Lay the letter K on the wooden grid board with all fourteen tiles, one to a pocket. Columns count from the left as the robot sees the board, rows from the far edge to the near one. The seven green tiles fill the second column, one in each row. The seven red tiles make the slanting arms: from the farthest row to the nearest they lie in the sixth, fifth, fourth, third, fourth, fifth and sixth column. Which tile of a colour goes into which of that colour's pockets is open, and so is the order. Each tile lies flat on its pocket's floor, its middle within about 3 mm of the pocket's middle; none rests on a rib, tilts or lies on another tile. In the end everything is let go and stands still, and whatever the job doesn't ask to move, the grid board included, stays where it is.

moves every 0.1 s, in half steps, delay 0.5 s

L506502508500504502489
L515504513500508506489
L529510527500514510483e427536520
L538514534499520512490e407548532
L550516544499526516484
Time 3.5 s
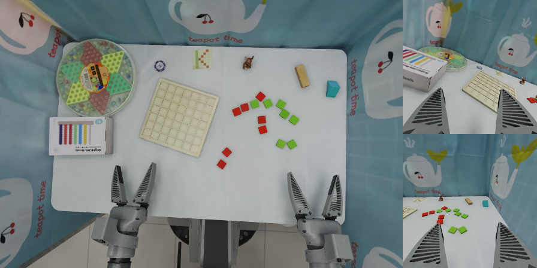C586 R573660227504538593600498496119e542619067 L440663235503538592594468510120e450621072

L557514551499528518490
L538508538501520514500
L538506540501520514490
L546514544501526518489
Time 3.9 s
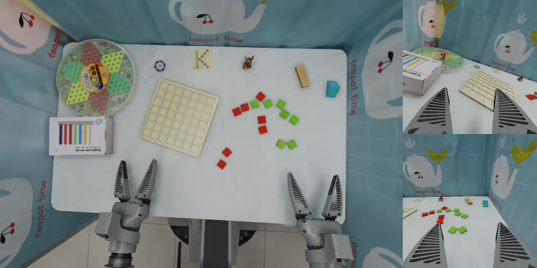C586 R573660227504538593600498496119e542619067 L445665239508539592597474502095e442627076

L538508536501520514495
L540506536501520514490
L550508542499526516490
L538506534501520514495
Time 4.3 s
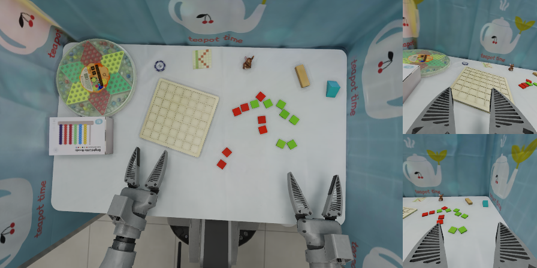C586 R573660227504538593600498496119e542619067 L454667247518541589598484487079e429637086

L540502534500516510489
L552506538496518508489
L552502542498516508495
L554498541498514506490
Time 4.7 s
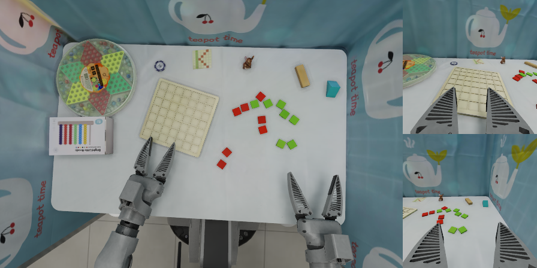C586 R573660227504538593600498496119e542619067 L463669255529544585596494471061e420645100

L556500541496514506490e485520603
L558498541496514504495e489516607
L558496541494512504500
L560498539492510504500
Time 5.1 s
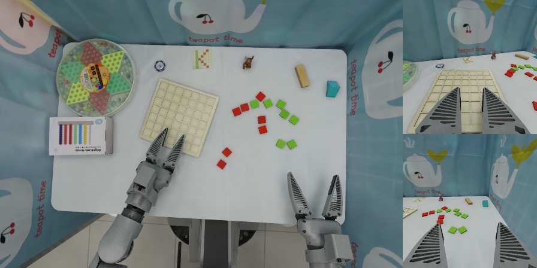C586 R573660227504538593600498496119e542619067 L473670261536547581592499460049e414650117

L562494541494510506500
L564494537492510506500
L564494535490510506500
L558496535490508508500
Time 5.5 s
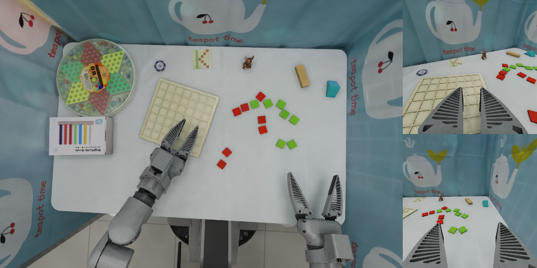C586 R573660227504538593600498496119e542619067 L486672268542551575587499451038e413654136

L558500531489508515500e465428648
L563498529489510517500e485422655
L562492531489510517500e507422648
L557484527489510519500e525420637
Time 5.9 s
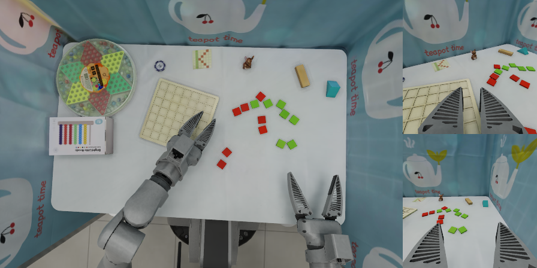C586 R573660227504538593600498496119e542619067 L500672273547557568583498445038e415653158

L557478517491510518500
L557476511493510516500
L562480497491512514500e509366610
L562482489491512514500
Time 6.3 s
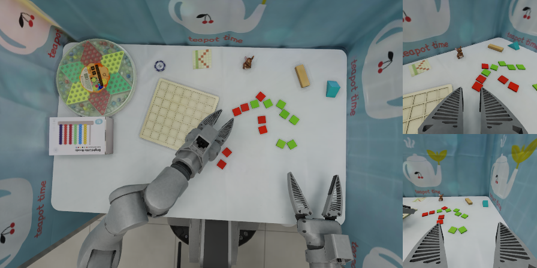C586 R573660227504538593600498496119e542619067 L515675273547567557578498438038e413642181

L539468514495504514500
L550466506495508514500e552360574
L558468497493510514500
L566470489493510512500
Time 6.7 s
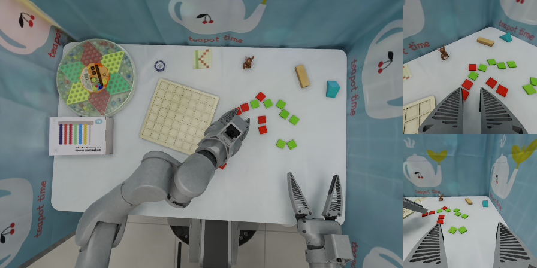C586 R573660227504538593600498496119e542619067 L530675268544578544570500429038e420625203

L567486477491512514500e594416530
L569490473489514515500e601416521
L571486473491512512500
L569494471491512512500
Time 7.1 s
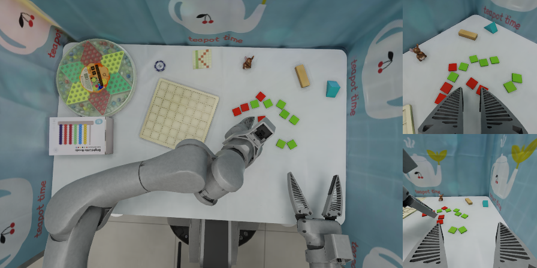C586 R573660227504538593600498496119e542619067 L539674266538586535566502425038e428600218

L565504469491512512500e607436487
L557506473492510510500e597436481
L545492488496506506500
L536496490498506504500
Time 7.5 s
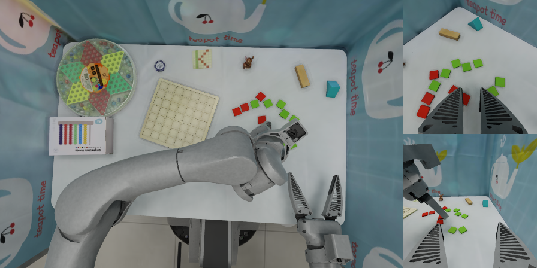C586 R573660227504538593600498496119e542619067 L552673260531592525559502419038e447585223

L528504491498504504500
L523508489498504504500e549464478
L520506493498504504500e545460476
L522490503
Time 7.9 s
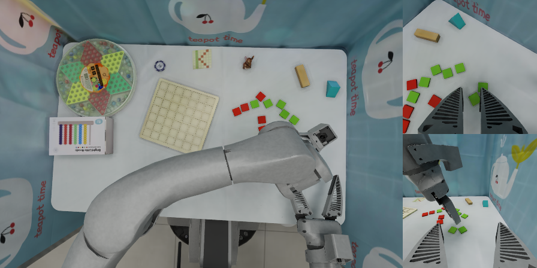C586 R573660227504538593600498496119e542619067 L563675254526595517554500416038e465575221

L514496501
L506500500
L506502500500502502500e525478483
L506502500e533476478
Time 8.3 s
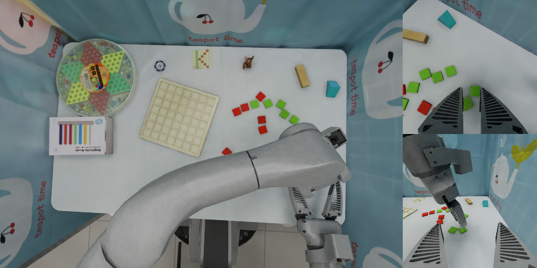C586 R573660227504538593600498496119e542619067 L567677252524596514551500414038e473571218

L516492503500500500500
L514496499
L506500500
Le516494489
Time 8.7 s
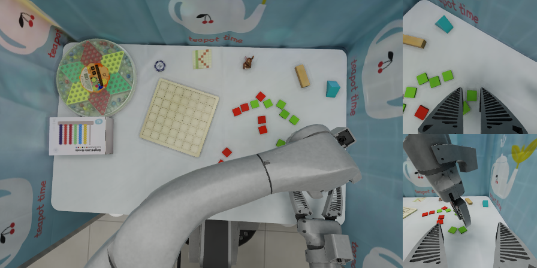C586 R573660227504538593600498496119e542619067 L569678251523596513550500414038e478568215

Le512492491
L504494504
L504498500
L502500498
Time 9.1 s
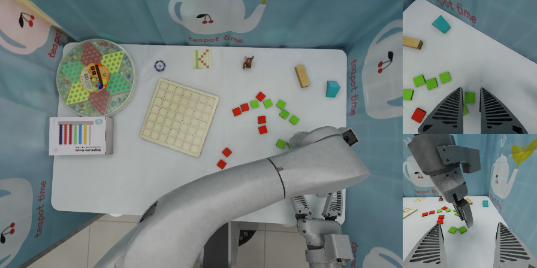C586 R573660227504538593600498496119e542619067 L571677251523596513551499414038e482565212

Le521476481
Le534454464
L506484510e542448452
L502490508e548456448
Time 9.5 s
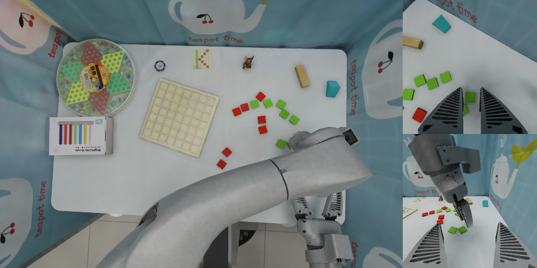C586 R573660227504538593600498496119e542619067 L571677251523596513550500414038e483563211

L508490504e551462441
L510486506e545470446
L503488514
L497492514
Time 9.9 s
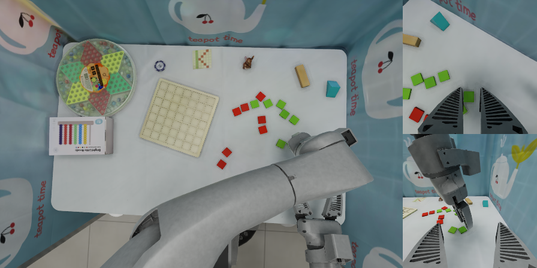C586 R573660227504538593600498496119e542619067 L570678251522597513550500414038e487558207

L494498510
L496498508
L494500508
L498500504
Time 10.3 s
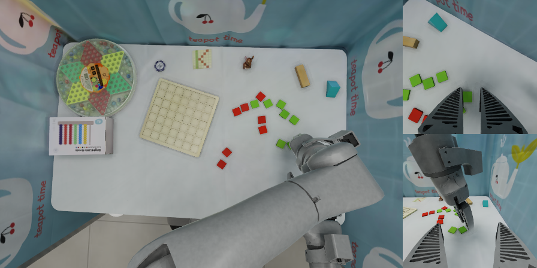C586 R573660227504538593600498496119e542619067 L572677250523597513549500413038e492554201

hold
hold
hold
hold
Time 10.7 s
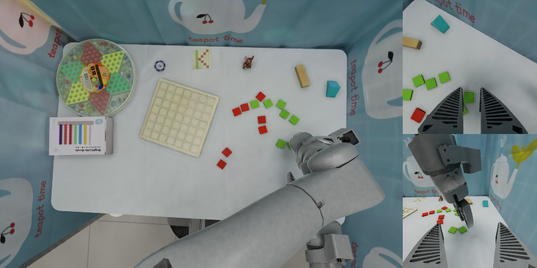C586 R573660227504538593600498496119e542619067 L571677251523596513550500414038e493552199

hold
L494506500500502502500
L490510502
L490510502e481514525
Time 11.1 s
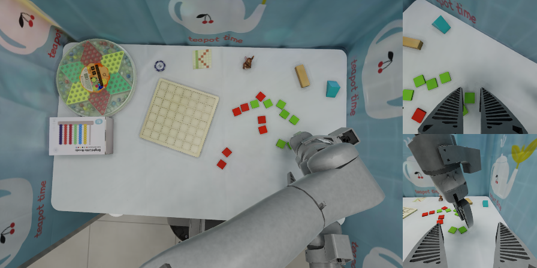C586 R573660227504538593600498496119e542619067 L571677251523596513550500414038e494552198

L494512502e475518531
L490518500
L492516502
L496508504
L496508506e485520521
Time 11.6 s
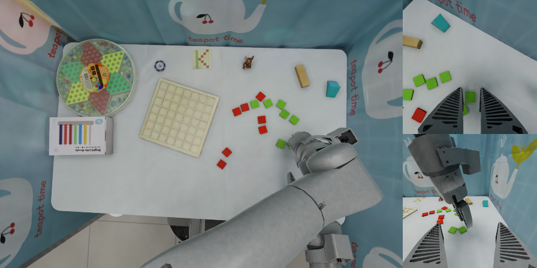C586 R573660227504538593600498496119e542619067 L571677251523596514549501413038e493553199

L496510508e481524525
L490514502
L494506504
L496500504
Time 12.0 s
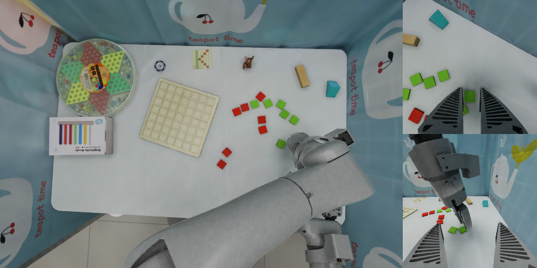C586 R573660227504538593600498496119e542619067 L570680250522597513549500413038e490555203

L496500504
hold
hold
hold
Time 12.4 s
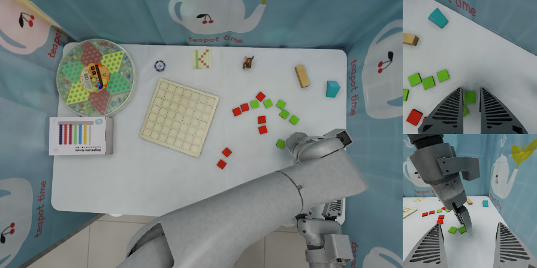C586 R573660227504538593600498496119e542619067 L570681251523597513550500413038e489557205

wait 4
L500502500
L500506500
L500508500
L502508502
L502506504e491520512
L502504502e489522517
L494510498
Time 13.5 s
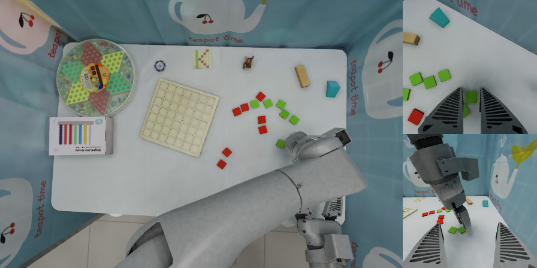C586 R573660227504538593600498496119e542619067 L570682251522597513550500413038e488558206

L498506500
L500502498498500500481
L502500500498500500481
L502500500500500500492
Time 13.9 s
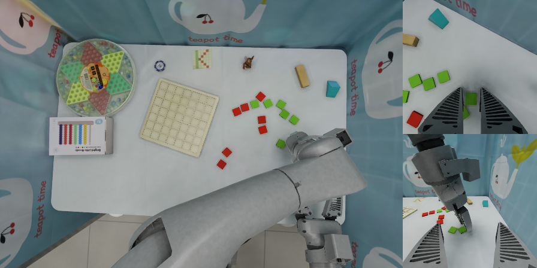C586 R573660227504538593600498496119e542619067 L570682251522597513549501413038e488559207

Le496506504
hold
L496502498
L498500502500500500507
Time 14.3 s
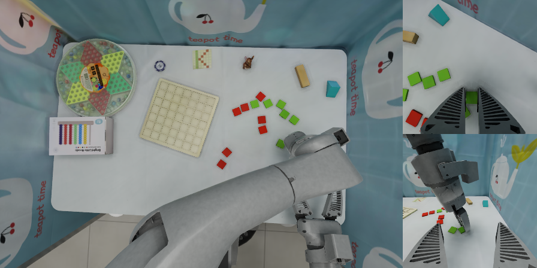C586 R573660227504538593600498496119e542619067 L570683252522597513550500413023e487561208

hold
L500490500
L500484500
L486480505500498500505
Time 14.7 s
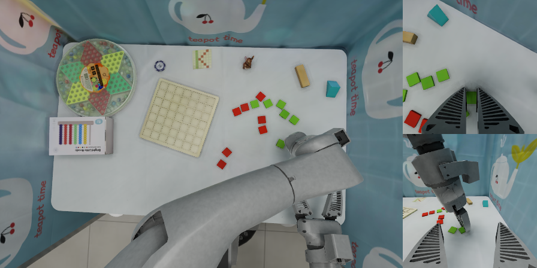C586 R573660227504538593600498496119e542619067 L570683251522597513550500413023e487561208

L472480507e459492524
L453480516504492498500e430486537
L433488521506488500500
L453488518506490498500
L453486520506490498500
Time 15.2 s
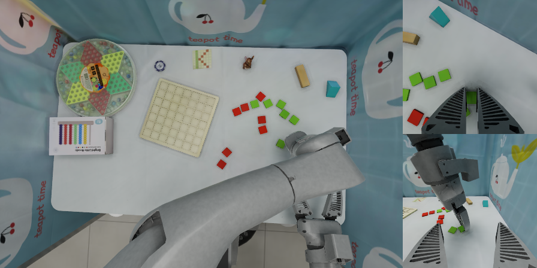C586 R573660227504538593600498496119e542619067 L569681251522597513550500413023e484560210

L441488521506488498500
L431486525506486498500
L459488518504490498500
L457490518506490498500
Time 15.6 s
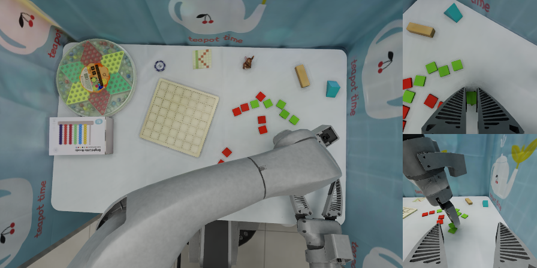C586 R573660227504538593600498496119e542619067 L559678255521596517555503416023e472557215

L443490519506488498500
L431490523506486496500
L459490516504492498500
L457492518506492498500
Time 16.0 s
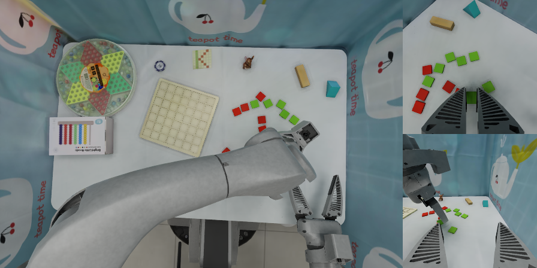C586 R573660227504538593600498496119e542619067 L548676258521595522561505421023e460553217

L443492521508488498500
L429492525508486498500
L457490518506490498500e470478491
L457492520506490498500e473476487
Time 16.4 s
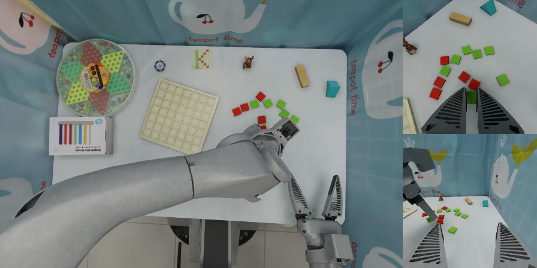C586 R573660227504538593600498496119e542619067 L537675261520594527566507426023e450552218

L449486522508490498500
L435488525508488498500
L461490518506492498500
L459492518506490498500
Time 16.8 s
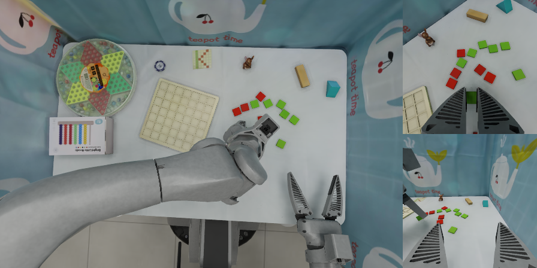C586 R573660227504538593600498496119e542619067 L525675265518593532572510431023e440550218

L443492521508488498500e465482484
L429492525508486498500e459478478
L465484520506492496500
L463488518506492496500
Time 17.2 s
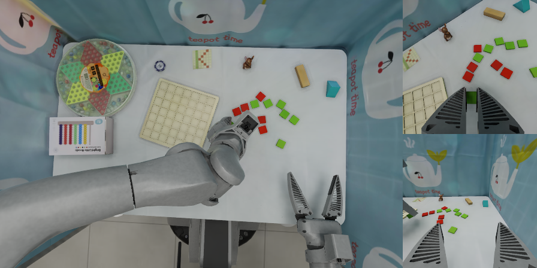C586 R573660227504538593600498496119e542619067 L515674268517592537576511436023e433547216

L445494521508488498500
L431494523508486498500e461490480
L461492516506492498500e483484485
L467486520506492498500
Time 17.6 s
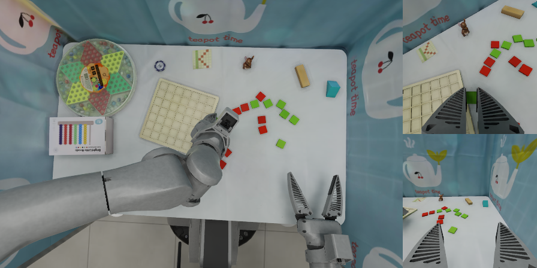C586 R573660227504538593600498496119e542619067 L503674272515590541581513443023e426545213

L449490522508490498500
L431494525508486498500
L459494516506490498500
L459494516506492498500e481490485
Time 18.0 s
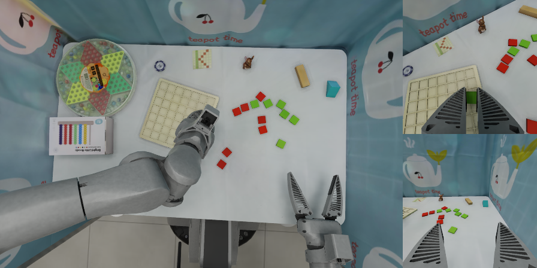C586 R573660227504538593600498496119e542619067 L492674275512588545585514450023e419545210

L443496519508490498500e475490479
L437488527510486496500
L465490518506492496500
L461496516506492498500
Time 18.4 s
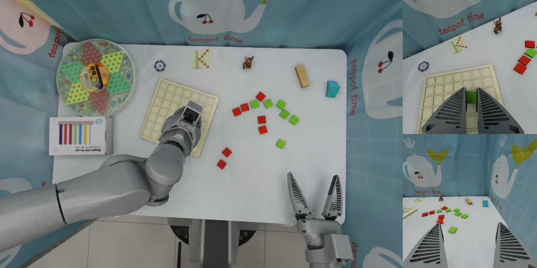C586 R573660227504538593600498496119e542619067 L482673279509586550589515457023e413545207

L453498516506490498500
L451498516506490498500e481498485
L459496516506492498500e489494488
L483490513506496498500
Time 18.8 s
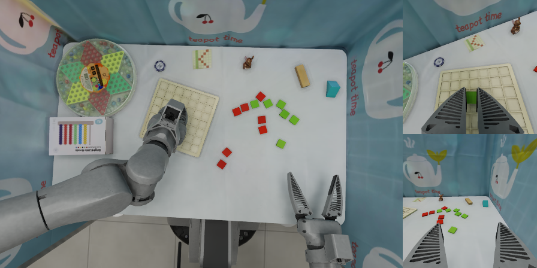C586 R573660227504538593600498496119e542619067 L470673282507584553592516464023e408545204

L490498506
L486506501
L484508501
L488504501500498500500
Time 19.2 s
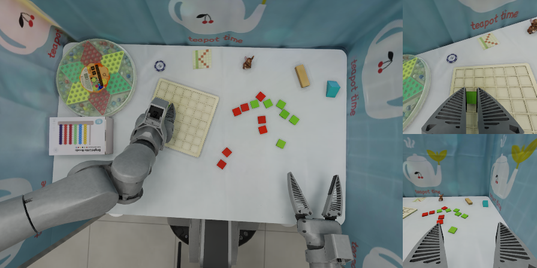C586 R573660227504538593600498496119e542619067 L460675284504583556594516470023e404545201

L490502500e502496500
L492502502
L502498502
L506500498500500498500
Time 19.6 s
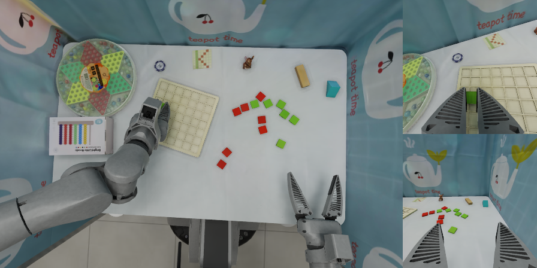C586 R573660227504538593600498496119e542619067 L457676284504582557594516471023e403546200

L508504494
L508506492498502498500
L506504494
L504502496
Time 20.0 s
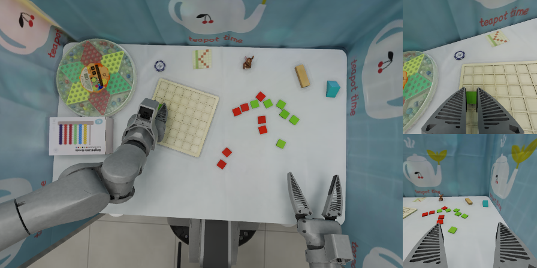C586 R573660227504538593600498496119e542619067 L455677284503582557594516472023e402546200

hold
hold
hold
L506506496
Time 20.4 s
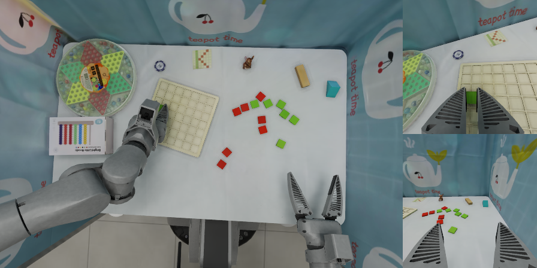C586 R573660227504538593600498496119e542619067 L456678283504583556594515471023e402546200

L510512494498502500500
L508510494
L506506496
L504504498
L504502498500502498500
L504502496
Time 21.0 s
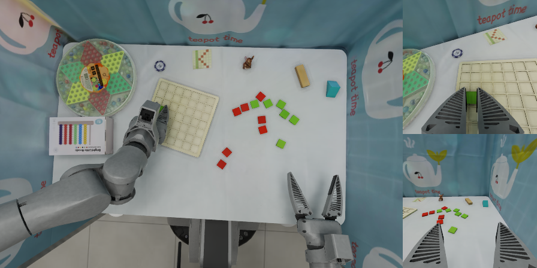C586 R573660227504538593600498496119e542619067 L457679282504583555594515470023e403546200

L504502492498500500500
L504504490
L506504490496502500500
L506504490
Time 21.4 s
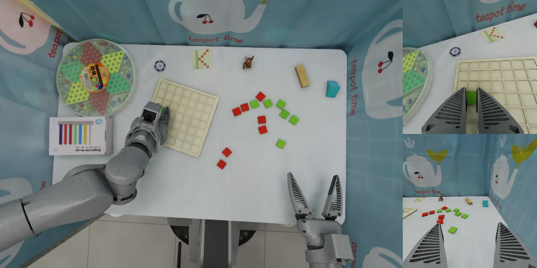C586 R573660227504538593600498496119e542619067 L458679282505583555594514469023e403547201

L504502490
L502502492498500500514
L502502494498500500510
L500502496498500500506
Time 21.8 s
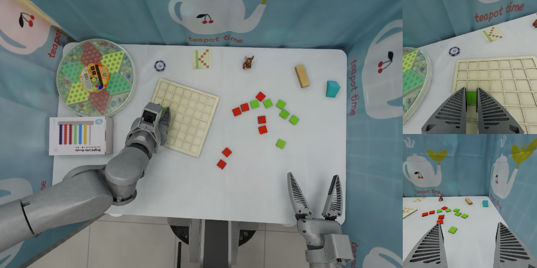C586 R573660227504538593600498496119e542619067 L458680281505584555594514469023e403547200

hold
hold
hold
L502498502
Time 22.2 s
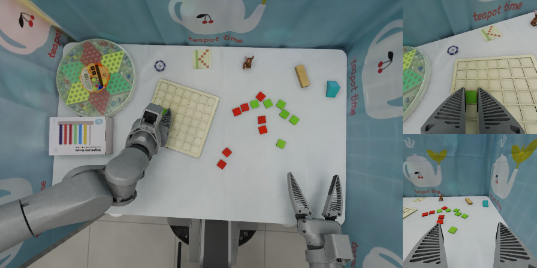C586 R573660227504538593600498496119e542619067 L458680280506584554594514469032e403546200

hold
L500488502500500500507
L500480500500500500507
L500484502
L502494500
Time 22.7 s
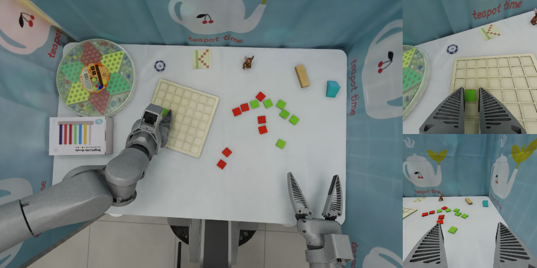C586 R573660227504538593600498496119e542619067 L458680279506585553594514468032e403546200

hold
hold
hold
hold
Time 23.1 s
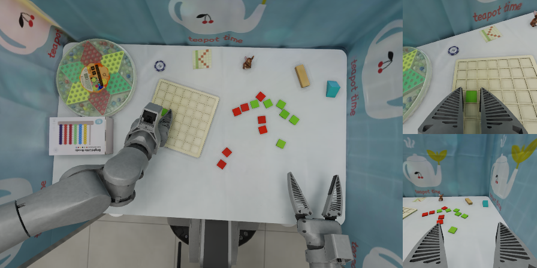C586 R573660227504538593600498496119e542619067 L458678280505584553594514468038e403545200

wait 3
L512496499500502500500
L524490501498504500500
L542488502496514502500
L554490505494522504500
L562492505492526504500
L566496505490528504500
L556498503492524504500
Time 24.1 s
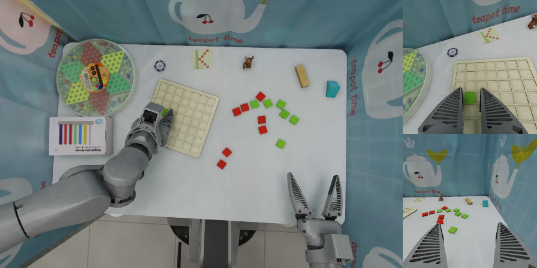C586 R573660227504538593600498496119e542619067 L461676279507585553594513467038e404544200

L556500503492524506500
L564502505490526506500
L556502505492524504500
L556504505494524504500
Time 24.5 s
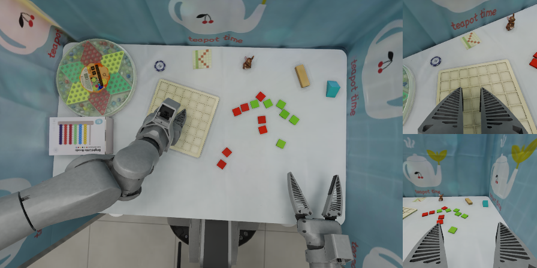C586 R573660227504538593600498496119e542619067 L475674280514587546586512451038e412540203

L564504507492526506500
L558504505492524506500
L556506505494524506500
L564506505492526504500
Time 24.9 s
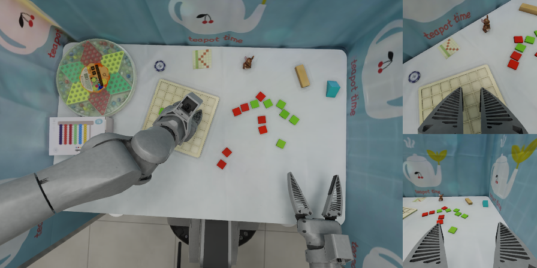C586 R573660227504538593600498496119e542619067 L487673280519590538576511436038e423538207

L558506505492524504500
L556510505492524504500
L566510507492526504500
L560508505494522504500
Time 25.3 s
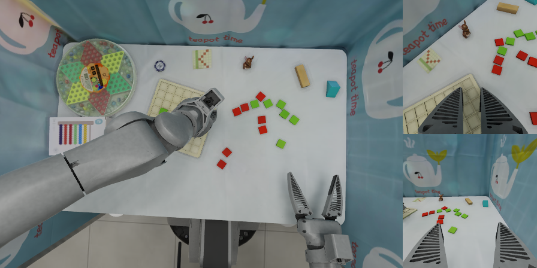C586 R573660227504538593600498496119e542619067 L500673281523593530563509423038e434538211

L558512503494522504500
L556512503494524504500
L554512503494520504500
L536510502496514504500
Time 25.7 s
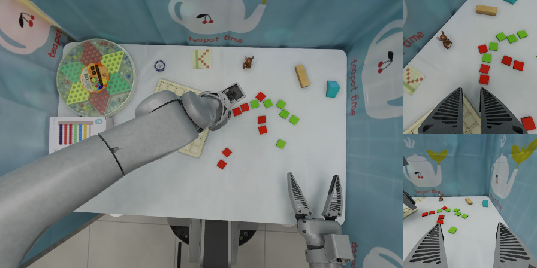C586 R573660227504538593600498496119e542619067 L513674281526595519548505413038e447541213

L528514503498510502500
L522516505498508502500
L520514505498506502500
L518512505500506502500
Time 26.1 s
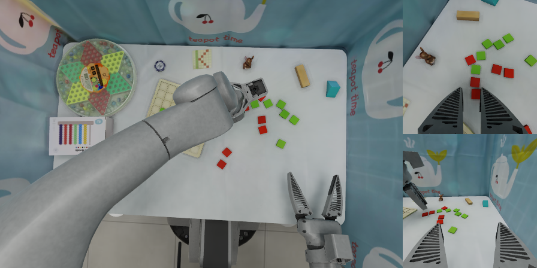C586 R573660227504538593600498496119e542619067 L525675282526596511535501406038e460546215

L512512503
L510510504
L504510504
L500512504
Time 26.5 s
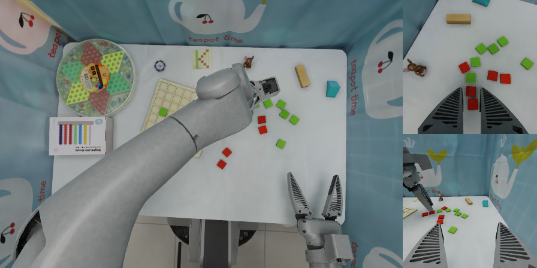C586 R573660227504538593600498496119e542619067 L530677282525596507529500404038e467551215

L498512506
L498512508
L498510508
L498506506
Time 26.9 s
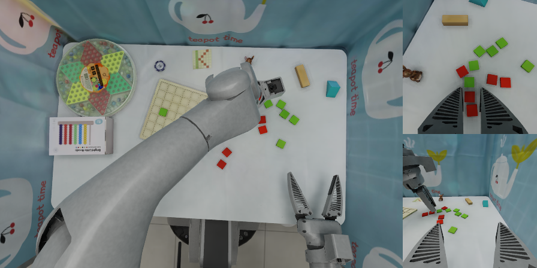C586 R573660227504538593600498496119e542619067 L532679281525597507528500404038e470553214

L498502506
L500502506
L500502506
L498502506
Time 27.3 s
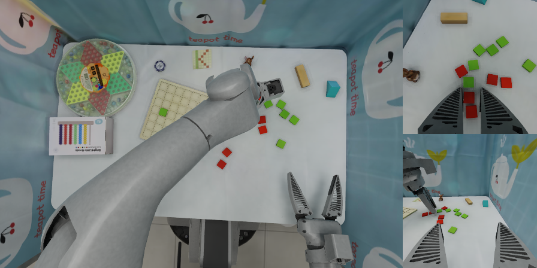C586 R573660227504538593600498496119e542619067 L532681281525597506528499404038e471554215

hold
hold
hold
hold
L498504502
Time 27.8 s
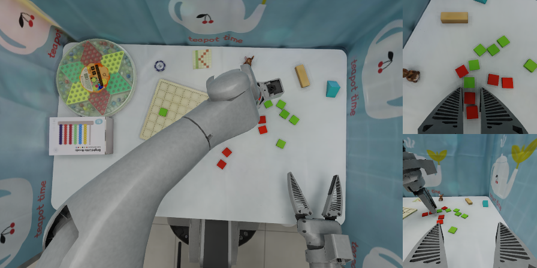C586 R573660227504538593600498496119e542619067 L532681282525597507528500404038e471555215

L496508502
L498508502
L498508502
L498506502
L500504500
hold
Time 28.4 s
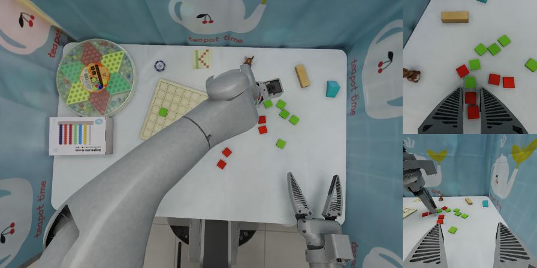C586 R573660227504538593600498496119e542619067 L531682282525597507527500404038e471555215

hold
L500502500500500500481
L500502500500500500481
L500500500500500500492
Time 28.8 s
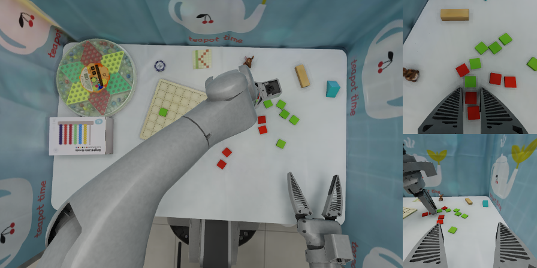C586 R573660227504538593600498496119e542619067 L531683282525597507527500404038e471556215

hold
hold
hold
hold
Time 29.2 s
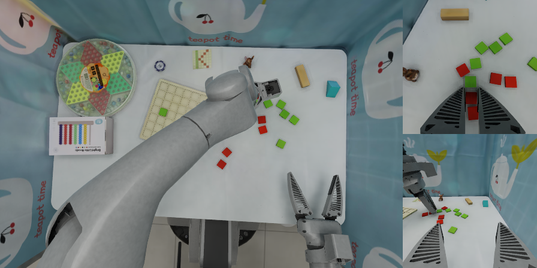C586 R573660227504538593600498496119e542619067 L531683282525597507527500404023e471556215

hold
L500492500
L500484500
L494478500500504498495
L488478499500508496505
L476476505504514492500
L466474508505520488500
L453474512507526484500
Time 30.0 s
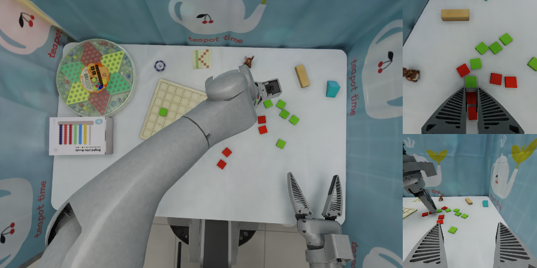C586 R573660227504538593600498496119e542619067 L531682283525597508527501404023e470555215

L447474515507530482500
L443478513507530482500
L443482513507530482500
L442490511507530480500
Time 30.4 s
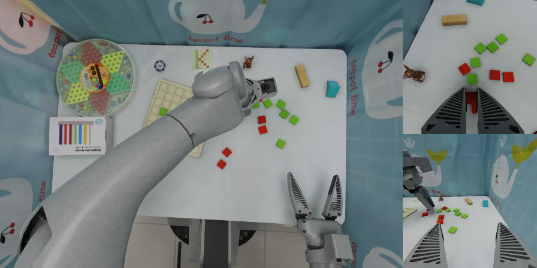C586 R573660227504538593600498496119e542619067 L527678284530595507518502402023e462551216

L443496513507530480500
L444502511507528482500
L452506508505522486500
L460510506504516490500
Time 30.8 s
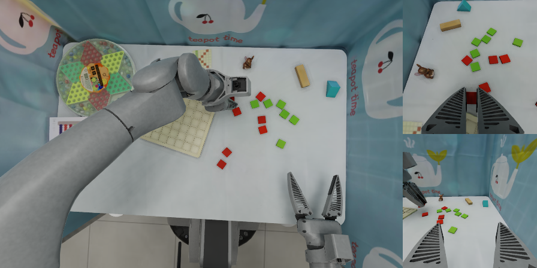C586 R573660227504538593600498496119e542619067 L516674287542591505496507400023e447551218

L470514501504512494500
L478516497502508496500
L482514495500506496500
L484512497
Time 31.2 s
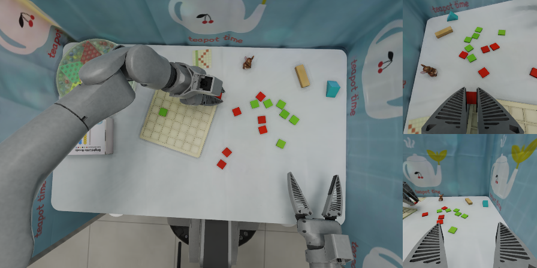C586 R573660227504538593600498496119e542619067 L505673289553585500477514404023e437557220

L486510497500502498500
L492506496
L492506496498502502500
L492508494
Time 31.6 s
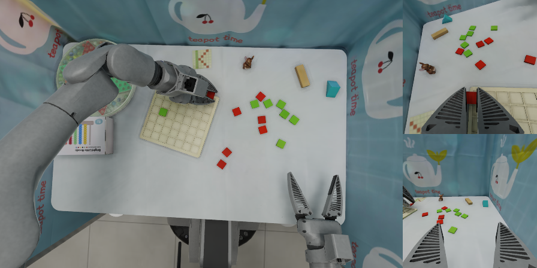C586 R573660227504538593600498496119e542619067 L501676289556583498472517406023e434562221

L494508494
L492508494
L494506494
L498504496
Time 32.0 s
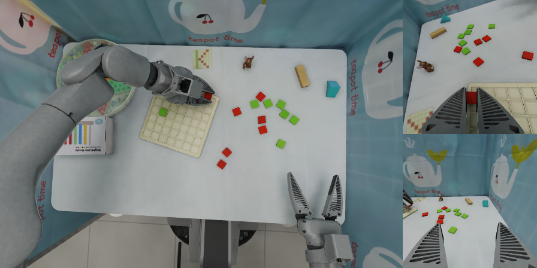C586 R573660227504538593600498496119e542619067 L499677289557582497471517406023e433564221

L500502496
hold
hold
hold
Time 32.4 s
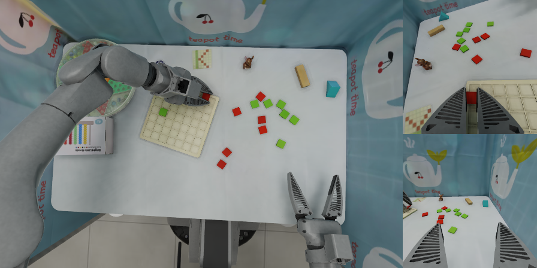C586 R573660227504538593600498496119e542619067 L497678289556583497470516406023e433565221

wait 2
L496504500498498502500
L492508500
L492508498498498502500
L492506498
L494504498498500502500
L496502500
L494502498
L494504498
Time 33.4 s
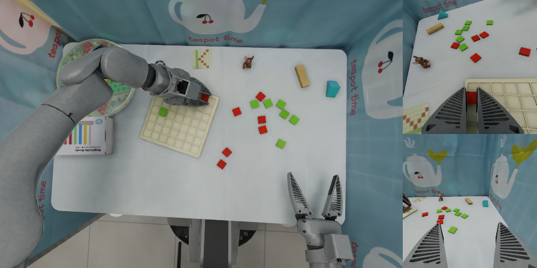C586 R573660227504538593600498496119e542619067 L496679288555583496471515406022e433565221

L492504496
L492504494498500502500
L490504494
L490504494
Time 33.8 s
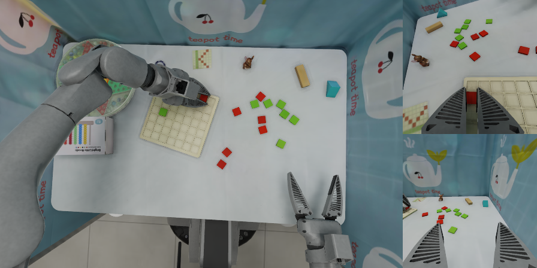C586 R573660227504538593600498496119e542619067 L496679288555584496470515406023e433565221

L492504496496500502514
L492504496498500502510
L500502500500500500506
hold
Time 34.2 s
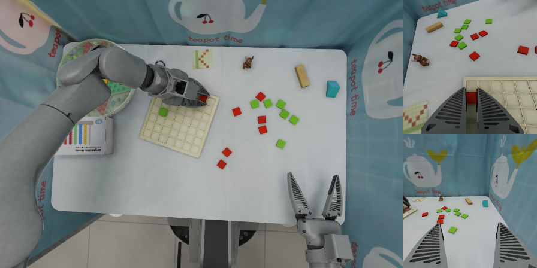C586 R573660227504538593600498496119e542619067 L495679287555583496470515406023e433565221

hold
hold
L500498500
L500496500
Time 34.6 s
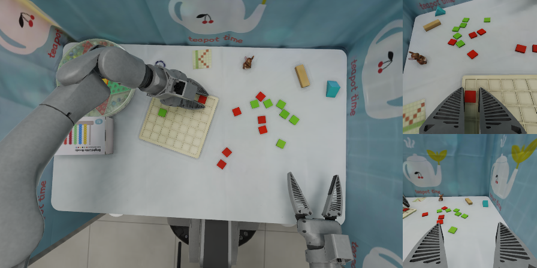C586 R573660227504538593600498496119e542619067 L494680287554584495470513406032e433566221

L500488500500500500507
L500478502500500500507
L500484500
L502492500
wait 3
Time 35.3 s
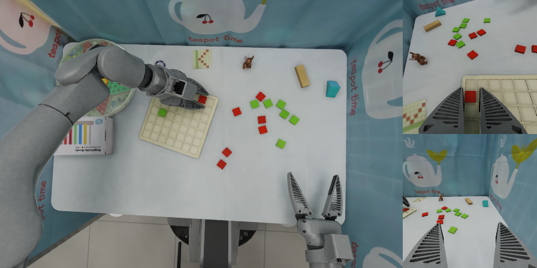C586 R573660227504538593600498496119e542619067 L494678287554584494469513406038e433565221

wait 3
L508494500498496502500
L518488499498492502500
L536486498498486506500
L546486498496482510500
L560486495495478512500
L570488495495474514500
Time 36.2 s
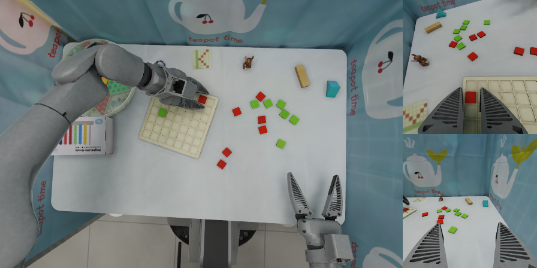C586 R573660227504538593600498496119e542619067 L494677287554584495471513405038e433562221

L550492494496482510500
L548498492496482510500
L562500495495474512500
L550500492496484510500
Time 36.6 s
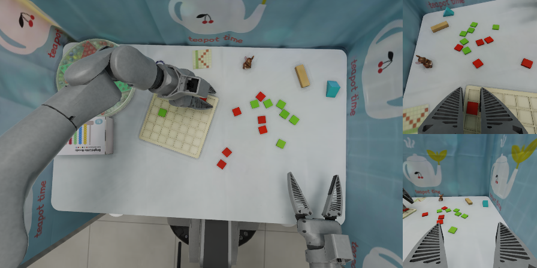C586 R573660227504538593600498496119e542619067 L503675287550587499484509402038e437555219

L548504494496484510500
L562506495495474512500
L548506496496482510500
L540512494496486510500
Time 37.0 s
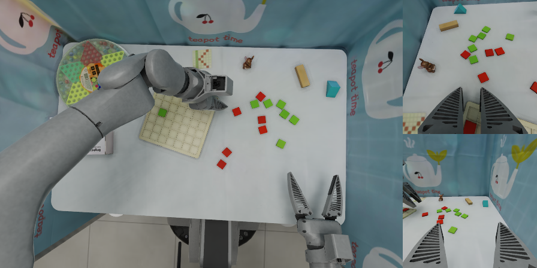C586 R573660227504538593600498496119e542619067 L515673286543590504501504400038e445550218

L544512498496482508500
L546512496496484508500
L528512497498490506500
L522514499498492504500
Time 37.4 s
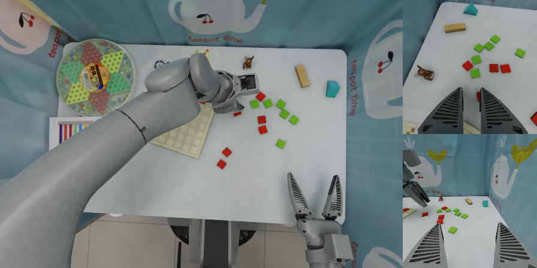C586 R573660227504538593600498496119e542619067 L524674285536593507514502401038e457549216

L520516499498492504500
L520516497498494504500
L518512497
L514510497500496502500
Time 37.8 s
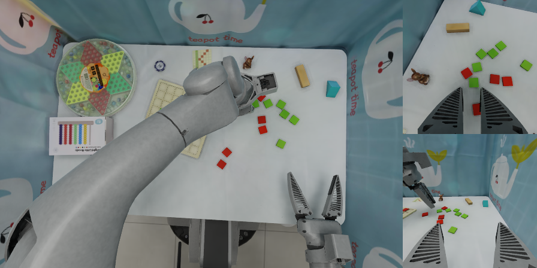C586 R573660227504538593600498496119e542619067 L532676284531595508524500403038e466551215

L510508498
L506508500
L504510500
L502512500
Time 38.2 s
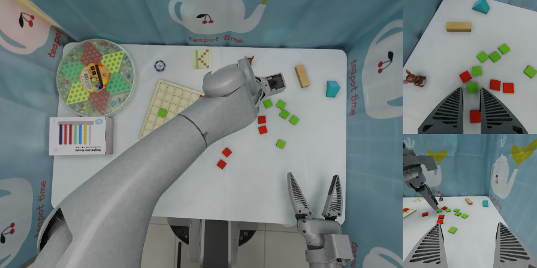C586 R573660227504538593600498496119e542619067 L535678285528596509529500404038e471554215

L502512500
L502508502
L502504502
L502502502
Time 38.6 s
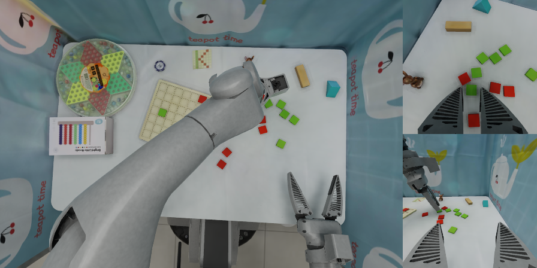C586 R573660227504538593600498496119e542619067 L536679284527596509530500405038e472555214

hold
hold
hold
hold
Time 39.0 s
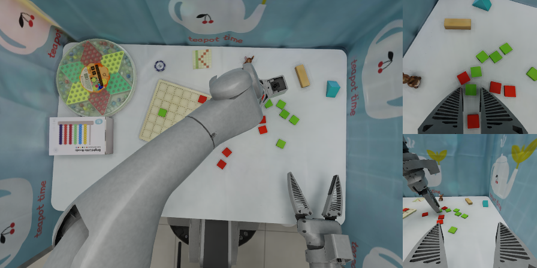C586 R573660227504538593600498496119e542619067 L536681284527596509530500405038e473556215

hold
hold
hold
L502504500
L502508500500502500500
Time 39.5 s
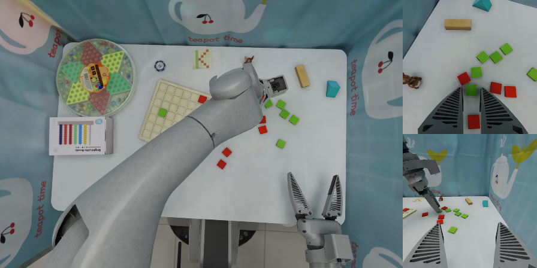C586 R573660227504538593600498496119e542619067 L536681284528596509530500405038e473557215

L502508502
L500506504
L500504504
hold
L500500502
hold
L498500502500500500481
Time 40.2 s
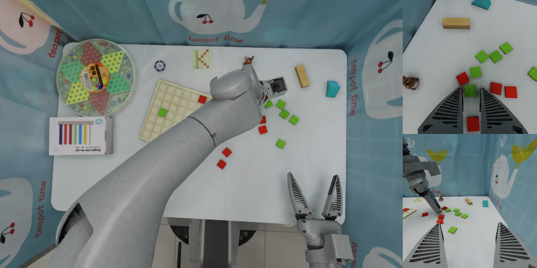C586 R573660227504538593600498496119e542619067 L536683284528596508529500404038e473557215

L498500502500500500481
L500500500500500500492
hold
hold
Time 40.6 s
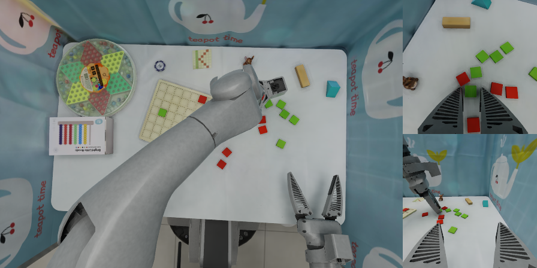C586 R573660227504538593600498496119e542619067 L536683284528596508529500404038e473558215

hold
L500500500500500500507
hold
L500492500
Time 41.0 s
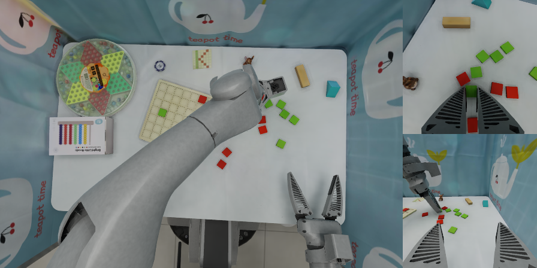C586 R573660227504538593600498496119e542619067 L536683284528596509529500404023e473557215

L500484500
L486478497498496500505
L472478493498494502500
L448478493498486506500
L433478487498480508500e452460502
L447482491498484506500e460472502
L443488489496482506500
L435488485496478508500
L425486486496476508500
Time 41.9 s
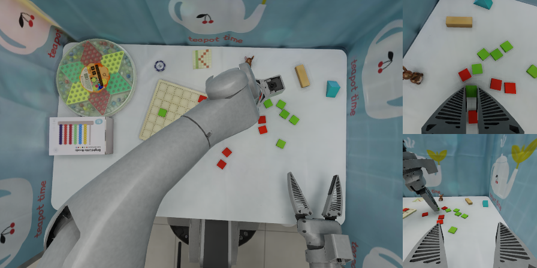C586 R573660227504538593600498496119e542619067 L531679283525596509534500406023e469553215

L451488490498486504500
L449492490498486506500
L435494485496480508500
L423492486496476510500
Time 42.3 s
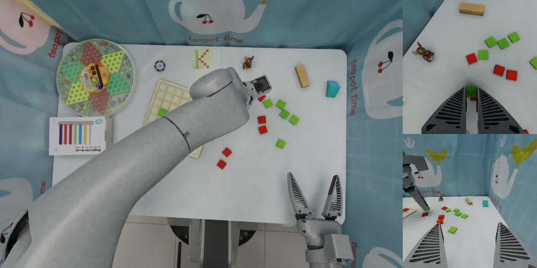C586 R573660227504538593600498496119e542619067 L519677281519598511546501411023e462548215

L449492490498484506500
L449494490498486506500
L435496485496480508500
L423494486496476510500
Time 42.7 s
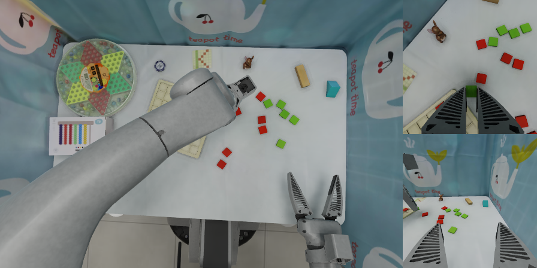C586 R573660227504538593600498496119e542619067 L507676279513599511557502418023e457544214

L451494490498486506500
L451494490498486506500
L437496485496480506500
L425496484496478508500
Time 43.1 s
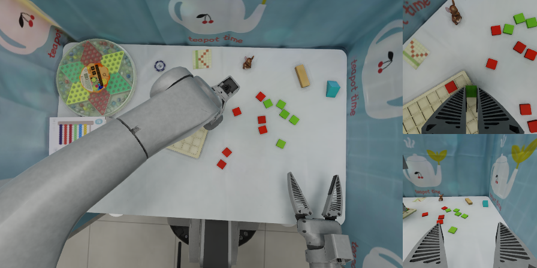C586 R573660227504538593600498496119e542619067 L495675277506599511567504426023e452541213

L453496488498486506500
L455496490498486506500
L439498487496480506500
L427498485496476508500
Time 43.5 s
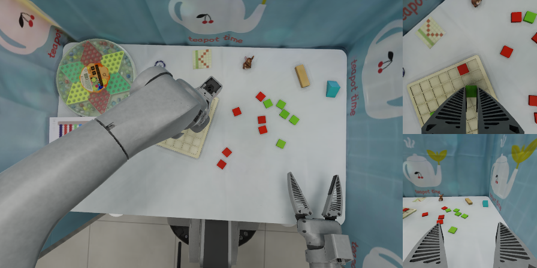C586 R573660227504538593600498496119e542619067 L483675275500600510576507435023e449539213

L453496490498486506500
L458498492498486506500
L447502489498482506500
L446502493498482506500
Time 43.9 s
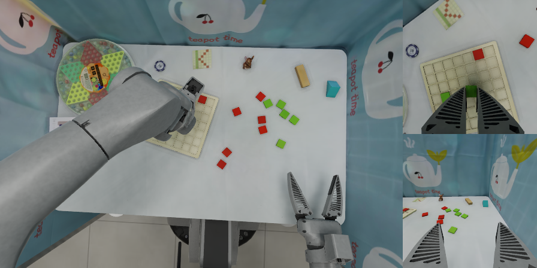C586 R573660227504538593600498496119e542619067 L471675272494600508583509445023e446538212

L460500492498486504500
L478498497500492502500
L484504501500494500500
L484510499500494500500
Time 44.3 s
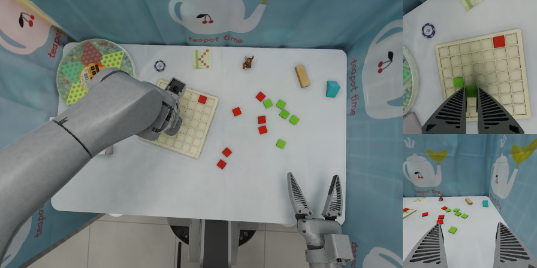C586 R573660227504538593600498496119e542619067 L460675270487599505589513456023e444537211

L482512499
L488512497500496500500
L490510496
L494506496
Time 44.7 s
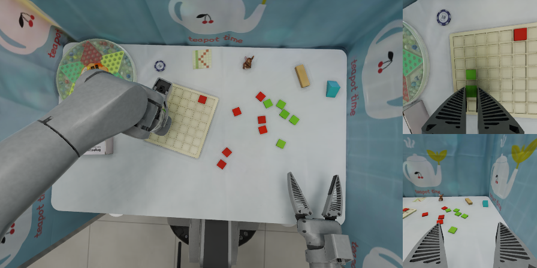C586 R573660227504538593600498496119e542619067 L454676269485599503591515461023e443537211

L502506498
L506508500
L510508504502498498500
L512506505
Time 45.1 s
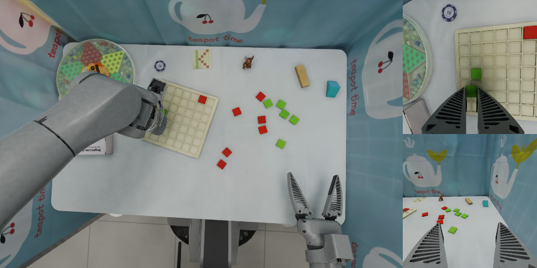C586 R573660227504538593600498496119e542619067 L451678269484599503592516464023e442538211

L508504500
L504504498
L504502498e490504502
L504500498e490504502
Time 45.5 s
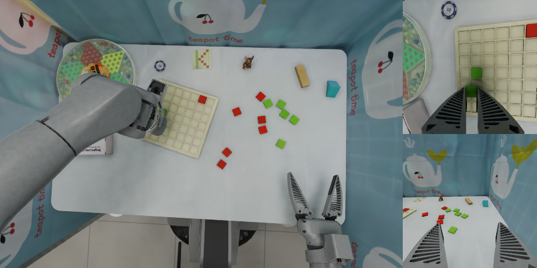C586 R573660227504538593600498496119e542619067 L451679270485599504592516464023e442538212

L502502496
L502502496
hold
hold
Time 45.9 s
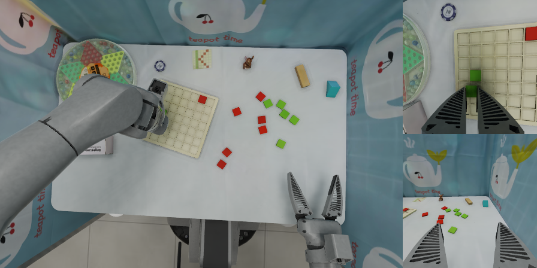C586 R573660227504538593600498496119e542619067 L452679270485599504592515465023e442538212

hold
hold
L504502502500502498500
L508506502
L506508502
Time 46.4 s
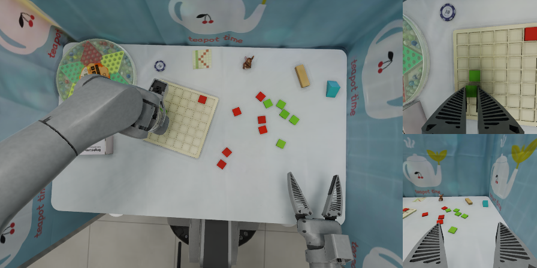C586 R573660227504538593600498496119e542619067 L452680270485599504592515465023e441539212

L506506504
L504502508
L504502506
L506502506502500498500
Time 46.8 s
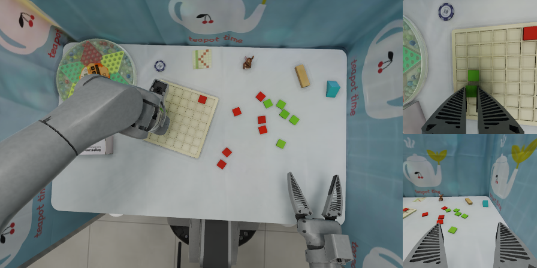C586 R573660227504538593600498496119e542619067 L453680269486599503592514464023e441539212

L508502506
L510502506
L508502504502502498500
L510502504e490504502
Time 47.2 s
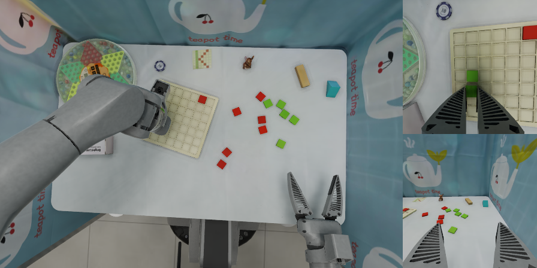C586 R573660227504538593600498496119e542619067 L453681269486599503592514464023e441540213

L508502504
L502504502500500498514
L498502502500500500510
L498500502500500500506
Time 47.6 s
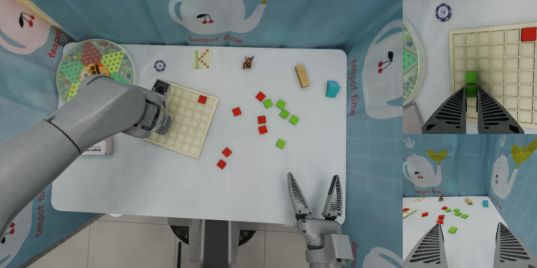C586 R573660227504538593600498496119e542619067 L454681270487599504592514464023e441540213

hold
hold
hold
L500498502
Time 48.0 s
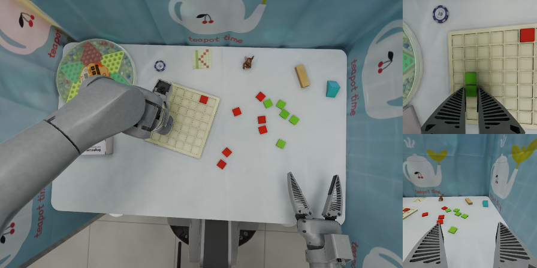C586 R573660227504538593600498496119e542619067 L455681270488599504592513464032e440540213

hold
L500490502500500500507
L500480502500500500507
L502484502
L504492500
L504498500
L502498500
hold
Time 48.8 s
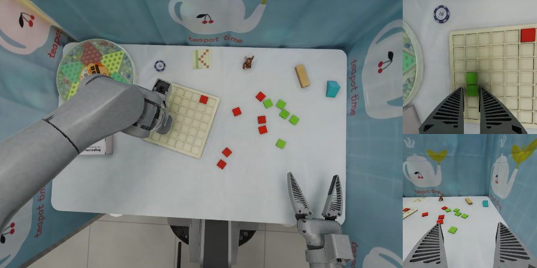C586 R573660227504538593600498496119e542619067 L455680270488599504592513464038e439540213

L512492501500502498500
L522488501
L540486506502512496500
L555484509504520494500
L562488507504524492500
L568494503502526492500
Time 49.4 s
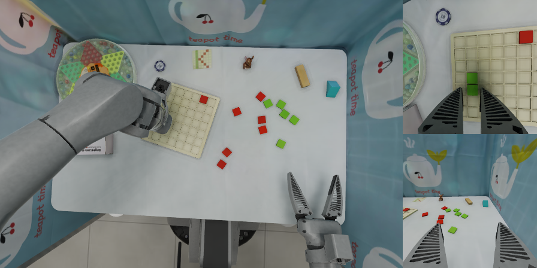C586 R573660227504538593600498496119e542619067 L456679270488599504592512463038e440539212

L554498501502520494500
L554500503502520494500
L564500507502524494500
L556502503502520494500
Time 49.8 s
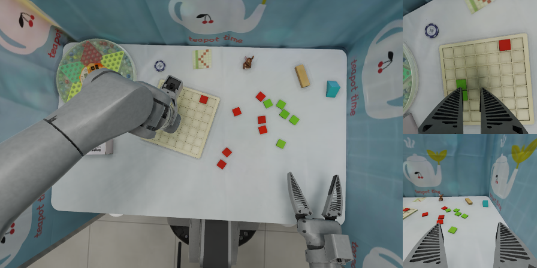C586 R573660227504538593600498496119e542619067 L467675273494599508588509453038e441538212

L554502503502520494500
L566502505502524492500
L556504505502520494500
L554506503502520494500
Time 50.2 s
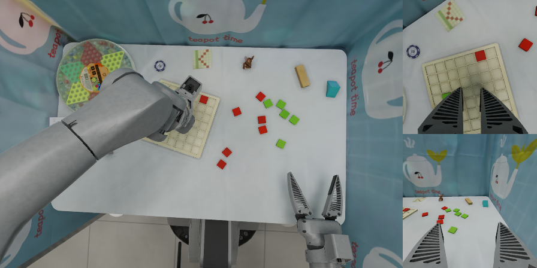C586 R573660227504538593600498496119e542619067 L480674274500599510579506439038e443539212

L566504507502524492500
L560504507502520492500
L558506507502520492500
L566506509504524492500
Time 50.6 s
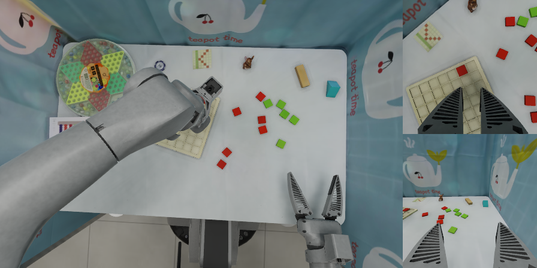C586 R573660227504538593600498496119e542619067 L491674275507599511570503429038e446540213

L560506507504520494500
L558510505502518494500
L556510507502520492500
L552510506502518492500
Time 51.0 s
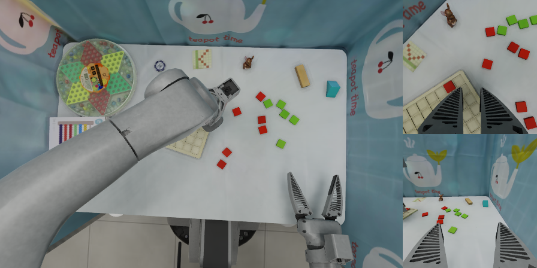C586 R573660227504538593600498496119e542619067 L503674277513599511558501419038e450542214

L536508504502512496500
L530510503502508498500
L526512503502506498500
L522514503502506498500
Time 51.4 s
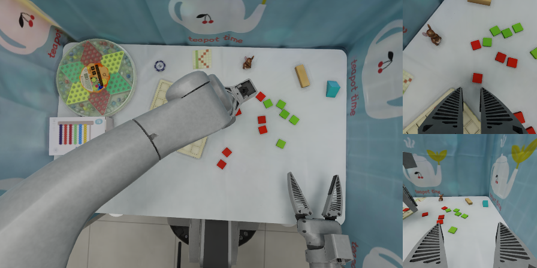C586 R573660227504538593600498496119e542619067 L515675278520598510546500411038e455545215

L518512503500506498500
L514510501
L510508502
L504510502
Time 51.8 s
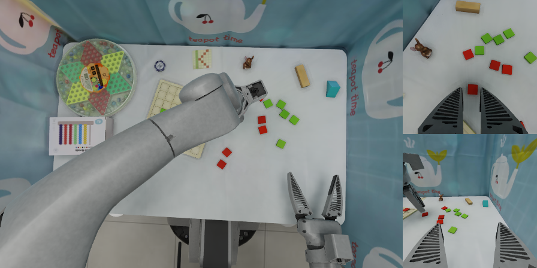C586 R573660227504538593600498496119e542619067 L521677279522597510540500408038e458548216

L502512502
L500512502
L498512504
L498508504
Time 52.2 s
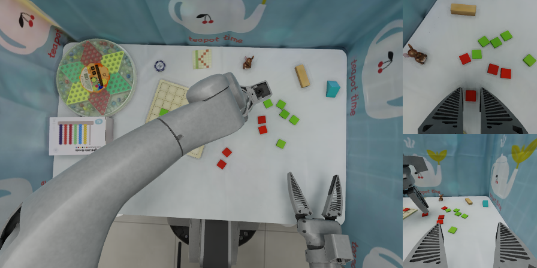C586 R573660227504538593600498496119e542619067 L524679279524597509538499407038e460549216

L498506504
L498504504
L498502504
L498502504
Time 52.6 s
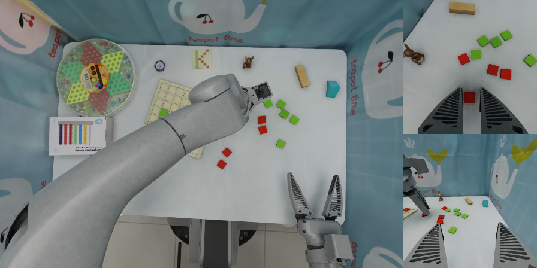C586 R573660227504538593600498496119e542619067 L525680278524597509538499407038e461551216

L498502504
hold
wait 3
L498504500
L498508500
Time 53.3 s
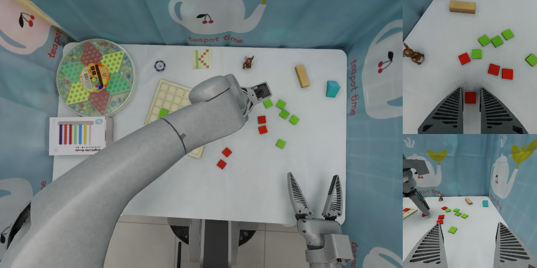C586 R573660227504538593600498496119e542619067 L525681279524597509538499407038e461551217

L498510500
L498508500
L498506500
hold
L500502500
hold
L500502500500500498481
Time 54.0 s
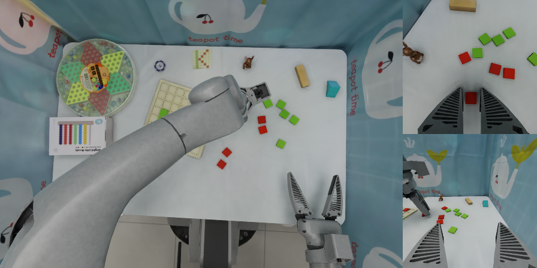C586 R573660227504538593600498496119e542619067 L524683279524597509538500407038e461552217

L500502500500500500481
L498502498500500500492
hold
hold
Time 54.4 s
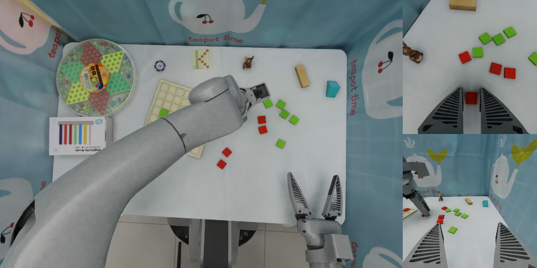C586 R573660227504538593600498496119e542619067 L524683279524597509538500407038e461552217

hold
hold
hold
L498492498
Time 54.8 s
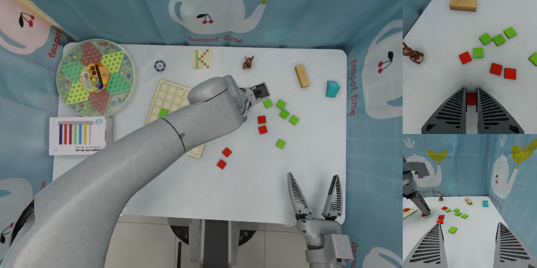C586 R573660227504538593600498496119e542619067 L524683279524597509538500407022e460552217

L498484498
L494480498502504498495
L492478498502508496505
L482476503504514492500
L472474507506520490500
L462474508505526488500
L456472510507530486500
L452476510507530484500
L454478508507530482500
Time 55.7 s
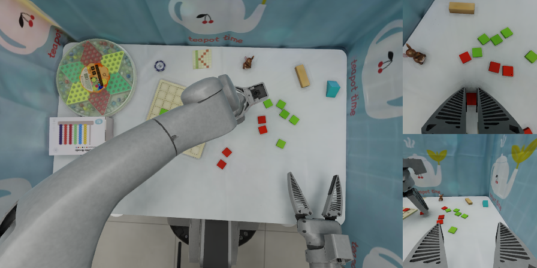C586 R573660227504538593600498496119e542619067 L522679280526596510532501405022e455549217

L452484508507530482500
L452486508507530484500
L450492508507530484500
L448496510507530484500
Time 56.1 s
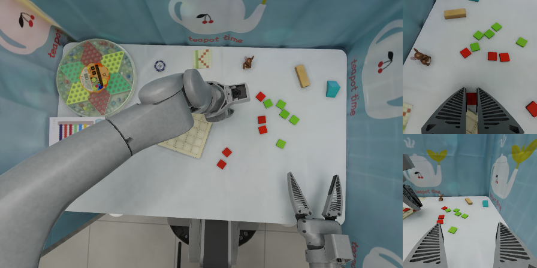C586 R573660227504538593600498496119e542619067 L513676282536593508512504401022e443547216

L450502508507526484500
L458506506505522486500
L468508502504518490500
L476510499502512494500
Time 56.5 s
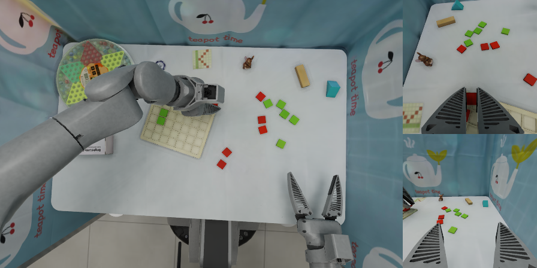C586 R573660227504538593600498496119e542619067 L503673283547588504490510401022e431550216

L484510497502506496500
L486510497502504498500
L488508499500504498500
L488508499
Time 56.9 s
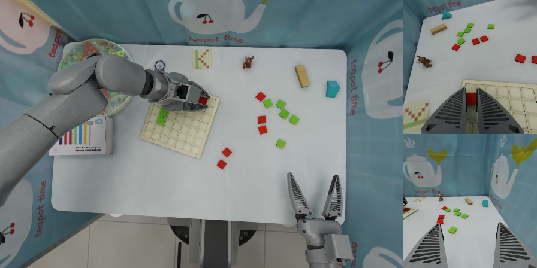C586 R573660227504538593600498496119e542619067 L494674285555584499475515404022e425557217

L492506496
L494504494
L492506494498502502500
L494506494
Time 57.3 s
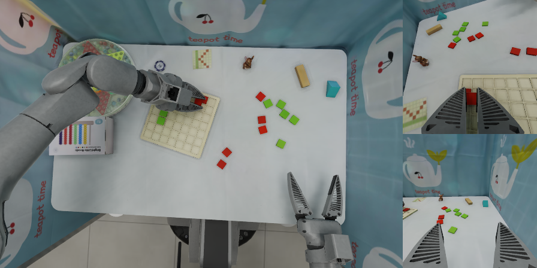C586 R573660227504538593600498496119e542619067 L491676284556583497471516406022e424561218

L498502498
hold
hold
hold
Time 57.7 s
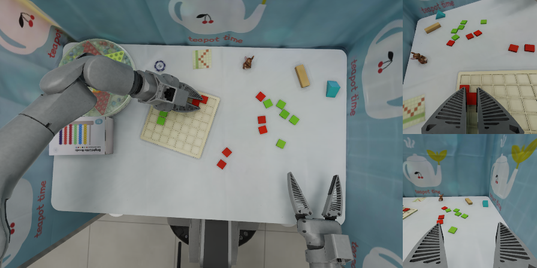C586 R573660227504538593600498496119e542619067 L489678283555583496470516406022e423562218

L498502496
L496506496
L494508496
L494506496
L496504498500500502500
L498502496
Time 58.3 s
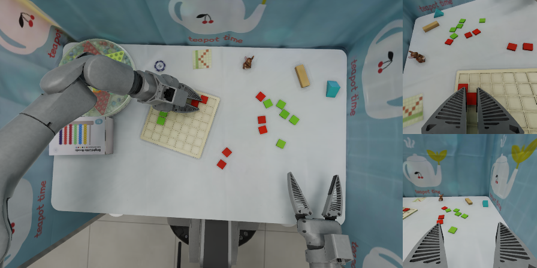C586 R573660227504538593600498496119e542619067 L489678283555583496470515406022e423563218

L496502496
L494504496
L490504496498500500500
L490504494
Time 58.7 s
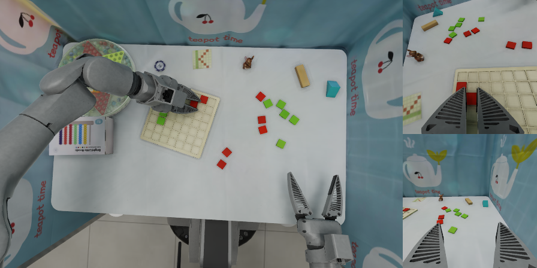C586 R573660227504538593600498496119e542619067 L488679283555583496470515406022e423563218

L490504494496498502500
L490504494
L492504494498500502514
L494502496498500500510
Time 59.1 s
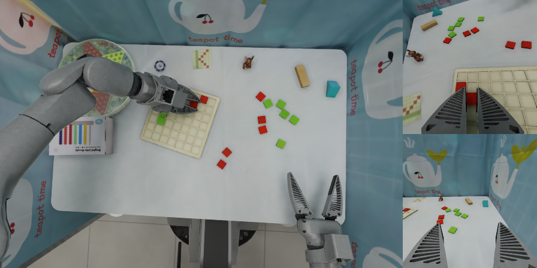C586 R573660227504538593600498496119e542619067 L487679282555584495469515406022e423563218

L496500498500500500506
hold
hold
hold
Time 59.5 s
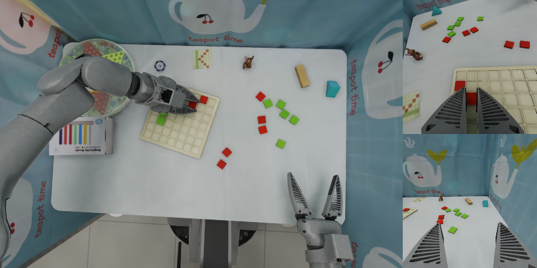C586 R573660227504538593600498496119e542619067 L486680282554584495469514406026e423563218

hold
hold
L500490500500500500507
L500480500500500500507
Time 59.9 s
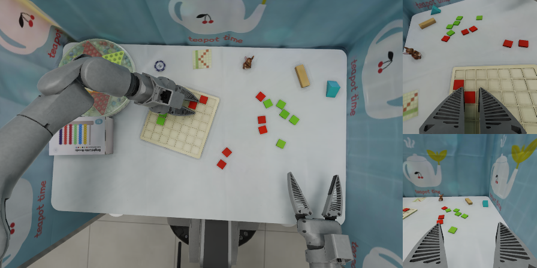C586 R573660227504538593600498496119e542619067 L486680282554584495469514406032e423562218

L500486500
L500494500
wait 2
L512496497498496500500
L524490495498494500500
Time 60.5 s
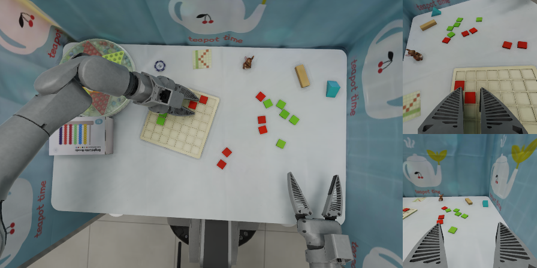C586 R573660227504538593600498496119e542619067 L486677282554584495469514406038e422561218

L542486496498486500500
L556486493498478500500
L566488491496474502500
L570488489496472502500
L556492491496478502500
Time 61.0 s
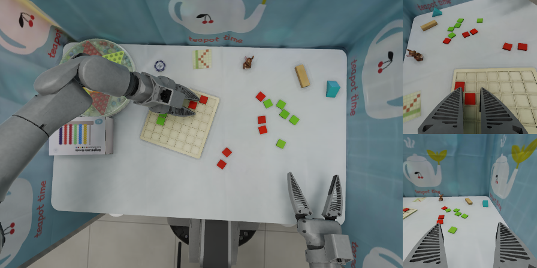C586 R573660227504538593600498496119e542619067 L488677281554584495471513405038e422559217

L556494489496478502500
L566494491496472502500
L555496487498480502500
L555500487498480502500
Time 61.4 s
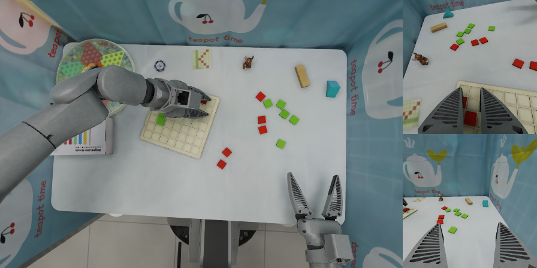C586 R573660227504538593600498496119e542619067 L500675280554584503489511401038e424552215

L566498489496472502500
L555500485496478502500
L553504485496480504500
L563504487496474502500
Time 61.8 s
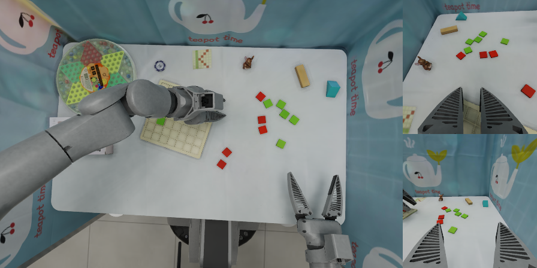C586 R573660227504538593600498496119e542619067 L511673279552585510506508401038e428547214

L555506483496480502500
L553510483496480502500
L565506487496474502500
L553506487496478502500
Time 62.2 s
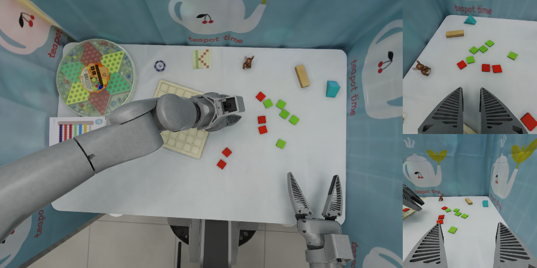C586 R573660227504538593600498496119e542619067 L523672278549585518524506403038e434545215

L553510487496478504500
L564508489496474502500
L557508487496480502500
L557510487496478502500
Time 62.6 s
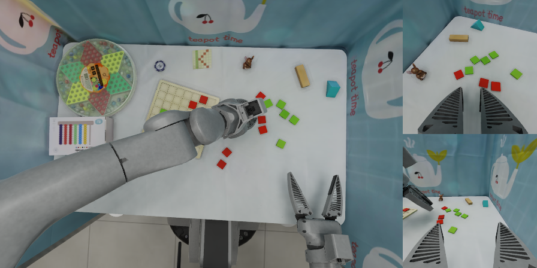C586 R573660227504538593600498496119e542619067 L535673275545586524541504409038e442545216

L568508489496472502500
L559508487498480500500
L558510489498480500500
L558510491496478500500
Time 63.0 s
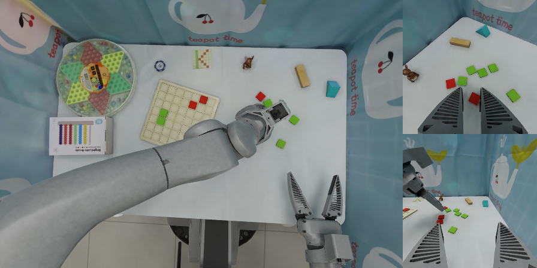C586 R573660227504538593600498496119e542619067 L546674274540587529556502417038e452547216

L558508489496482500500
L538506492498488500500
L530508495500492500500
L528510495500492500500
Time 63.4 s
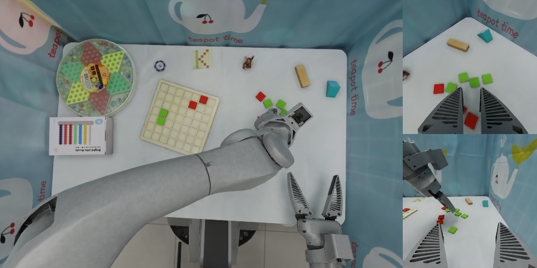C586 R573660227504538593600498496119e542619067 L556675272533588533569501428038e463550216

L528510495498494498500
L524510495
L518508495500496500500
L516506493
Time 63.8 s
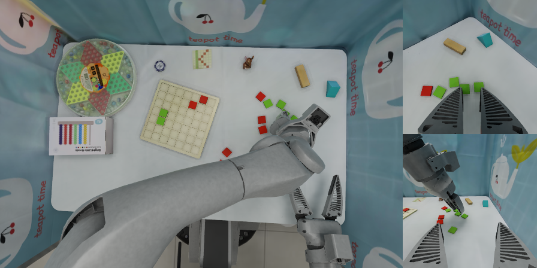C586 R573660227504538593600498496119e542619067 L564676271529589535576501435038e472554214

L512506495e500518506
L506508498e492518510
L498516500
L500512502
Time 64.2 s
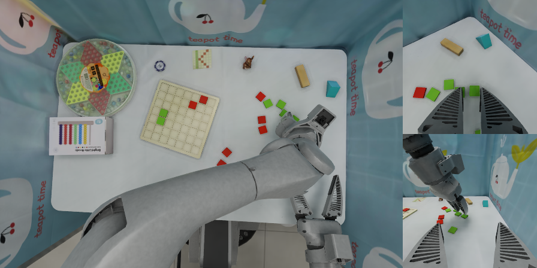C586 R573660227504538593600498496119e542619067 L567678270528589536578501438038e475557214

L502506500
L502504498
hold
hold
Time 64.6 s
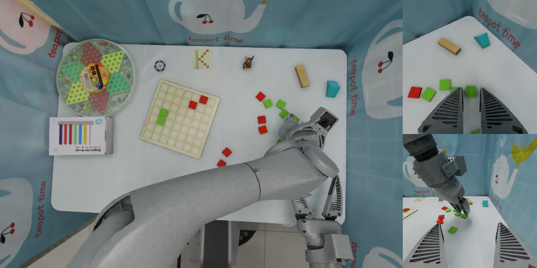C586 R573660227504538593600498496119e542619067 L568680270528589536578500438038e476559214

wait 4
L502504500500500498491
L502508498500500500491
L500510496
L498508500
L496506502
L498504502e492510506
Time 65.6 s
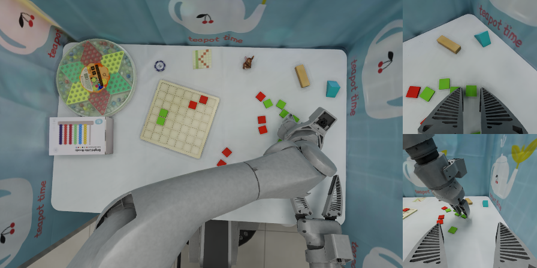C586 R573660227504538593600498496119e542619067 L569681270528589536578500438034e476560214

Le490510506
L496504500
L496502500498500500491
L496502500498500500491
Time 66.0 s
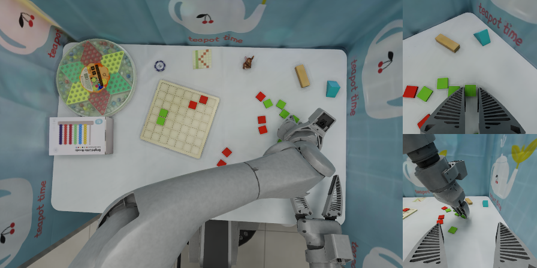C586 R573660227504538593600498496119e542619067 L569682269528589536578500438028e476561214

L496502500500500500495
L496502500
hold
hold
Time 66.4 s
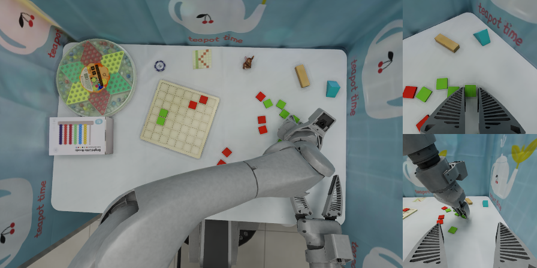C586 R573660227504538593600498496119e542619067 L569683269528589536578500438024e476563215

L496500500500500500507
hold
L498492500
L498486500
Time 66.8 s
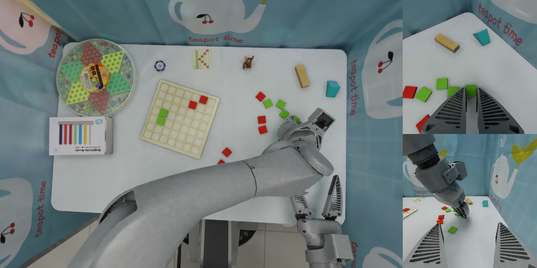C586 R573660227504538593600498496119e542619067 L569683269529589535578500438023e475563215

L486480501498500500505
L472480499
L450478502496496500500
L436478505492492500500
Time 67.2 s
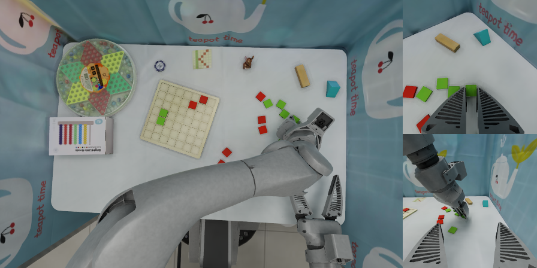C586 R573660227504538593600498496119e542619067 L569682270529589536578500438023e474562216

L452480508494494498500
L450484506496496498500
L440488501494496498500
L426486506492492498500
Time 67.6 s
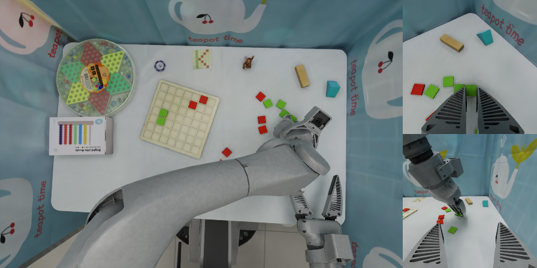C586 R573660227504538593600498496119e542619067 L563680269528590534579499438023e470559217

L454490504494494500500
L454490504494496500500e470480497
L440492503494496500500
L426488506494494498500
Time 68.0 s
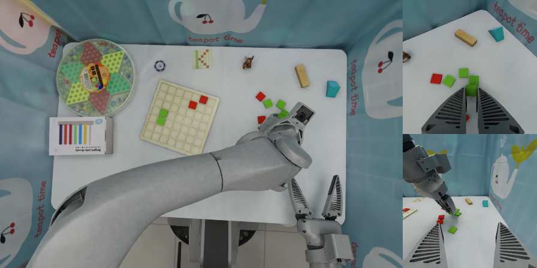C586 R573660227504538593600498496119e542619067 L552677271527591532581497441023e461556218

L456490502494496498500
L454492502494496498500
L440492503494494498500
L426492506492492500500
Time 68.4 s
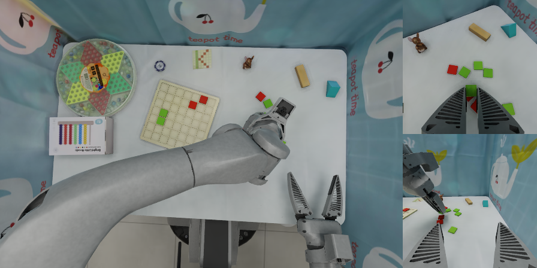C586 R573660227504538593600498496119e542619067 L540676272525592529583495445023e452553219

L456492502494496500500
L456492502494496498500
L440494503494494498500
L426494506492494498500
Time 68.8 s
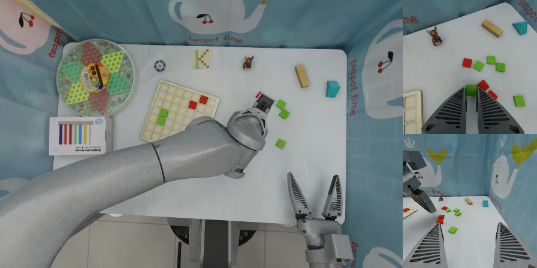C586 R573660227504538593600498496119e542619067 L528675273525593526585492448023e444551218

L456492502
L454492506496496500500
L440494507494494500500
L426496508494492498500
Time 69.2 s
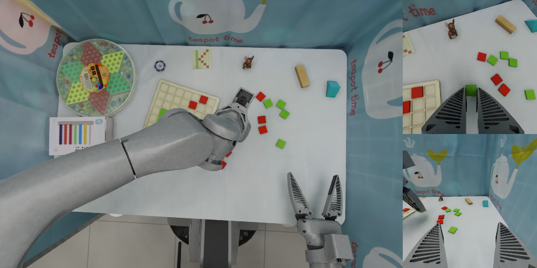C586 R573660227504538593600498496119e542619067 L517675273524595523587490452023e436549217

L454494508496494498500
L454494504496496500500
L440494505494496498500
L426496510492494498500
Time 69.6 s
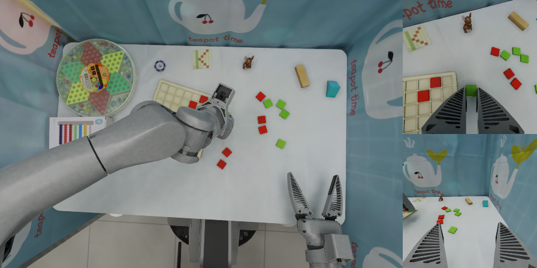C586 R573660227504538593600498496119e542619067 L506675273523596519589488455023e429549215

L454496508496494500500
L454496508496494500500
L440496507494494498500
L424498510494494498500
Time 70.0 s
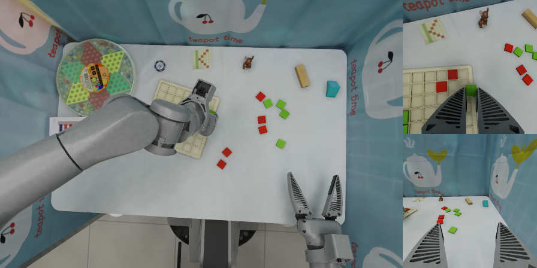C586 R573660227504538593600498496119e542619067 L495674274523596516590486459023e423549213

L454498508496496500500
L454500508496494500500e494496496
L446500507494494498500
L442498511494494498500
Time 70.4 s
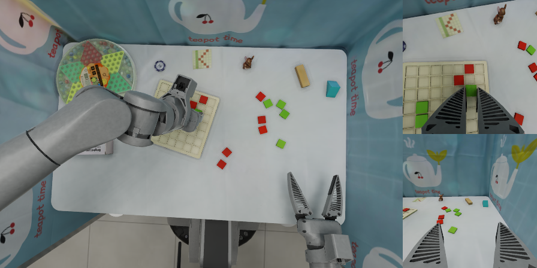C586 R573660227504538593600498496119e542619067 L483675276522597513591484463023e419549212

L456498508496496498500
L466506508
L474510509498498500500
L480510509
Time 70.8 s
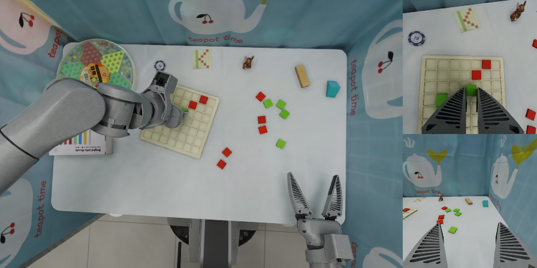C586 R573660227504538593600498496119e542619067 L472676277522597510593483467023e415550211

L484506507
L488504505
L492502504
L496502506502498500500
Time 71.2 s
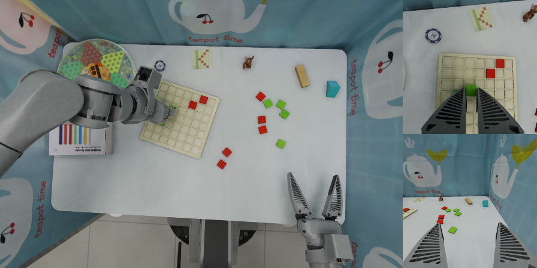C586 R573660227504538593600498496119e542619067 L464677279522597509593482469023e414551210

L498504508
L500504508502500502500
L500506508
L498502508
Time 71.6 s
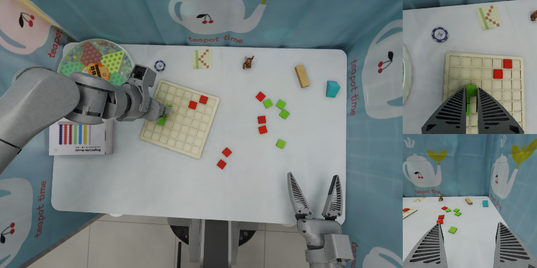C586 R573660227504538593600498496119e542619067 L461678280521597508594482469023e414552211

L500500506
L504498504
L504498502
L504498502
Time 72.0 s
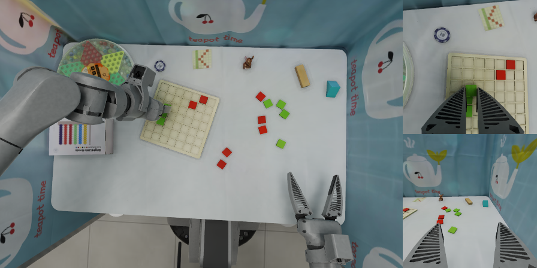C586 R573660227504538593600498496119e542619067 L460679281520598509594484469023e414552211

hold
hold
hold
hold
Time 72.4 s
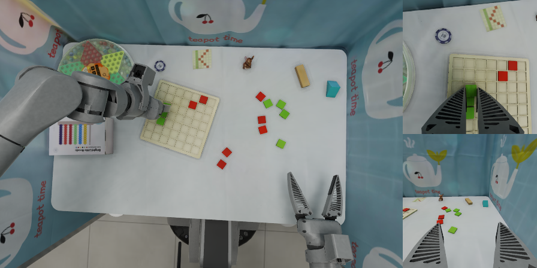C586 R573660227504538593600498496119e542619067 L460679282520598510594484469023e414553211

hold
L500502502502502500500
L500506502502504500500
L500508500
L498506502
L496504504502500502500
L496504502
L496504502
L496504504
L494504506
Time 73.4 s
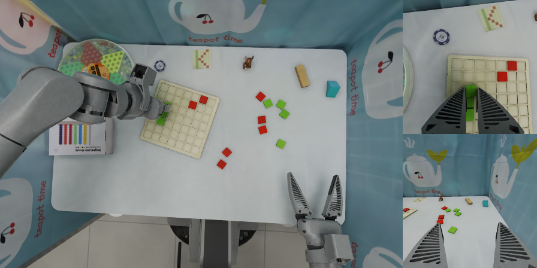C586 R573660227504538593600498496119e542619067 L461680282520597510593484468023e414553211

L492504506502500502500
L492502502
L492502504
L492502504502500504514
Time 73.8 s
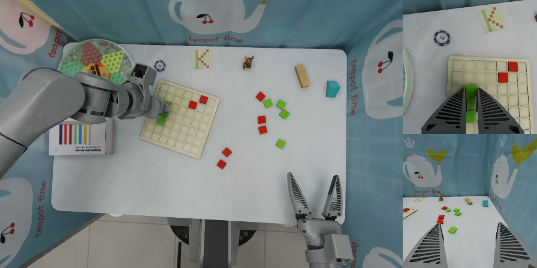C586 R573660227504538593600498496119e542619067 L461680283520597511593484468023e414553212

L492502502502500504510
L498502498500500500506
hold
L496502500
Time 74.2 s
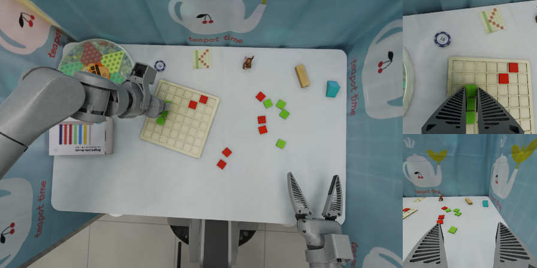C586 R573660227504538593600498496119e542619067 L460680284520597511593485468023e414553212

L494502500
L496500500
hold
L498490500500500500507
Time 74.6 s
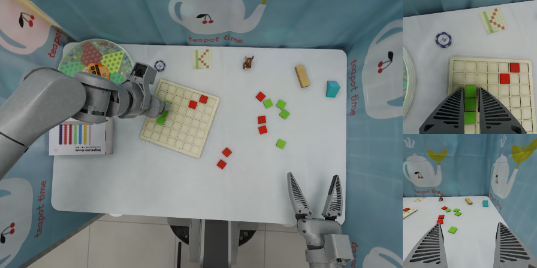C586 R573660227504538593600498496119e542619067 L460681284519597512594485468032e414553212

L500482500500500500507
L500484502
L502492502
L502496500
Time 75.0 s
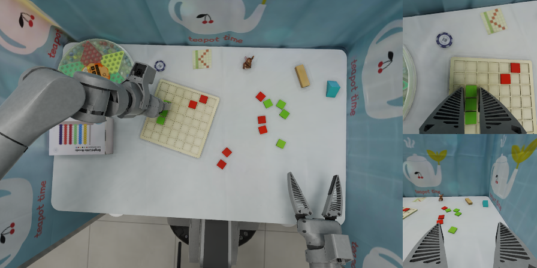C586 R573660227504538593600498496119e542619067 L460681284519597512594486468032e414553211

L504496500
L504496500
L504498500
hold
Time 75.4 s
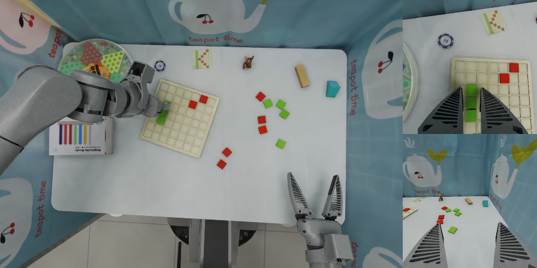C586 R573660227504538593600498496119e542619067 L459679284519597512594486468038e414552211

hold
L514494497
L526490497
L548488498504504500500
L566486499508506500500
L578488496508508500500
L578490494508508500500
L574492494508508500500
L574494494508506500500
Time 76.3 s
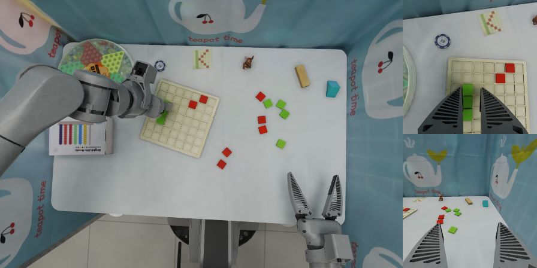C586 R573660227504538593600498496119e542619067 L464677284519597512594486467039e416551211

L576496494508506500500
L574496494508506500500
L576498492508508500500
L578500492506508500500
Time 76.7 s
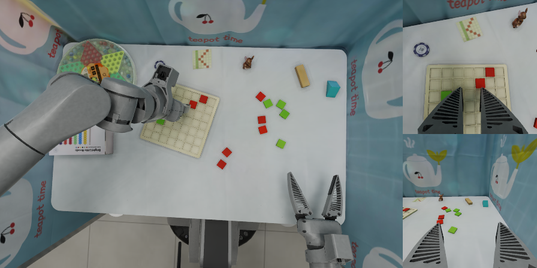C586 R573660227504538593600498496119e542619067 L478675282520597516592488462039e419549212

L576502490506506500500
L574502492506506500500
L576502490506508498500
L574502490506506498500
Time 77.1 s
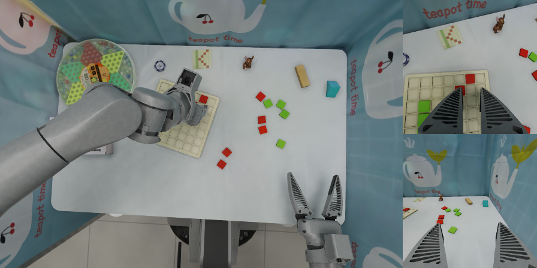C586 R573660227504538593600498496119e542619067 L492674282520596521590490458039e425548214

L574504490508506500500
L578504490508508500500
L576504488506508500500
L574504492506506500500e554502505
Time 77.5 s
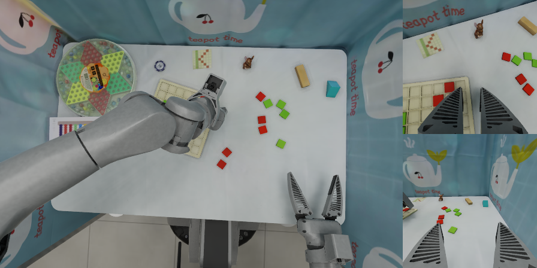C586 R573660227504538593600498496119e542619067 L507673280522595524588491453039e432548216

L576504494506506500500
L572504495508506500500
L574506494508506500500
L576508492506506500500
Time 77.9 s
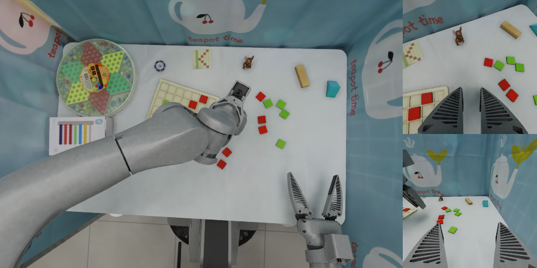C586 R573660227504538593600498496119e542619067 L521674278523593528586494449039e440549217

L576506494506506500500
L574508494508506498500
L570510493508506498500
L560508495506504500500
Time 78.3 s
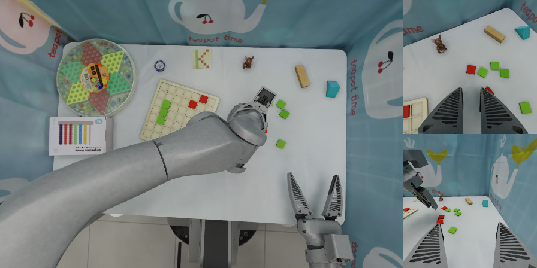C586 R573660227504538593600498496119e542619067 L536674277525592531583496445039e450550218

L544506498
L536508496502502500500
L530512497
L526512497502502500500
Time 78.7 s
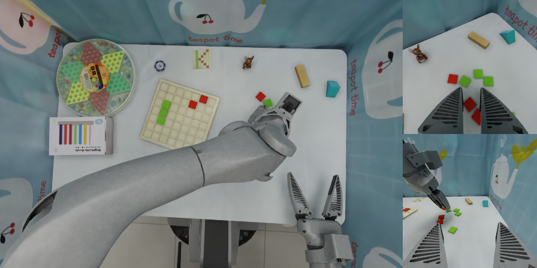C586 R573660227504538593600498496119e542619067 L550676276527590534581498441039e460553217

L522510497
L518506499
L514504501
L508508502
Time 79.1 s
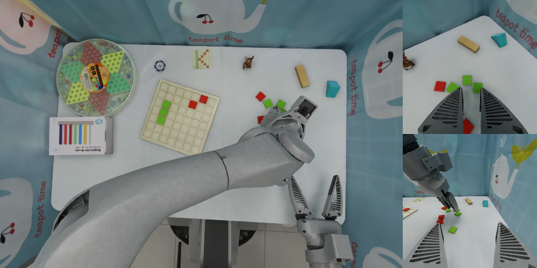C586 R573660227504538593600498496119e542619067 L557677275527590535580500440039e467556217

L504510502
L502512502
L502512504
L502508504
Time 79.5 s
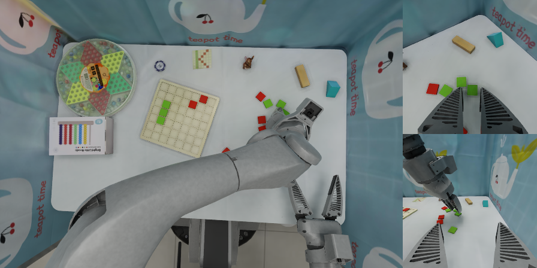C586 R573660227504538593600498496119e542619067 L560678275527590536580500440039e470557216

L502502504
hold
hold
hold
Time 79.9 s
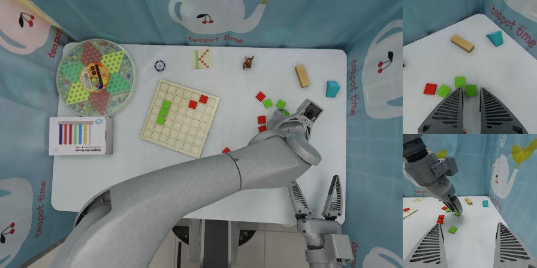C586 R573660227504538593600498496119e542619067 L561680274527590535580500440039e470558216

hold
hold
hold
L500504500
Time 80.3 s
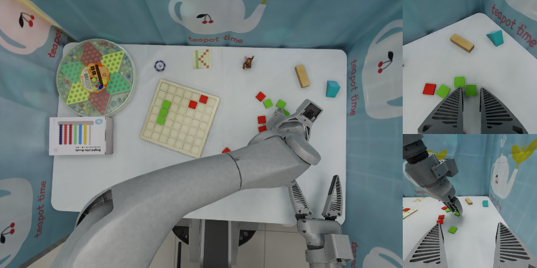C586 R573660227504538593600498496119e542619067 L561680275527589536580500440039e471559216

L500508500
L500508500
L502508500
L502506500
L500504500
hold
L500502500
L500502500500500500481
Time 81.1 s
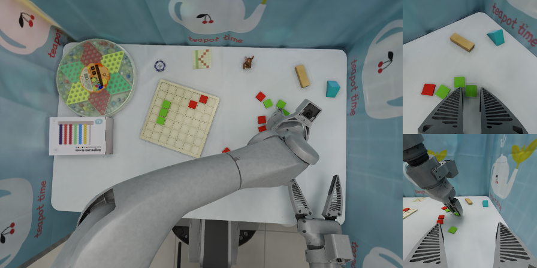C586 R573660227504538593600498496119e542619067 L561682275527589536580500440039e471560216

L500500500500500500481
L496496498500500500491
L498496500
L498496500
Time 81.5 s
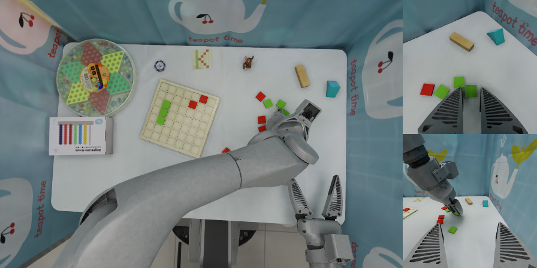C586 R573660227504538593600498496119e542619067 L561683275527589536580500440039e471560216

hold
L498496500500500500507
hold
L500490500
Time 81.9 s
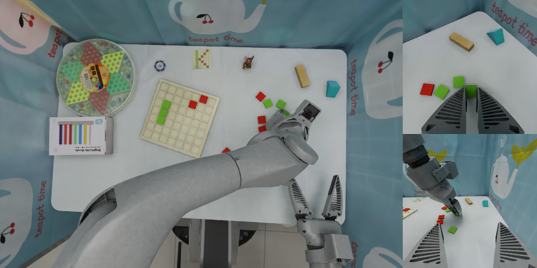C586 R573660227504538593600498496119e542619067 L561682275527589536580500440023e471560216

L500482498
L484480499500498500505
L470482501
L450482506494496500500
L432480507492494498500
L446486505494496500500
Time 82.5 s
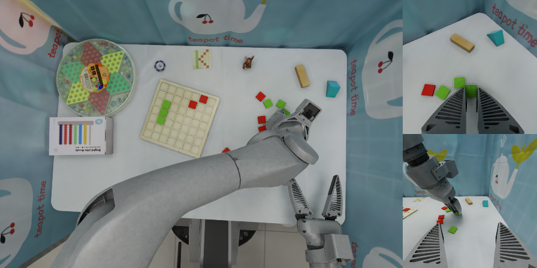C586 R573660227504538593600498496119e542619067 L561681275527589536580500440023e469559217

L444490505492494500500
L434492503490494500500
L422490508492494500500
L450492504494496500500
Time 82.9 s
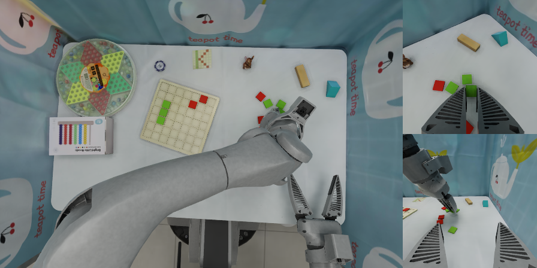C586 R573660227504538593600498496119e542619067 L552677276527590534581498442023e464555217

L450494502494494498500
L438494503492494498500
L424494506490494500500
L452494502494496500500
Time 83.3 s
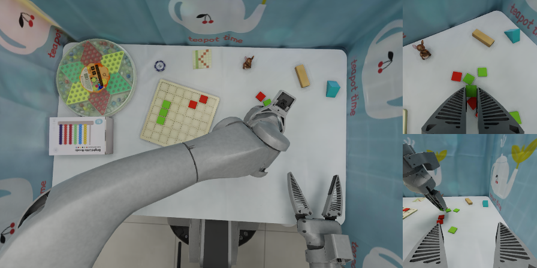C586 R573660227504538593600498496119e542619067 L540675277525592531583496445023e454552218

L450496502494496500500
L436496501492494498500
L424496506490492498500
L452496502494496500500
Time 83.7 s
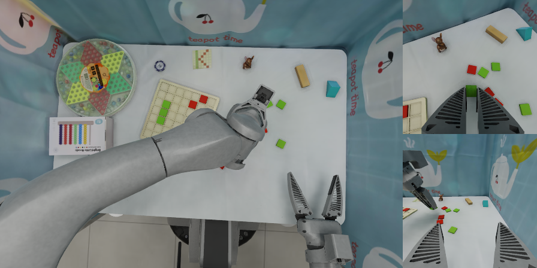C586 R573660227504538593600498496119e542619067 L528674278524593527585493448023e446550218

L450496504494496500500
L436496505492494500500
L422496512492492500500
L450496508496496500500
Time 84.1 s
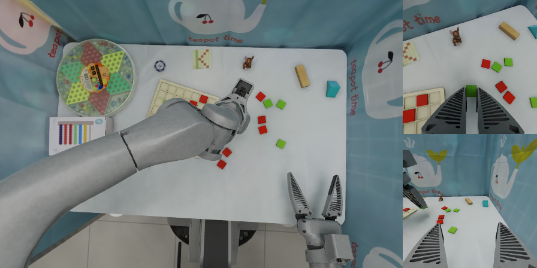C586 R573660227504538593600498496119e542619067 L517674279524594524587490452023e439549217

L448498508494496500500
L436498507492494498500
L420498512492492500500
L448498506494494500500
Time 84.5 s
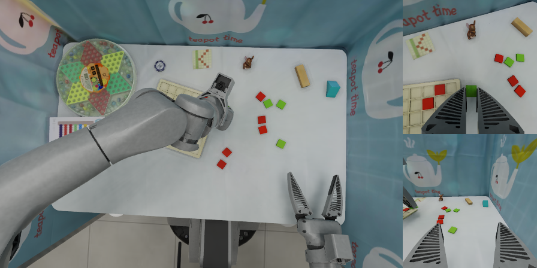C586 R573660227504538593600498496119e542619067 L506673280523595520589488456023e433548216

L450500506494494500500
L436502507492494498500
L420502510492494500500
L448502504494496500500
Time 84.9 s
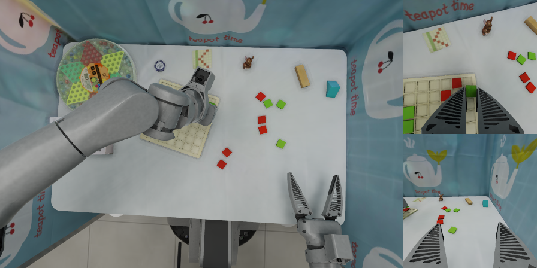C586 R573660227504538593600498496119e542619067 L494673281522596516590486459023e428548215

L450504504494494500500
L442508507492494500500
L436508507492494500500
L452508504494496500500
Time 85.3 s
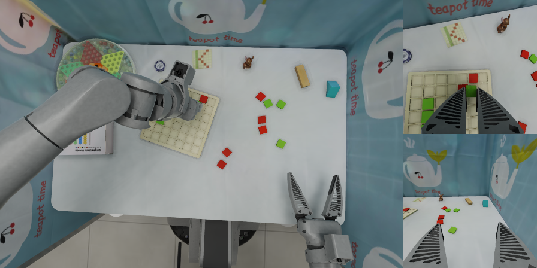C586 R573660227504538593600498496119e542619067 L482673283522597513592484463023e424549214

L462512506
L470514505e506500504
L476512505498498500500e510498504
L485502513
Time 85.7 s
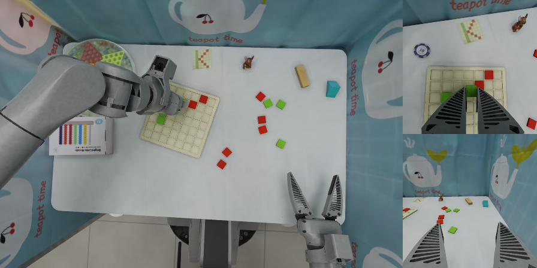C586 R573660227504538593600498496119e542619067 L472674285522597510593483467023e422550214

L486502511
L486506505
L490508502
L494508504500498502500
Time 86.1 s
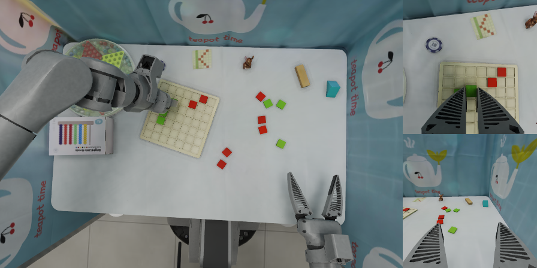C586 R573660227504538593600498496119e542619067 L466676285521597508593482469023e422552214

L496508504
L498508506502498502500
L498508504
L500504500e508494500
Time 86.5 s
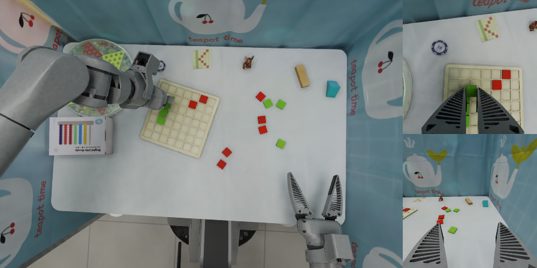C586 R573660227504538593600498496119e542619067 L463677288521597509593482469023e423552215

Le508494500
L506496502
L506496500
L506498500
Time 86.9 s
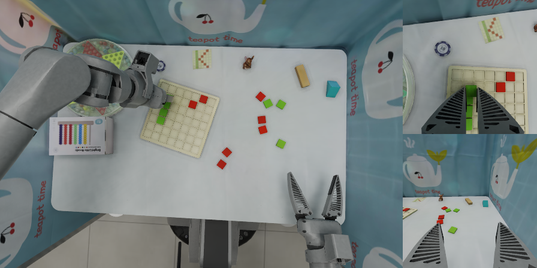C586 R573660227504538593600498496119e542619067 L463678289520598510594484470023e423552215

hold
hold
hold
hold
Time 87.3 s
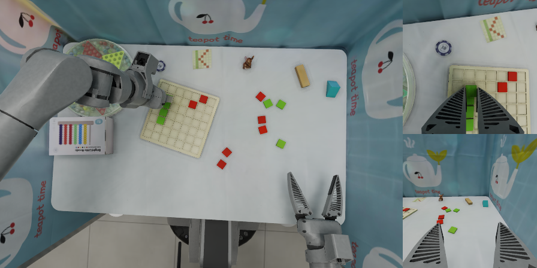C586 R573660227504538593600498496119e542619067 L462678289519598510594484470023e424552215

L500506506502502500500
L500512510502504500500
L498514508
L496512504500502502500
L496508500
L498506500
L496504502
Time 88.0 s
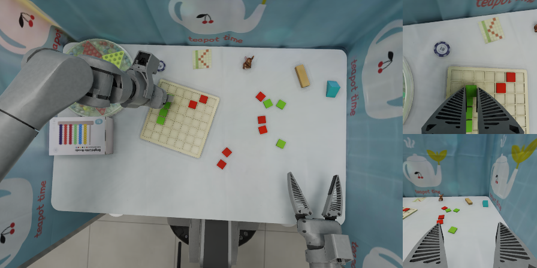C586 R573660227504538593600498496119e542619067 L463679290520597511594484469023e425552215

L494504502502500502500
L494504502
L492504504
L492504504
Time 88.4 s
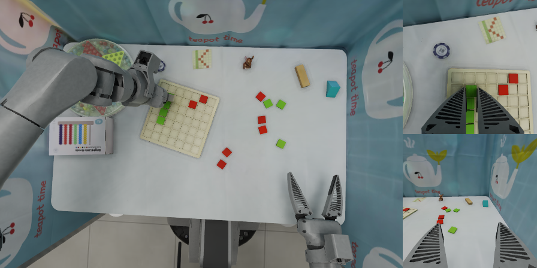C586 R573660227504538593600498496119e542619067 L463680291520597511593485468023e425553216

L494504504502500502500
L494504500500500502514
L494504500500500502510
L496504498500500502506
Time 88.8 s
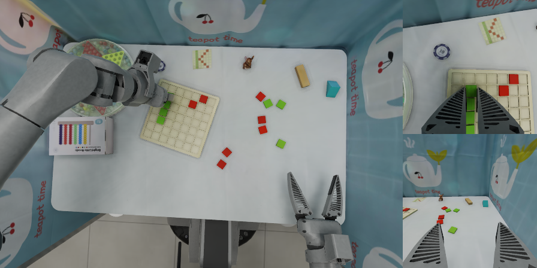C586 R573660227504538593600498496119e542619067 L463680292520597512594485468023e425553216

L496504496
L498504496
L498504496
L498502498
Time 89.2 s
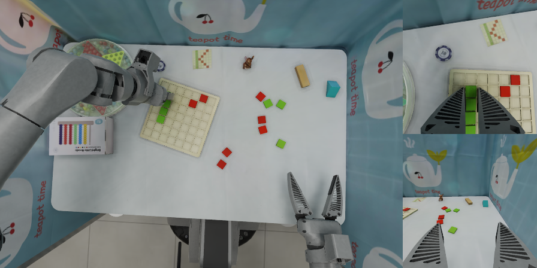C586 R573660227504538593600498496119e542619067 L462680293519597513594486468032e425553216

L498500498
L498490500500500500507
L498482500500500500507
L500486498
L500492500e508490500
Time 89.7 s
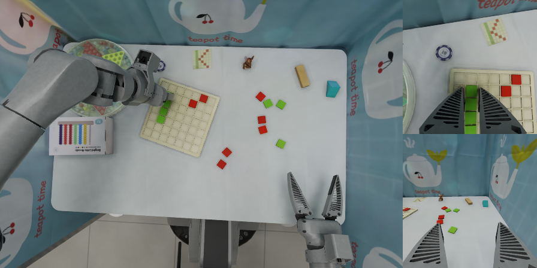C586 R573660227504538593600498496119e542619067 L462681292518597512594486468032e425553216

Le508494500
L506494504
L506496502
L506496502
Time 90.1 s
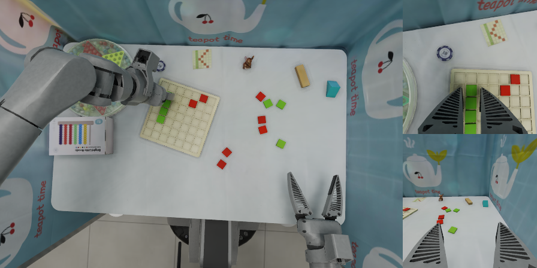C586 R573660227504538593600498496119e542619067 L462679292519597513594486468038e425552216

hold
hold
hold
L514496499
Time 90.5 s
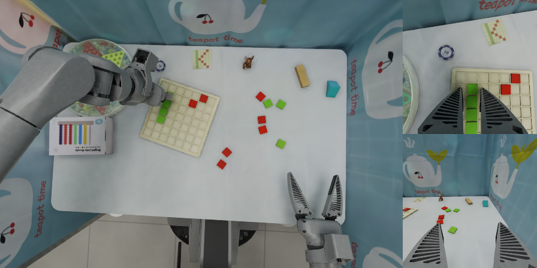C586 R573660227504538593600498496119e542619067 L462678292518598512594486468038e426551216

L526492499
L548488498504502500500
L566486497506504500500
L550490498504504500500
L548494498506504502500
L562494497506504502500
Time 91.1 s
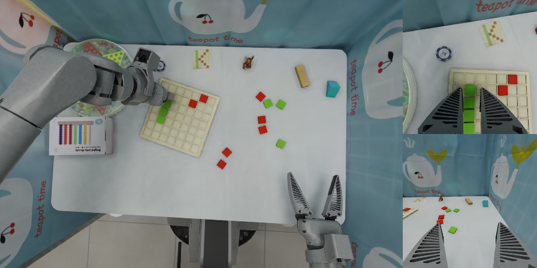C586 R573660227504538593600498496119e542619067 L464678292518598512594486468038e427551216

L578492494506506500500
L548496498506504500500
L548498498506504500500
L562496497506504500500
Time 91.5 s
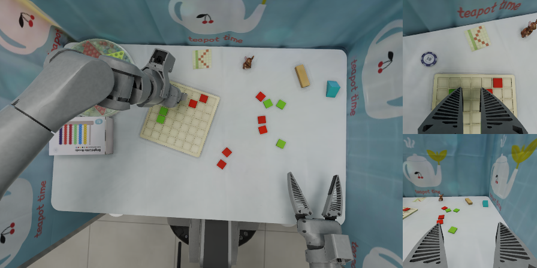C586 R573660227504538593600498496119e542619067 L474676291518597516593488466038e430549216

L578496494506506500500
L548500496
L548502494504504500500
L562502495506504500500
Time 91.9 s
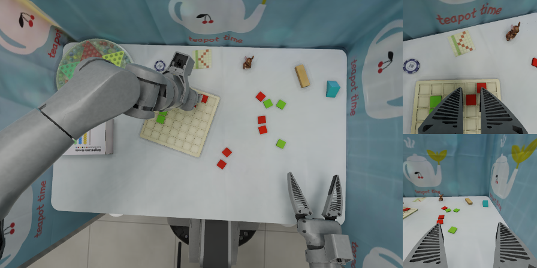C586 R573660227504538593600498496119e542619067 L486675291519596519592489463038e433548216

L578502492506506500500
L550504494
L550504494504502502500
L560502499506502502500
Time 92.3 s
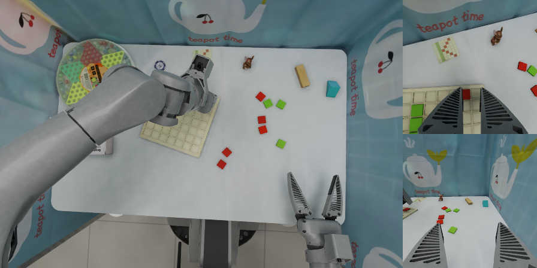C586 R573660227504538593600498496119e542619067 L498674291519596522591491460038e438547216

L576502494506506500500
L548504498
L548504498504502500500
L562502499506502500500
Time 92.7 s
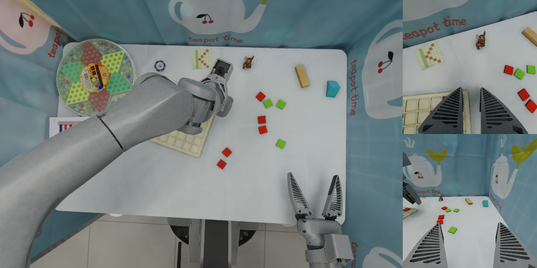C586 R573660227504538593600498496119e542619067 L510674290520595525590493458038e444548217

L578504494508506500500
L550504496
L548506496504502500500
L560504501506502500500
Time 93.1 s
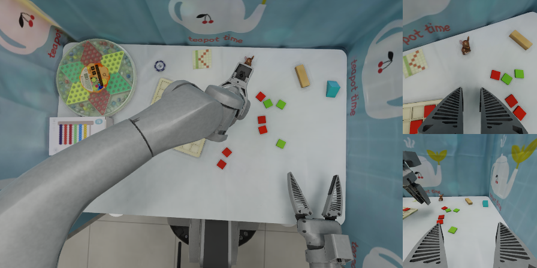C586 R573660227504538593600498496119e542619067 L521674289520594528589494455038e451549217

L576506494506504500500
L550506496
L550508496504504500500
L558508497506504502500e538528498
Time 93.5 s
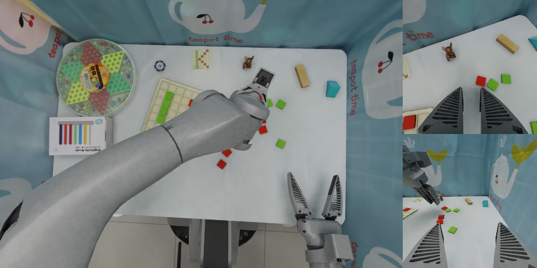C586 R573660227504538593600498496119e542619067 L533674288521593531588496452038e459551217

L564510495506504502500e542532496
L544514494
L534514496502504500500
L528514497
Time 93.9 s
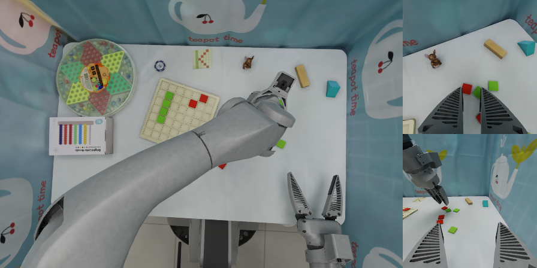C586 R573660227504538593600498496119e542619067 L545675288522591534587497450038e467554216

L526514497
L522510501
L518508499
L514508497502502502500
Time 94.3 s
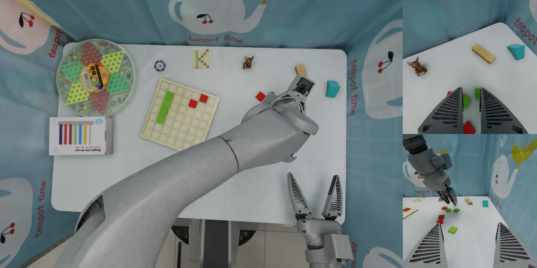C586 R573660227504538593600498496119e542619067 L555676287523590536586499448038e474558215

L508506498e496514506
L500508500e490514508
L492516500
L492516502
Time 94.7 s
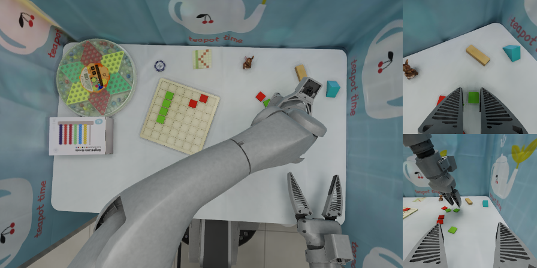C586 R573660227504538593600498496119e542619067 L559678287523590537586499448038e477561214

L494514502
L498510504
L498506502
L498504502
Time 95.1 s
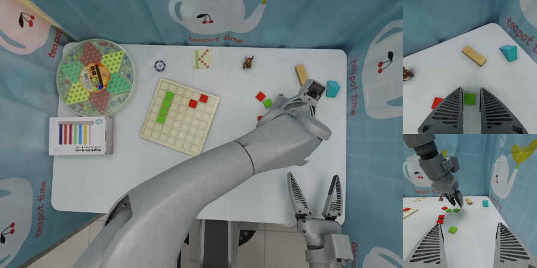C586 R573660227504538593600498496119e542619067 L561679286523590537585500447038e478563214

L498504502
L496502504
L496502504
hold
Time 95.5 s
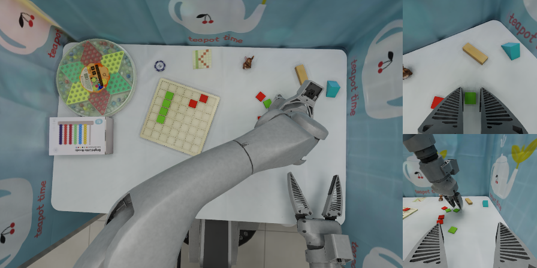C586 R573660227504538593600498496119e542619067 L561680286523590537585500448038e478564214

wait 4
L498504498
L498508498
L500510498
L502508498
L504504498
L504504500
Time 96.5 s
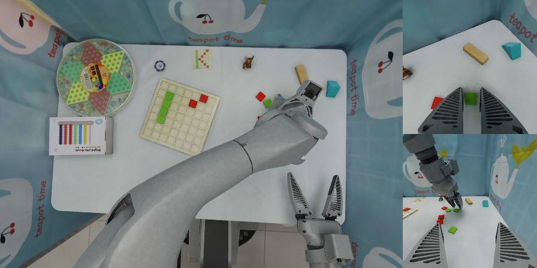C586 R573660227504538593600498496119e542619067 L560681287523590537585500448038e478564214

L504502500e492510506
L502502500e490510506
L498506496498498500481
L498502498500498500481
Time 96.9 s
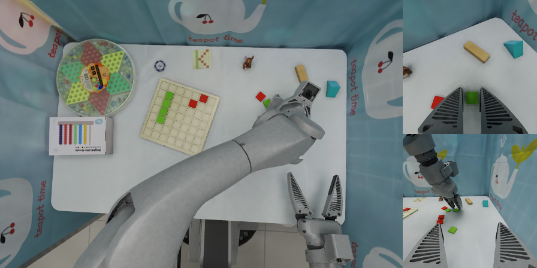C586 R573660227504538593600498496119e542619067 L560682287522590537585500448038e477565215

L498502500500500500491
hold
hold
hold
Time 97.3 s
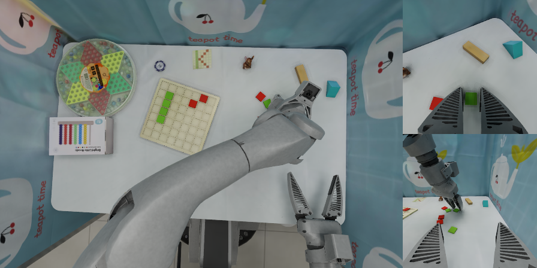C586 R573660227504538593600498496119e542619067 L560683287523590537585500448028e477566215

L500500498500500500507
hold
L500492498
L500486498
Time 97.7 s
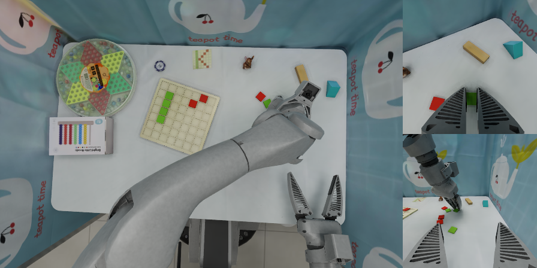C586 R573660227504538593600498496119e542619067 L560683287523590537585500448023e476566216

L486480501500498500505
L474476503
L453474514506496500500
L439474519508496500500
L451480516508496498500
L449482518508496498500
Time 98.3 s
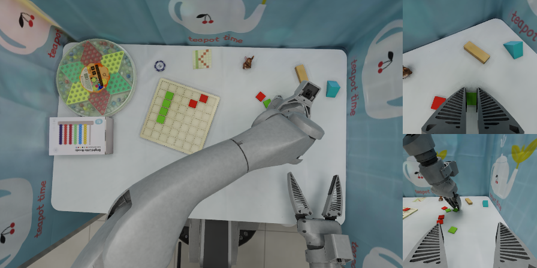C586 R573660227504538593600498496119e542619067 L559681286522590537585500448023e474565216

L439484517508494500500
L427482522510494500500
L455486516506496500500
L453486516506496500500e468476496
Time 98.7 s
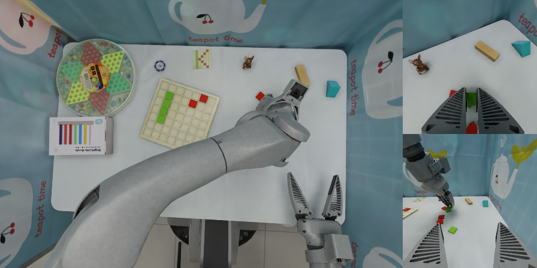C586 R573660227504538593600498496119e542619067 L549678288522589541586502450023e464561219

L441486517508496500500e460472494
L433482519510494498500
L459484514508496498500
L457488514506496498500
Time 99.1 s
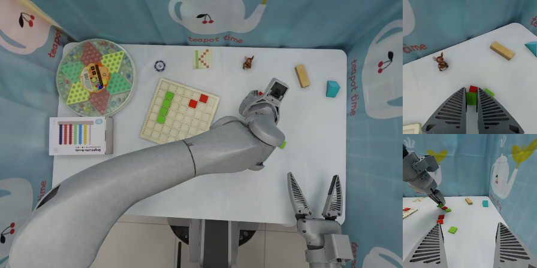C586 R573660227504538593600498496119e542619067 L537676291520587546588504452023e453557220

L443488517508496500500
L429488519510494500500e455480490
L455488514506496498500e476480491
L461482514508496498500
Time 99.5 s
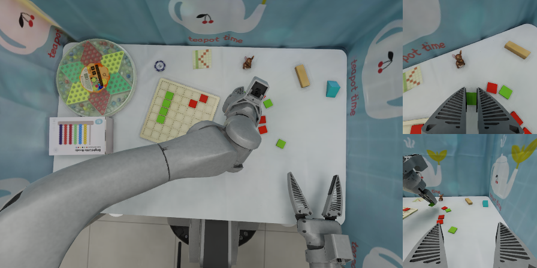C586 R573660227504538593600498496119e542619067 L526675294519584550589507455023e445554219

L445486517510496498500
L431490517508494500500
L459488514506496498500
L459488514508496498500
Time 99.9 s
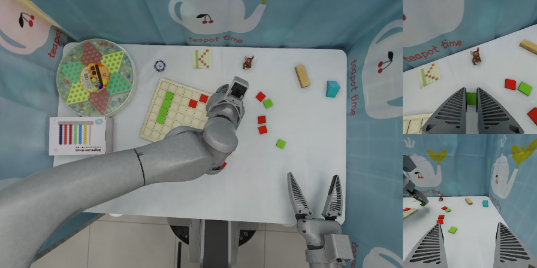C586 R573660227504538593600498496119e542619067 L514675296517582554590509458023e437552218

L441492515508496500500
L429492517508494500500e461490484
L459490514506496498500e479488489
L463486514508496498500
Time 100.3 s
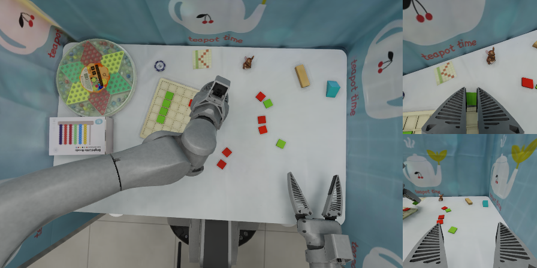C586 R573660227504538593600498496119e542619067 L503674299516579559591511461023e430551217

L445490515510496498500
L431494515510494498500
L459490512506496498500
L459492512506496498500
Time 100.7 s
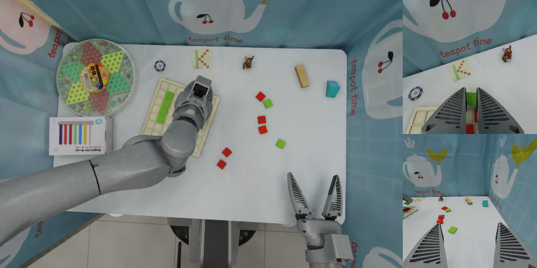C586 R573660227504538593600498496119e542619067 L491674301514577562592513464023e423551214

L449496512508498500500
L446498511508496498500
L461494512506496498500
L480494507
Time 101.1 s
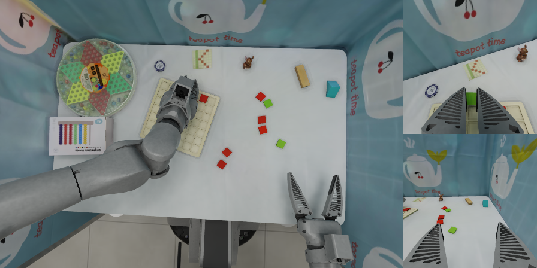C586 R573660227504538593600498496119e542619067 L479674304512573567593514467023e417552212

L488498503
L486502501
L484504499
L488502501
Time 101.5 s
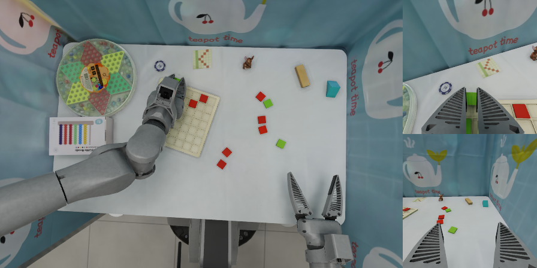C586 R573660227504538593600498496119e542619067 L469675305511571570594516470023e412553210

L492500500
L496498502
L502498500
L508500496
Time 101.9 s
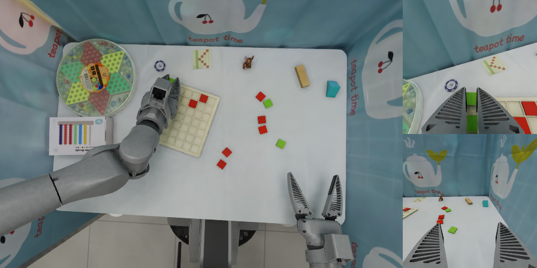C586 R573660227504538593600498496119e542619067 L465676305510570570594516470023e409554209

L508502494500500498500
L508504492498500498500
L506502494
L506500496
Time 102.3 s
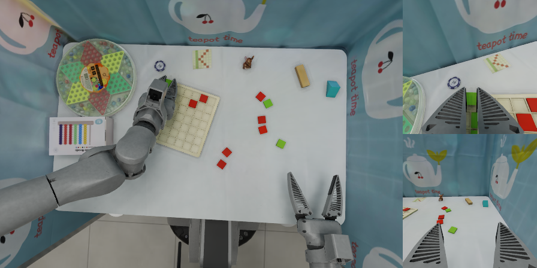C586 R573660227504538593600498496119e542619067 L464677305511570570594516470023e408554208

L504500498
L504500498
L504498498
L504498500
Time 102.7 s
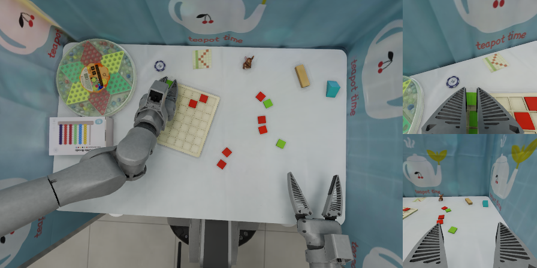C586 R573660227504538593600498496119e542619067 L465678304511571570594515470023e408555208

hold
L502498502
hold
hold
L504500500
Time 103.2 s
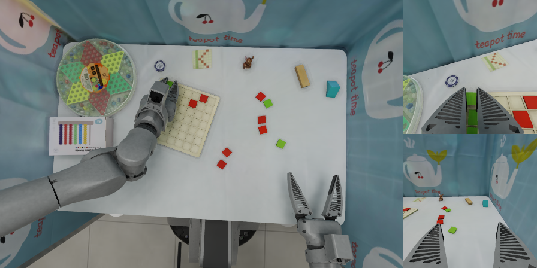C586 R573660227504538593600498496119e542619067 L465678303511571570594515470023e408555208

L504504496498500500500
L504508494
L504508494
L502506494
L500504496498500500500
L502504494
L502502494
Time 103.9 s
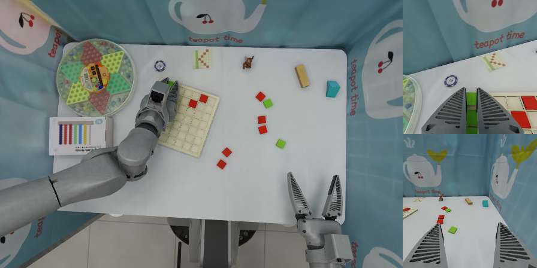C586 R573660227504538593600498496119e542619067 L466678303511571569594514470023e408555209

L502502492498500500500
L502504492
L502504492496500500500
L502502492
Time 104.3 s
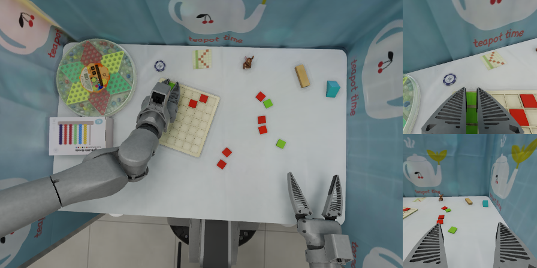C586 R573660227504538593600498496119e542619067 L466679302512572569594514470023e408555209

L500502494498502500514
L500502496500502500510
L498502496500500500506
hold
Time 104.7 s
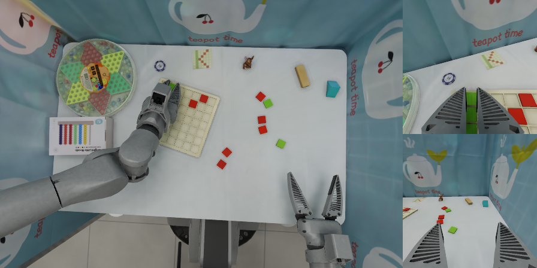C586 R573660227504538593600498496119e542619067 L467679301512572568595513470023e408555209

hold
hold
hold
hold
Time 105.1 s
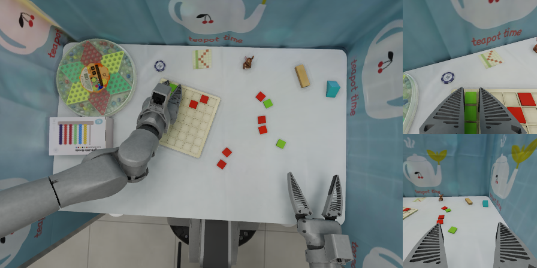C586 R573660227504538593600498496119e542619067 L467679301512573567594512469032e408554208

L500490500500500502507
L500480500500500502507
L502486500
L502494500
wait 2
L500496502496500500488
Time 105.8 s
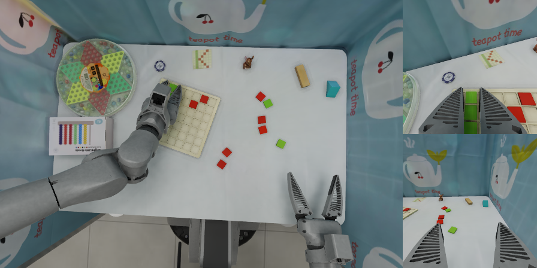C586 R573660227504538593600498496119e542619067 L466678300511573567594513470038e408554208

L502494504492502500488
L505492514488502501482
L505496518484500501489
L505500524478502501487
L505506524472502501493
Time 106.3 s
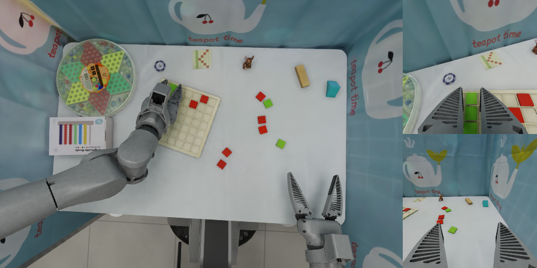C586 R573660227504538593600498496119e542619067 L467677300511574566594513470032e409552208

L503508524474502501500
L503512520478502503505
L503512512482502503505
L504512504486502501505
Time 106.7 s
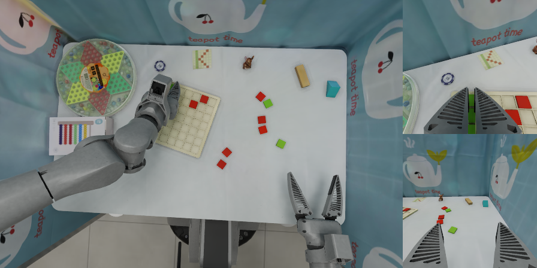C586 R573660227504538593600498496119e542619067 L468677303512581557594508468006e413549209

L502514498486500501505
L502512498490500500505
L502506496494500500505
L500504490496500498505
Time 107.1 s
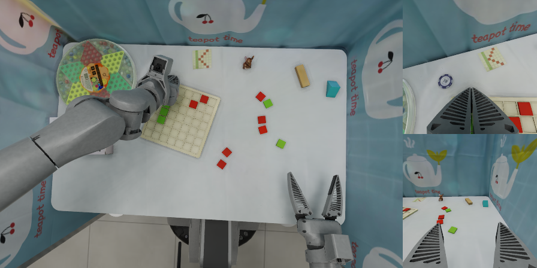C586 R573660227504538593600498496119e542619067 L468679307512589543594504466000e422548213

L499502488496500498505
L500502492496500500505
L500500496498500500505
L502500500500500500505
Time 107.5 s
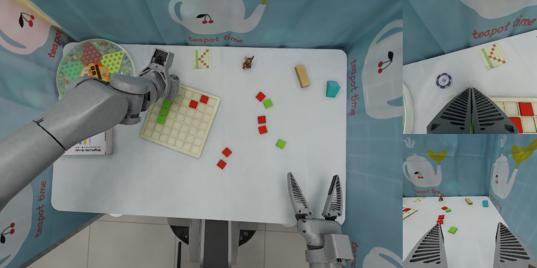C586 R573660227504538593600498496119e542619067 L468681306511592537594502465000e427549215

L502500498500500498505
L502500500500500498505
L502498502500500500505
L500498502500500500505
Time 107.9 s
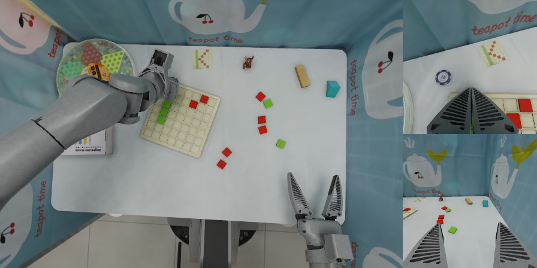C586 R573660227504538593600498496119e542619067 L468681305512593536594502465000e427549215

L500500500500500500505
L500500500500500500505
L500500500500500500505
L498500498498500500505
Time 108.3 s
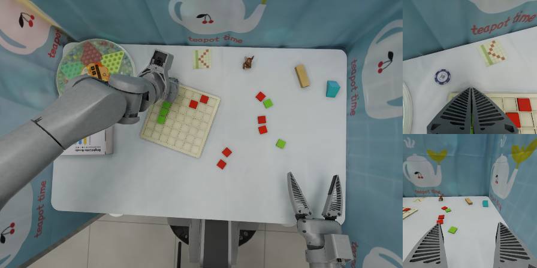C586 R573660227504538593600498496119e542619067 L468681305512593535594501465000e427549215

L498498496498500500505
L498500494498498500505
L498500492498498500505
L498502492498500500505
L498502490498500500505
L498502492498500500505
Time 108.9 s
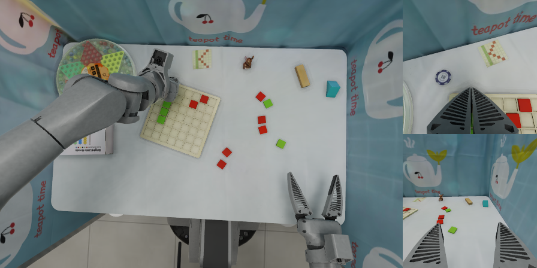C586 R573660227504538593600498496119e542619067 L468681305512593535594501465000e427549215

L498500496498500500505
L498492498498500500505
L500486498500500500505
L500486494500500500505
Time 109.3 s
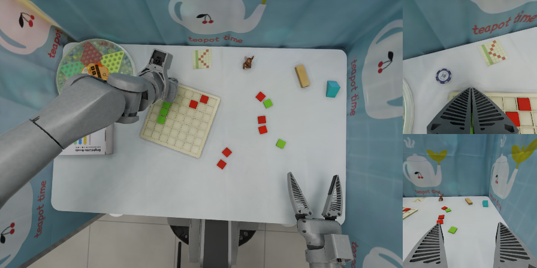C586 R573660227504538593600498496119e542619067 L467681304512593534594500466000e427549215

L498492490500500500505
L496494490500500500505
L496496490500500500505
L496496492500500500505
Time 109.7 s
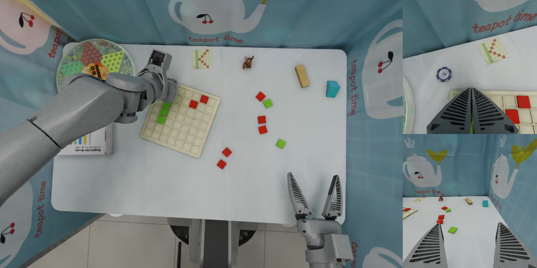C586 R573660227504538593600498496119e542619067 L467679303512593534594500466000e426548214

L496496492500500500505
L498498496500500500537
L498498498500500500537
L500500500500500500520
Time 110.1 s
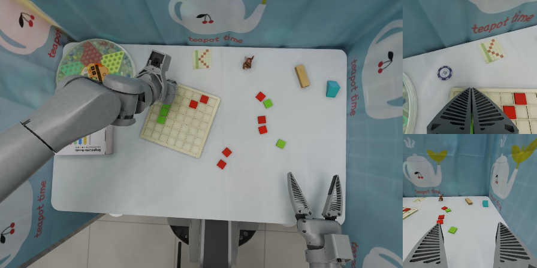C586 R573660227504538593600498496119e542619067 L467678301512593534594500466000e425546213

hold
hold
hold
hold
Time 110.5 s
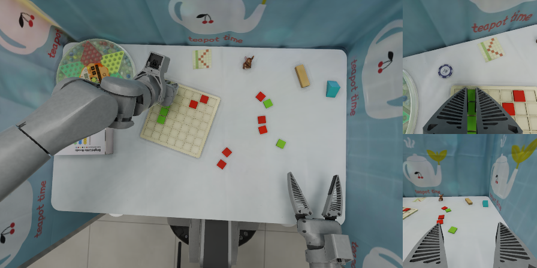C586 R573660227504538593600498496119e542619067 L466678300512593533594500466034e424546213

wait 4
L508496490
L515490481498502500500
L532484464496508502500
L544482452494512504500
L534486464496510502500
L532490464496510502500
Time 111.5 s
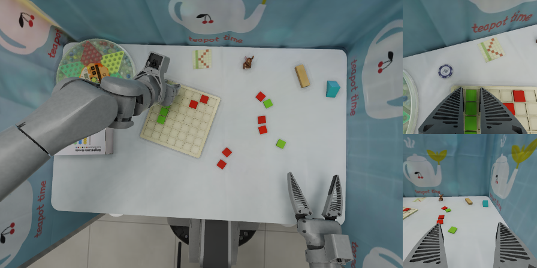C586 R573660227504538593600498496119e542619067 L467678300512594533594500466036e424545212

L542492454496512504500
L551490443494514504500
L532492464496508502500
L530494467496508504500
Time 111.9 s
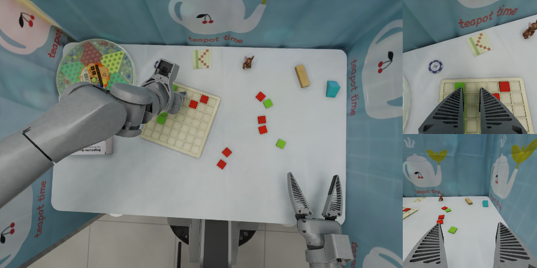C586 R573660227504538593600498496119e542619067 L473675292512595530592500461036e426542211

L542496454494512504500
L553496441494514504500
L530498463496508504500
L532498464496510504500
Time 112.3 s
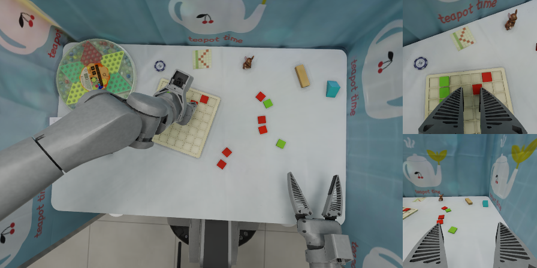C586 R573660227504538593600498496119e542619067 L481674284512596526589501455036e429540211

L542498456494512504500
L549498444494514504500
L528498465496508502500
L530500465496510502500
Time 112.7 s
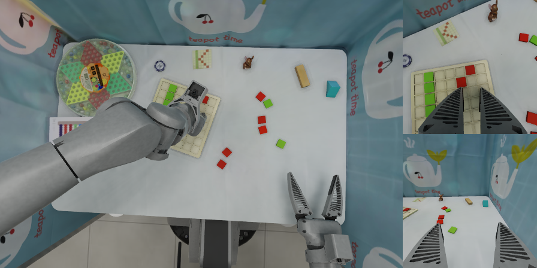C586 R573660227504538593600498496119e542619067 L488674275511597521586501449036e433538211

L542502452494512504500
L551504439492514506500
L528504463496510504500
L528506465496510502500
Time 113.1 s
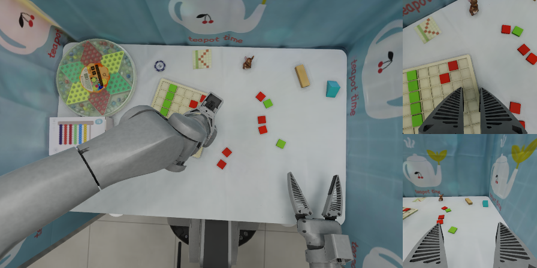C586 R573660227504538593600498496119e542619067 L496675267511598517582501443036e438537211

L536508458494510504500
L540508452494510504500
L528506467496508504500
L523508473498506502500
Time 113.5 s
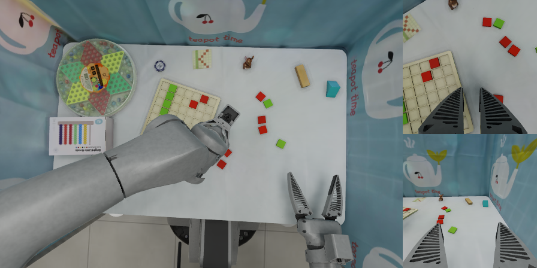C586 R573660227504538593600498496119e542619067 L503675258509599513578501437036e444536211

L519512479498506502500
L517512481
L515508483
L513506487500502500500
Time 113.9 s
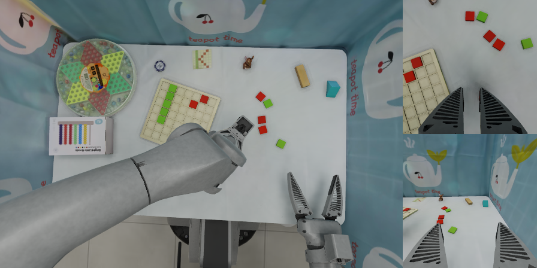C586 R573660227504538593600498496119e542619067 L510676250508599509574500432036e449537211

L512504489
L508506494
L504508498
L502512498
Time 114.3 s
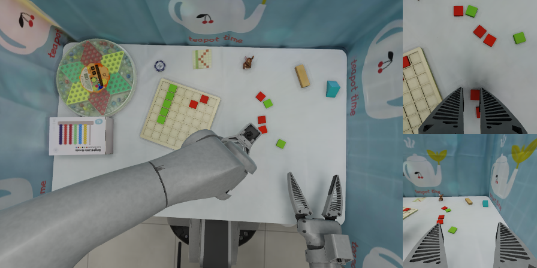C586 R573660227504538593600498496119e542619067 L513679247507599508572501431036e452538211

L500512500
L500508500
hold
hold
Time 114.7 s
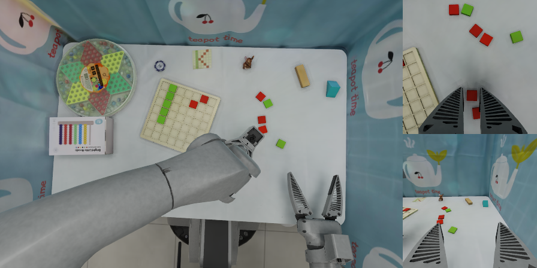C586 R573660227504538593600498496119e542619067 L514680245507599508572500430036e453538212

hold
hold
L500504502
L500506500
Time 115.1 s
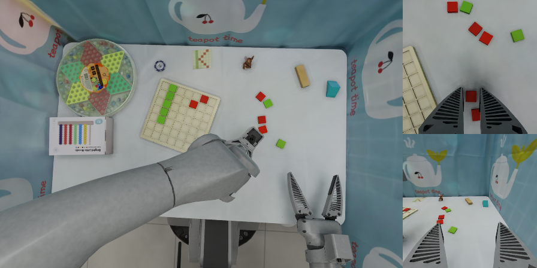C586 R573660227504538593600498496119e542619067 L515681245507599508572500430036e453539212

L500506500
L500506500
L500506500
L500506502
L500504502
hold
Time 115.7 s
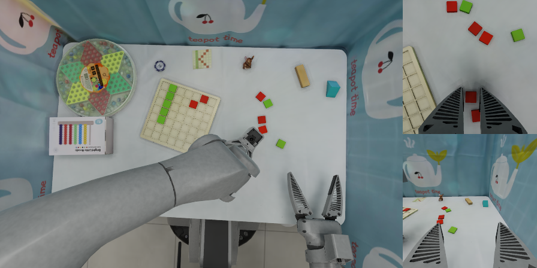C586 R573660227504538593600498496119e542619067 L515682245507599508571500430036e453540213

L500500504500502500483
L500500504500502500483
L498500500498500500493
L500500498
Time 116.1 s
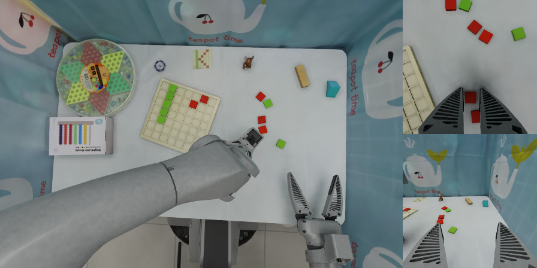C586 R573660227504538593600498496119e542619067 L515683245507599508571500430036e454540213

hold
hold
L500498498500500500507
hold
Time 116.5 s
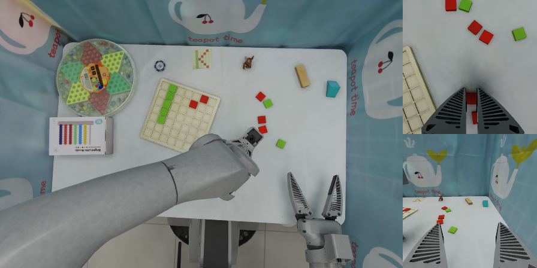C586 R573660227504538593600498496119e542619067 L515683246507599508571500430022e454541213

L500492500
L500484500
L492478508502498498505
L485476519502496496500e468492500
L472474537506490492500
L460472550508486490500
L455476560509484488500
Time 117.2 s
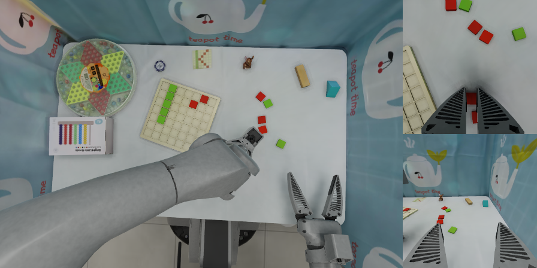C586 R573660227504538593600498496119e542619067 L515682245507599507571500430022e452540213

L455480562509484488500
L461484554507484488500
L461486554509484488500
L457488558509484488500
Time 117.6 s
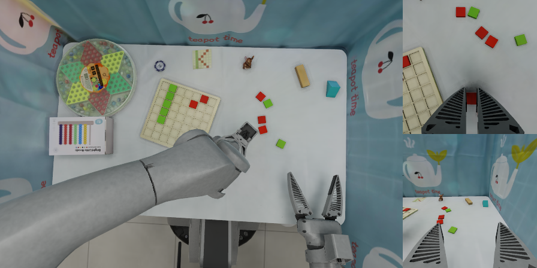C586 R573660227504538593600498496119e542619067 L510678251511599510575498434022e445538212

L461490554507486488500
L459492554507484488500
L455494558509484488500
L458494552510486490500
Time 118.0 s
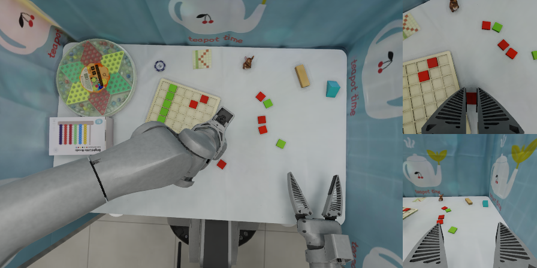C586 R573660227504538593600498496119e542619067 L501675262518597517581496442022e433538211

L458498548508486490500
L460502546507486488500
L464504542506488490500
L471504531504490494500
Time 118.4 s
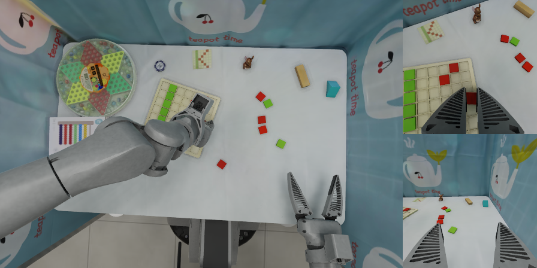C586 R573660227504538593600498496119e542619067 L492674272523594524586492450022e422540209

L475506521504492496500
L477510515504494498500
L482512507
L486510505
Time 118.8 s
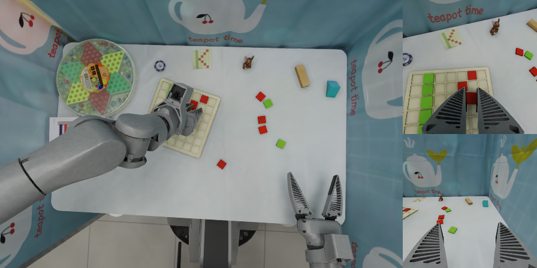C586 R573660227504538593600498496119e542619067 L485674281528591530590487457022e415543207

L488508505500498498500
L488506507
L488506507
L488506503
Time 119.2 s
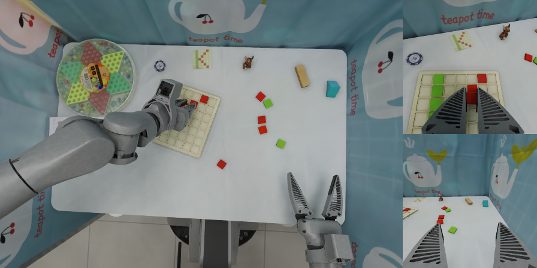C586 R573660227504538593600498496119e542619067 L481676284528590533591487461022e411545206

L488506501500498502500
L492506498
L496504500
hold
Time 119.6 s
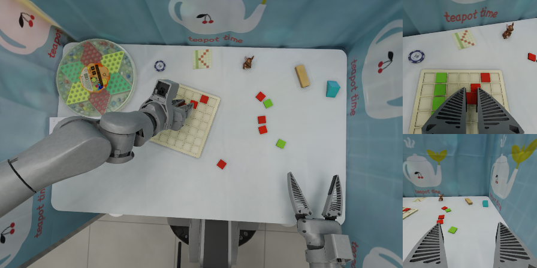C586 R573660227504538593600498496119e542619067 L479677284528590533591486461022e410546206

hold
hold
L496504500
L494508500
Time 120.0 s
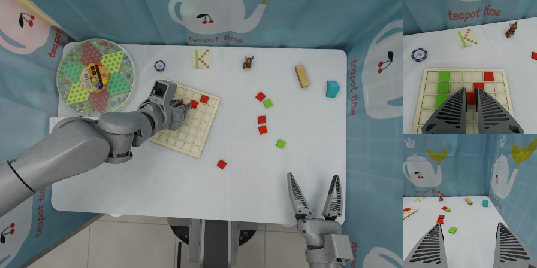C586 R573660227504538593600498496119e542619067 L477678284527590533592486462022e410547206

L494508498
L496506498498500502500
L498502496
L496502496
L494504496
L492504494
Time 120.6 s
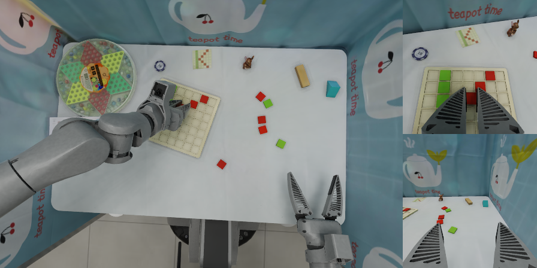C586 R573660227504538593600498496119e542619067 L476680284527590533592486462022e410547206

L490504492498500500500
L490504492
L490504492496498502500
L490504492
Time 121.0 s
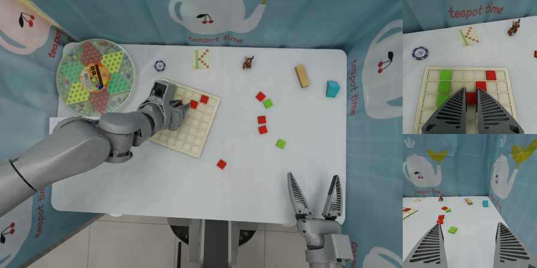C586 R573660227504538593600498496119e542619067 L476680284527591533592487463022e410547206

L492504494498500502514
L494504494498500502510
L496502498500500500506
hold
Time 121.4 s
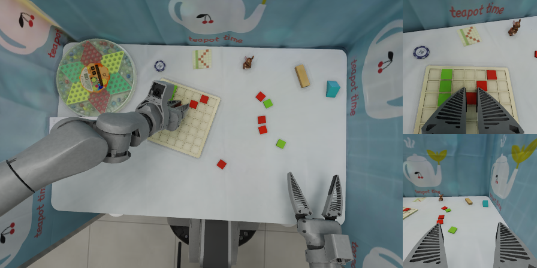C586 R573660227504538593600498496119e542619067 L475680283527591532592486463022e409547206

hold
hold
L500498500
hold
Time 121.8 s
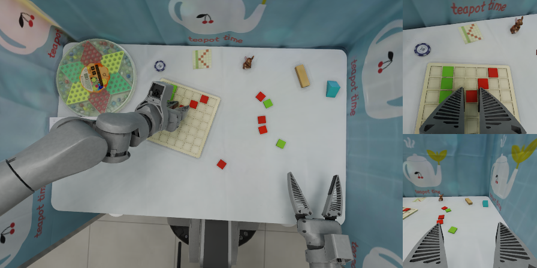C586 R573660227504538593600498496119e542619067 L474680282526591531592486464032e409547206

L500488500500500500507
L500480500500500500507
L500486498
L500494500
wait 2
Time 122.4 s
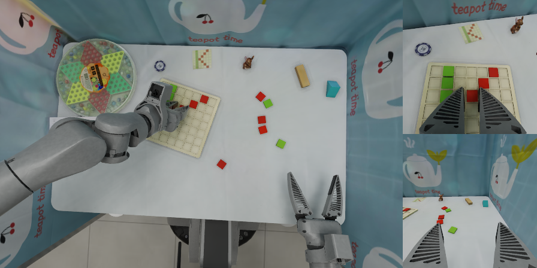C586 R573660227504538593600498496119e542619067 L474680283526591532592486464035e409547205

R500480508506500500500 L512494493
R501460514512500499500 L521488489
R501438518518500499500 L537488486500502502500
R501428520520500499500 L545488486
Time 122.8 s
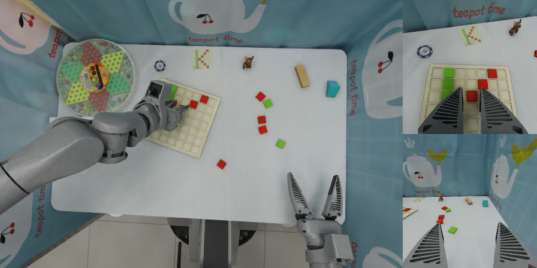C586 R573660227504538593600498496119e542619067 L474678283526591532592486464038e409546205

R499432518520500499500e514500497 L547490484
R499430514520500499500e516498495 L551494480502502504500
R499428512520500499500 L557496477
R500426510520500499500 L563498473
R502444508516500499500 L543498480500502502500
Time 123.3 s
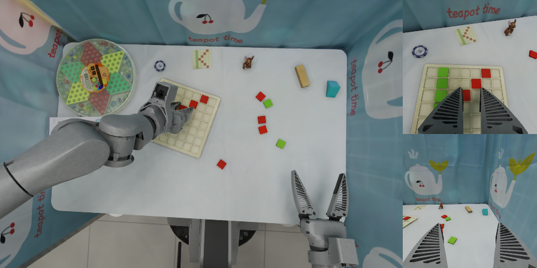C586 R573650230505528596600497496119e542619067 L480676280526591531592487463038e411544206

R502444504516500499500 L543500480
R500432502520500499500 L555500477500502504500
R500424502522500499500e510500498 L563500473
R500448500514500499500e514502497 L545502478
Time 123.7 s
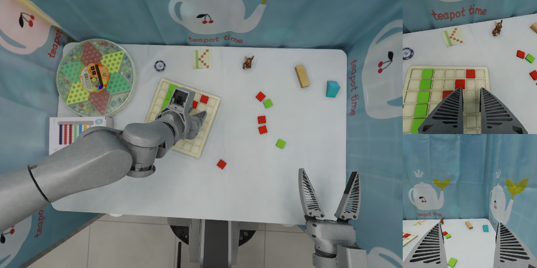C586 R573636233505514599600497496119e543619067 L491674276524592532592489463038e417543208

R500448498514500499500 L547504478500502502500
R502432494518500499500 L559502475500502504500
R502428494520500499500 L567502471500504504500
R500444492516500499500 L567504471
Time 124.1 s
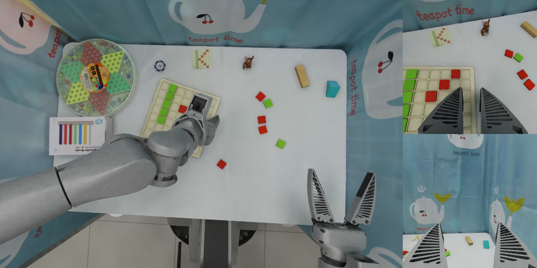C586 R573623234505501600600497495119e543619067 L501673272523592532592490462038e423542210

R500456494512500499500 L567504473502502504500
R500464494510500500500 L565504475
R500478496506500500500 L565506475500502504500
R500490498e512500497 L567506475500502504500
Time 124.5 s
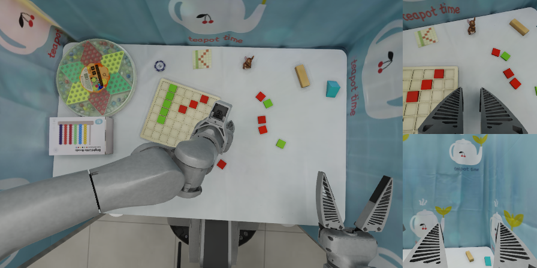C586 R573611233505490599600497495119e544619067 L512673268522592532591492460038e431541212

Re514500497 L567506473
L567508473502502504500
L567508473
L567508473500502504500
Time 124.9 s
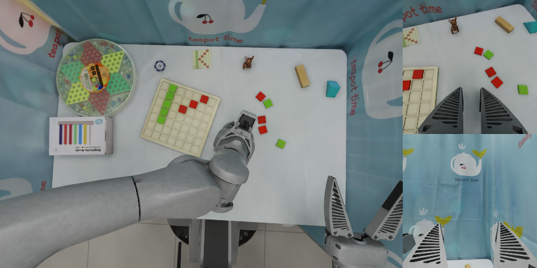C586 R573605232505483598600497494119e544619067 L525673262520592533591495459038e442542214

L565510473
L561512475500502504500
L553512477
L539508482500502502500
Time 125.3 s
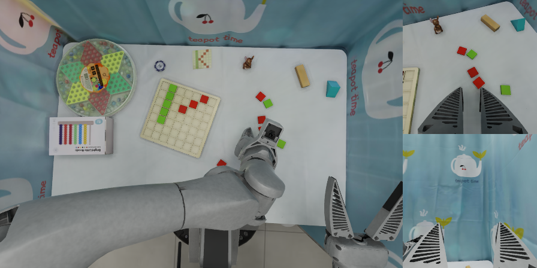C586 R573604232505483598600497495119e545619066 L538674257519592533591497458038e454544214

Re514500497 L531510486
Re516500497 L525512489
L521512489
L520510491
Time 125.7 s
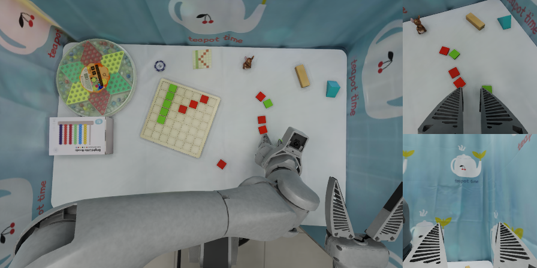C586 R573604232505483598600497495119e546619066 L550676253517593533590499457038e465546213

L516508493
L512506495
L508508498
L504510498
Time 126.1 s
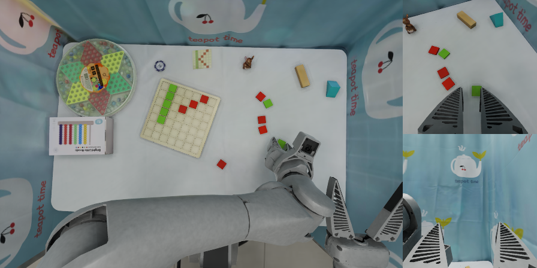C586 R573604232505483598600497495119e547619066 L555677251517593533590500456038e470549213

L500512500
L500512502e498518508
Re512500497 L502508502e498516508
Re512500497
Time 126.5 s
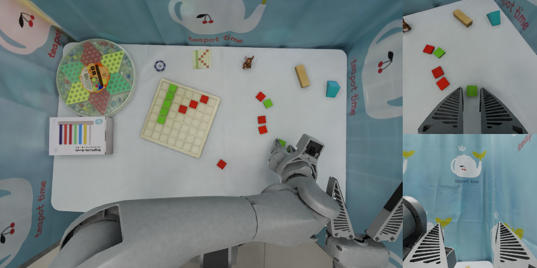C586 R573604232505483598600497495119e547619066 L557679250517593533590500456038e472550212

hold
L500498504
hold
hold
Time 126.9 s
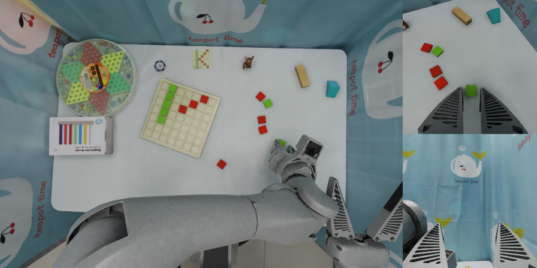C586 R573604232505483598600497494119e548619066 L557681249517593533590500456038e473552213

hold
L500502500
L500506500
L500508500
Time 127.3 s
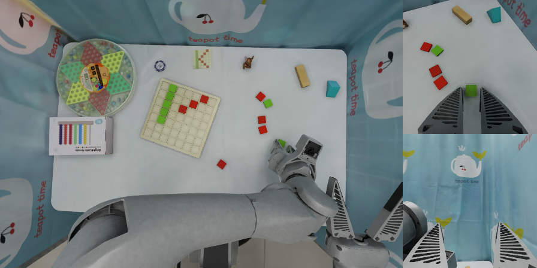C586 R573604232505483598600497495119e549619065 L557681250517593533590500456038e472553213

L500508500
L500508500
L500508500
L500506498
L502504498
L502504498500502502481
L500502498500502502481
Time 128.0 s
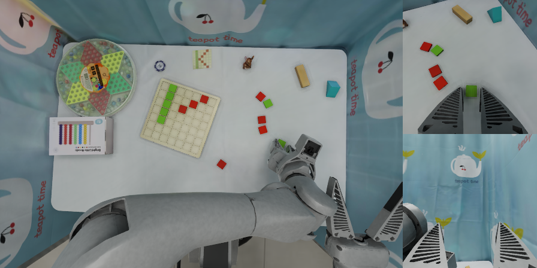C586 R573604232505483598600497495119e549619065 L557682250517593533590500456038e473553214

L498504496500500500492
L498502496
L498502498
hold
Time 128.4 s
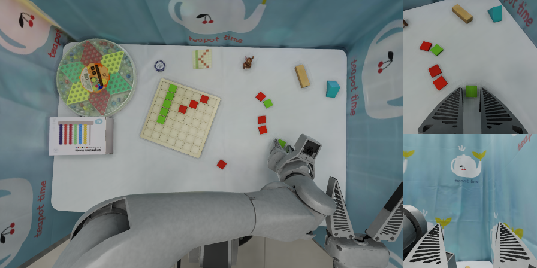C586 R573604232505483598600497495119e549619065 L558682250517593533590500456027e473554214

hold
hold
L498494498
L498486498
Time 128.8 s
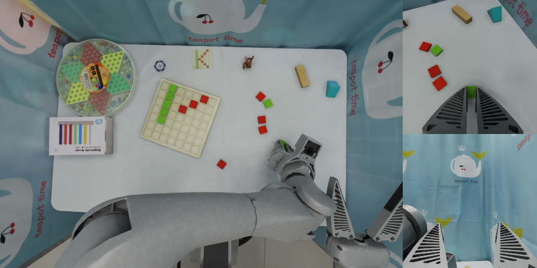C586 R573604232505483598600497494119e549619065 L558682250517593534590500457019e473554214

L486480503500502502500
L476480505500506502500
L456480510500514504500
L441480517502522506500
L431480519502526506500
L431482517502528506500
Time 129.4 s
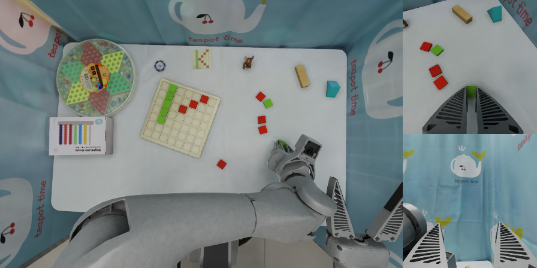C586 R573604232505483598600497494119e549619065 L556681250516593533590500456019e471552214

L443484515502522506500
L443486515500522506500e463468490
L435486517500526506500e459468490
L443484517502522506500
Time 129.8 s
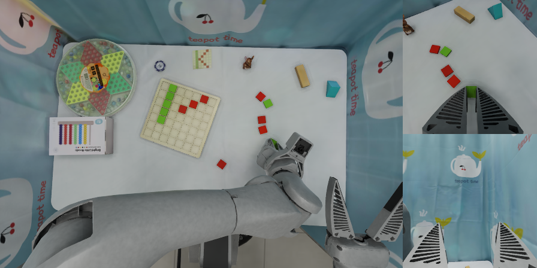C586 R573604232505483598600497495119e549619065 L546678252517594531582504443019e464547214

L443486515502522506500
L437490515502526506500
L443492513500522506500
L445492513500522506500
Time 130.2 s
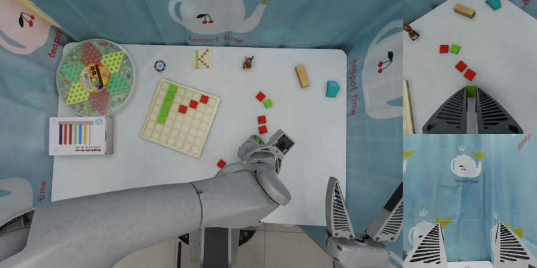C586 R573604232505483598600497495119e549619065 L533677254518594528570508429019e455541213

L437492515500526506500
L443492513500522506500
L443492513500522506500
L437492513502526506500
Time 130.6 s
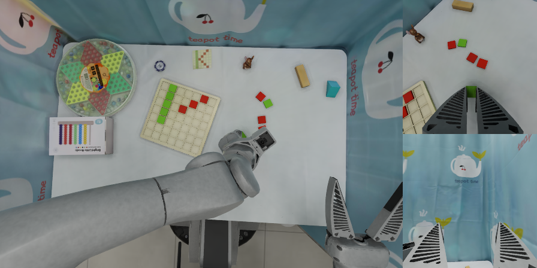C586 R573604232505483598600497495119e549619065 L521675257518595526557511419019e446538212

L444494511500520506500
L446492511500520506500
L437494515502526506500
L444494511500522504500
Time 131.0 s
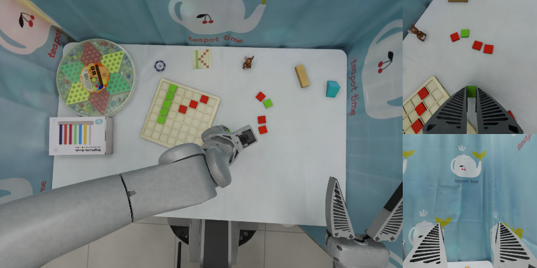C586 R573604232505483598600497495119e549619065 L509675259517596523541514410019e439536210

L450492510500522504500
L445492515502526504500
L452492510502522504500
L454492510500524502500
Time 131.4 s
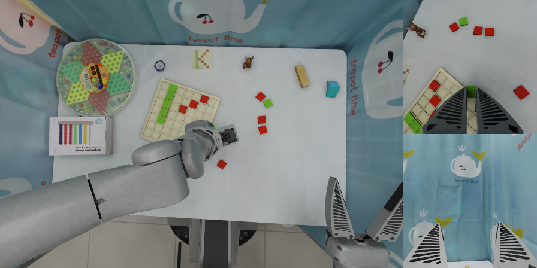C586 R573604232505483598600497495119e549619065 L495675262516597521523517404019e432535208

L447494513500528504500
L455494512502522504500
L455492516502522504500
L445494515502528504500
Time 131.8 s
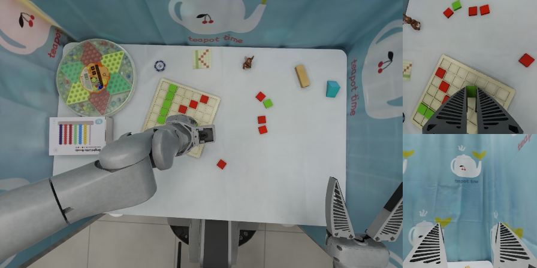C586 R573604232505483598600497495119e549619065 L483675264514597519507518402019e425533205

L455494514502524502500
L461494514502522502500
L457498512502522504500
L460498510500520504500
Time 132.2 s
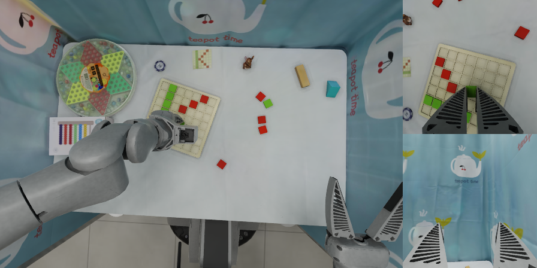C586 R573604232505483598600497495119e549619065 L471675265512598516489517402019e420533203

L476496509500514502500
L482502505500508500500
L484506499500506498500e472514495
L486506499e470518493
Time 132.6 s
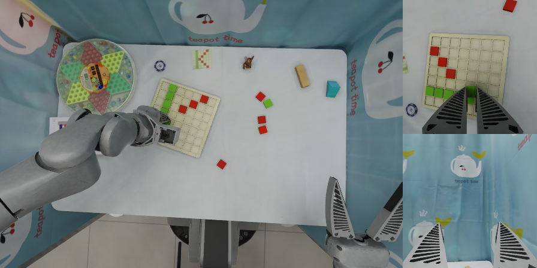C586 R573604232505483598600497495119e549619065 L459676267511598515472517405019e417533201

L494508496500504498500
L496506496
L500504496
L504504494
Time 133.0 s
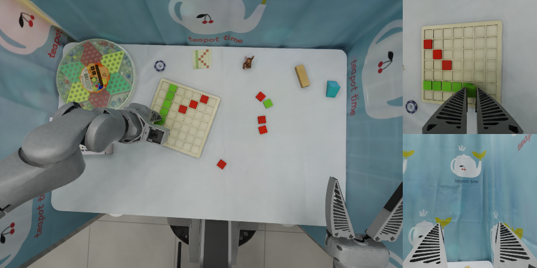C586 R573604232505483598600497495119e549619065 L453677268510599514465516408019e415534200

L508506492498502496500e482516499
L510506492e478518499
L508508490
L506504492
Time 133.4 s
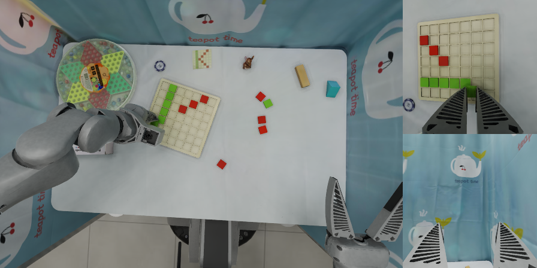C586 R573604232505483598600497495119e549619065 L451678268510599514464516408019e411536200

L506500498
L506500502
L506500502
L506498502
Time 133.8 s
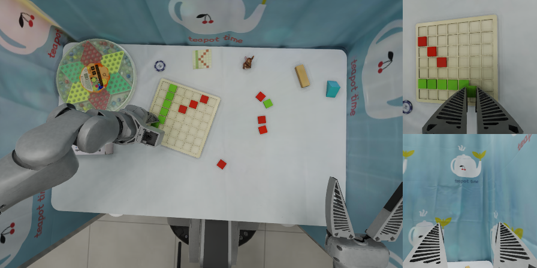C586 R573604232505483598600497495119e549619065 L452679266511599512464516408019e409537199

L506498502
L504498500
hold
hold
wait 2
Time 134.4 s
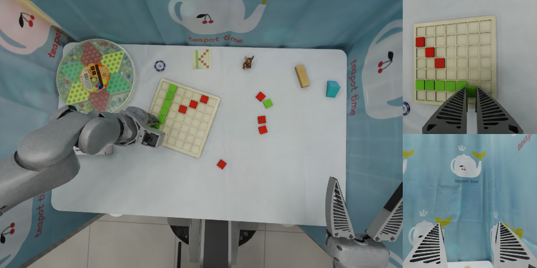C586 R573604232505483598600497495119e549619065 L452679266512599512464516408019e409538199

L502492500
L500484500
L510480500498496498500
L520482497498492496500
L528486499498482496500
L536486498498476494500
L544490496498470492500
L550494494496464490500
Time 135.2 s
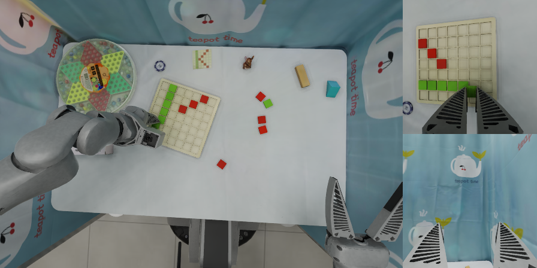C586 R573604232505483598600497495119e549619065 L454677266513598512465516408019e409537199

L552500494496462492500
L550502494496462492500
L550506490496464492500
L550508490496464492500
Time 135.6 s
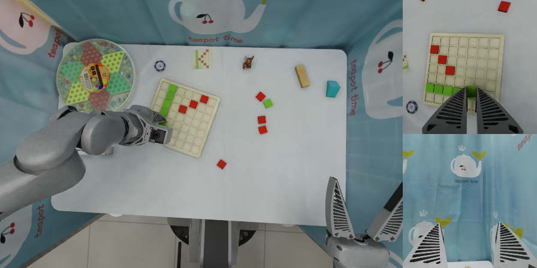C586 R573604232505483598600497495119e549619065 L462673267516598514481517403019e410536199

L552510490496464492500
L552510492496464492500
L550510494496464490500
L550512496496462490500
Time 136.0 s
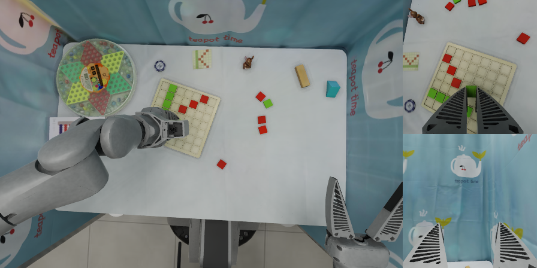C586 R573604232505483598600497495119e549619065 L474671267520596517509516402019e412536201

L552512496496462490500
L554512495496464492500
L558512497498464490500
L560514499498464490500
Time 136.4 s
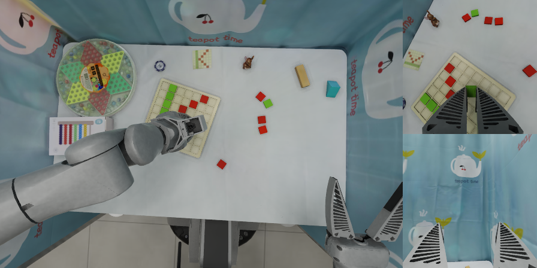C586 R573604232505483598600497495119e549619065 L486671266522595521535512407019e416538205

L558516497498466490500
L554518499498468490500
L536514498498480494500
L526520493498488496500
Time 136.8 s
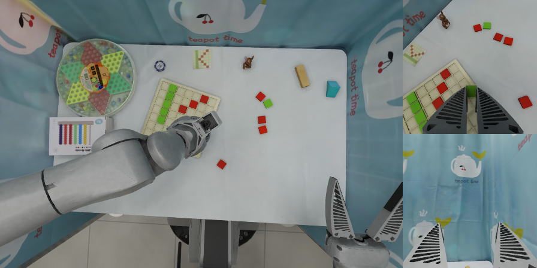C586 R573604232505483598600497495119e549619065 L497672265523594525560507420019e420541208

L524524495500488496500
L520524495498490496500
L512524493
L504522498
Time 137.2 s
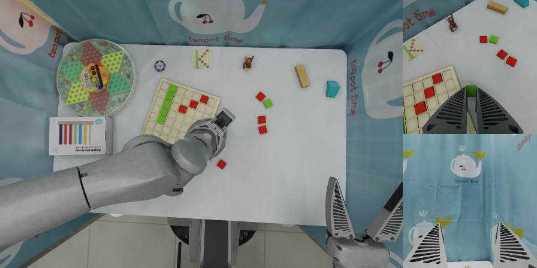C586 R573604232505483598600497495119e549619065 L507674266523593529575502434019e425544212

L500518498
L498514500
L500510500
L500510500
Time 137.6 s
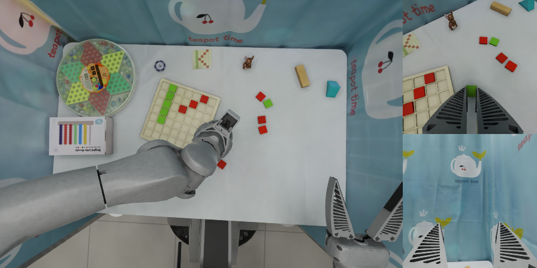C586 R573604232505483598600497495119e549619065 L510678265523593530579500439019e428546214

L498508500
L498506500500500500513
L500504500500500500513
L500504498500500500508
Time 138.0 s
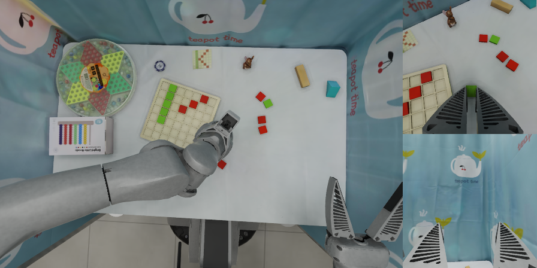C586 R573604232505483598600497495119e549619065 L510680265523593530579500439019e428548215

L500506498
L500504498
hold
hold
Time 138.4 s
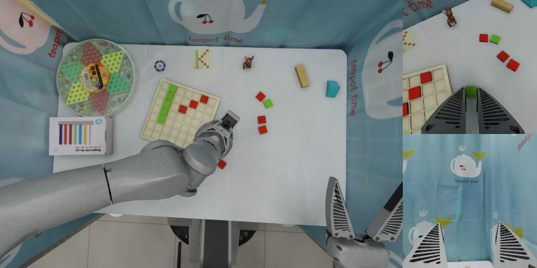C586 R573604232505483598600497495119e549619065 L510681265523593530579500439030e428548215

hold
L500498500
L500490500500500500506
L500482500500500500506
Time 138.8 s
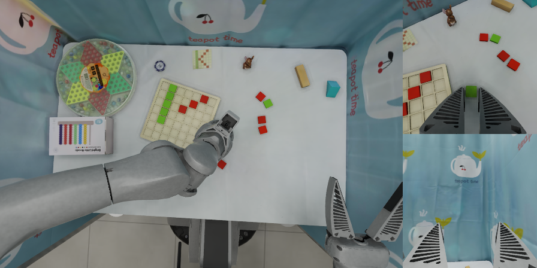C586 R573604232505483598600497495119e549619065 L510681265523593530579500439032e428548215

L500486498
L500492498
L500496498
hold
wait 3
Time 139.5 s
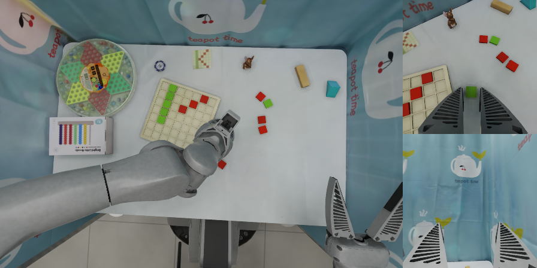C586 R573604232505483598600497495119e549619065 L510680265523593530579500439037e428547214

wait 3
L498508500
L498516500
L498518500
L498514500
L500510500
L502510500
L502510500
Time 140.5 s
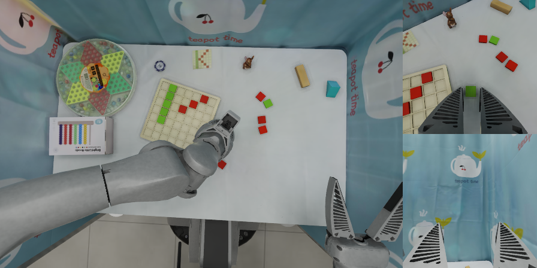C586 R573604232505483598600497495119e549619065 L510680265523593530579500439037e428547214

L500508500
L500506502
L502506502
L502506502500500500482
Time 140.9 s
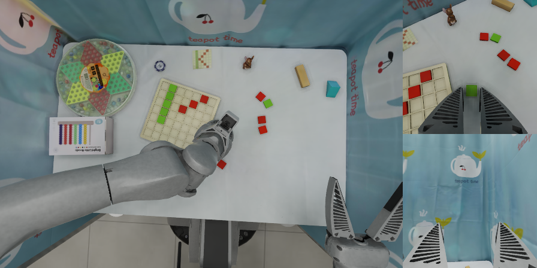C586 R573604232505483598600497495119e549619065 L510682265523593530579500439037e428548215

L500504502500500500482
L500504502500500500493
hold
hold
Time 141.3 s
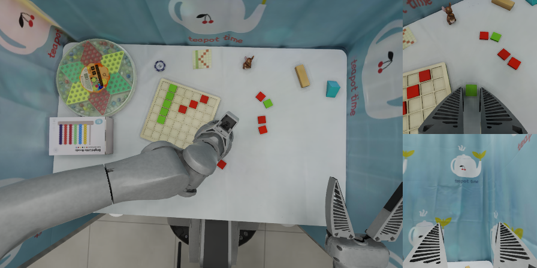C586 R573604232505483598600497495119e549619065 L510682265523593530579500439037e428549215

hold
L500502500
hold
L500494500
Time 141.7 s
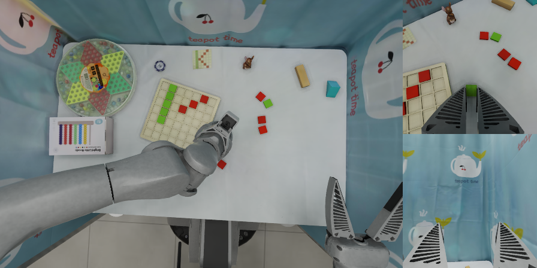C586 R573604232505483598600497495119e549619065 L510683265523593530579500439022e428548215

L500486500
L488478497498498500495
L478476495496498500505
L456474492492494498500
L435474491486490499500
L456482496490492500500
L454484500492492500500
L440486493490490500500
L434484493488490499500
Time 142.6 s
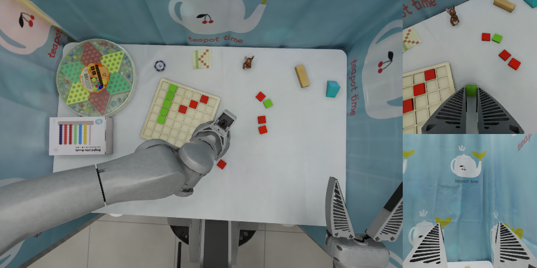C586 R573604232505483598600497495119e549619065 L505679264522594527580498441022e426546213

L434484495488490499500
L428488495486488499500
L434488495488488499500
L432490495488488499500
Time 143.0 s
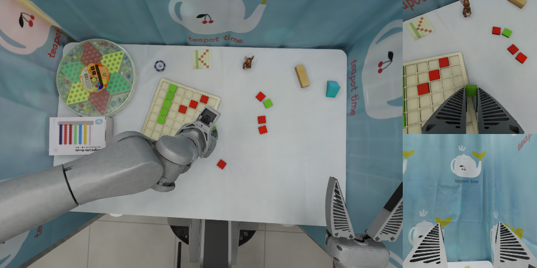C586 R573604232505483598600497495119e549619065 L494676262520596521584494446022e419544209

L430494493486488499500
L434494495486488499500
L436498497488490499500
L440500499488490501500
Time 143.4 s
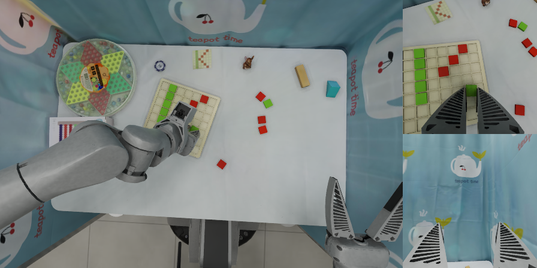C586 R573604232505483598600497495119e549619065 L480675261520597514588489453022e413543205

L444502499490492500500
L460500498492494498500e488510497
L468508504496496500500
L476512507
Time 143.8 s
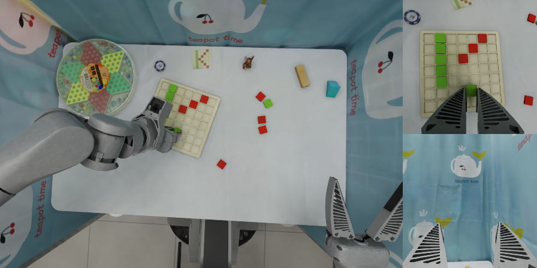C586 R573604232505483598600497495119e549619065 L467675259520598506591484461022e408543203

L482512507498498500500
L486508505
L488506505498498500500
L492504502
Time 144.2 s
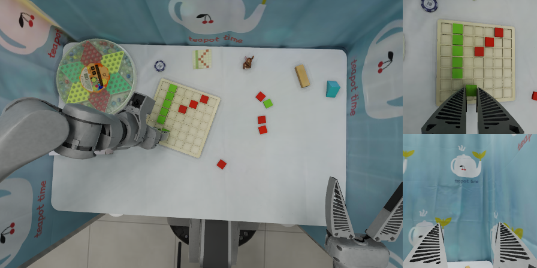C586 R573604232505483598600497495119e549619065 L458676260519598501592483466022e406545203

L494504504500500502500
L496506506
L496506510502500502500
L498504510504498502500
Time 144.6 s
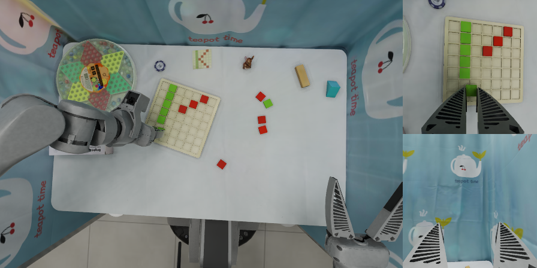C586 R573604232505483598600497495119e549619065 L455678261519598501593482468022e406546203

L498502508
hold
hold
hold
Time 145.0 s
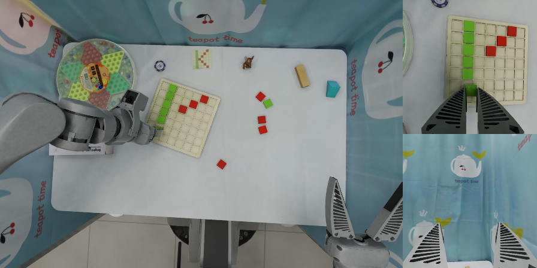C586 R573604232505483598600497495119e549619065 L454679262518598501593483468022e406547204

hold
hold
hold
L500502500
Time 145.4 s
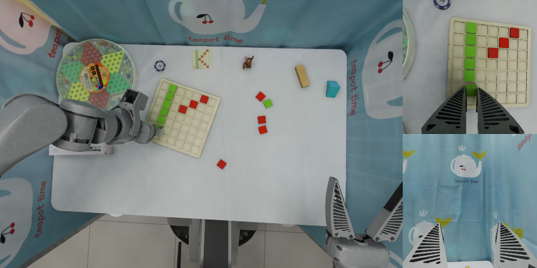C586 R573604232505483598600497495119e549619065 L453679263517598503594484468022e406547204

L500506502500498502500
L498508502
L500508502
L498506502500500502500
L498504504
L496504506
L496504506
L494504508502500502500
L494504508
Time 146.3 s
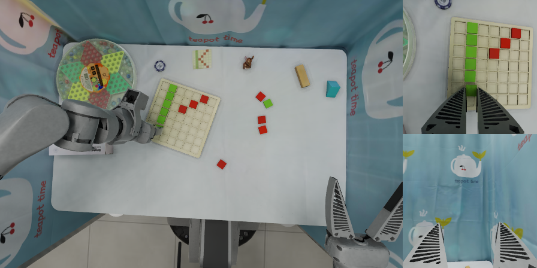C586 R573604232505483598600497495119e549619065 L453680263516599503594485469022e407547204

L494504508
L494504506
L494504504502500502514
L494502504502500502510
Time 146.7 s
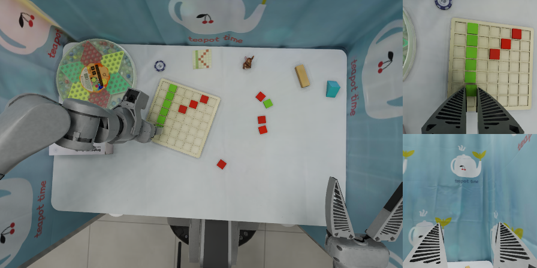C586 R573604232505483598600497495119e549619065 L453680264516599503594485469022e407547204

L496502502500500502506
hold
hold
hold
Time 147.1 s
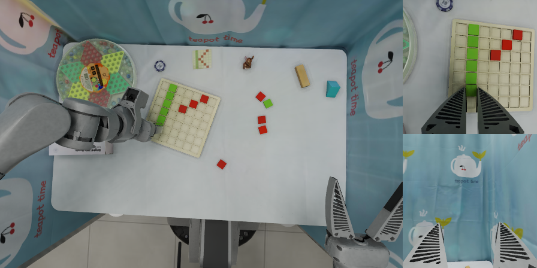C586 R573604232505483598600497495119e549619065 L453681265516599504594486469026e407547205

L500498498
hold
L502490500500500500507
L502480500502500500507
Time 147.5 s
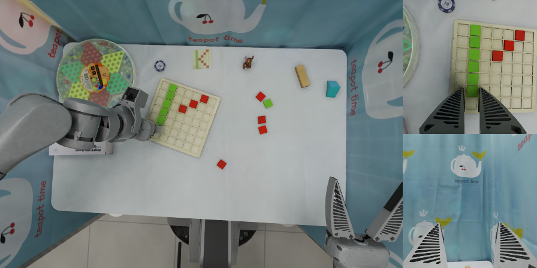C586 R573604232505483598600497495119e549619065 L452681265515599504594487469032e407547205

L500484502
L500492500
hold
hold
hold
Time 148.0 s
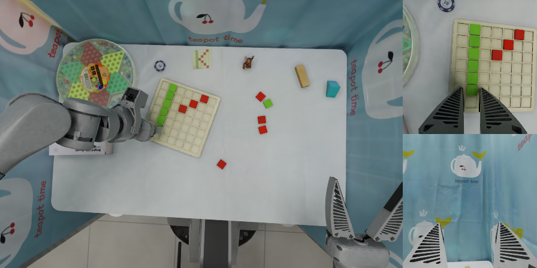C586 R573604232505483598600497495119e549619065 L452679265515599504594487469038e407547204

hold
L508496506500500500488
L517492513502500502488
L532492533506502504482
L544494548510502504489
L553500556512500505487
L555504555512500505494
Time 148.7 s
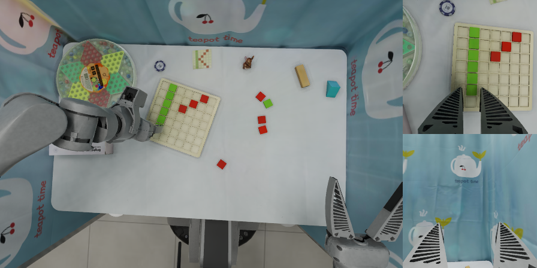C586 R573604232505483598600497495119e549619065 L453678265515599505594487469032e408546204

L548506550510502506500
L546508546510502506505
L544508544510500504505
L540508538508500502505
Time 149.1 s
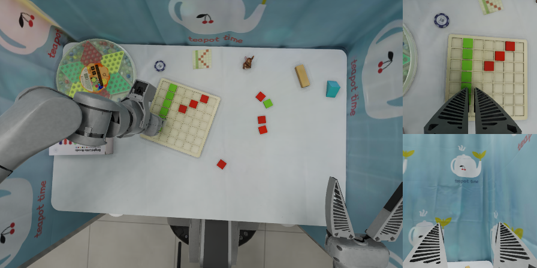C586 R573604232505483598600497495119e549619065 L460677273512599510594492468006e414545208

L531506531506500502505
L527508525504500502505
L523510521504500502505
L521508515504500502505
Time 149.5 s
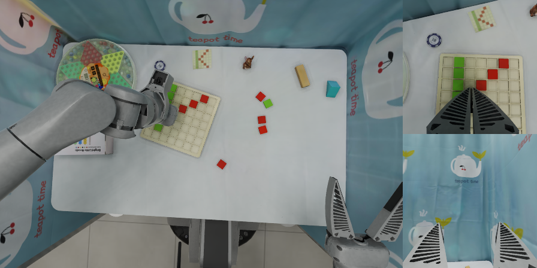C586 R573604232505483598600497495119e549619065 L469678282509598517594497467001e423546212

L519506513504500502505
L515504513502500500505
L510504510502500500505
L506502500500500500505
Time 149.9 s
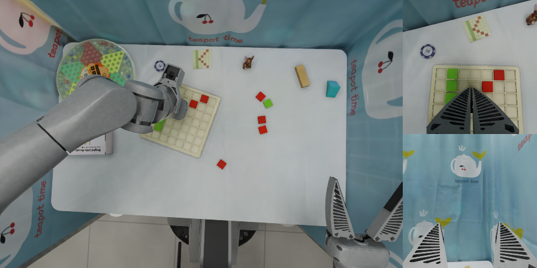C586 R573604232505483598600497495119e549619065 L474679286507598520594500467001e428547214

L504502494498500500505
L502502492498502500505
L500502492498502500505
L500502496498500500505
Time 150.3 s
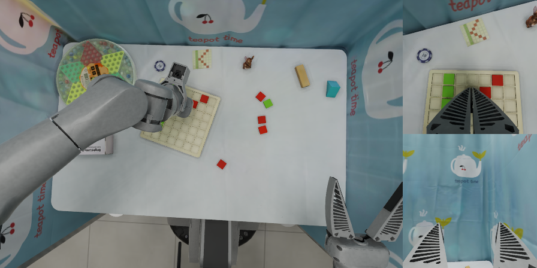C586 R573604232505483598600497495119e549619065 L476680288506598521594501467001e431548215

L500500500500500500505
L500500502500500500505
L500500502500500500505
L500500502500500500505
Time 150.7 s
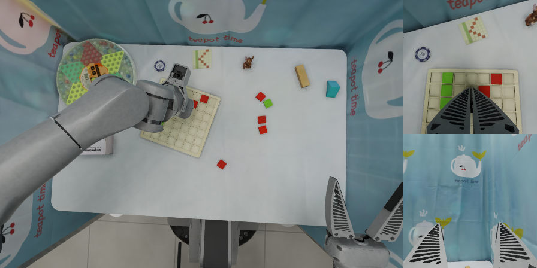C586 R573604232505483598600497495119e549619065 L476681287506598520594501466001e431548216

L500500500500500500505
L500500500500500500505
L500500500500500500505
L500502498500500500505
L498502496500500500505
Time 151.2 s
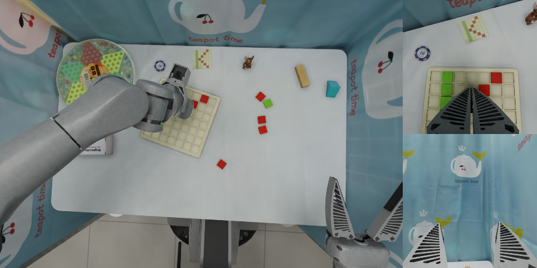C586 R573604232505483598600497495119e549619065 L476681286506598519594501466001e431548216

L498502494498500500505
L498500496498500500505
L498500496498500500505
L498502494498500500505
L500500494498500500505
L500498496500500498505
L500492498500500498505
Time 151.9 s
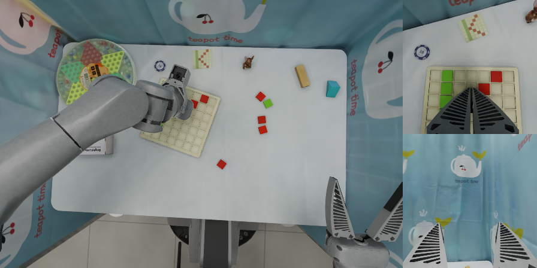C586 R573604232505483598600497495119e549619065 L476681286506598519594501466001e431548216

L500484502500500500505
L500486498500500500505
L498488494500500500505
L498492490500500500505
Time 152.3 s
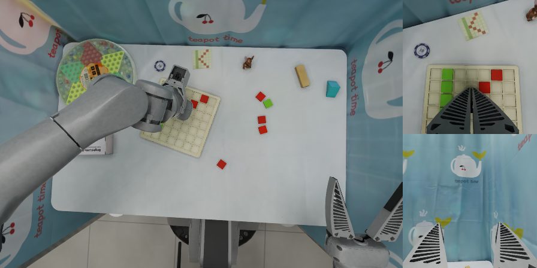C586 R573604232505483598600497495119e549619065 L476681285506598518594500466001e431548215

L496494490500500500505
L496494492502498500505
L496494494502498500505
L500494498500500500536
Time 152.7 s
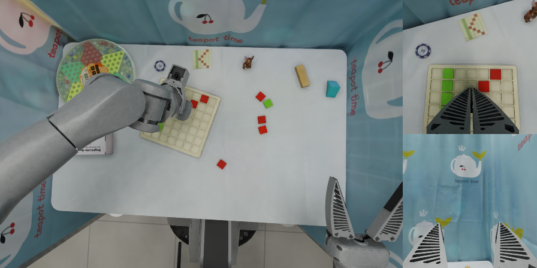C586 R573604232505483598600497495119e549619065 L476679284507598517594500465001e430547215

L500496500500500500536
L500498500500500500521
L502498500
hold
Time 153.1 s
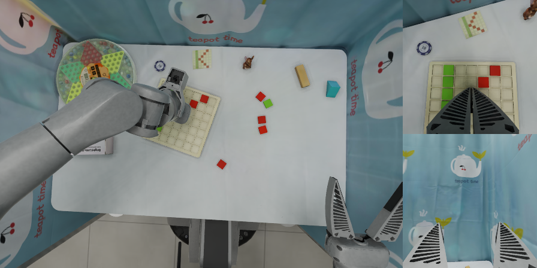C586 R573604232505483598600497495119e549619065 L475679282506598518594500466001e428546214

hold
hold
hold
hold
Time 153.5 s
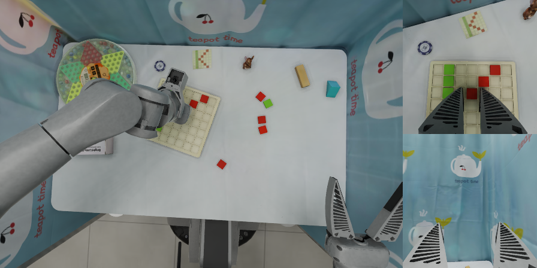C586 R573604232505483598600497495119e549619065 L474678282506598518594501465036e428545214

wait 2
L508494492
L513488481
L528484465502506498500
L538482452504510498500
L543484446504510498500
L545488444504510498500
L543492446502510498500
L543494446502510498500
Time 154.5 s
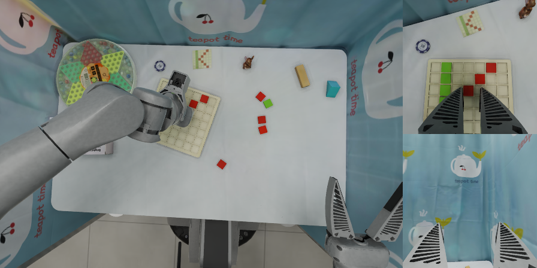C586 R573604232505483598600497495119e549619065 L477677278506598518593500464037e427544212

L543496444502510498500
L543498444502510498500
L543500444504510498500
L545502442504510498500
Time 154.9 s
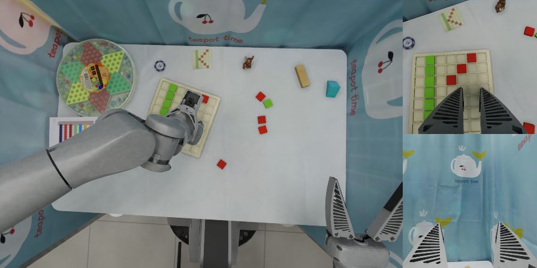C586 R573604232505483598600497495119e549619065 L486675266509598519590500457037e425540210

L543502444502510498500
L543506444502510500500
L540508448502510500500
L534512452502510498500
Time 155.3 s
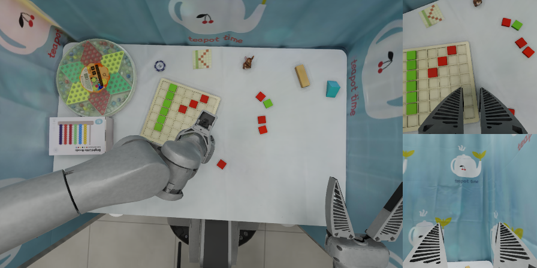C586 R573604232505483598600497495119e549619065 L495674255511597520587500451037e426538209

L524510465500506498500e524490501
L521512473500504500500e526490501
L517510481
L515512481502504500500
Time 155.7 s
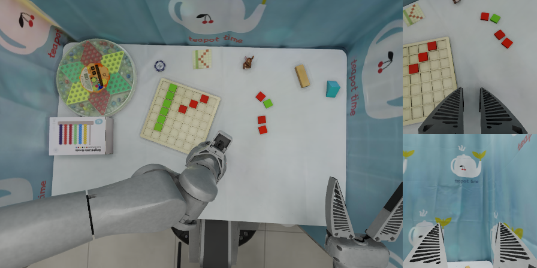C586 R573604232505483598600497495119e549619065 L503675244513597521584500445037e428537209

L511512483
L509510488
L510508492
L506508496e514496499
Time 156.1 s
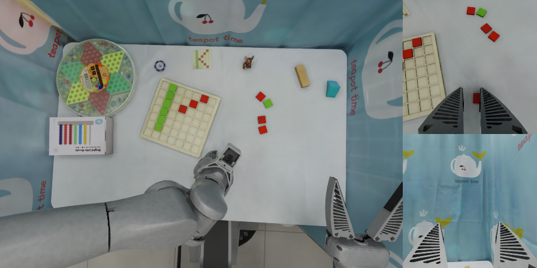C586 R573604232505483598600497495119e549619065 L507677239514597521582500442037e432536210

L504510498e514496499
L502510500
L502512500
L502508500
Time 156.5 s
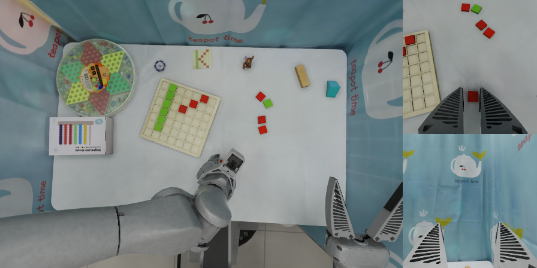C586 R573604232505483598600497495119e549619065 L509679236515597521581500442037e434537210

L502504500
hold
hold
L502506502
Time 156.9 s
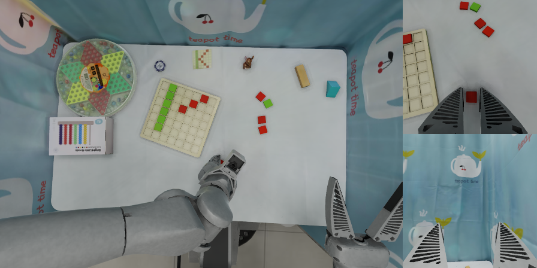C586 R573604232505483598600497495119e549619065 L509681236515597521581501441037e436537211

L500510500
L500510500
L500508500
L500506500
L500506500
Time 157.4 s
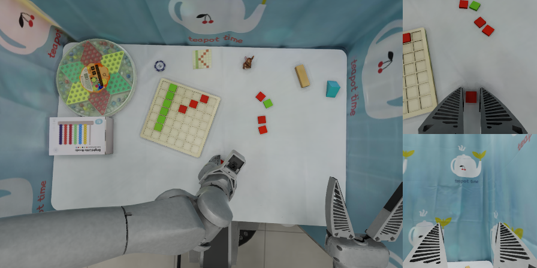C586 R573604232505483598600497495119e549619065 L509681235515597521581500441037e436538211

L502504502
hold
L500502502500500500482
L500500502500500500482
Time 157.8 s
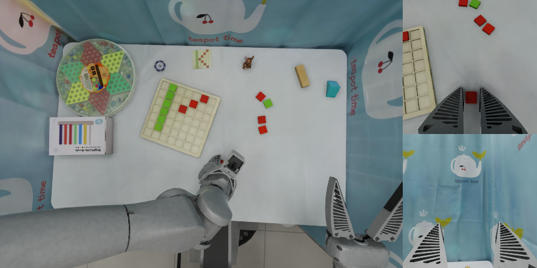C586 R573604232505483598600497495119e549619065 L509683235515597521581500441037e437538212

L500500502500500500493
hold
hold
hold
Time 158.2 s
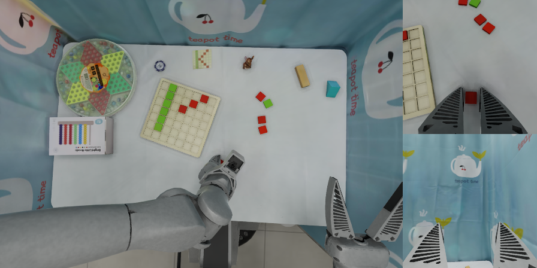C586 R573604232505483598600497495119e549619065 L509683235515597521581500441027e437539212

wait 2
L500492500
L500484500e502482490
L492478508502498498495e493478484
L483478517504498500505
L470474535508494500500
L456474548512492499500
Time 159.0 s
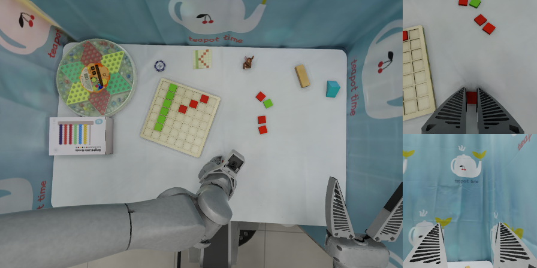C586 R573604232505483598600497495119e549619065 L509683235515597521581501441023e437538211

L469482531508494500500
L472484533508492498500
L460486546512490499500
L456484550512490499500
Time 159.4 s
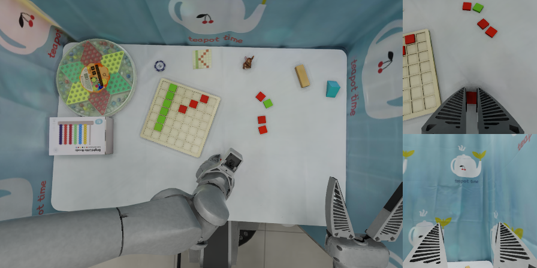C586 R573604232505483598600497495119e549619065 L506679239514596523582502443023e435535209

L456484550512490497500
L453486554512490497500e477490483
L456488550512490499500e485488485
L461486554514490499500
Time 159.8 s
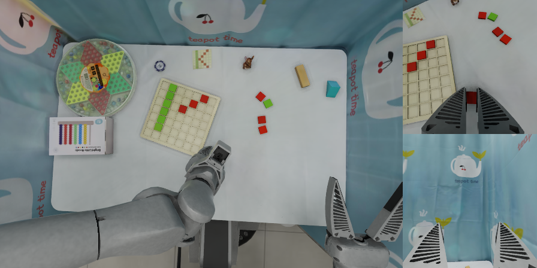C586 R573604232505483598600497495119e549619065 L498677247513594531585505447023e429534207

L455488554514490497500
L454490548512490497500
L456492548510490498500
L455494554512490499500
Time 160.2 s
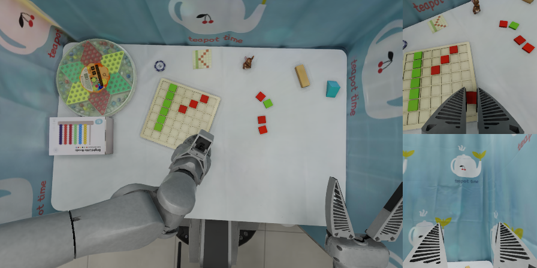C586 R573604232505483598600497495119e549619065 L489675257511592538588509453023e424533205

L455492554512490499500e490502496
L456496550512490497500
L464496548512492497500
L468498540510492498500
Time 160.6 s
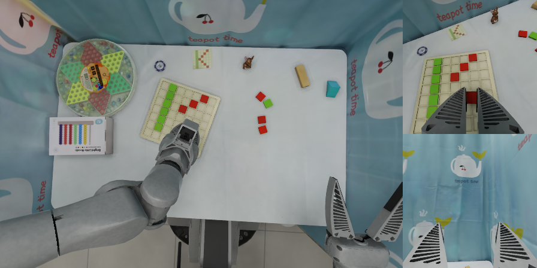C586 R573604232505483598600497495119e549619065 L479674267509588546591512459023e420534203

L473500529508494498500
L483500519504494500500
L487506513
L488512511
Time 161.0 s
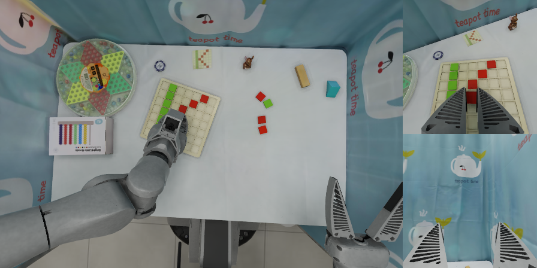C586 R573604232505483598600497495119e549619065 L470674277506584554593515466023e417535203

L490514508502498498500
L492510506
L494508504
L498504500e486512501
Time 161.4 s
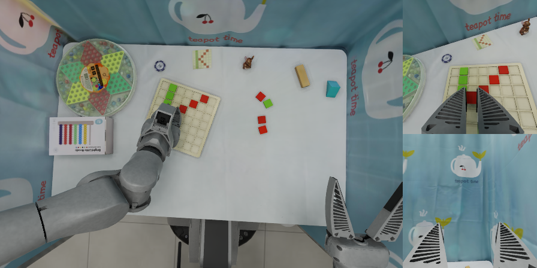C586 R573604232505483598600497495119e549619065 L466674281504583556594516469023e416537204

L502504496e486512501
L504508492498500498500
L506508490
L506502494
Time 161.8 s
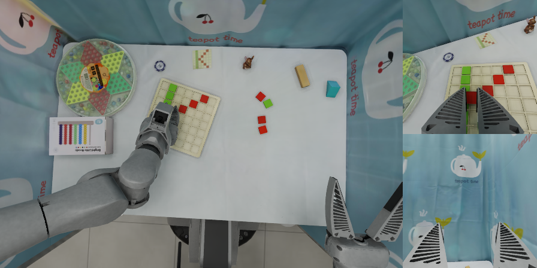C586 R573604232505483598600497495119e549619065 L465677282505582557594516470022e415539205

L504500498
hold
hold
hold
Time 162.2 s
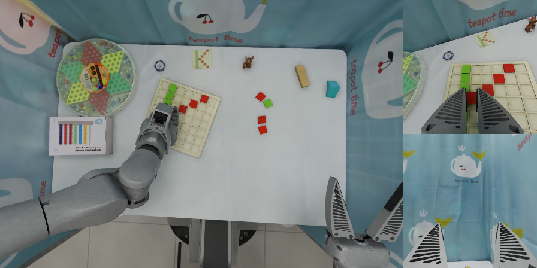C586 R573604232505483598600497495119e549619065 L465678281505582556594515470022e414541205

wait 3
L502502494498500500500
L502506490
L502508490498500500500
L502508492
L502506496498500498500
L502504496
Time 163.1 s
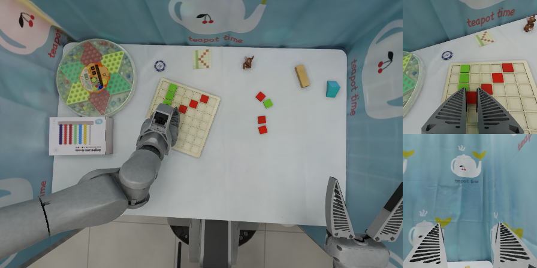C586 R573604232505483598600497495119e549619065 L465678281505582556594515470022e413541205

L500502496
L500504494
L500504492496500500500
L500504490
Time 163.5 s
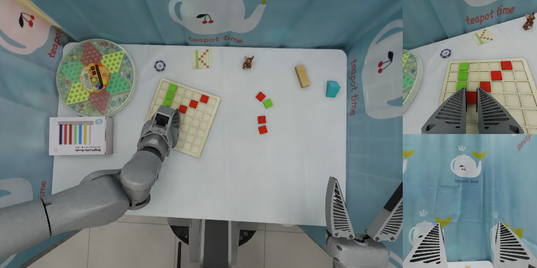C586 R573604232505483598600497495119e549619065 L466679279506583555594514469022e413541205

L502504490
L502502490
L502502492498500500514
L500502494498500500510
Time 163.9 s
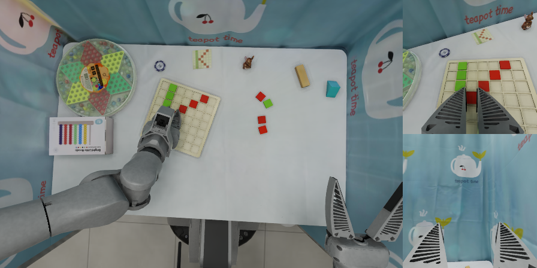C586 R573604232505483598600497495119e549619065 L466680279506583555594513469022e413541205

L500502496498500500506e492506498
Le492506498
L496504498
hold
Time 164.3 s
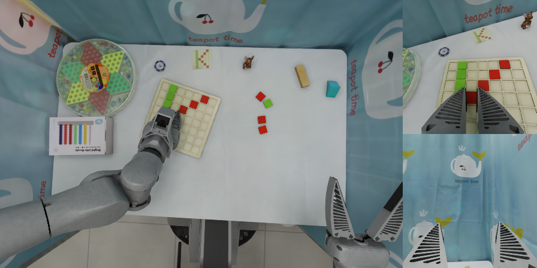C586 R573604232505483598600497495119e549619065 L466680278506584554594513469026e413541205

L498500502
L500498502
L500488500500500500507
L500480500500500500507
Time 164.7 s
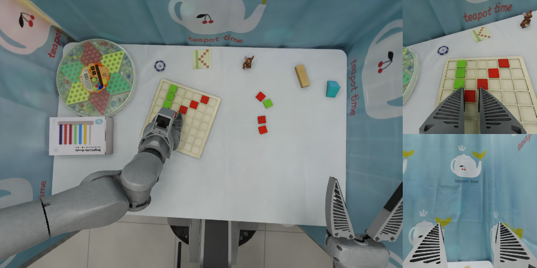C586 R573604232505483598600497495119e549619065 L467680277506584553594512469032e412542205

L502484500
L502492498
L502498498
hold
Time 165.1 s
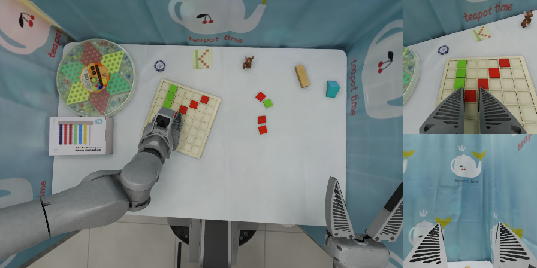C586 R573604232505483598600497495119e549619065 L466679277506584553594513469035e412541204

hold
hold
hold
hold
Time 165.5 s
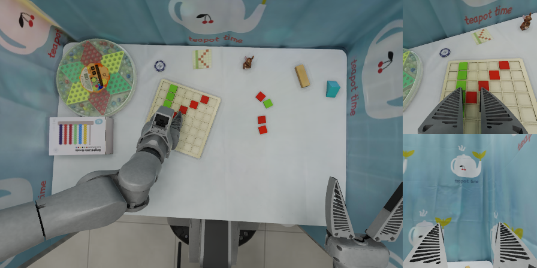C586 R573604232505483598600497495119e549619065 L466677278506584554594513469038e412540203

L512496501
L524490503500502500500
L542490508496508500500
L557490515494510500500
L567492517494510502500
L569498515494512502500
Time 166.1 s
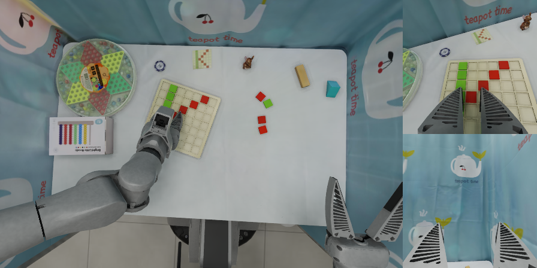C586 R573604232505483598600497495119e549619065 L467677277506584553594512469038e413540204

L565500513494512502500
L563502515492510500500
L567502515492510500500
L563504515494510502500
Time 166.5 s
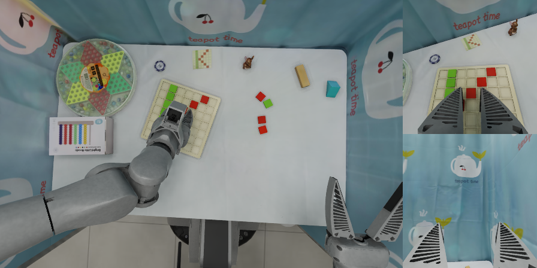C586 R573604232505483598600497495119e549619065 L479674280510586550593511464038e419538206

L565504513494512502500
L569506515492512500500
L567506515494510500500
L567506513494510500500
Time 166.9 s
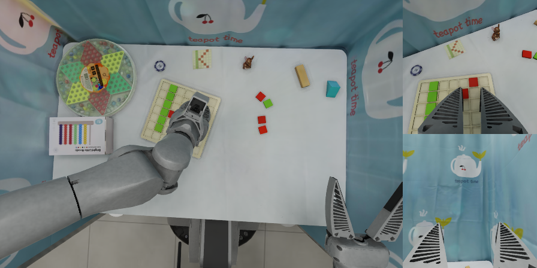C586 R573604232505483598600497495119e549619065 L493673283513588545589509456038e430538209

L571508513492512500500
L567508513492510500500
L567510513494510500500
L571510513494512500500
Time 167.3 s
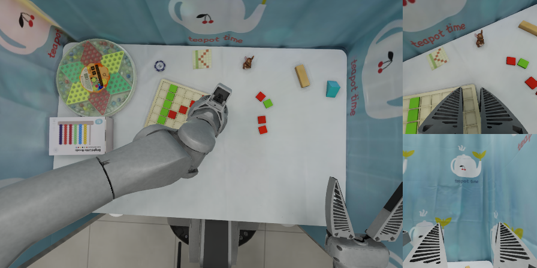C586 R573604232505483598600497495119e549619065 L506673286516590540586507449038e441539212

L569510513494512502500
L567512515494510502500
L563514513494510500500
L555514509496510500500
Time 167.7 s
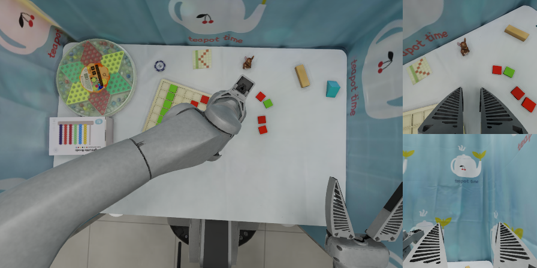C586 R573604232505483598600497495119e549619065 L520674288520592535582504443038e453544214

L540510506496506500500
L532512504498504500500
L526516505498504502500
L522516503
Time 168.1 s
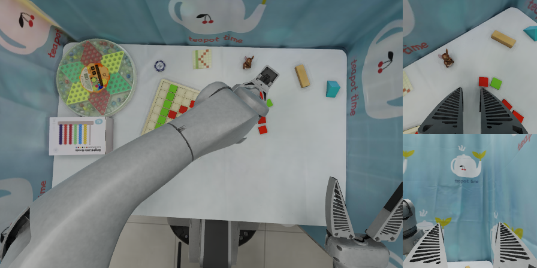C586 R573604232505483598600497495119e549619065 L534675291522593529577501437038e465550215

L516514503
L512512503
L508510504500502500500
L504512504
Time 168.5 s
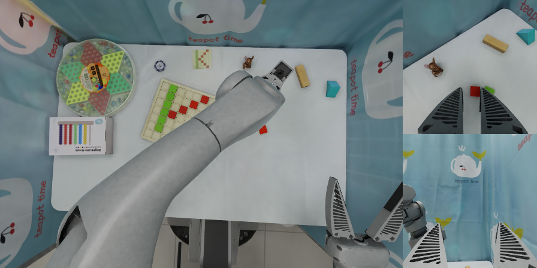C586 R573604232505483598600497495119e549619065 L541677292523594526575500434038e474556214

L498512502
L498514502
L496514504
L498508504e492512508
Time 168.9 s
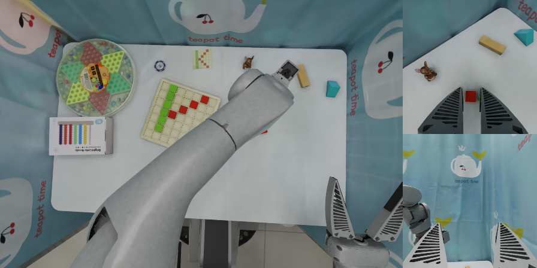C586 R573604232505483598600497495119e549619065 L544678293523594525575500433038e479561213

L500502504e490508506
L492506502
L494506502
L496502504
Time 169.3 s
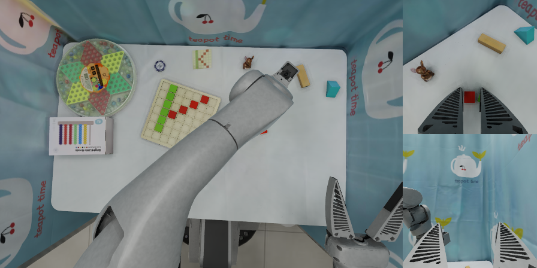C586 R573604232505483598600497495119e549619065 L544681292523594525574500433038e479562213

hold
hold
L498504502500500500491
L498510502500500500491
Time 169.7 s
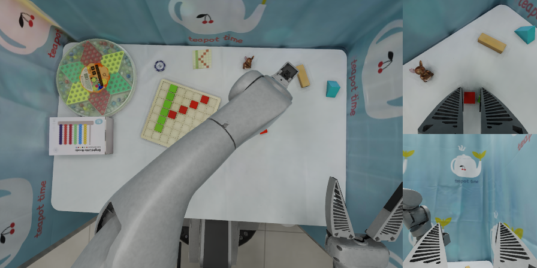C586 R573604232505483598600497495119e549619065 L544681293523594525574500433038e479563214

L500510500
L500508500
L500506502
L500506502
L500504500
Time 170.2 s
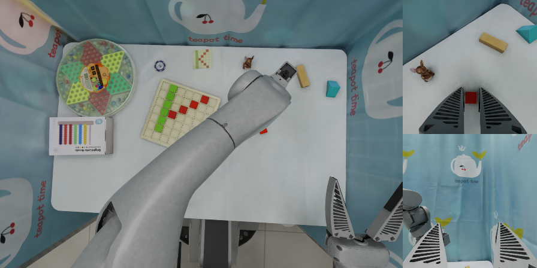C586 R573604232505483598600497495119e549619065 L543682293523594525574500433028e479563214

L500504498e490506506
L500504498500500500491e490506506
L494508496498500500491
L496504498500500502495
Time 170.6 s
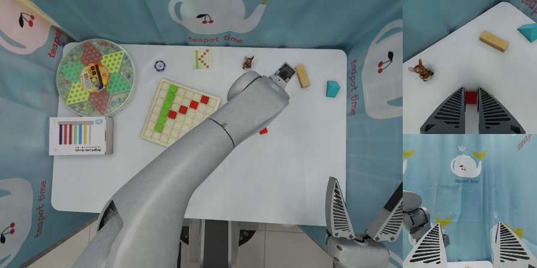C586 R573604232505483598600497495119e549619065 L544683293523594525574500433028e478564214

L496504498
L496504498
L496504498
L496504498500500502507
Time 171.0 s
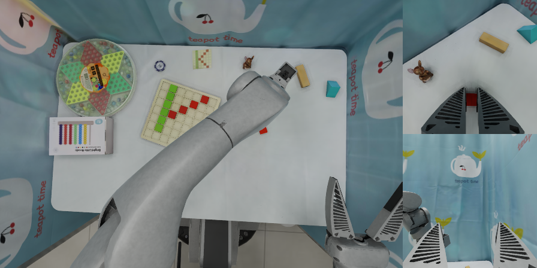C586 R573604232505483598600497495119e549619065 L544683294524594525574499433023e478565214

L496504498
L496496498
L496488498
L486482495500500500505
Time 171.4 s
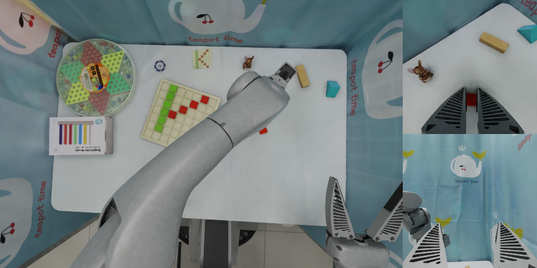C586 R573604232505483598600497495119e549619065 L544683294523594526574500433023e478564215

L476478491502498500500
L456474492506492498500
L439470491510490498500
L458476496508492498500e419470514
L460478496508492498500e424478508
L443484489510490498500
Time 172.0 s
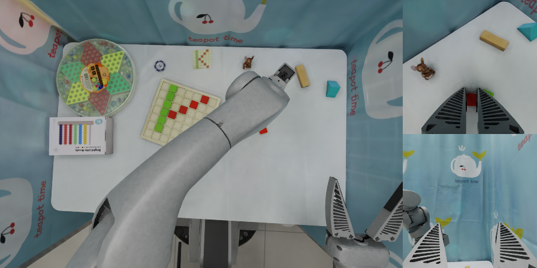C586 R573604232505483598600497495119e549619065 L541681292522594526575501434023e472561216

L435482487510490498500
L435480489510490496500
L433480489512488495500
L435482491512488497500
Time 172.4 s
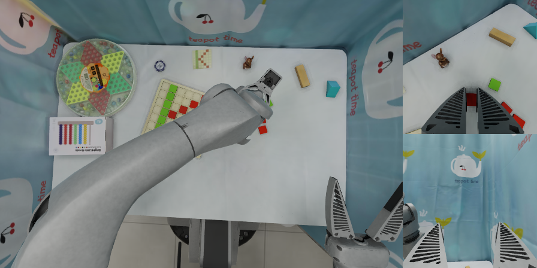C586 R573604232505483598600497495119e549619065 L531678290520592532579504438023e457554218

L437482491512490497500
L435482491512490497500
L437482489512488497500
L439482489514488497500
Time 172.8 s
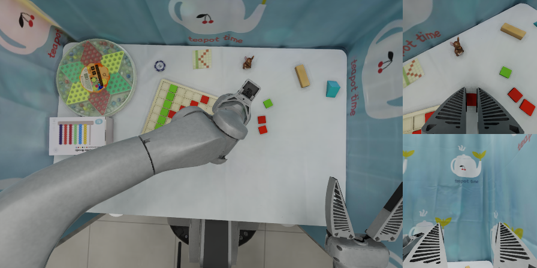C586 R573604232505483598600497495119e549619065 L517677286519590539583507445023e441550218

L437484489514490497500e449486476
L439486489512490497500e457482474
L446478495514490495500
L441482491514490495500
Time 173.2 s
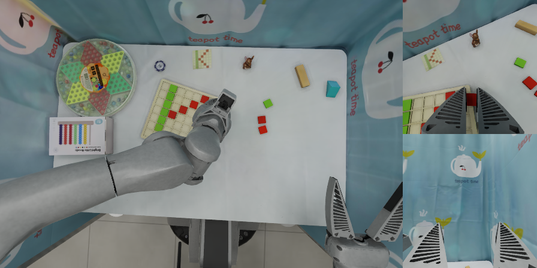C586 R573604232505483598600497495119e549619065 L503675283516587546587510452022e428548215

L441486487512490497500
L445488487512488497500e467492478
L449490488512490497500e477490479
L464482496512494495500
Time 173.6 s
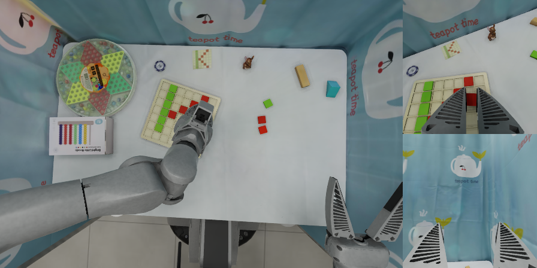C586 R573604232505483598600497495119e549619065 L489675280512583554591513459022e418547211

L472484497510494496500
L482494495506496498500e496494494
L490500492e508488500
L500494496
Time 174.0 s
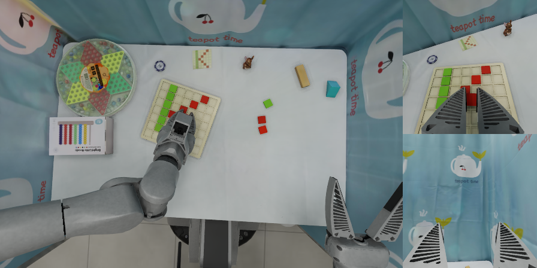C586 R573604232505483598600497495119e549619065 L476676275508580560593515467022e410548207

L502494498
L504496498
L504494500504500498500
L508496498e512494505
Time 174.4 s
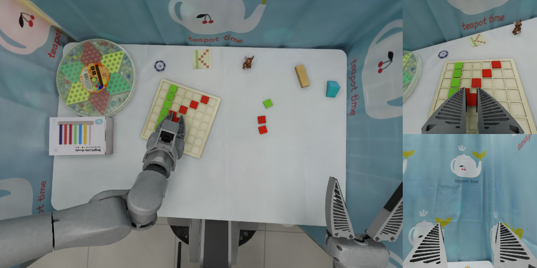C586 R573604232505483598600497495119e549619065 L469677273507578562595515471022e407548204

L510498496e516490507
L516496497500504500500
L516498497
L512496499
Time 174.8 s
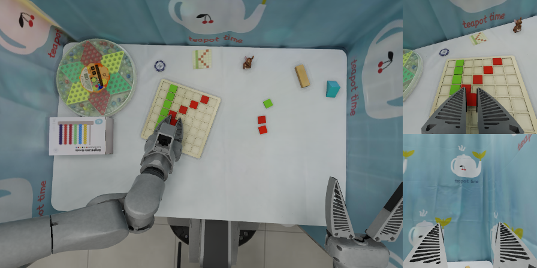C586 R573604232505483598600497495119e549619065 L468678272507578563595515471022e408547204

L508494504
L506494504
L506494504
L506492504
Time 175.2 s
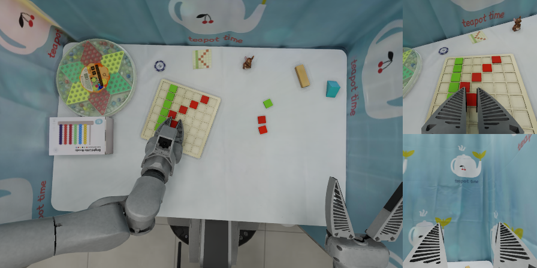C586 R573604232505483598600497495119e549619065 L469679270507578562594515470022e409546205

L508492504
L508494504
L504498500
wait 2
L504500502500500498500
L506504502498498498500
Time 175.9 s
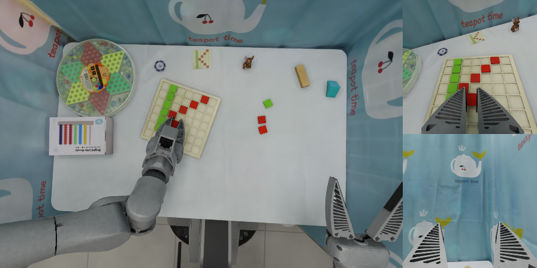C586 R573604232505483598600497495119e549619065 L469678270508578562594515470022e410546205

L506506498
L502508496
L500506496
Le514490503
L502502496498500500500e516486503
L504504494
L502504492
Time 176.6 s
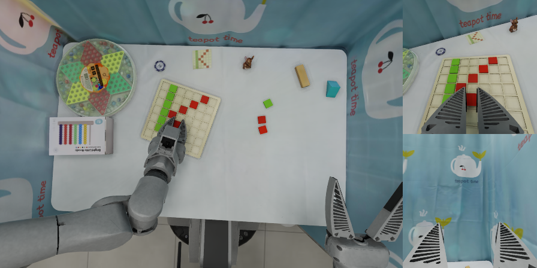C586 R573604232505483598600497495119e549619065 L471679270508578562595514470022e410546206

L502504490498502498500
L502504490
L502504490e510490502
L502504492498500500514e512490501
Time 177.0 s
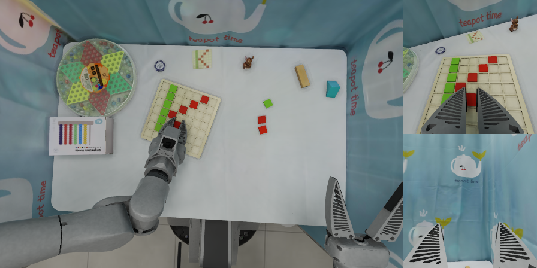C586 R573604232505483598600497495119e549619065 L471679270508578562595514470022e412546207

L502504494498500500510
L502502498498500500506
hold
hold
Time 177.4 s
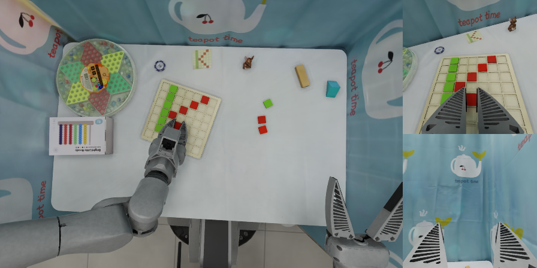C586 R573604232505483598600497495119e549619065 L471679269509578562594513470022e412545206

hold
L498498502
hold
L498490500500500500507
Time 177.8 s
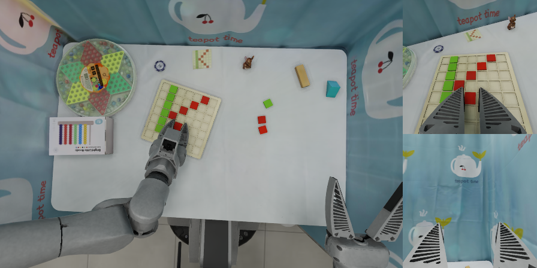C586 R573604232505483598600497495119e549619065 L472680268509579561594513469032e413544207

L498482500500500500507
L500486498
L502494496
L502500496
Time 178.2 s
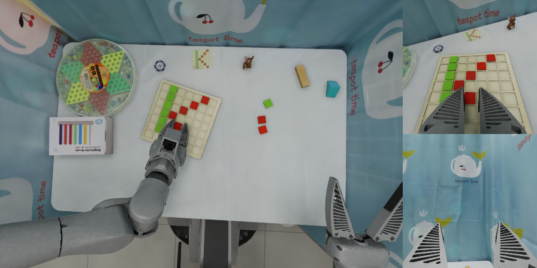C586 R573604232505483598600497495119e549619065 L472679268509579561594513469032e413544206

hold
hold
L500496504496500500488
L499492512492500498488
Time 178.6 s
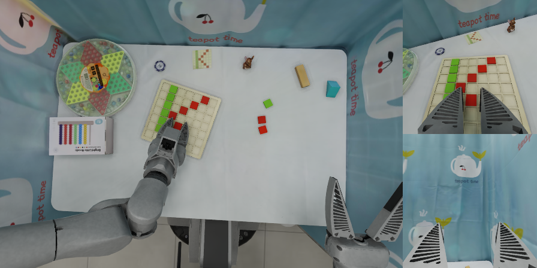C586 R573604232505483598600497495119e549619065 L472677268509579561594513469038e413542205

L494490534488502499482
L490494547484502499489
L489500555482502499487
L488506549482502499494
L488508541486502499500
L491508526488502501505
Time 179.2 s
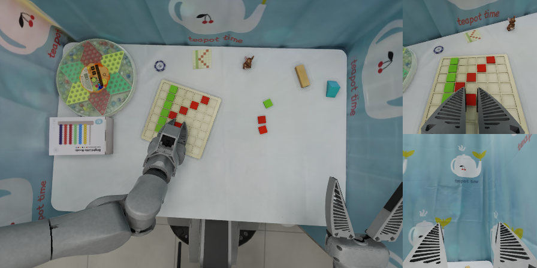C586 R573604232505483598600497495119e549619065 L472677270510583555594510468019e413540204

L493512516490500500505
L493514514492500500505
L492514510492500500505
L494512508494500500505
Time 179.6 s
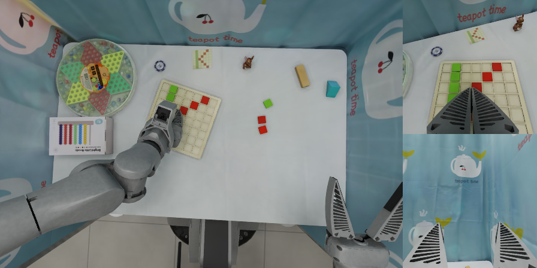C586 R573604232505483598600497495119e549619065 L470677279512589545594504466001e416537203

L494508506496500500505
L496506498496500500505
L496504492496500500505
L498504490496500500505
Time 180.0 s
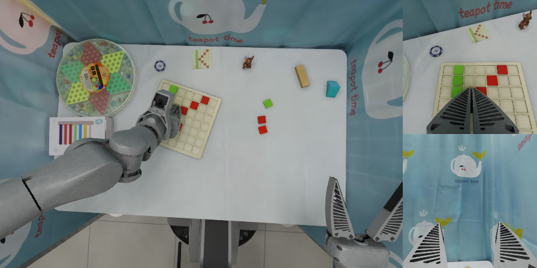C586 R573604232505483598600497495119e549619065 L469679282513591539594502465001e418538205

L496502494498498500505
L496500500500498500505
L496500502500500500505
L498500500500500500505
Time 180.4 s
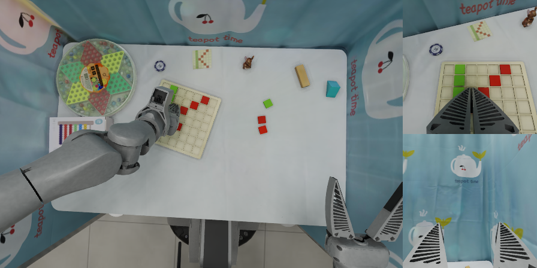C586 R573604232505483598600497495119e549619065 L468681281513592536594501465001e419538206

L496500500500500500505
L496500502500500500505
L498500502500500500505
L500500502500500500505
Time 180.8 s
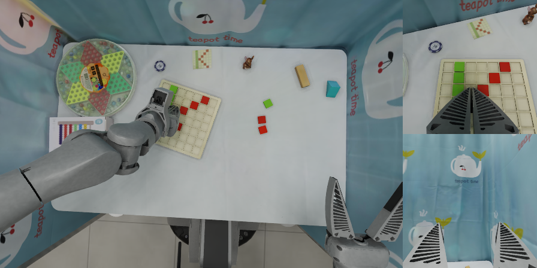C586 R573604232505483598600497495119e549619065 L468681280513593535594500465001e419538206

L500500500500500500505
L498500498500500500505
L498500496498500502505
L498500494498500502505
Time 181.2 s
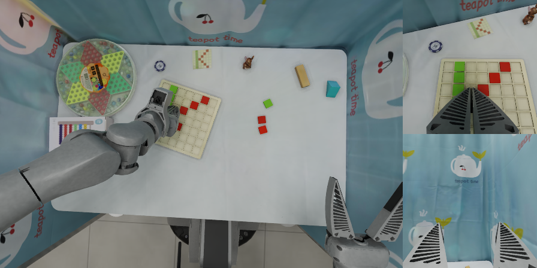C586 R573604232505483598600497495119e549619065 L468681281513593535594500466001e419538206

L498500496498498500505
L500500494498498500505
L498500494498498500505
L498498496498500500505
L500498496500500500505
L502492498500500500505
L502486500500500500505
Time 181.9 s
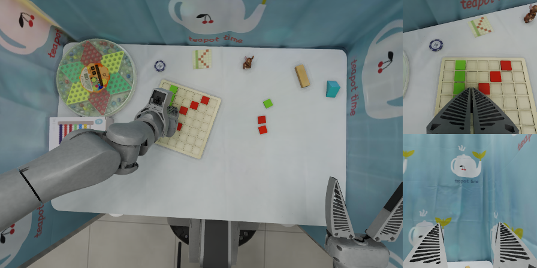C586 R573604232505483598600497495119e549619065 L467681280512593534594500466001e419538206

L500486494500498498505
L500490492500498498505
L497494488500500500505
L498494490500500500505
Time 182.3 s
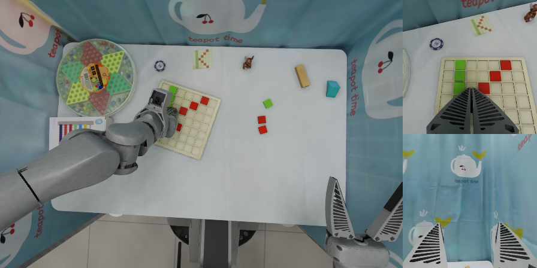C586 R573604232505483598600497495119e549619065 L467681279512593534594501466001e419537205

L498494490500500500505
L498496492500500500505
L500498494500500500536
L500498498500500500536
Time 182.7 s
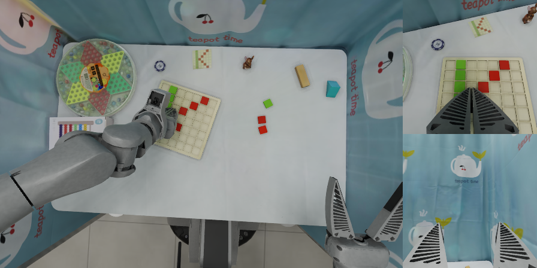C586 R573604232505483598600497495119e549619065 L467679278512593534594500466001e418536204

L500500498500500500520
L500500498
hold
hold
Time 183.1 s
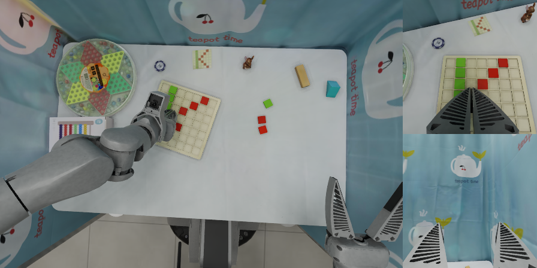C586 R573604232505483598600497495119e549619065 L466678276512593533594500466017e417535203

hold
hold
hold
hold
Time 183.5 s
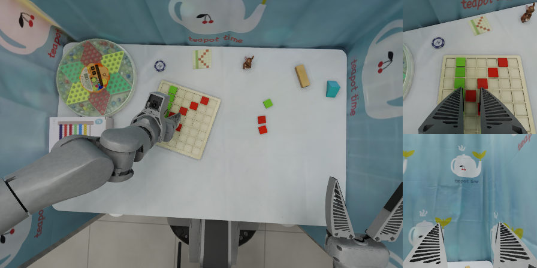C586 R573604232505483598600497495119e549619065 L466678276512594533594500466036e418535203

hold
L512494501
L524490503500502500500
L550486506500512500500
L564488507500518500500
L572494507500522500500
L572498505500522500500
L570498503498520500500
L570500505498520500500
L572502507500522500500
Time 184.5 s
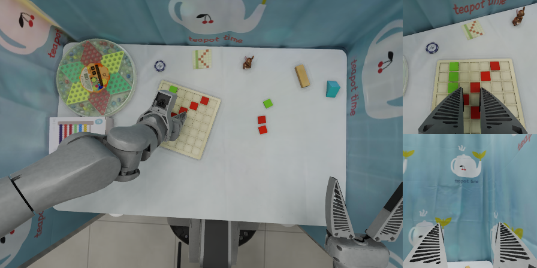C586 R573604232505483598600497495119e549619065 L475675277514593533592500460036e422534204

L572504505500522502500
L572504503500522502500
L574504502500522500500
L572506503498520500500
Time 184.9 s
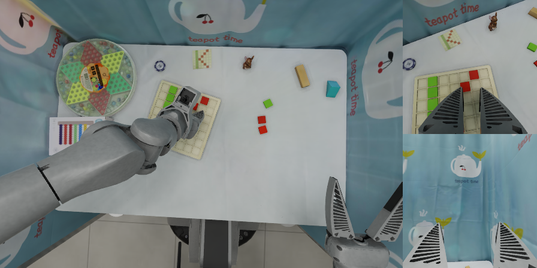C586 R573604232505483598600497495119e549619065 L489674279520593531585500447036e430535208

L572506503498520500500
L574506502500522500500
L572508503500520500500
L572510503498520500500
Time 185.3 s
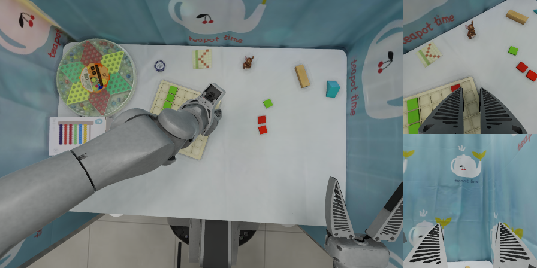C586 R573604232505483598600497495119e549619065 L504673280524593528576500435036e440536211

L574510502498522502500
L574510502500520502500
L576512500500520500500
L570514501498520500500
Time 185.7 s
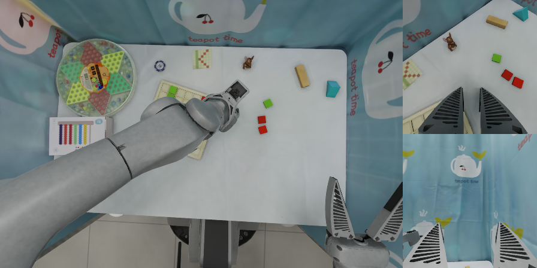C586 R573604232505483598600497495119e549619065 L518674282528593525566500425036e450540213

L560512499498518500500
L546510498498512500500
L536512496498508500500
L530514497
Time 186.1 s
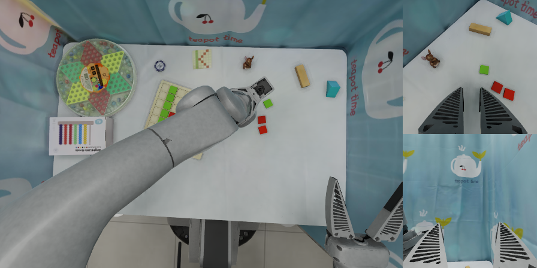C586 R573604232505483598600497495119e549619065 L533675284531593521555501416036e461545214

L526514497500504500500
L522512497500506500500
L520510497
L516508497
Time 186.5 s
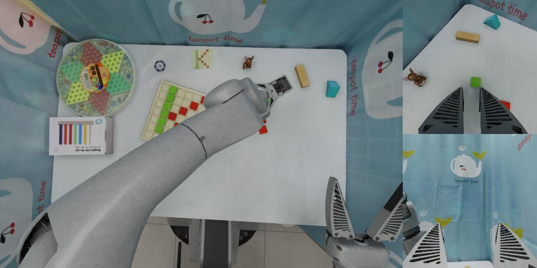C586 R573604232505483598600497495119e549619065 L542676284533593518547500412036e469550214

L508510498
L502512496
L500514496
L502514498
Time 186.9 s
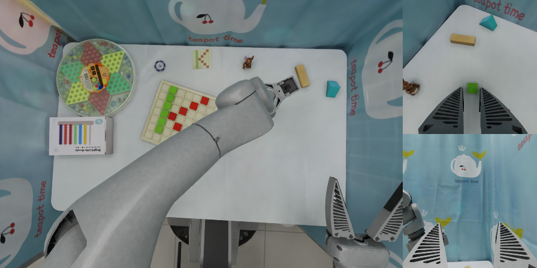C586 R573604232505483598600497495119e549619065 L546678285533593517544500410036e473553213

L502510498
L502504500
hold
hold
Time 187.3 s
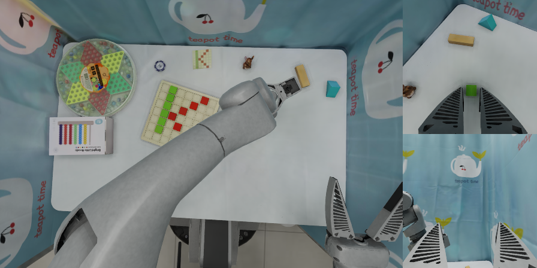C586 R573604232505483598600497495119e549619065 L547680284533593517544500410036e474555213

hold
hold
L502506500
L502508500
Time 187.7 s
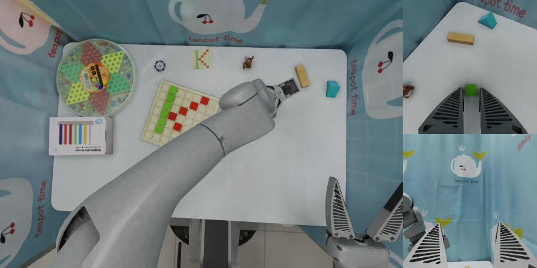C586 R573604232505483598600497495119e549619065 L547681284533593517544500410036e474556214

L502508500
L500508500
L500506500
L500506500
L500504500
L500504498
L500504498500500500483e492506506
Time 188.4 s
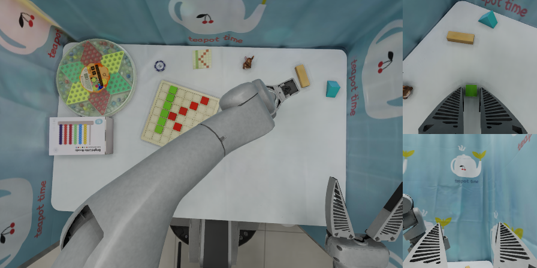C586 R573604232505483598600497495119e549619065 L547683284533593517544500410036e475557214

L500504498500500500483e492506506
L496506494498500500493
L496504496
L496504496
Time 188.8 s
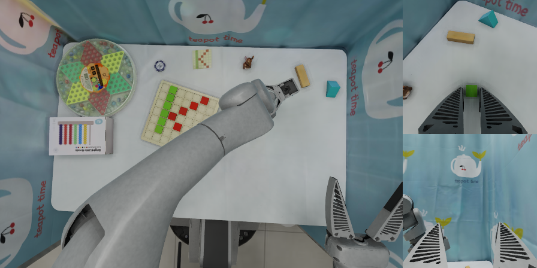C586 R573604232505483598600497495119e549619065 L547683285534593517544500410036e475557214

L496506496
L496504496
L496504496
L496496496
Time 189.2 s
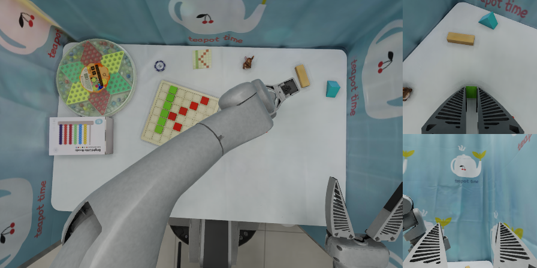C586 R573604232505483598600497495119e549619065 L548683285534592517544500410023e474557214

L496488496
L484484491498498502495
L475480489498498500505
L455478482496492500500
L443474479494484500500
L461480488496488500500
L457484486494490502500
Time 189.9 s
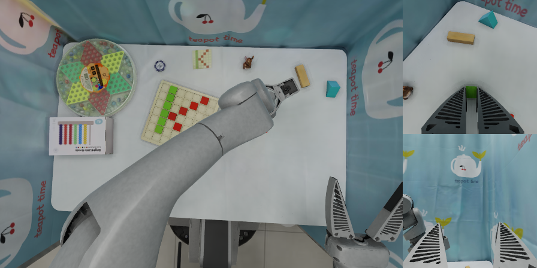C586 R573604232505483598600497495119e549619065 L546682284533593516544500410023e472555214

L445484477492486502500
L435484477492486502500e440472501
L433486477494486502500e438474499
L433486475492484500500
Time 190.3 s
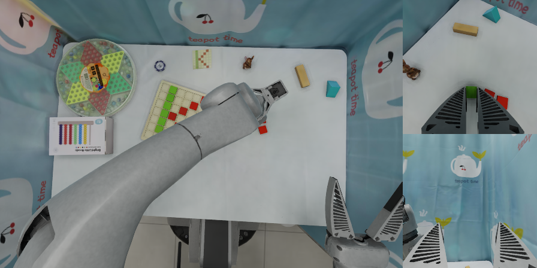C586 R573604232505483598600497495119e549619065 L537679281531594516550498414023e464550215

L435486477492484500500
L435488477494484502500
L433490473494484502500
L437488477494484500500
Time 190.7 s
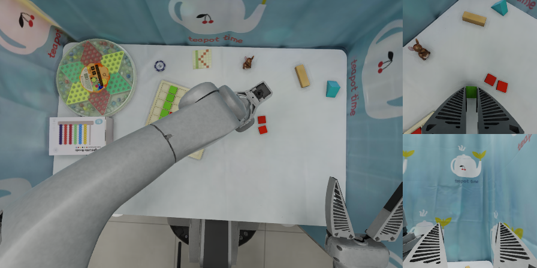C586 R573604232505483598600497495119e549619065 L525677276528595514558494419023e456545215

L439486481494484500500
L437488479492484500500
L439490477492486502500
L439492475494486502500
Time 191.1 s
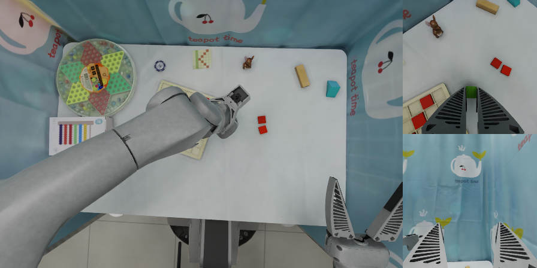C586 R573604232505483598600497495119e549619065 L511676270525596511567491427023e445541213

L437492475494484502500
L439490479494484500500
L439490479494486500500
L435492475492484500500
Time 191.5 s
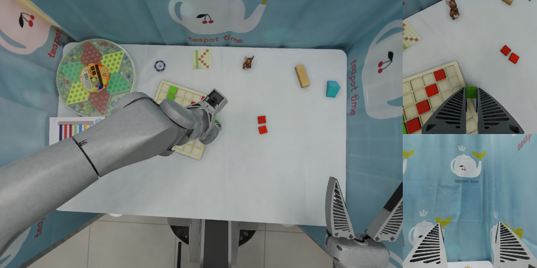C586 R573604232505483598600497495119e549619065 L498675266523597509576488436023e436538211

L439494477492486500500
L439494477494486502500
L437496475492484502500
L441494477492486500500
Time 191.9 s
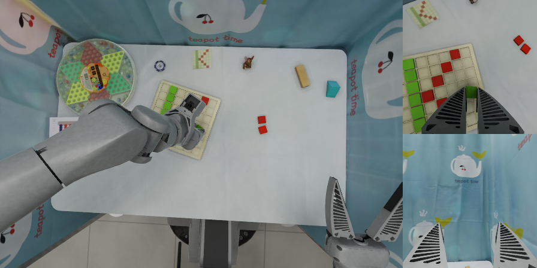C586 R573604232505483598600497495119e549619065 L485675261521598507582486445023e428536208

L441498481494486500500
L445500483494486500500
L453498484494488500500
L465496490496492500500
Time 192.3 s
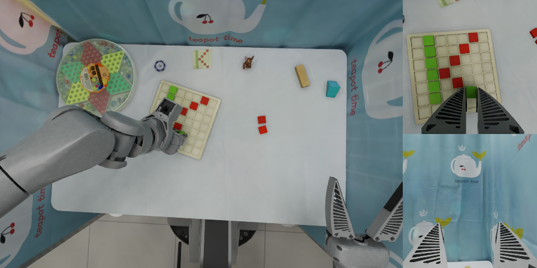C586 R573604232505483598600497495119e549619065 L471675256519598503588485456023e420535204

L472500499
L478506503500496502500
L482508503
L486506505
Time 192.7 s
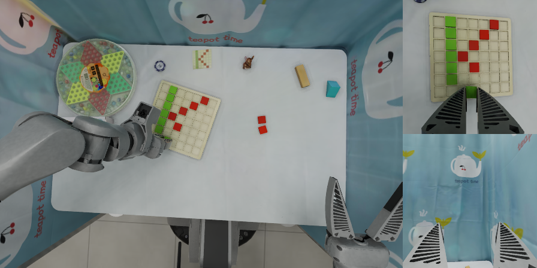C586 R573604232505483598600497495119e549619065 L460676252518598500592483465023e414535201

L488504507
L490502504e482512495
L494504504502500500500e482512495
L494506506
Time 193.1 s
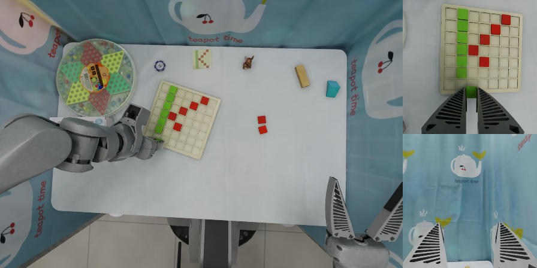C586 R573604232505483598600497495119e549619065 L455677251517599499593484468023e411536200

L498504508504500500500
L500504510
L500502506
L500500504
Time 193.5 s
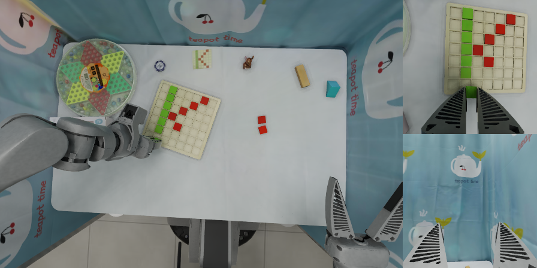C586 R573604232505483598600497495119e549619065 L452678252517599500594484469023e410537200

L500498504
L502498504
L502498504
L502498504
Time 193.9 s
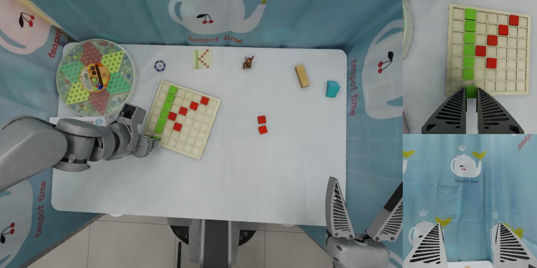C586 R573604232505483598600497495119e549619065 L452680253517599501594485469022e408538200

L502498504
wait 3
L498502508500498502500
L499508514
L500508510502498500500
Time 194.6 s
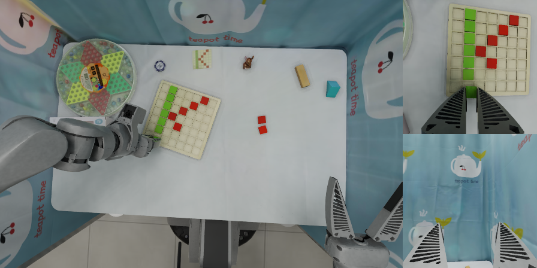C586 R573604232505483598600497495119e549619065 L452680254517599502594485468022e409538200

L500508504
L500504500
L498504498
L498504500
L496504502502500502500
L494504504
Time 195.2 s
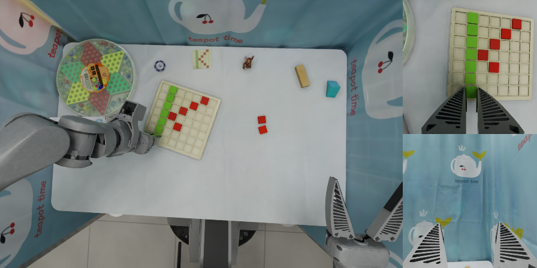C586 R573604232505483598600497495119e549619065 L452681256516599503594485470022e409539201

L494504504
L494504504
L492504506
L492504504502500502514
L496502500500500502510
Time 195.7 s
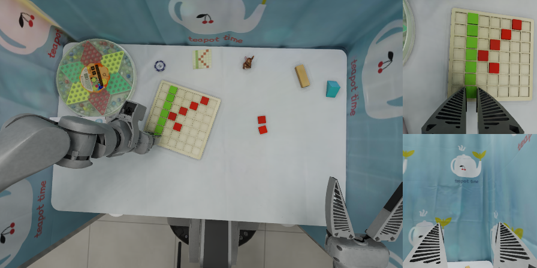C586 R573604232505483598600497495119e549619065 L452681257516599504594486469023e409539201

L500502496500500502506
hold
L502500496
hold
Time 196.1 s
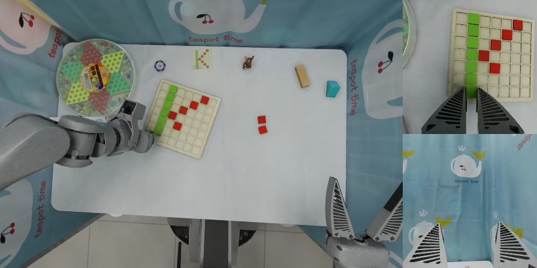C586 R573604232505483598600497495119e549619065 L451681258516599505594486469026e409539201

hold
L500498498
L500488498500500500507
L500480498500500500507
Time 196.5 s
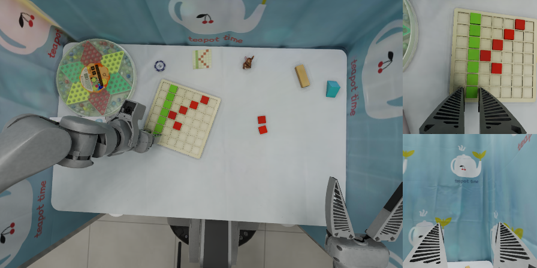C586 R573604232505483598600497495119e549619065 L451681258515599505594487469032e409539201

L500486498
L498496498
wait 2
L510496498
L522490499500504498500
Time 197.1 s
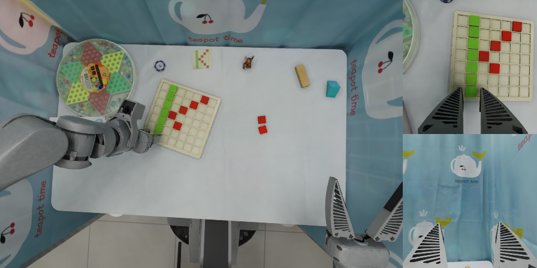C586 R573604232505483598600497495119e549619065 L451679258515599505594487470038e409538200

L548486504504514498500
L564488503508520498500
L574492502510522496500
L576494502510524496500
L572496503508522496500
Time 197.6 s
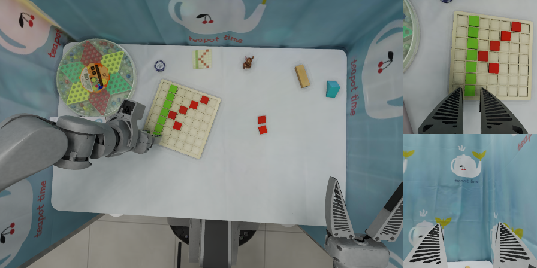C586 R573604232505483598600497495119e549619065 L453678257516599505594487469038e410537200

L572498501508522496500
L574500502508524496500
L572500501508522496500
L572502501508522496500
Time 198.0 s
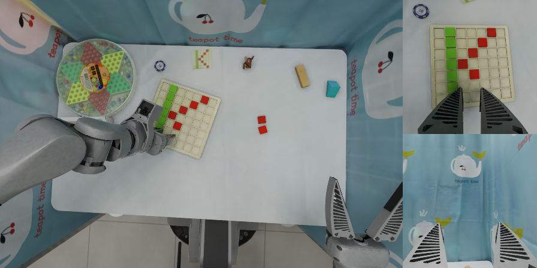C586 R573604232505483598600497495119e549619065 L467675258519598509588487455038e413536201

L574500502508524496500
L572502503508522496500
L572502505508522496500
L576502504510522496500
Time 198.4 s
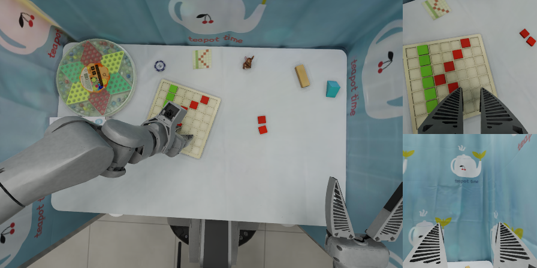C586 R573604232505483598600497495119e549619065 L481674259523597511580487441038e418536204

L572502505510522496500
L572504503508522496500
L576504502508522494500
L574504504508522494500
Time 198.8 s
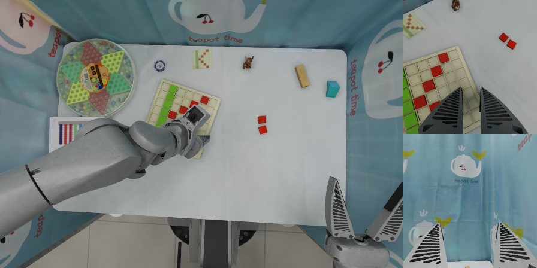C586 R573604232505483598600497495119e549619065 L496674259528595512569489428038e424537207

L574506504508522496500
L576506504510522496500
L574506502510522496500
L574508502508522496500
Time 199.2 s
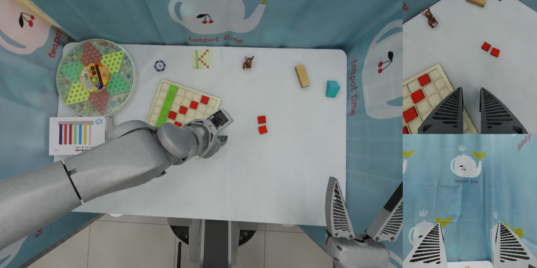C586 R573604232505483598600497495119e549619065 L510674260533593513557491418038e431538210

L570508503508520496500
L560508501506518496500
L546506502504514496500
L536508502504508498500
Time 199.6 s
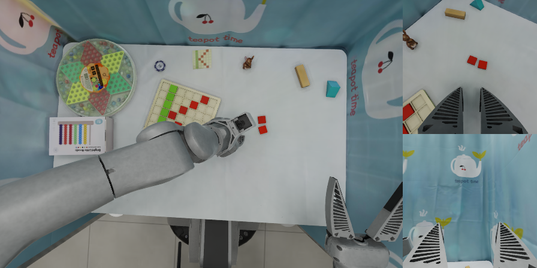C586 R573604232505483598600497495119e549619065 L524675261538591513543495410038e438541213

L532510502504506498500
L528510503504504498500
L524506503502504498500
L520504503
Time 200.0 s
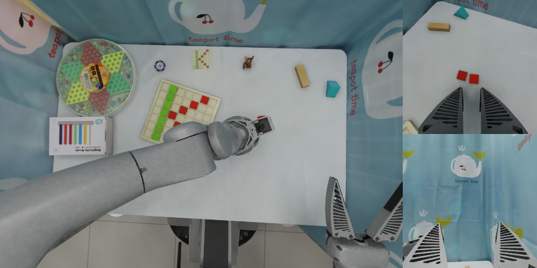C586 R573604232505483598600497495119e549619065 L536676261542590512532498405038e445543215

L516504503
L512506501
L508508502
L506508504
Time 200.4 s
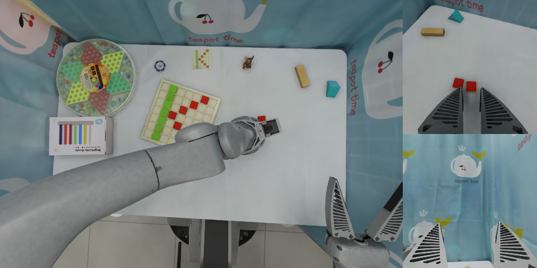C586 R573604232505483598600497495119e549619065 L540678261543590513529500404038e448545216

L504510506
L502506506
L500502504
L500500504
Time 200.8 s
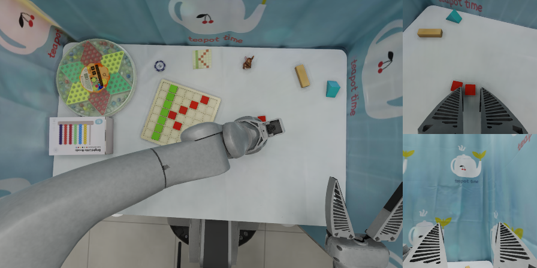C586 R573604232505483598600497495119e549619065 L542680261543589512528499404038e450547216

L500500504
L500500504
hold
hold
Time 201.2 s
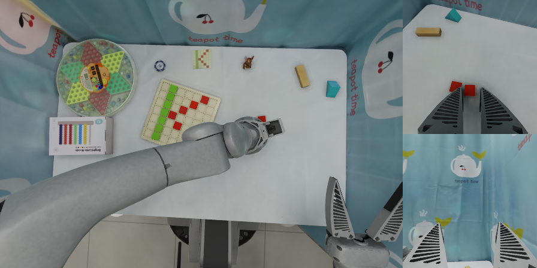C586 R573604232505483598600497495119e549619065 L542681261543589512528499404038e450548217

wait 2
L500504502500502500491
L500506502500500500491
L502506500
L502506498
L502506498
L502506498
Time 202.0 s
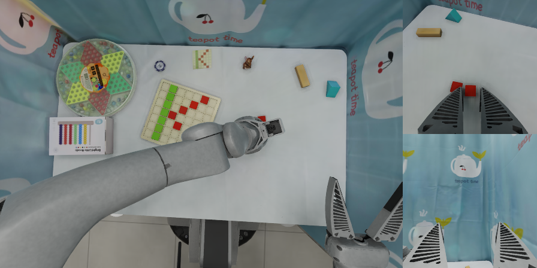C586 R573604232505483598600497495119e549619065 L542681262543589512528500404034e450548217

hold
hold
L502502500500500500491
L502502500500500500491
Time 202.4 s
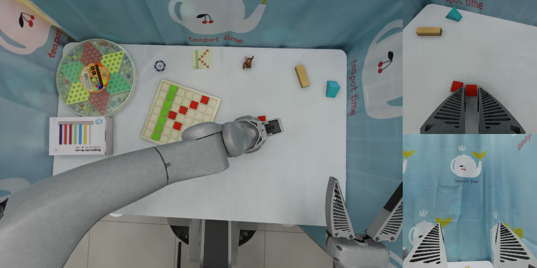C586 R573604232505483598600497495119e549619065 L542682262543589513528500404028e450549217

L502502498500500500495
L500498498
L500498496
L500498496
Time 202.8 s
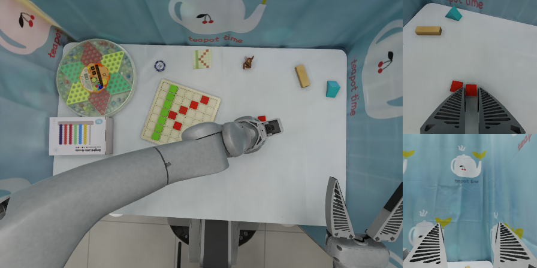C586 R573604232505483598600497495119e549619065 L542683262543589513528500404024e450549217

L500498498500500500507
hold
L500490498
L500482498
L488478497498498500505
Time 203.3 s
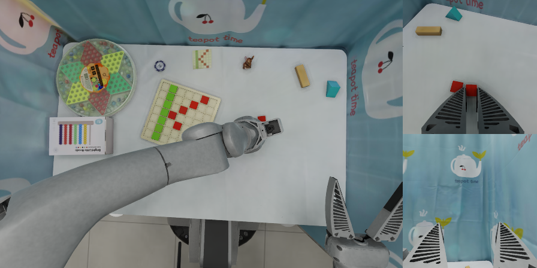C586 R573604232505483598600497495119e549619065 L542683262543589513528500404023e450549217

L478478495496494500500
L458478492492484502500
L441480491492476504500
L431482489490474504500
L427484487488472505500
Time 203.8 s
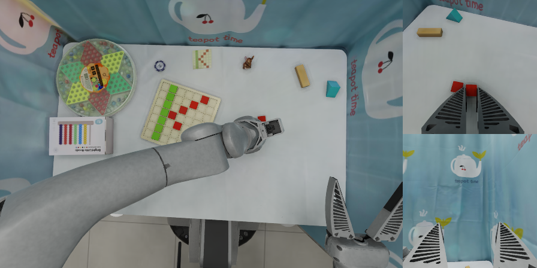C586 R573604232505483598600497495119e549619065 L541680262543589513529500404023e448547216

L442486493492478502500
L441488491492478502500
L433490487490474504500
L443492491492478504500
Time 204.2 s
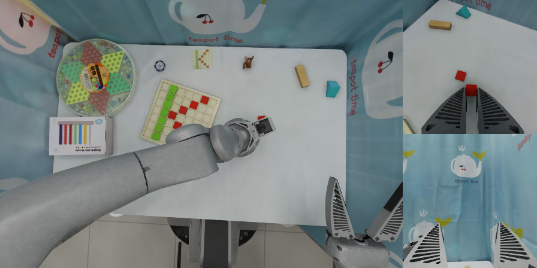C586 R573604232505483598600497495119e549619065 L532677259540591513542495410023e442543214

L443492491492478502500
L433492487488474503500
L445492491490478502500
L446494493492478504500
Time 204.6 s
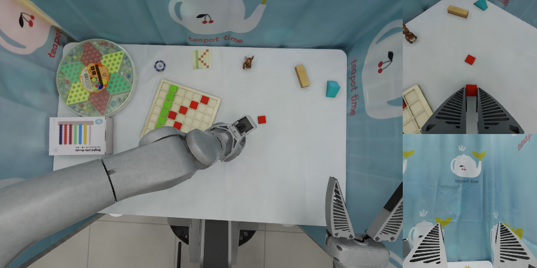C586 R573604232505483598600497495119e549619065 L519675257535593514558490419023e434540212

L433496487490474504500
L445496491492480502500
L446496493492478502500
L433498489488474505500
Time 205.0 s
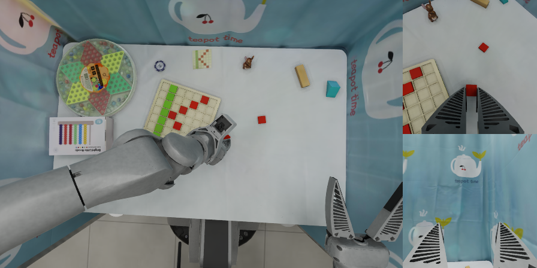C586 R573604232505483598600497495119e549619065 L507674255531594513571486431023e427537209

L446496493492478502500
L450498494494480502500
L450502494492478502500
L454502498492480502500
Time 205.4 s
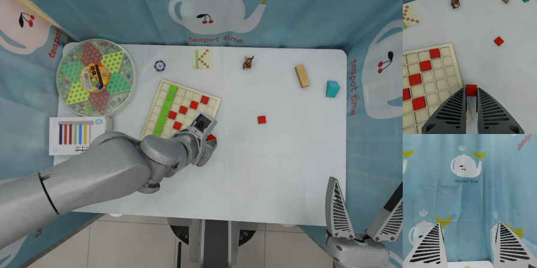C586 R573604232505483598600497495119e549619065 L495674253527596512582484445023e421536205

L472500501496488500500
L476504505498492500500
L478508505498494502500
L478508507
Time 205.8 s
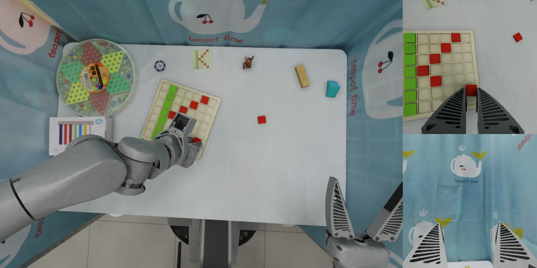C586 R573604232505483598600497495119e549619065 L483675251523597509590483460023e416536203

L482508505498496500500
L486510503
L490506502500498500500
L494506504
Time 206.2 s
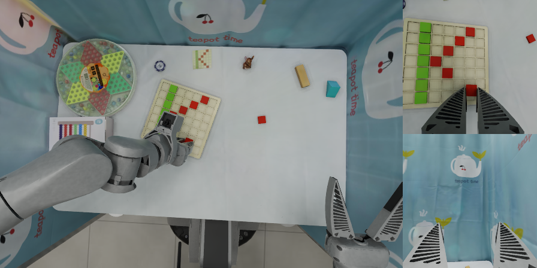C586 R573604232505483598600497495119e549619065 L478676252521597509593483466023e413536202

L494506508502500502500
L494508510
L494508510504500502500
L496506508
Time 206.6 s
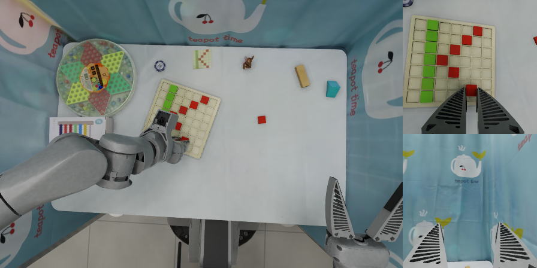C586 R573604232505483598600497495119e549619065 L475677252521597508593482469023e412537202

hold
hold
hold
hold
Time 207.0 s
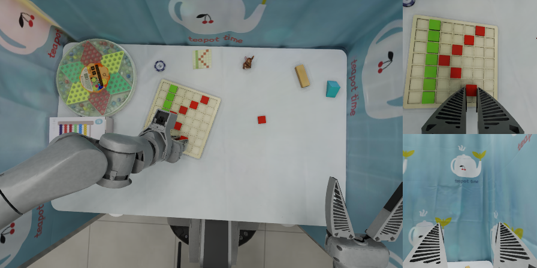C586 R573604232505483598600497495119e549619065 L474678254520597510593484468023e412538202

L500506504500498502500
L500512506500496504500
L500510506
L500506506
L500504506
L500502506
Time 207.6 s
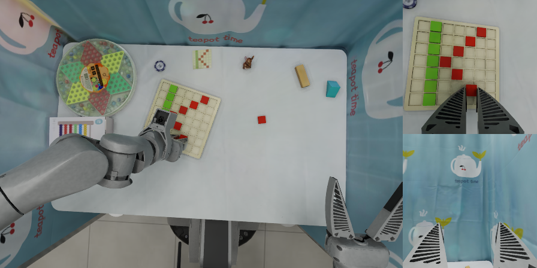C586 R573604232505483598600497495119e549619065 L474679254519598510594485469023e413538202

L498502506502500502500
L496502506
L498502506
L498502506502500500500
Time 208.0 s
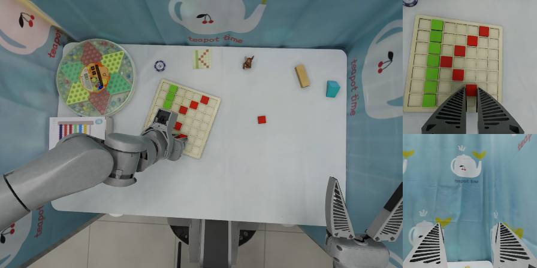C586 R573604232505483598600497495119e549619065 L474681255518598510594486470023e414539203

L496502506
L496500504
L498500502502500502514
L498500502502500502510
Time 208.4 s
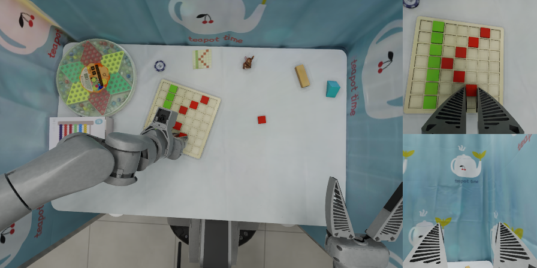C586 R573604232505483598600497495119e549619065 L474681256518598511594486470023e414539204

L500500500500500500506
hold
hold
hold
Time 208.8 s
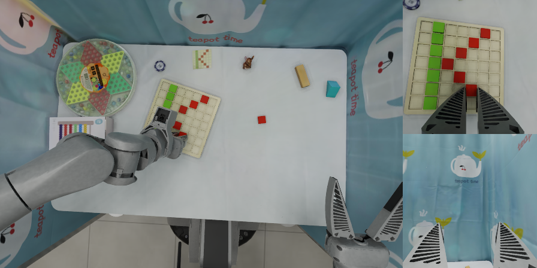C586 R573604232505483598600497495119e549619065 L473681257518598513595487470026e414539204

L498498500
hold
L500488502500500500507
L500480502500500500507
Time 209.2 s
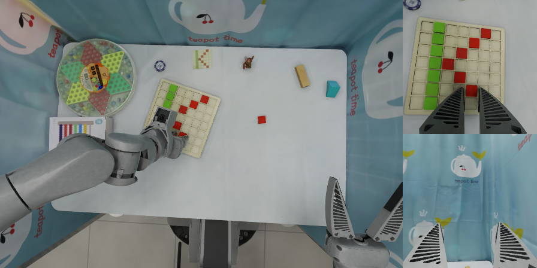C586 R573604232505483598600497495119e549619065 L473681257518598513595487470032e414539204

L502484500
L502492500
hold
hold
hold
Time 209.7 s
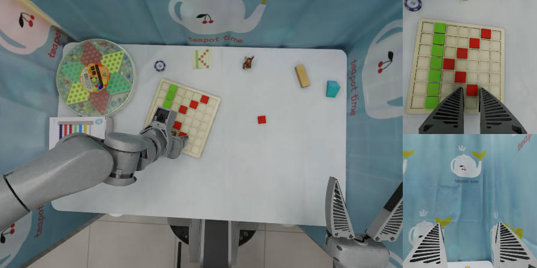C586 R573604232505483598600497495119e549619065 L473679257517598512594487470038e414538203

L512494501500504500500
L522490503500506500500
L540490508502514500500
L551490510504522500500
L561494511504530502500
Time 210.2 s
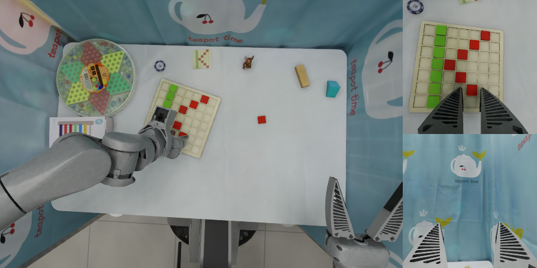C586 R573604232505483598600497495119e549619065 L473679257517598513595487470038e414537203

L567496511504534502500
L548500508502524502500
L548504508502524502500
L561502513504530502500
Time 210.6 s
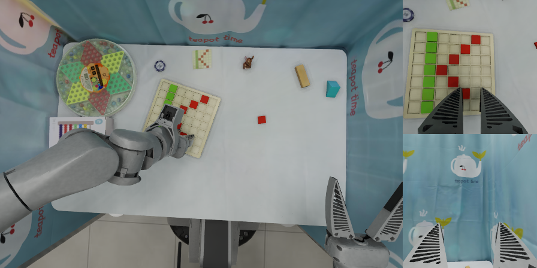C586 R573604232505483598600497495119e549619065 L481676258519597513591487461038e419536205

L550502508502524502500
L550504506502524502500
L563504511504530500500
L550504508502524500500
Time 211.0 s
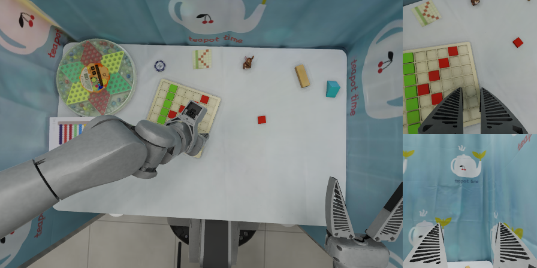C586 R573604232505483598600497495119e549619065 L492674261521597512582489443038e427536208

L550506508502524502500
L563506511504530502500
L552506506502524502500
L550508506502524502500
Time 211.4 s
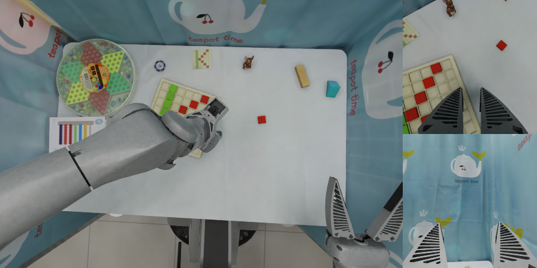C586 R573604232505483598600497495119e549619065 L505673263523597510569491428038e436538211

L563506511504530500500
L554508507502524500500
L554510505502524502500
L565508511504530502500
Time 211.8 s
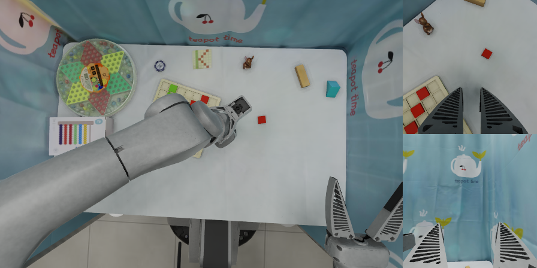C586 R573604232505483598600497495119e549619065 L515674265524597508556493417038e446540213

L554508505502524500500
L554510505502522500500
L555510509504524500500
L552510507504522500500
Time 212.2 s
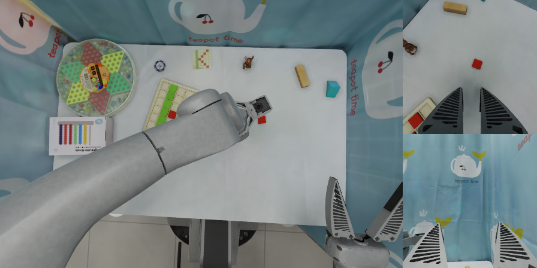C586 R573604232505483598600497495119e549619065 L526674268525597506540496408038e456544214

L532508504502514500500
L526512503502510500500
L522514505502508500500
L522514503500508500500
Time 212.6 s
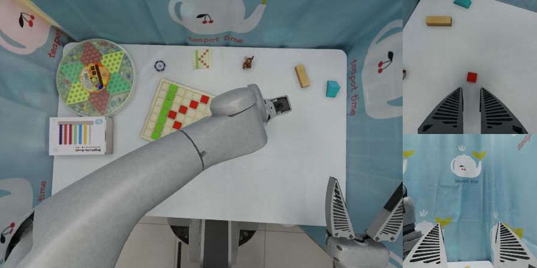C586 R573604232505483598600497495119e549619065 L537675270525597504523498403038e466548214

L518512503500506500500
L516512501500506500500
L510508502
L506510502
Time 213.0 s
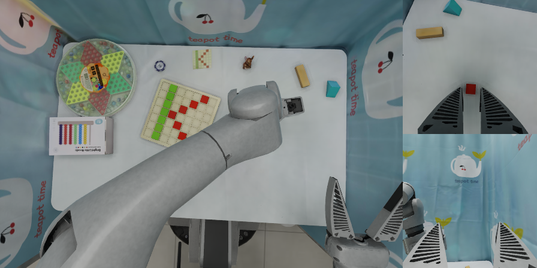C586 R573604232505483598600497495119e549619065 L543677270525597504515500401038e472551213

L502512502
L500514500
L500514502e490510508
L500510502e490510508
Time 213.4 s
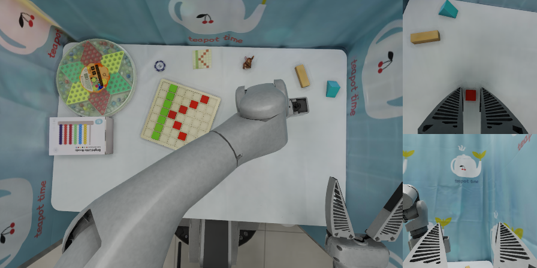C586 R573604232505483598600497495119e549619065 L545679271525597502512499401038e475554212

L496508500
L496504502
hold
hold
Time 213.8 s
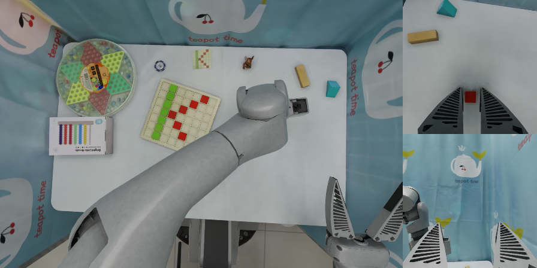C586 R573604232505483598600497495119e549619065 L546680271526597503511500401038e476555213

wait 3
L500504502
L500508502
L500510500
L500508500
L500506500
L502506500
L502504500
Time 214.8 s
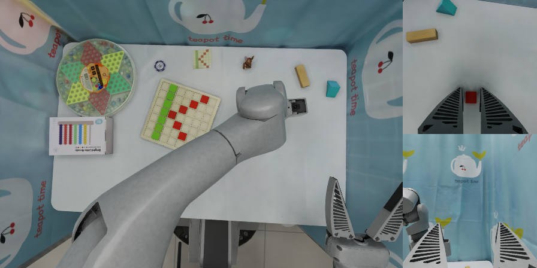C586 R573604232505483598600497495119e549619065 L546682271525597502511499401038e475557214

hold
L502502500502500500481
L502502500502500500481e492504504
L502502494498500500491
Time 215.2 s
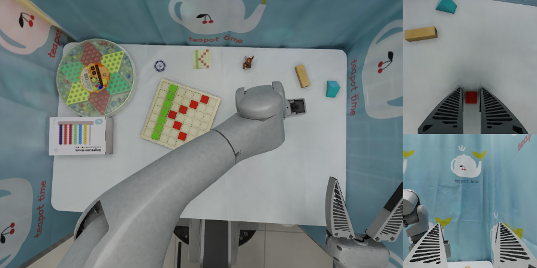C586 R573604232505483598600497495119e549619065 L545683271525597502512499401038e475557214

L500500500
hold
hold
L500500500502500500507
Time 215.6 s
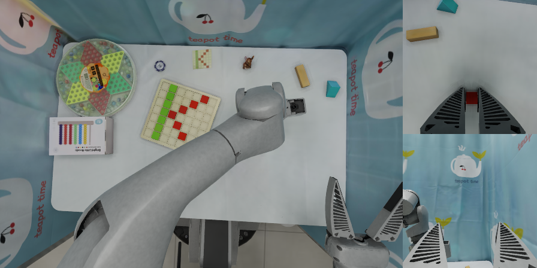C586 R573604232505483598600497495119e549619065 L545683272525597503512500401023e475558214

hold
hold
L504498498
L504496498
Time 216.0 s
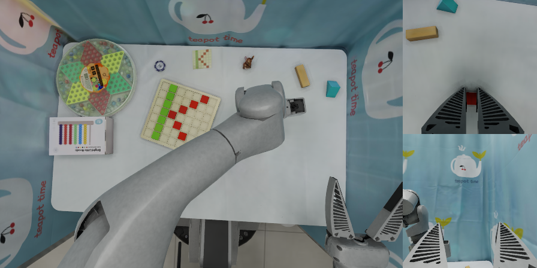C586 R573604232505483598600497495119e549619065 L545683272525597503512500401023e475558214

L502490500
L500484500
L488482493498502498505
L475480487498504498500
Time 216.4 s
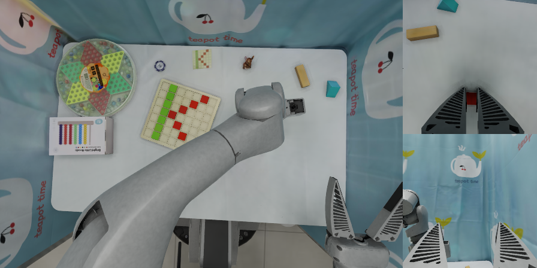C586 R573604232505483598600497495119e549619065 L545683272525597503512501401023e475557214

L457478480496510494500
L443476475496514490500
L453484486498508494500
L455486482496508494500
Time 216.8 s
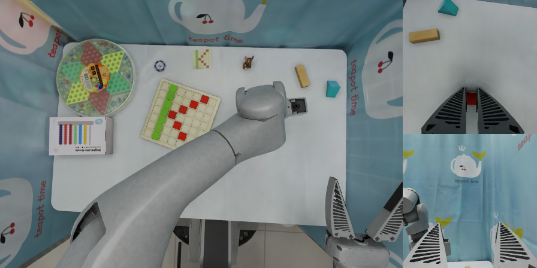C586 R573604232505483598600497495119e549619065 L545681271526597503511500401023e472555214

L443490473496514492500
L433488471496514490500
L437486471493514488500
L434488469493514488500
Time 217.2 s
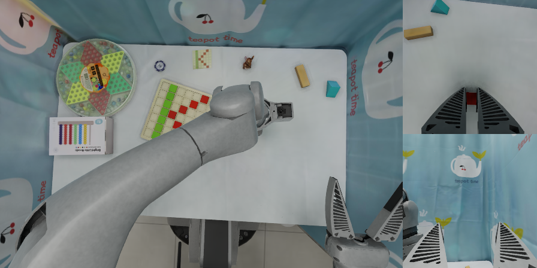C586 R573604232505483598600497495119e549619065 L536677266530595498504497400023e460549216

L437492471494514490500
L436492469494514490500
L434494469493514488500
L436494469493514488500
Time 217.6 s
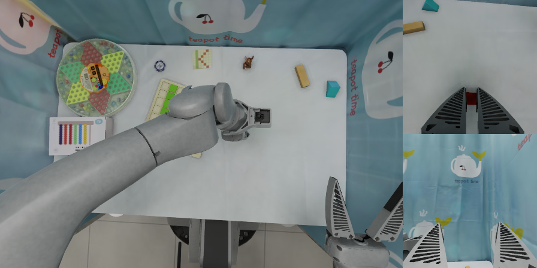C586 R573604232505483598600497495119e549619065 L525675260535593491494492400023e447546216

L439496471496514490500
L436498469496514490500
L436498469493512488500
L437500471493512488500
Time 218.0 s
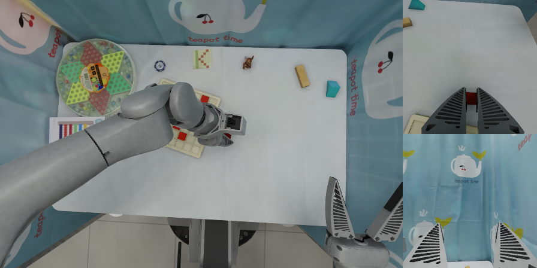C586 R573604232505483598600497495119e549619065 L512674253540590482482488402023e434545215

L441504475494512490500
L449506482496510492500
L459508488498508494500
L468512494498506496500
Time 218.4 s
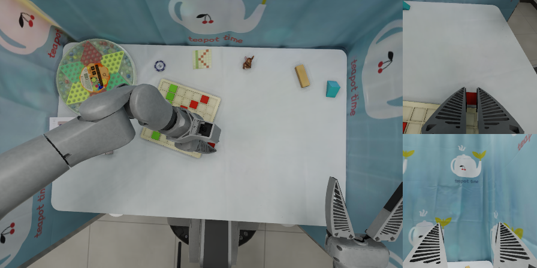C586 R573604232505483598600497495119e549619065 L499673247544586474472486405023e423548213

L474516499
L476518501
L480514501e504502504
L484512501e508500504
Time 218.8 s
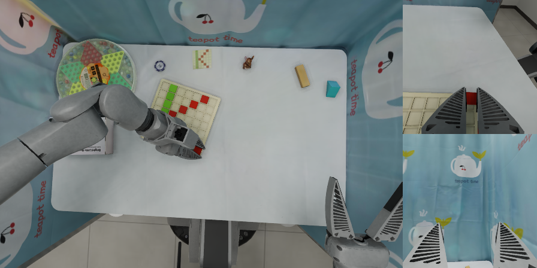C586 R573604232505483598600497495119e549619065 L489674242547582468463485408023e416551211

L494504506502502498500
L496504508
L494508506502500502500
L494510508
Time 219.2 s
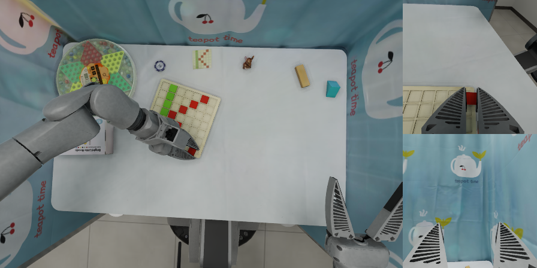C586 R573604232505483598600497495119e549619065 L484676242547581466462484409023e414554212

L494510508502498504500
L494510506
L496506502
L498504500
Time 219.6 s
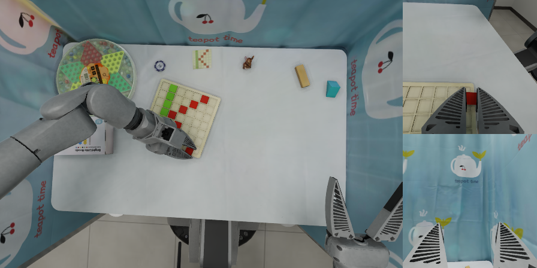C586 R573604232505483598600497495119e549619065 L484677243547581466461485409023e415554212

L498504500
L498504500
L498504500
L498504500
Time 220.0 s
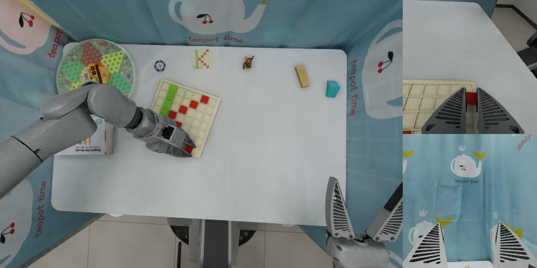C586 R573604232505483598600497495119e549619065 L483678244547582467462485409023e415554212

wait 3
L496506502500498502500
L494510506500494504500
L496510506
L498504506
L500504506502498500500
L498504506
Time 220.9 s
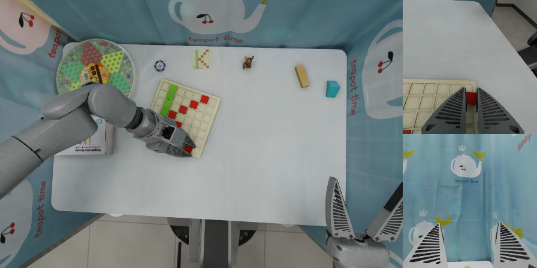C586 R573604232505483598600497495119e549619065 L483679244546583468463485408023e415554212

L496504506
L494504508
L494504510502498502500e508494502
L494504510e508492502
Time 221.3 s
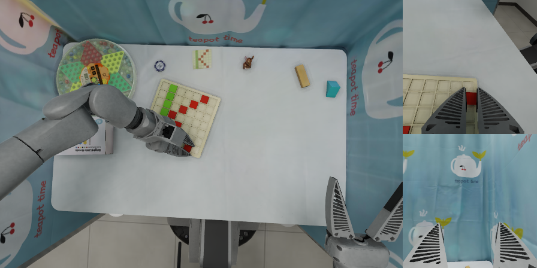C586 R573604232505483598600497495119e549619065 L482680245546583469465485408023e416554212

L494502510
L494502510
L496502508502498500514
L496500504502498500510
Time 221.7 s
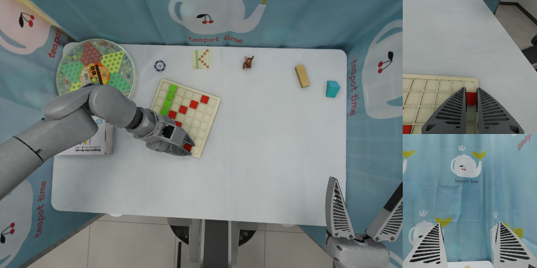C586 R573604232505483598600497495119e549619065 L482680246546584470465485407023e416554212

L498500502500500500506
hold
hold
hold
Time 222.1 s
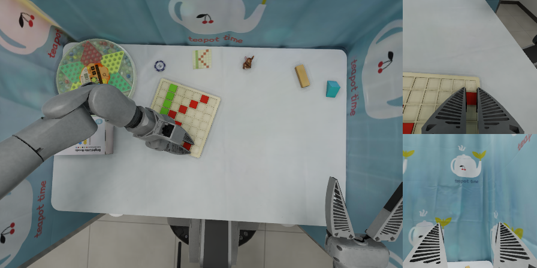C586 R573604232505483598600497495119e549619065 L481681247545584471466486407026e417553213

L502498502
L502496500
L502488500500500500507
L502478500500500500507
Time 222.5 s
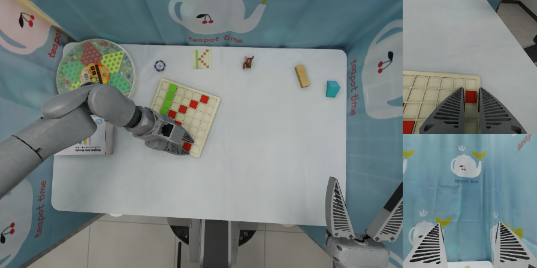C586 R573604232505483598600497495119e549619065 L481681247545584471466486407032e417553213

L500484498
L500492498
hold
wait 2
L498494496500496502507
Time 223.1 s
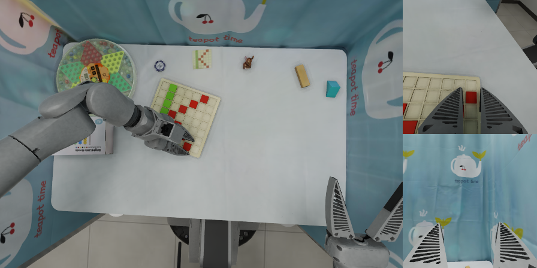C586 R573604232505483598600497495119e549619065 L481678247545584471466487407038e416552212

L496488496502492504507
L490480496504488508500
L486476495505484512500
L480474491507478516500
L473474487509474518500
L469476485509472518500
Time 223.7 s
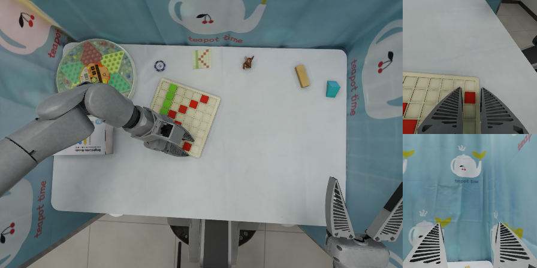C586 R573604232505483598600497495119e549619065 L481677247545585472468486406044e415549210

L467480486509472518500
L465484484509474520500
L465486482509474520500
L465490482509476518500e476480461
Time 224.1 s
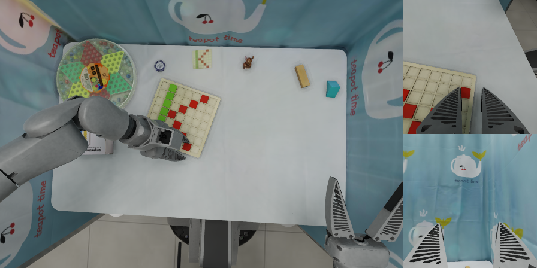C586 R573604232505483598600497495119e549619065 L476674244539590482484487402044e412540203

L469492483507480516500e474492469
L477494487505482512500
L482498491504486510500
L486496493504490508500
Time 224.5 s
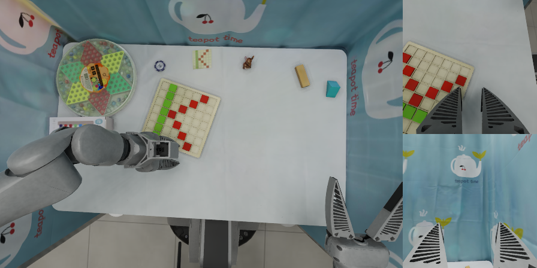C586 R573604232505483598600497495119e549619065 L470671241529595494505492400044e409531194

L488496493502492508500
L490496496502492506500
L492498498502496504500e488506497
L494496498502498504500e486508495
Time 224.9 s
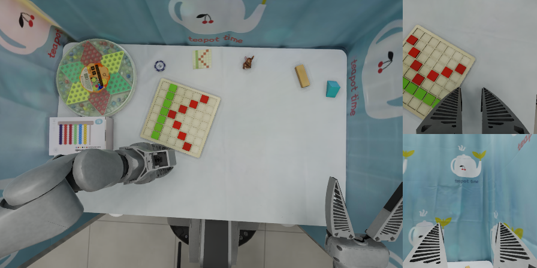C586 R573604232505483598600497495119e549619065 L464671238521598501519497402044e406528189

L492498494502496504500
L492498492
L494498496
hold
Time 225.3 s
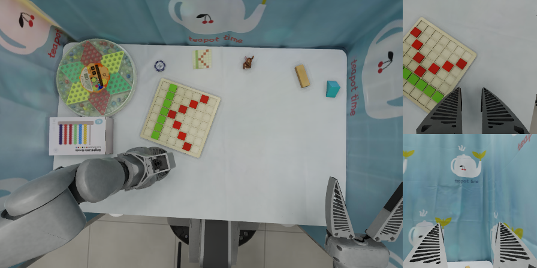C586 R573604232505483598600497495119e549619065 L463670237517598503524499403044e406527188

hold
hold
hold
hold
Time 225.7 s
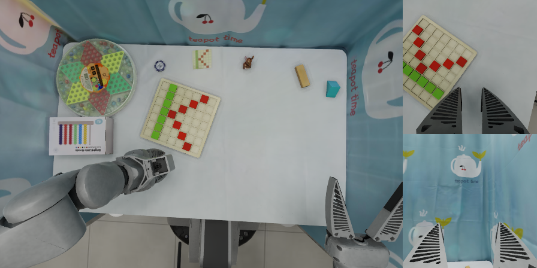C586 R573604232505483598600497495119e549619065 L461669236516599504526500403044e404528187

hold
hold
hold
hold
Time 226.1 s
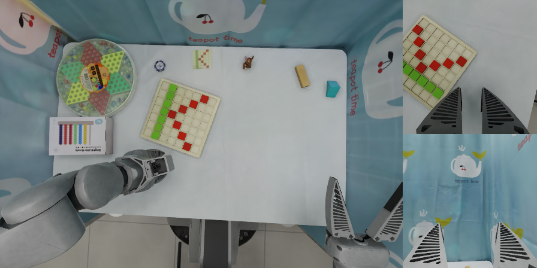C586 R573604232505483598600497495119e549619065 L461669236515599504526500403044e404528187

hold
hold
hold
hold
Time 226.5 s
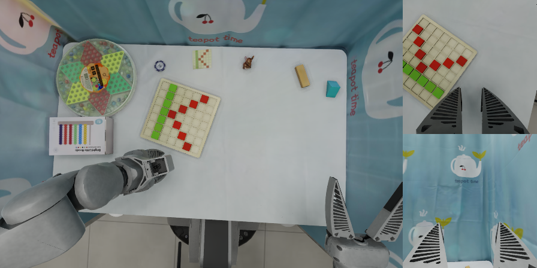C586 R573604232505483598600497495119e549619065 L461669236515599504526500403044e404528187

hold
hold
hold
hold
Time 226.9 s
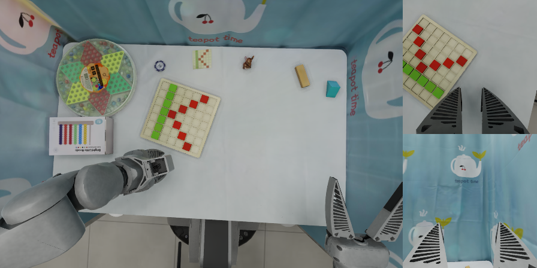C586 R573604232505483598600497495119e549619065 L461669236515599504526500403044e404528187

done
